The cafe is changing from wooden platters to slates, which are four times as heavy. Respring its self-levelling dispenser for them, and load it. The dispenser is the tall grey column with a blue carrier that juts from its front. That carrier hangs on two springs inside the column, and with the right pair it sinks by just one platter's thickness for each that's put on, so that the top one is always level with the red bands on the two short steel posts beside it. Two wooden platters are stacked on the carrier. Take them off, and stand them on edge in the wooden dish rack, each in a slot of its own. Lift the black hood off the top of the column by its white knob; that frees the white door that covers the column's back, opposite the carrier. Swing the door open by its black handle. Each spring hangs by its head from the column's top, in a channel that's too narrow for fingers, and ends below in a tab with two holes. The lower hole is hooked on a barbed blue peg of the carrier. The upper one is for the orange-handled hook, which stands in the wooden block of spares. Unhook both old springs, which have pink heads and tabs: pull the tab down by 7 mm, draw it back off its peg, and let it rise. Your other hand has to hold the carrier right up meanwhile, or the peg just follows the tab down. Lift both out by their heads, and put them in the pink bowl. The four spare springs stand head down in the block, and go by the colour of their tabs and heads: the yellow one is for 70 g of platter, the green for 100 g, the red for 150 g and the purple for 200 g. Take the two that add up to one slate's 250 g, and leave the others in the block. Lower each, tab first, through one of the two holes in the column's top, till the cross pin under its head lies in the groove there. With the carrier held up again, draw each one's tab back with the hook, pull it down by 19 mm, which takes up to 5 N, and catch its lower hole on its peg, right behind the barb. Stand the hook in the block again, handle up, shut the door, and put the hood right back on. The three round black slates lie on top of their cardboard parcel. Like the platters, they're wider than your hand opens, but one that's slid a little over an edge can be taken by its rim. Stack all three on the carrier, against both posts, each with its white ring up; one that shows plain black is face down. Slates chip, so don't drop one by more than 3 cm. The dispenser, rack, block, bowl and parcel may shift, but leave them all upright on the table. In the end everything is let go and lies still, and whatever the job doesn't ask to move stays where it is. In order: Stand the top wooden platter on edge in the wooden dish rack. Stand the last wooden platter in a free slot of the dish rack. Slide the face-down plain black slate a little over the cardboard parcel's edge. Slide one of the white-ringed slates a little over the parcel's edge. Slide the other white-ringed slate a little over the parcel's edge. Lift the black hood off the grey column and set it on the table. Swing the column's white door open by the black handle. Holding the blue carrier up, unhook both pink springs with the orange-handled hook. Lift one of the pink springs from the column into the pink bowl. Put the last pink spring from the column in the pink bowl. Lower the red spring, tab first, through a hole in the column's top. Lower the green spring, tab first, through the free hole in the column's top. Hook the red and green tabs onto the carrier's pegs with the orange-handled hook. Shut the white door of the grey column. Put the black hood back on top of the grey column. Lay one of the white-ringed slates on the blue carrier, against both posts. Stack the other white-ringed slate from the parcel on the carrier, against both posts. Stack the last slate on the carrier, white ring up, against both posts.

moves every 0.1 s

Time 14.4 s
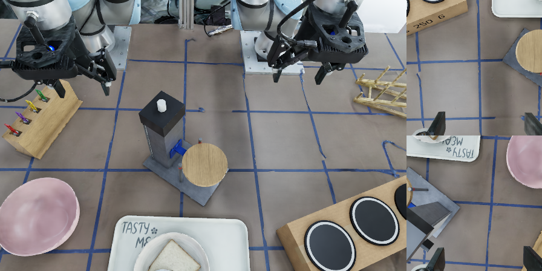C560 R448618339503600494401502488087 L560610348501600496400501499088

L500500500500524499500
L500500500500547498500
L500500500500570497500
L500500500501584496500
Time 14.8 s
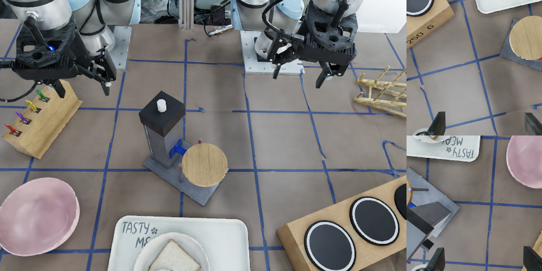C560 R448618339503600494401502488087 L560610348501600496405502530088

L500500500501592496500
L500499500501596496500
L500499500501600496500
L500499500501603496500
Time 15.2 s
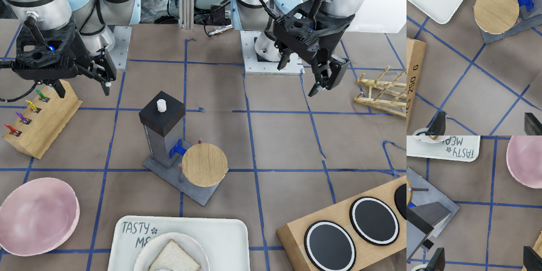C560 R448618339503600494401502488087 L560610348501600496447504585088

L500499500500583496500
L500499500500562497500
L500499500500542498500
L500499500500524499500
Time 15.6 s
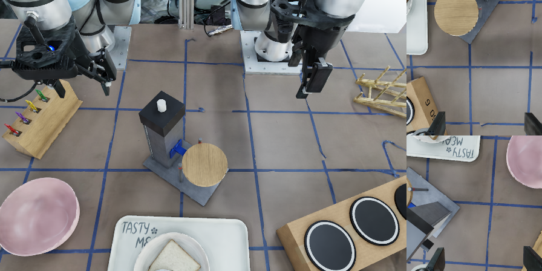C560 R448618339503600494401502488087 L560610348501600496500504600088

L500500500500512500500
L492507497501508502500
L470528487504511508500
L438557476509518516500
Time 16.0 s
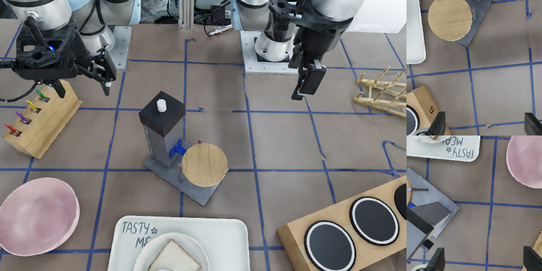C560 R448618339503600494401502488087 L558612347499600497510503599088

L403588468513526526500
L414577473512523523500
L394593475513526528500
L420569484510519521500
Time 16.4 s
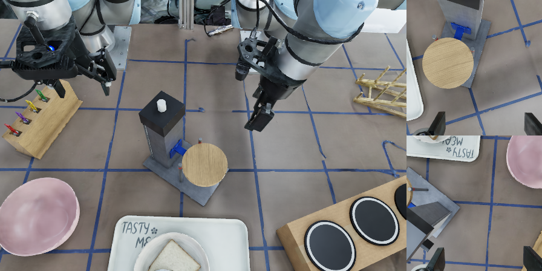C560 R448618339503600494401502488087 L536632340479597510529497596088

L404583488511522526500
L396590494512523529500
L415573497509518524500
L417571501509517524500
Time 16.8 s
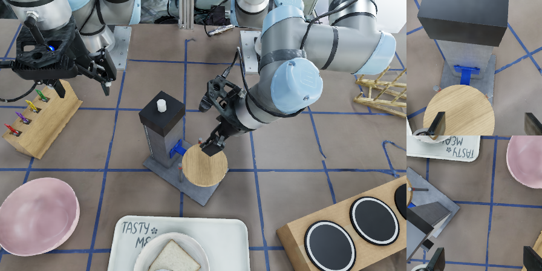C560 R448618339503600494401502488087 L514652337462590523546497589088

L435555503507512519500
L454539503505509514500
L470524502503505509500
L484513501501503505500
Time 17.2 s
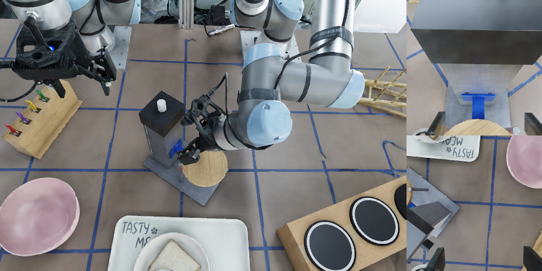C560 R448618339503600494401502488087 L502662338454583531553499585088

L492506500
L496502499
L498501500
hold
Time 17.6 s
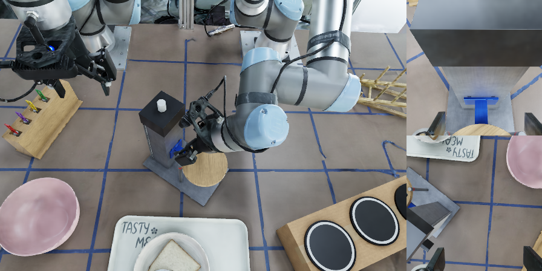C560 R448618339503600494401502488087 L500663338452582531554500584088

hold
hold
L498502500500500500460
L498504501500500500460
L497508502500500500460
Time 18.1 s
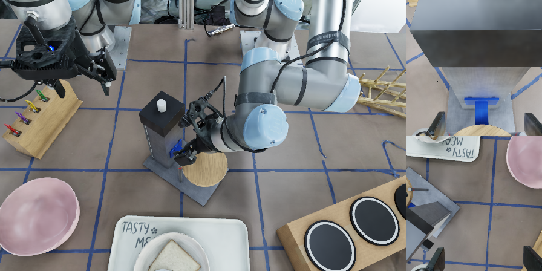C560 R448618339503600494401502488087 L500664338452582531555500584088

L496512502
L494516503500500500460
L494519504500500500461
L494520503500500500476
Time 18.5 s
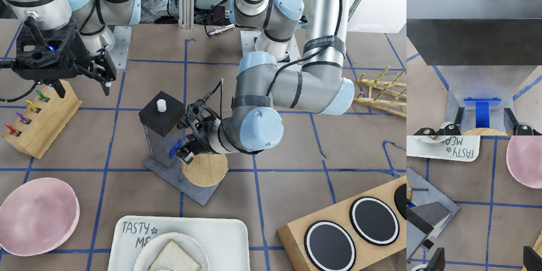C560 R448618339503600494401502488087 L499667338452582531555500584046

L495520503500500500477
L497519502501500500480
L498518501501500500492
L502514499
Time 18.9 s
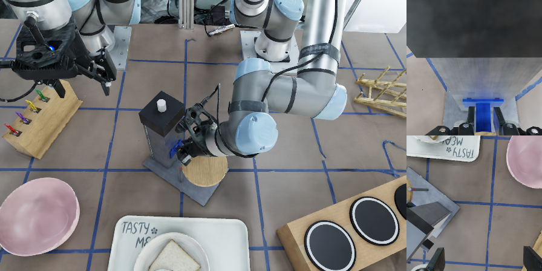C560 R448618339503600494401502488087 L498672339452582531555500584025

L505509497
L509506494
L513503491
L515501490
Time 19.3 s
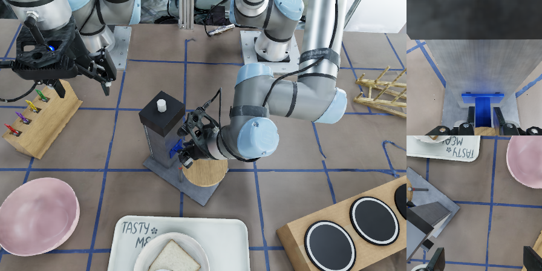C560 R448618339503600494401502488087 L499674338452582532555499584024

L516500488
L517500488
L517500488
L515500489
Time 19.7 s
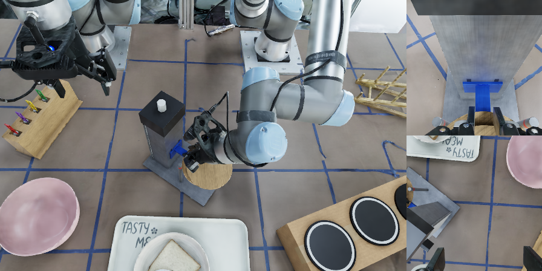C560 R448618339503600494401502488087 L503674336452582532555499584024

L513500491
L513480492
L513460492501499500500
L523442491506495501510
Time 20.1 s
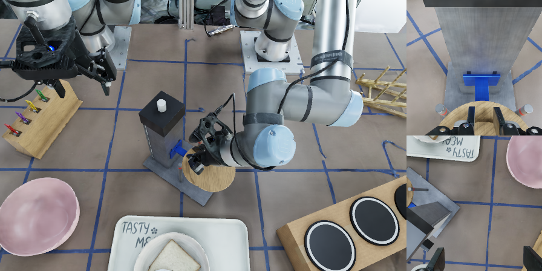C560 R448618339503600494401502488087 L506671334452582532554499584024

L533428490511491502510
L541423489516487503510
L547422489519484503510
L537440492515487502505
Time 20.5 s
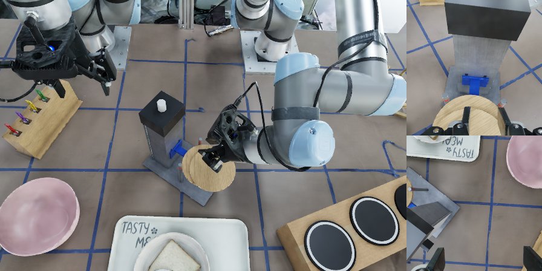C560 R448618339503600494401502488087 L515654331447577537547490588034

L531452493512489502500
L524462495510491502500
L517474496506494501500
L511483497504496501500
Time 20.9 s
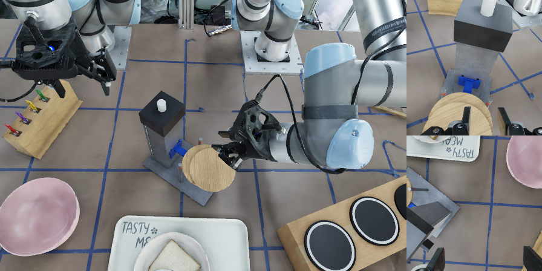C560 R448618339503600494401502488087 L521644330443572539540483590034

L507490498502498500500
L503495499
L502497499
L501498499
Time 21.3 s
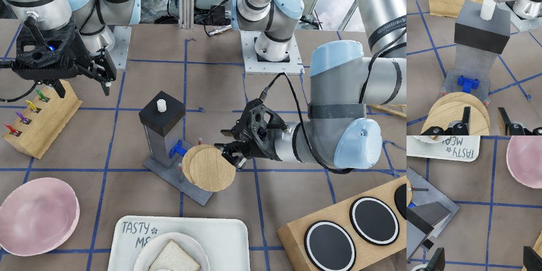C560 R448618339503600494401502488087 L522642330443572540539481590034

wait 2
L503504500505496501500
L509515503516487503500
L517530504533473506500
L527544504552458510500
L537554499570445513500
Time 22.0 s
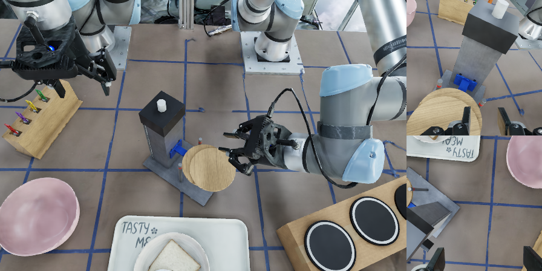C560 R448618339503600494401502488087 L526648331432559543523462590034

L546559492583436515500
L554560483590433516500
L559558476590436517500
L558553474581444517500
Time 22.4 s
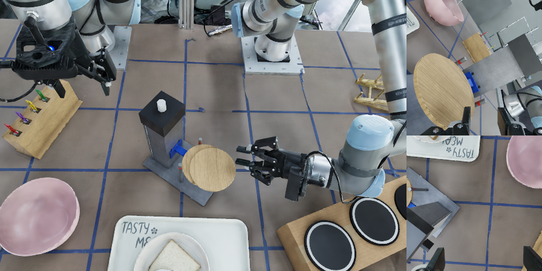C560 R448618339503600494401502488087 L537662328406521526493412546034

L549543478564457514500
L535530484543472510500
L522518491526484506500
L512510495514492503500
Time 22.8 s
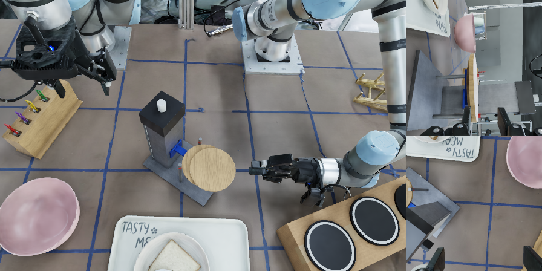C560 R448618339503600494401502488087 L547670324400505505495400505034

L506505498507496502500
L503502499503498501500
hold
hold
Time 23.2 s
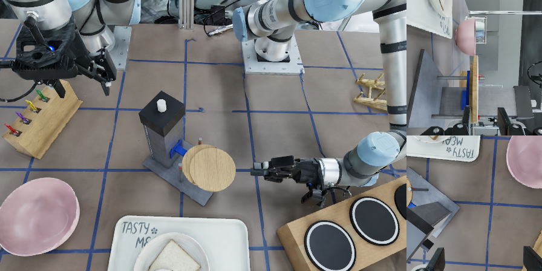C560 R448618339503600494401502488087 L548671324400504502496400499034

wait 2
L497501500
L494502500
L488502501
L482503501
L479504501
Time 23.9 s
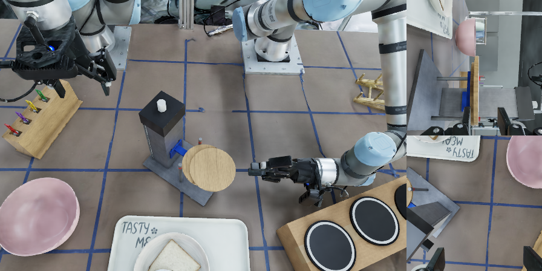C560 R448618339503600494401502488087 L546672324400503501497400499034

L482503501
L481502501
L480502501
L478502501
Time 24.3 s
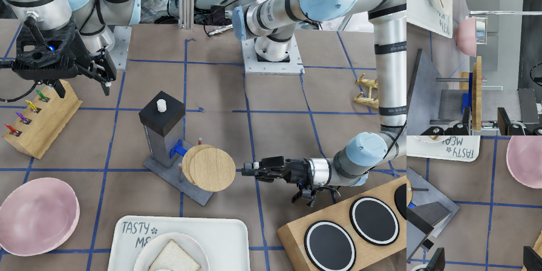C560 R448618339503600494401502488087 L541673324400503501497400499034

L478502501
L477502501
L477502501
L481502500
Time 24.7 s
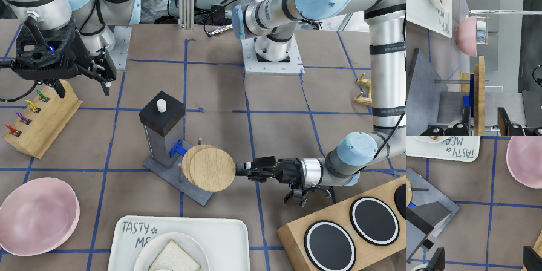C560 R448618339503600494401502488087 L536674324400503501497400499034

L486501500
L490500500
L494499500500500500466
L496499500500500500466
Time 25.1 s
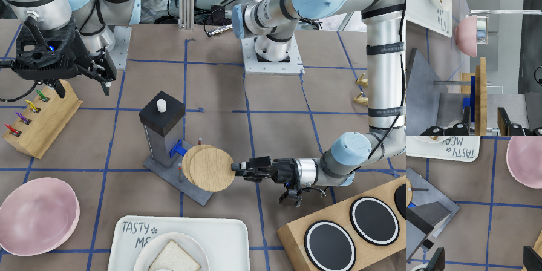C560 R448618339503600494401502488087 L533674324400503501497400499034

L498499500500500500466
hold
L499499500500500500475
L499499500500500500491
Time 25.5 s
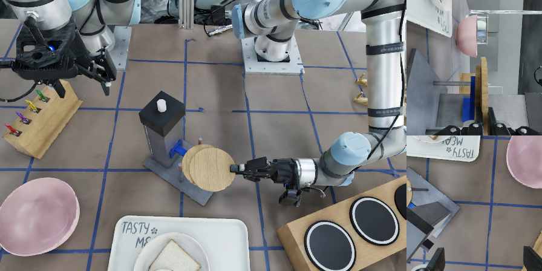C560 R448618339503600494401502488087 L533674324400503501497400499008

L499499500500500500493
L499499500500500500493
L502493500499500500493
L504487500
L510472500
L515459500
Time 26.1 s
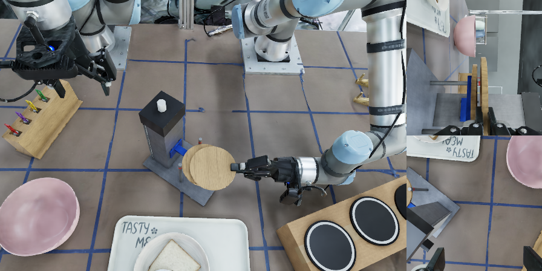C560 R448618339503600494401502488087 L533672324400503501497400499008

L516457499
L515459499
L511471499
L508481499
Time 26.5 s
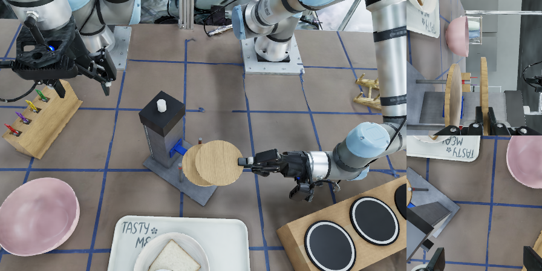C560 R448618339503600494401502488087 L537662324400503501497400499008

L505490499
L503495499
L502497500
L501498500
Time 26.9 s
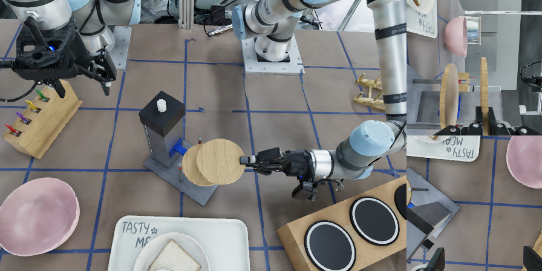C560 R448618339503600494401502488087 L537660324400503501497400499008

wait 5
L506499500499501499493
L521495501496501498493
L543490503491502495493
L571485506484503492493
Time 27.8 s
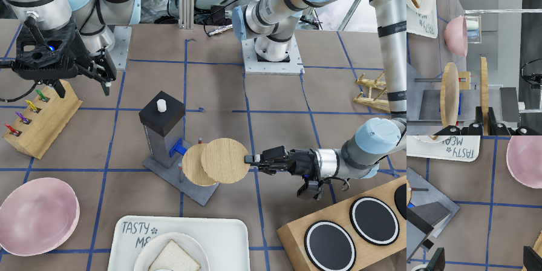C560 R448618339503600494401502488087 L542659325400505502495400503008

L601482512478505487493
L630481520474506481493
L609485518479505483493
L628487527478505478493
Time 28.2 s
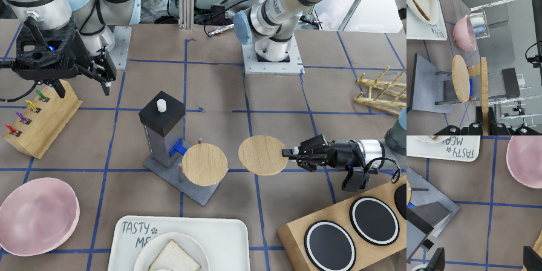C560 R448618339503600494401502488087 L568655328402518504483404522008

L648488538477505472493
L622491533482504477493
L646491547482504470493
L610494537488503477493
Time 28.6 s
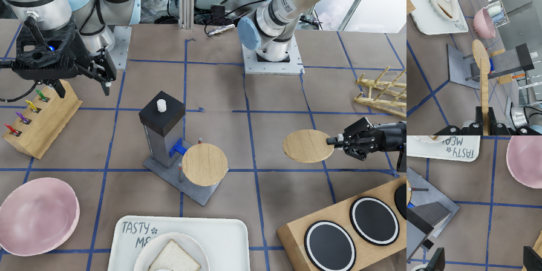C560 R448618339503600494401502488087 L600652337408538503465414538008

L636493553488503470493
L604494542492502477493
L634491562492501469493
L603492550495501476493
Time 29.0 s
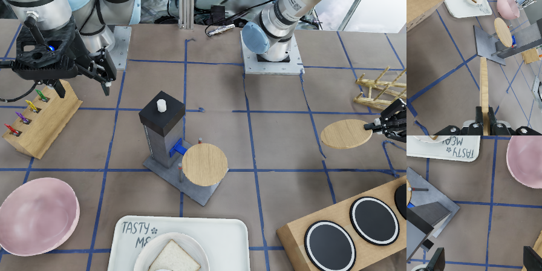C560 R448618339503600494401502488087 L628651349419558501448427545008

L631487571497500468493
L600489557498500475493
L624482579501498468493
L594485562501498476493
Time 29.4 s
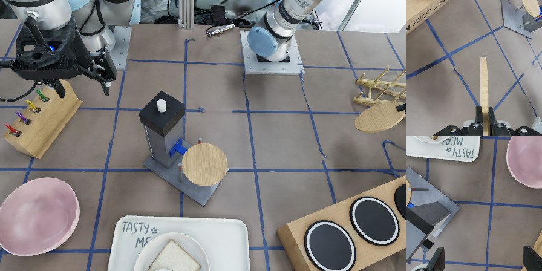C560 R448618339503600494401502488087 L656648365434575499433442546008

L613477584504497470493
L586481565503498477493
L599473584506496473493
L602466597508495471493
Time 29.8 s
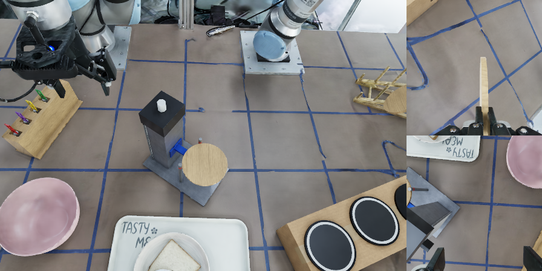C560 R448618339503600494401502488087 L679643383452588501421457543008

L581471580507496477493
L578467585509495477493
L565469577509495480493
L552473564508496484493
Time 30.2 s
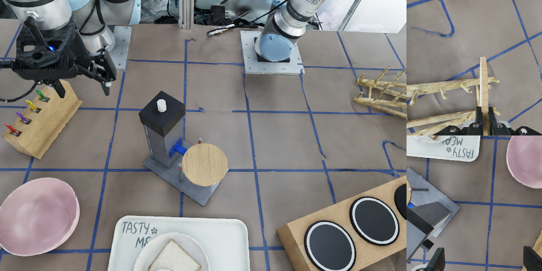C560 R448618339503600494401502488087 L698635403470595506412470537008

L536480545505497489493
L521488527503498493493
L511493514502499496493
L506497507
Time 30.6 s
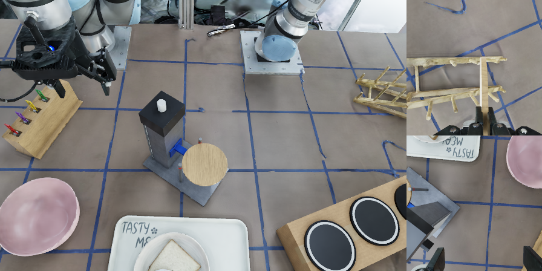C560 R448618339503600494401502488087 L705632412477597509409475535008

L503499503
hold
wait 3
L501510499
L504535499
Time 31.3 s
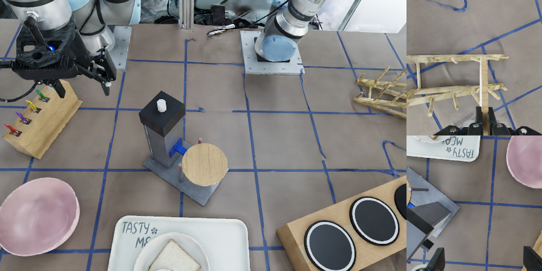C560 R448618339503600494401502488087 L706632413478597509409476534008

L505568499
L503596499
L499607501
L495595501
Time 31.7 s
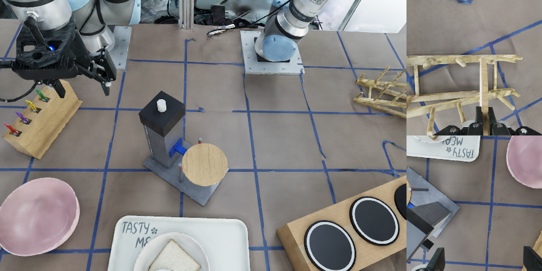C560 R448618339503600494401502488087 L707647412478597509409476534008

L494569501
L495543501
L496524500
L498512500
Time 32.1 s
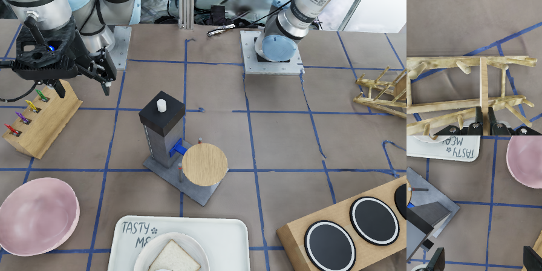C560 R448618339503600494401502488087 L706663413478597509409476534008

L498506500
L499504499
L499503499
L499502499
L499502499
L499502500
L499502500
L499502500
L499502500
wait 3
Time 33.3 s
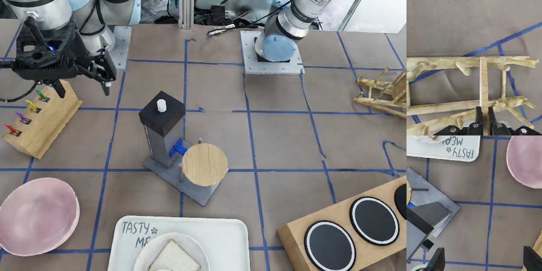C560 R448618339503600494401502488087 L706665413478597509409476534008

hold
hold
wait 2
L500499500500499500517
L500499500500499500517
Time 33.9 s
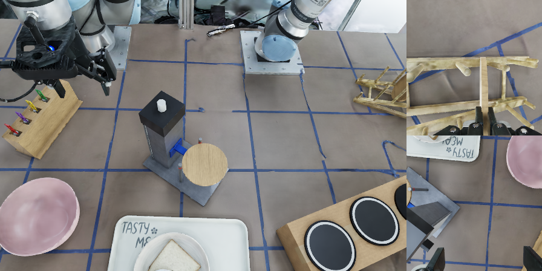C560 R448618339503600494401502488087 L706665413478597509409476534008

L500499500500499500517
L500499500500500500517
L500499500500500500514
hold
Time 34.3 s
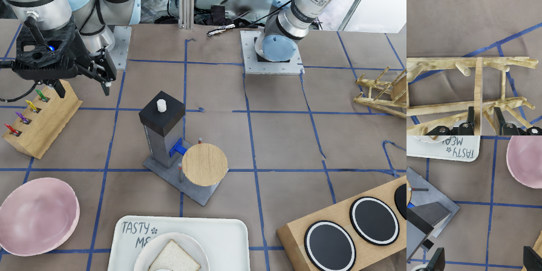C560 R448618339503600494401502488087 L705665413478597509409476534025

L501494499
L503488499
L505475498
L507463497
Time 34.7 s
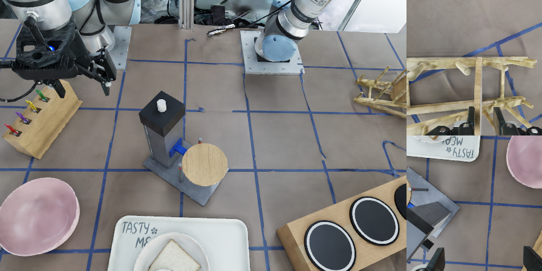C560 R448618339503600494401502488087 L706663413477597509409475534024

L507461497499500500510
L507463497499500500510
L505473498500500500510
L504482499500500500510
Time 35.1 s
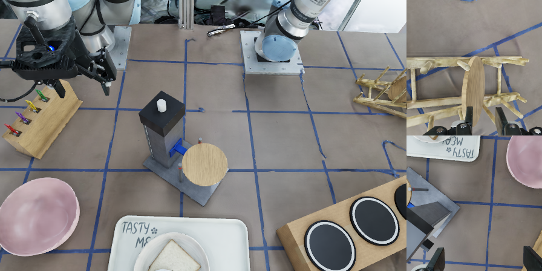C560 R448618339503600494401502488087 L707655412477597509409475534029

L502490499500500499505
L501494500
L501496500
L501497500
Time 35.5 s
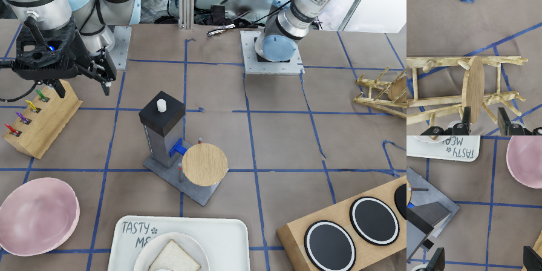C560 R448618339503600494401502488087 L708653412477597509409476534034

L501498500
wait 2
L496501494499501501500
L483508478497502505500
L461517453495504512500
L433528425492505520500
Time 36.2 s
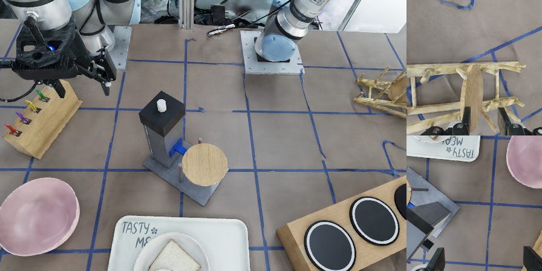C560 R448618339503600494401502488087 L706653409476597508410475535034

L402536400490506528500
L415529416492505524500
L390530403492505530500
L415521430494503523500
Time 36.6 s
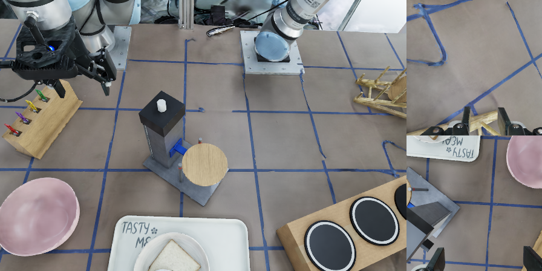C560 R448618339503600494401502488087 L683662385455589501419458542034

L386522416495503530500
L410516437497502523500
L377517423498502531500
L403512442499501524500
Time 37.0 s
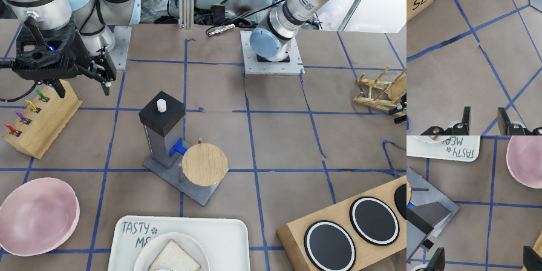C560 R448618339503600494401502488087 L659666367437577499431444546034

L369511430502500532500
L398508448502500525500
L366507439506499532500
L396505455506499525500
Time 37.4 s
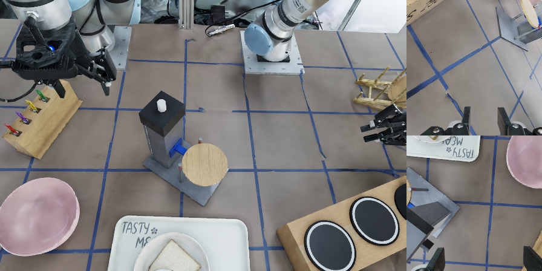C560 R448618339503600494401502488087 L631668352420560500446429545034

L367503448510498531500
L398502462509498523500
L372502458514497528500
L402502470511497521500
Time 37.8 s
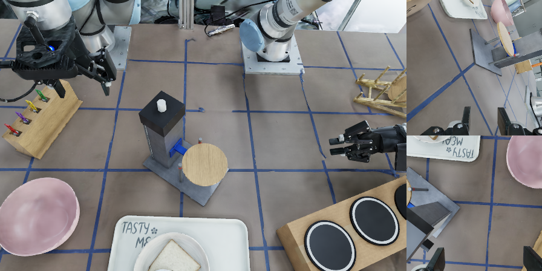C560 R448618339503600494401502488087 L607669342410544502461417540034

L380503467516496524500
L366505468521495525500
L390505475518496520500
L383508478521495520500
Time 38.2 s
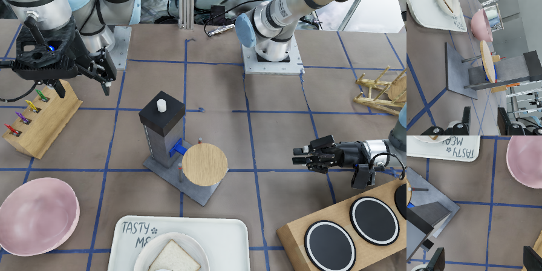C560 R448618339503600494401502488087 L575669333403522504479406526034

L386512482523495518500
L389514486524495516500
L401515489522496514500
L424514493518497510500
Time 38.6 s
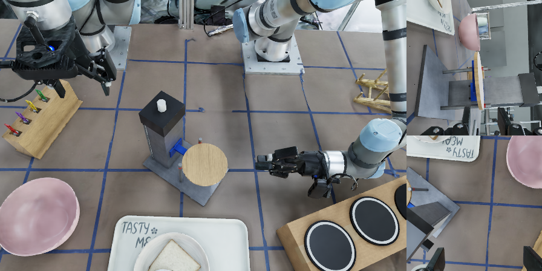C560 R448618339503600494401502488087 L549672328400508503492401508034

L450510496512498506500
L471507498507498503500
L485504499504499502500
L493503500
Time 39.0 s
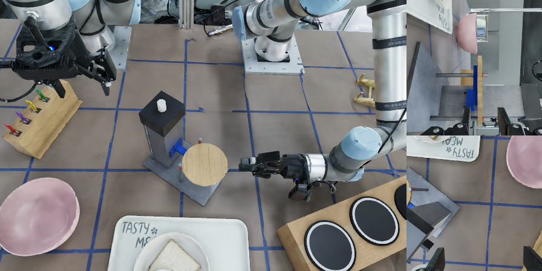C560 R448618339503600494401502488087 L540673328400504501496400500034

L496502501
L498502500
hold
hold
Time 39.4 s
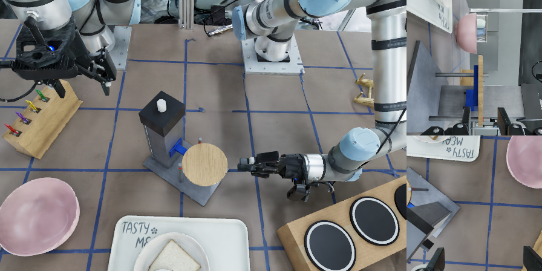C560 R448618339503600494401502488087 L539674328400503501497400499034

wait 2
L496501500
L493501500
L488501501
L483500501
L479501501
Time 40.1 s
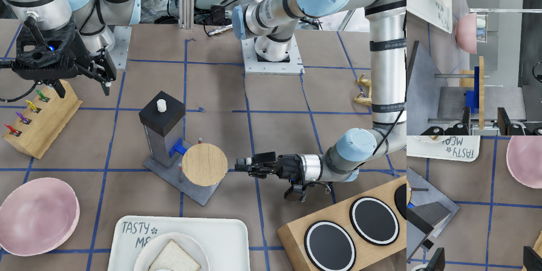C560 R448618339503600494401502488087 L537674328400503501497400499034

L481500501
L480499501
L480499501
L482499501
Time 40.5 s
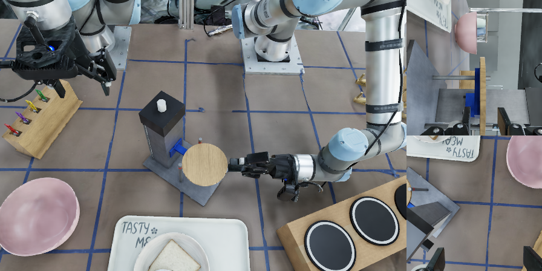C560 R448618339503600494401502488087 L532674328400503501497400499034

L485499501
L489499501
L493498501500500499466
L496498501500500499466
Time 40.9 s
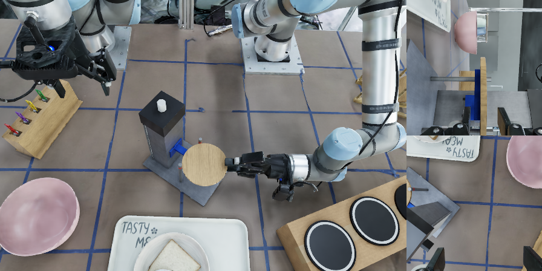C560 R448618339503600494401502488087 L529674328400503501497400499034

L498498501500500499466
hold
L500499500500500500475
L500499500500500500491
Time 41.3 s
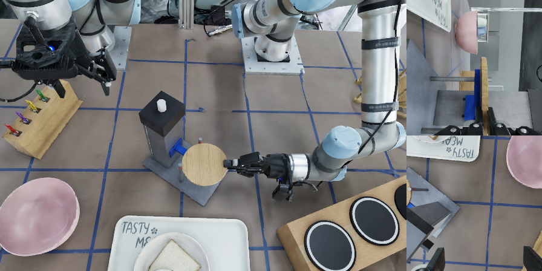C560 R448618339503600494401502488087 L528674328400504501496400499008

L500499500500500500493
L500499500499500500493
L502493500499500500493
L505487500
L510472500
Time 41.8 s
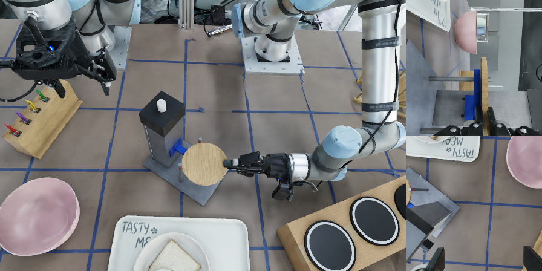C560 R448618339503600494401502488087 L529673328400504501496400499008

L515458500
L516456500
L515459500
L511470500
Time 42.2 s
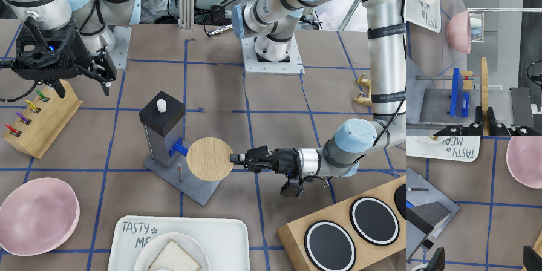C560 R448618339503600494401502488087 L532665328400504501496400499008

L507480500
L504488500
L502493500
L501496500
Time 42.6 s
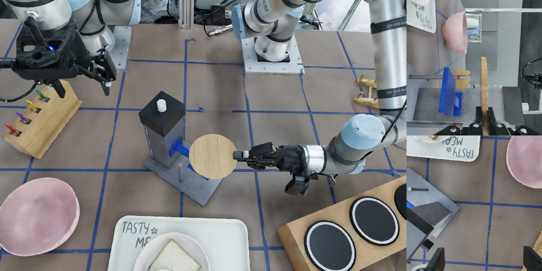C560 R448618339503600494401502488087 L533660328400504501496400499008

hold
hold
L500502500
L500503500
L500503500
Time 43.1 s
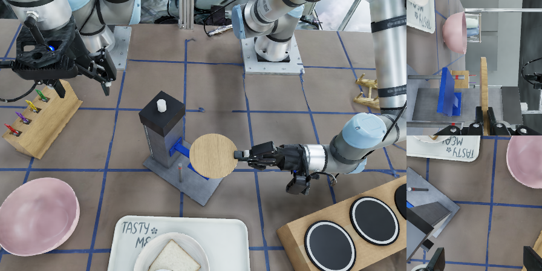C560 R448618339503600494401502488087 L533659328400504501496400500008

L500503500
L500502501
hold
hold
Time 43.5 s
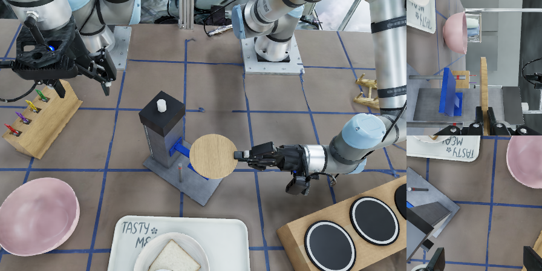C560 R448618339503600494401502488087 L534660328400504501496400500007

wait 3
L505498500
L519494501496501498493
L542489504490502496493
L570483508484503492493
L599478515477504487493
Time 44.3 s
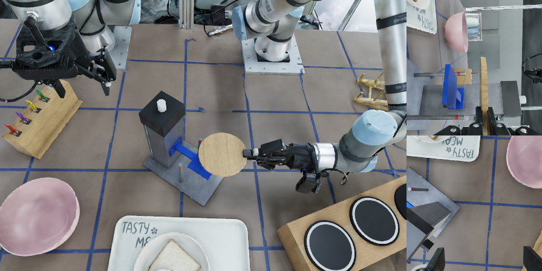C560 R448618339503600494401502488087 L542658329400507502493400506008

L627477523473505481493
L606482521478504484493
L624485531477505478493
L643487542477505472493
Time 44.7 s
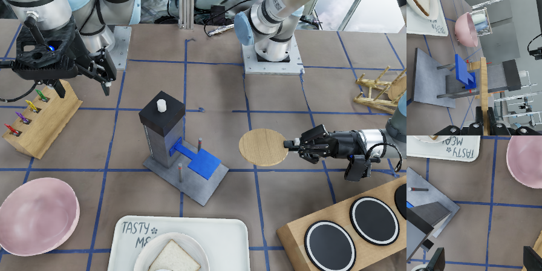C560 R448618339503600494401502488087 L570654334402522503480406526008

L617491536481504476493
L640492550481504470493
L605494539487503477493
L630493556488503470493
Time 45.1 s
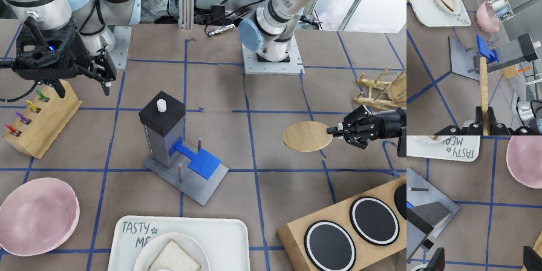C560 R448618339503600494401502488087 L601652345410543502461417541008

L599495544492502476493
L627492563492501468493
L598493550495500475493
L624488572496500467493
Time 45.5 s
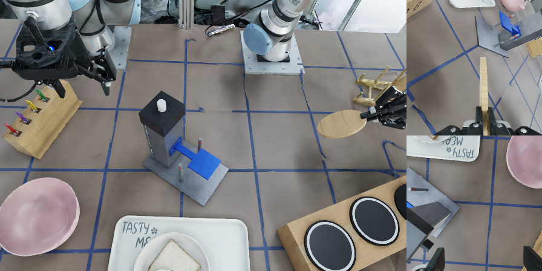C560 R448618339503600494401502488087 L628650358422562499444431546008

L595490558498499475493
L617484580501499468493
L589486563501499475493
L606479584504497470493
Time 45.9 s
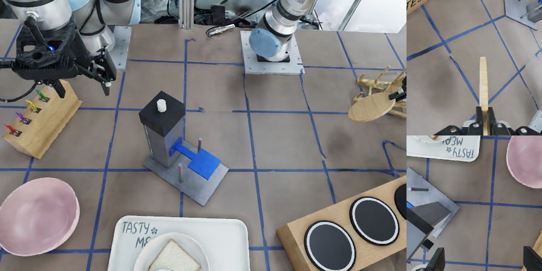C560 R448618339503600494401502488087 L653648375439579499430446546008

L580482565504498477493
L592475584506496473493
L594469596509495471493
L575474579508495476493
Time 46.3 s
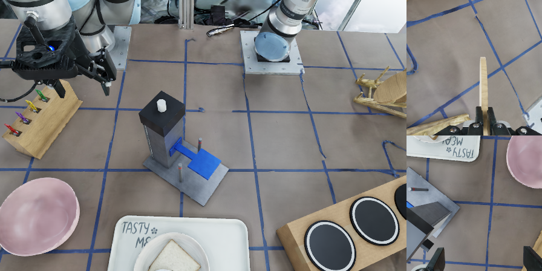C560 R448618339503600494401502488087 L674643394457590501418461542008

L571470583509495477493
L559471576509495480493
L547475563508496484493
L532482545505497488493
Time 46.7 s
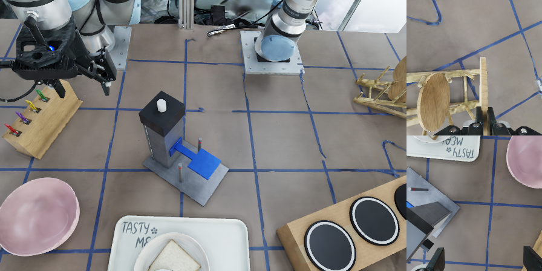C560 R448618339503600494401502488087 L688637411472596506411471536008

L519488527503498493493
L510493514502499496493
L505496507
L503497503
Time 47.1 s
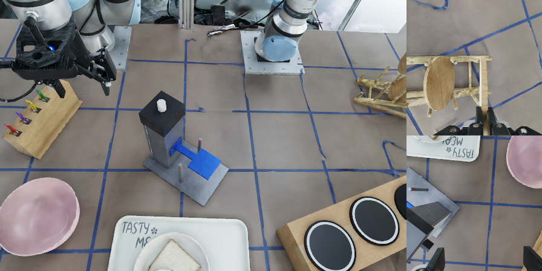C560 R448618339503600494401502488087 L692634417477597509409475534008

L502498501
L501498500
L501498500
L501498500
L501498500
L501498500
L501498500
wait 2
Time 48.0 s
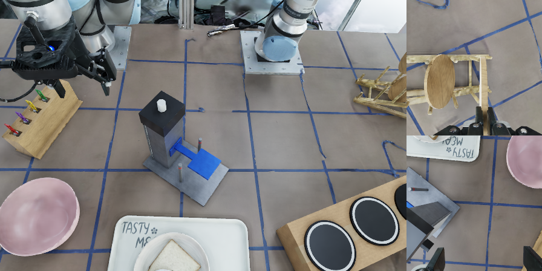C560 R448618339503600494401502488087 L693634418477597509409475534008

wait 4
L501511499
L504536498
L505569498
L503598499
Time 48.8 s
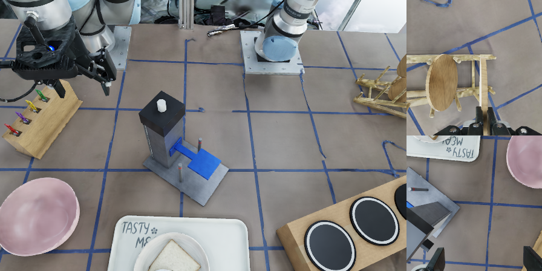C560 R448618339503600494401502488087 L694641417478597509409476534008

L498609500
L494597501
L493570501
L494544501
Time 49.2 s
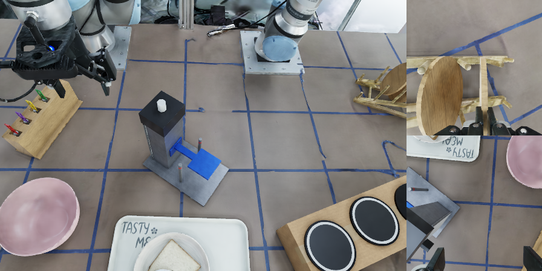C560 R448618339503600494401502488087 L694663418478597509409476534008

L496524500
L497513500
L498506499
L499502499
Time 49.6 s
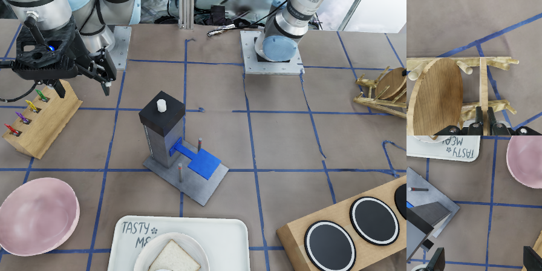C560 R448618339503600494401502488087 L693668418478597509409476534008

L499499499
L499498500
L499497500
L499497500
L500497500
L500497500
L500497500
L500497499
L500497499
L501497499
L501497500
L501497500
L500498500
L500498500
L500498500
L500498500
L500498500
L500498500
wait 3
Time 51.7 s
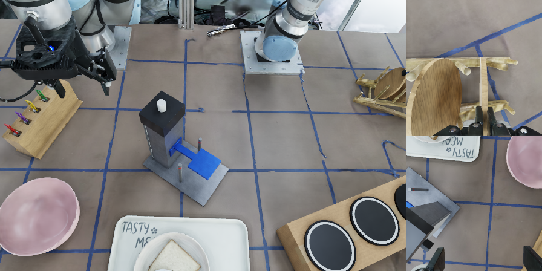C560 R448618339503600494401502488087 L693668418477597509409475534008

hold
hold
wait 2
L500500500500500500517
L500500500500500500517
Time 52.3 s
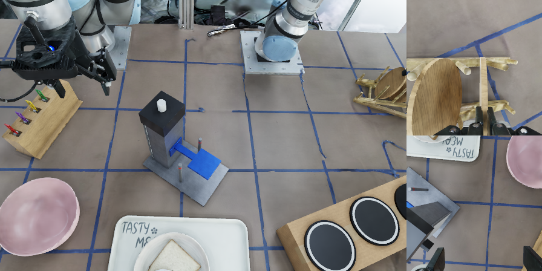C560 R448618339503600494401502488087 L693667418477597509409476534008

L500500500500500500517
L500501500500500500517
L500501500500500500514
hold
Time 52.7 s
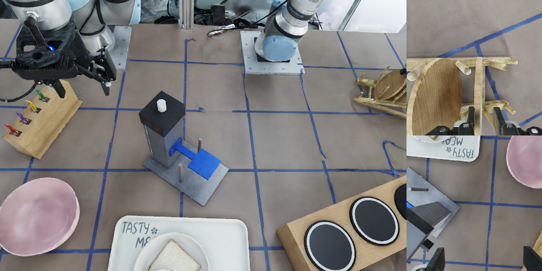C560 R448618339503600494401502488087 L693667418477597509409476534024

L501495499
L502490499
L505476498
L507464497
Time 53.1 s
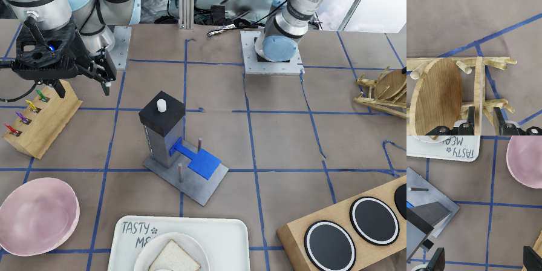C560 R448618339503600494401502488087 L693665417477597509409476534024

L507463497500500500518
L506465497500500500518
L504475498494523502518
L502484499489546504518
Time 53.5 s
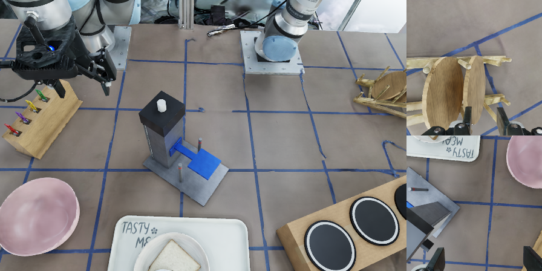C560 R448618339503600494401502488087 L695657417477597509411476539037

L501491499484567506510
L500495500481582507500
L500498500485566506500
L500499500489547504500
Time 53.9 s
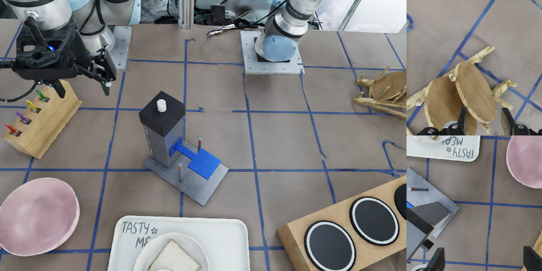C560 R448618339503600494401502488087 L695656417478597509442480579042

L500499500493529503500
L500499500496515501500
L500499500498507501500
L503501492498506499500
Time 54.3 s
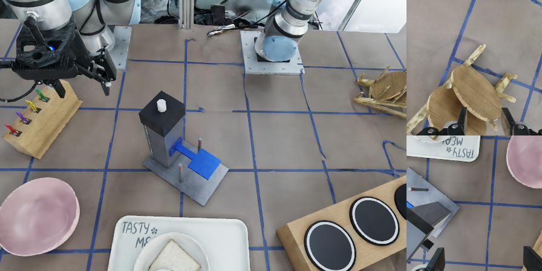C560 R448618339503600494401502488087 L695656417478597508463484592042

L512504471496512496500
L524510438493524492500
L532517396489538487500
L534522351485553482500
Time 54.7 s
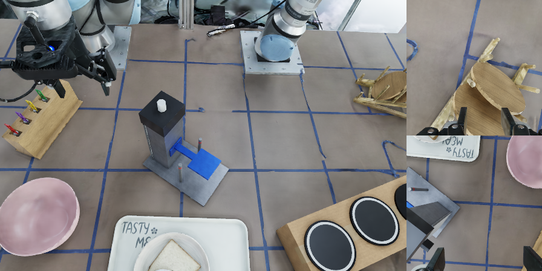C560 R448618339503600494401502488087 L700657404485599506479490597042

L525519372487545485500
L514521341485553482500
L505516379489540487500
L491519346486550483500
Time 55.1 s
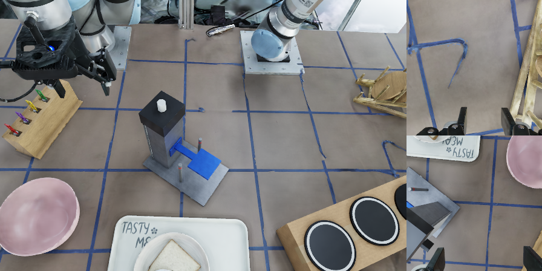C560 R448618339503600494401502488087 L706661374499600499515501599042

L489515382489538487500
L471518348486549483500
L473514383490537487500
L453517354487546484500
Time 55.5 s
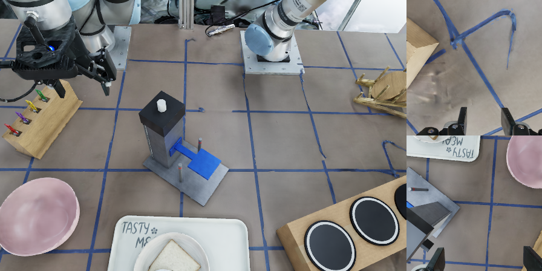C560 R448618339503600494401502488087 L702666338510599486553507584042

L460513389490535488500
L440515369488542485500
L451511401491532489500
L436512391489536487500
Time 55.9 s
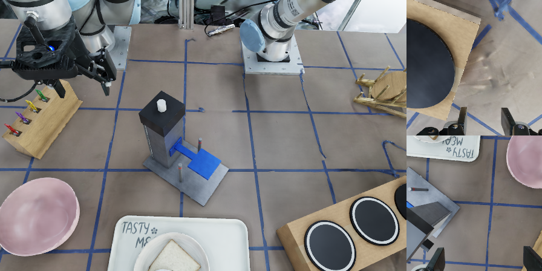C560 R448618339503600494401502488087 L690669309514595473578506563042

L431512396490535487500
L437511411491530488500
L452508436493522491500
L469506461496514495500
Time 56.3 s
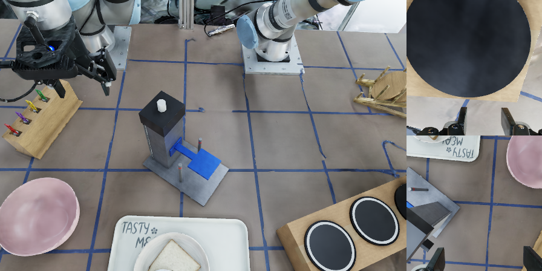C560 R448618339503600494401502488087 L676671287515591463591501541042

L483504479498507497500
L491503490499504499500
L495502495
L498502498
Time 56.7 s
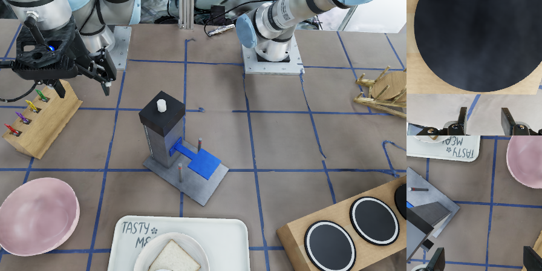C560 R448618339503600494401502488087 L674671284515591461593500537042

L498501499
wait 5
L500504499
L500506499
L501511499
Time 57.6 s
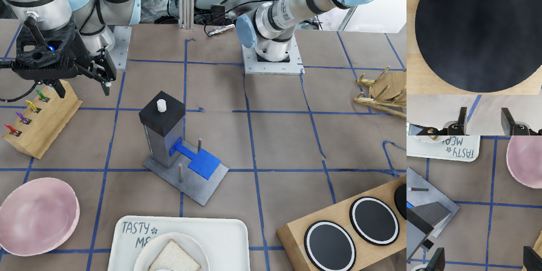C560 R448618339503600494401502488087 L673672283515591460593501536042

L501516498
L501514499
L499514503
L497512508
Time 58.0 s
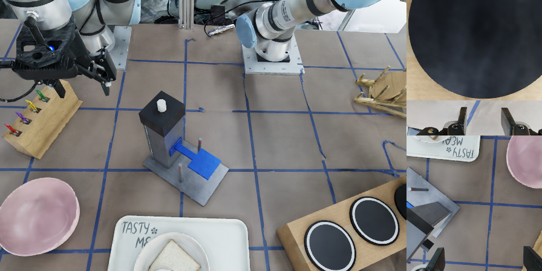C560 R448618339503600494401502488087 L673675283515591460593501536042

L495509513
L494506518
L495502516
L495499518
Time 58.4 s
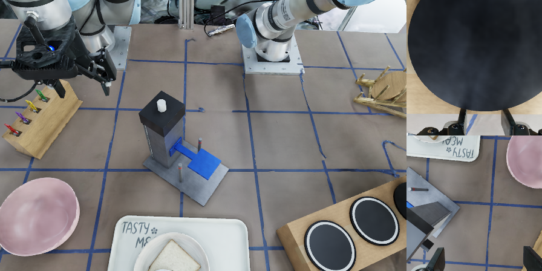C560 R448618339503600494401502488087 L672677286515591461593501536042

L494499520
L495499517
L494499519
L494499520
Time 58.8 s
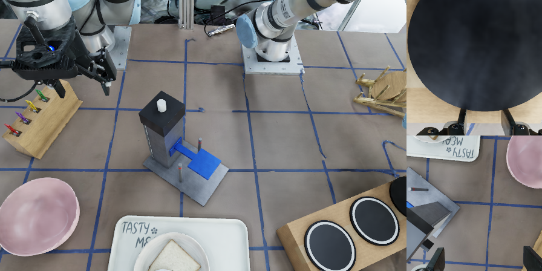C560 R448618339503600494401502488087 L670677290515591460593501536042

L495499517
L495499518
L495499517
L495499517
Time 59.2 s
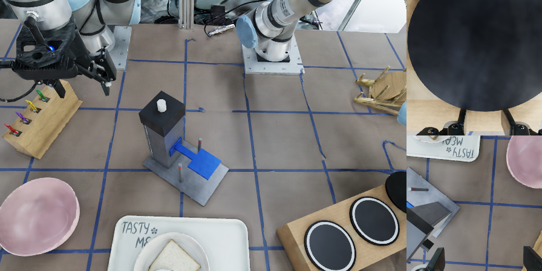C560 R448618339503600494401502488087 L669677294515591460593501536042

L497495512
L498490507
L501477499
L504465493
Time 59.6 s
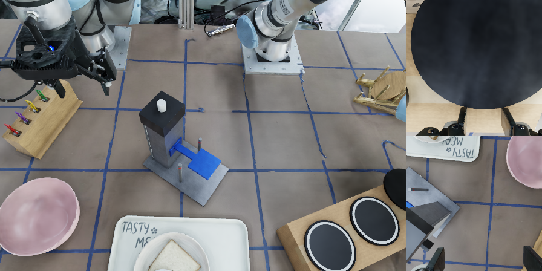C560 R448618339503600494401502488087 L668675296515591461593501536042

L504468492
L504475493
L502484496
L501491498
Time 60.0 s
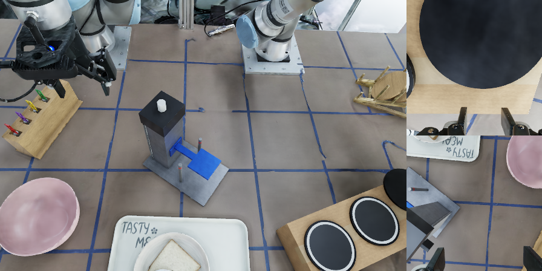C560 R448618339503600494401502488087 L669670295515591461593501536042

L501494499
L501496500
L501497500
L501497500
L501497500
L501497500
L501498500
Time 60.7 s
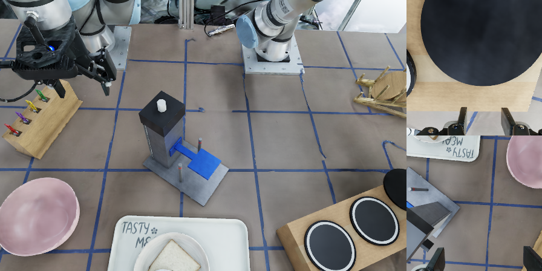C560 R448618339503600494401502488087 L669669295515591461593501536042

hold
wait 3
L482502485
L441506452
L396511423
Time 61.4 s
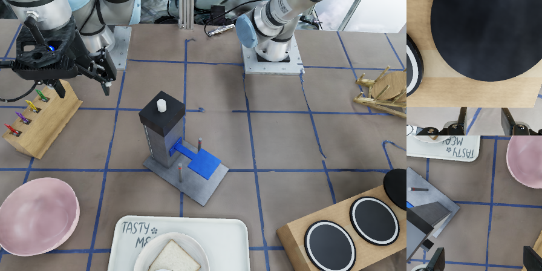C560 R448618339503600494401502488087 L664668290515591460593500536042

L404512430
L402512435
L431510458
L455507474
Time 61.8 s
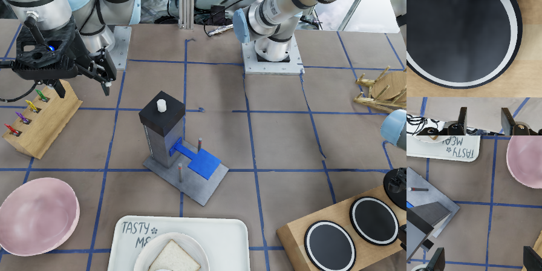C560 R448618339503600494401502488087 L642670274515590460593500536042

L474506486
L487504493
L494504497
L497503499
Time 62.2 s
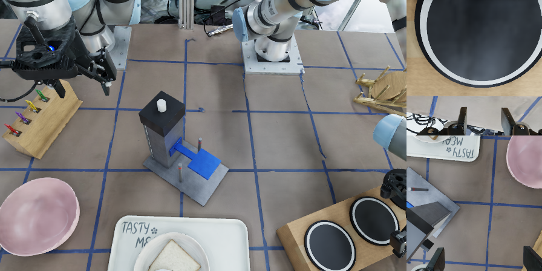C560 R448618339503600494401502488087 L638671272515590460593501536042

L498503500
L499503500
L499503500
L499503500
L499503500
L499503500
L499503500
L499502500
hold
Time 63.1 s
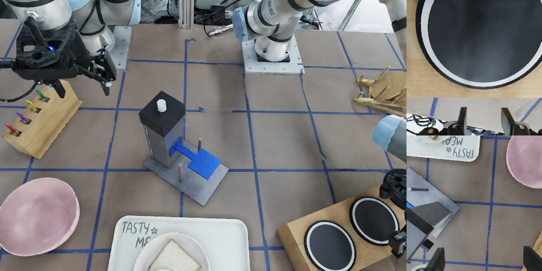C560 R448618339503600494401502488087 L638671272515591460593501536042

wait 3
L501502500
L501504500
L501510500
L501516500
L501516501
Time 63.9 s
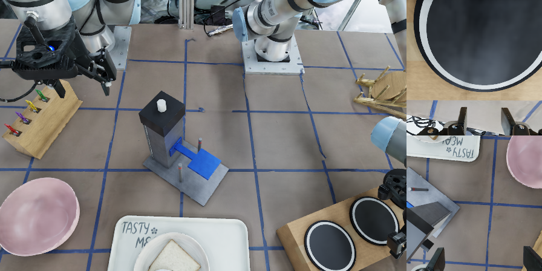C560 R448618339503600494401502488087 L638673272515591460593501536042

L499515505
L498514509
L496510514
L494507518
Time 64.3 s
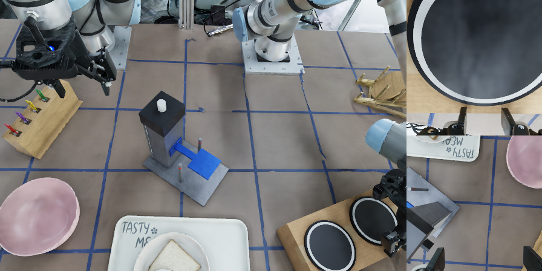C560 R448618339503600494401502488087 L637677273515591461593501536042

L495502517
L494499519
L493499520
L494499518
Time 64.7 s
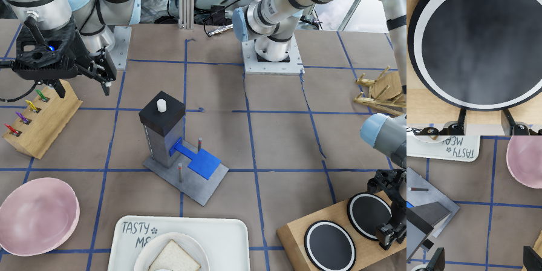C560 R448618339503600494401502488087 L635677277515591461593500536042

L494499519
L494499518
L494499518
L495499514
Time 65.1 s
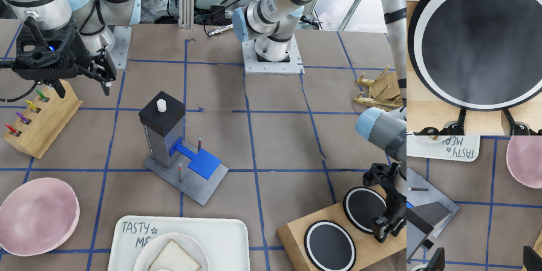C560 R448618339503600494401502488087 L634677282515591461593500536042

L497496509
L499492505
L502478498
L504465492
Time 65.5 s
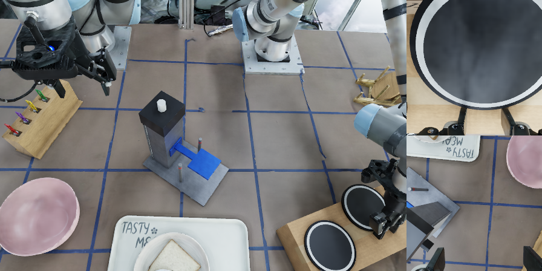C560 R448618339503600494401502488087 L633676283515591461593500536042

L504467492
L503474493
L502483496
L501490498
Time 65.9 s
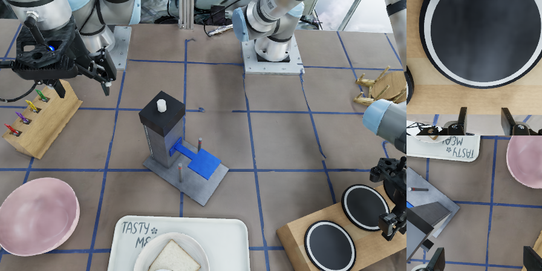C560 R448618339503600494401502488087 L634670281515591461593500536042

L501494499
L501496499
L501497499
L501497500
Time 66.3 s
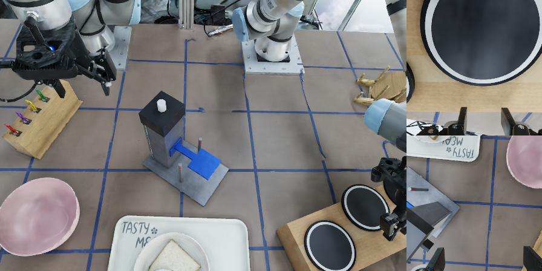C560 R448618339503600494401502488087 L634669281515591461593500536042

L500498500
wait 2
L493499491
L472501470
L443504444
L415510424
L399512418
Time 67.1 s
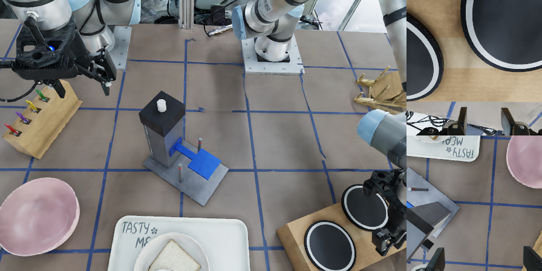C560 R448618339503600494401502488087 L623669270515591460593501536042

L417511436
L430510451
L455507470
L473505483
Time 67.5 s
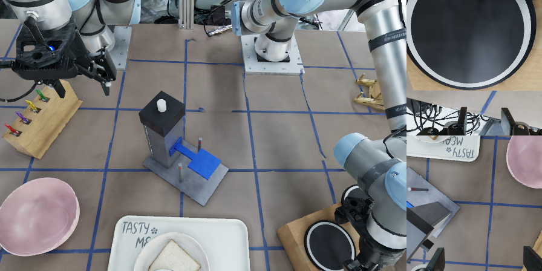C560 R448618339503600494401502488087 L606671256515591460593501536042

L485503491
L493503496
L497502498
L499502499
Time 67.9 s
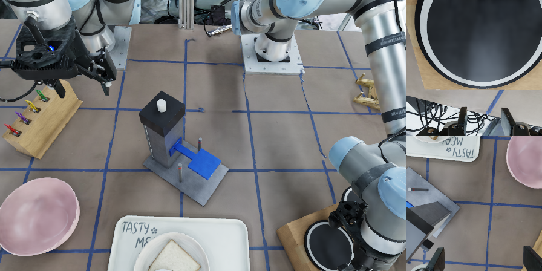C560 R448618339503600494401502488087 L603671255515591460593501536042

L499502500
L500502500
L500502500
L500502500
L500502500
L500502500
L500502500
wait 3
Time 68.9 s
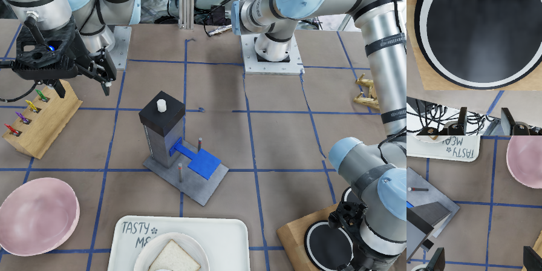C560 R448618339503600494401502488087 L603672255515591461593500536042

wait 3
L500502500
L499504500
L499510500
L498516501
L499516501
L497515505
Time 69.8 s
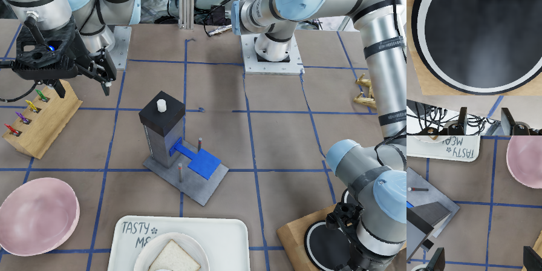C560 R448618339503600494401502488087 L603674254515591460593501536042

L496513510
L494509515
L493506519
L493501517
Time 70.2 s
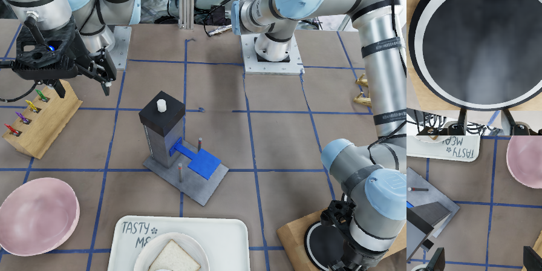C560 R448618339503600494401502488087 L602677257515591461593500536042

L493499519
L492499520
L493499518
L493499519
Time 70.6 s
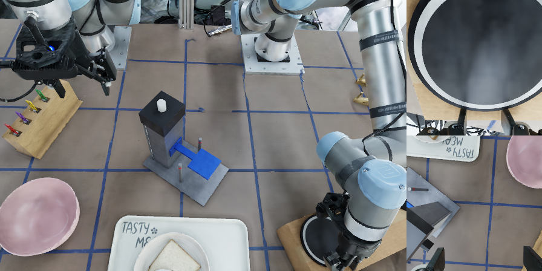C560 R448618339503600494401502488087 L600677262515591461593500536042

L493499520
L494499517
L494499518
L494499518
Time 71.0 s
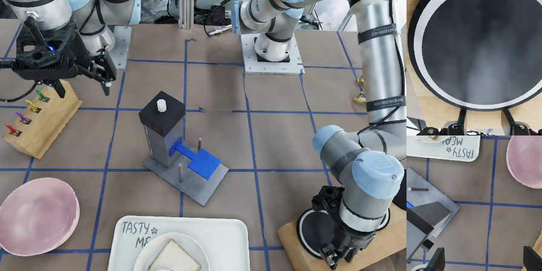C560 R448618339503600494401502488087 L598677266515591461593500536042

L494499518
L495499514
L496495509
L498491504
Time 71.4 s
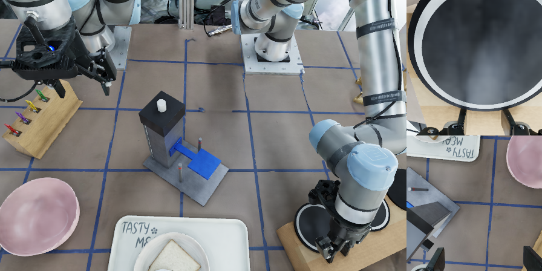C560 R448618339503600494401502488087 L597677269515591461593500536042

L501478497500500500540
L503465492500500500540
L503467491500500500540
L503474493500500500540
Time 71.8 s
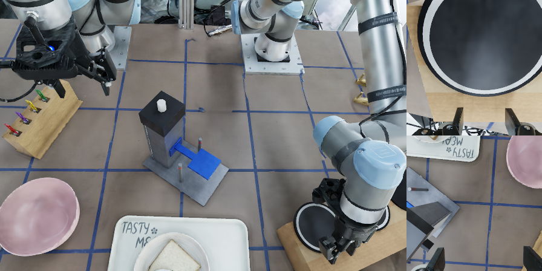C560 R448618339503600494401502488087 L597672268515591461593500536059

L502483496500500500537
L502490498500500500522
L501494499499500500506
L501496500499500500506
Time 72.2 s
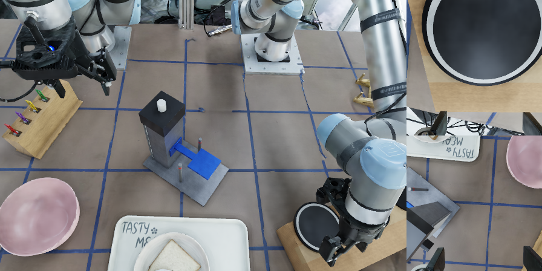C560 R448618339503600494401502488087 L598669267515591461593500536086

L501498500
hold
hold
hold
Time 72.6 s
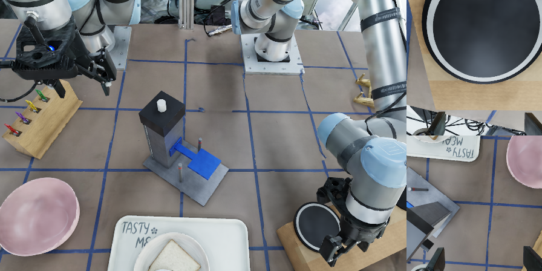C560 R448618339503600494401502488087 L598668267515591460593501536088

hold
L494501503501499501500
L477505510504498506500
L452509521508495512500
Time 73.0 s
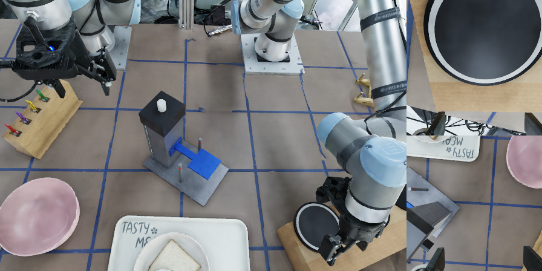C560 R448618339503600494401502488087 L596669268514591461593502537088

L422513536514491520500
L396515554520486526500
L375513572526481530500
L398509561522484524500
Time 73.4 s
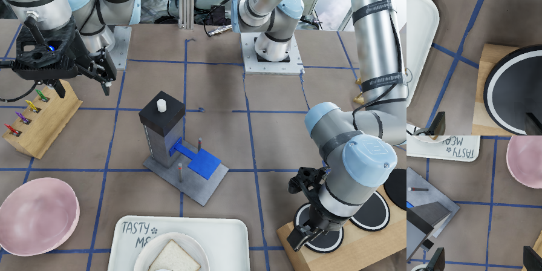C560 R448618339503600494401502488087 L574672279498597475587514547088

L390505574526481524500
L387500586530478523500
L410499571525482518500
L406494581529480517500
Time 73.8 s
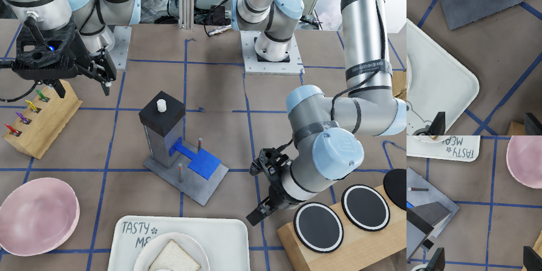C560 R448618339503600494401502488087 L551673294483598492577518562088

L408489586531479515500
L409485589533478513500
L419483584531480511500
L437484567526484508500
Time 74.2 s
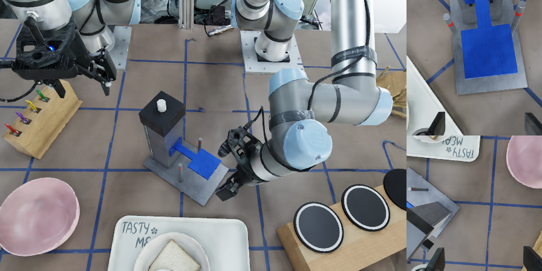C560 R448618339503600494401502488087 L528670316469594515561508579088

L459489546518489505500
L476493527511493502500
L487496515506497501500
L493498507503498500500
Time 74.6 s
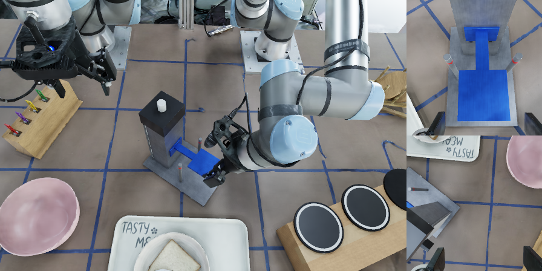C560 R448618339503600494401502488087 L520668324465591523555500583088

L497499504
L498499502
hold
hold
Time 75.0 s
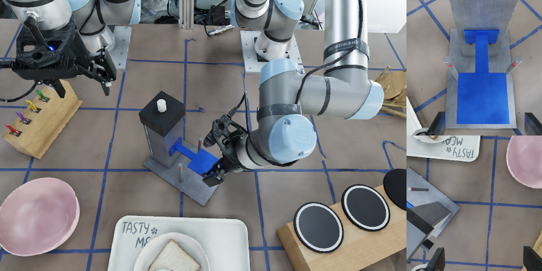C560 R448618339503600494401502488087 L520668325465591523555500584088

R500500500499476501460
R500500500499453503460
R500500500498431504460
R500500500498416505490
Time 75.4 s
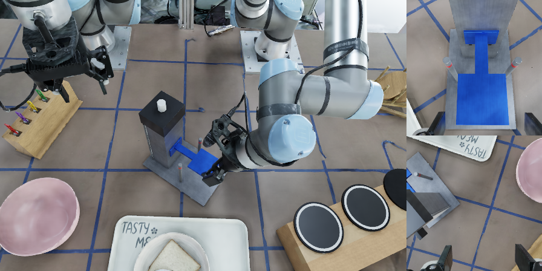C560 R448618339503600495406501466072 L519668325465591523555500584088

R500500500498408505467
R500500500498404506482
R500500500497400506493
R500500500497397506493
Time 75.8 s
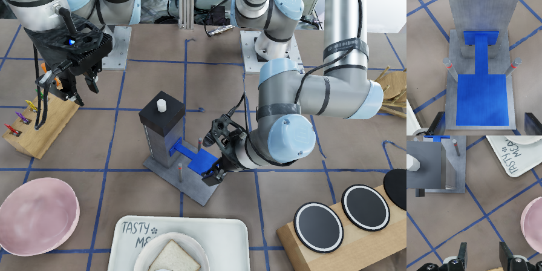C560 R448618339503600495458496409039 L519668325465591524555499584088

R500500500497393506500
R500500500497390506500
R500500500497386507500
R500500500497383507500
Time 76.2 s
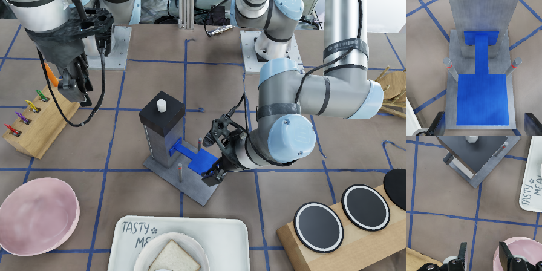C560 R448618339502600495527494404039 L519668325465591523555499584088

R500500500497380507500
R500500500497376507500
R500500501497396506500
R500500501498416505500
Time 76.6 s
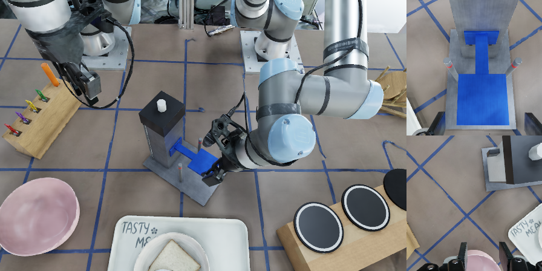C560 R449618338502600494578495437039 L519668325465591523555500584088

R500500501499436504500
R500500501499457502500
R500500500499476501500
R500499500500488501500
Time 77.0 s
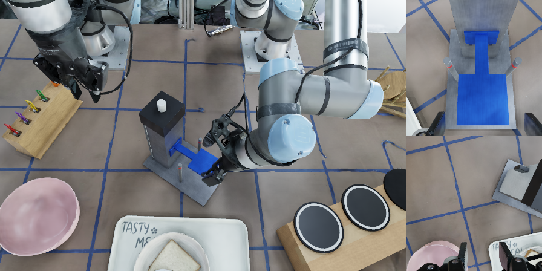C560 R449618338502600494598497483039 L519668325465591523555500584088

R523503502501488501500
R574512510503478502500
R625522523505466503500
R615521522505470503500
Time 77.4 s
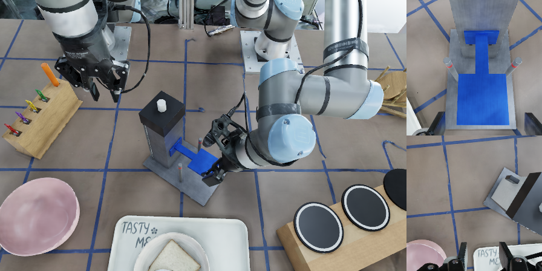C560 R463620340502600497600498500039 L519668325465591523555500584088

R612521527505471503500
R577515521503480502500
R549510515502487501500
R527506509501493501500
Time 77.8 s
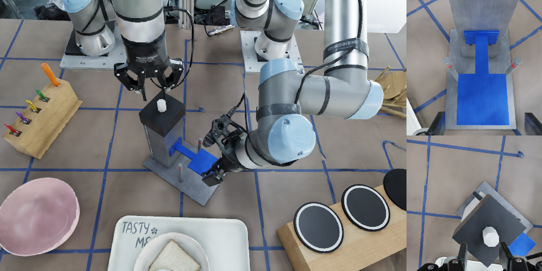C560 R484624346500600500598500519039 L519668325465591523555500584088

R514503504500496501500
R506501502
R503500500
hold
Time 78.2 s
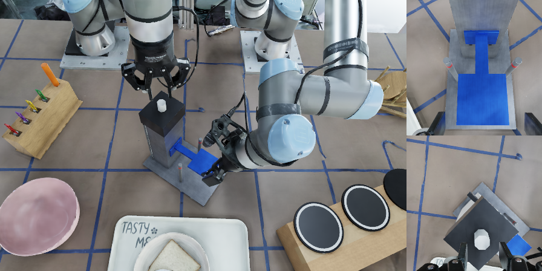C560 R486625347499600500598501521039 L519668325465591523555499584088

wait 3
R501504500
R500507500
R500513500
R499518500
R499522500
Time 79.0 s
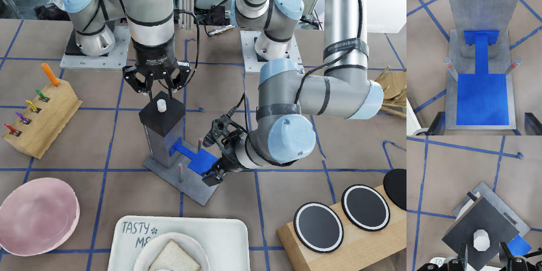C560 R486627346499600500598501522039 L519668325465591523555499584088

R499520500
R499521499
R499522499
R499520499
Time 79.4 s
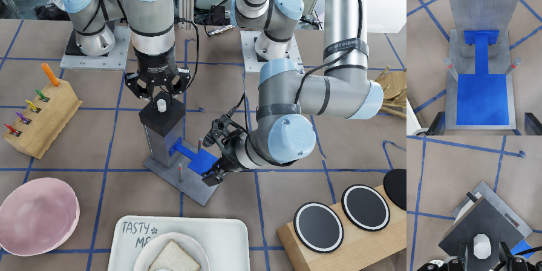C560 R486632346499600500598501522039 L519668325465591523555499584088

R499516500
R499512500
R499507500501501500460
R499504500501501500460
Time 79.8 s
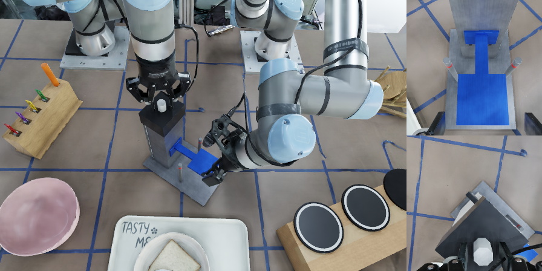C560 R486635346499600500598501522039 L519668325465591523555499584088

R499503500501501500460
R499502500
R499501500500500500474
R499501500500500499479
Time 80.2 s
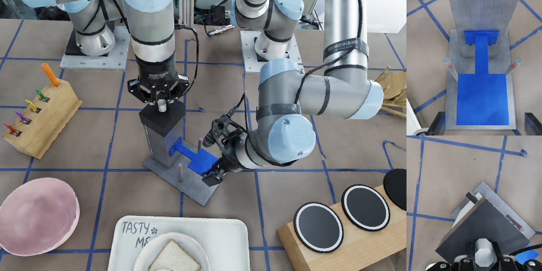C560 R486635346499600500598501521021 L519668325465591523555499584088

R499499500500500499479
R499496500500500499479
R499488501
R499479501
R501458504
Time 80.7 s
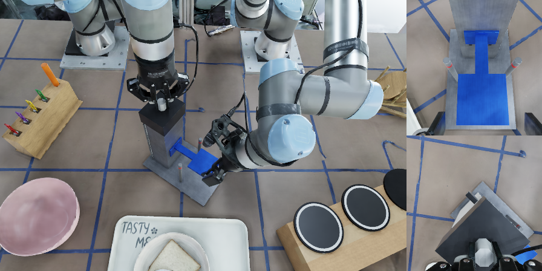C560 R486634346500600500598500522021 L519668325465591523555499584088

R503440507
R511429518
R518423528
R524421537
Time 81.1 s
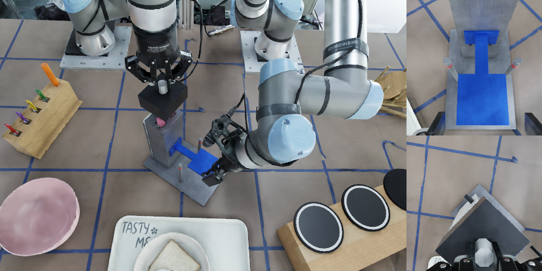C560 R488620348500600500598500522021 L519668325465591523555499584088

R520439531
R522439535
R523440536
R525436539
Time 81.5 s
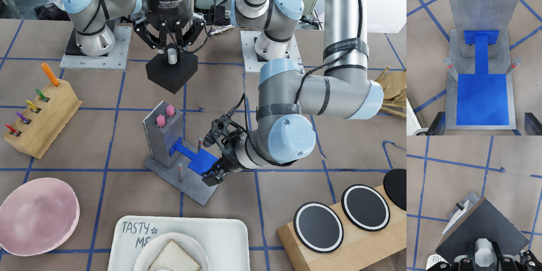C560 R494603358500600500598500522021 L519668325465591523555499584088

R522443535
R518452529
R512468520
R507481512
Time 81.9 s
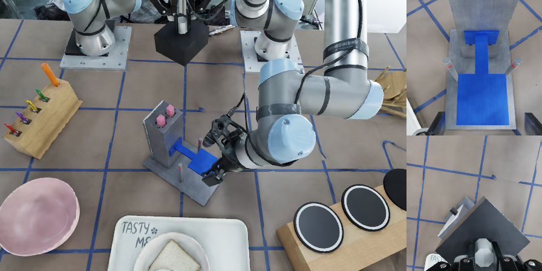C560 R499591365500600500598500522021 L519668325465591523555499584088

R504490507
R501495503
R500498502
hold
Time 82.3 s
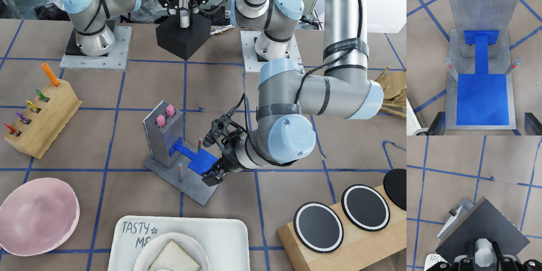C560 R499589366500600500598500521021 L519668325465591523555499584088

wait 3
R501505499
R506517496
R513536492
R522559490
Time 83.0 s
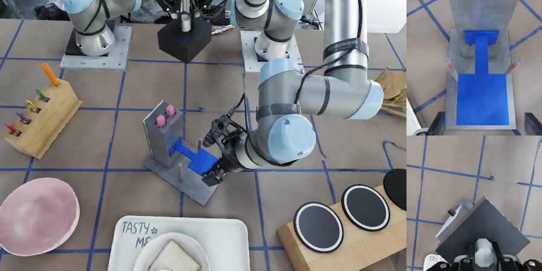C560 R500593365500600500598500521021 L519668325465591523555499584088

R529584489
R533607492
R534626499
R526602502
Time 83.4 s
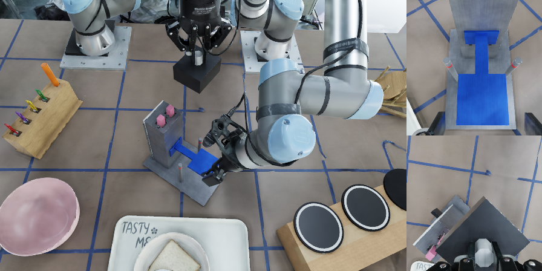C560 R507612363500600500598500521021 L519668325465591523555499584088

R524611510
R520618519
R517630529
R512604527
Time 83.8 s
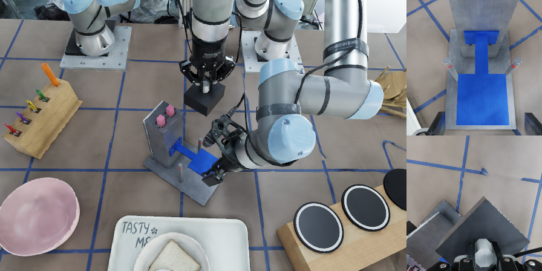C560 R513643367500600500598500521021 L519668325465591523555499584088

R507605535
R502602541
R498602546
R494595548
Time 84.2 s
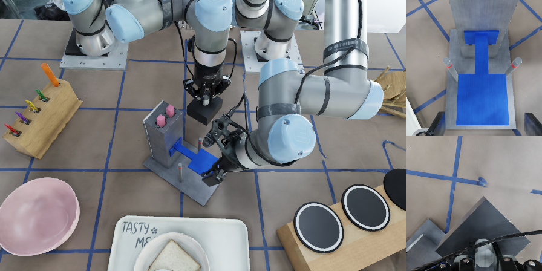C560 R514667376500600500598500521021 L519668325465591523555499584088

R492581545
R492560536
R494539524
R496523515
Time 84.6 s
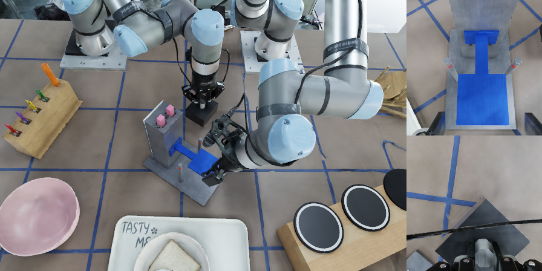C560 R513683384500600500598500521021 L519668325465591523555499584088

R497512508
R498507504
R499504502
R499503501
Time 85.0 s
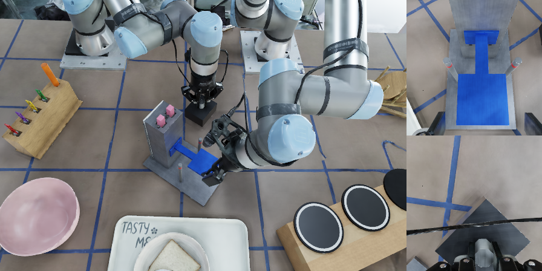C560 R512685386500600500598500521021 L519668325465591523555499584088

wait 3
R500503500
R500505500
R500510500
R500515500
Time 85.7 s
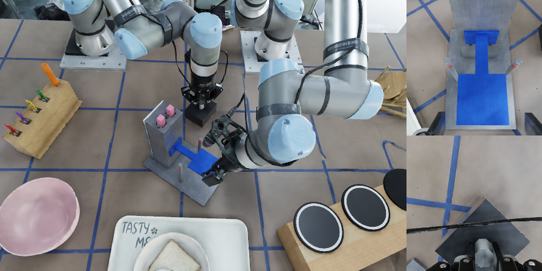C560 R512686386500600500598500521021 L519668325465591523555499584088

R500516500
R500515500
R500510500500500501515
R500506500500500501515
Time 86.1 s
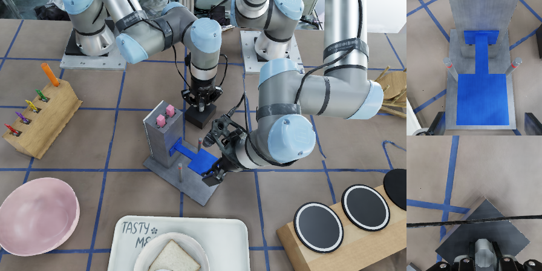C560 R512690386500600500598500521021 L519668325465591523555499584088

R500503500500500500515
R500502500500500500515
R500501500500500500509
hold
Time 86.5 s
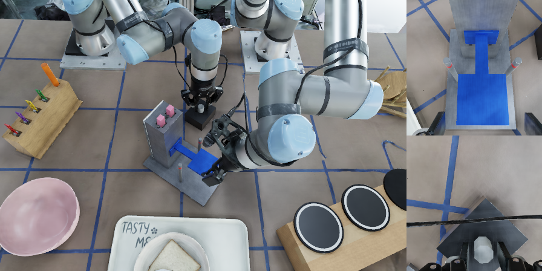C560 R512690386500600500598500521036 L519668325465591523555499584088

R500488500
R500476500
R498453499500504499500
R496432497500508498500
R492418495500516497500
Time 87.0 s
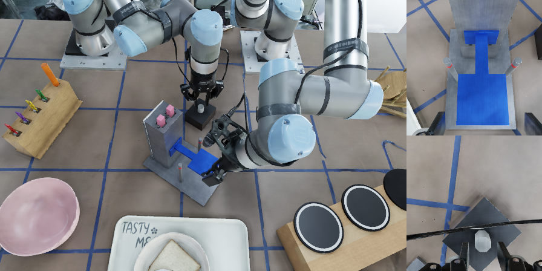C560 R512682386500600500598500519036 L519668325465591523555499584088

R489409493500521497500
R490428494500519497500
R489428493500520497500
R488428493500521497500
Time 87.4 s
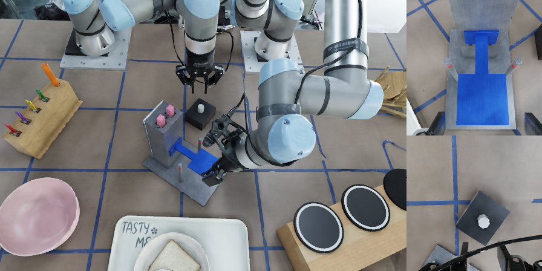C560 R509663384502600500600498503036 L519668325465591523555499584088

R489436494500519497500
R490444494500517497500
R493460496501536498500
R496475497502555498500
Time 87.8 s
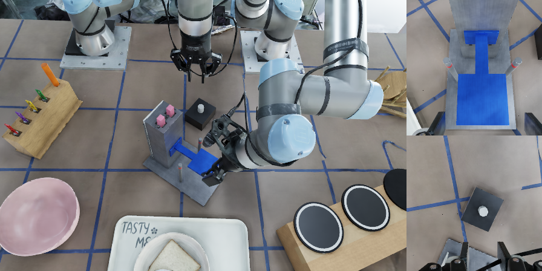C560 R507650383504600500599496483036 L519668325465591523555499584088

R498485498503574499500
R499492499504586499500
R500495499504593499500
R500497499504597499500
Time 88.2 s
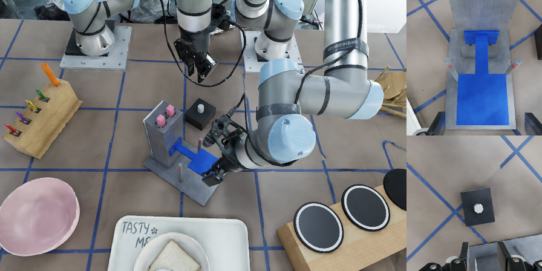C560 R506647383505600500569497428036 L519668325465591523555499584088

R500497499503577499500
R500498499502556499500
R500498500502537500500
R500498500501520500500
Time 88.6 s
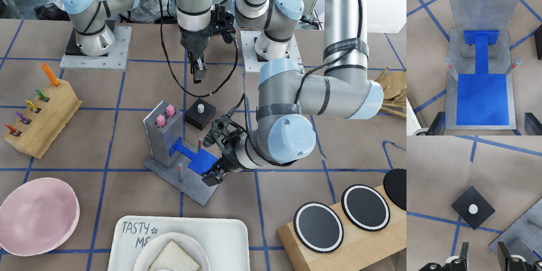C560 R506647383505600500524498403036 L519668325465591523555499584088

R500499500501510500500
R500498500500504500500
R493497494500507498500
R474494480499518493500
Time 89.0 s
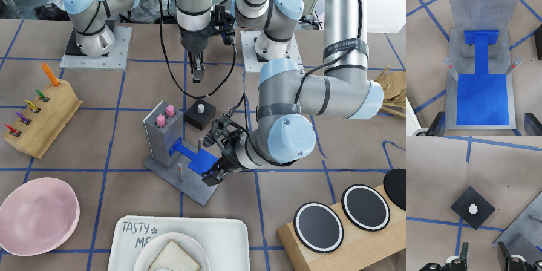C560 R506647383505600500519499402036 L519668325465591523555499584088

R448488463498535486500
R423484450497551480500
R406480444496561476500
R403480448496561475500
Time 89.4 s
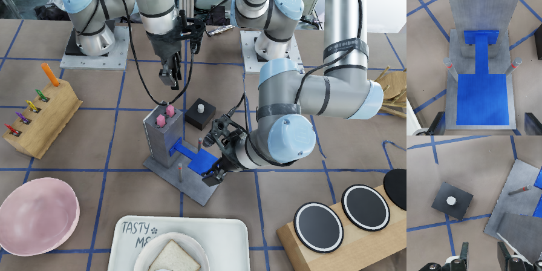C560 R490644372518598493481497402036 L519668325465591523555499584088

R417483459496551479500
R442488473497535485500
R465493485498521491500
R481496492499511495500
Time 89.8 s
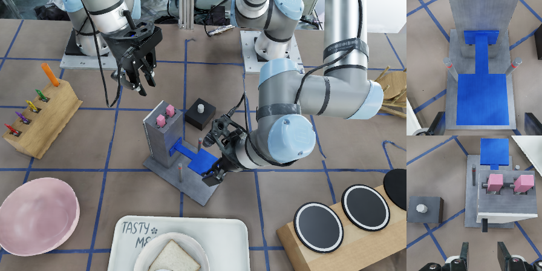C560 R475641364528595483449500414036 L519668325465591523555499584088

R491498497499505498500
R496498498
R498499499
hold
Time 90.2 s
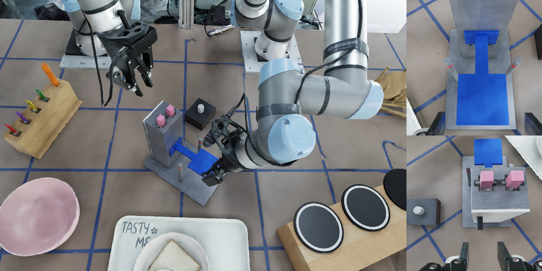C560 R473640363528594482446500416036 L519668325465591523555499584088

hold
R503512496
R513541489
R522569485
R525577487
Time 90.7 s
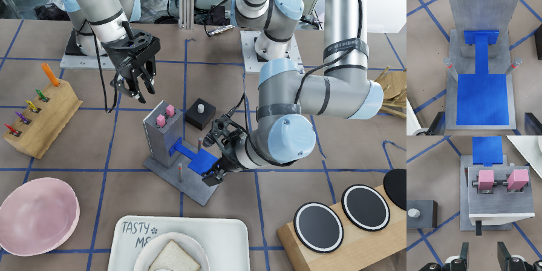C560 R475648361528594481446500416036 L519668325465591523555499584088

R520562491
R513542495
R507523498
R504512499
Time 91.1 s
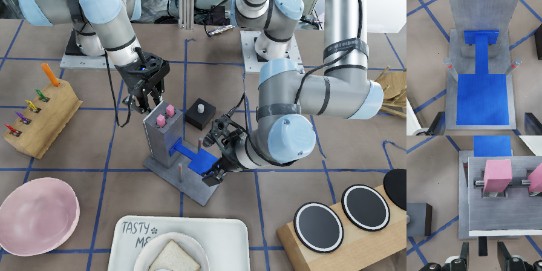C560 R479660359528594481446500416036 L519668325465591523555499584088

R502506500
R501503500
hold
hold
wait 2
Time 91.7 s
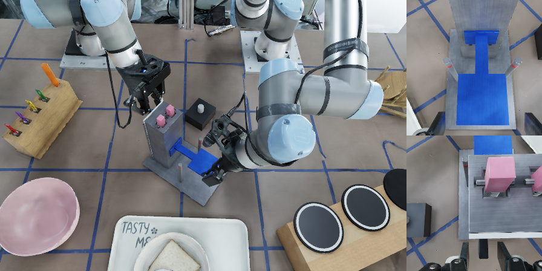C560 R479661359528594481446500416036 L519668325465591523555499584088

R500500501500500500476
R500499501500500500476
R500499501500500500476
R500499500
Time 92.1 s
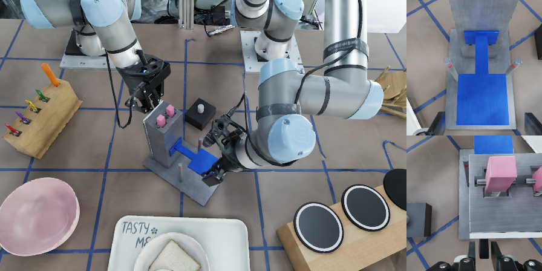C560 R479661359528594482446500416016 L519668325465591523555499584088

R498499501500496500490
R495499502500492500500
R490499503500484499500
R486499503500477499500
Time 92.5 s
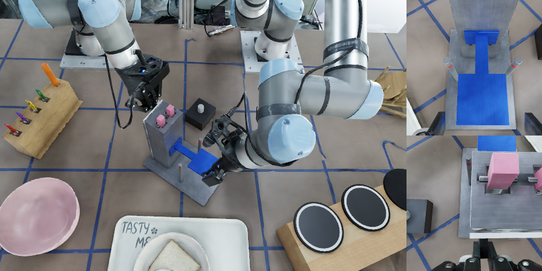C560 R479661359529594483450500414012 L519668325465591523555499584088

R483499503500472499500
R481499502500469500500
R479498500500467500500
R478498499500466500500
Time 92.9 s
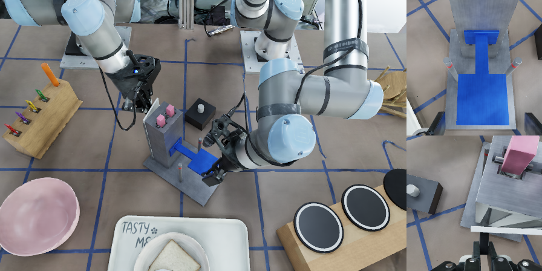C560 R474662360533594492475500403011 L519668325465591523555499584088

R478498497500466500500
R478498496500465499500
R479498494500465499500
R479498492500465499500
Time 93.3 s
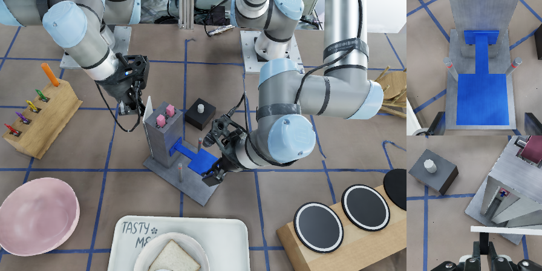C560 R469661360534594502504501400011 L519668325465591523555499584088

R480498491499466499500
R480498489499466500500
R481498488499466500500
R481498486499465500500
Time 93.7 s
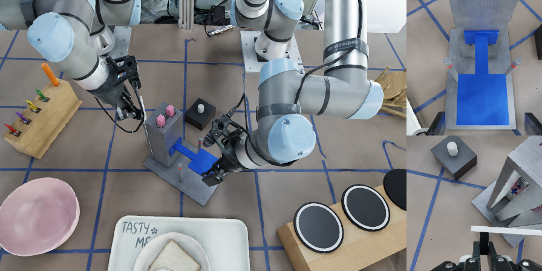C560 R464661358532594511532500405011 L519668325465591523555499584088

R483498485500465500500
R483498484500465499500
R485498483500465499500
R486498482500466499500
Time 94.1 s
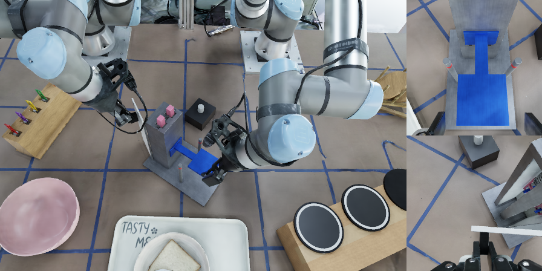C560 R460661354528594520558500419012 L519668325465591523555499584088

R487498481500466499500
R489498480500466500500
R490498479500465500500
R492498479499465500500
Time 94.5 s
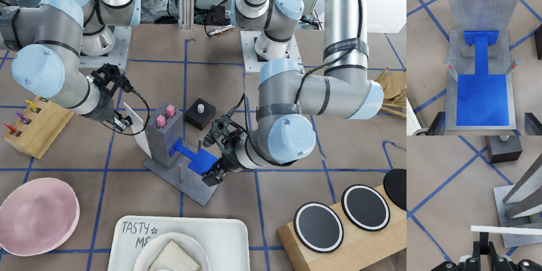C560 R457661350521594527579501438011 L519668325465591523555499584088

R494498479499465500500
R496498478499465499500
R497499478500465499500
R499499478500465499500
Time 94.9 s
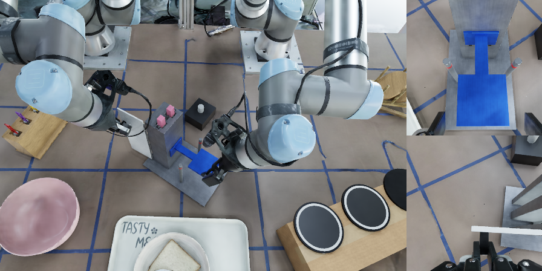C560 R456661345512594532593500463011 L519668325465591523555499584088

R500499478500465500500
R502499478500465500500
R503499481500470500500
R503499483500474500500
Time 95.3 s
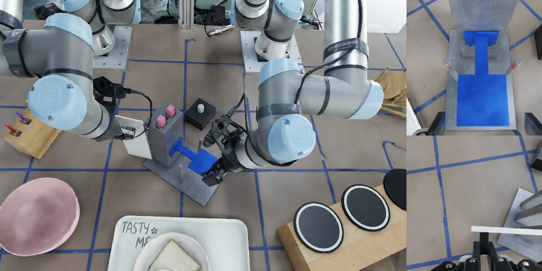C560 R456661340503594534600500491011 L519668325465591523555499584088

R503499489500482500518
R503498493500488499518
R502499496500493499518
R502499498500497499518
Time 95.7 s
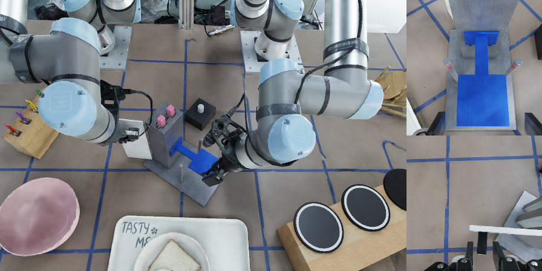C560 R457661338499594534600500503025 L519668325465591523555499584088

R500492497
R500484495
R500466492
R500450488
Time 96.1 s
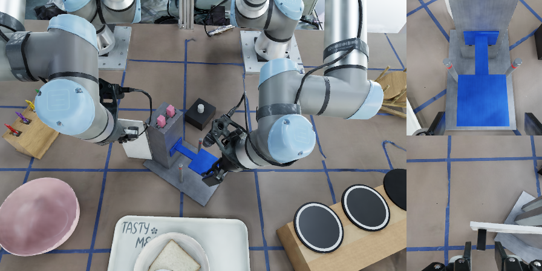C560 R457659337499594534600500504029 L519668325465591523555499584088

R500448488500500500506
R500450488500500500506
R500464492500500500506
R499477495500500500505
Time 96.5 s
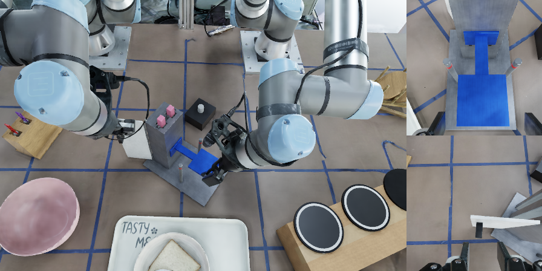C560 R457647334499594534600500504035 L519668325465591523555499584088

R499487497
R499493498
R499497499
R499498499
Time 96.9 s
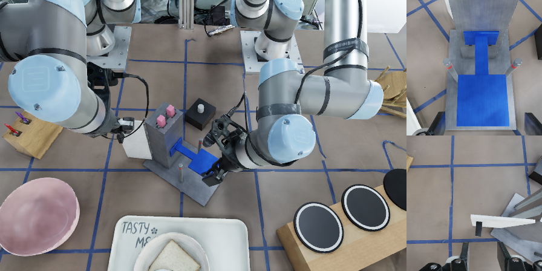C560 R457644334499594535600500504035 L519668325465591523555499584088

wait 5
R495498500500502501500
R484495504499507502500
R467489510497516504500
R446484519495526506500
R427479529493537508500
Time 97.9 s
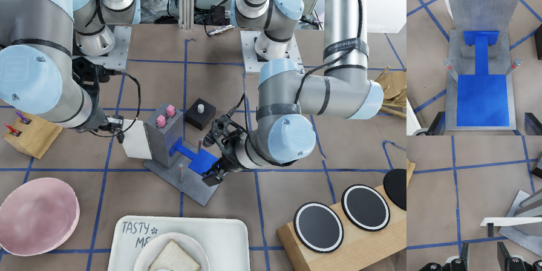C560 R450642335500594533600502492035 L519668325465591523555499584088

R411478542492546509500
R401479555491555511500
R396483569490562512500
R398490581490568512500
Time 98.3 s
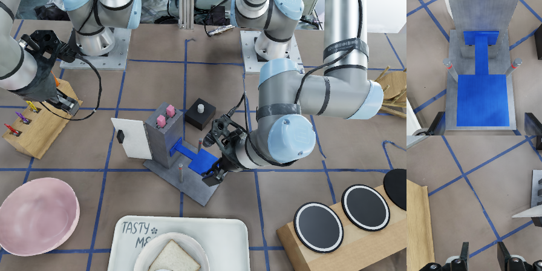C560 R427637347504597525587508451035 L519668325465591523555499584088

R424495566492553509500
R430503573492556509500
R437511577492558509500
R440519585492563510500
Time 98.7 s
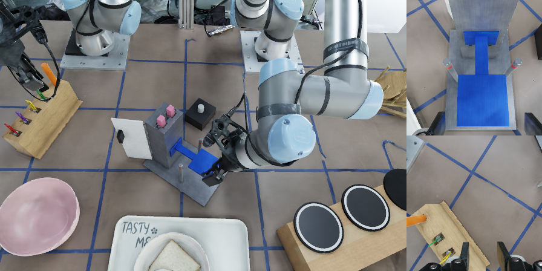C560 R409636361506598516558510419035 L519668325465591523555499584088

R445526589492566510500
R454533586492565509500
R463536579492560508500
R473537568493553507500
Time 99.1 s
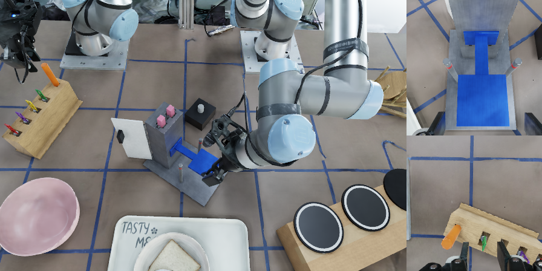C560 R395643384504600505502505400035 L519668325465591523555499584088

R481534554494543506500
R488527539496532504500
R493519525497521503500
R496511514499512502500
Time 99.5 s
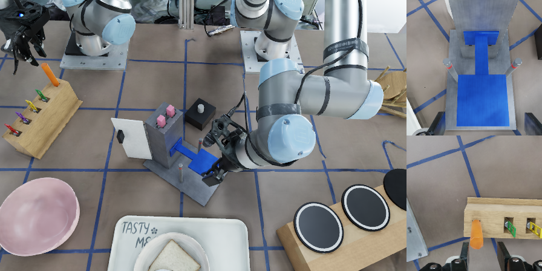C560 R391649395501600501472501404035 L519668325465591523555499584088

R498506508499506501500
R499503504
R500502502
hold
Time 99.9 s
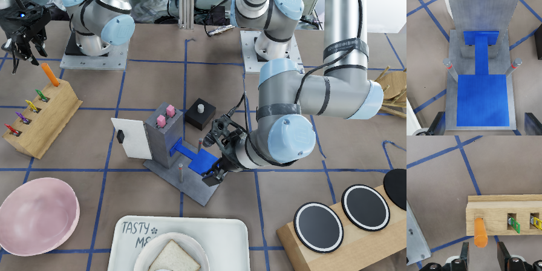C560 R390650396500600500469500405035 L519668325465591523555499584088

hold
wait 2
R500513499
R499540498
R500565499
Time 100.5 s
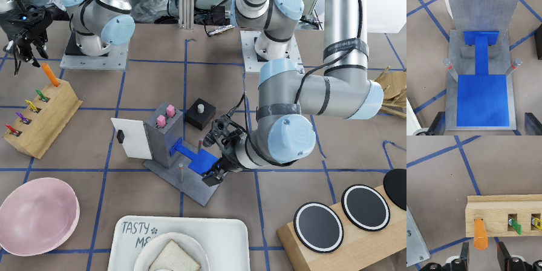C560 R390654396500600500469500405035 L519668325465591523555499584088

R501572501
R502558502
R502538503
R502521502
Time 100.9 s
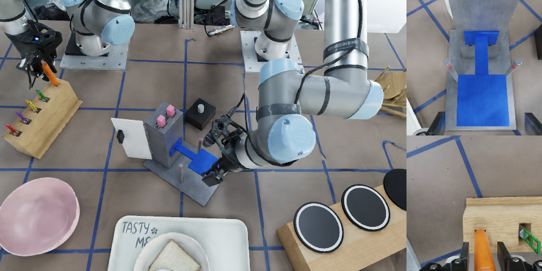C560 R390668396500600500468500405035 L519668325465591523555499584088

R501510501
R501505500
R501502500
hold
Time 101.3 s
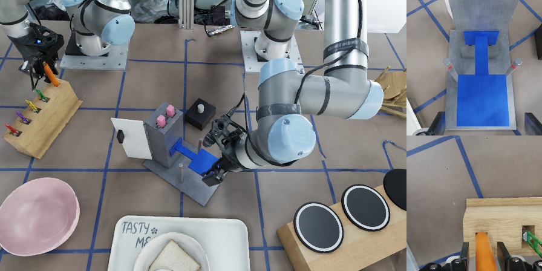C560 R391670396500600500468500405035 L519668325465591523555499584088

hold
hold
R500500500500500500464
R500500500500500500464
R500500500500500500464
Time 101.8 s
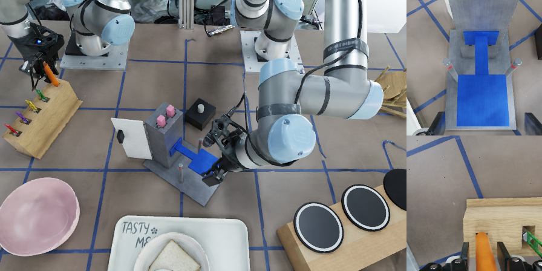C560 R391670396500600500469500405035 L519668325465591523555499584088

hold
R500501500500500500479
R500501500500500500481
R500495500500500500481
R500490500501500500481
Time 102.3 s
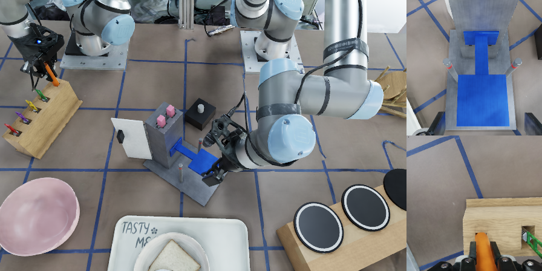C560 R391670396500600500469500405019 L519668325465591523555499584088

R500475501
R500461500
R499448500
R499438500
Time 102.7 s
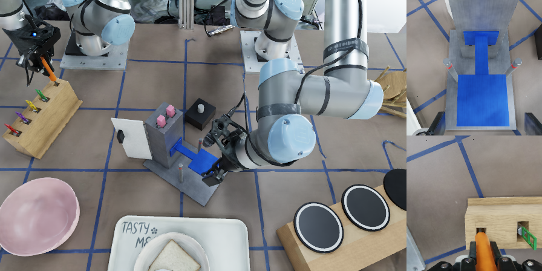C560 R391664397500600501468501405019 L519668325465591523555499584088

R499435500
R500434500
R500444500
R500455500
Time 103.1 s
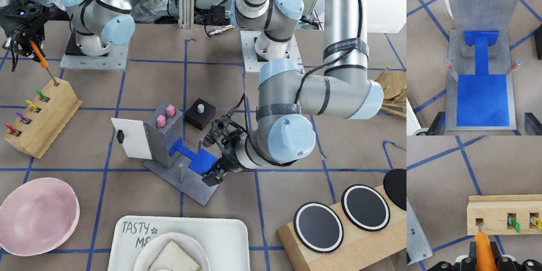C560 R391649396500600501469501405019 L519668325465591523555499584088

R499470500
R499481500
R499489500
R499494500
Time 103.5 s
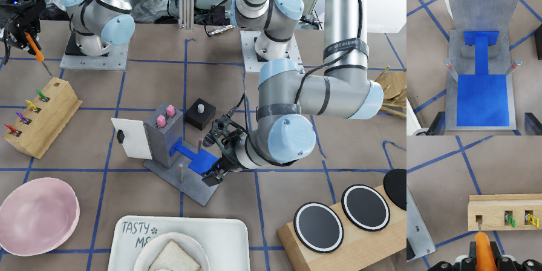C560 R391642397500600501469501405019 L519668325465591523555499584088

R499497500
R499498500
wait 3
R505504501500499497490
R521516503503496488490
R545530507506493474490
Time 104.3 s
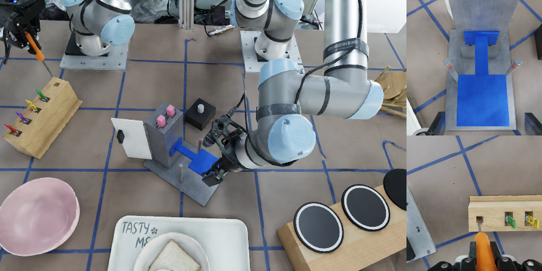C560 R392642397503600501470502405019 L519668325465591523555499584088

R571540510508491458490
R593540511507491443490
R606529507504494434490
R606512498500500430490
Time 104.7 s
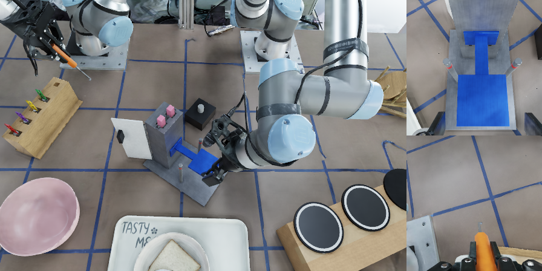C560 R412652400543590510482519403019 L519668325465591523555499584088

R596495489497507433490
R577485482495511442490
R554482481496512456490
R533486485497510471490
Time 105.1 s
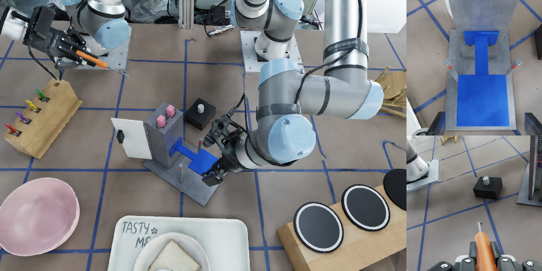C560 R432651397579561505487524404019 L519668325465591523555499584088

R518491490498506483490
R509495494499504491490
R505498497500502496490
R503499499
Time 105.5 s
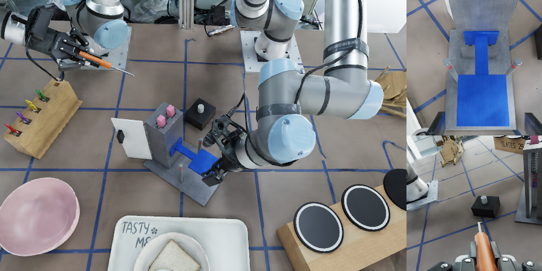C560 R436648395587550500486525404019 L519668325465591523555499584088

R502500500
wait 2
R503499500500500498490
R510495498501502493490
R520489494503504485490
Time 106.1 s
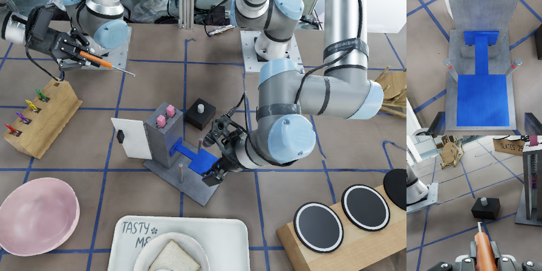C560 R436648395587549499485525404019 L519668325465591523555499584088

R530480489506507477490
R538472482510512469490
R541465474514517462490
R539461464519522458490
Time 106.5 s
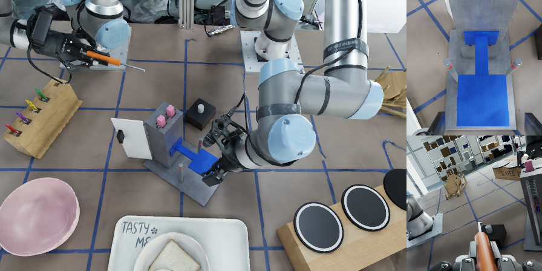C560 R445642391596526494484536408019 L519668325465591523555499584088

R533463454524527456490
R524471445530531458490
R514486438537534461490
R506504436543535466490
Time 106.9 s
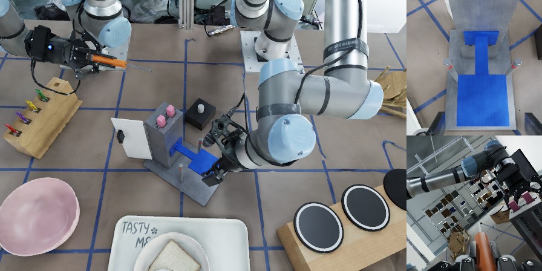C560 R453633379596495472481562424019 L519668325465591523555499584088

R501525439548534472490
R498545447552531478490
R499561459554526485490
R501571474553520490490
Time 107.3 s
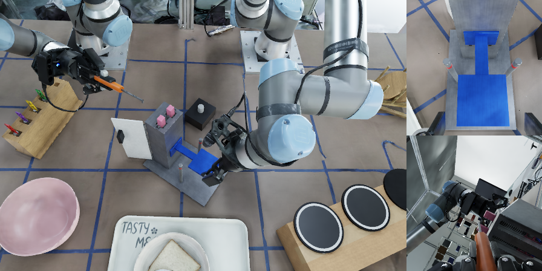C560 R453641365583493445481590461019 L519668325465591523555499584088

R504573488550514494490
R506569499545509496490
R508559507538505498490
R507544509528503499490
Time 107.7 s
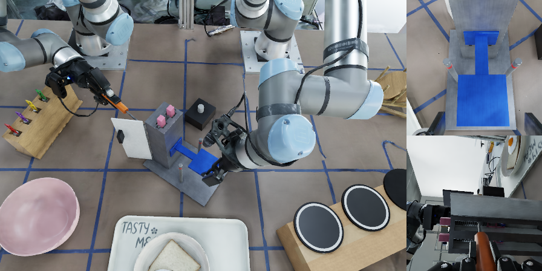C560 R454657363577513438483599500019 L519668325465591523555499584088

R505529508518501500490
R504517506510501500490
R502509503505500500490
R501504502
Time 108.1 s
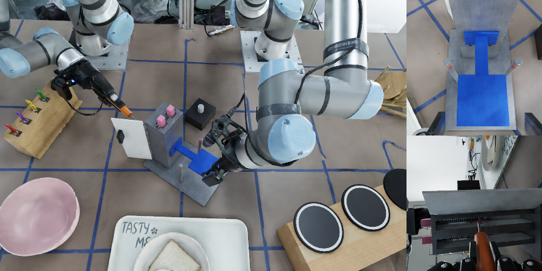C560 R454662364577520439483598511019 L519668325465591523555499584088

R501502501
hold
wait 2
L496510502
L490529506
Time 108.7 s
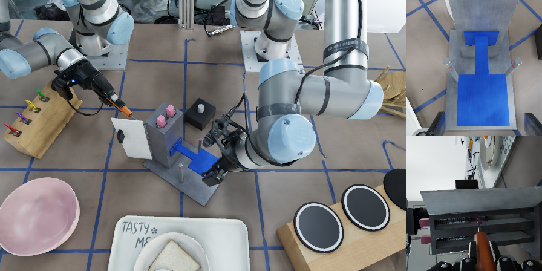C560 R455663365577520439483598512019 L519668325465591523555500584088

L486538509
L488534509
L491525507
L495515504
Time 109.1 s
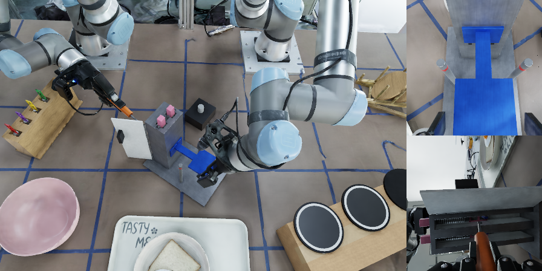C560 R455663365577520439483598512019 L516676327465591523555500584088

L497508502
L498504501
L499503501
L499502501
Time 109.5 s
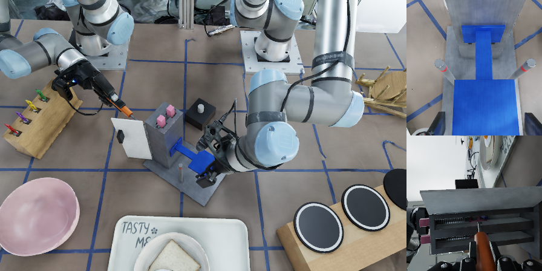C560 R455663365577520439483598512019 L516677327465591523555500584088

hold
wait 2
L500500501500499500460
L500500500500499500460
L500500500500499500460
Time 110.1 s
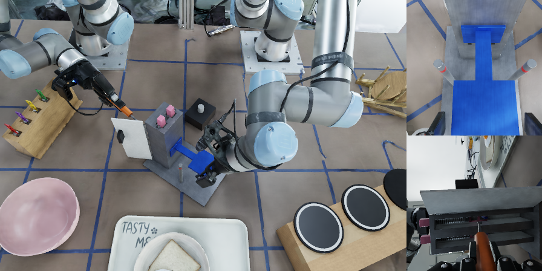C560 R455663365577520439483598512019 L516677327465591523554499584084

hold
L500499500500500500460
L500499500500500500460
L500499500500500500460
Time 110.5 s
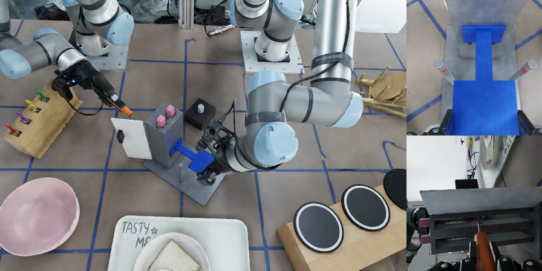C560 R455663365577520439483598512019 L516678327465591523554499584071

L500498500500500500460
L500498500
L500498500
L500498500
L500498500
L500498500
L500498500
L500498500
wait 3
R502500498
R505500497
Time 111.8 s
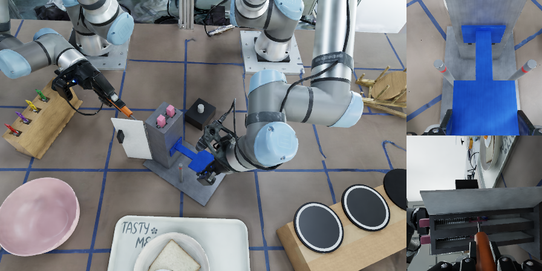C560 R455663365577520439483598512019 L516677327465591524554499584071

R509500494
R513500491500499500490
R516500489
R518499488
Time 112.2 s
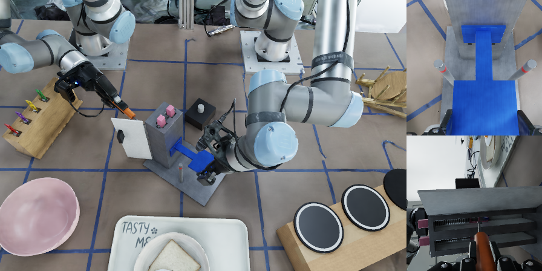C560 R457663363577521440483598512019 L516677327465591524554499584071

R518499487
R519499487
R519499487
R519499487
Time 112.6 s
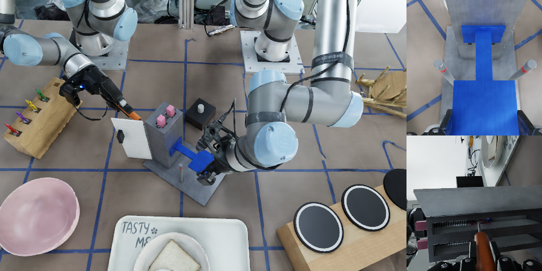C560 R462663360577521440483598512019 L516677327465591524554499584071

R519499488
R519499488
R516500490
R513500491
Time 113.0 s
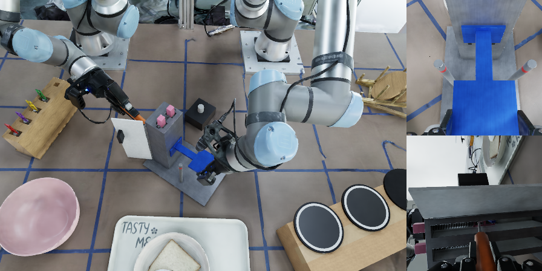C560 R466663357577521440483598512019 L516677327465591524554499584071

R509504494
R505508496
R503512498
R501514499
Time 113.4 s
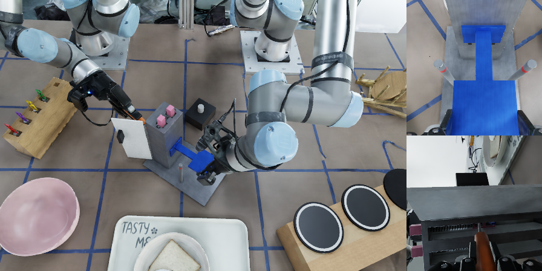C560 R468664356577520440483598512019 L516677327465591524554499584071

R500512501
R499509502
R495505505
R491503507
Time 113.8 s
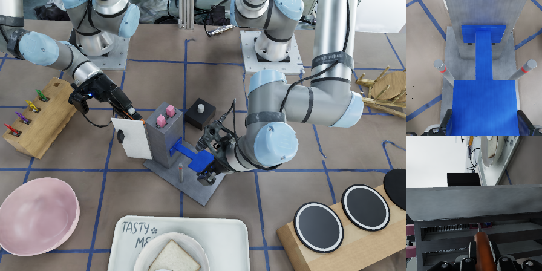C560 R467666356577520440483598511019 L516677327465591524554499584071

R490502508
R490501508
R493495506
R496489504
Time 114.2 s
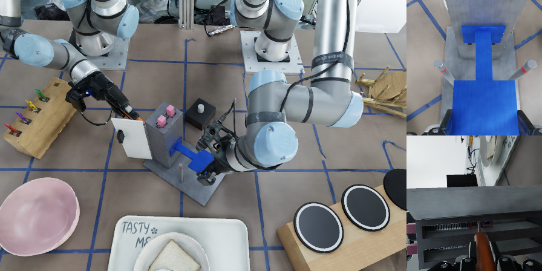C560 R465666358577520440483598512019 L516677327465591524554499584071

R498485503
R499482501
R502485498
R505490496
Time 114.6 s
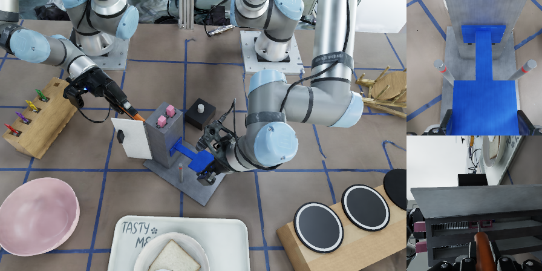C560 R465663358577520440483598512019 L516677327465591524554499584071

R509493494
R512495493
R510495494
R507495496
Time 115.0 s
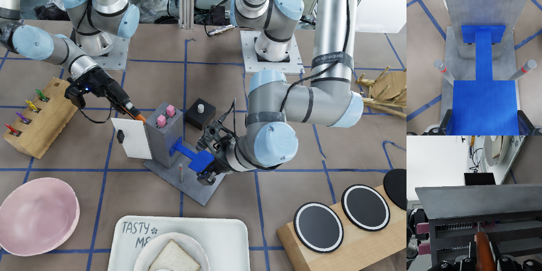C560 R467661357577520440483598512019 L516677327465591524554499584071

R499496501
R492497505
R491498506
R487499509
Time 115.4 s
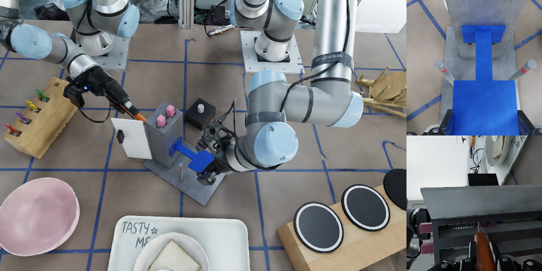C560 R466660357577520440483598512019 L516677327465591524554499584071

R486499511
R485500511
R484500512
R483500512
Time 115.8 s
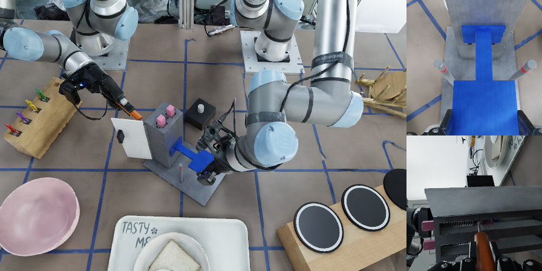C560 R462660360577521440483598512019 L516677327465591524554499584071

R483500512
R487501513
R490502514
R494502515
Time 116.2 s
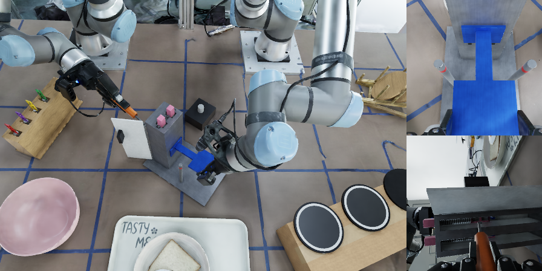C560 R459660363577521440483598512019 L516677327465591524554499584071

R496503515
R497503513
R500503512
R502503510
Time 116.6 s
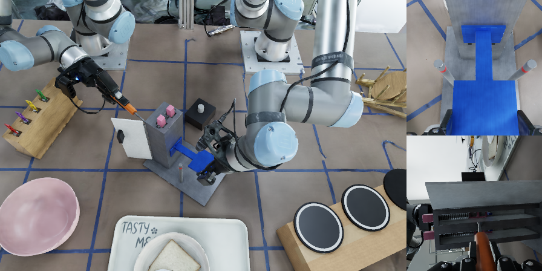C560 R458661366577521440483598512019 L516677327465591524554499584071

R503503509
R504503509
R504502508
R504502507
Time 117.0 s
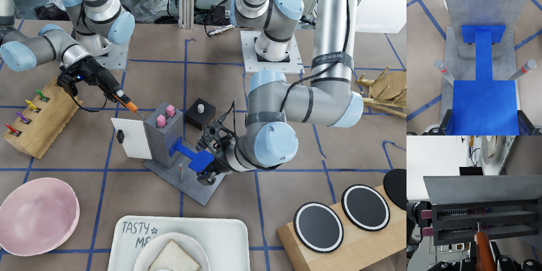C560 R459661368577520440483598512019 L516677327465591524554499584071

R504502506
R504502506
R503502505
R503502505
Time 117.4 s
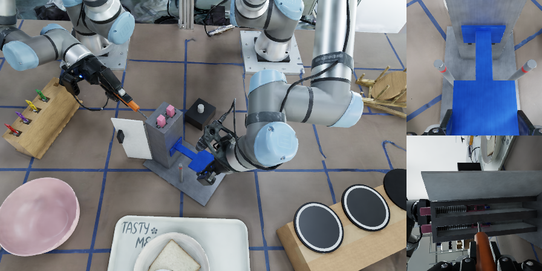C560 R459662369577520440483598512019 L516677327465591524554499584071

R503501505
R503501504
R503501504
R503501504
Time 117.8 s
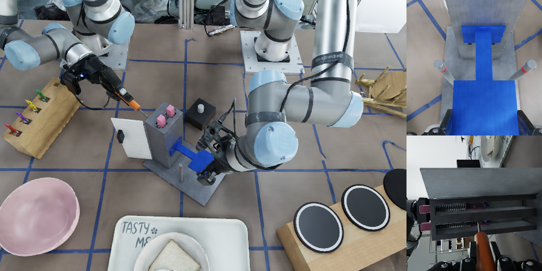C560 R460662370577520440483598512018 L516677327465591524554499584071

R503501504
R503501504
R502501504
R502501504
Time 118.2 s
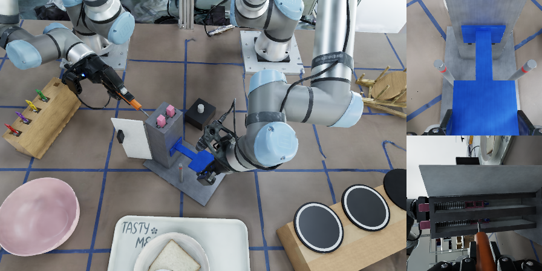C560 R460662371577520440483598512018 L516677327465591524554499584071

R502502504
R502501503 L500498499
R502501503
R501501502
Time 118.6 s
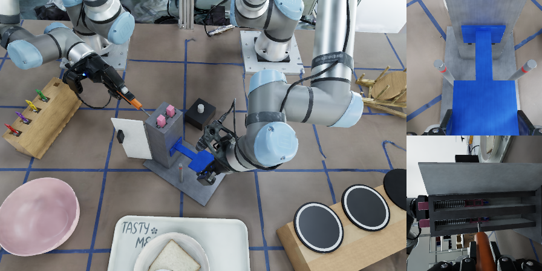C560 R461662372577520440483598512018 L516677327465591524554499584071

hold
L500499499
L500499499
L500499498
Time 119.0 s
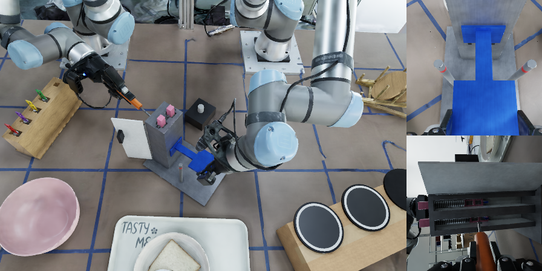C560 R461662372577520440483598512018 L516677327465591524554499584071

L500499499
L500499499
L500499499
L500499499
R504500497 L500499498
R507500495 L500499498
R512500492 L500499499
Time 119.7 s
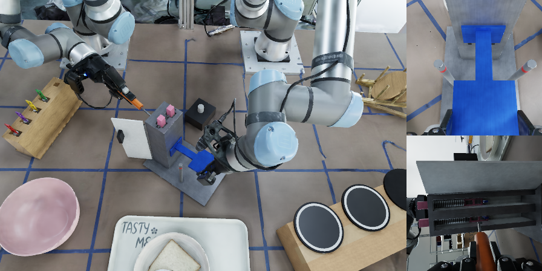C560 R461663372577520440484598512018 L516677327465591524554499584071

R514499490 L500499499
R516499488 L500499499
R517499487 L500499499
R517499487 L500499499
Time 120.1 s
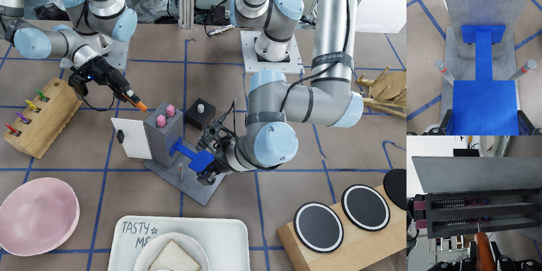C560 R465663369577521440483598512018 L516677327465591524554499584071

R518498487 L500499499
R518498487 L500499499
R518498487
R517498487
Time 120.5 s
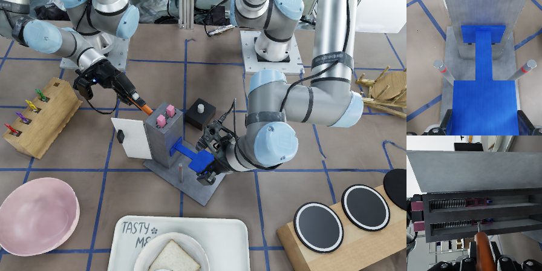C560 R470663367577521440483598512018 L516677327465591524554499584071

R515499488
R511501491
R507504494
R504508496
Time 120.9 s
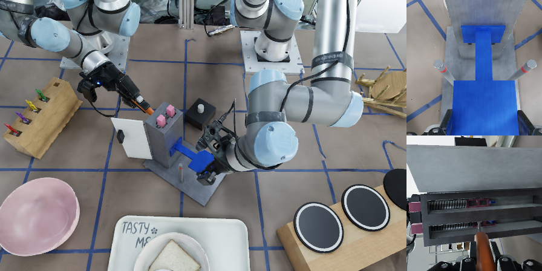C560 R473663365577521440483598512018 L516677327465591523554499584071

R502513498
R501512499
R501510500
R497506502
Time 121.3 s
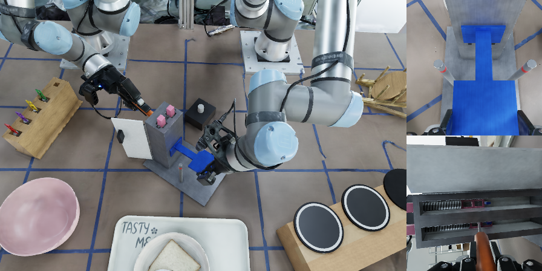C560 R473666364577520440483598512018 L516677327465591523554499584071

R493503504
R490501506
R487500508
R490497506
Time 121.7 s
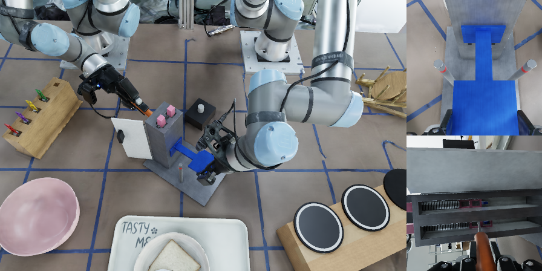C560 R471666365577520440483598512018 L516677327465591523554499584071

R493494505
R496487503
R498480501
R500482500
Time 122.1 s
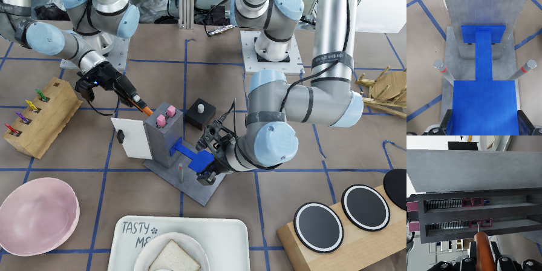C560 R470664367577521440483598512018 L516677327465591523554499584071

R501485498
R506490495
R510495492
R510495492
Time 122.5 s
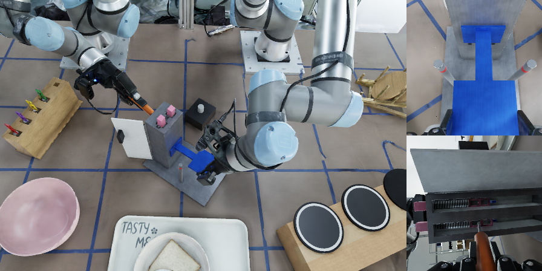C560 R471662366577521440483598512018 L516677327465591523554499584071

R509493493
R504493496
R500494499
R494496503
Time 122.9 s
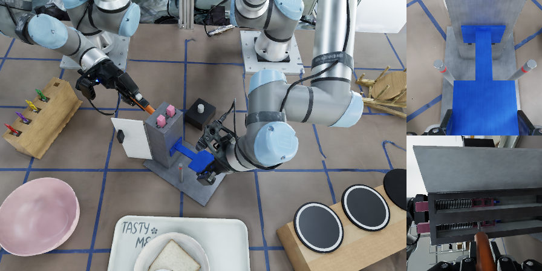C560 R472661365577521440483598512018 L516677327465591523554499584071

R488497507
R486498508
R484499510
R484499511
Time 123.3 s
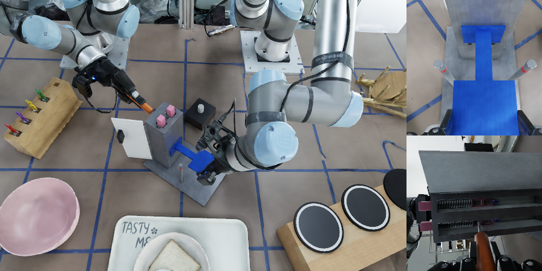C560 R469660367577521440483598512018 L516677327465591523554499584071

R484499511
R487499508
R488499508
R489499507
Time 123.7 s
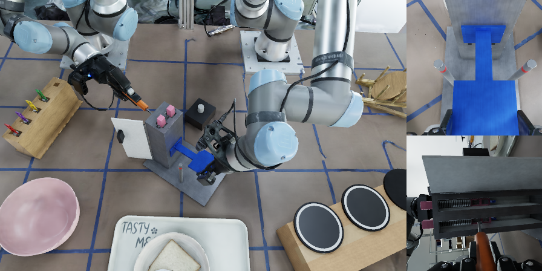C560 R466660369577521440483598512018 L516677327465591523554499584071

R489499507
R489499507
R490499506
R490488506
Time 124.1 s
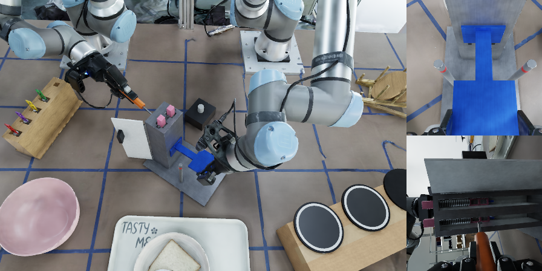C560 R463660371577521440483598512018 L516677327465591523554499584071

R489477507
R492478505
R494482504
R496489501
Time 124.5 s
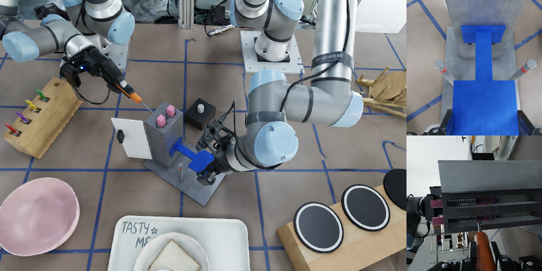C560 R461655372577521440484598512018 L516677327465591523554499584071

R498494500
R498497499
R499498499
hold
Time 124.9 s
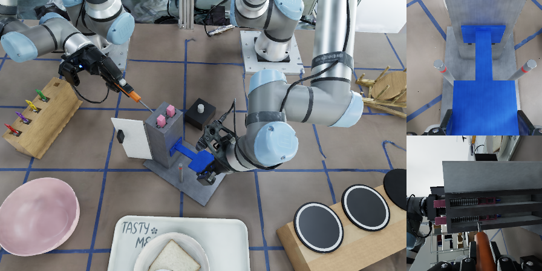C560 R461654372577520440484598512018 L516677327465591523554499584071

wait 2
L500501499
L500503499
L500508499
L500513499
L500519500
L500524501
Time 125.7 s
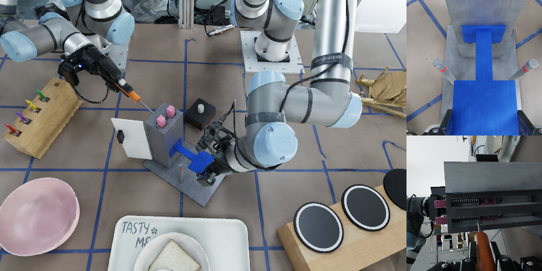C560 R461654372577520440483598512018 L516679327465591523554500584071

L500522501
L500521501
L500520501
L500517501
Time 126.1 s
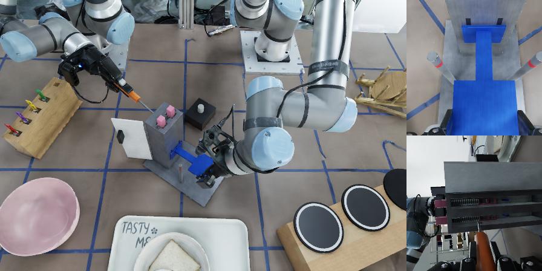C560 R461654372577520440483598512018 L516683327465591523554500584071

L500515501
L500511501501500500517
L500509501501500500517
L500507502501500500517
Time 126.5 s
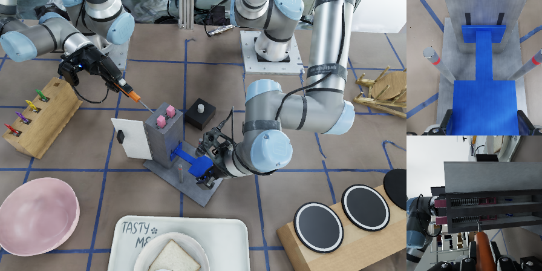C560 R461654372577520440483598512018 L516685327465591523554500584071

L500506502501500500517
L502500500501500500517
L505495500
L510483497
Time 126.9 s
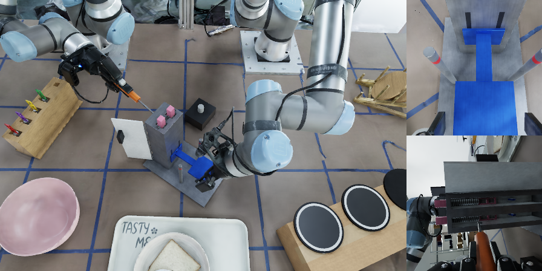C560 R461654372577520440483598512018 L516684326465591523555500584088

L514470493
L514469493
L513471494
L510480496
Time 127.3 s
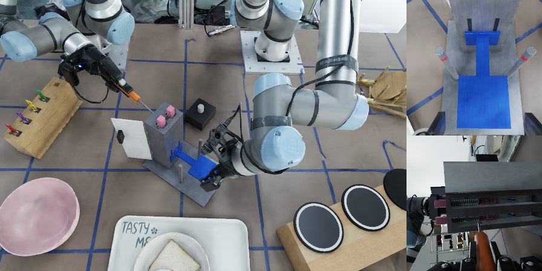C560 R461654372577520440483598512018 L519677324465591523555501584088

L507488498
L504495500
L502499501
L501501501
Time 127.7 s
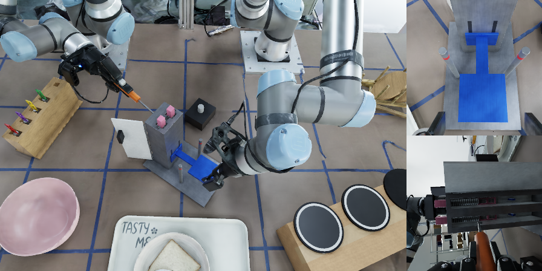C560 R461654372577520440483598512018 L520674324465591523555501584088

L501502501
L501502501
L501503502
L501503502
L501503502
L501503502
L501503501
L501503501
L500503501
L500503501
L500502501
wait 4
R499494501500499502490
R498488501500499504490
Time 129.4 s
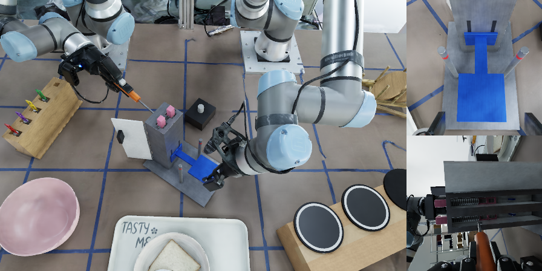C560 R461654372577521440483598512018 L520675324465591523554500584088

R494471502498498509490
R490455502497498513490
R487439504495497518490
R485428505494497521490
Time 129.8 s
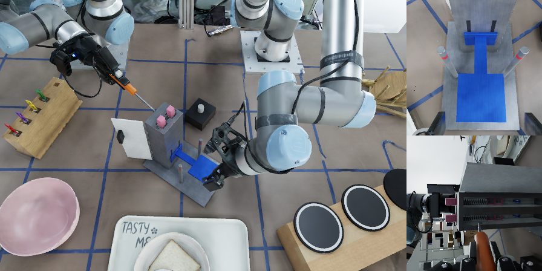C560 R459645373576527441473596509018 L520675324465591523554499584088

R484420506494496523490
R484416506494496524490
R484417507494496523490
R485419507494496522490
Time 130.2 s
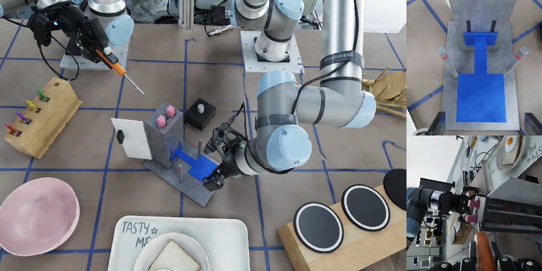C560 R455626374572538442455589503018 L520675324465591523554499584088

R488433506495497518490
R490447505496497515490
R494465504497498510490
R496479502498499506490
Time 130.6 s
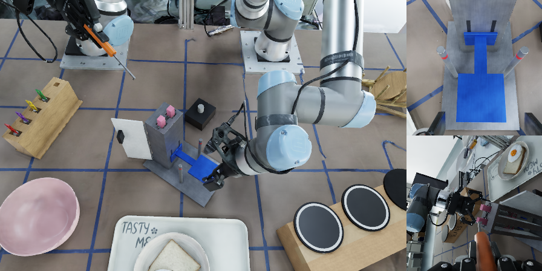C560 R452612375568545442444583499018 L520675324465591523554499584088

R498489501499500503490
R498494500
R499497500
R499498500
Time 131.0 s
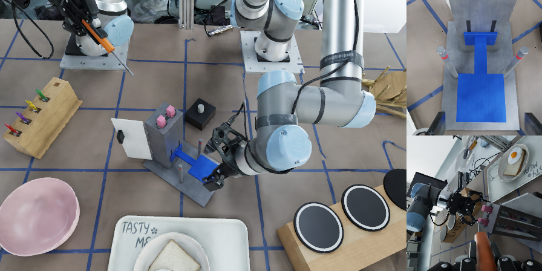C560 R452610375567546442443582498018 L520675324465591523554499584088

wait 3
R498501499499500502490
R496505500499498505490
R492511500498496509490
R487518501498494514490
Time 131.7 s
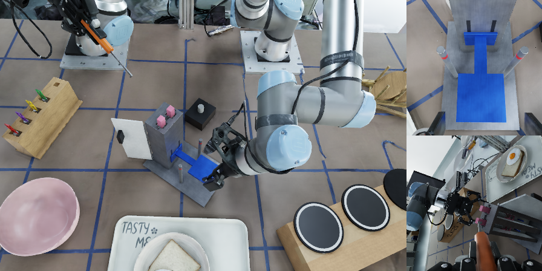C560 R451611375566548442440580497018 L520675324465591523554499584088

R482525502497491520490
R476532504497488525490
R470537506496484530490
R464542508496480534490
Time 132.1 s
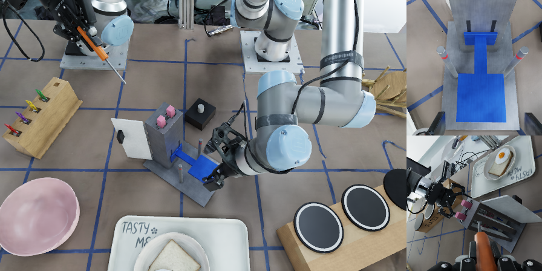C560 R446618376561558446426567489018 L520675324465591523554499584088

R458545511497477537490
R453547514497473540490
R448547517499469541490
R444546520500466541490
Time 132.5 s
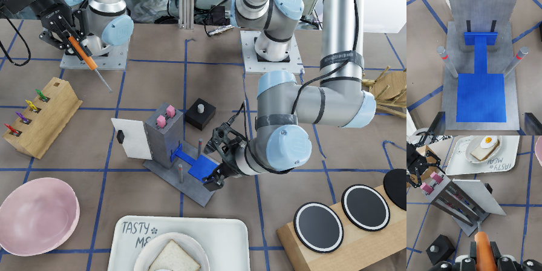C560 R435629379549575456413539470018 L520675324465591523554499584088

R440543522502463541490
R437540525504461540490
R435536526506459538490
R435531527507458535490
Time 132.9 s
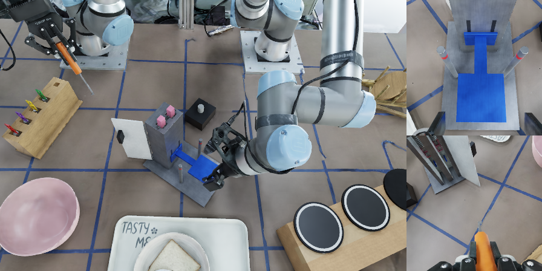C560 R419640384533590471418511443018 L520675324465591523554499584088

R436526528509458532490
R438521527510459529490
R441517526511461526490
R446512524512464523490
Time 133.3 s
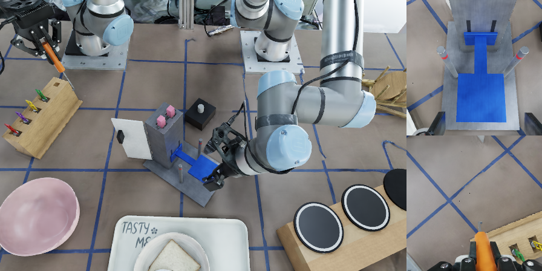C560 R404645391516598486441498419018 L520675324465591523554499584088

R452509522512468520490
R459506519511473516490
R467504515509478512490
R476502511507484509490
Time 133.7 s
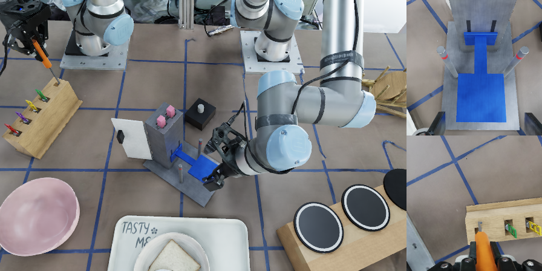C560 R394647395503600497462499408018 L520675324465591523554499584088

R485501506504490505490
R491501503503494503490
R496501502501497501490
R498501501
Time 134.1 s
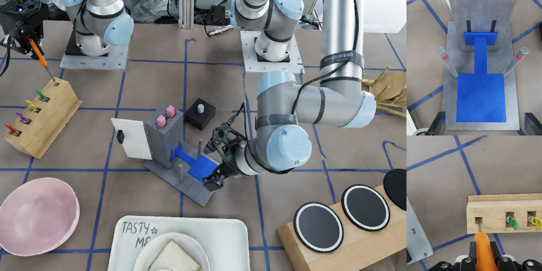C560 R391647397500600500468500405018 L520675324465591523554499584088

hold
hold
hold
hold
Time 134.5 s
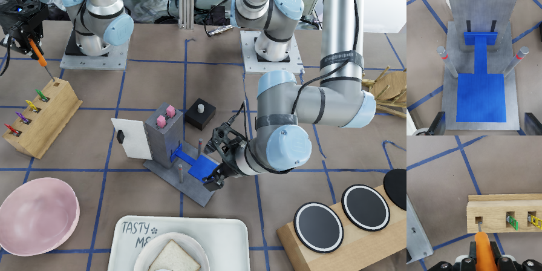C560 R391647397500600500468500405018 L520675324465591523554500584088

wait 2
R499513499
R499543498
R500571500
R501578501499500500490
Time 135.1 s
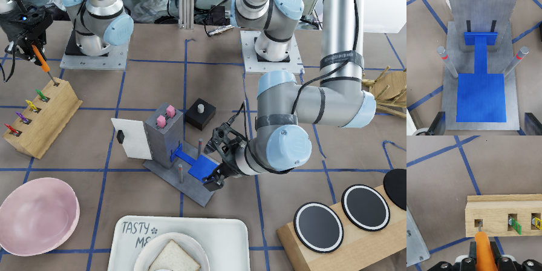C560 R390655396500600500468500405018 L520675324465591523554500584088

R502562502
R502541502
R501523502
R501511501
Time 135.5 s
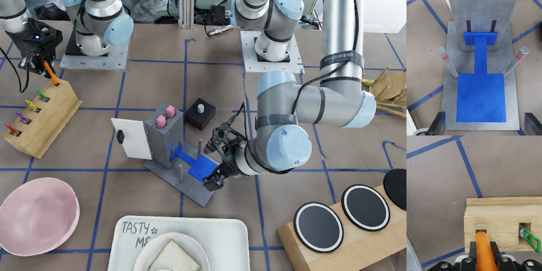C560 R391667397500600499468499405018 L520675324465591523554500584088

R500505501
R500503500
hold
hold
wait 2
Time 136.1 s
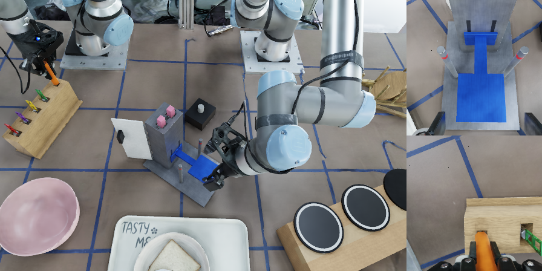C560 R391668397500600499468499405018 L520675324465591523554500584088

R500500500500500500517
R500500500500500500517
R500499500500500500517
R500500500500500500517
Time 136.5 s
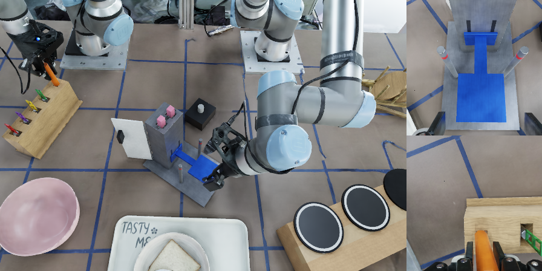C560 R391668397500600499468499405031 L520675324465591523554500584088

R500500500500500500510
hold
R500493500
R500485500
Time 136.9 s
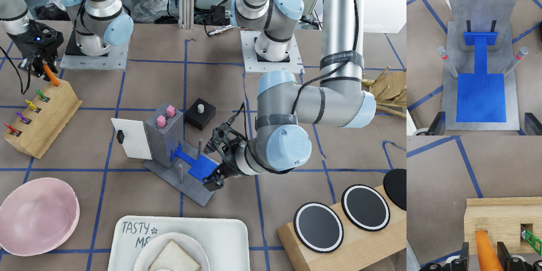C560 R391668397500600499468499405035 L520675324465591523554500584088

R501467500
R502449499
R510438495496502499489
R518431491492504498489
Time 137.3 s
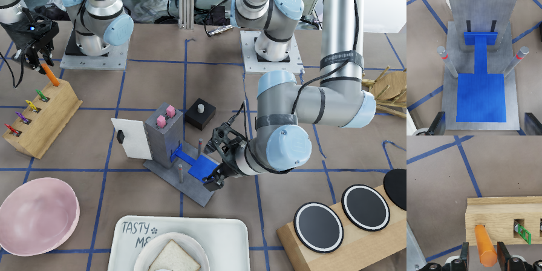C560 R392658397500600498468498405035 L520675324465591523554500584088

R522439490490505498489
R523448489489505497490
R518464492492504498500
R512477495495502499500
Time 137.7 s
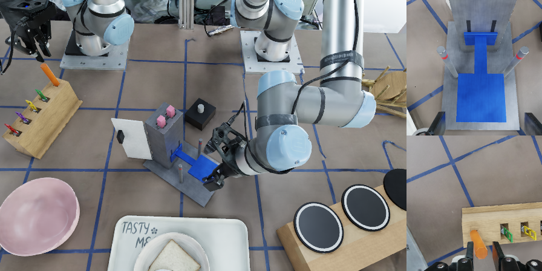C560 R396646394502600490464492407025 L520675324465591523554500584088

R507487497497501499500
R504493498
R502496499
R501497499
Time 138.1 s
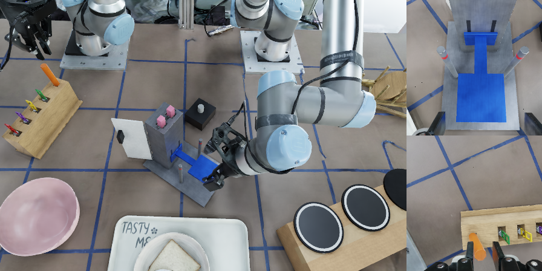C560 R398644394503599489464491407025 L520675324465591523554500584088

R500498500
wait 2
R501499497499501500500
R507501488496502499500
R515504475492504497500
R526507459487506494500
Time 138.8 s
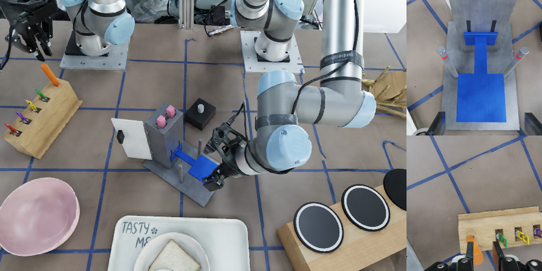C560 R399644391504599486462488408025 L520675324465591523554500584088

R540509444483508491500
R554509431479509486500
R570507423477509481500
R586503419475508476500
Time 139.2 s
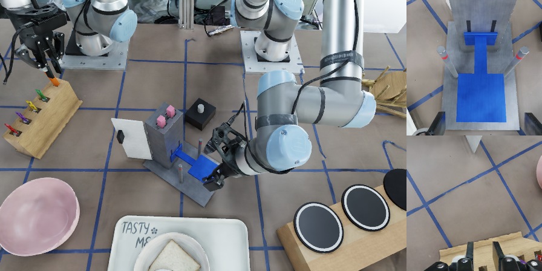C560 R411646376512594469454478414025 L520675324465591523554500584088

R601498421476507471500
R614493427478505467500
R591493447484502473500
R597489456487500471500
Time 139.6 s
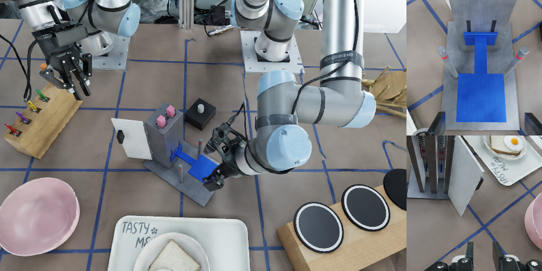C560 R435646359531582452444475421025 L520675324465591523554500584088

R602486466489497469500
R611483473491495467500
R616480482493493465500
R612480492496491467500
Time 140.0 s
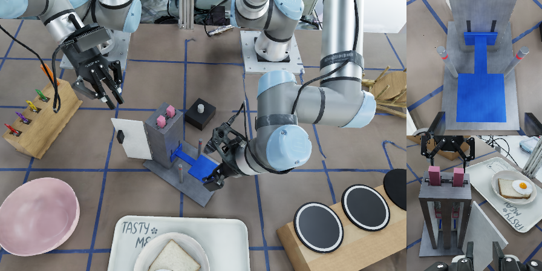C560 R460642351553567447441484421025 L520675324465591523554500584088

R601480500499491470500
R584483506500491475500
R562487507501493482500
R540491506501495488500
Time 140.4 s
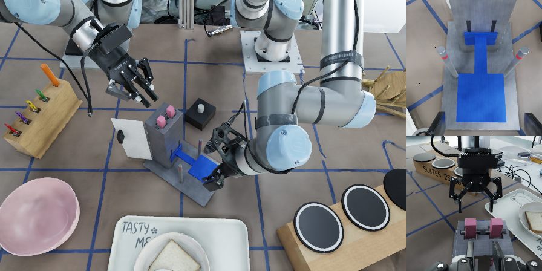C560 R481638352569553451444496417025 L520675324465591523554500584088

R523495504501497493500
R512497502500498497500
R506499501
R503499500
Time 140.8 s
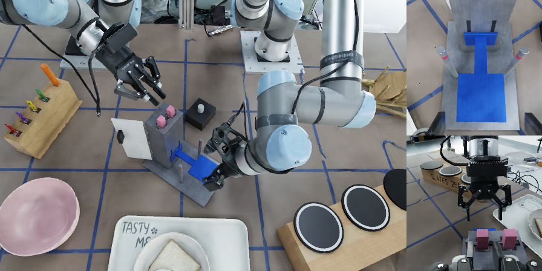C560 R485637353572550453446499416025 L520675324465591523554500584088

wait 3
R503501498
R506503496
R509505493
R512508491
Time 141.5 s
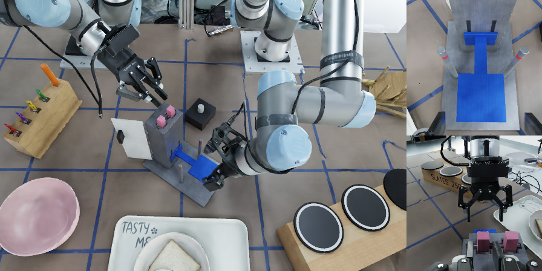C560 R487638352573550453446499416025 L520675324465591523554500584088

R515510489
R513508491
R514509490500501500500
R514509489
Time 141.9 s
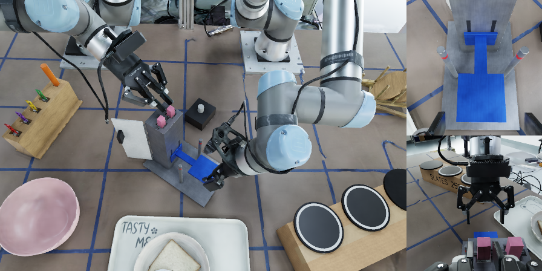C560 R490640350573550453446499416025 L520675324465591523554500584088

R511507491
R508506493
R506504495
R503502497501501500474
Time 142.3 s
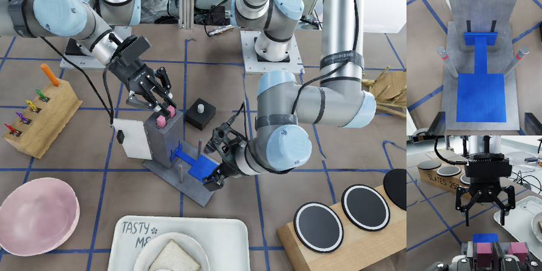C560 R492641348572550452446499416025 L520675324465591523554500584088

R502501498501501500474
R501501499500500500474
hold
R500501500500500500483
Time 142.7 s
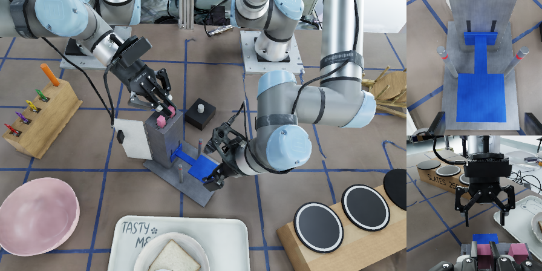C560 R493641348572550452445499416016 L520675324465591523554500584088

R500501500500500500483
R500496500500500499483
R500491500
R500477500
R500464500
R500451500
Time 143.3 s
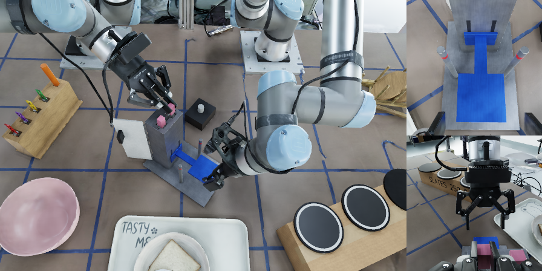C560 R493639348572550452445499416016 L520675324465591523554500584088

R499442500
R499436500
R499433501
R499434501
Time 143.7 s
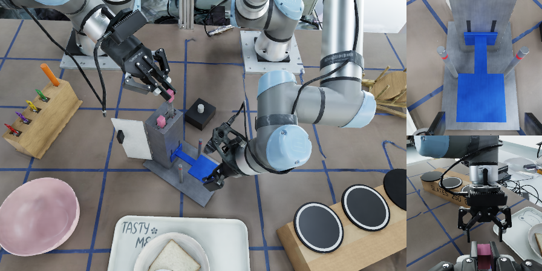C560 R493625347573550452445499416016 L520675324465591523554500584088

R499436501
R500447501
R500458500
R500472500517512489490
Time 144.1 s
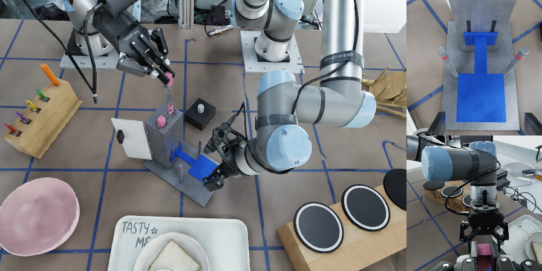C560 R493610347573550452445500416016 L520675324465591523554500584088

R500483500534524477490
R500490501550535467490
R500495501561542459490
R500497501566546455490
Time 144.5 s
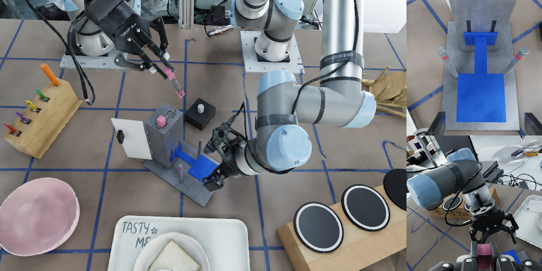C560 R493607348572550452432540439016 L520675324465591523554500584088

R500498500569548453490
R499499500571550452490
R499499500574552450490
R499500500576553448490
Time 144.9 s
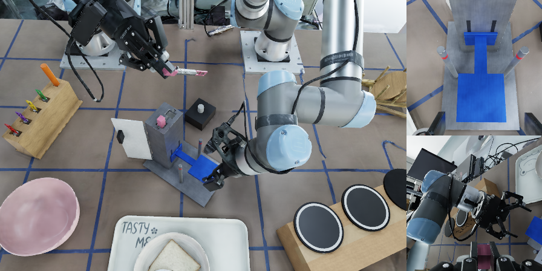C560 R493606348572550452441580494016 L520675324465591523554500584088

R499500500579555447490
R499500500581557445490
R500500500584558443490
R500500500569548453490
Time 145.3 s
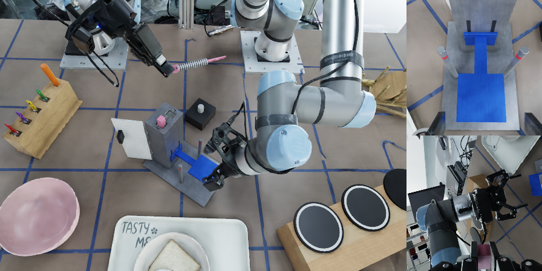C560 R493606348572550452478582553016 L520675324465591523554500584088

R500500500555538463490
R499500500540528473490
R499500499526518483490
R499500499514510490490
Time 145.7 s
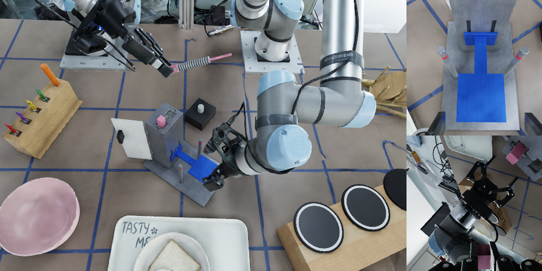C560 R493606348572550452513558580016 L520675324465591523554500584088

R499500499507505495490
R492506489506506498490
R469524464512514500490
R433550429523527502490
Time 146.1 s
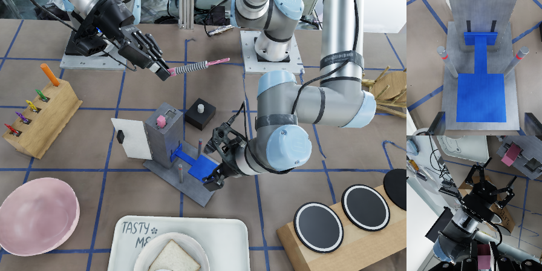C560 R491608345570552451520552583016 L520675324465591523554500584088

R437547434521525502490
R400573412531537503490
R419559433524529503490
R382584420533541504490
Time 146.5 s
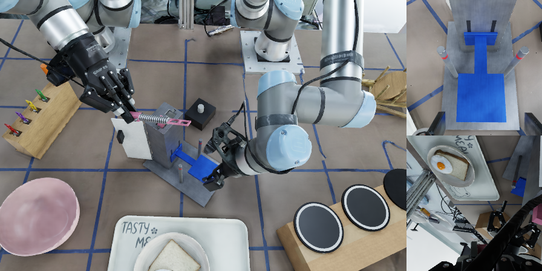C560 R472622326556564447541534585016 L520675324465591523554500584088

R405567440526532503490
R369591435533543504490
R396572453525534503490
R366592455531542504490
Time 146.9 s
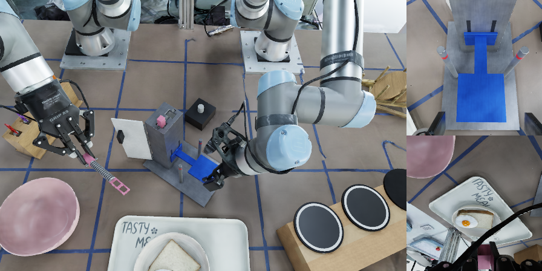C560 R449639311539577450562518576016 L520675324465591523554500584088

R397571470523532503490
R377583476527538503490
R408562485520528503490
R402566491521530503490
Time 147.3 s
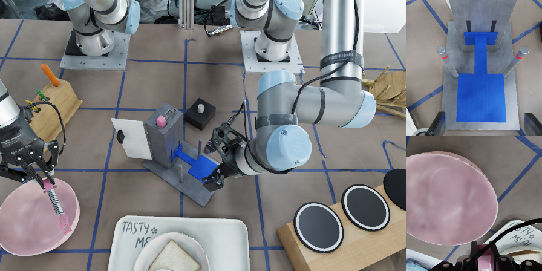C560 R419660303522589459584505555016 L520675324465591523554500584088

R418555496518525503490
R439541499513519502490
R460527500508512501490
R478515501505507501490
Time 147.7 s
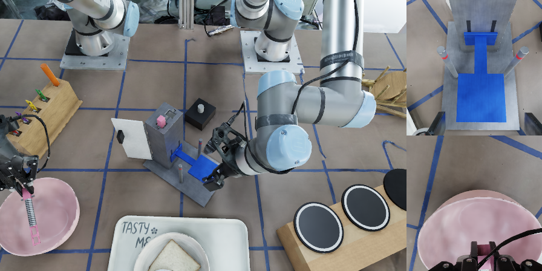C560 R403670302514594467591501540016 L520675324465591523554500584088

R488508501502503500490
R494504501
R497502500
R498501500
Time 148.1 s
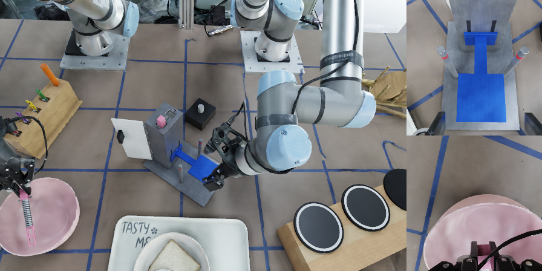C560 R401672302513594468592501539016 L520675324465591523554500584088

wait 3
R499519500
R499554500
R500572501
R501564502
R501546502
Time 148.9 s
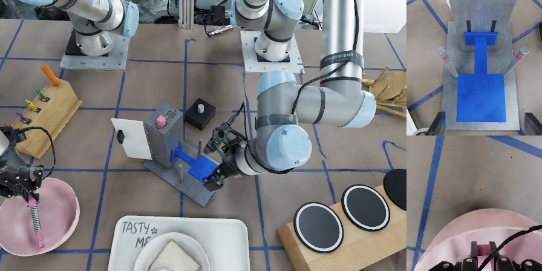C560 R401685302513594468592500539016 L520675324465591523554500584088

R501527502
R501514502
R501507501
R501504501
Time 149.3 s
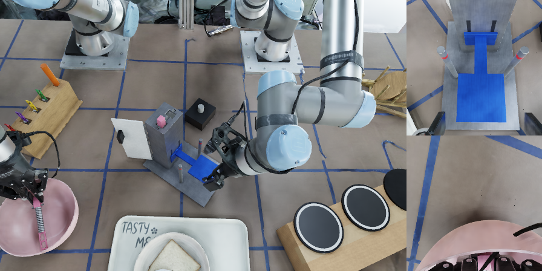C560 R401689302513594468592500539016 L520675324465591523554500584088

R500503501
R500502501
R500502501
R501502501501501500514
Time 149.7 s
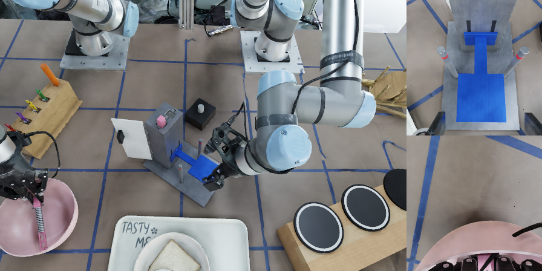C560 R401690302513594468592500539016 L520675324465591523554500584088

R501501501501501500509
R501502501501501500509
R501501501500500500509
hold
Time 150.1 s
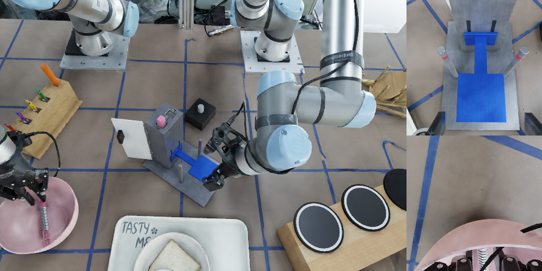C560 R401690302513594468593500538025 L520675324465591523554500584088

hold
R501493500
R500486500
R501467500
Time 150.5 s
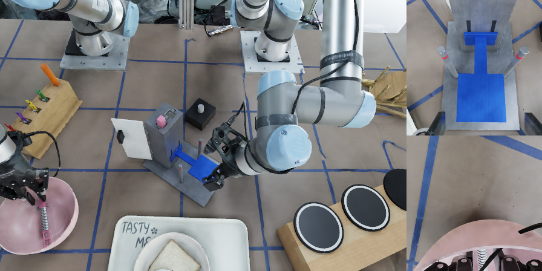C560 R401689302513594468592500538025 L520675324465591523554500584088

R501449500
R508436504500504498500
R516428508500508496500
R527425514500513492500
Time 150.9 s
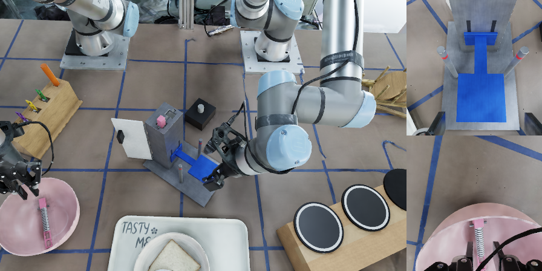C560 R402676303514594468593499536025 L520675324465591523554500584088

R536425518499517490500
R541426521499519488500
R545427523499521487500
R545431524499521487500
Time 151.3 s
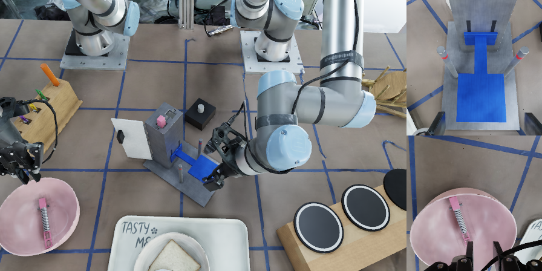C560 R411658307517592465597490521025 L520675324465591523554500584088

R544433523500521487500
R537445520500517489500
R530456516500514491500
R520471511505530485500
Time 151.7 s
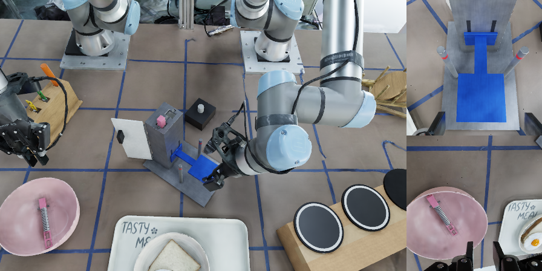C560 R420645312520590462598481506025 L520675324465591523554500584088

R512482507509548478500
R507490504514565471500
R504495503517577466500
R503497501519583464500
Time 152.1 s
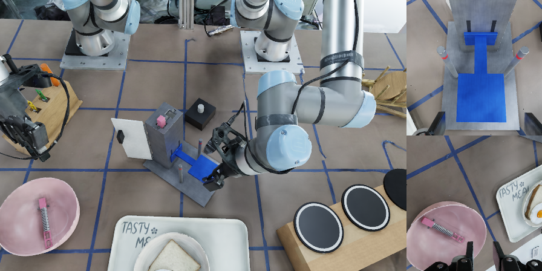C560 R422642313521590461584463460025 L520675324465591523554500584088

R502498501520587462500
R501499501521590461500
R501499501522594459500
R501499501523597458500
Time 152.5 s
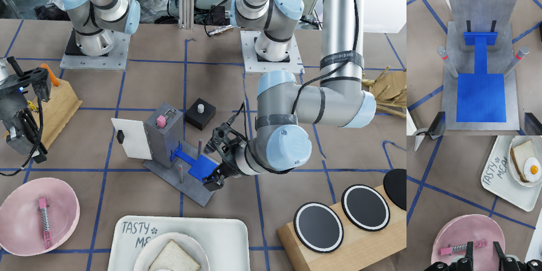C560 R422642313521590462532456416025 L520675324465591523554500584088

R501499501523600457500
R501499500519582465500
R501499500515564472500
R501499500510546480500
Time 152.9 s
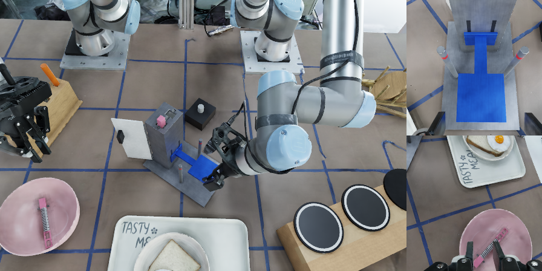C560 R422642314521590462468470410025 L520675324465591523554500584088

R501498500506529488500
R500498500503515494500
R500499500502507497500
R501499501501503499500
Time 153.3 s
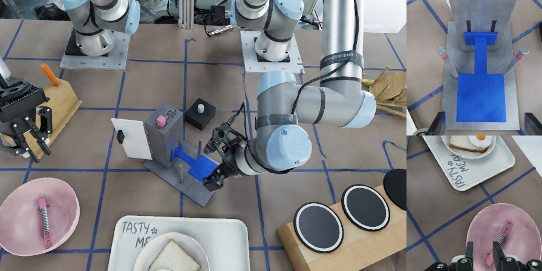C560 R422642314521590461450476417025 L520675324465591523554500584088

hold
R508499501499501498500
R527499503496502492500
R555498509492502484500
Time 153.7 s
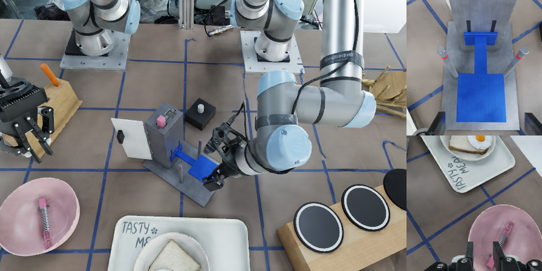C560 R424642314523589461448477418025 L520675324465591523554500584088

R586496520488502475500
R612493534486501466500
R629490551487499460500
R603491546490498468500
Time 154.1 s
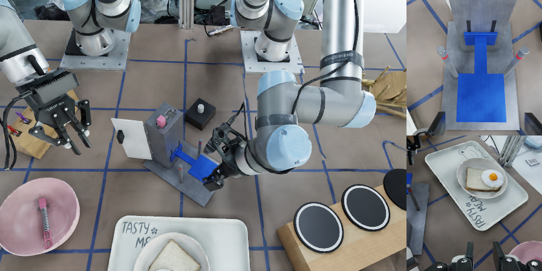C560 R448641320543576451442482421025 L520675324465591523554500584088

R603489559492495467500
R596489567494493468500
R589489571496492469500
R572491563497492475500
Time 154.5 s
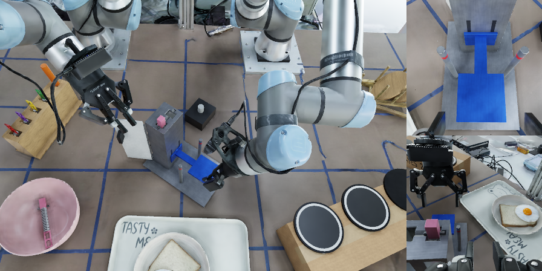C560 R471638335564559450442493419025 L520675324465591523554500584088

R549494546499494483500
R529496529499496490500
R515498516500498495500
R508499508
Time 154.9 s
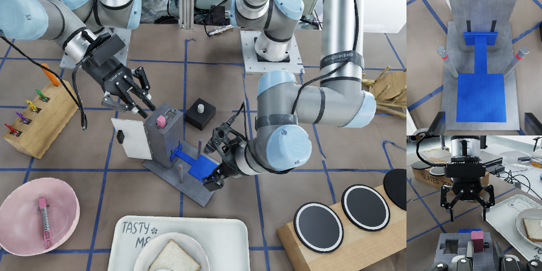C560 R480637343572551452445499416025 L520675324465591523554500584088

R504499505
R502499503
R501499502
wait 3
R503502499
R505503497
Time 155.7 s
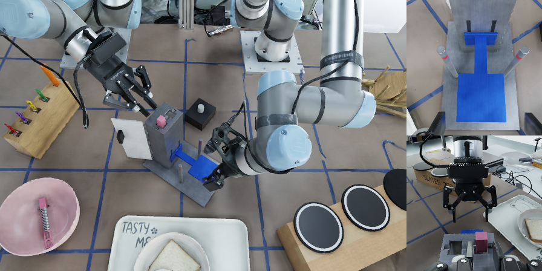C560 R481637344572550452445499416025 L520675324465591523554500584088

R509507494
R512510491
R515511489
R513510490
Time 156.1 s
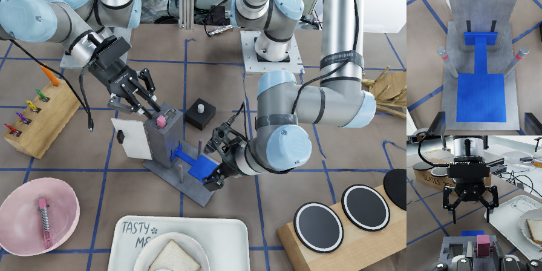C560 R483639343572550453445499416025 L520675324465591523554500584088

R513510489
R514511489
R511509491
R509507492
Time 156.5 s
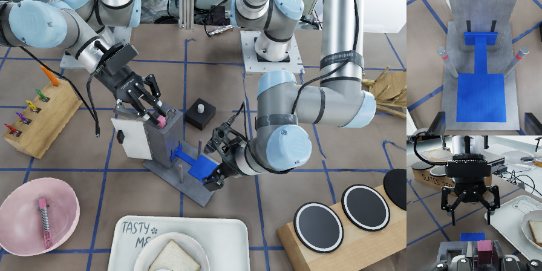C560 R487641341572550453445499416025 L520675324465591523554500584088

R506505494
R504503496500500500474
R502502497500500500474
R501501498500500500474
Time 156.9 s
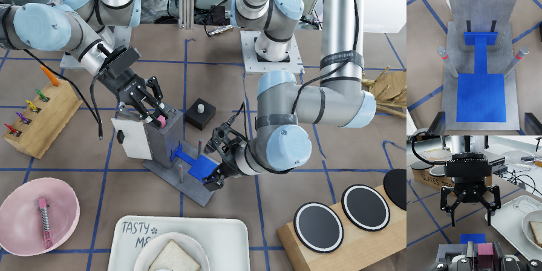C560 R488642340572550453445500416021 L520675324465591523554500584088

R500501498
R500501499500500500483
R500501499500500500483
R500496499500500500483
R500491499
R500478499
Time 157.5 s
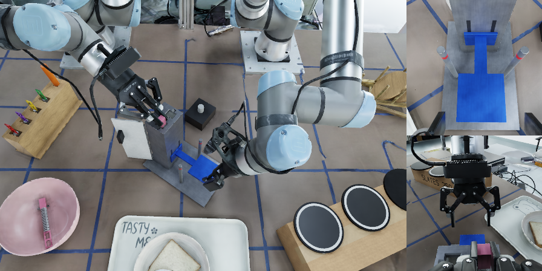C560 R488641340572550453445500416016 L520675324465591523554500584088

R500465500
R500451500
R500442500
R500436500
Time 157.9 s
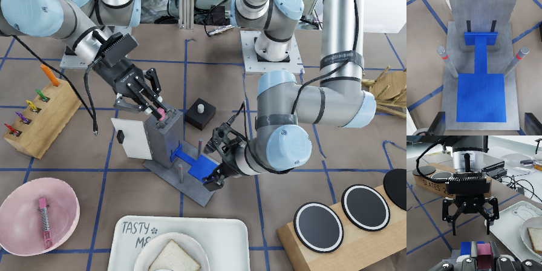C560 R488631339572551453445500416016 L520675324465591523554500584088

R499433500
R499434501
R499436501
R499447501
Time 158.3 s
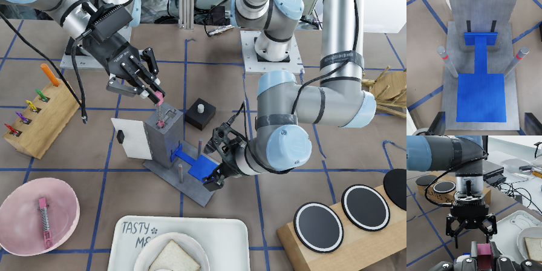C560 R488616339572551453445500416016 L520675324465591523554500584088

R500457501
R500471501482488511490
R500482500465476523490
R499490500449465534490
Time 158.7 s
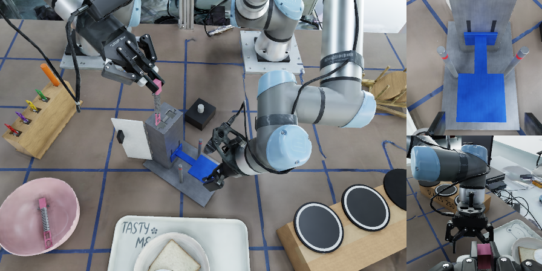C560 R488608339572550453453486413016 L520675324465591523554500584088

R499494500439458541490
R499497500434454545490
R499498500431452547490
R499498500428450548490
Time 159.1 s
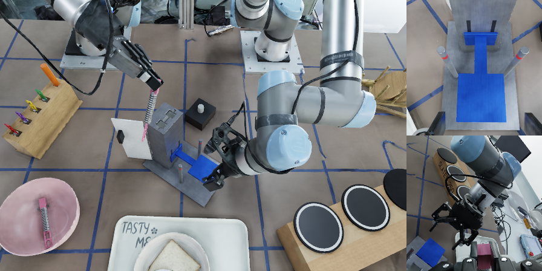C560 R488607339572551453495435424016 L520675324465591523554500584088

R499498500426448550490
R499498500423447552490
R499499500420445554490
R499499500418443555490
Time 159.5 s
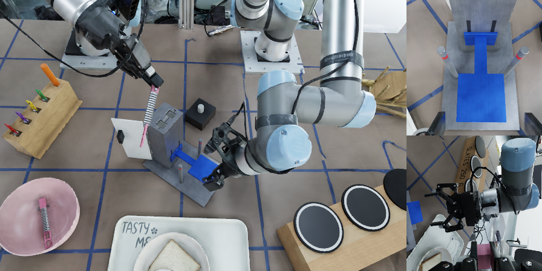C560 R488607339572550452541414470016 L520675324465591523554500584088

R499499500415441557490
R499499500430451548490
R499499500444461538490
R499500500459471528490
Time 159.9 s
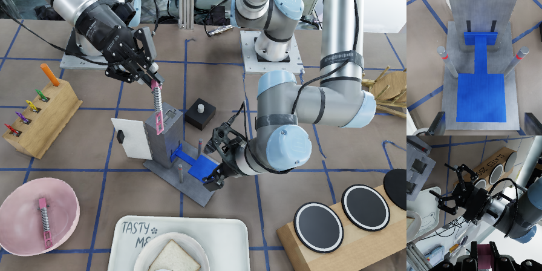C560 R488606339572550452567432529016 L520675324465591523554500584088

R499500500473481518490
R499500500485490510490
R499500499492495505490
R492507491496499505490
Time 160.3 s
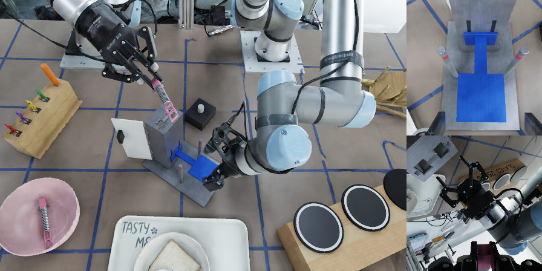C560 R488606339572550452569447548016 L520675324465591523554500584088

R470525470499503510490
R437553442501507519490
R397585416504510530490
R408576428504509527490
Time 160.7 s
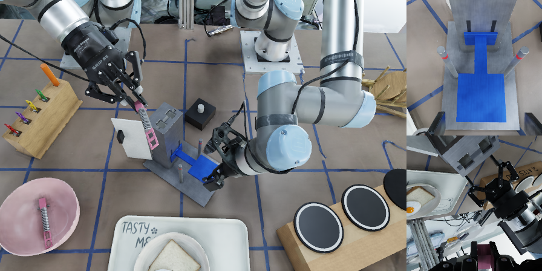C560 R476617328562559449578457545016 L520675324465591523554500584088

R428558447504506521490
R405575446507506526490
R374597444511504532490
R389585454510503528490
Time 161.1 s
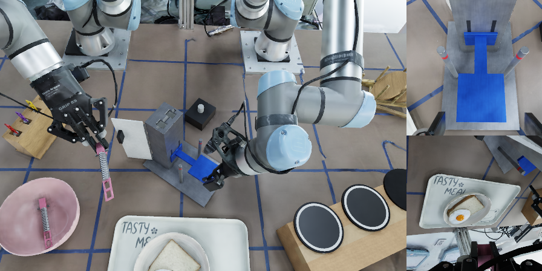C560 R458632315548571449587470540016 L520675324465591523554500584088

R414565468508502521490
R398576474512500524490
R383586480515499526490
R400573485513498522490
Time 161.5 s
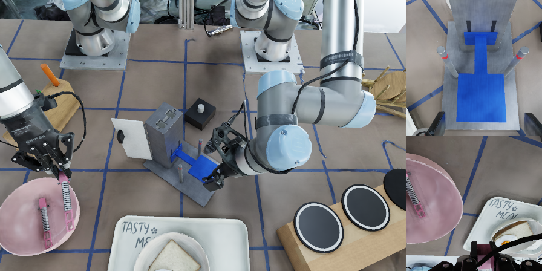C560 R429654305528586456592489536016 L520675324465591523554500584088

R398574492515497522490
R418559498513497517490
R441542500510498512490
R462527501506499507490
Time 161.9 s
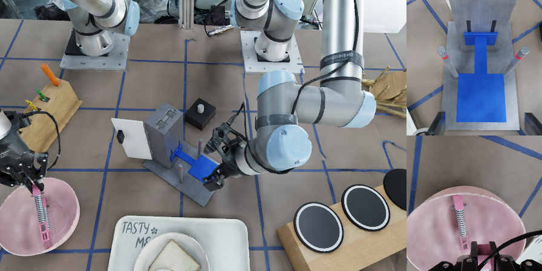C560 R409669303515593466593499538016 L520675324465591523554500584088

R479515501503499504490
R489507501
R494503501
R497501500
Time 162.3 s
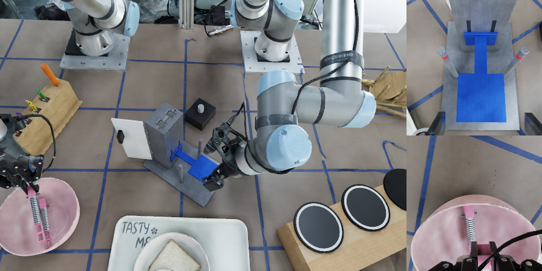C560 R405672304513594468592500538016 L520675324465591523554500584088

R498501500
hold
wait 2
R499519499
R499554500
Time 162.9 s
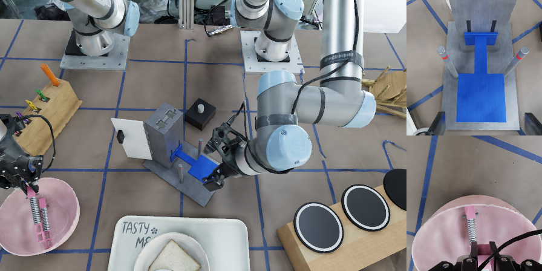C560 R405673303513594468592501538016 L520675324465591523554500584088

R500571501
R500563502
R500545502
R500526502
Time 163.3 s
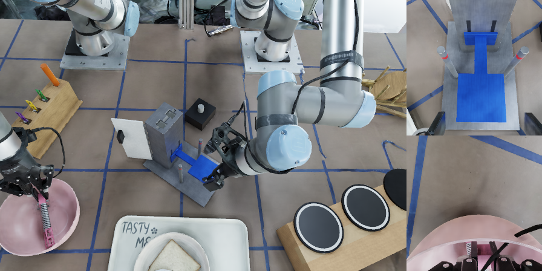C560 R405687303513594468592501538016 L520675324465591523554500584088

R500513501
R500506501
R500503501
hold
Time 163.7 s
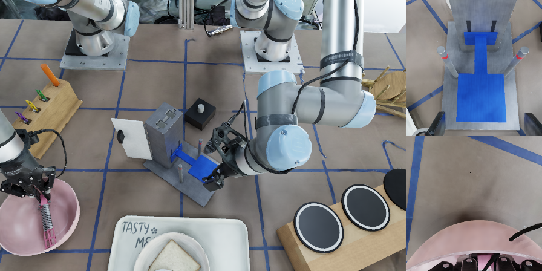C560 R405690304513594468592501538016 L520675324465591523554500584088

hold
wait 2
R501501500501500500514
R501500500500500500509
R501500500500500500509
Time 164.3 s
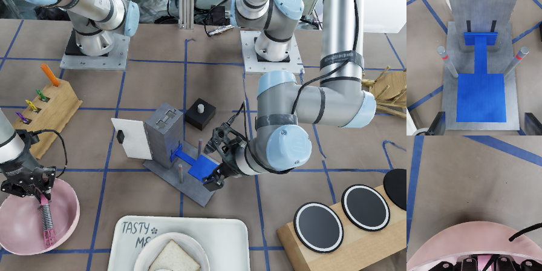C560 R405690304513594468592501538016 L520675324465591523554500584088

R500500500500500500509
hold
hold
R501493500
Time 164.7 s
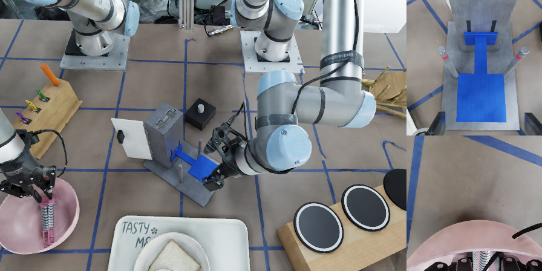C560 R405690304513594468592501538025 L520675324465591523554500584088

R501485500
R500466500
R500447500
R495433507
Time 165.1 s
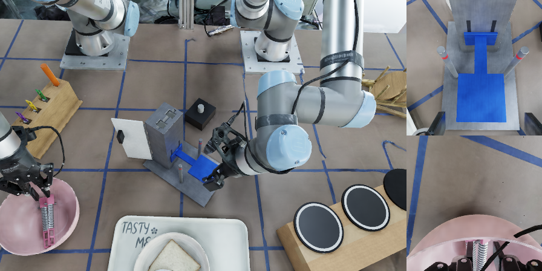C560 R405684304513594469592500538025 L520675324465591523554500584088

R490426514
R487433519
R486443521
R490460516497478508500
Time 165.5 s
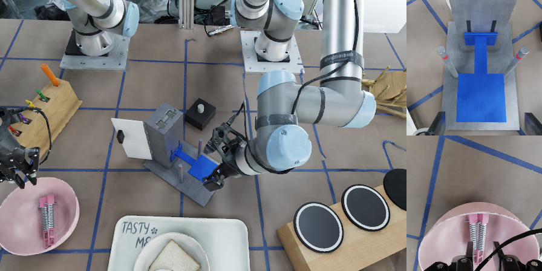C560 R402669308513594468592501539025 L520675324465591523554500584088

R493475511494456515500
R497486506491435522500
R498492503489421527500
R499495501491436522500
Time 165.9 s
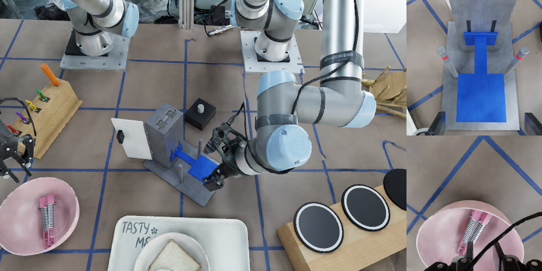C560 R401665310513594468565516574025 L520675324465591523554500584088

R500496501494454516500
R500497501496472510500
R500497500498485505500
R500497500499493502500
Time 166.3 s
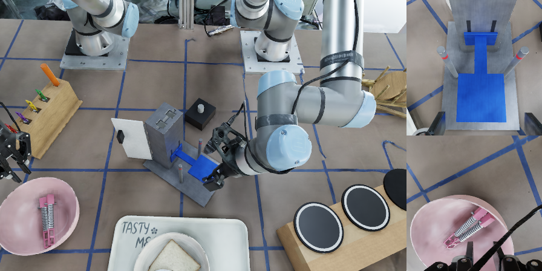C560 R401664310513594468538525589025 L520675324465591523554500584088

R500498500500497501500
R500498500
R500498499
hold
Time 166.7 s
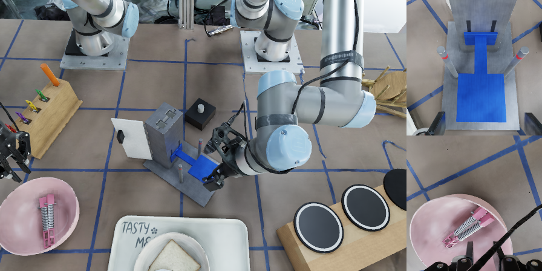C560 R401664310513594469536525590025 L520675324465591523554500584088

hold
R481499522505500503500
R444496575517499509500
R414491629530498513500
R422489620528498512500
R443490593522498509500
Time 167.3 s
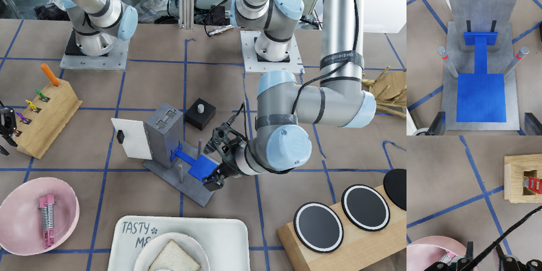C560 R384663332504599486534512593025 L520675324465591523554500584088

R456489583519497506500
R473491555513498504500
R482493538509498502500
R490495523505499501500
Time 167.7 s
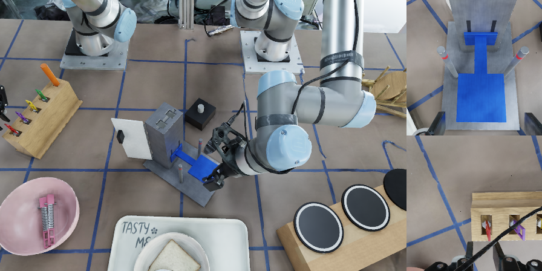C560 R376661347500600499532501595025 L520675324465591523554500584088

R495497512
R498498506
R499498503
R500498501
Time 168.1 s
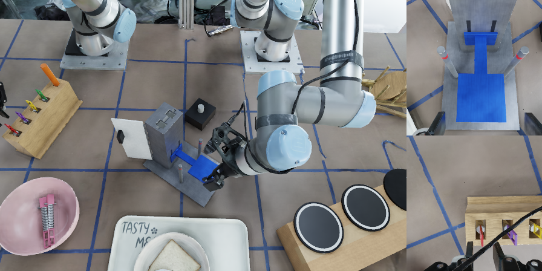C560 R375661349500600500531500595025 L520675324465591523554500584088

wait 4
R500503500
R500507500
R500513500
R500518500
R500522500
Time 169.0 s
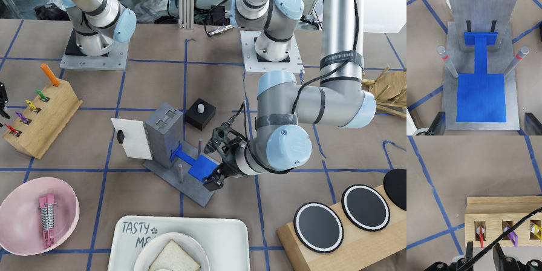C560 R375663349500600500531500595025 L520675324465591523554500584088

R500521500
R500522500
R500523500
R500522500
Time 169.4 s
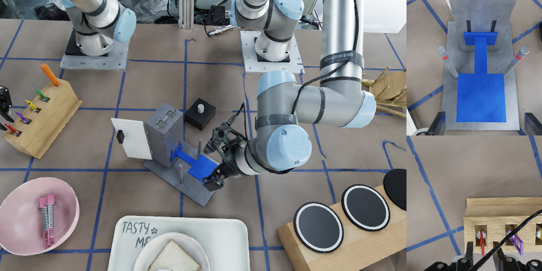C560 R375667349500600500531500595025 L520675324465591523554500584088

R500518500
R500514500
R500509500500500500474
R500506500500500500474
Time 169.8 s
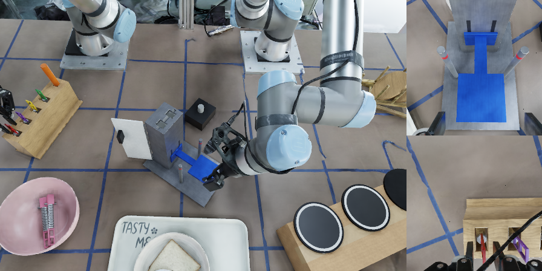C560 R375671349500600500531500595025 L520675324465591523554500584088

R500504500500500500474
R500503500
R500503500500500500489
R500502500
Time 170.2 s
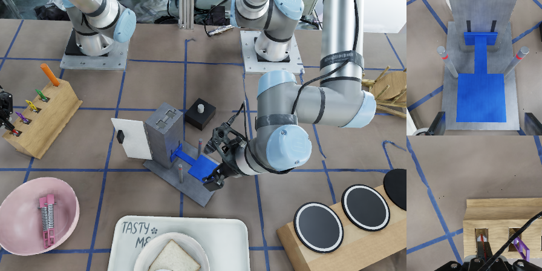C560 R375671349500600500531500595003 L520675324465591523554500584088

R500497500
R500493500
R500478500
R500464500
R500449499
R500439499
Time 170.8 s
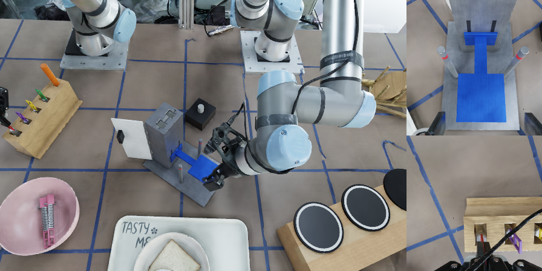C560 R375666349500600500531500595003 L520675324465591523554500584088

R501433500
R502430500
R511429501497499498496
R520429501495497497496
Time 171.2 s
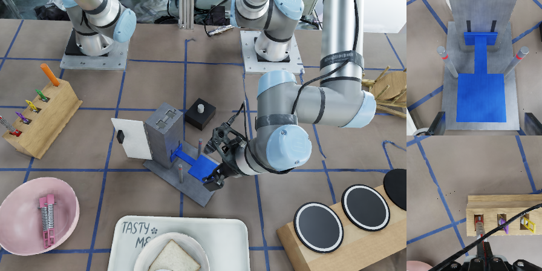C560 R376649349500600499531500595003 L520675324465591523554500584088

R524439501494497496496
R526449501494496497496
R520465501495497498496
R514477501496498498496
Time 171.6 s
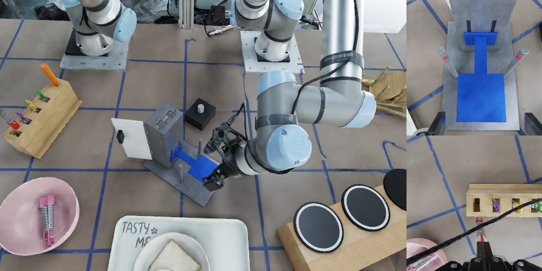C560 R381637349503600495529504596003 L520675324465591523554500584088

R508487501
R504492500
R502496500
R501497500
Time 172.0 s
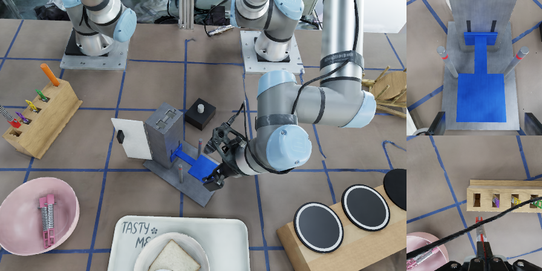C560 R383634350504600493528505596003 L520675324465591523554500584088

R501498500
R501498500
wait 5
L498494501500500501460
L496488502501500502460
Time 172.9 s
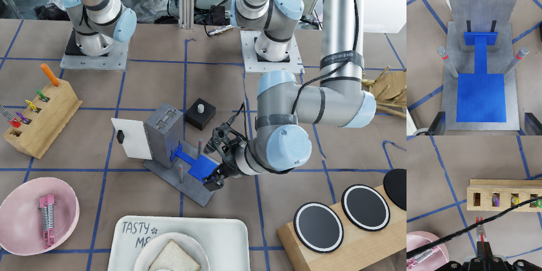C560 R383634350504600493528505596003 L520675324465591524554499584088

L490470504503500504460
L484453506504500506490
L479437509505500508460
L474426511506500510467
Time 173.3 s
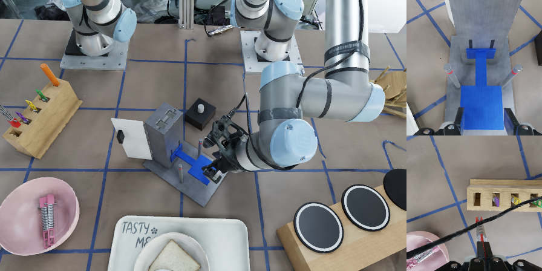C560 R383634350504600493528506596003 L518668325462589526554499584048

L472419512507500511482
L471415513507500512482
L471413513508500512486
L478433510506500509495
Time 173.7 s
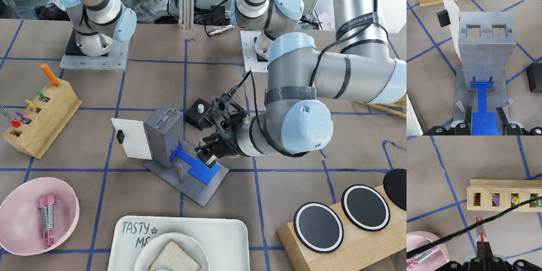C560 R383634350504600493528506596003 L510646328453582531554499584030

L478433510506500509500
L477432510506500509500
L474425511506500510500
L472419512507500511500
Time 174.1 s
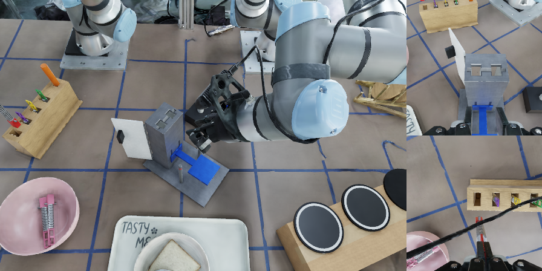C560 R383634349504600493528506596003 L505630331446577535554499584030

L471416513507500511500
L472418513507500511500
L473420512507500511500
L477434510506500509500
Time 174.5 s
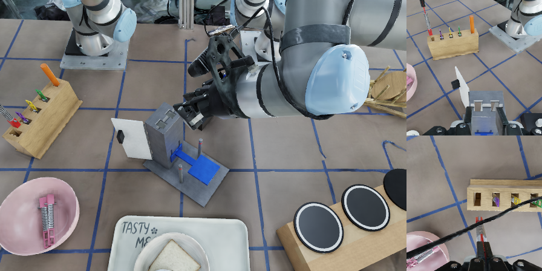C560 R383634349504600493528506596003 L498610334440569540555500584030

L482447508505500508500
L488465506504500505500
L493479503502500503500
L496489502
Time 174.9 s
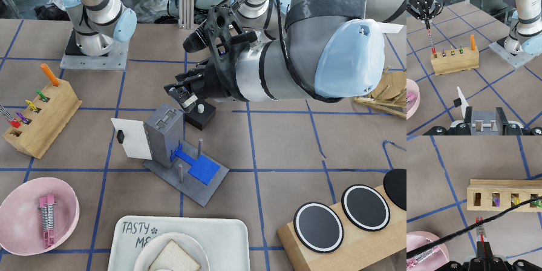C560 R383634349504600493528506596003 L495600335436565542554500584030

L498495501
L499498500
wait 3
R502500499499499500496
R510501495496497498496
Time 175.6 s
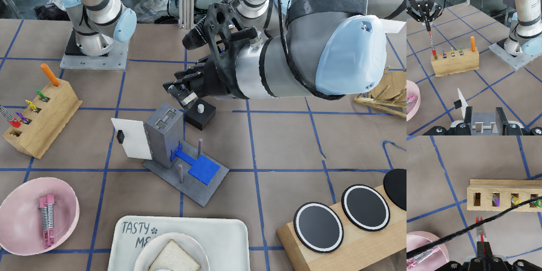C560 R383634350504600493528506596003 L494599335436565542555500584030

R522501488491494495496
R538500481484490492496
R553496474477486488496
R568492469470481486496
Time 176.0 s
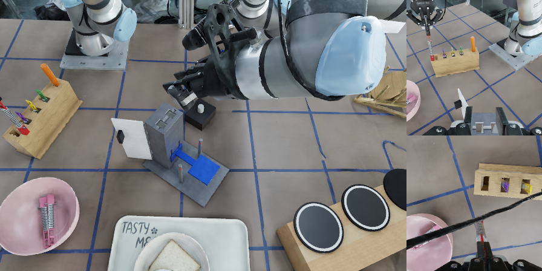C560 R391634345512598483522515596003 L494599335436565542555500584030

R581485467464476484496
R591476469459472483496
R600467474455469483496
R605458482451466484496
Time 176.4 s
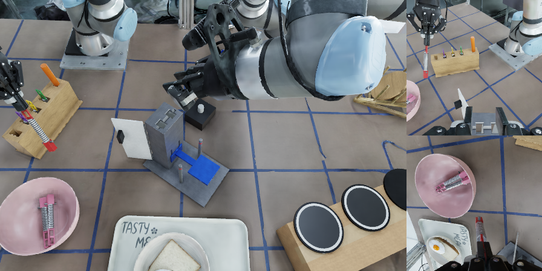C560 R412630338532585458506543590003 L494599335436565542555500584030

R607450493449464485496
R607445506447463486496
R603442520447464488496
R597443533448465489496
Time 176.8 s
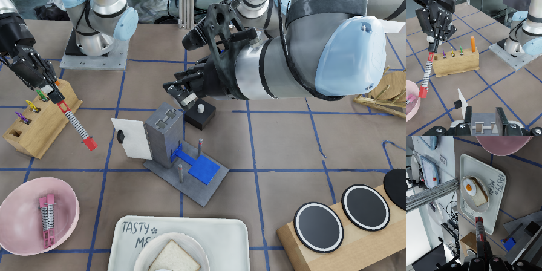C560 R437618338557557440490577563003 L494599335436565542555500584030

R588446543451467491496
R578452549455470493496
R565459550461474494496
R552467546468479495496
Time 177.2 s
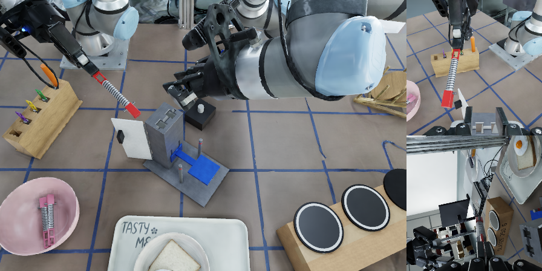C560 R456606348575529441485595527003 L494599335436565542555500584030

R537477537477484497496
R524485525485490498496
R514491515491494499496
R507495508495497500496
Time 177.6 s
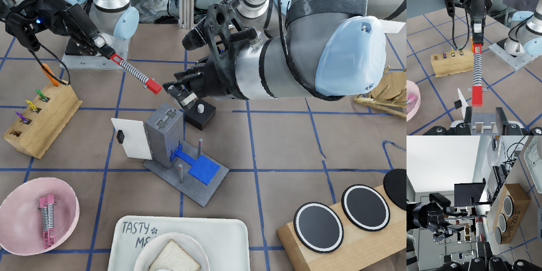C560 R463602355581519445485598511003 L494599335436565542555500584030

R504497504497498500496
R502498503
R501499502
hold
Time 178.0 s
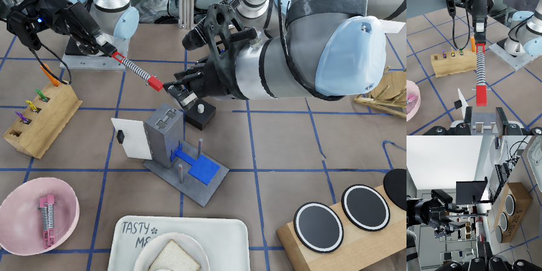C560 R464601356582517446485598509003 L494599335436565542555500584030

hold
hold
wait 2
L494507503
L481521511502500501500
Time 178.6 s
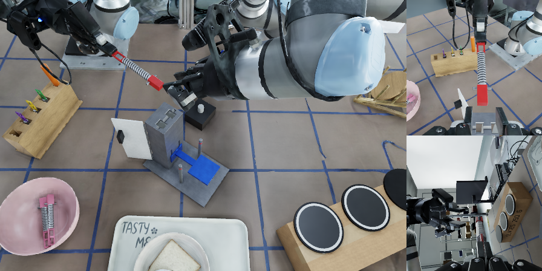C560 R464601356582517446485599508003 L494599335436565542555500584030

L469536521503500502500
L466539524504500502500
L473532520503500502500
L482521514
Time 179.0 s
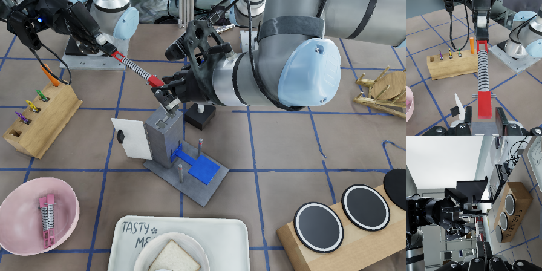C560 R464601356582517446485599508003 L487608340435563544555498584030

L490512508
L495505504
L497502502
hold
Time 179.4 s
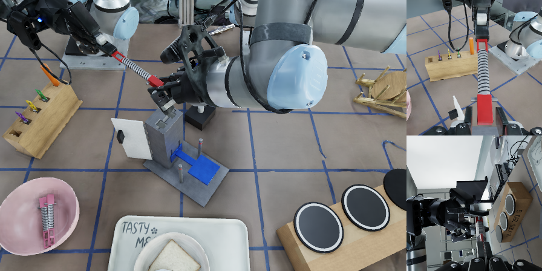C560 R464601356582517446485599508003 L485610341435562544555498584030

hold
hold
hold
L500500500500500500470
L500500500500500500470
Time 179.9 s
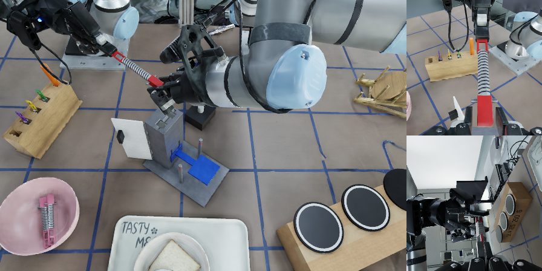C560 R464601356582517446485599508003 L485610341435562544555498584030

L500500500500500500470
hold
L500500500500500500479
L500500500500500500484
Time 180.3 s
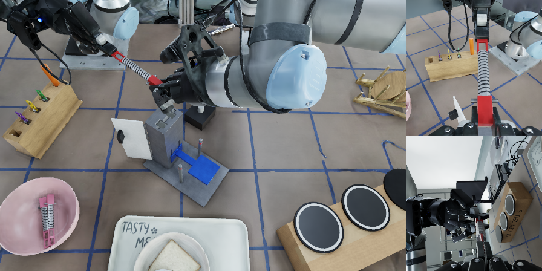C560 R464601356582517446485599508003 L485610341435562544555498584017

L500500500500500500484
L500500500500500500484
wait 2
R500499500500500500519
R500499500500500500519
R500499500500500500519
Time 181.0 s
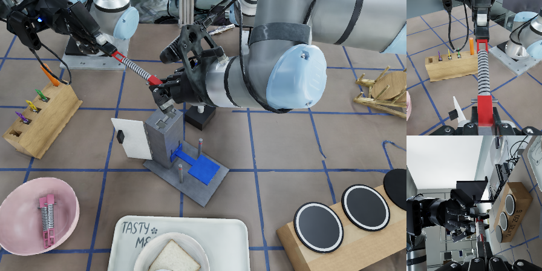C560 R464601356582517446485599508009 L485610341435562544555498584017

R500500500500500500519
R495499503502500502507
R490498506503500503500
R488498508503500504500
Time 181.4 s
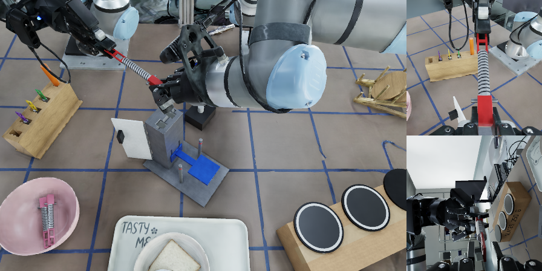C560 R464601357582518446484598509022 L485610341435562544555498584017

R480485512507500509500
R475473515509500513500
R473454517512500518500
R473440517514500521500
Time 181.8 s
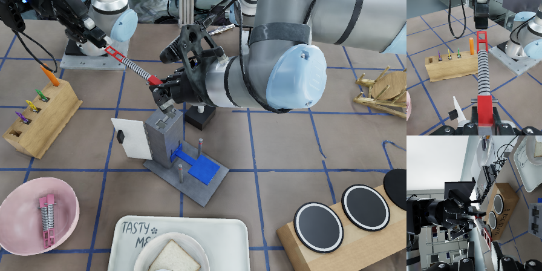C560 R458595360579530447474595516022 L485610341435562544555498584017

R478442515513500519500
R483448513511500516500
R489464510508500511500
R494478507505500507500
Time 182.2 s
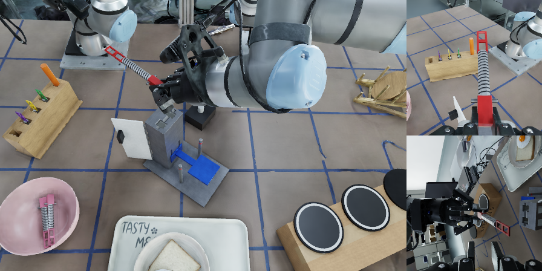C560 R453583363574546451461589525022 L485610341435562544555498584017

R496488504503500504500
R498494502
R499497501
hold
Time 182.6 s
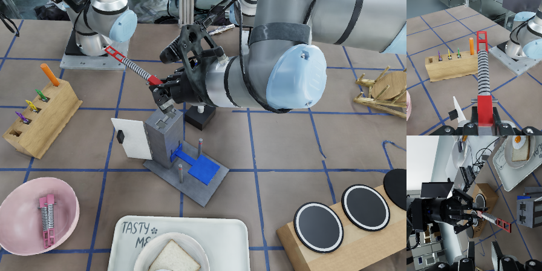C560 R453581363573549452459587526022 L485610341435562544555498584017

hold
hold
hold
L500500500514486490490
L500500500529472480490
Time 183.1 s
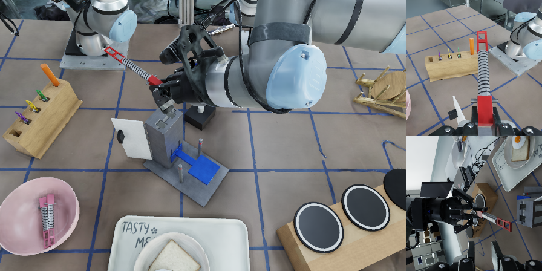C560 R453581363573549452459587526022 L485610341435562544552494585017

L500500500543459471490
L500500500552450464490
L500500500557446461490
L500500500559444459490
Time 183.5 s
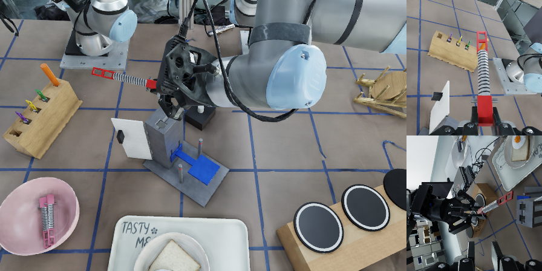C560 R453581363573549452459587526022 L485610341435562544512451586017

L500500500561442458490
L500500500562441457490
L500500500563440456490
L500500500565438455490
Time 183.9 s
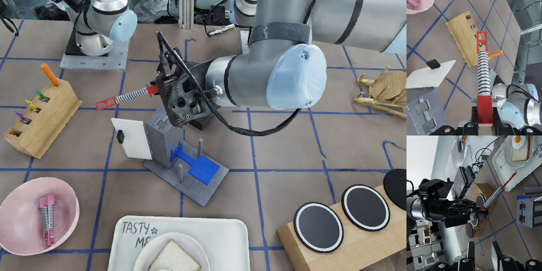C560 R453581363573549452459587526022 L485610342435562544460423550017

L500500500566437454490
L500500500568435453490
L500500500569434452490
L500500499571432451490
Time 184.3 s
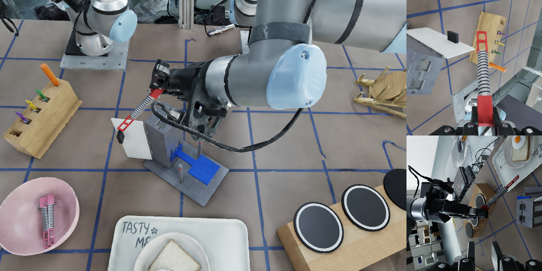C560 R453581363573549452459587526022 L485610342435562544430429497017

L500500499572431450490
L500500499574430449490
L500500499561442458490
L500500499548454467490
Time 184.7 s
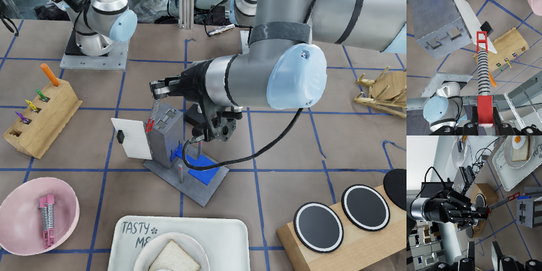C560 R453581363573549452459587526022 L485609342435562544429473434017

L500500499534467476490
L499501499522479485490
L500501499512489492490
L500501499506495496490
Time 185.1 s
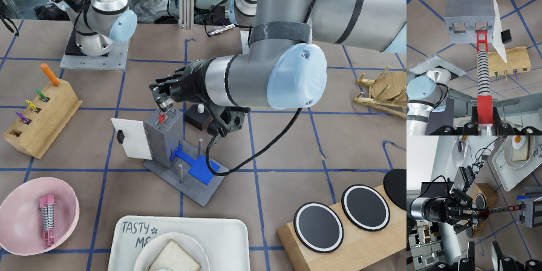C560 R453581363573549452459587526022 L485609342435562544443500418017

L500501499503497499490
hold
hold
hold
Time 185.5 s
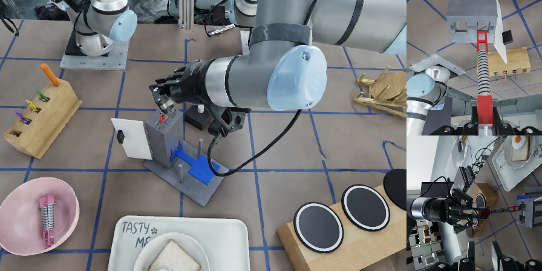C560 R453581363573549452459587526022 L485609342435561544445502416017

hold
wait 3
L498501501498501498490
L497502502496501496490
L496504503495501495490
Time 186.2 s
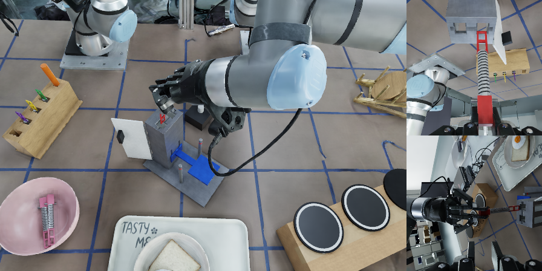C560 R453581363573549452459587526022 L485610342435562544445502416017

L495505503494501494490
L496507503495500495490
L497510502497500496490
L498513501
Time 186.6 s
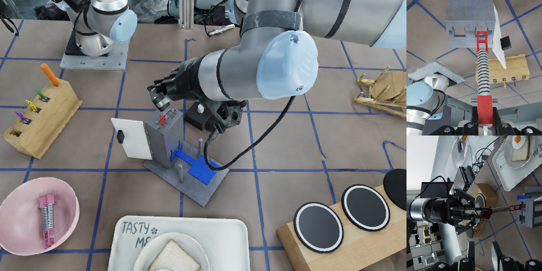C560 R453581363573549452459587526022 L484611342438567541445501416017

L499515501
L498519501
L498521502
L497522503
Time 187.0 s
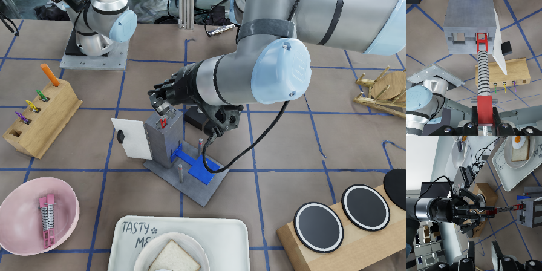C560 R453581363573549452459587526022 L484615343438567541445501416017

L497523503
L496524503
L496524503
L496523503
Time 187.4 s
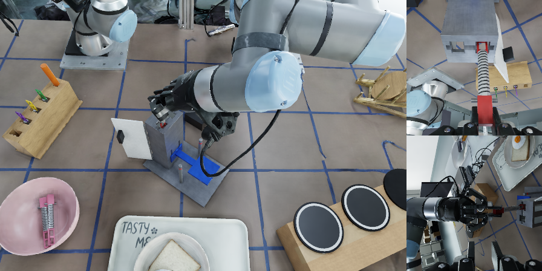C560 R453581363573549452459587526022 L483621343439568541445501416017

L497523502
L498524501
L499524501
L499525501
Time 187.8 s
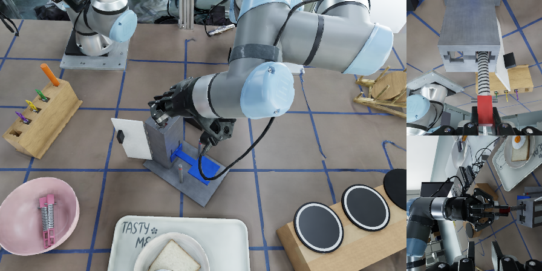C560 R453581363573549452459587526022 L483626344439568541445501416017

L499520501
L499521500
L499522500
L499524500
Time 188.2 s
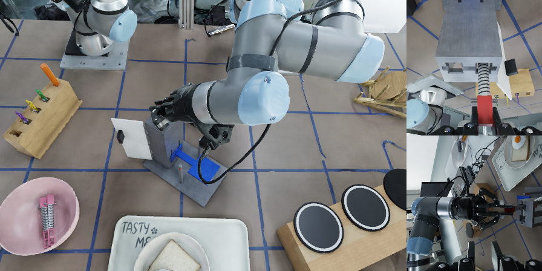C560 R453581363573549452459587526022 L483630344439568541445501416017

L499525500
L499520500
L500520500
L500521500
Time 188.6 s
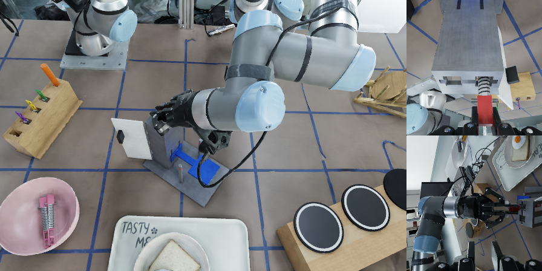C560 R453581363573549452459587526022 L483636344439568541445501416017

L500520501
L500519500
L500517500
L499513500
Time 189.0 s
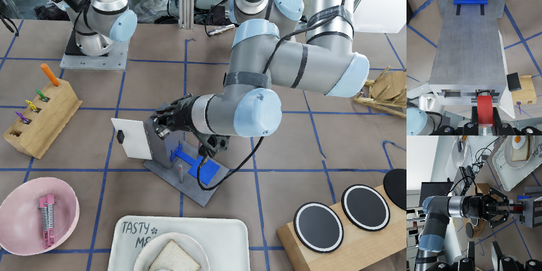C560 R453581363573549452459587526022 L483640344439568541445501416017

L499509500
L499506500500501500514
L500504500500501500509
L500503500500501500509
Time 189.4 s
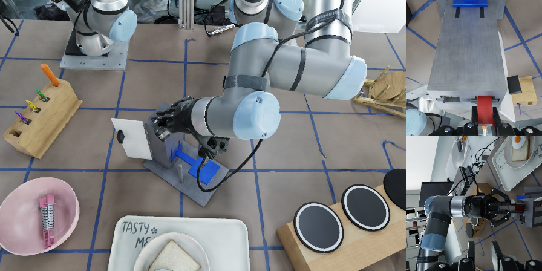C560 R453581363573549452459587526022 L483641344439568541445501416017

L500503501500500500509
L500502501500500500508
L500502500
L503490498
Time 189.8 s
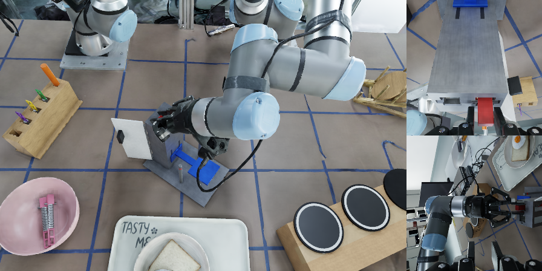C560 R453581363573549452459587526022 L483642344439568541445501416026

L506478496
L509467494
L511459492
L509467494
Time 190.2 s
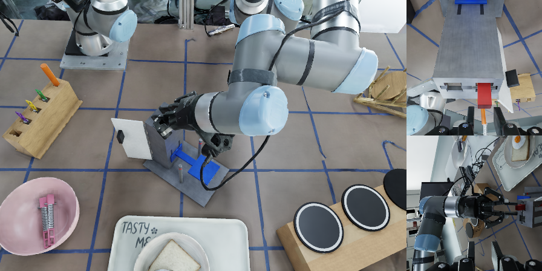C560 R453581363573549452459587526022 L484635342438567541445501416026

L506476496
L504486498
L502493499
L501497499
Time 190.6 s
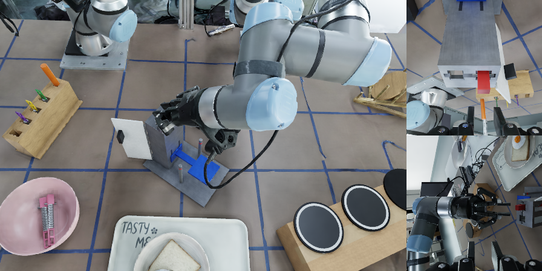C560 R453581363573549452459587526022 L486631342438567541445501416026

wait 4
R498504499501501500500
R493515498505503501500
R484531497512506502500
R472551496520511503500
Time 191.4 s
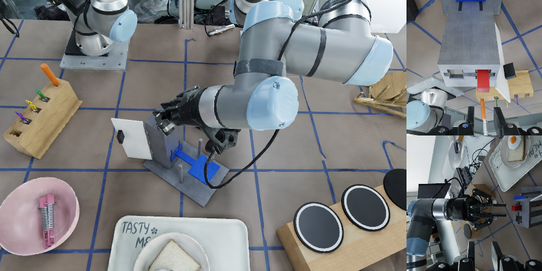C560 R452582363572550452459587529022 L486631342439568541445501416026

R459571496528517505500
R447588497535522507500
R436601501541528509500
R426610506544533511500
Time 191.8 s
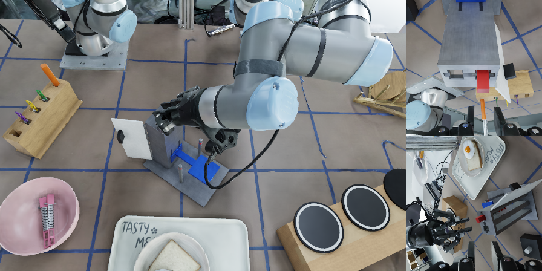C560 R442600362563565456461575554022 L486631342439568541445501416026

R440586507534527509500
R435588513535530511500
R430588518535534513500
R421593525537539515500
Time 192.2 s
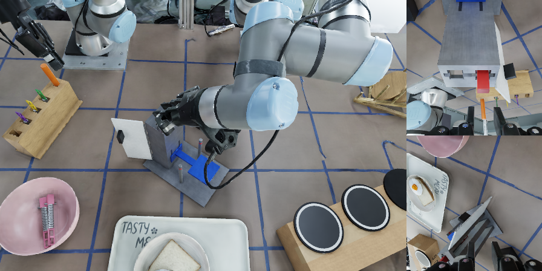C560 R424625365543584467475546585022 L486631342439568541445501416026

R414594531538542518500
R413589536536543520500
R416580538532542521500
R423569538528539520500
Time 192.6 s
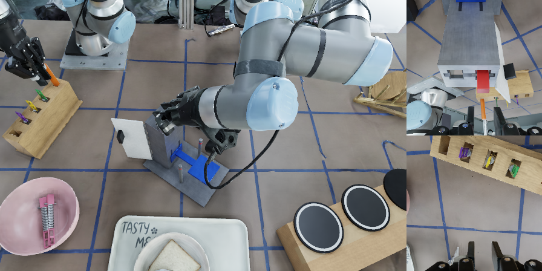C560 R403647372520597484503516599022 L486631342439568541445501416026

R433556536523535519500
R445543531518529516500
R460530524513521512500
R474519516508514508500
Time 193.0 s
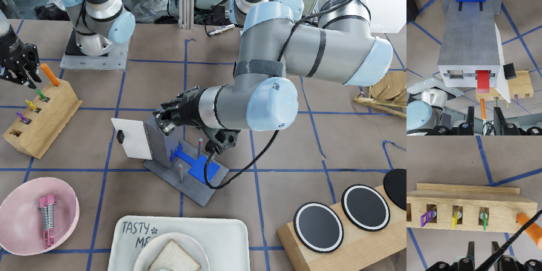C560 R389658379503600497526502596022 L486631342439568541445501416026

R485511509505508505500
R493506505502504503500
R497503502
R499502501
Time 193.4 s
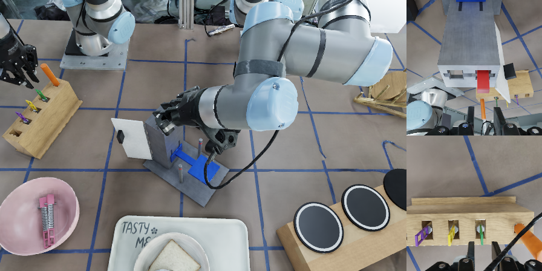C560 R386660381500600500531500595022 L486631342439568541445501416026

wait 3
R500504500
R500508500
R500513500
R500518500
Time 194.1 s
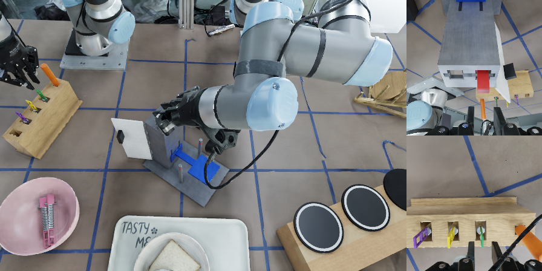C560 R386662381500600499531501595022 L486631342439568541445501416026

R501522500
R501520500
R501521500
R501522500
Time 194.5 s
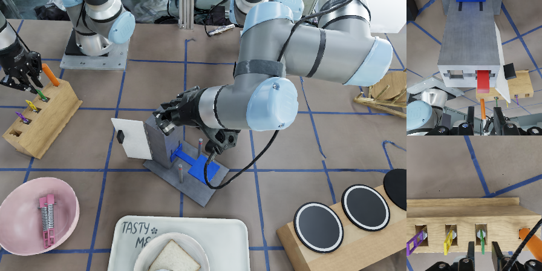C560 R386667381500600499531501595022 L486631342439568541445501416026

R500521500
R500517500
R500513500
R500508500501500499477
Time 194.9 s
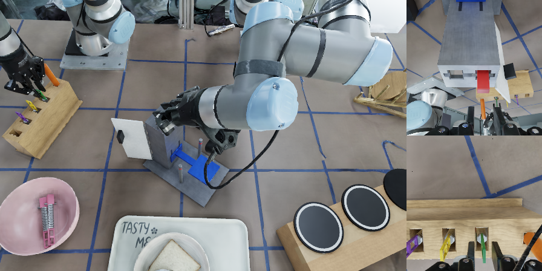C560 R386671381500600499531501595022 L486631342439568541445501416026

R500505500501500499477
R500503500501500499477
hold
R500501500500500500492
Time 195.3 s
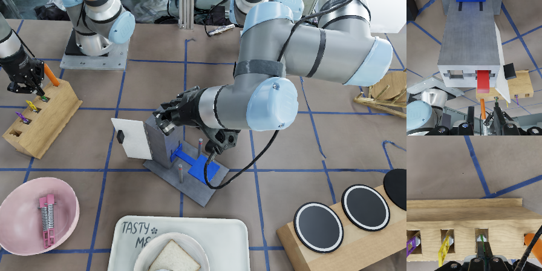C560 R386672381500600500531500595003 L486631342439568541445501416026

hold
R500495499
R500491499
R500476499
R500463499
R500449500
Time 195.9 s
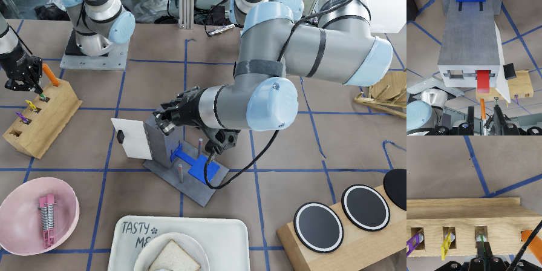C560 R387667381500600500531500595003 L486631342439568541445501416026

R500440500
R501434500
R502430500
R510429498497499499496
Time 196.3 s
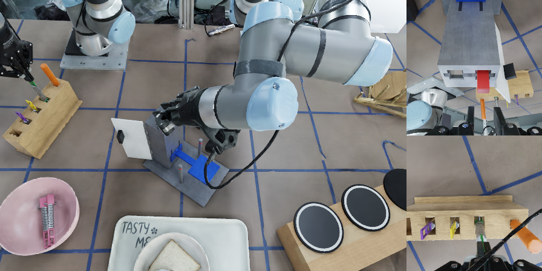C560 R387653381500600500531500595003 L486631342439568541445501416026

R519429496494498498496
R523439495493497497496
R525450494493497497496
R519466496494497498496
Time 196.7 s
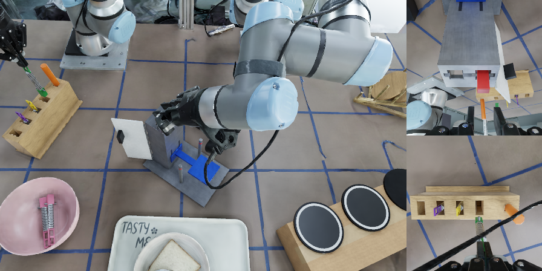C560 R391638380502600496530504595003 L486631342439568541445501416026

R513478497496498499496
R507488499
R504493499
R502496500
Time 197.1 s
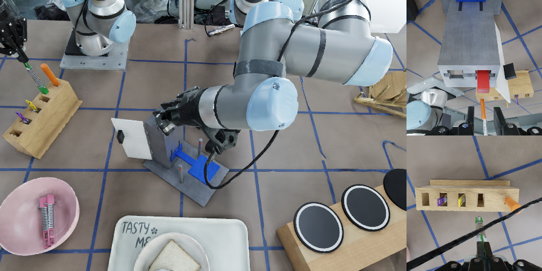C560 R394634379503600493528506596003 L486631342439568541445501416026

R501497500
R501498500
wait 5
L502494500500500500505
L505488501500500501505
L512472502501500501505
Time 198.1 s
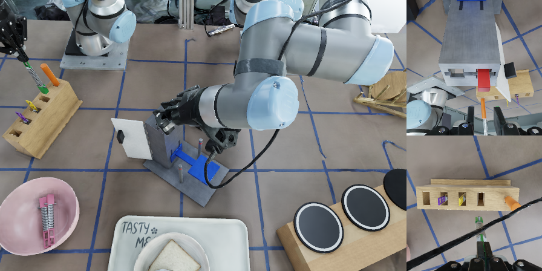C560 R394634379503600493528506596003 L486630342439567541445501416027

L519457502501500502505
L525442503
L529432504501500502500
L531428504501500502500
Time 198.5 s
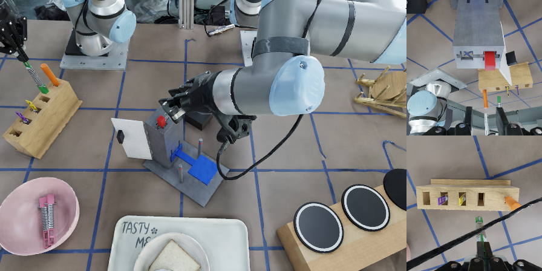C560 R394634379503600493528506596003 L490620342438566542445501416031

L531428505502500502500
L526440504
L521452504
L514468503487515511500
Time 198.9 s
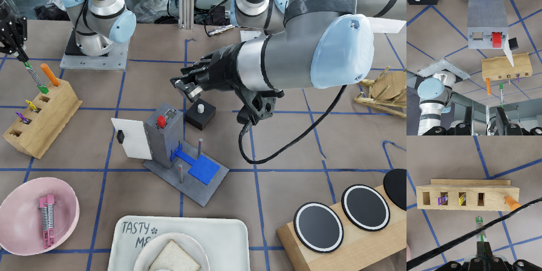C560 R394634379503600493528506596003 L498602344437565543445501417031

L509481501472529520500
L505490500458543529500
L503495500449551535500
L502498499445556538500
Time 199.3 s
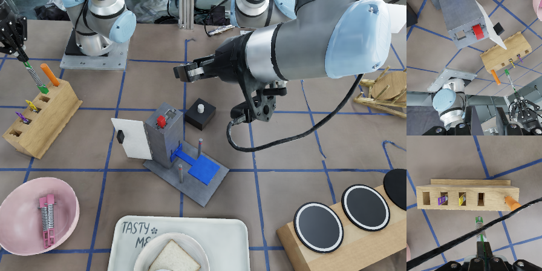C560 R394634379503600493528506596003 L499599344437564543426466442031

L501499499442558539500
L500499500441560540500
L500499500439562541500
L500500500438563542500
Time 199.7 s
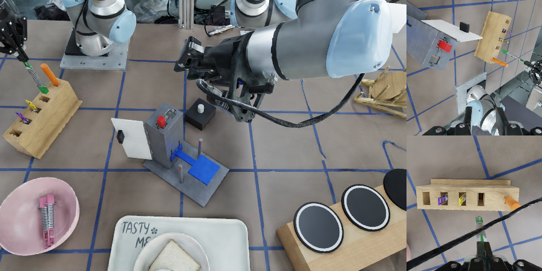C560 R394634379503600493528506596003 L499599344436565542429430500031

L500500500437565543500
L500500500435566544500
L500500500434567545500
L500500500432569546500
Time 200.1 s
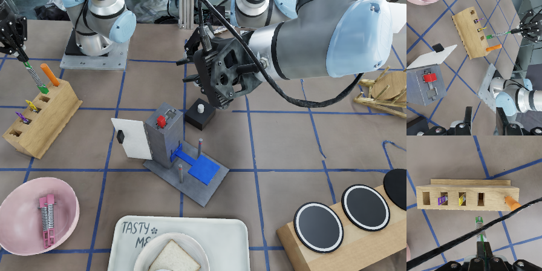C560 R394634379503600493528506596003 L499599343436565542465427559031

L500500500431570547500
L500500500429572548500
L501500500428573549500
L501501500441560540500
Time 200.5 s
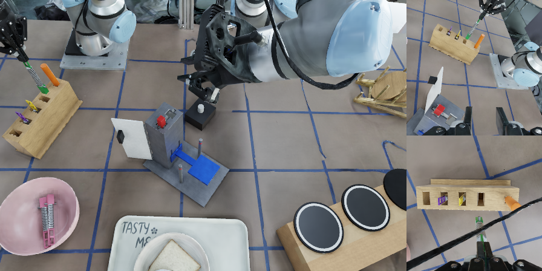C560 R394634379503600493528506596003 L499599343436565542512454588031

L501501500454547532500
L501501499467534523500
L501501499479521514500
L500501499489511508500
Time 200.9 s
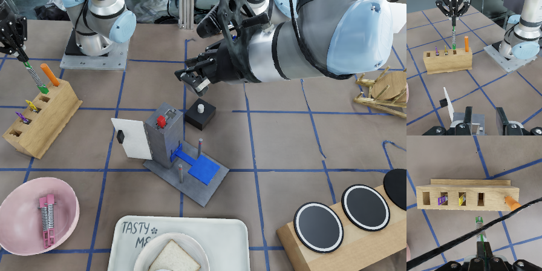C560 R394634379503600493528506596003 L499599343436564542552495585031

L500501499494505504500
R502500498499499499496 L500501499497503502500
R509502491495497497496
R519503481490494495496
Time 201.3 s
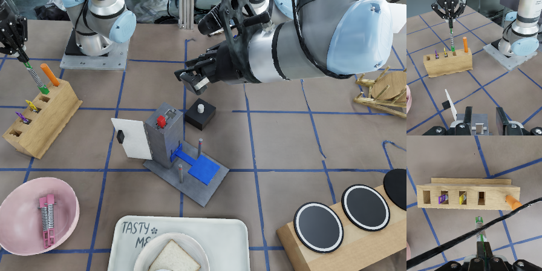C560 R394634379503600492528506596003 L499599343436564542555500584031

R532503470483491492496
R546501459476486490496
R560497451469482488496
R572490445463477486496
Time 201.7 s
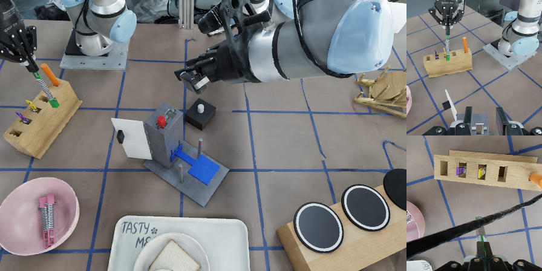C560 R402635371512597478521519596003 L499599343436564542555500583031

R583481444458473485496
R591471447454469485496
R597460454451466485496
R600451465449463486496
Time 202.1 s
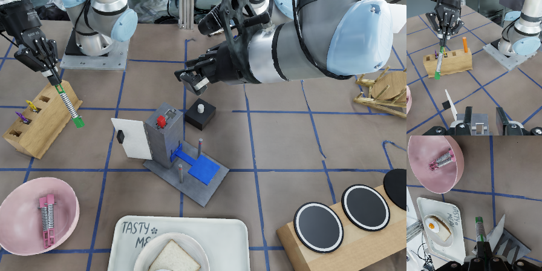C560 R423630358532581451504550587003 L499599343436564542555500583031

R600444479449462487496
R598440494449462488496
R592440509451463490496
R584442521453465491496
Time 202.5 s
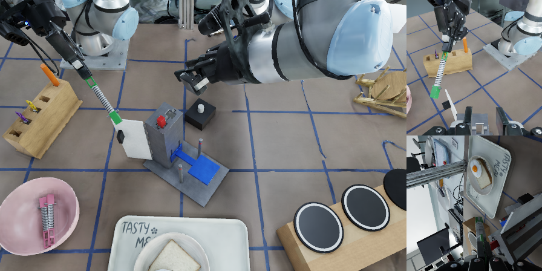C560 R449615353560548436488584552003 L499599343436564542555500583031

R574448530457467492496
R562455534463471494496
R549464533470477495496
R535474527478483497496
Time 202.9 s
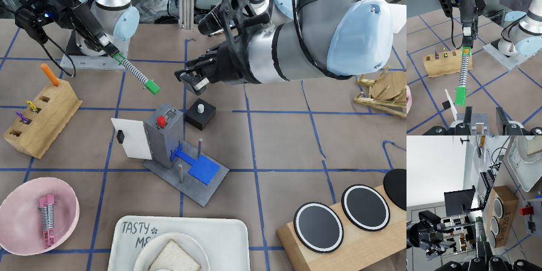C560 R465604360578524442485597520003 L499599343436564542555500583031

R523484519486489498496
R513491511491494499496
R507495506495497499496
R504497503498498500496
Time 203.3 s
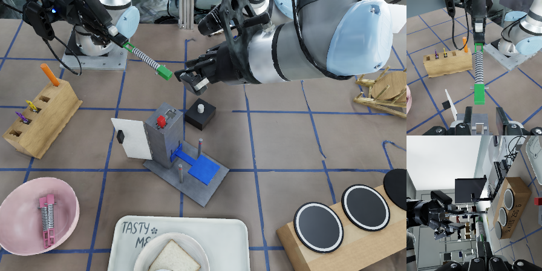C560 R469601363582518445485598509003 L499599343436564542555500584031

R502498502
R501499501
hold
hold
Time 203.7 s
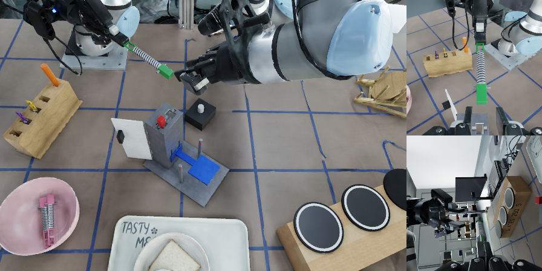C560 R469601364582518446485598509003 L499599343436564542555500584031

hold
hold
hold
L490510506
L472529517
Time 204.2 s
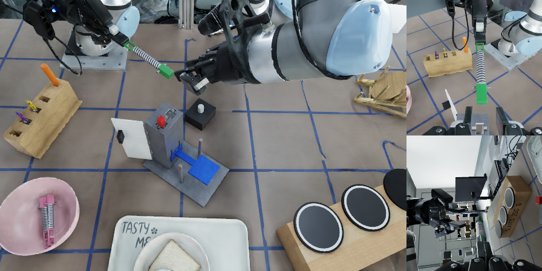C560 R469601364582518446485598509003 L499600343436564542555500584031

L463539524501499500500
L467534522
L477525516
L487514510
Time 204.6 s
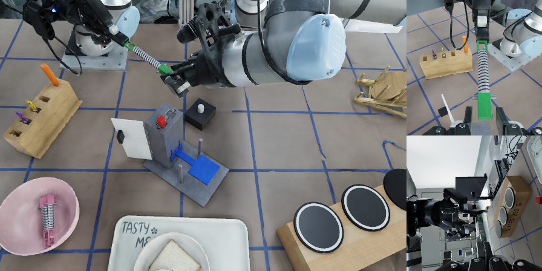C560 R469601364582518446485598509003 L491607348436564542554499584031

L494507505
L497503502
L498502501
hold
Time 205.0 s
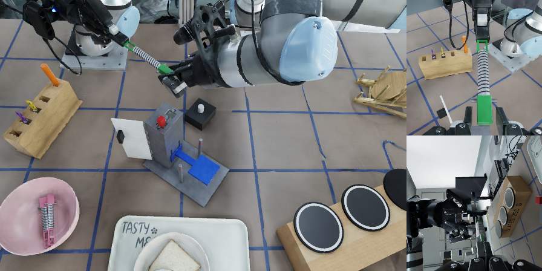C560 R469601364582518446485598509003 L490609349436564542554499584031

hold
hold
L500500500500500500470
L500499500500500500470
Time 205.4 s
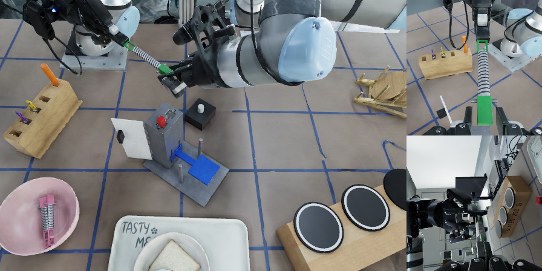C560 R469601364582518446485598509003 L490609349436564542554499584031

L500499500500501500470
hold
L500500500500500500479
L500500500500500500484
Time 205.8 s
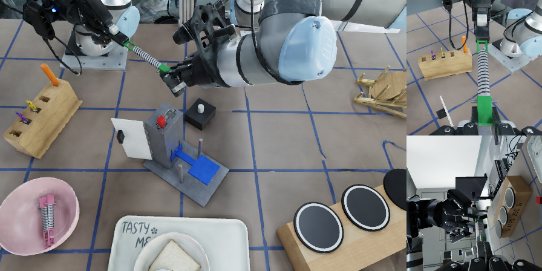C560 R469601364582518446485598509003 L490609349436564542555499584017

L500501500500500500484
L500501499500500500484
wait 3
R500500500500500500519
R500500500500500500519
R500500500500500500519
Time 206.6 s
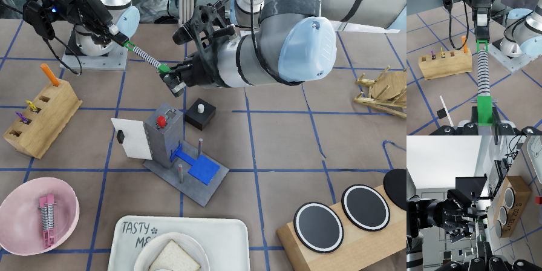C560 R469601364582518446485598509009 L490609349436564542554499584017

R500500500500500500519
R496499504501500501507
R491498507502500503500
R488498508503500504500
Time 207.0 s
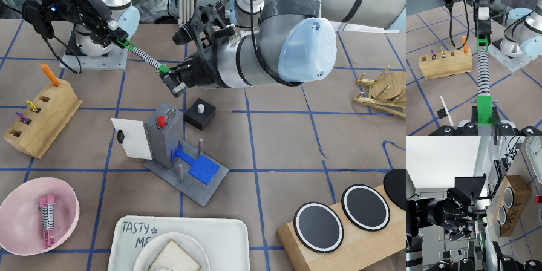C560 R468601365582519446484598510022 L490609349436564542555499584017

R481485512506500509500
R475472516509500513500
R473454517512500518500
R473439517514500521500
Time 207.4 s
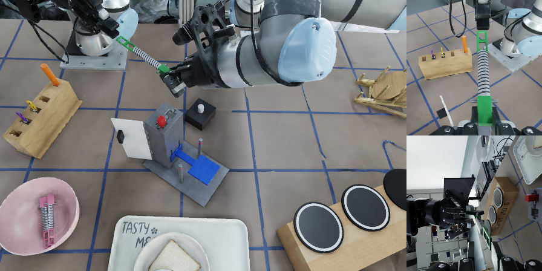C560 R463596368579530447474595516022 L490609349436564542555499584017

R478441515513500519500
R483447513511499516500
R489463510507500511500
R493477506504500507500
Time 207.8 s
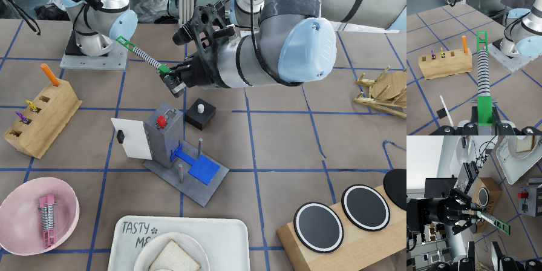C560 R459583371574546451461589525022 L490609349436564542555499584017

R496487503502500504500
R498494501
R498497501
R499498500
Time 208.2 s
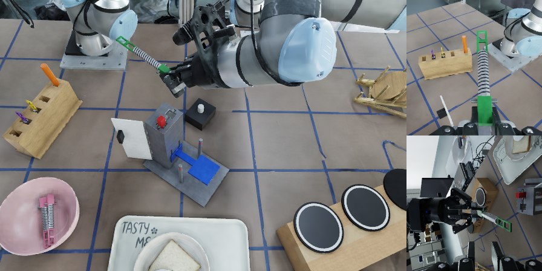C560 R458581371573548452459588526022 L490609349436564542555499584017

hold
hold
hold
L500499500486514510490
L500499500471529520490
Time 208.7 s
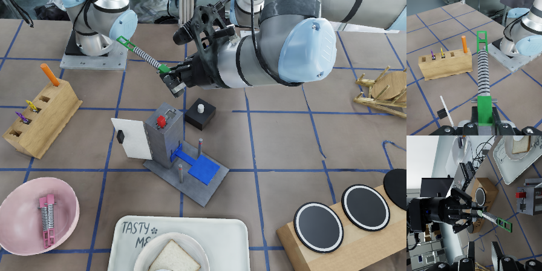C560 R458581371573548452459588526022 L490609349436564542557503582017

L500499501458542529490
L500499501449551535490
L500500501444556538490
L500500500442558539490
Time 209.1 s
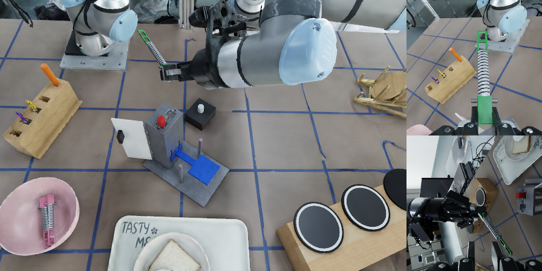C560 R458581371573548452459587526022 L490609349436564542576546546017

L500500500440560540490
L500500500439561541490
L500500500437562542490
L500500500436564543490
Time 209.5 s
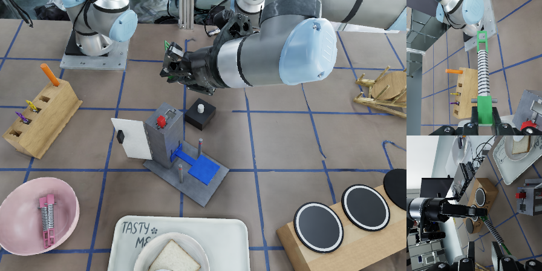C560 R458581371573548452459587526022 L490609349436564542564575484017

L500500500435565544490
L500500500433567545490
L499499500432568546490
L499499500431570547490
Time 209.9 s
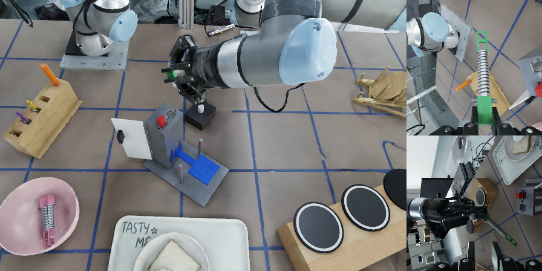C560 R458581371573548452459587526022 L490609350436564543522568430017

L499499500429571548490
L499499500428573549490
L499499500441560541490
L499500500454547532490
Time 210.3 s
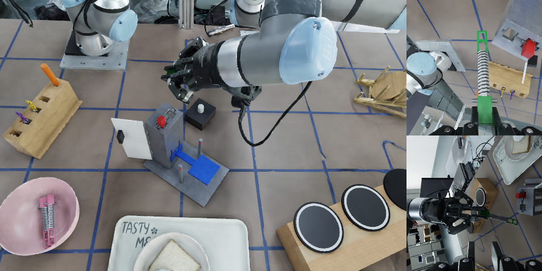C560 R458581371573548452459587526022 L490608350436564543469529410017

L499500500466534523490
L499500500479521515490
L499500499488511508490
L499500500494506504490
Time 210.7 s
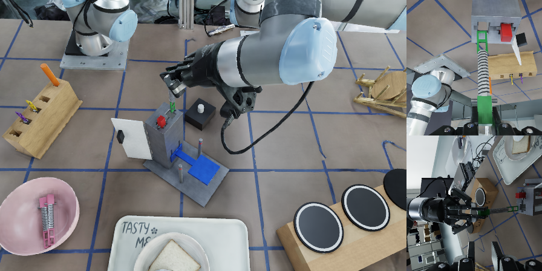C560 R458581371573548452459587526022 L490609350436564543447503416017

L500500500497503502490
hold
hold
hold
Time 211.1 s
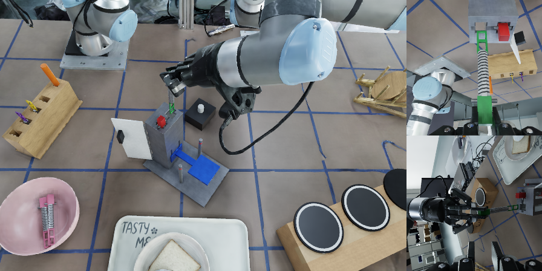C560 R458581371573548452459587526022 L490609350436564543445501416017

L499502500
L499503501500500499490
L499505501499500498490
L499508502
L499509502
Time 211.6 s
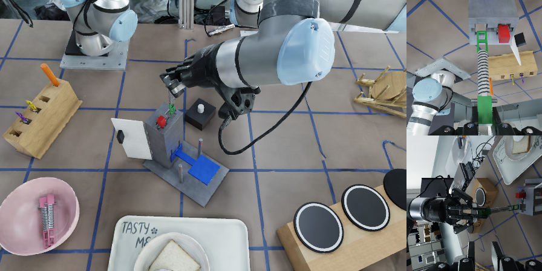C560 R458581371573548452459587526022 L490610350436565542445501417017

L499509502
L499511501
L499513501
L499516501
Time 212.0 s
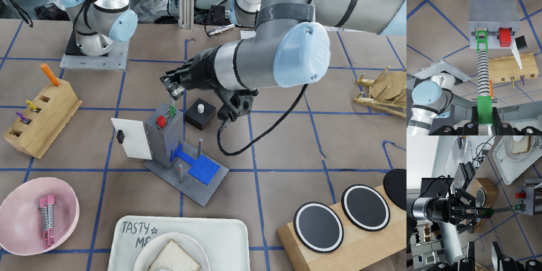C560 R458581371573548452459587526022 L490612350437565542445501417017

L498519501
L497521502
L497522502
L496523503
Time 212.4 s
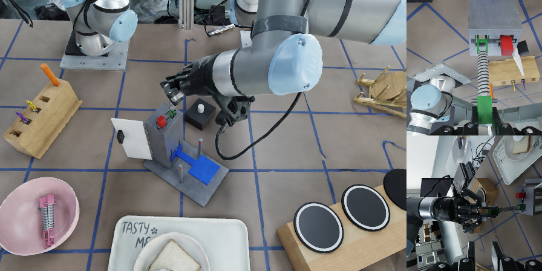C560 R458581371573548452459587526022 L490616350437565542445501417017

L496520503
L496521502
L497521502
L498523501
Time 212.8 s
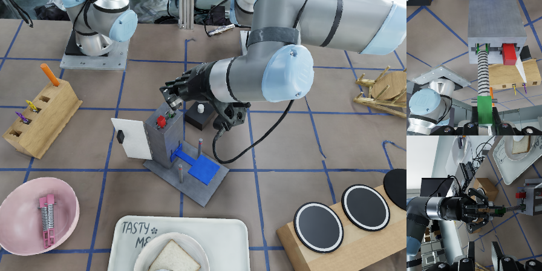C560 R458581371573548452459587526022 L489622351437565542445501417017

L498522501
L499523501
L499524500
L499525500
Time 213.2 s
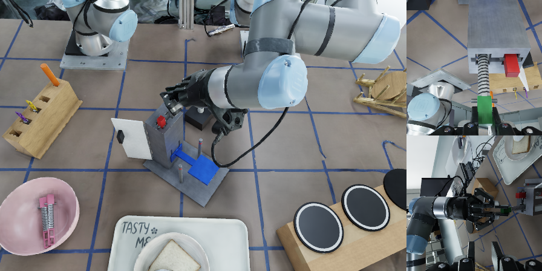C560 R458581371573548452459587526022 L489626351437565542445500417017

L499524500
L499524500
L499524500
L499525500
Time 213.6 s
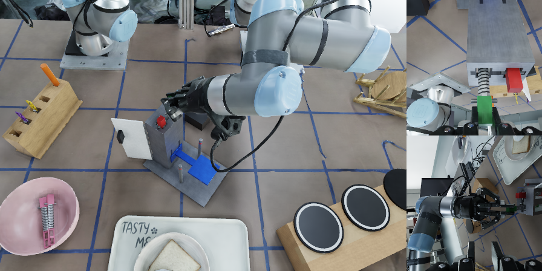C560 R458581371573548452459587526022 L489633351437565542445500417017

L499524500
L499523500
L499523500
L499520500
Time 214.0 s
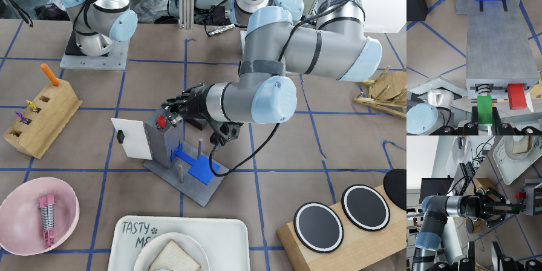C560 R458581371573548452459587526022 L489638351437565542445500417017

L499518500
L499513500
L499509501
L499505501500499500514
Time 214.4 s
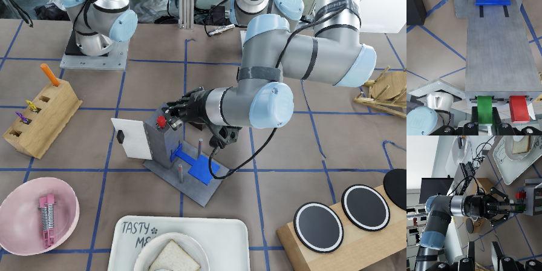C560 R458581371573548452459587526022 L489641351437565542445500417017

L499503501500499500509
L499502500500499500509
L499501500500500500509
L499501500500500500508
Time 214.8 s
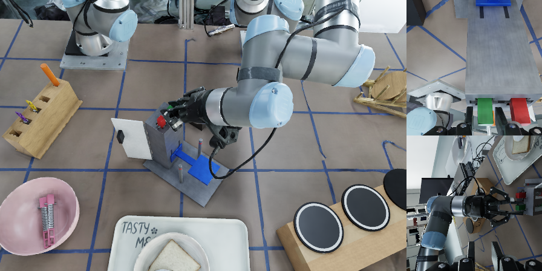C560 R458581371573548452459587526022 L489641351437565542445500416029

hold
L503489498
L506478496
L509467494
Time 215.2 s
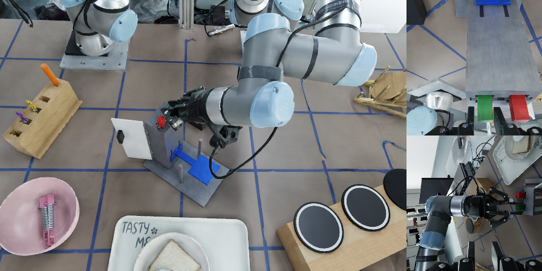C560 R458581371573548452459587526022 L489640351437565542445500416026

L511459492
L509467494
L506476496
L504486497
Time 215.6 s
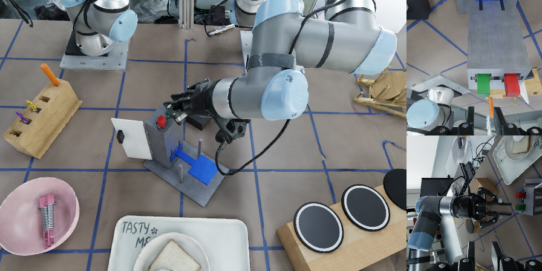C560 R458581371573548452459587526022 L491632349437565542445500416026

L502493498
L501496499
L500498499
hold
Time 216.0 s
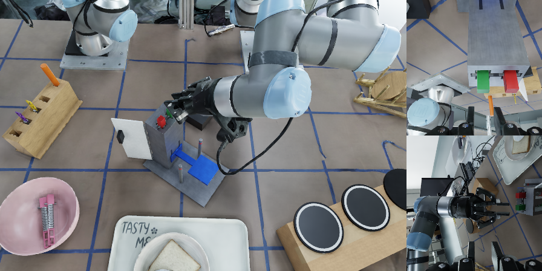C560 R458581371573548452459587526022 L491631349437565542445500416026

hold
L500490500499500497540
L501480500497500495540
L501471500496501492540
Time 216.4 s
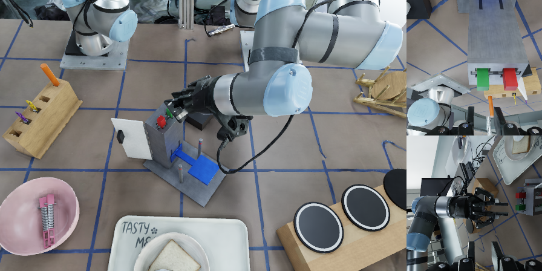C560 R458581371573548452459587526022 L492629349438567541445501416030

L500464500494501491540
L500471500495501493540
L500479500497500495538
L500488500498500497523
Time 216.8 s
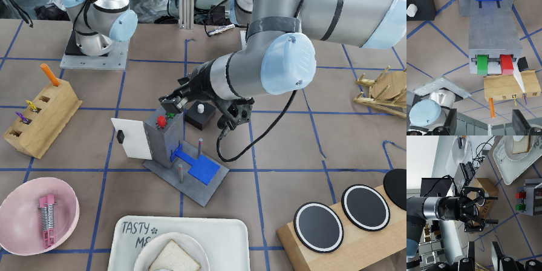C560 R458581371573548452459587526022 L492622349443572539445501417068

L500494500499500498523
L500497500500500499518
L500498500500500499507
hold
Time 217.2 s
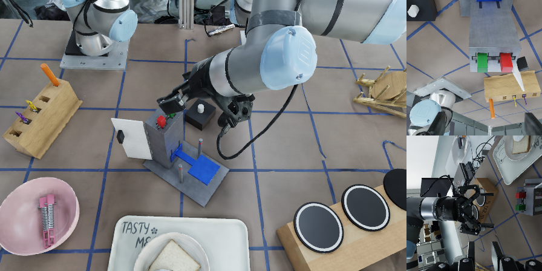C560 R458581371573548452459587526022 L492621349443573539445501417088

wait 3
L502508496499500499500
L511530484497500497500
L524561469494500493500
L540594454492500489500
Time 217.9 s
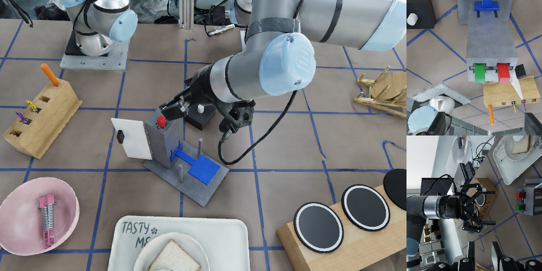C560 R458581371573548452459587526022 L494626346446575537444500417088

L555621443490500485500
L547601454491500487500
L553609454491499486500
L556608458491499486500
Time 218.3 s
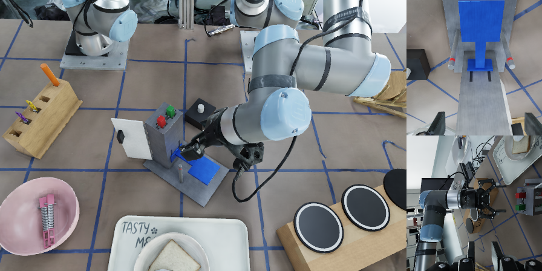C560 R458581371573548452459587526022 L504649335454583531444500417088

L556604462491499486500
L548587470492499488500
L534561481495499492500
L521537489497499495500
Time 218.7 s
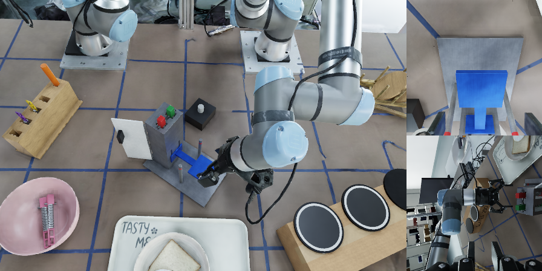C560 R458581371573548452459587526022 L517672326463589525445500416088

L511520495
L506511498
L503506499
L502504500
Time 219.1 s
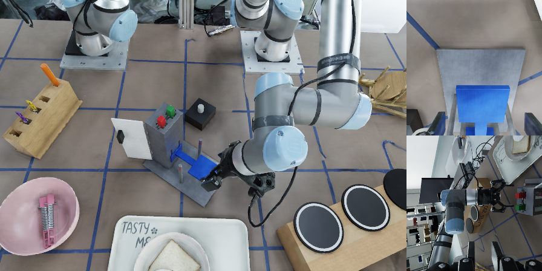C560 R458581371573548452459587526022 L519676325465591523446500416088

L501503500
L501502501
L501502501
L501502501
L501502501
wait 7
R499501500
R497505500499499502500
R494510500498498505500
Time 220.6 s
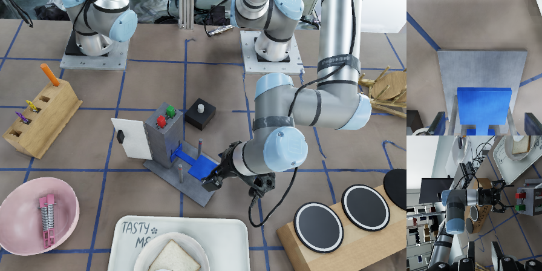C560 R458581371573549452459587525022 L520677325465591524446501416088

R490518499496496509500
R486525499494494513500
R481533499493492517500
R476539499491490521500
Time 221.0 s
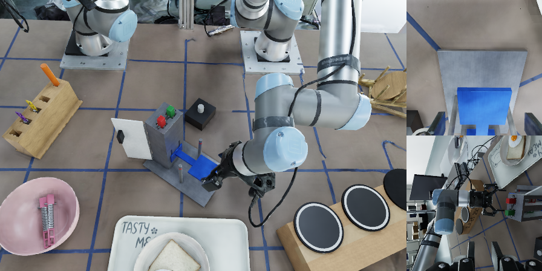C560 R455586371570553453449584520022 L520677325465590524446501416088

R472545500491487525500
R467550501490485527500
R463555503490482530500
R459558505490479532500
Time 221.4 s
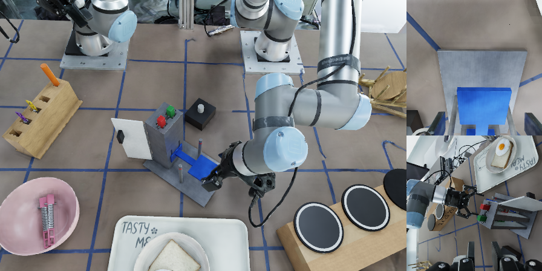C560 R447598371562564455430572506022 L520677325465591523446501416088

R456560507490477533500
R453562509491474534500
R451562512492472534500
R449562515493469535500
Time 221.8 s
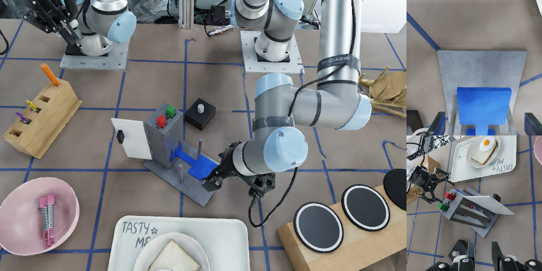C560 R436612373551577461414549484022 L520677325465591523446501416088

R447561518495467534500
R446560521497465534500
R445557523498464533500
R445554525500463531500
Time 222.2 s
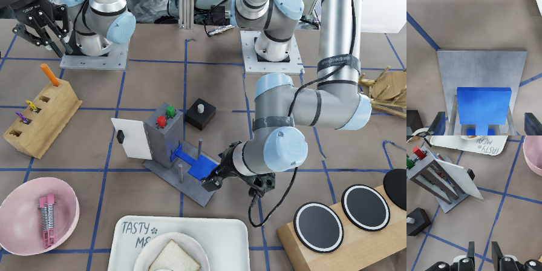C560 R425625377539587469411526461022 L520677325465591523446501416088

R445551526502463530500
R447547528504463528500
R448543528505463525500
R451539529506464523500
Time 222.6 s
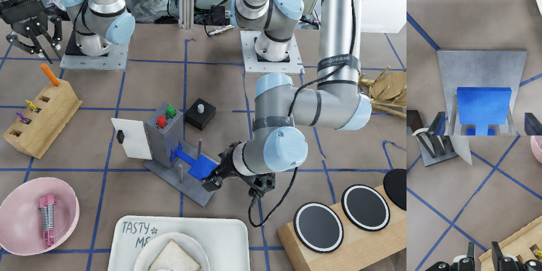C560 R412637383524595480424505436022 L520677325465591523446501416088

R454535528507465521500
R457531528508467518500
R461527526508469516500
R465523524508472514500
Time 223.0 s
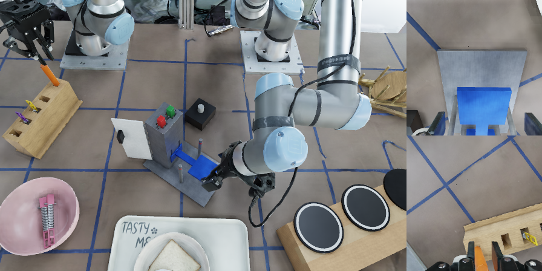C560 R399645390510599491448498415022 L520677325465591523446501416088

R469519522508476512500
R474516518507480509500
R480512515506484507500
R486509511505489505500
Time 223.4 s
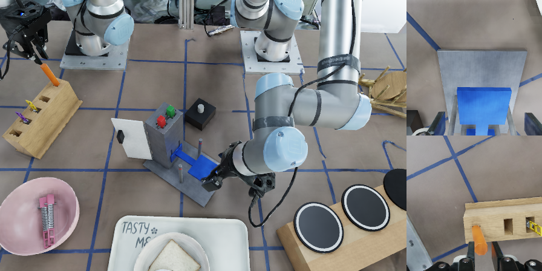C560 R393649395502600498464499407022 L520677325465591524446501416088

R491506507503493503500
R495504504502496502500
R497503502
R499502501
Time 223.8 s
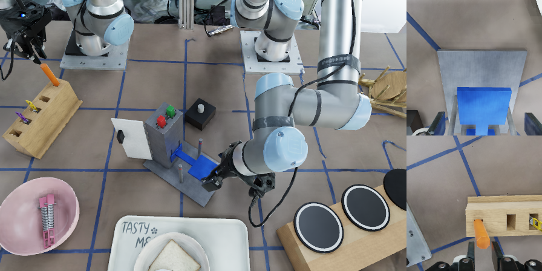C560 R391650396500600500468500405022 L520677325465591523446501416088

hold
hold
hold
R500505500500500500513
R500509500501500499513
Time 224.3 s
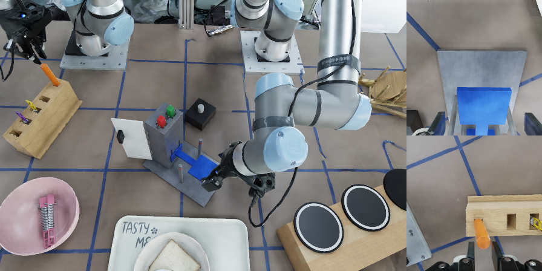C560 R391650396500600500468500405022 L520677325465591523446501416088

R500515500501500499513
R500519501501500499513
R500522501
R499523501502500500500
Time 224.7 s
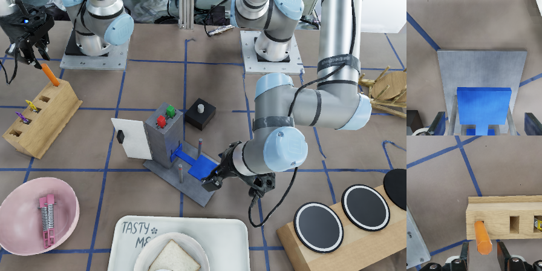C560 R391655396500600501468501405035 L520677325465591523446501416088

R499524500
R499524500
R500524500502500500500
R500525500
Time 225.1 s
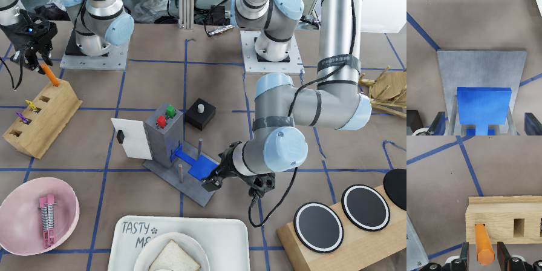C560 R391660396500600503468502405035 L520677325465591523446501416088

R500520500
R500521500
R500521501502500499500
R500523501
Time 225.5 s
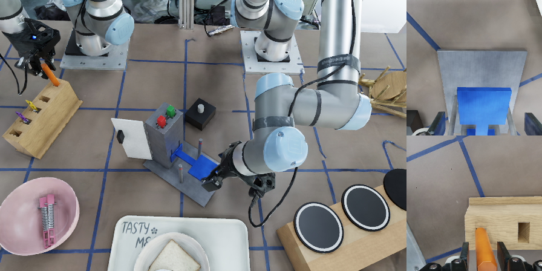C560 R391665396500600504469504405035 L520677325465591523446501416088

R500519501
R500515500
R500511500
R500506500500500500464
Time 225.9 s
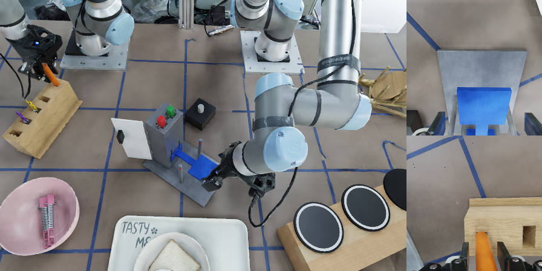C560 R391669396501600505469505405035 L520677325465591523446501416088

R500504500500500500464
R500502500500500500464
hold
R500501500500500500479
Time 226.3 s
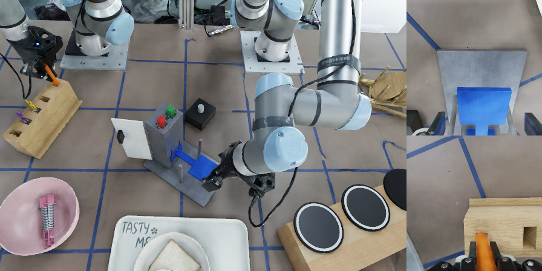C560 R391670396501600505469505405019 L520677325465591523446501416088

R500501500500500500481
R500495500500500500481
R500490500500500500481
R500475500
R500461500
R500448500
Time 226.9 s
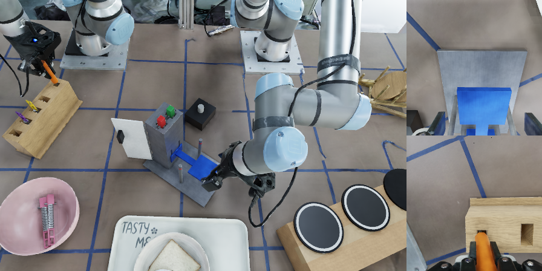C560 R391665397501600505469505405019 L520677325465591523446501416088

R499438500
R499435500
R499434500
R500445500
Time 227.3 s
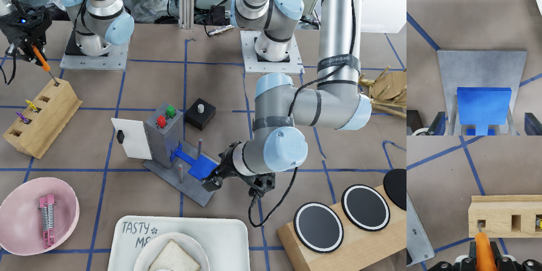C560 R391653396501600505469505405019 L520677325465591523446501416088

R500455500
R500470500500524501490
R500482500500548502490
R500490500501570503490
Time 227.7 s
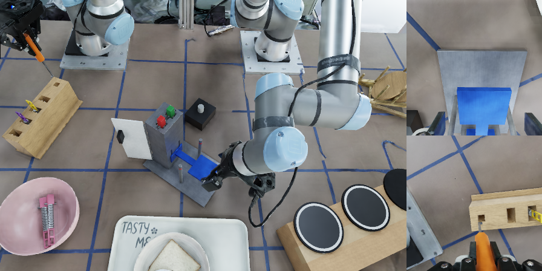C560 R391643397501600505460505408019 L520677325465591523446501416088

R499495500501584504490
R499497500501568503490
R499498500500549503490
R500498500500530502490
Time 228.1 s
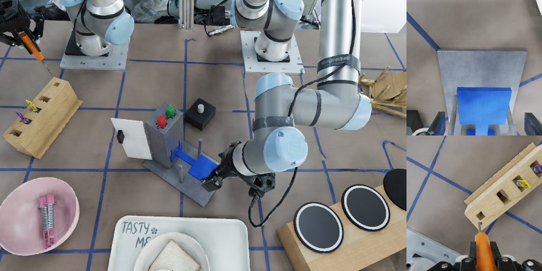C560 R391642397501600505415504447019 L520677325465591523446501416088

R500499499500516501490
R500499499500508500490
R500499499500503500490
hold
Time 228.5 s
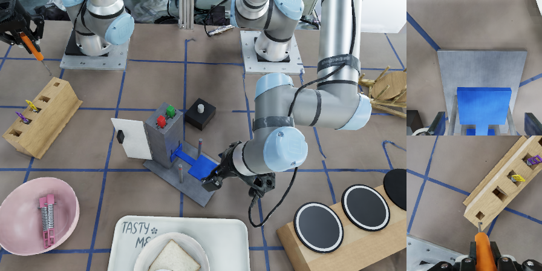C560 R391642397501600505409503459019 L520677325465591523446501416088

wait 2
R504502497498502499490
R514511490493506497490
R531522479486512494490
R551533468479518489490
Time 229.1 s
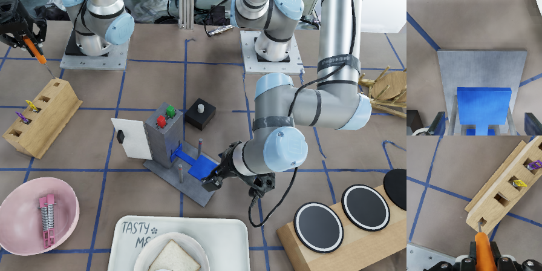C560 R394644394504600500407503463019 L520677325465591523446501416088

R571540459472523483490
R587541455468526476490
R599537456467526470490
R606530462467524465490
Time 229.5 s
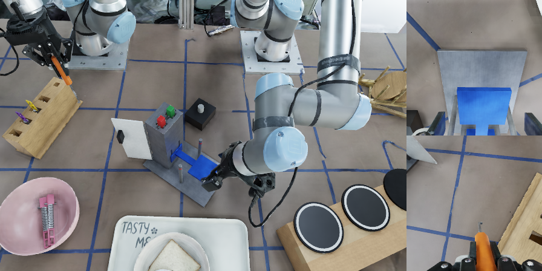C560 R413654384518595473403513481019 L520677325465591523446501416088

R606521471470520462490
R600513482475516463490
R586506492480511467490
R566502498486507474490
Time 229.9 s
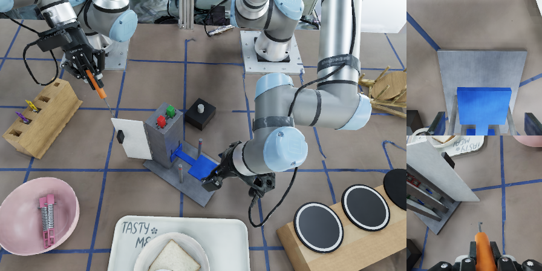C560 R437658378538577449408538489019 L520677325465591523446501416088

R543500501491504482490
R525500502495502489490
R513500501497501494490
R506500501
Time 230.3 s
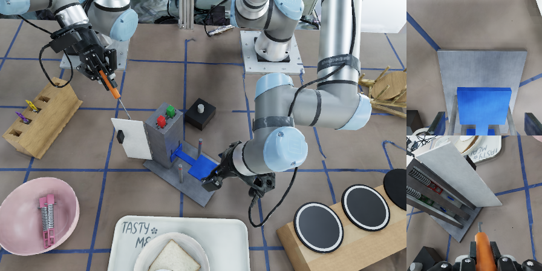C560 R446658378546569444413548489019 L520677325465591523446501416088

R503500500
hold
hold
hold
R502501498500501498490
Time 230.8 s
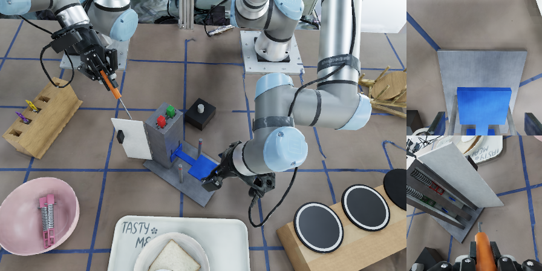C560 R446658378546569444413549489019 L520677325465591523446501416088

R506504490501503490490
R511507480502506479490
R517509471504510466490
R519510465506512455490
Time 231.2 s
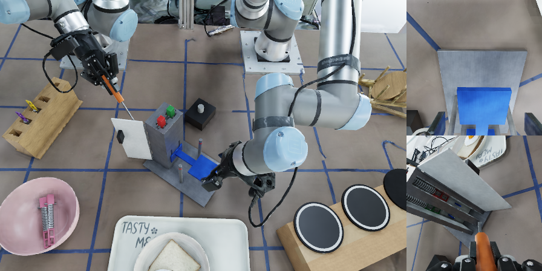C560 R449659374553562443421561493019 L520677325465591524446501416088

R520509464508513447490
R518506468510512443490
R514503475510510444490
R510501483510507450490
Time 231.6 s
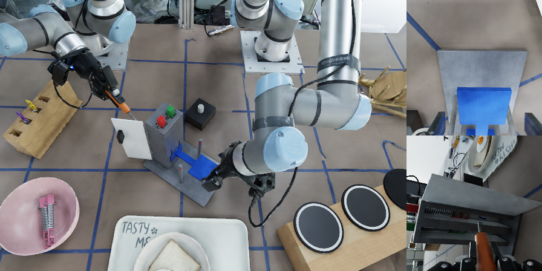C560 R453661367568542440451587504019 L520677325465591524446501416088

R506499490507505461490
R503499495505503474490
R501499498503502484490
R500500499502501492490
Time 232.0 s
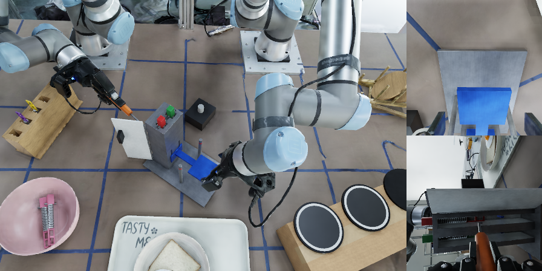C560 R455660364576522439481597511019 L520677325465591524446501416088

R499500500501500496490
hold
hold
hold
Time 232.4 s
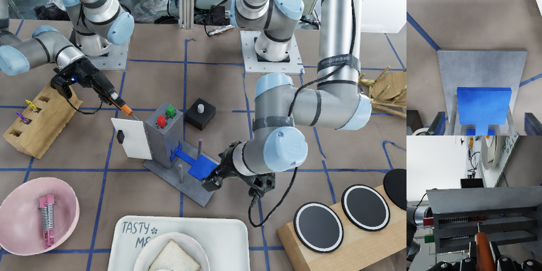C560 R455660365577521440483598512019 L520677325465591524446501416088

hold
hold
hold
hold
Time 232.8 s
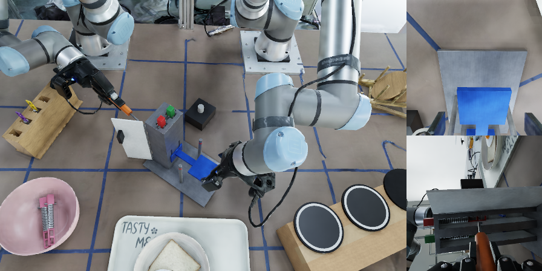C560 R455660364577521440483598512019 L520677325465591523446501416088

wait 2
L496510502
L489528506
L485537509
L487533508
L490524506
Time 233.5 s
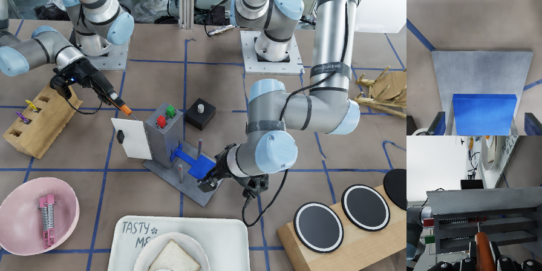C560 R455660364577521439483598512019 L517683326465591523446500416088

L494514504
L497508502
L498504502
L499502501
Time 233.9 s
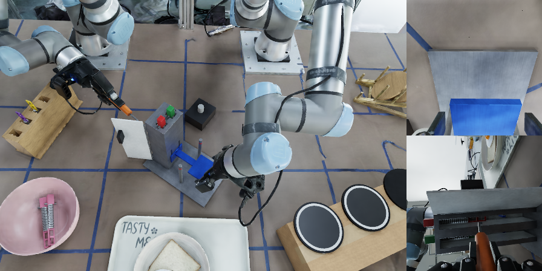C560 R455660364577521439483598512019 L516686327465591523446501416088

hold
hold
hold
hold
L501499500500501500460
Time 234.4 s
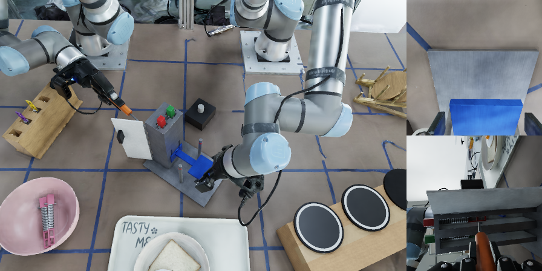C560 R455660364577521439483598512019 L516686327465591523446501416088

L501499500500501500460
L501499499500501500460
hold
L501499499500500500460
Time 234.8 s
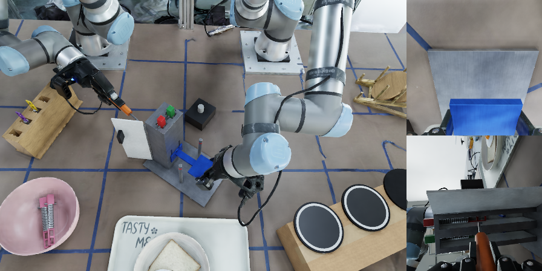C560 R455660364577521439483598512019 L516686327465590524445501416071

L501499499500500500460
L501497499500500500460
L501494499500500500460
L501486499
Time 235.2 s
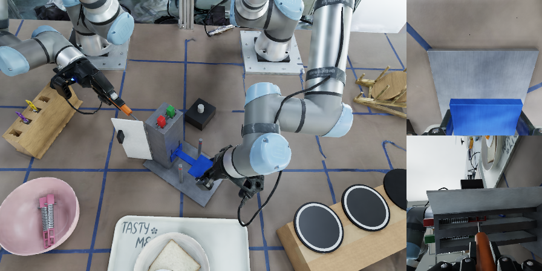C560 R455660364577521439483598512019 L516686327465590524445501416071

L501478499
L501472499
L501468499
L502473499
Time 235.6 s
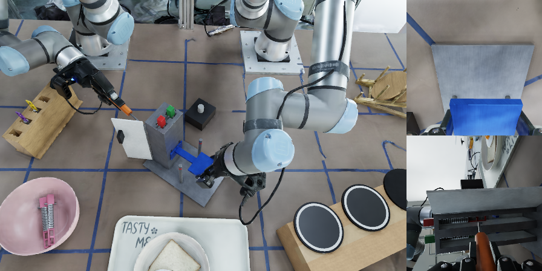C560 R455660364577521439483598512019 L516682327465590524445501416071

L502478499
L502485499
L501490499
L501493499
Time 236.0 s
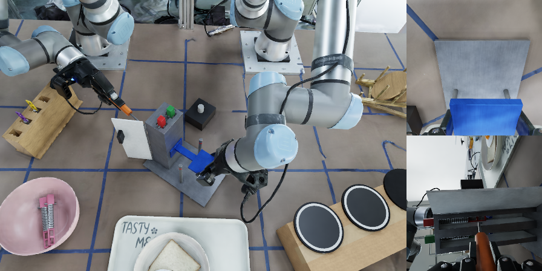C560 R455660364577521439483598512019 L516678328464590524445501416071

L501495499
L501496499
L501496499
L501497499
L501497499
R503499498 L501497499
R505499497 L501497499
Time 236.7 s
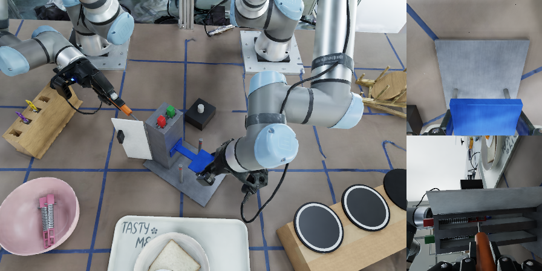C560 R455660364577521439483598512019 L516677328464590524445501416071

R510498494 L501497499
R513498491 L501497499
R515498489 L501497499
R517498488 L501497499
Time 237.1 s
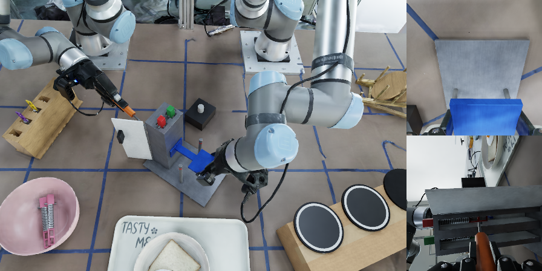C560 R458660363577521440483598513019 L516677328464590524445501416071

R517498487 L501497499
R518498486 L501497499
R518499486 L501497499
R518499486 L501497499
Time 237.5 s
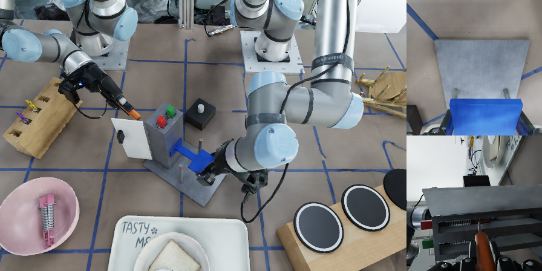C560 R462660360577521440483598513019 L516677328464590524445501416071

R518499487 L501497499
R518499487 L501497499
R517499488 L501497499
R516499488 L501497499
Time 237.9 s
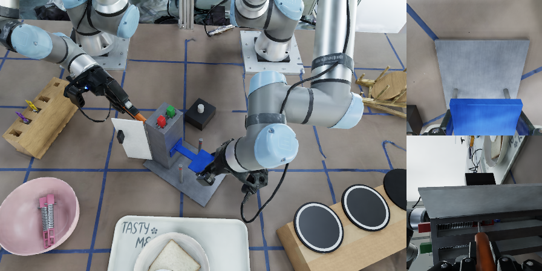C560 R466660357577521440483598513019 L516677328464590524445501416071

R512501491 L501497499
R508503494 L501497499
R504505496 L501497499
R502507498 L501497499
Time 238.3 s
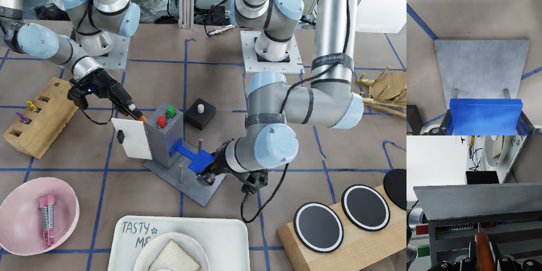C560 R469661355577521439483598512019 L516677328464590524445501416071

R497506501 L501497499
R493505505 L501497499
R489503508 L501497499
R486501509 L501497499
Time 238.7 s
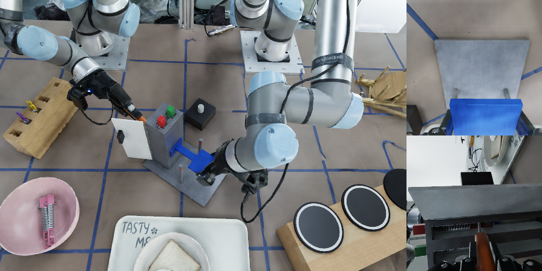C560 R467662356577521440483598512019 L516677328464590524445501416071

R488502507 L501497499
R492503505 L501497499
R495508503 L501497499
R497513502 L501497499
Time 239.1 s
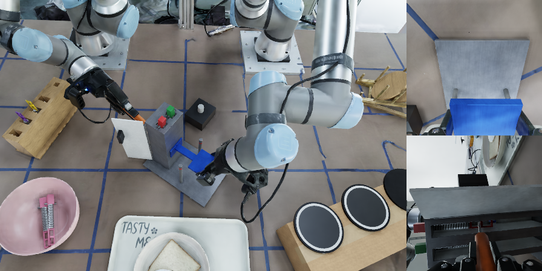C560 R465663358577521440483598512019 L516677328464590524445501416071

R498514501 L501497499
R499514500 L501497499
R500510499 L501497499
R501507499 L501497499
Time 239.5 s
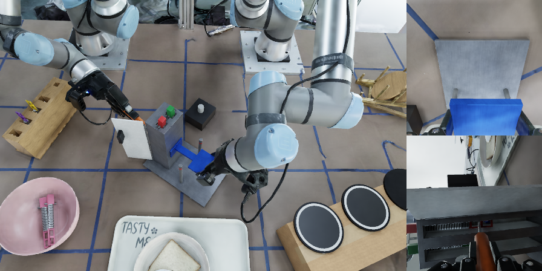C560 R465666358577521440483598512019 L516677328464590524445501416071

R505504497 L501497499
R508503495 L501497499
R509502494 L501497499
R508501494 L501497499
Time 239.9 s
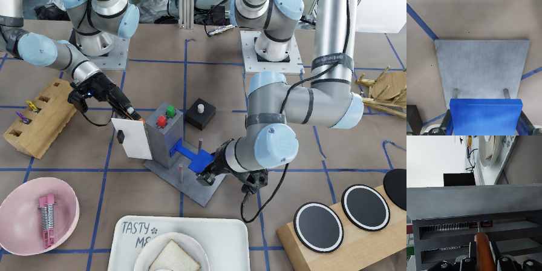C560 R467667357577521440483598512019 L516677328464590524445501416071

R506499495 L501497499
R504497497 L501497499
R502492498 L501497499
R501487498 L501497499
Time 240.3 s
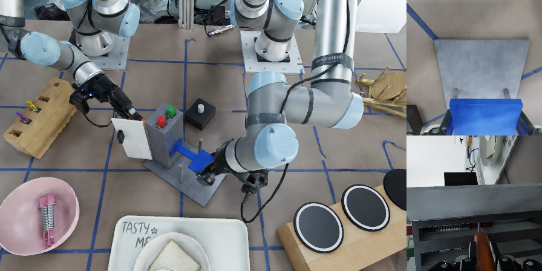C560 R468666356577521440483598512019 L516677328464590524445501416071

R501487499 L501497499
R501487499 L501497499
R496491502 L501497499
R491494506 L501497499
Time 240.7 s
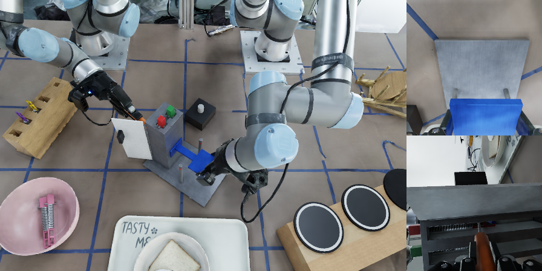C560 R468664356577521440483598512019 L516677328464590524445501416071

R490496506 L501497499
R486497509 L501497499
R484498511 L501497499
R484499511 L501497499
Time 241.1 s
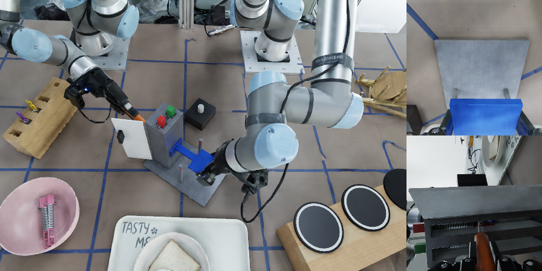C560 R465663358577521440483598512019 L516677328464590524445501416071

R483499511 L501497499
R482499512 L501497499
R483499511 L501497499
R486498513 L501497499
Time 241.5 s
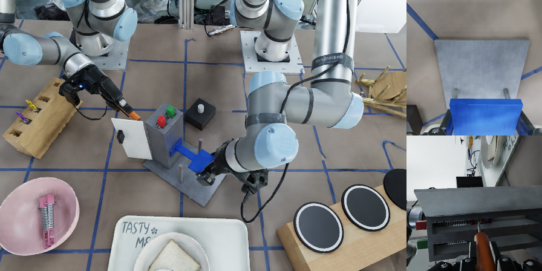C560 R461663361577521440483598512019 L516677328464590524445501416071

R490498514 L501497499
R493497514 L501497499
R495497514 L501497499
R497497513 L501497499
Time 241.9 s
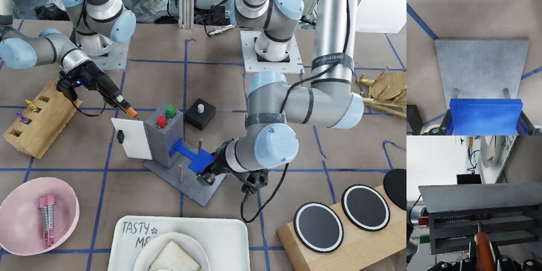C560 R458662364577521440483598512019 L516677328464590524445501416071

R499497511 L501497499
R501497510 L501497499
R503497509 L501497499
R504497508 L501497499
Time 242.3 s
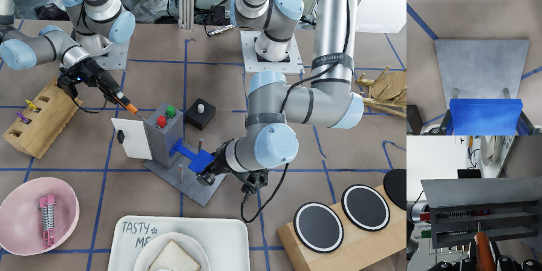C560 R459662367577521440483598512019 L516677328464590524445501416071

R504497507 L501497499
R504497507 L501497499
R504498506 L501497499
R503498506 L501497499
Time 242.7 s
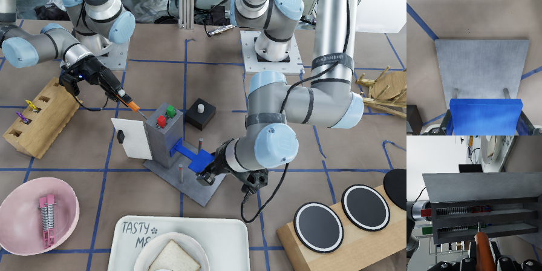C560 R460661368577521440483598512019 L516677328464590524445501416071

R503498505 L501497499
R502498504 L501497499
R502498504 L501497499
R502498504 L501497499
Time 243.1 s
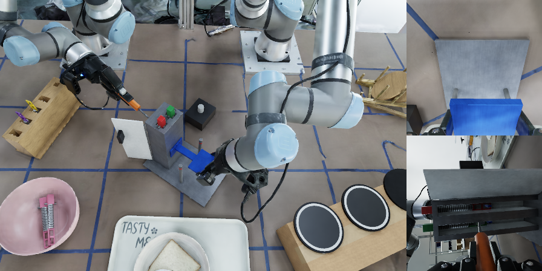C560 R460661369577521440483598512019 L516677328464590524445501416071

R502498504 L501497499
R502498503 L501497499
R502499503 L501497498
R502499503 L501498499
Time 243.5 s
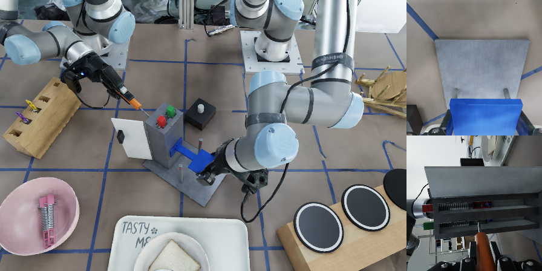C560 R461660370577521440483598512019 L516677328464590524445501416071

R502499503 L501498499
R502499504 L501498499
R502498504 L501498499
R502499503 L501498498
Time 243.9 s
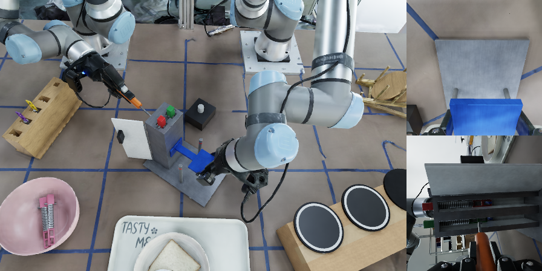C560 R461660371577521440483598512019 L516677328464590524445501416071

R502499502 L501498499
L501498499
L501498499
L501498499
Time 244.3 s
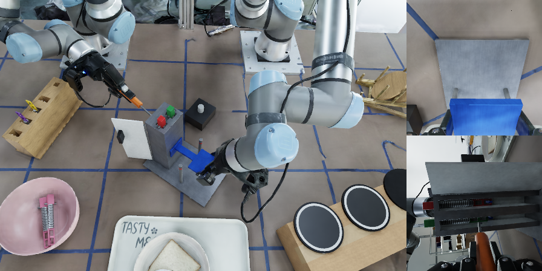C560 R461660371577521439483598512019 L516677328464590524445501416071

L501498499
L501498499
L501498499
L501498499
R503500498 L501498499
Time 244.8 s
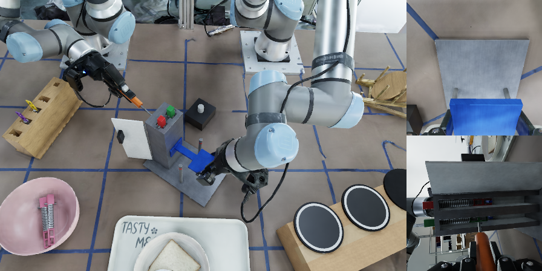C560 R462660371577521439483598512019 L516677328464590524445501416071

R506500495 L501498499
R511500492 L501498499
R514499489 L501498499
R516499488 L501498499
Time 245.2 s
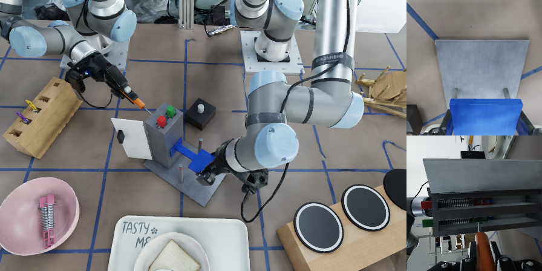C560 R463660370577521440483598512019 L516677328464590524445501416071

R517499487 L501498499
R518499486 L501498499
R518499486 L501498499
R518499486 L501498499
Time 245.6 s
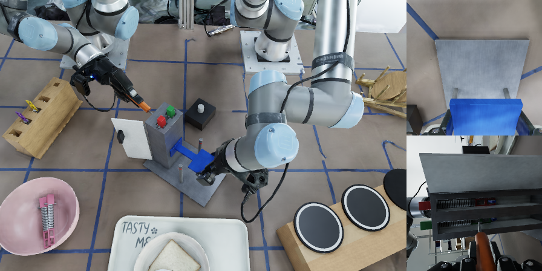C560 R468660367577521440483598512019 L516677328464590524445501416071

R518499486 L501498499
R517499487 L501498499
R517499487 L501498499
R513501490 L501498499
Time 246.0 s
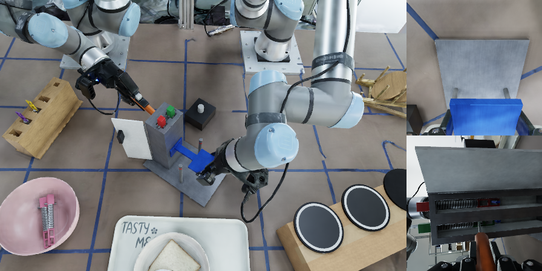C560 R473660364577521439483598512019 L516677328464590524445501416071

R508503493 L501498499
R505506496 L501498499
R502508498 L501498499
R497507501 L501498499
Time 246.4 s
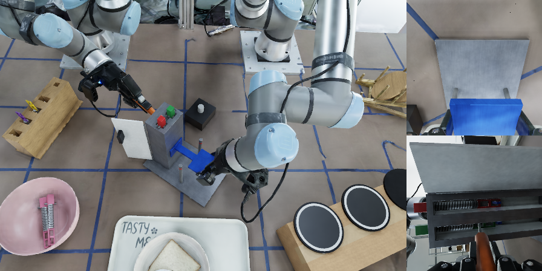C560 R474661363577521439483598512019 L516677328464590524445501416071

R493505504 L501498499
R489503507 L501498499
R486502509 L501498499
R488503507 L501498499
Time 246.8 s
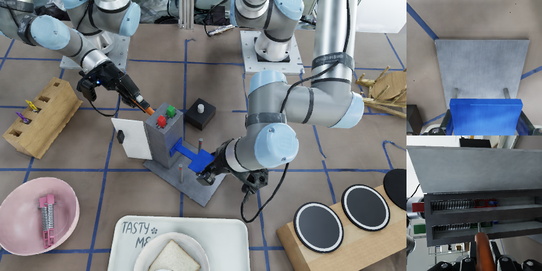C560 R472662364577521439483598512019 L516677328464590524445501416071

R491504505 L501498499
R495509503 L501498499
R497514502 L501498499
R498514501 L501498499
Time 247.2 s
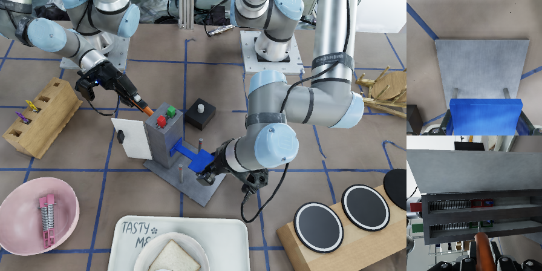C560 R471664365577521439483598512019 L516677328464590524445501416071

R499513500 L501498499
R500509499 L501498499
R502506498 L501498499
R505503496 L501498499
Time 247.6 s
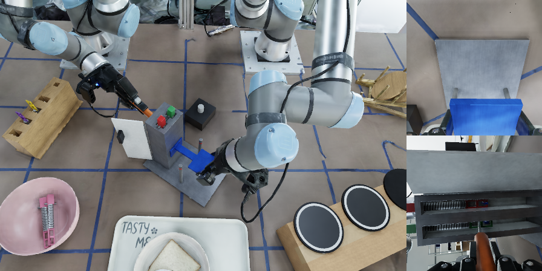C560 R471666365577521439483598512019 L516677328464590524445501416071

R509502494 L501498499
R509501494 L501498499
R507501494 L501498499
R505498496 L501498499
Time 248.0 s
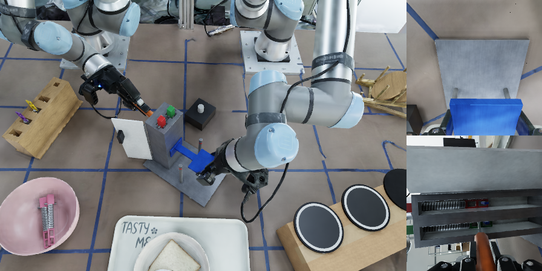C560 R473666364577521439483598512019 L516677328464590524445501416071

R503496497 L501498499
R502491498 L501498499
R501487498 L501498499
R500488500 L501498499
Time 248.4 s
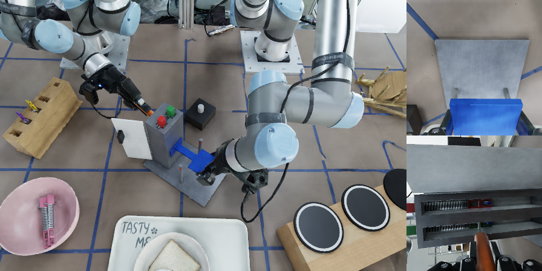C560 R473665364577521439483598512019 L516677328464590524445501416071

R498490501 L501498499
R493494504 L501498499
R488496507 L501498499
R485498508 L501498499
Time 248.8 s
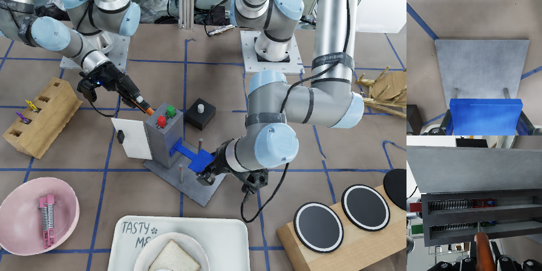C560 R472663364577521439483598512019 L516677328464590524445501416071

R483499511 L501498499
R483499511 L501498499
R483499511 L501498499
R486500509 L501498499
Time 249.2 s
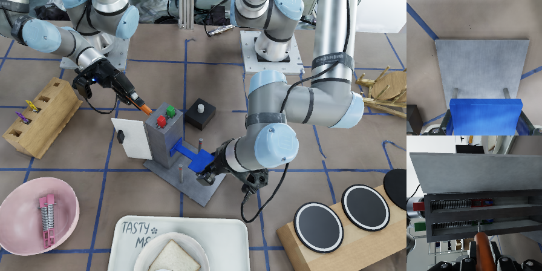C560 R468663367577521439483598512019 L516677328465590524445501416071

R487500508 L501498499
R488500508 L501498499
R488500508 L501498499
R489500507 L501498499
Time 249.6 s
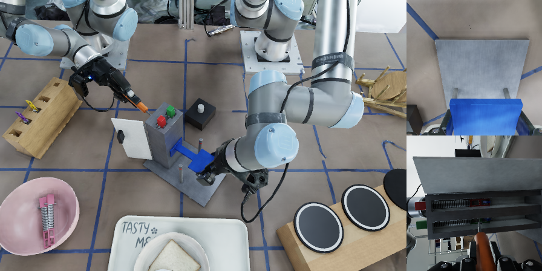C560 R465663369577521440483598512019 L516677328465590524445501416071

R489499507 L501498499
R489488507 L501498499
R488477507 L501498499
R491478506 L501498499
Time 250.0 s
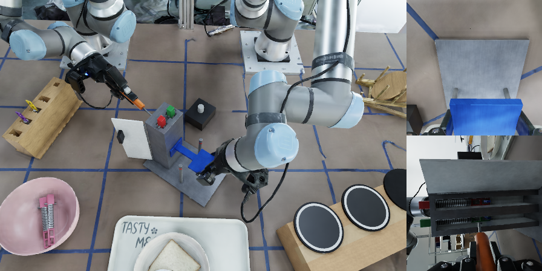C560 R463661371577521440483598512019 L516677328465590524445501416071

R493482503 L501498499
R495488501 L501498499
R497494500 L501498499
R498497499 L501498499
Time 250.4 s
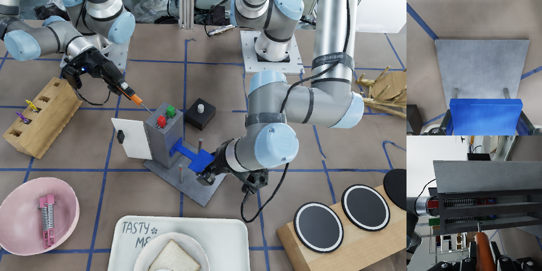C560 R462657372577521440483598512019 L516677328465590524445501416071

R499498499 L501498499
L501498499
L501498499
L501498499
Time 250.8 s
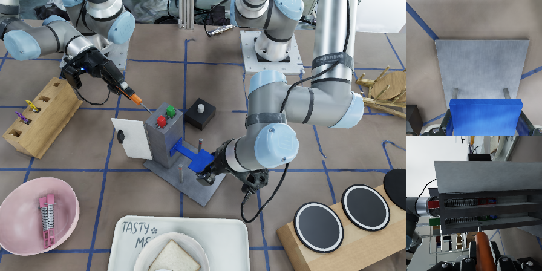C560 R461657372577521440483598512019 L516677328465590524445501416071

L501498499
L501498499
L501498499499500500517
L501498499499500500517
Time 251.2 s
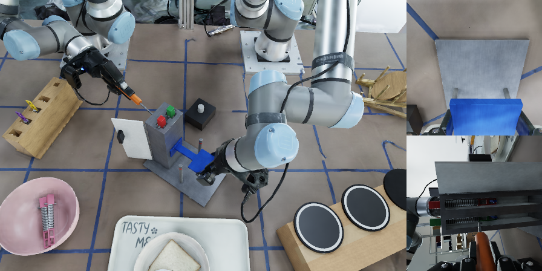C560 R461657372577521439483598512019 L516677328465590524445501416071

L501498499499500500517
L501498498499500500517
L503493497500500500517
L504490497
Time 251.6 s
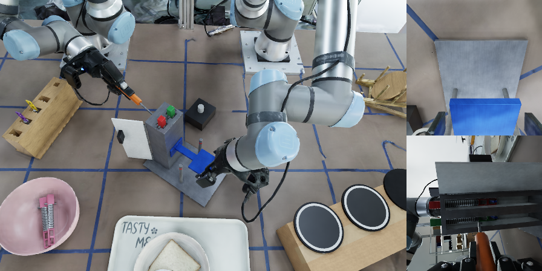C560 R461657372577521439483598512019 L516676327465591524445500416088

L509477494
L513466491
L513465491
L513467491
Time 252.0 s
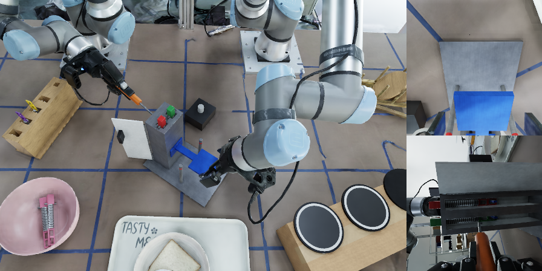C560 R461657372577521439483598512019 L519670326465590524445501416088

L509476494
L506484496
L503491498
L501495499
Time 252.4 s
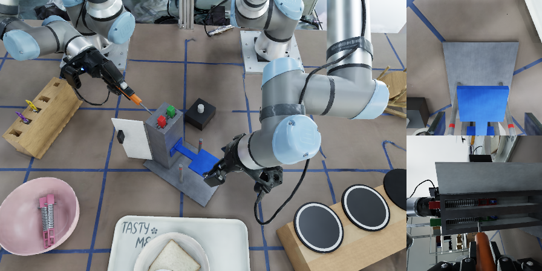C560 R461657372577521439483598512019 L520665324465590524445501416088

L501497499
hold
hold
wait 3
R499494501500499501490
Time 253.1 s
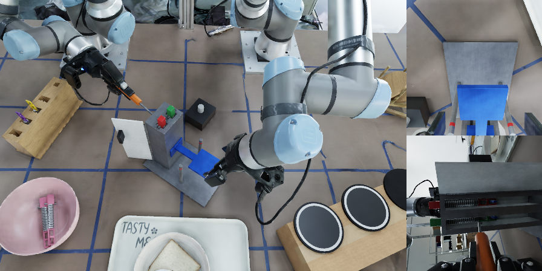C560 R461657372577521439483598512019 L521665324465590524445501416088

R497488501499499503490
R494471502498498508490
R490455502496498513490
R488439503495498518490
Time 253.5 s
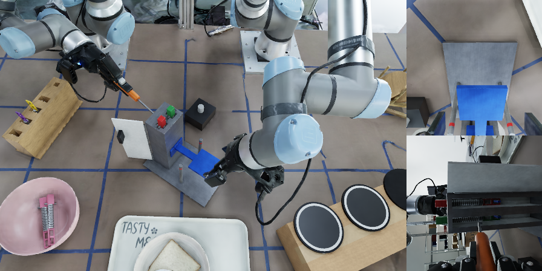C560 R460653372577523440479597511019 L521665324465590524445501416088

R486427505494497521490
R485420506493497523490
R484416507493497524490
R484417507493497524490
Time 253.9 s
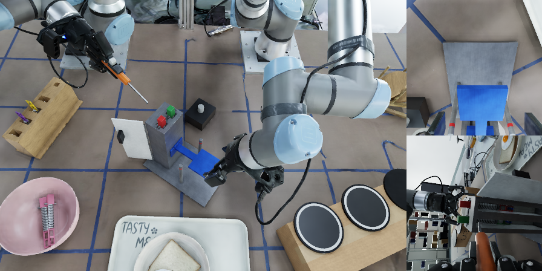C560 R456634373572535440460592505019 L521665324465590524445501416088

R485419507493497523490
R488433506495497519490
R491446505496498515490
R494464504497499510490
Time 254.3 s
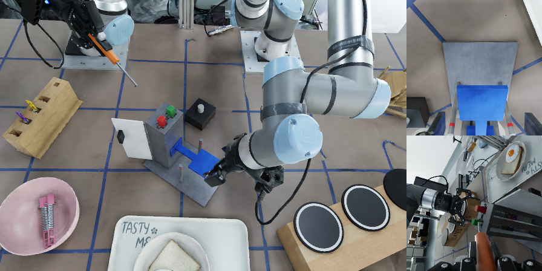C560 R453618374568543440447585500019 L521665324465590524445501416088

R497478502498499506490
R498488501499500504490
R499494501
R499497500
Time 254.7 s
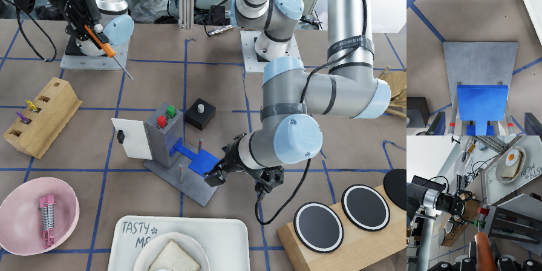C560 R452613374566545440443582499019 L521665324465590524445501416088

R500498500
hold
hold
hold
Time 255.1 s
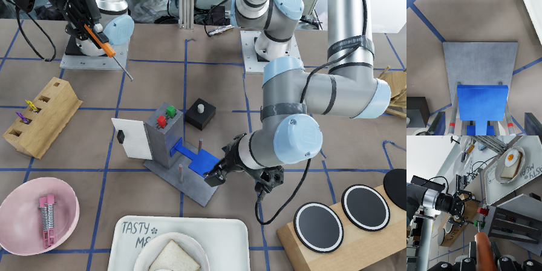C560 R452613374565546440442582499019 L521665324465590524445501416088

hold
R500500500
R497503500499498503490
R493509500498497508490
R488515501498495513490
R481522501497492519490
R476528502497490524490
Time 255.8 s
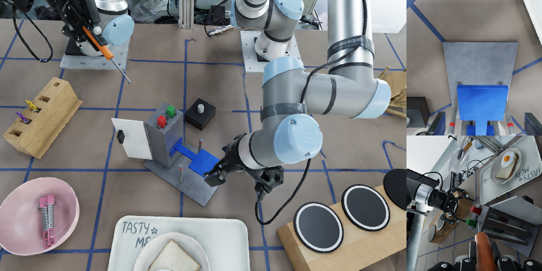C560 R450615375564549441436577496019 L521665324465590524445501416088

R470534503497486529490
R464538505497483533490
R459541508498480536490
R455543511498476538490
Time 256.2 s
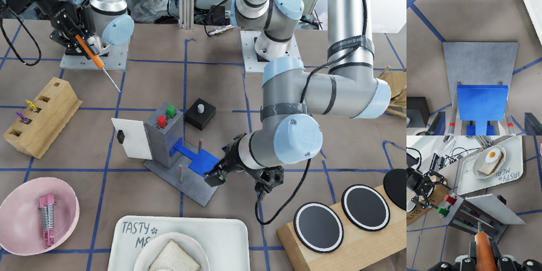C560 R442625376555565447418555483019 L521665324465590524445501416088

R450543515500472540490
R446542518501469540490
R443541521503466540490
R440538524504463539490
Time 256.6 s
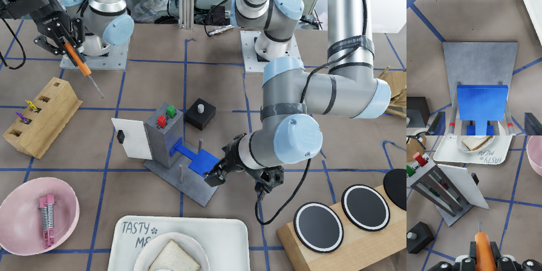C560 R429635379541581459411526462019 L521665324465590524445501416088

R439534527506461538490
R438530528508460536490
R438526529510459533490
R440521529511459530490
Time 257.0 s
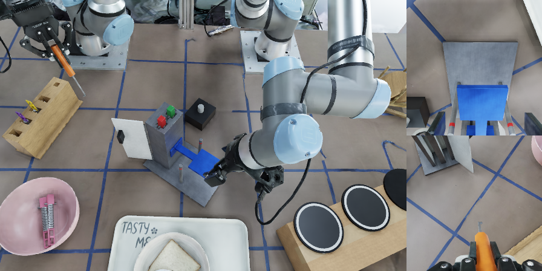C560 R416642385527592472421505439018 L521665324465590524445501416088

R442517529513460527490
R446513528513463524490
R451509526513466521490
R456506523512469517490
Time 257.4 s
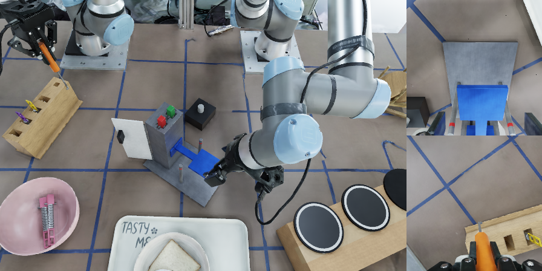C560 R400646392510599490448496415018 L521665324465590524445501416088

R463504520511473514490
R470502516510478510490
R478501512508484507490
R486500508505490504490
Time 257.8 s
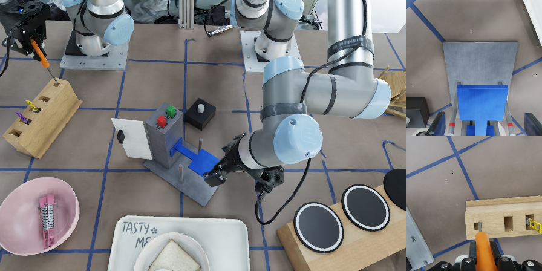C560 R393647395502600498464499407018 L521665324465590524445501416088

R492500505503494502490
R496500503502497501490
R498501502
R499501501
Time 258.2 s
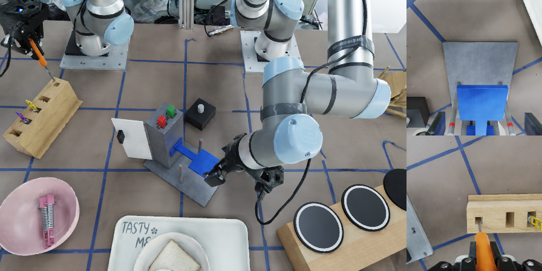C560 R391647397499600500469500405018 L521665324465590524445501416088

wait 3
R500514499
R498543499499500499490
R499571500
R500578502
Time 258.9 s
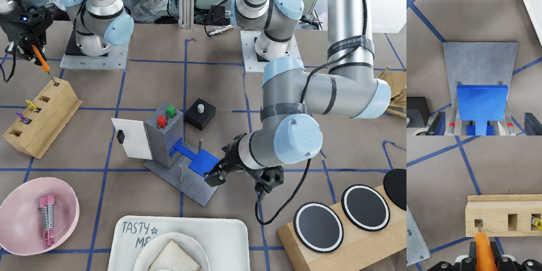C560 R390655396500600500469500405019 L521665324465590524445501416088

R501563503
R501542503
R501524503
R501512502
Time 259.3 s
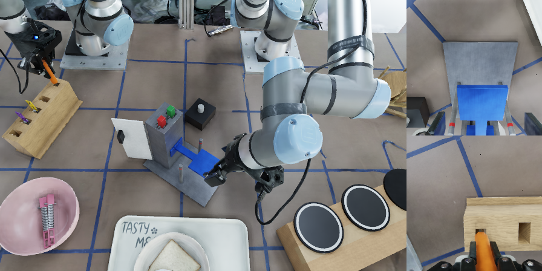C560 R390667397500600500469500405019 L521665324465590524445501416088

R501506501
R501503501
hold
hold
hold
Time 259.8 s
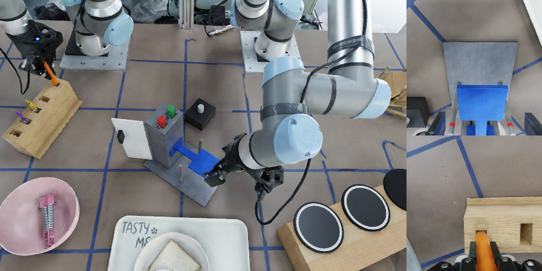C560 R391668397500600500469500405019 L521665324465590524445501416088

R500501501500500499517
R500500500500500499517
R500500500500500499517
R500500500500500500517
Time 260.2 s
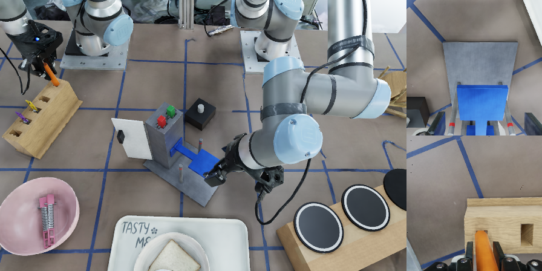C560 R391668397501600500469500405031 L521665324465590524445501416088

R500500500500500500510
hold
R500493500
R500486500
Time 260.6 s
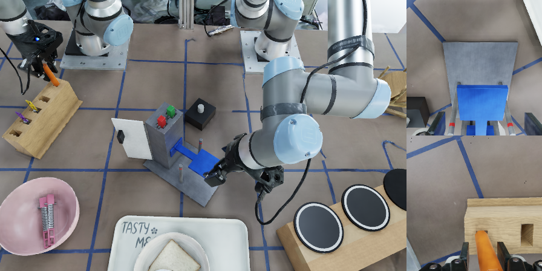C560 R391668397501600500469500405035 L521665324465590524445501416088

R500470501
R499455500
R499453500
R499456500
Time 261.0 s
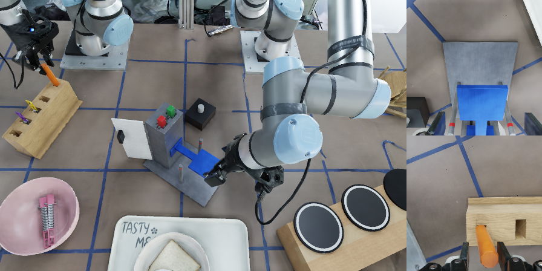C560 R391660397501600500469500405035 L521665324465590524445501416088

R499468500
R499479500
R499488500
R499494500
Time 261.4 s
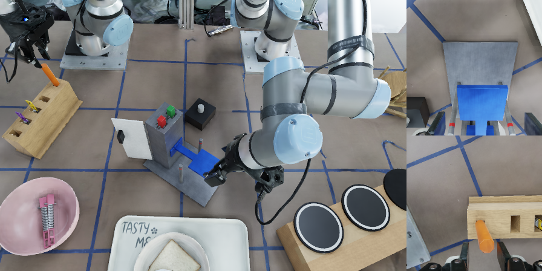C560 R391654397501600500469500405035 L521665324465590524445501416088

R499497500
hold
hold
hold
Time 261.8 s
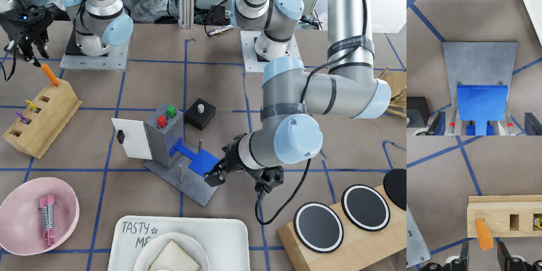C560 R391653397501600500469500405035 L521665324465590524445501416088

R500502500
R500502500
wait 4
L499501501
L499502503502498502500
L498503506504495505500
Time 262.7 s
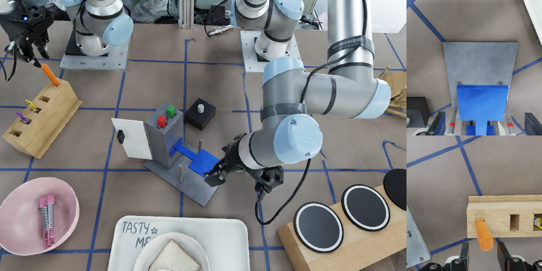C560 R391653397501600500469500405035 L520665324464590524446501416088

L497505510507491508500
L496506514511487512500
L495505517514484516500
L495502518517480519500
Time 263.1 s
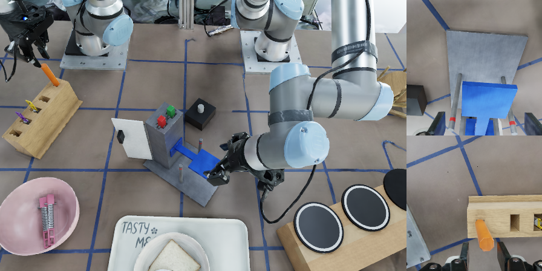C560 R391653397501600500469500405035 L520667327454584527453503412088

L494499518520476523500
L495496515522472525500
L496491511524468528500
L500486505526464531500
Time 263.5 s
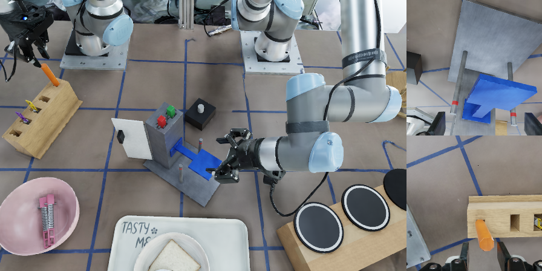C560 R391653397501600500469500405035 L518667331432568528472512405088

L504481497528461533500
L511477489529458535500
L520474479530455536500
L532473470531452537500
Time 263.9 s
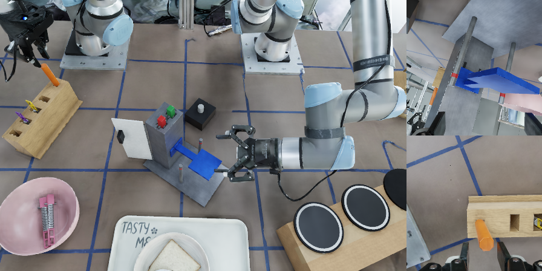C560 R391653397501600500469500405035 L520662330409539514499531405088

L545473462531450538500
L559475456531448539500
L573479452530447539500
L588486451529446539500
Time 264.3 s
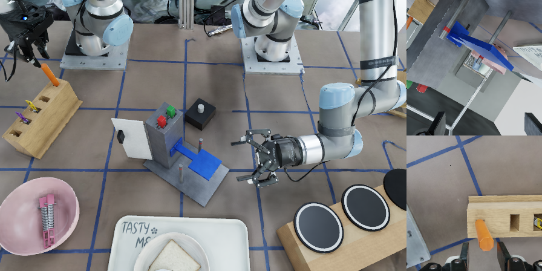C560 R391653397501600500469500405035 L532656320403509479522558422088

L602493454529445539500
L614502459527445538500
L623510467526445537500
L629518477524446535500
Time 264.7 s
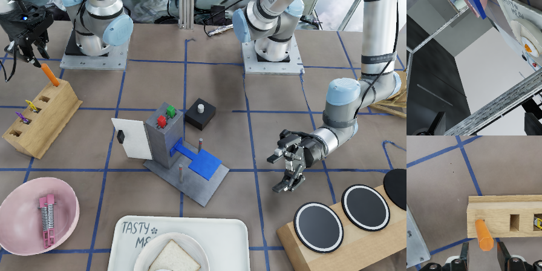C560 R391653397501600500469500405035 L554655311419491442530579447088

L632526488523447533500
L601522495517460525500
L599526504515462523500
L597529512514463522500
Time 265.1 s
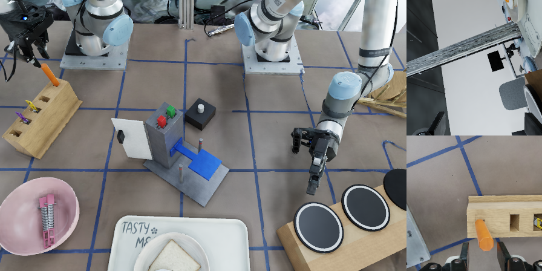C560 R391653397501600500469500405035 L582660307452487413523593473088

L599533520514462522500
L599536527513462521500
L593537532512464519500
L582535535511467517500
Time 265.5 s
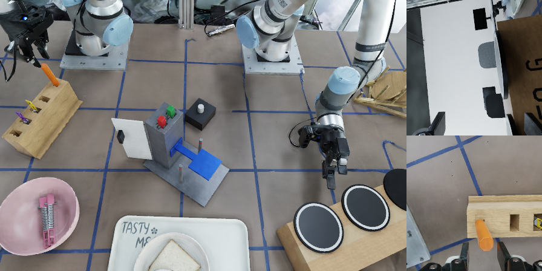C560 R391653397501600500469500405035 L608669313486492401510599491088

L569530534509472514500
L554524530507477511500
L538517523505484508500
L524511515503490505500
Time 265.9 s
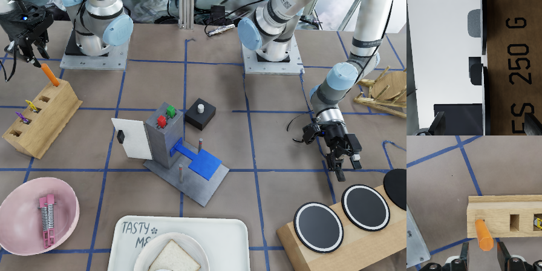C560 R391653397501600500469500405035 L622676320507499400501600499088

L514506509502494503500
L507503504501497502500
L504501502
L502500501
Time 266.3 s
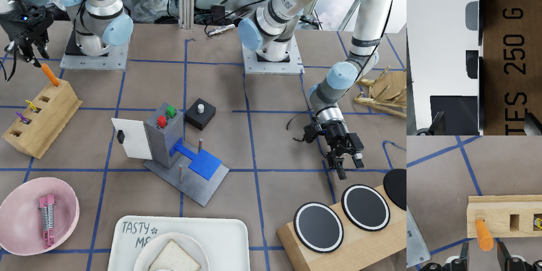C560 R391653397501600500469500405035 L624677322510500401499600500088

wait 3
R500499497
R501495488500501500500
R502489475500502500500
R505483459500504500500
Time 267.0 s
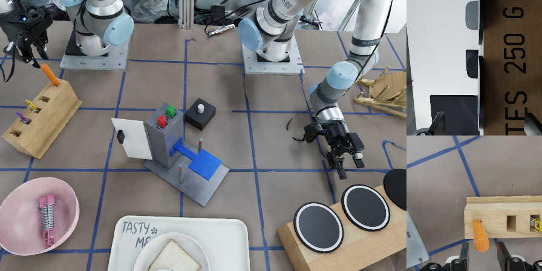C560 R391652395501600499468500405035 L625677322511500401499600500088

R510477442500505500500
R519473426501507500500
R531471413501508500500
R546472404501508500500
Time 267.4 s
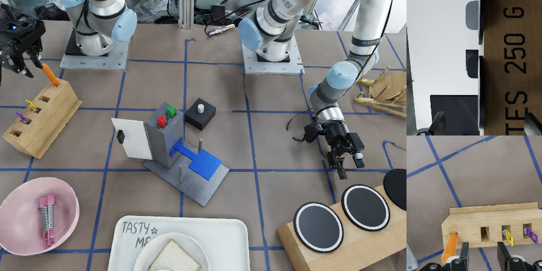C560 R395646378500600500463500407035 L625677322511500401499600500088

R562475399501509500500
R579479399500509500500
R567486423500507500500
R578490428500507500500
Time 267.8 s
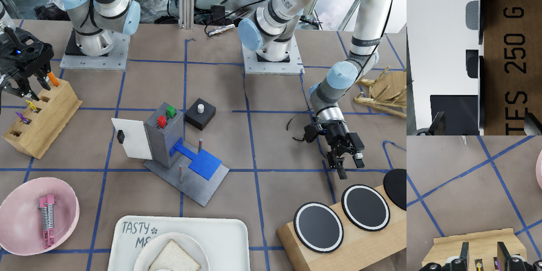C560 R410640356500600500457500410035 L625677322511500401499600500088

R589494435500508500500
R602497439500508500500
R611500445500508500500
R611503456500508500500
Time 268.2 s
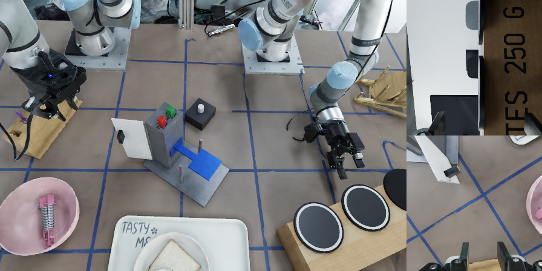C560 R429639342500600500452500412035 L625677322511500401499600500088

R604505467501507500500
R589506478501506500500
R567506486501504500500
R544505493
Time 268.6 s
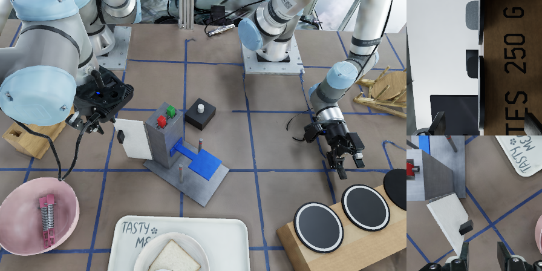C560 R455640335500600500447501415035 L625677322511500401499600500088

R525503496
R513502498
R506501499
R503501499
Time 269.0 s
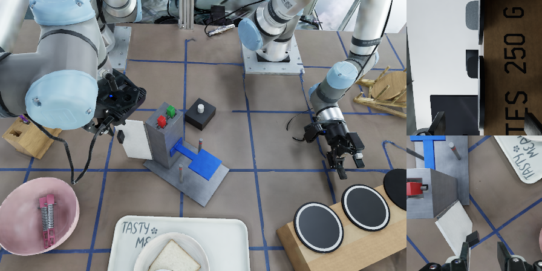C560 R459640334500600501446501416035 L625677322511500401499600500088

hold
hold
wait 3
R500504500
R500508500
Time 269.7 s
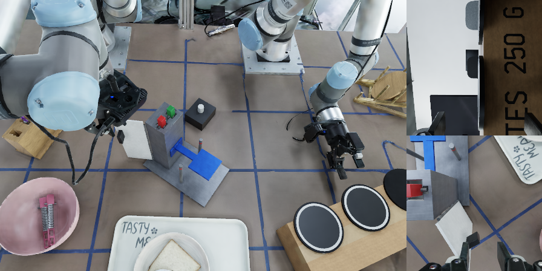C560 R460641334500600501446501416035 L625677322511500401499600500088

R499513501
R499518501
R499521501
R499518501
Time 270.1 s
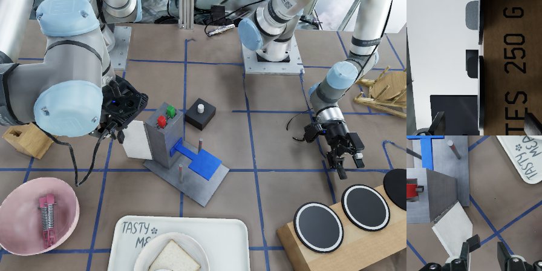C560 R460645334500600501446501416035 L625677322511500401499600500088

R498514506
R497510512
R497507517
R497504516
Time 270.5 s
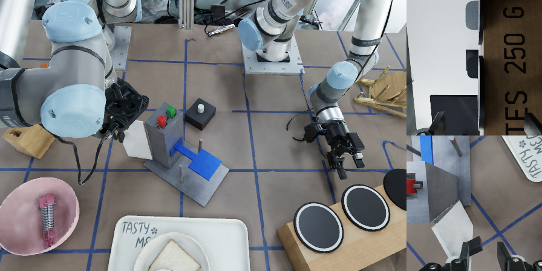C560 R459648336500600501446501416035 L625677322511500401499600500088

R498502518
R498501519
R499500522
R499499522
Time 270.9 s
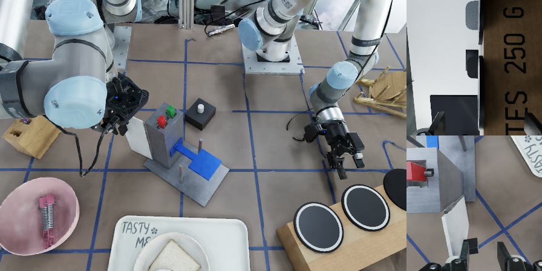C560 R459649341500600501446501416035 L625677322511500401499600500088

R502499523
R503499523
R505499524
R506499523
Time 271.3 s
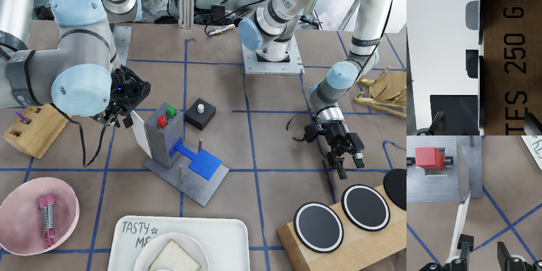C560 R459649346500600501446501416035 L625677322511500401499600500088

R509499522
R511499521
R513499520
R514499519
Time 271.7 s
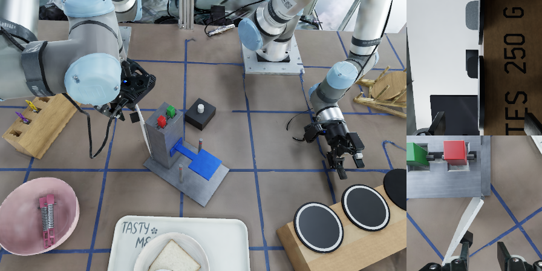C560 R462649351500600501446501416035 L625677322511500401499600500088

R516498516
R518498514
R520498513
R520499511
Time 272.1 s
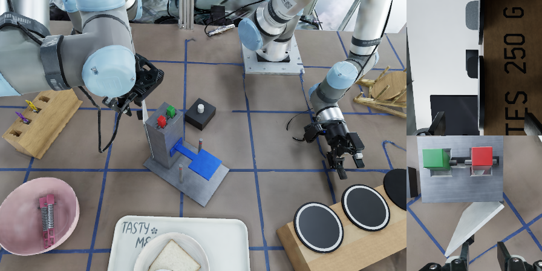C560 R466649354500600501446501416035 L625677322511500401499600500088

R521499509
R522499506
R523499504
R521500503
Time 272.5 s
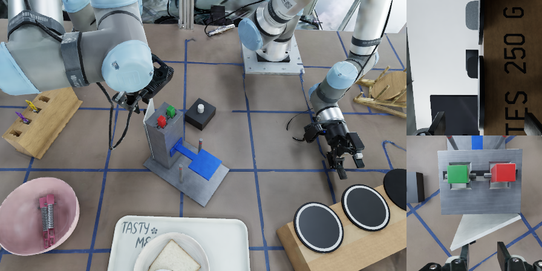C560 R471649356500600501446501416035 L625677322511500401499600500088

R521500500
R521500498
R520500497
R519500496
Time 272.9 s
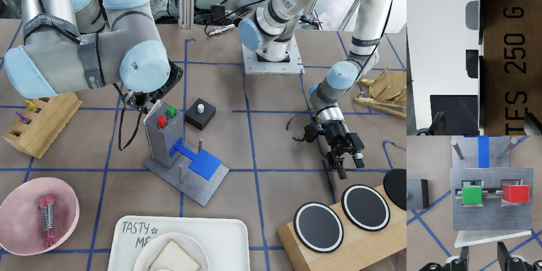C560 R476649356500600501446501416035 L625677322511500401499600500088

R514500497
R509500498
R504484500
R499468502
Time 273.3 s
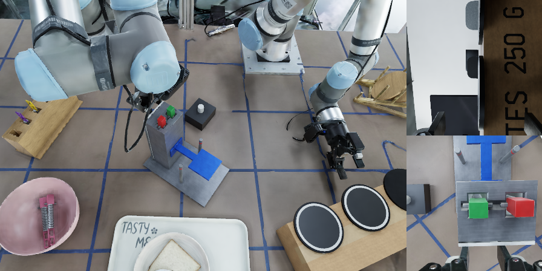C560 R479648355500600501446501416035 L625677322511500401499600500088

R499447504499495500500
R500430507499490500500
R504420509499484500500
R507415511499480500500
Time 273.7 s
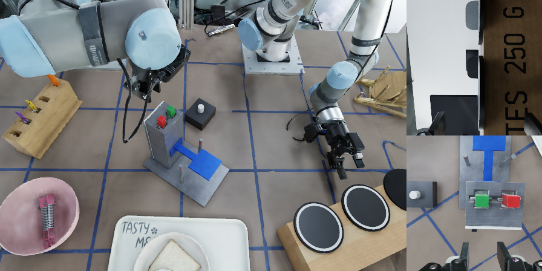C560 R479636356500600501450501413035 L625677322511500401499600500088

R507427510500481500500
R506440509500483500500
R504461506500488500500
R502477504500493500500
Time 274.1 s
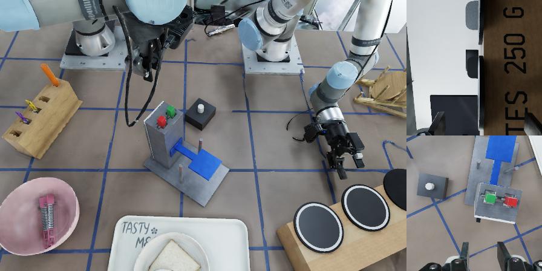C560 R481619358500600500464500407035 L625677322511500401499600500088

R501488502500496500500
R500494501
R499497500
R499499500
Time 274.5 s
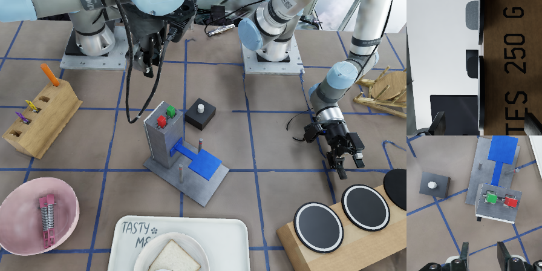C560 R481616359500600500467500406035 L625677322511500401499600500088

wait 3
R504507501500498500500
R516527503500493500500
R534556508500487500500
R552589518500479500500
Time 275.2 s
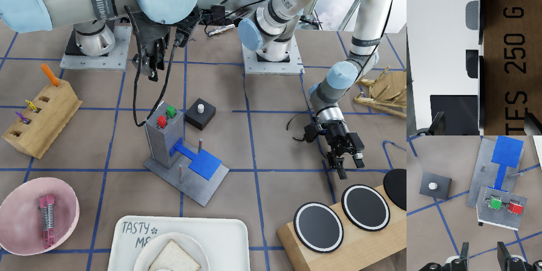C560 R484622359500600500472500404035 L625677322511500401499600500088

R566618531500472500500
R555599529500476500500
R557612542500473500500
R554617554500472500500
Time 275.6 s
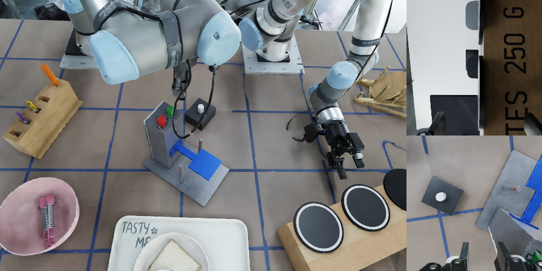C560 R499647366500600500493500400035 L625677322511500401499600500088

R542594546500478500500
R538596554500477500500
R531587554500479500500
R524573548500482500500
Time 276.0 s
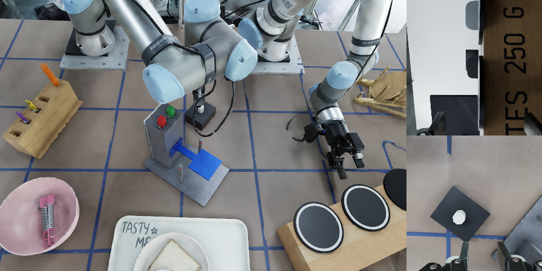C560 R509671379500600500512500401035 L625677322511500401499600500088

R516552536500487500500
R509532523500492500500
R504517513500496500500
R501508507
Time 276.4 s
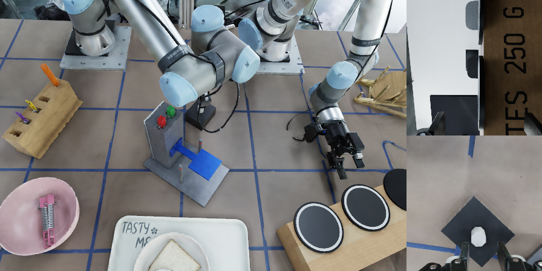C560 R512680385500600500520500402035 L625677322511500401499600500088

R500503503
hold
hold
R499498498
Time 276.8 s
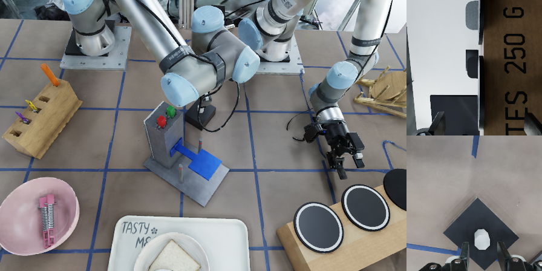C560 R512682386500600500521500402035 L625677322511500401499600500088

R499498498
R499498498
R499498498
R499498498
R500498499
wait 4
R500503500
R500507500
R500513500
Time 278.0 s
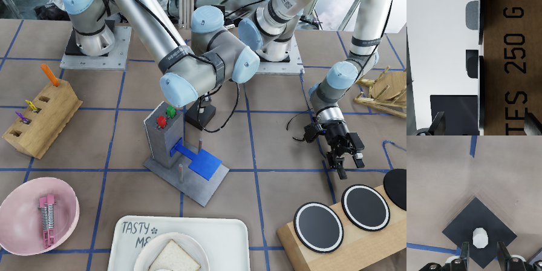C560 R512681386500600500521500402035 L625677322511500401499600500088

R500519501
R499523502
R499521502
R499522502
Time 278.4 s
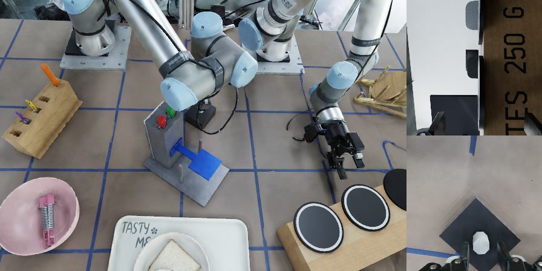C560 R512686386500600500521500402035 L625677322511500401499600500088

R499523502
R499522501
R499518501
R499513501
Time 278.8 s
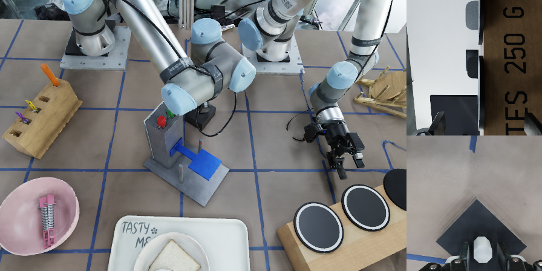C560 R512690386500600500521500402035 L625677322511500401499600500088

R499509501500500501464
R499506501500500501464
R500504501500500501464
R500503501
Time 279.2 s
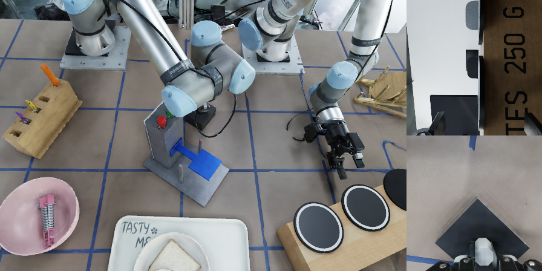C560 R511691386500600500521500402021 L625677322511500401499600500088

R500502501500500500479
R500503501501500500479
R500493501501500500479
R500483501
R499461500
R498441497
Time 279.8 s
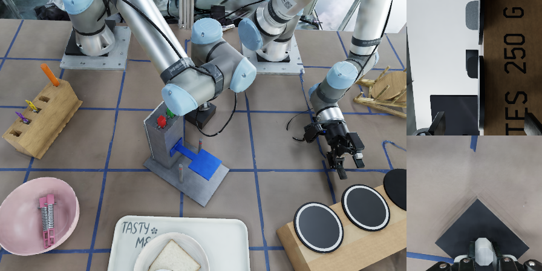C560 R511689386499600501521501402021 L625677322511500401499600500088

R494426490
R489418483
R485414478
R487433481
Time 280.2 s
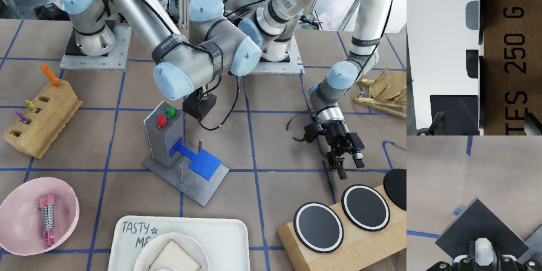C560 R509669383499600501520501402021 L625677322511500401499600500088

R486432479
R485431478
R483424475
R482418473
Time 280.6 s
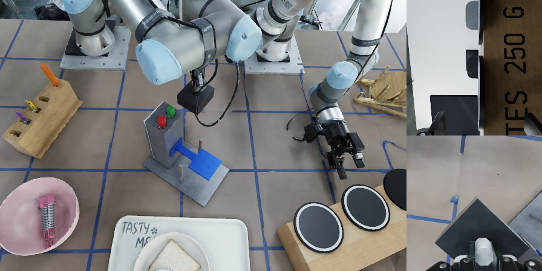C560 R506653377499600501520501402021 L625677322511500401499600500088

R481414472
R485434478
R485435479
R485437479
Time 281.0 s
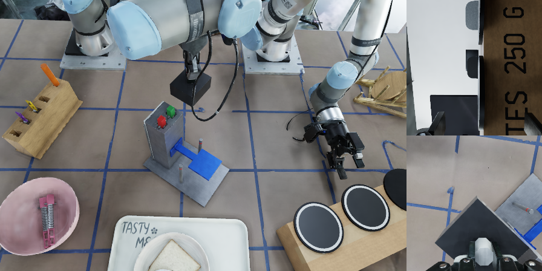C560 R502634371500600500520500402021 L625677322511500401499600500088

R487445481
R489452484
R492468489
R495481493
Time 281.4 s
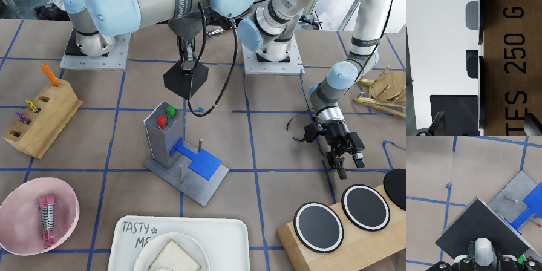C560 R499622367500600500520500402021 L625677322511500401499600500088

R497490496
R499496498
hold
hold
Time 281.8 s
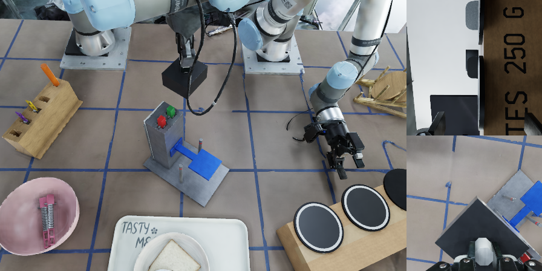C560 R499621366500600500520500402021 L625677322511500401499600500088

hold
R489503478
R464508440
R449511422
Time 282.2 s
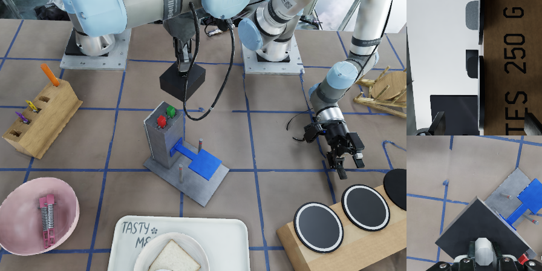C560 R496621361500600501521501402021 L625677322511500401499600500088

R454510432
R465508452
R479505473
R489503487
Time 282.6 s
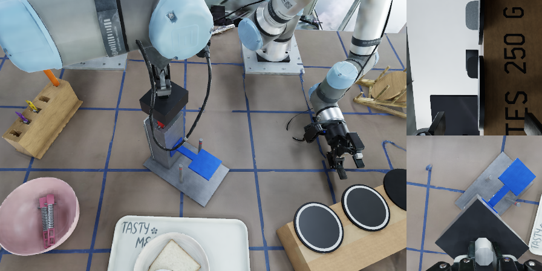C560 R487623348500600501521501402021 L625677322511500401499600500088

R495501494
R498501497
hold
hold
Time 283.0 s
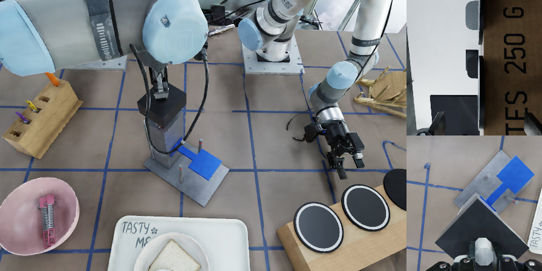C560 R486623346500600501521501402021 L625677322511500401499600500088

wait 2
R499502500
R499504499
R498509499
R498514499
R498516499
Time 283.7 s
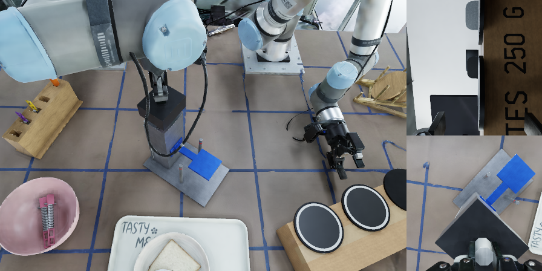C560 R486626346499600501521501402021 L625677322511500401499600500088

R499518500
R499519500
R500520500
R500518501
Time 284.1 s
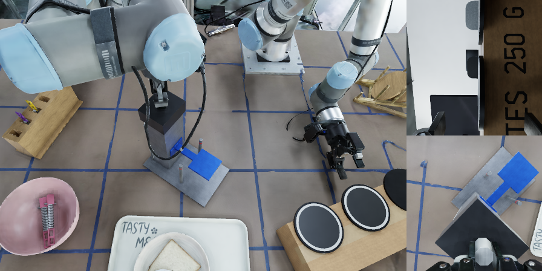C560 R486630346500600501521501402021 L625677322511500401499600500088

R500517501
R500513501
R500509501
R500505501499500500515
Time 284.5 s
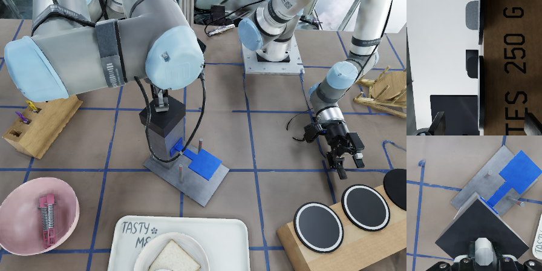C560 R486634346500600501521501402021 L625677322511500401499600500088

R500502501499500500515
R500501501499500500515
R500501500499500500515
R500500501500500500509
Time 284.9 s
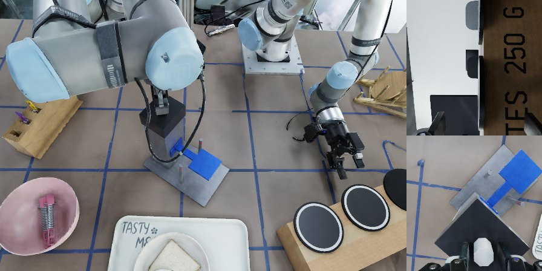C560 R486635346500600500521501402036 L625677322511500401499600500088

hold
R500486501
R500473501
R493453505500500500540
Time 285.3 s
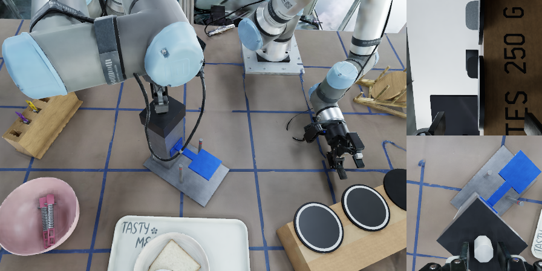C560 R486632346500600500521501402036 L625677322511500401499600500088

R485438510500500500540
R474430517500500500540
R465426524500500500540
R467435524499500499537
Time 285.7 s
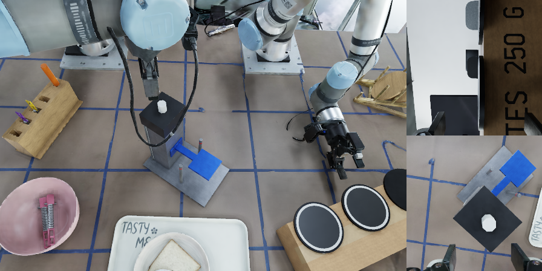C560 R480617349499600501521501402070 L625677322511500401499600500088

R470447521499500499522
R480464515499500500511
R487478510499500500511
R493488506
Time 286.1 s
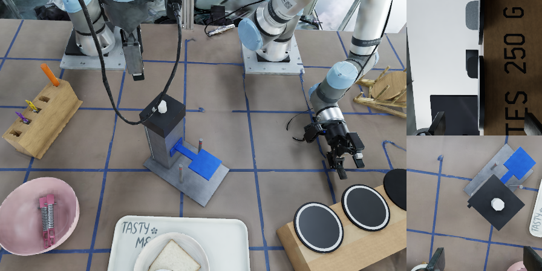C560 R475607353500600500521500402087 L625677322511500401499600500088

R496493503
R498496502
R499497502
R499498501
R499498501
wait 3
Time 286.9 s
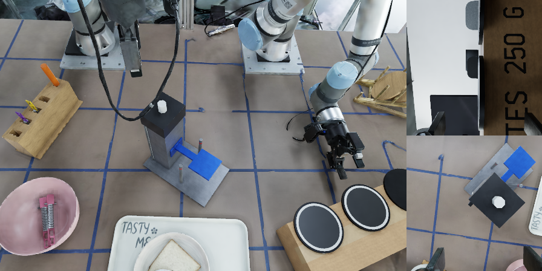C560 R474606353500600500521500402087 L625677322511500401499600500088

L500499500500500500460
L500499500500500500460
L500499500500500500460
hold
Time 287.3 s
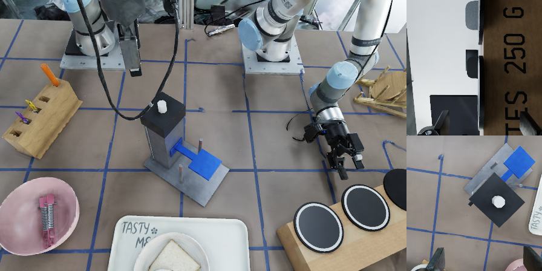C560 R474606353500600500521500402087 L625677322511500401499600500072

L500500500500500499460
L500500500500500499471
L500500497500500499486
L501500494500500500487
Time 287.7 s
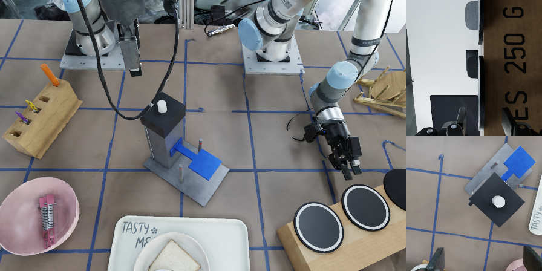C560 R474606353500600500521500402087 L625677322511500401499600500044

L501500488500500500490
L502500483
L502500479
L502500478
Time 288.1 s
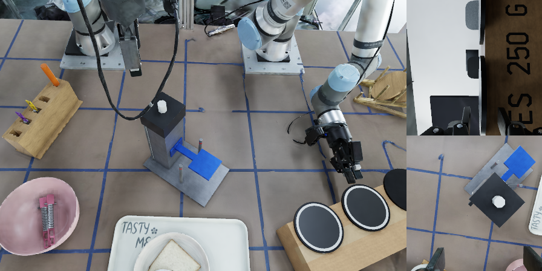C560 R474606353500600500521500402087 L625676319511500401500600500035

L502500479
L502501484
L501501488
L501501493500500500466
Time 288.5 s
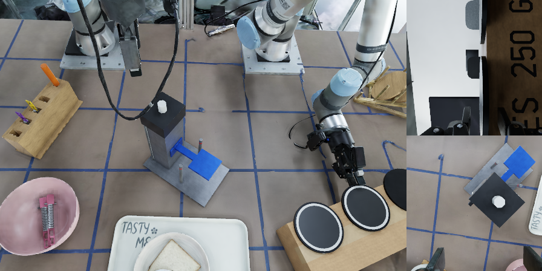C560 R474606353500600500521500402087 L626676314511500401499600500034

L500501496500500500466
L500501498500500500466
hold
L500501499500500500475
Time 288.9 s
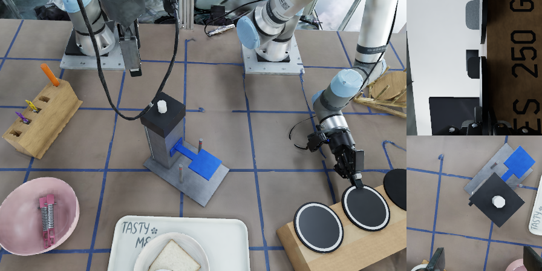C560 R474606353500600500521500402087 L626676314511500401500600500009

L500501499500500500491
L500501499500500500493
L500501500500500500493
L500496501500500500493
L500491502
L500478505
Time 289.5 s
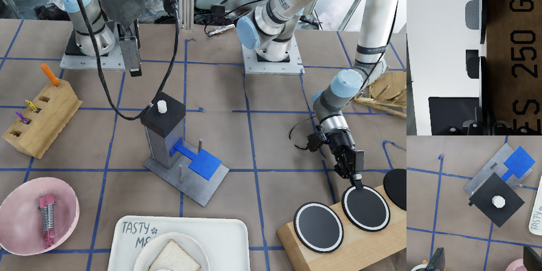C560 R474606353500600500521500402087 L626676314511500401499600500008

L499466508
L499464509
L499466508
L499476506
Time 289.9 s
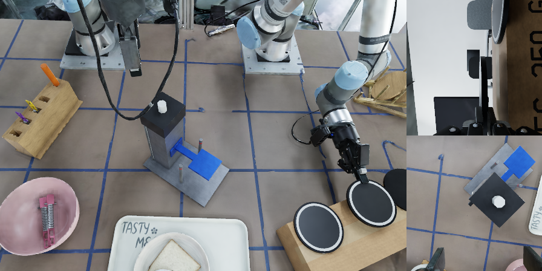C560 R474606353500600500521500402087 L625668315511500401499600500008

L500484504
L500491503
L500495502
L500497502
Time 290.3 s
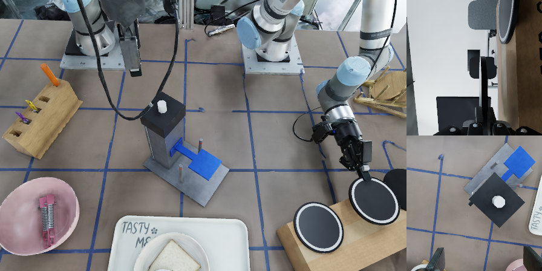C560 R474606353500600500521500402087 L625666316511500401499600500008

L500498502
hold
hold
hold
hold
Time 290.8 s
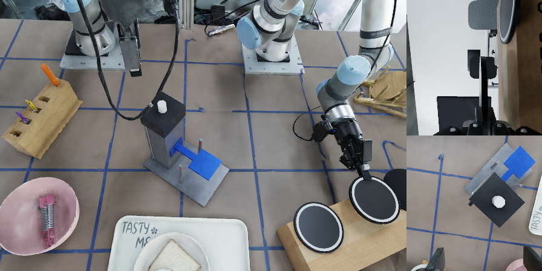C560 R474606353500600500521500402087 L625665316511500401499600500008

L497500497500501500492
L488500492500505500492
L475500484500511500492
L458500474500518500492
L440501467500526500492
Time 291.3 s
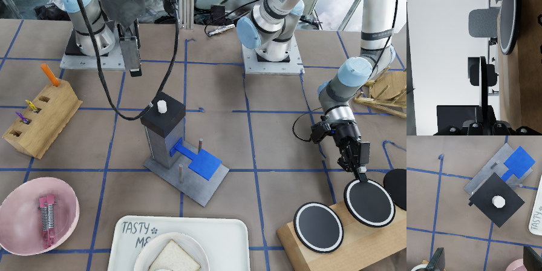C560 R474606353500600500521500402087 L620665313503500400500600500008

L422501464500533500492
L406501464501540500492
L392501469501545500492
L382501477501550500492
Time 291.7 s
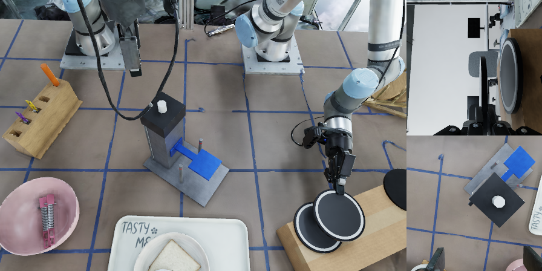C560 R474606353500600500521500402087 L599665304472500404500600500008

L376501488500553500492
L374501501500556500492
L377501515500557500492
L383502527500558500492
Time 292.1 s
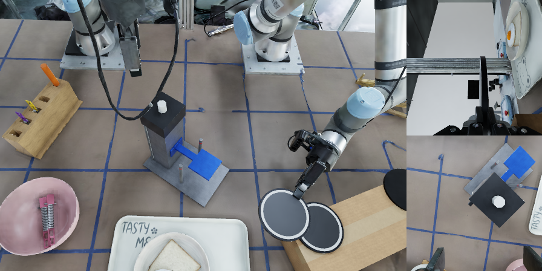C560 R474606353500600500521500402087 L569665302433500426500600501008

L393502538500557500492
L405502546500555500492
L419503551500552500492
L433503553500548500492
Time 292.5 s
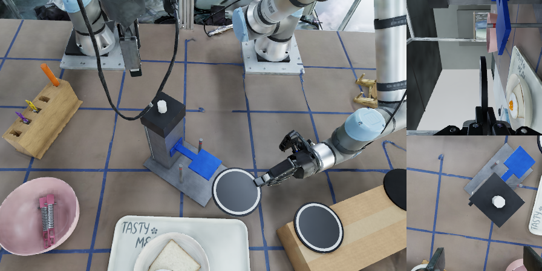C560 R474606353500600500521500402087 L545665312407500464500600500008

L447503551501543500492
L459503546501537500492
L471503539501530500492
L480502528500522501492
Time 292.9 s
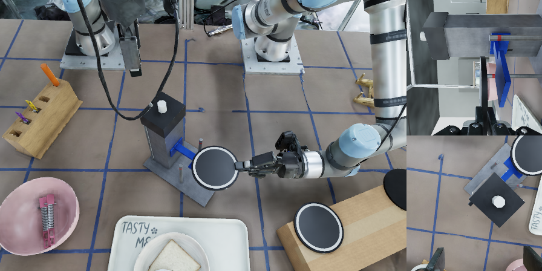C560 R474606353500600500521500402087 L534665323400500495500600501008

L488502518500514501492
L493502510500508501492
L496502505500504500492
L498502502
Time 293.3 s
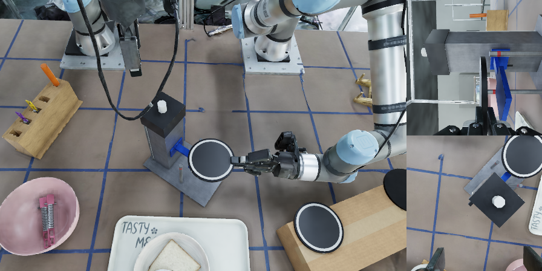C560 R474606353500600500521500402087 L532665327400500504500600500008

L499502501
L499501500
hold
hold
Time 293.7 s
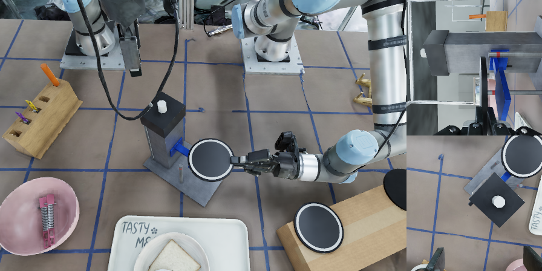C560 R474606353500600500521500402087 L532666327400500505500600500008

hold
L498503500
L497505500
L495510499
L494516499
L494516499
L493518500
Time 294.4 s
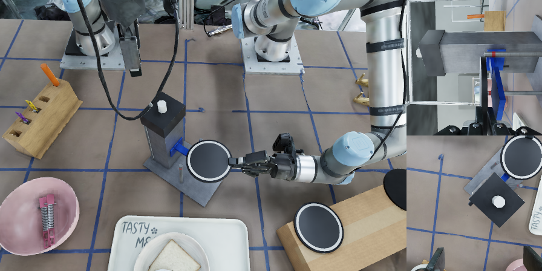C560 R474606353500600500521500402087 L531668327400500505500600500008

L493518500
L493518500
L493517500
L494513500
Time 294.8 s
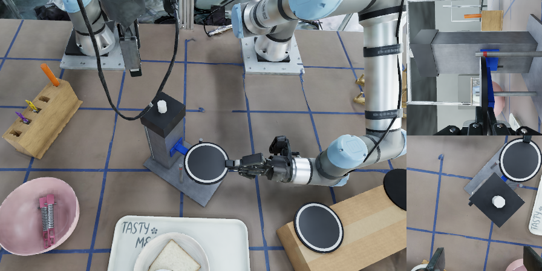C560 R474606353500600500521500402087 L529672327400500505500600500008

L496510500
L497506500501500500532
L498504500501500500532
L499503500501500500532
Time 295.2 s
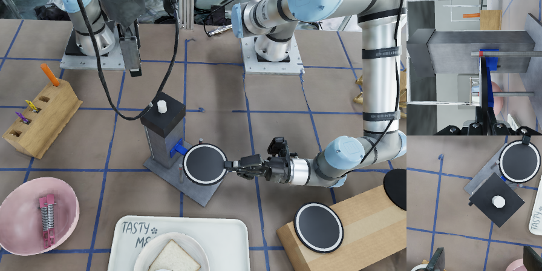C560 R474606353500600500521500402087 L529673327400500505500600500010

L499503500500500500533
L500503500500500500528
L500502500500500500511
L505502500
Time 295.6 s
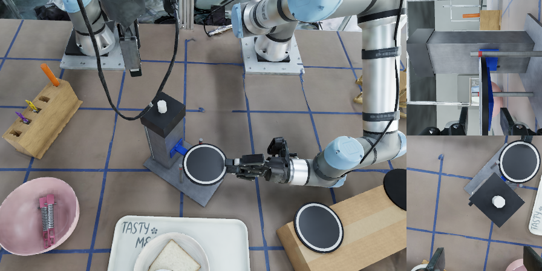C560 R474606353500600500521500402087 L528673327400500505500600500040

L509502500
L517492500
L523482500
L522472499500500501494
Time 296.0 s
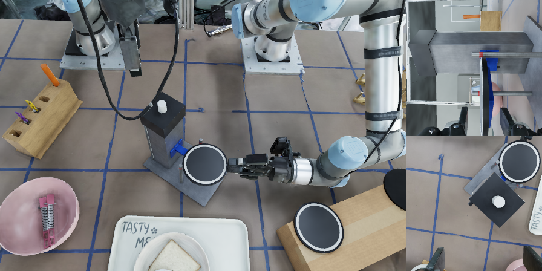C560 R474606353500600500521500402087 L532672327400500505500600501040

L520463499500500500494
L514469499500500500494
L509478499
L505487499
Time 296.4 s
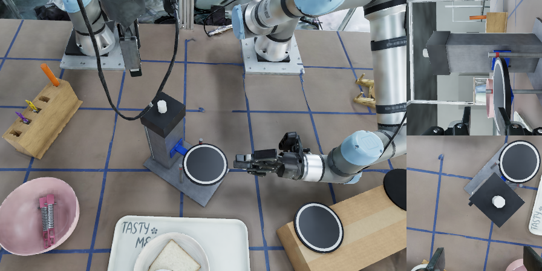C560 R474606353500600500521500402087 L535665327400500505500600501034

L503493499
L501496499
L501498499
hold
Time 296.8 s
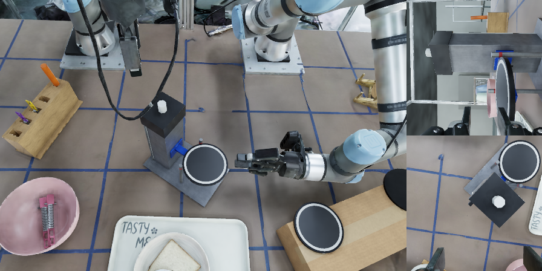C560 R474606353500600500521500402087 L536664327400500505500600501034

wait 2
L500500498
L498501495499497500500
L496502490500493500500
L494505483500488500500
L492507476500484500500
L492508469500479500500
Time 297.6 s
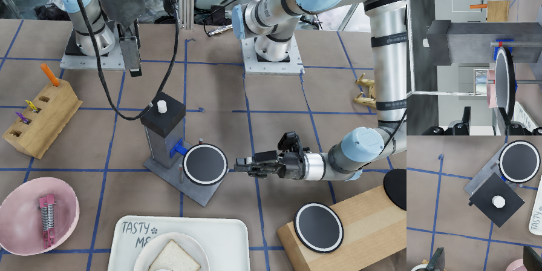C560 R474606353500600500521500402087 L535665323400500497500600501034

L493510463500474500500
L496511458500470500500
L502512454500467500500
L508513452500463500500
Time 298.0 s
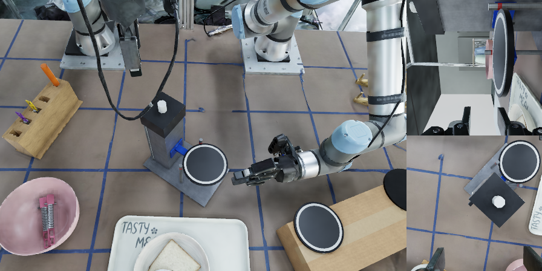C560 R474606353500600500521500402087 L534667313404500473500600501034

L516514452500461500500
L525514454500459500500
L534514458500457500500
L543514464500456500500
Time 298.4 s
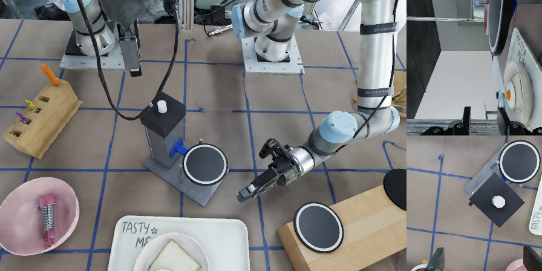C560 R474606353500600500521500402087 L539670301418500443500600501034

L551513471500455500500
L558513479500455500500
L565512488500455500500
L569511497500456500500
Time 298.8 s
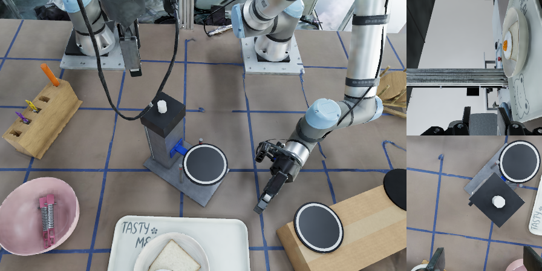C560 R474606353500600500521500402087 L552673295445500417500600500034

L572510506500457500500
L572509514500459500500
L570508521500461500500
L567507526500464500500
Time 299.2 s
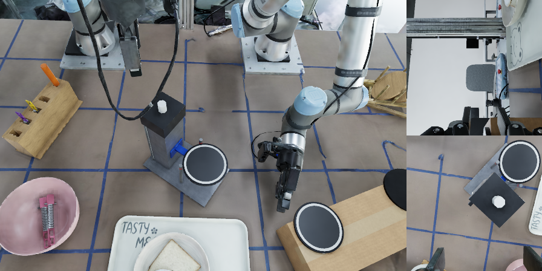C560 R474606353500600500521500402087 L570675297477500403500600500034

L561506530500468500500
L555505531500472500500
L546504530500476500500
L537503526500481500500
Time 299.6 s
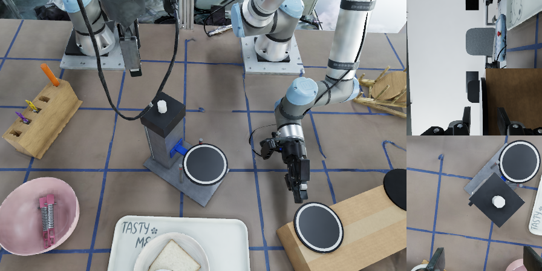C560 R474606353500600500521500402087 L582676303499500400500600500034

L526502520500486500500
L517502513500491500500
L509501508500495500500
L504501505
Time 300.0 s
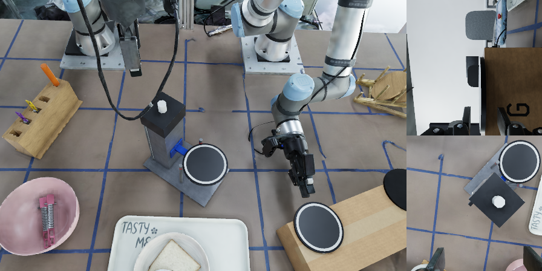C560 R474606353500600500521500402087 L588677308510500401500600500034

L502501503
L500501502
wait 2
L500501498
L500501494
L501501488
L501501483
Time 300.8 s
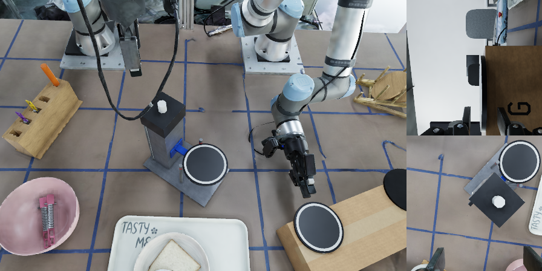C560 R474606353500600500521500402087 L589676307511500401500600500034

L502502480
L501502482
L502502481
L502501480
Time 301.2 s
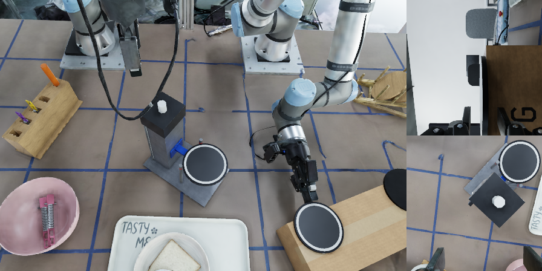C560 R474606353500600500521500402087 L589676302511500401500600500034

L501501482
L501501486
L500502490
L500502494500500500466
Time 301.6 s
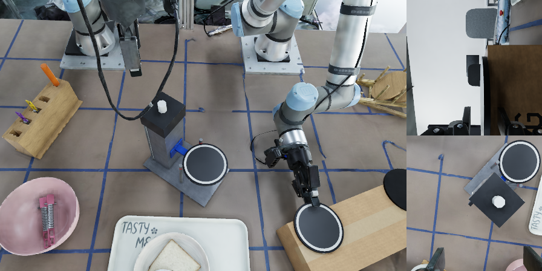C560 R474606353500600500521500402087 L590676299511500401500600500034

L500502497500500500466
L500502499500500500466
L500502499
L500502500500500500475
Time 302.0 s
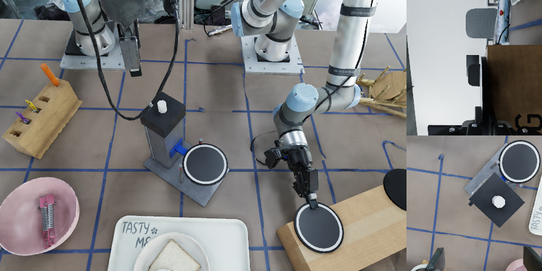C560 R474606353500600500521500402087 L590676298511499401500600499009

L500501500501500500491
L500501500501500500492
L500501500501500500492
L500496501500500500492
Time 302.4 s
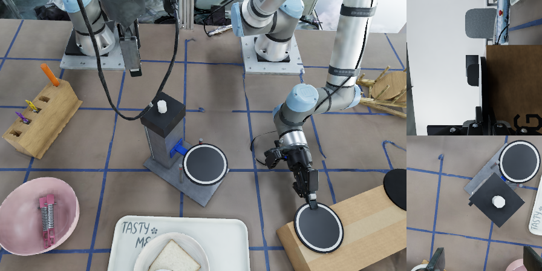C560 R474606353500600500521500402087 L590677298511500401500600500008

L499490502
L499478505
L499467507
L499466508
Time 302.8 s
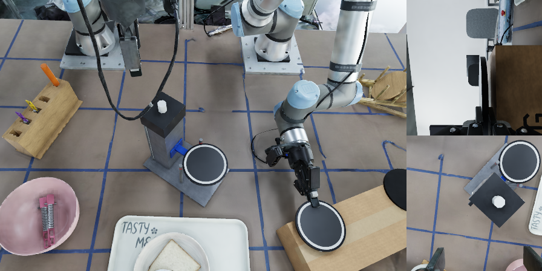C560 R474606353500600500521500402087 L590673299511500401500600500008

L499468507
L500477506
L500485504
L500492502
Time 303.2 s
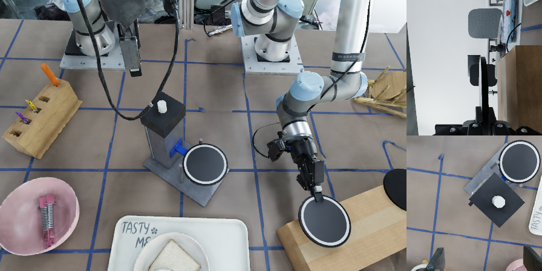C560 R474606353500600500521500402087 L589666300511500401500600500008

L500496501
L500498501
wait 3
L498499500500501500492
L494499497500503500492
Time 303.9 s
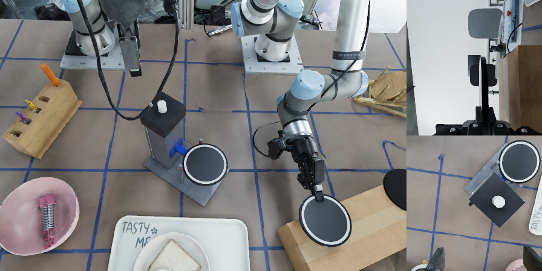C560 R474606353500600500521500402087 L589666300511500401500600500008

L487499492500507500492
L479500487500511500492
L470499482500515500492
L461501479501520500492
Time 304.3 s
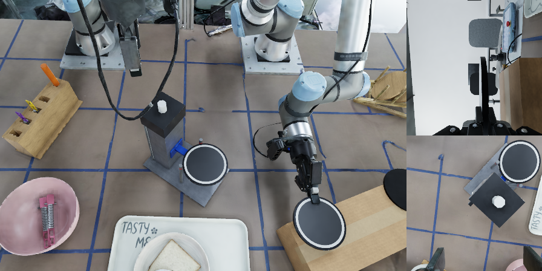C560 R474606353500600500521500402087 L586665298504500400500600500008

L453501478501524500492
L445501478501528500492
L439501481500532500492
L435501485500535500492
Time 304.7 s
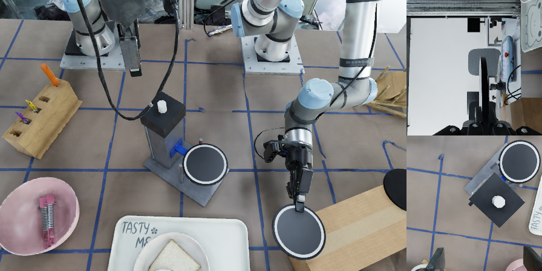C560 R474606353500600500521500402087 L572665292480500402500600500008

L432501491500537500492
L431501498500539500492
L432501506500541500492
L435501514500542500492
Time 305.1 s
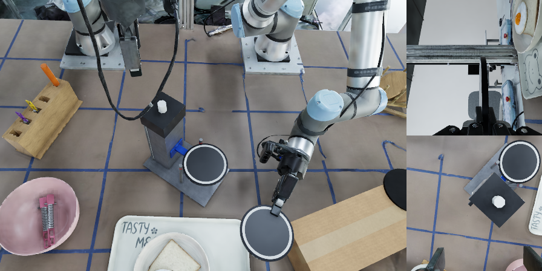C560 R474606353500600500521500402087 L558665291454500411500600500008

L439501522500543500492
L445501530500544500492
L452501538500543500492
L460501544500543500492
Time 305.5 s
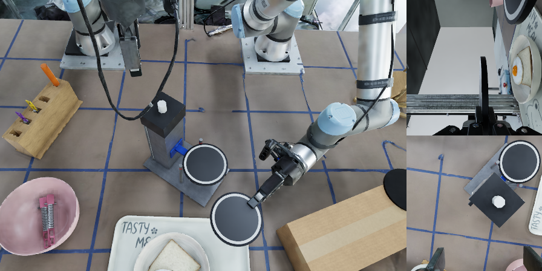C560 R474606353500600500521500402087 L541665297423500436500600500008

L469502549501542500492
L477502551501541500492
L485502553500539500492
L493501552500536500492
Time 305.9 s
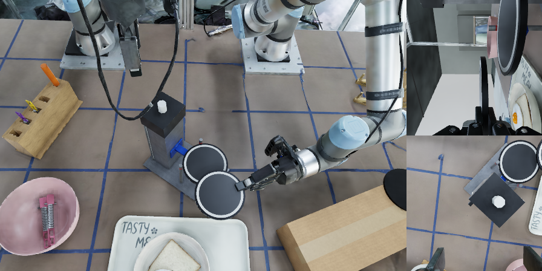C560 R474606353500600500521500402087 L535665309406500466500600501008

L499501550500533500492
L504501547500530500492
L507502542500527500492
L508502536500523500492
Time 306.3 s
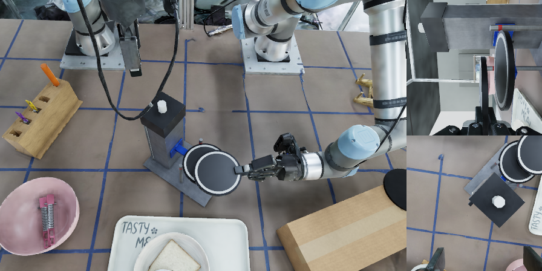C560 R474606353500600500521500402087 L534665319401500489500600500008

L508502529500518500492
L507501521500513500492
L505501513501508500492
L503501507501504500492
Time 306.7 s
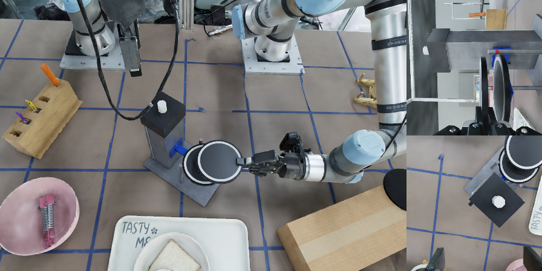C560 R474606353500600500521500402087 L536665326400500504500600500008

L502501503
hold
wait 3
L499503500
L497504500
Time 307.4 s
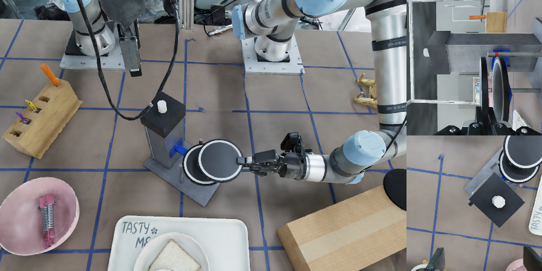C560 R474606353500600500521500402087 L537666327400500505500600501008

L494509500
L491513500
L491512500
L491514500
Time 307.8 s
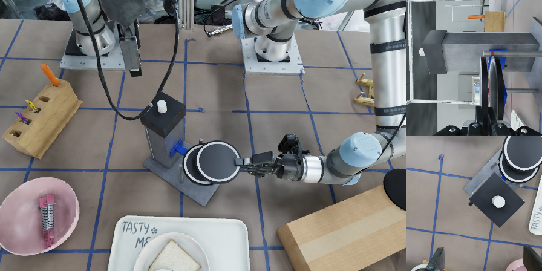C560 R474606353500600500521500402087 L535668326400500505500600501008

L491516500
L493517500
L494518500
L496514500
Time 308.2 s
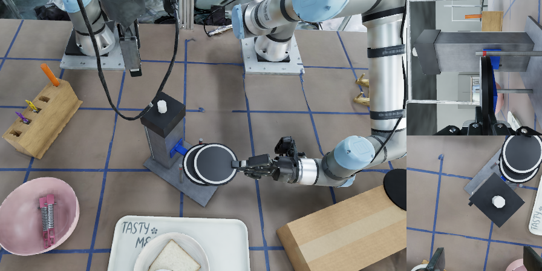C560 R474606353500600500521500402087 L534672326400500505500600501008

L497509501
L498505501500500500532
L499503501500500500532
L499502501500500500532
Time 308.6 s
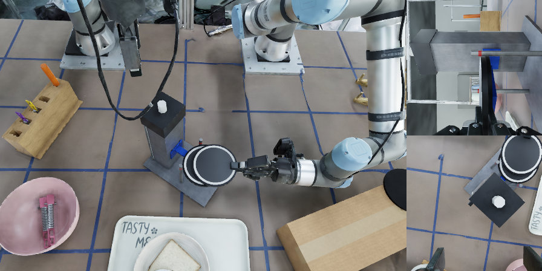C560 R474606353500600500521500402087 L533674326400500505500600501011

L499501501500500500532
L499501501500500500527
L499501501500500500511
L503500500
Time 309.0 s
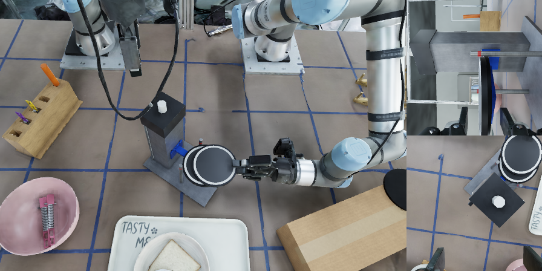C560 R474606353500600500521500402087 L533674327400500505500600501040

L507500500
L513500499
L519500499
L522500499
L519499499
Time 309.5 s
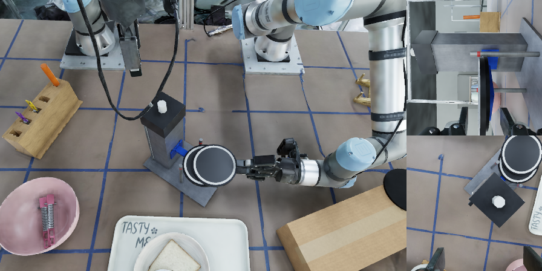C560 R474606353500600500521500402087 L536674327400500505500600501040

L514496499
L509494499
L505485499
L503477499
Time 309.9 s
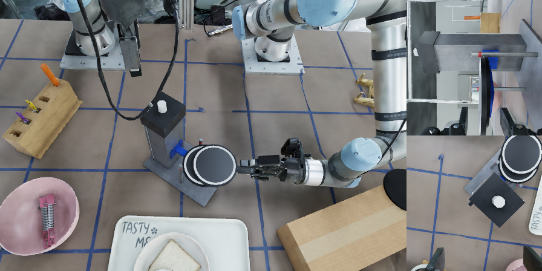C560 R474606353500600500521500402087 L539673327400500505500600502040

L500478499
L497482499
L492488500
L487493500
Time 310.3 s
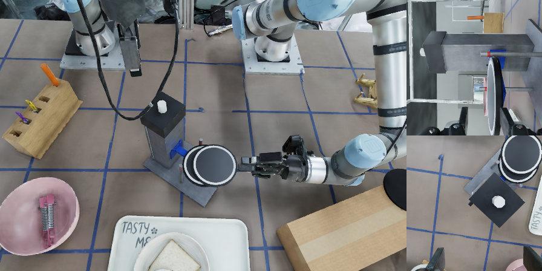C560 R474606353500600500521500402087 L539669327400500505500600502040

L483495500
L481497501
L479498501
L479498501
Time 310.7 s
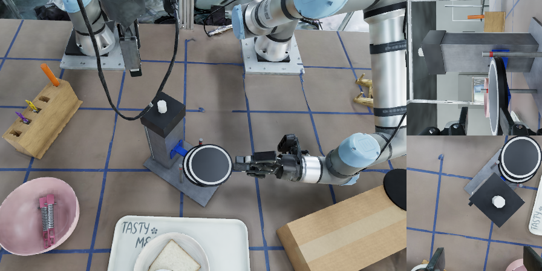C560 R474606353500600500521500402087 L534668327400500505500600501040

L484498501
L489498500
L493498500
L500489500
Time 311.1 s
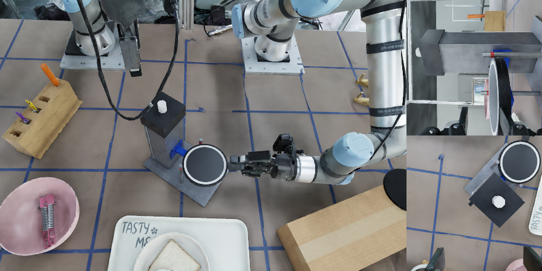C560 R474606353500600500521500402087 L531668327400500505500600501040

L504481499
L508470499499501500494
L512461499499501500494
L511467498499500500494
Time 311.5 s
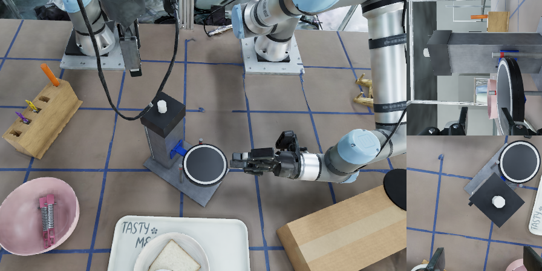C560 R474606353500600500521500402087 L533663327400500505500600501039

L509476499
L505485499
L503491499
L502494499
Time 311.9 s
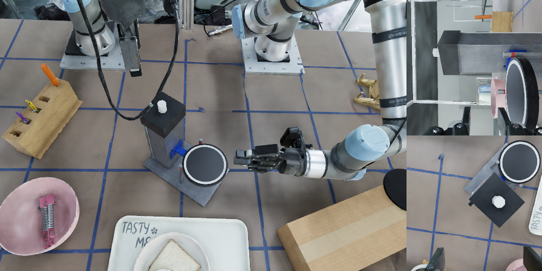C560 R474606353500600500521500402087 L534659327400500505500600501034

L502496499
L501497499
L501498500
hold
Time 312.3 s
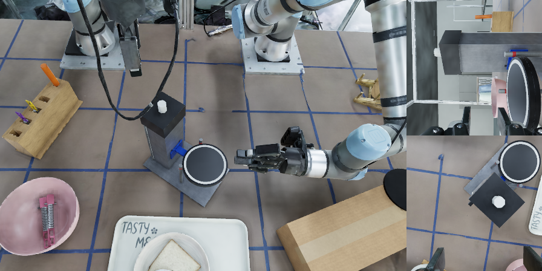C560 R474606353500600500521500402087 L534658327400500505500600501034

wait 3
L505501497500498500500
L519506488500491500500
L541512475500480500500
L570519462500467500500
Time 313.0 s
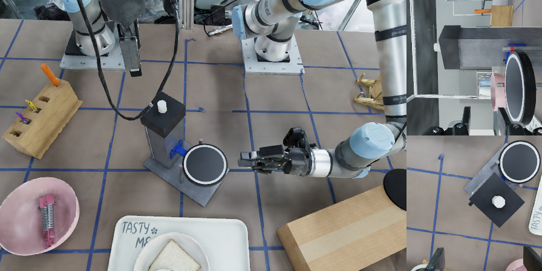C560 R474606353500600500521500402087 L539659324400500498500600501034

L603525454500454500500
L635530452500442500500
L614524463501452500500
L637526471501446500500
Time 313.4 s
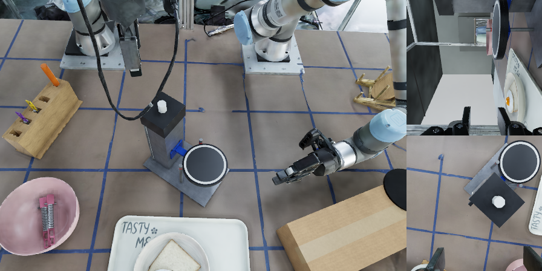C560 R474606353500600500521500402087 L565665313409500459500600501034

L603519483501460500500
L629521491500452500500
L653522505500444500500
L628517508500453500500
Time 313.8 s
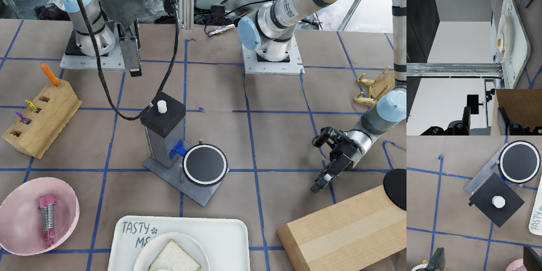C560 R474606353500600500521500402087 L591670310428501431500600501034

L646517524500447500500
L607512523500461500500
L620513537500456500500
L625513551500453500500
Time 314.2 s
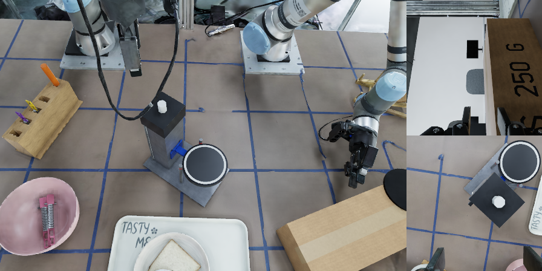C560 R474606353500600500521500402087 L622674315461500408499600501034

L600510544500462500500
L599509552499461500500
L585507552499466500500
L568505546499472500500
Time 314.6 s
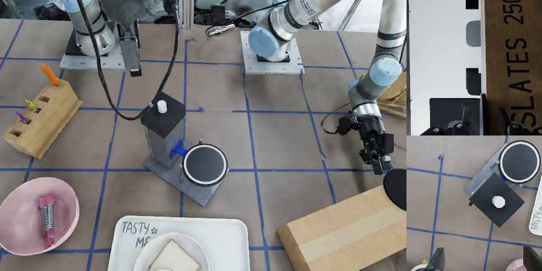C560 R474606353500600500521500402087 L650676328497500400499600500034

L547504534500480500500
L528502521500488500500
L515501511500493500500
L507501505500497500500
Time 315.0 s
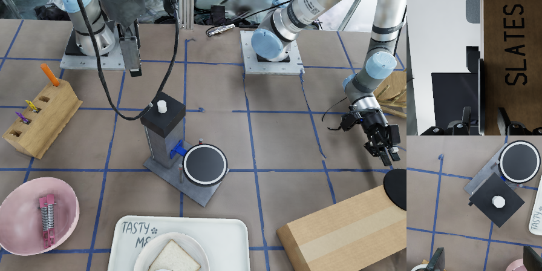C560 R474606353500600500521500402087 L659677335510500400500600500034

L504501503
L502501501
hold
hold
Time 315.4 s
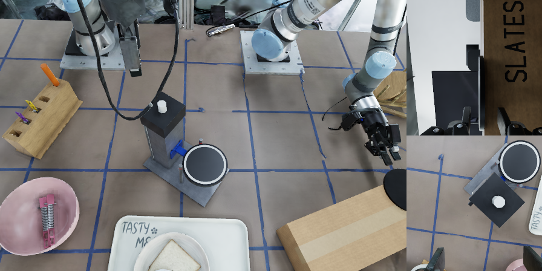C560 R474606353500600500521500402087 L660677335511500401500600500034

hold
L500500497
L501500494
L502500488
L502500483
L503500479
L502500482
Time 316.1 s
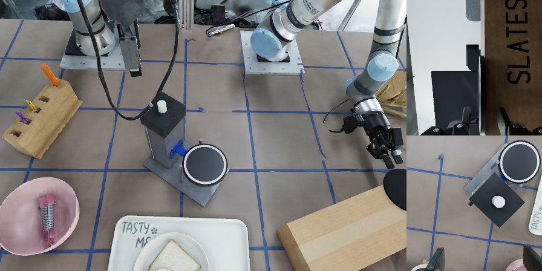C560 R474606353500600500521500402087 L660677332511500401500600500034

L503500481
L503500480
L502500483
L502500487
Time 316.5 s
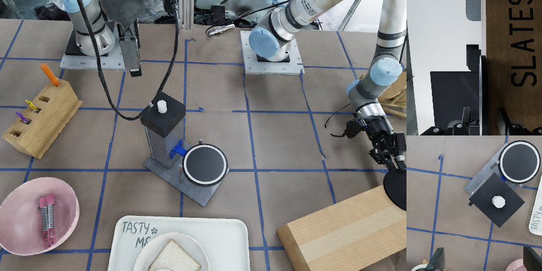C560 R474606353500600500521500402087 L661676327511500401500600500034

L501500490
L501500494500499500466
L500500496500499500466
L500501498500499500466
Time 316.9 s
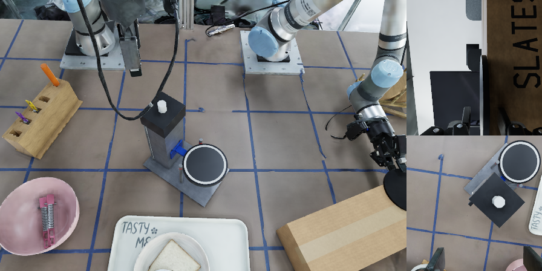C560 R474606353500600500521500402087 L661676326511500401500600500034

hold
L500501499500500500475
L500501500500500500490
L500501500500500500492
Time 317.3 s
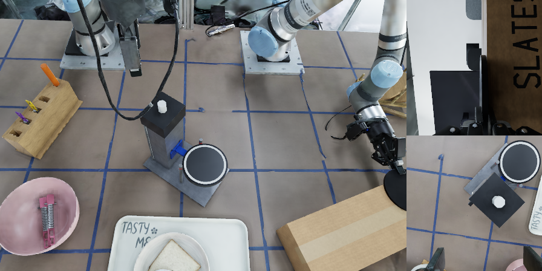C560 R474606353500600500521500402087 L661676326511500401500600500009

L500501500500500500492
L500496501500500500492
L500492502
L499479504
L499467507
L497454507
L494444507
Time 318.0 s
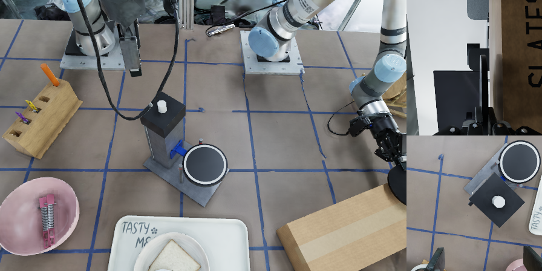C560 R474606353500600500521500402087 L661670327511500401500600500009

L493445506
L492449504
L494463502498500524492
L496476501495500547492
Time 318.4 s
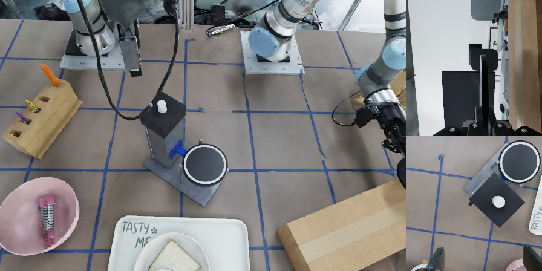C560 R474606353500600500521500402087 L659658328511500401494600499009

L498486500493500569492
L499492500492500584492
L499495500491500592492
L500497500490500596492
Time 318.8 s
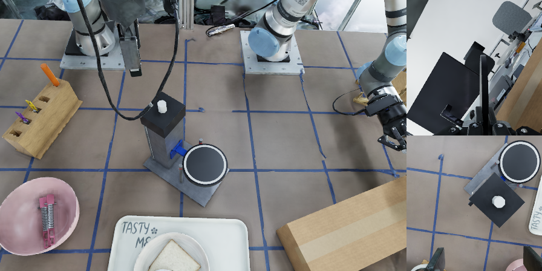C560 R474606353500600500521500402087 L659656328511500401445583494009

L500498500490500599492
L500498499489500602492
L500498499489500606492
L500498499489500609492
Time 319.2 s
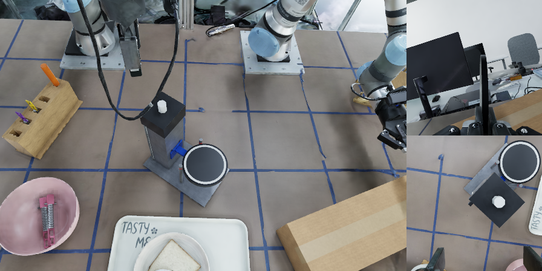C560 R474606353500600500521500402087 L659656328511500401402519489009

L500498499491500589492
L500498500493500569492
L500498500495500549492
L500498500497500530492
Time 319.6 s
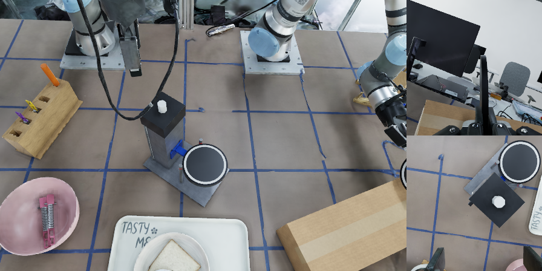C560 R474606353500600500521500402087 L659656328511501401409461489009

L500498500498500516492
L500498500499500507492
L500499500499500503492
L495499496499502502492
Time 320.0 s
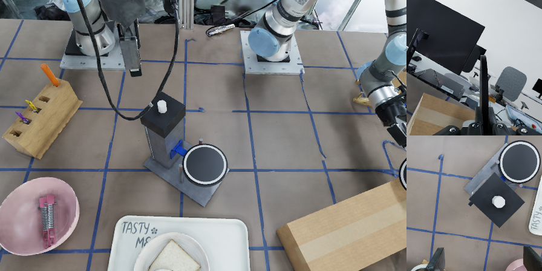C560 R474606353500600500521500402087 L659656328511500401413452490009

L479500485500509506492
L453502471500518512492
L422503456501530519492
L389505446504541526492
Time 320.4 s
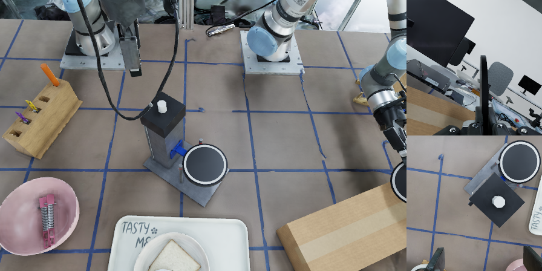C560 R474606353500600500521500402087 L649656322498501400417445501009

L405504456504535522492
L382506457508543526492
L361508465512550529492
L385507474511542523492
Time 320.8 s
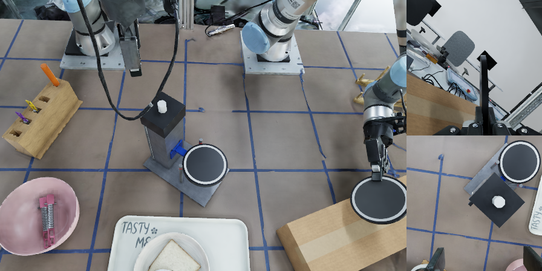C560 R474606353500600500521500402087 L622658310463501407436428525009

L363509483516549526492
L350511497522555527492
L378510502519545521492
L367512515524551521492
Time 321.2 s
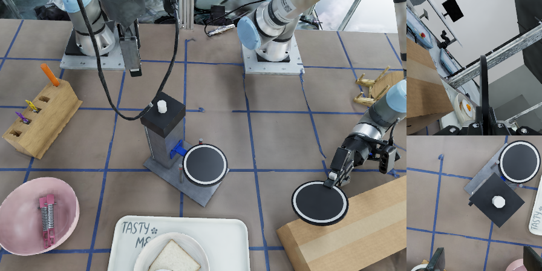C560 R474606353500600500521500402087 L593660307432501427462414534009

L366513529528554519492
L394510527523543514492
L393511537527546512492
L400512544528546509492
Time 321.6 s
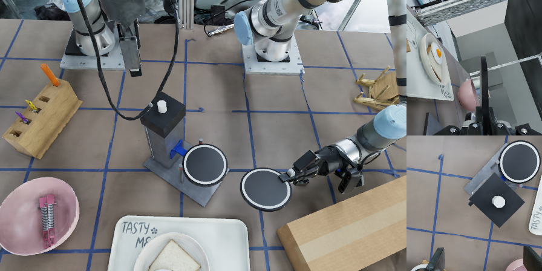C560 R474606353500600500521500402087 L561663313407501464490403524008

L406513549528546506492
L419512548526541504492
L440510539520532502492
L462506527513521501492
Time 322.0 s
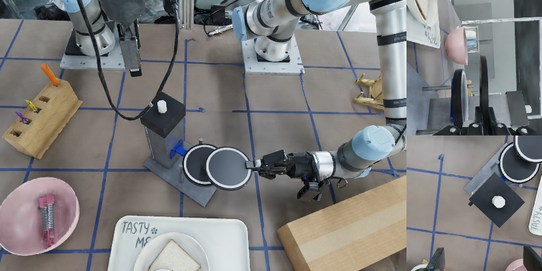C560 R474606353500600500521500402087 L541666324400500497499400504008

L478504516508513500492
L489502508504507500492
L495501504502503500492
L497500502
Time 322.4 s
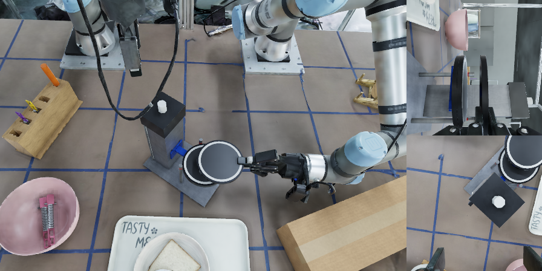C560 R474606353500600500521500402087 L537666327400500505500400500008

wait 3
L498502500
L498503501
L495508501
L493513502
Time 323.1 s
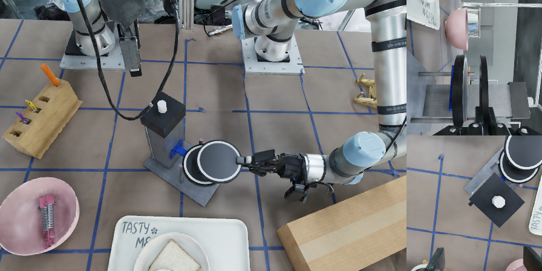C560 R474606353500600500521500402087 L536667327400500505500400499008

L493513502
L493515502
L492517502
L494518502
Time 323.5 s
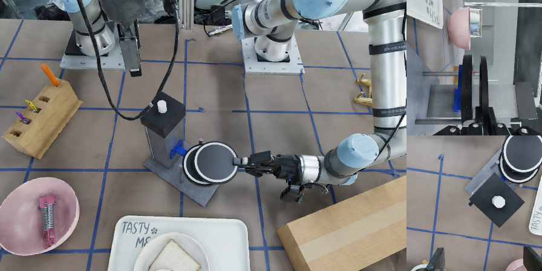C560 R474606353500600500521500402087 L534670328400500505500400499008

L496519501
L498515501
L499510500
L500506500500500500532
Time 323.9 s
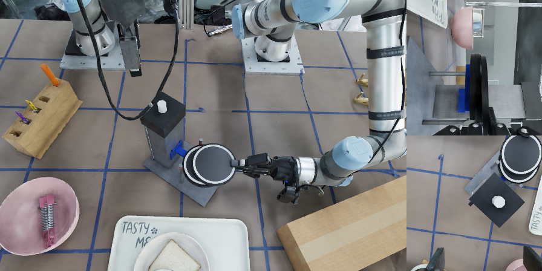C560 R474606353500600500521500402087 L533674328400500505500400499008

L500503500500501500532
L500502500500500500532
L500502500500500500532
L500501500500500500527
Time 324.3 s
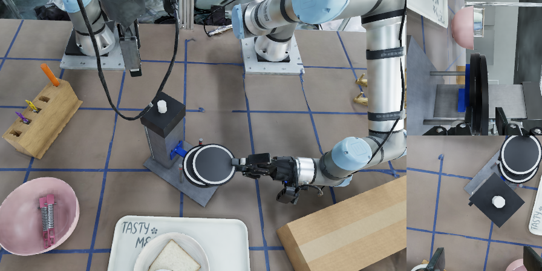C560 R474606353500600500521500402087 L533674328400500506500400499030

L500501499500500500511
L505501499
L509501498
L515501497
L520500496
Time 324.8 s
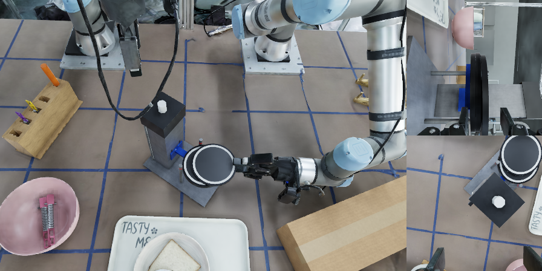C560 R474606353500600500521500402087 L535674328400500506500400499040

L522500496
L518496496
L513492497
L508485498
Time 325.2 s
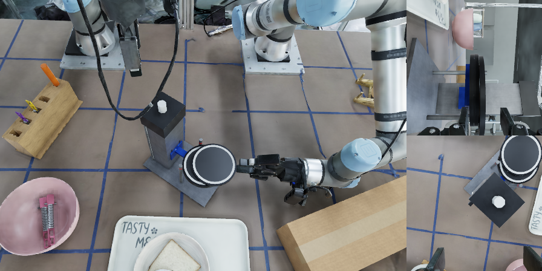C560 R474606353500600500521500402087 L539674327400500506500400499040

L505479499
L500481499
L496485499
L490491500
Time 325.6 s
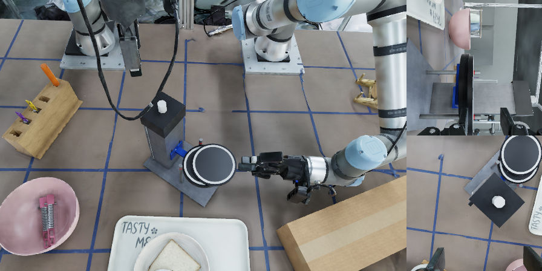C560 R474606353500600500521500402087 L539670327400500506500400499040

L485495500
L482497501
L480498501
L481499501
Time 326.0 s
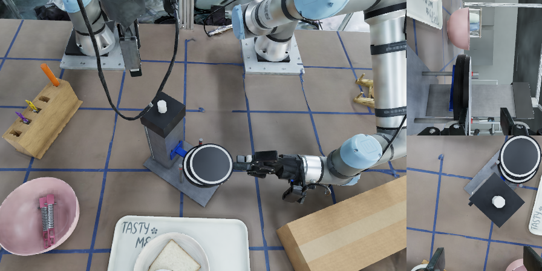C560 R474606353500600500521500402087 L535669327400500506500400499040

L482499501
L487499501
L491499500
L501482499
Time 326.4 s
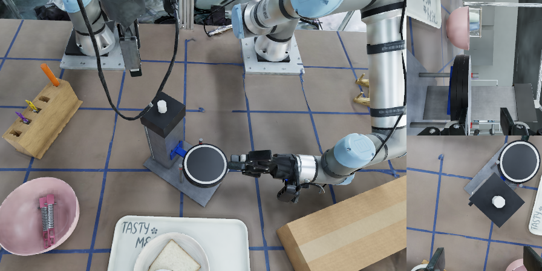C560 R474606353500600500521500402087 L532669327400500506500400499040

L510465498
L521446493499500500540
L529432487499500500540
L529436486499500500540
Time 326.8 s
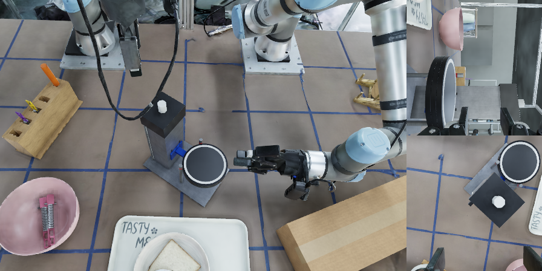C560 R474606353500600500521500402087 L535658326400500506500400499045

L526443486499500500540
L519460489500500500539
L512475493500500500523
L507486496500500500508
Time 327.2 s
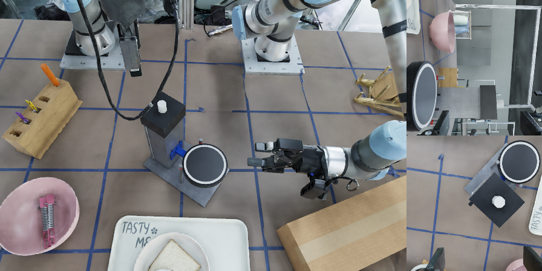C560 R474606353500600500521500402087 L540648323400500506500400499082

L504493498499500500508
L503496499
L502497499
L502498499
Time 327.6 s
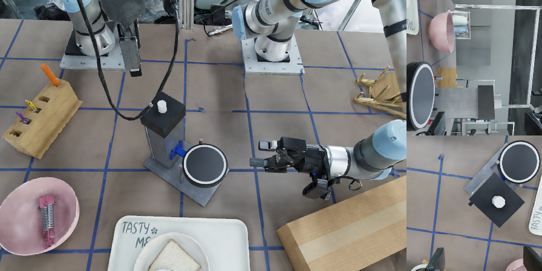C560 R474606353500600500521500402087 L541647323400500506500400499088

L502498499
L501499499
hold
hold
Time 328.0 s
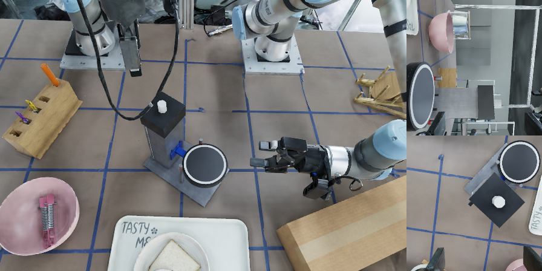C560 R474606353500600500521500402087 L541646323400500506500400499088

hold
hold
hold
hold
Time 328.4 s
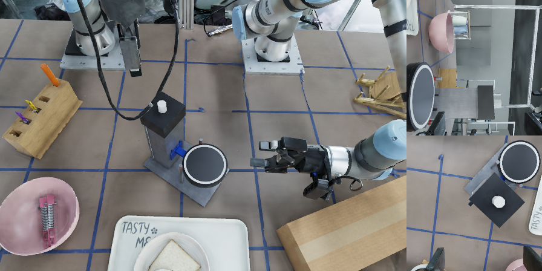C560 R474606353500600500521500402087 L541646323400500506500400499088

hold
hold
hold
hold
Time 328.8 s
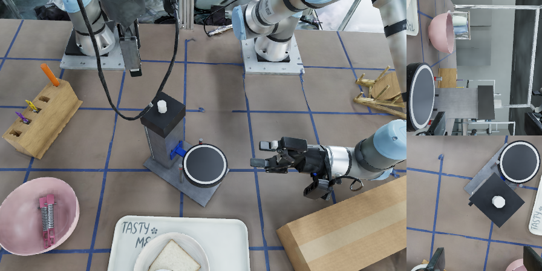C560 R474606353500600500521500402087 L541646323400500506500400500088

done
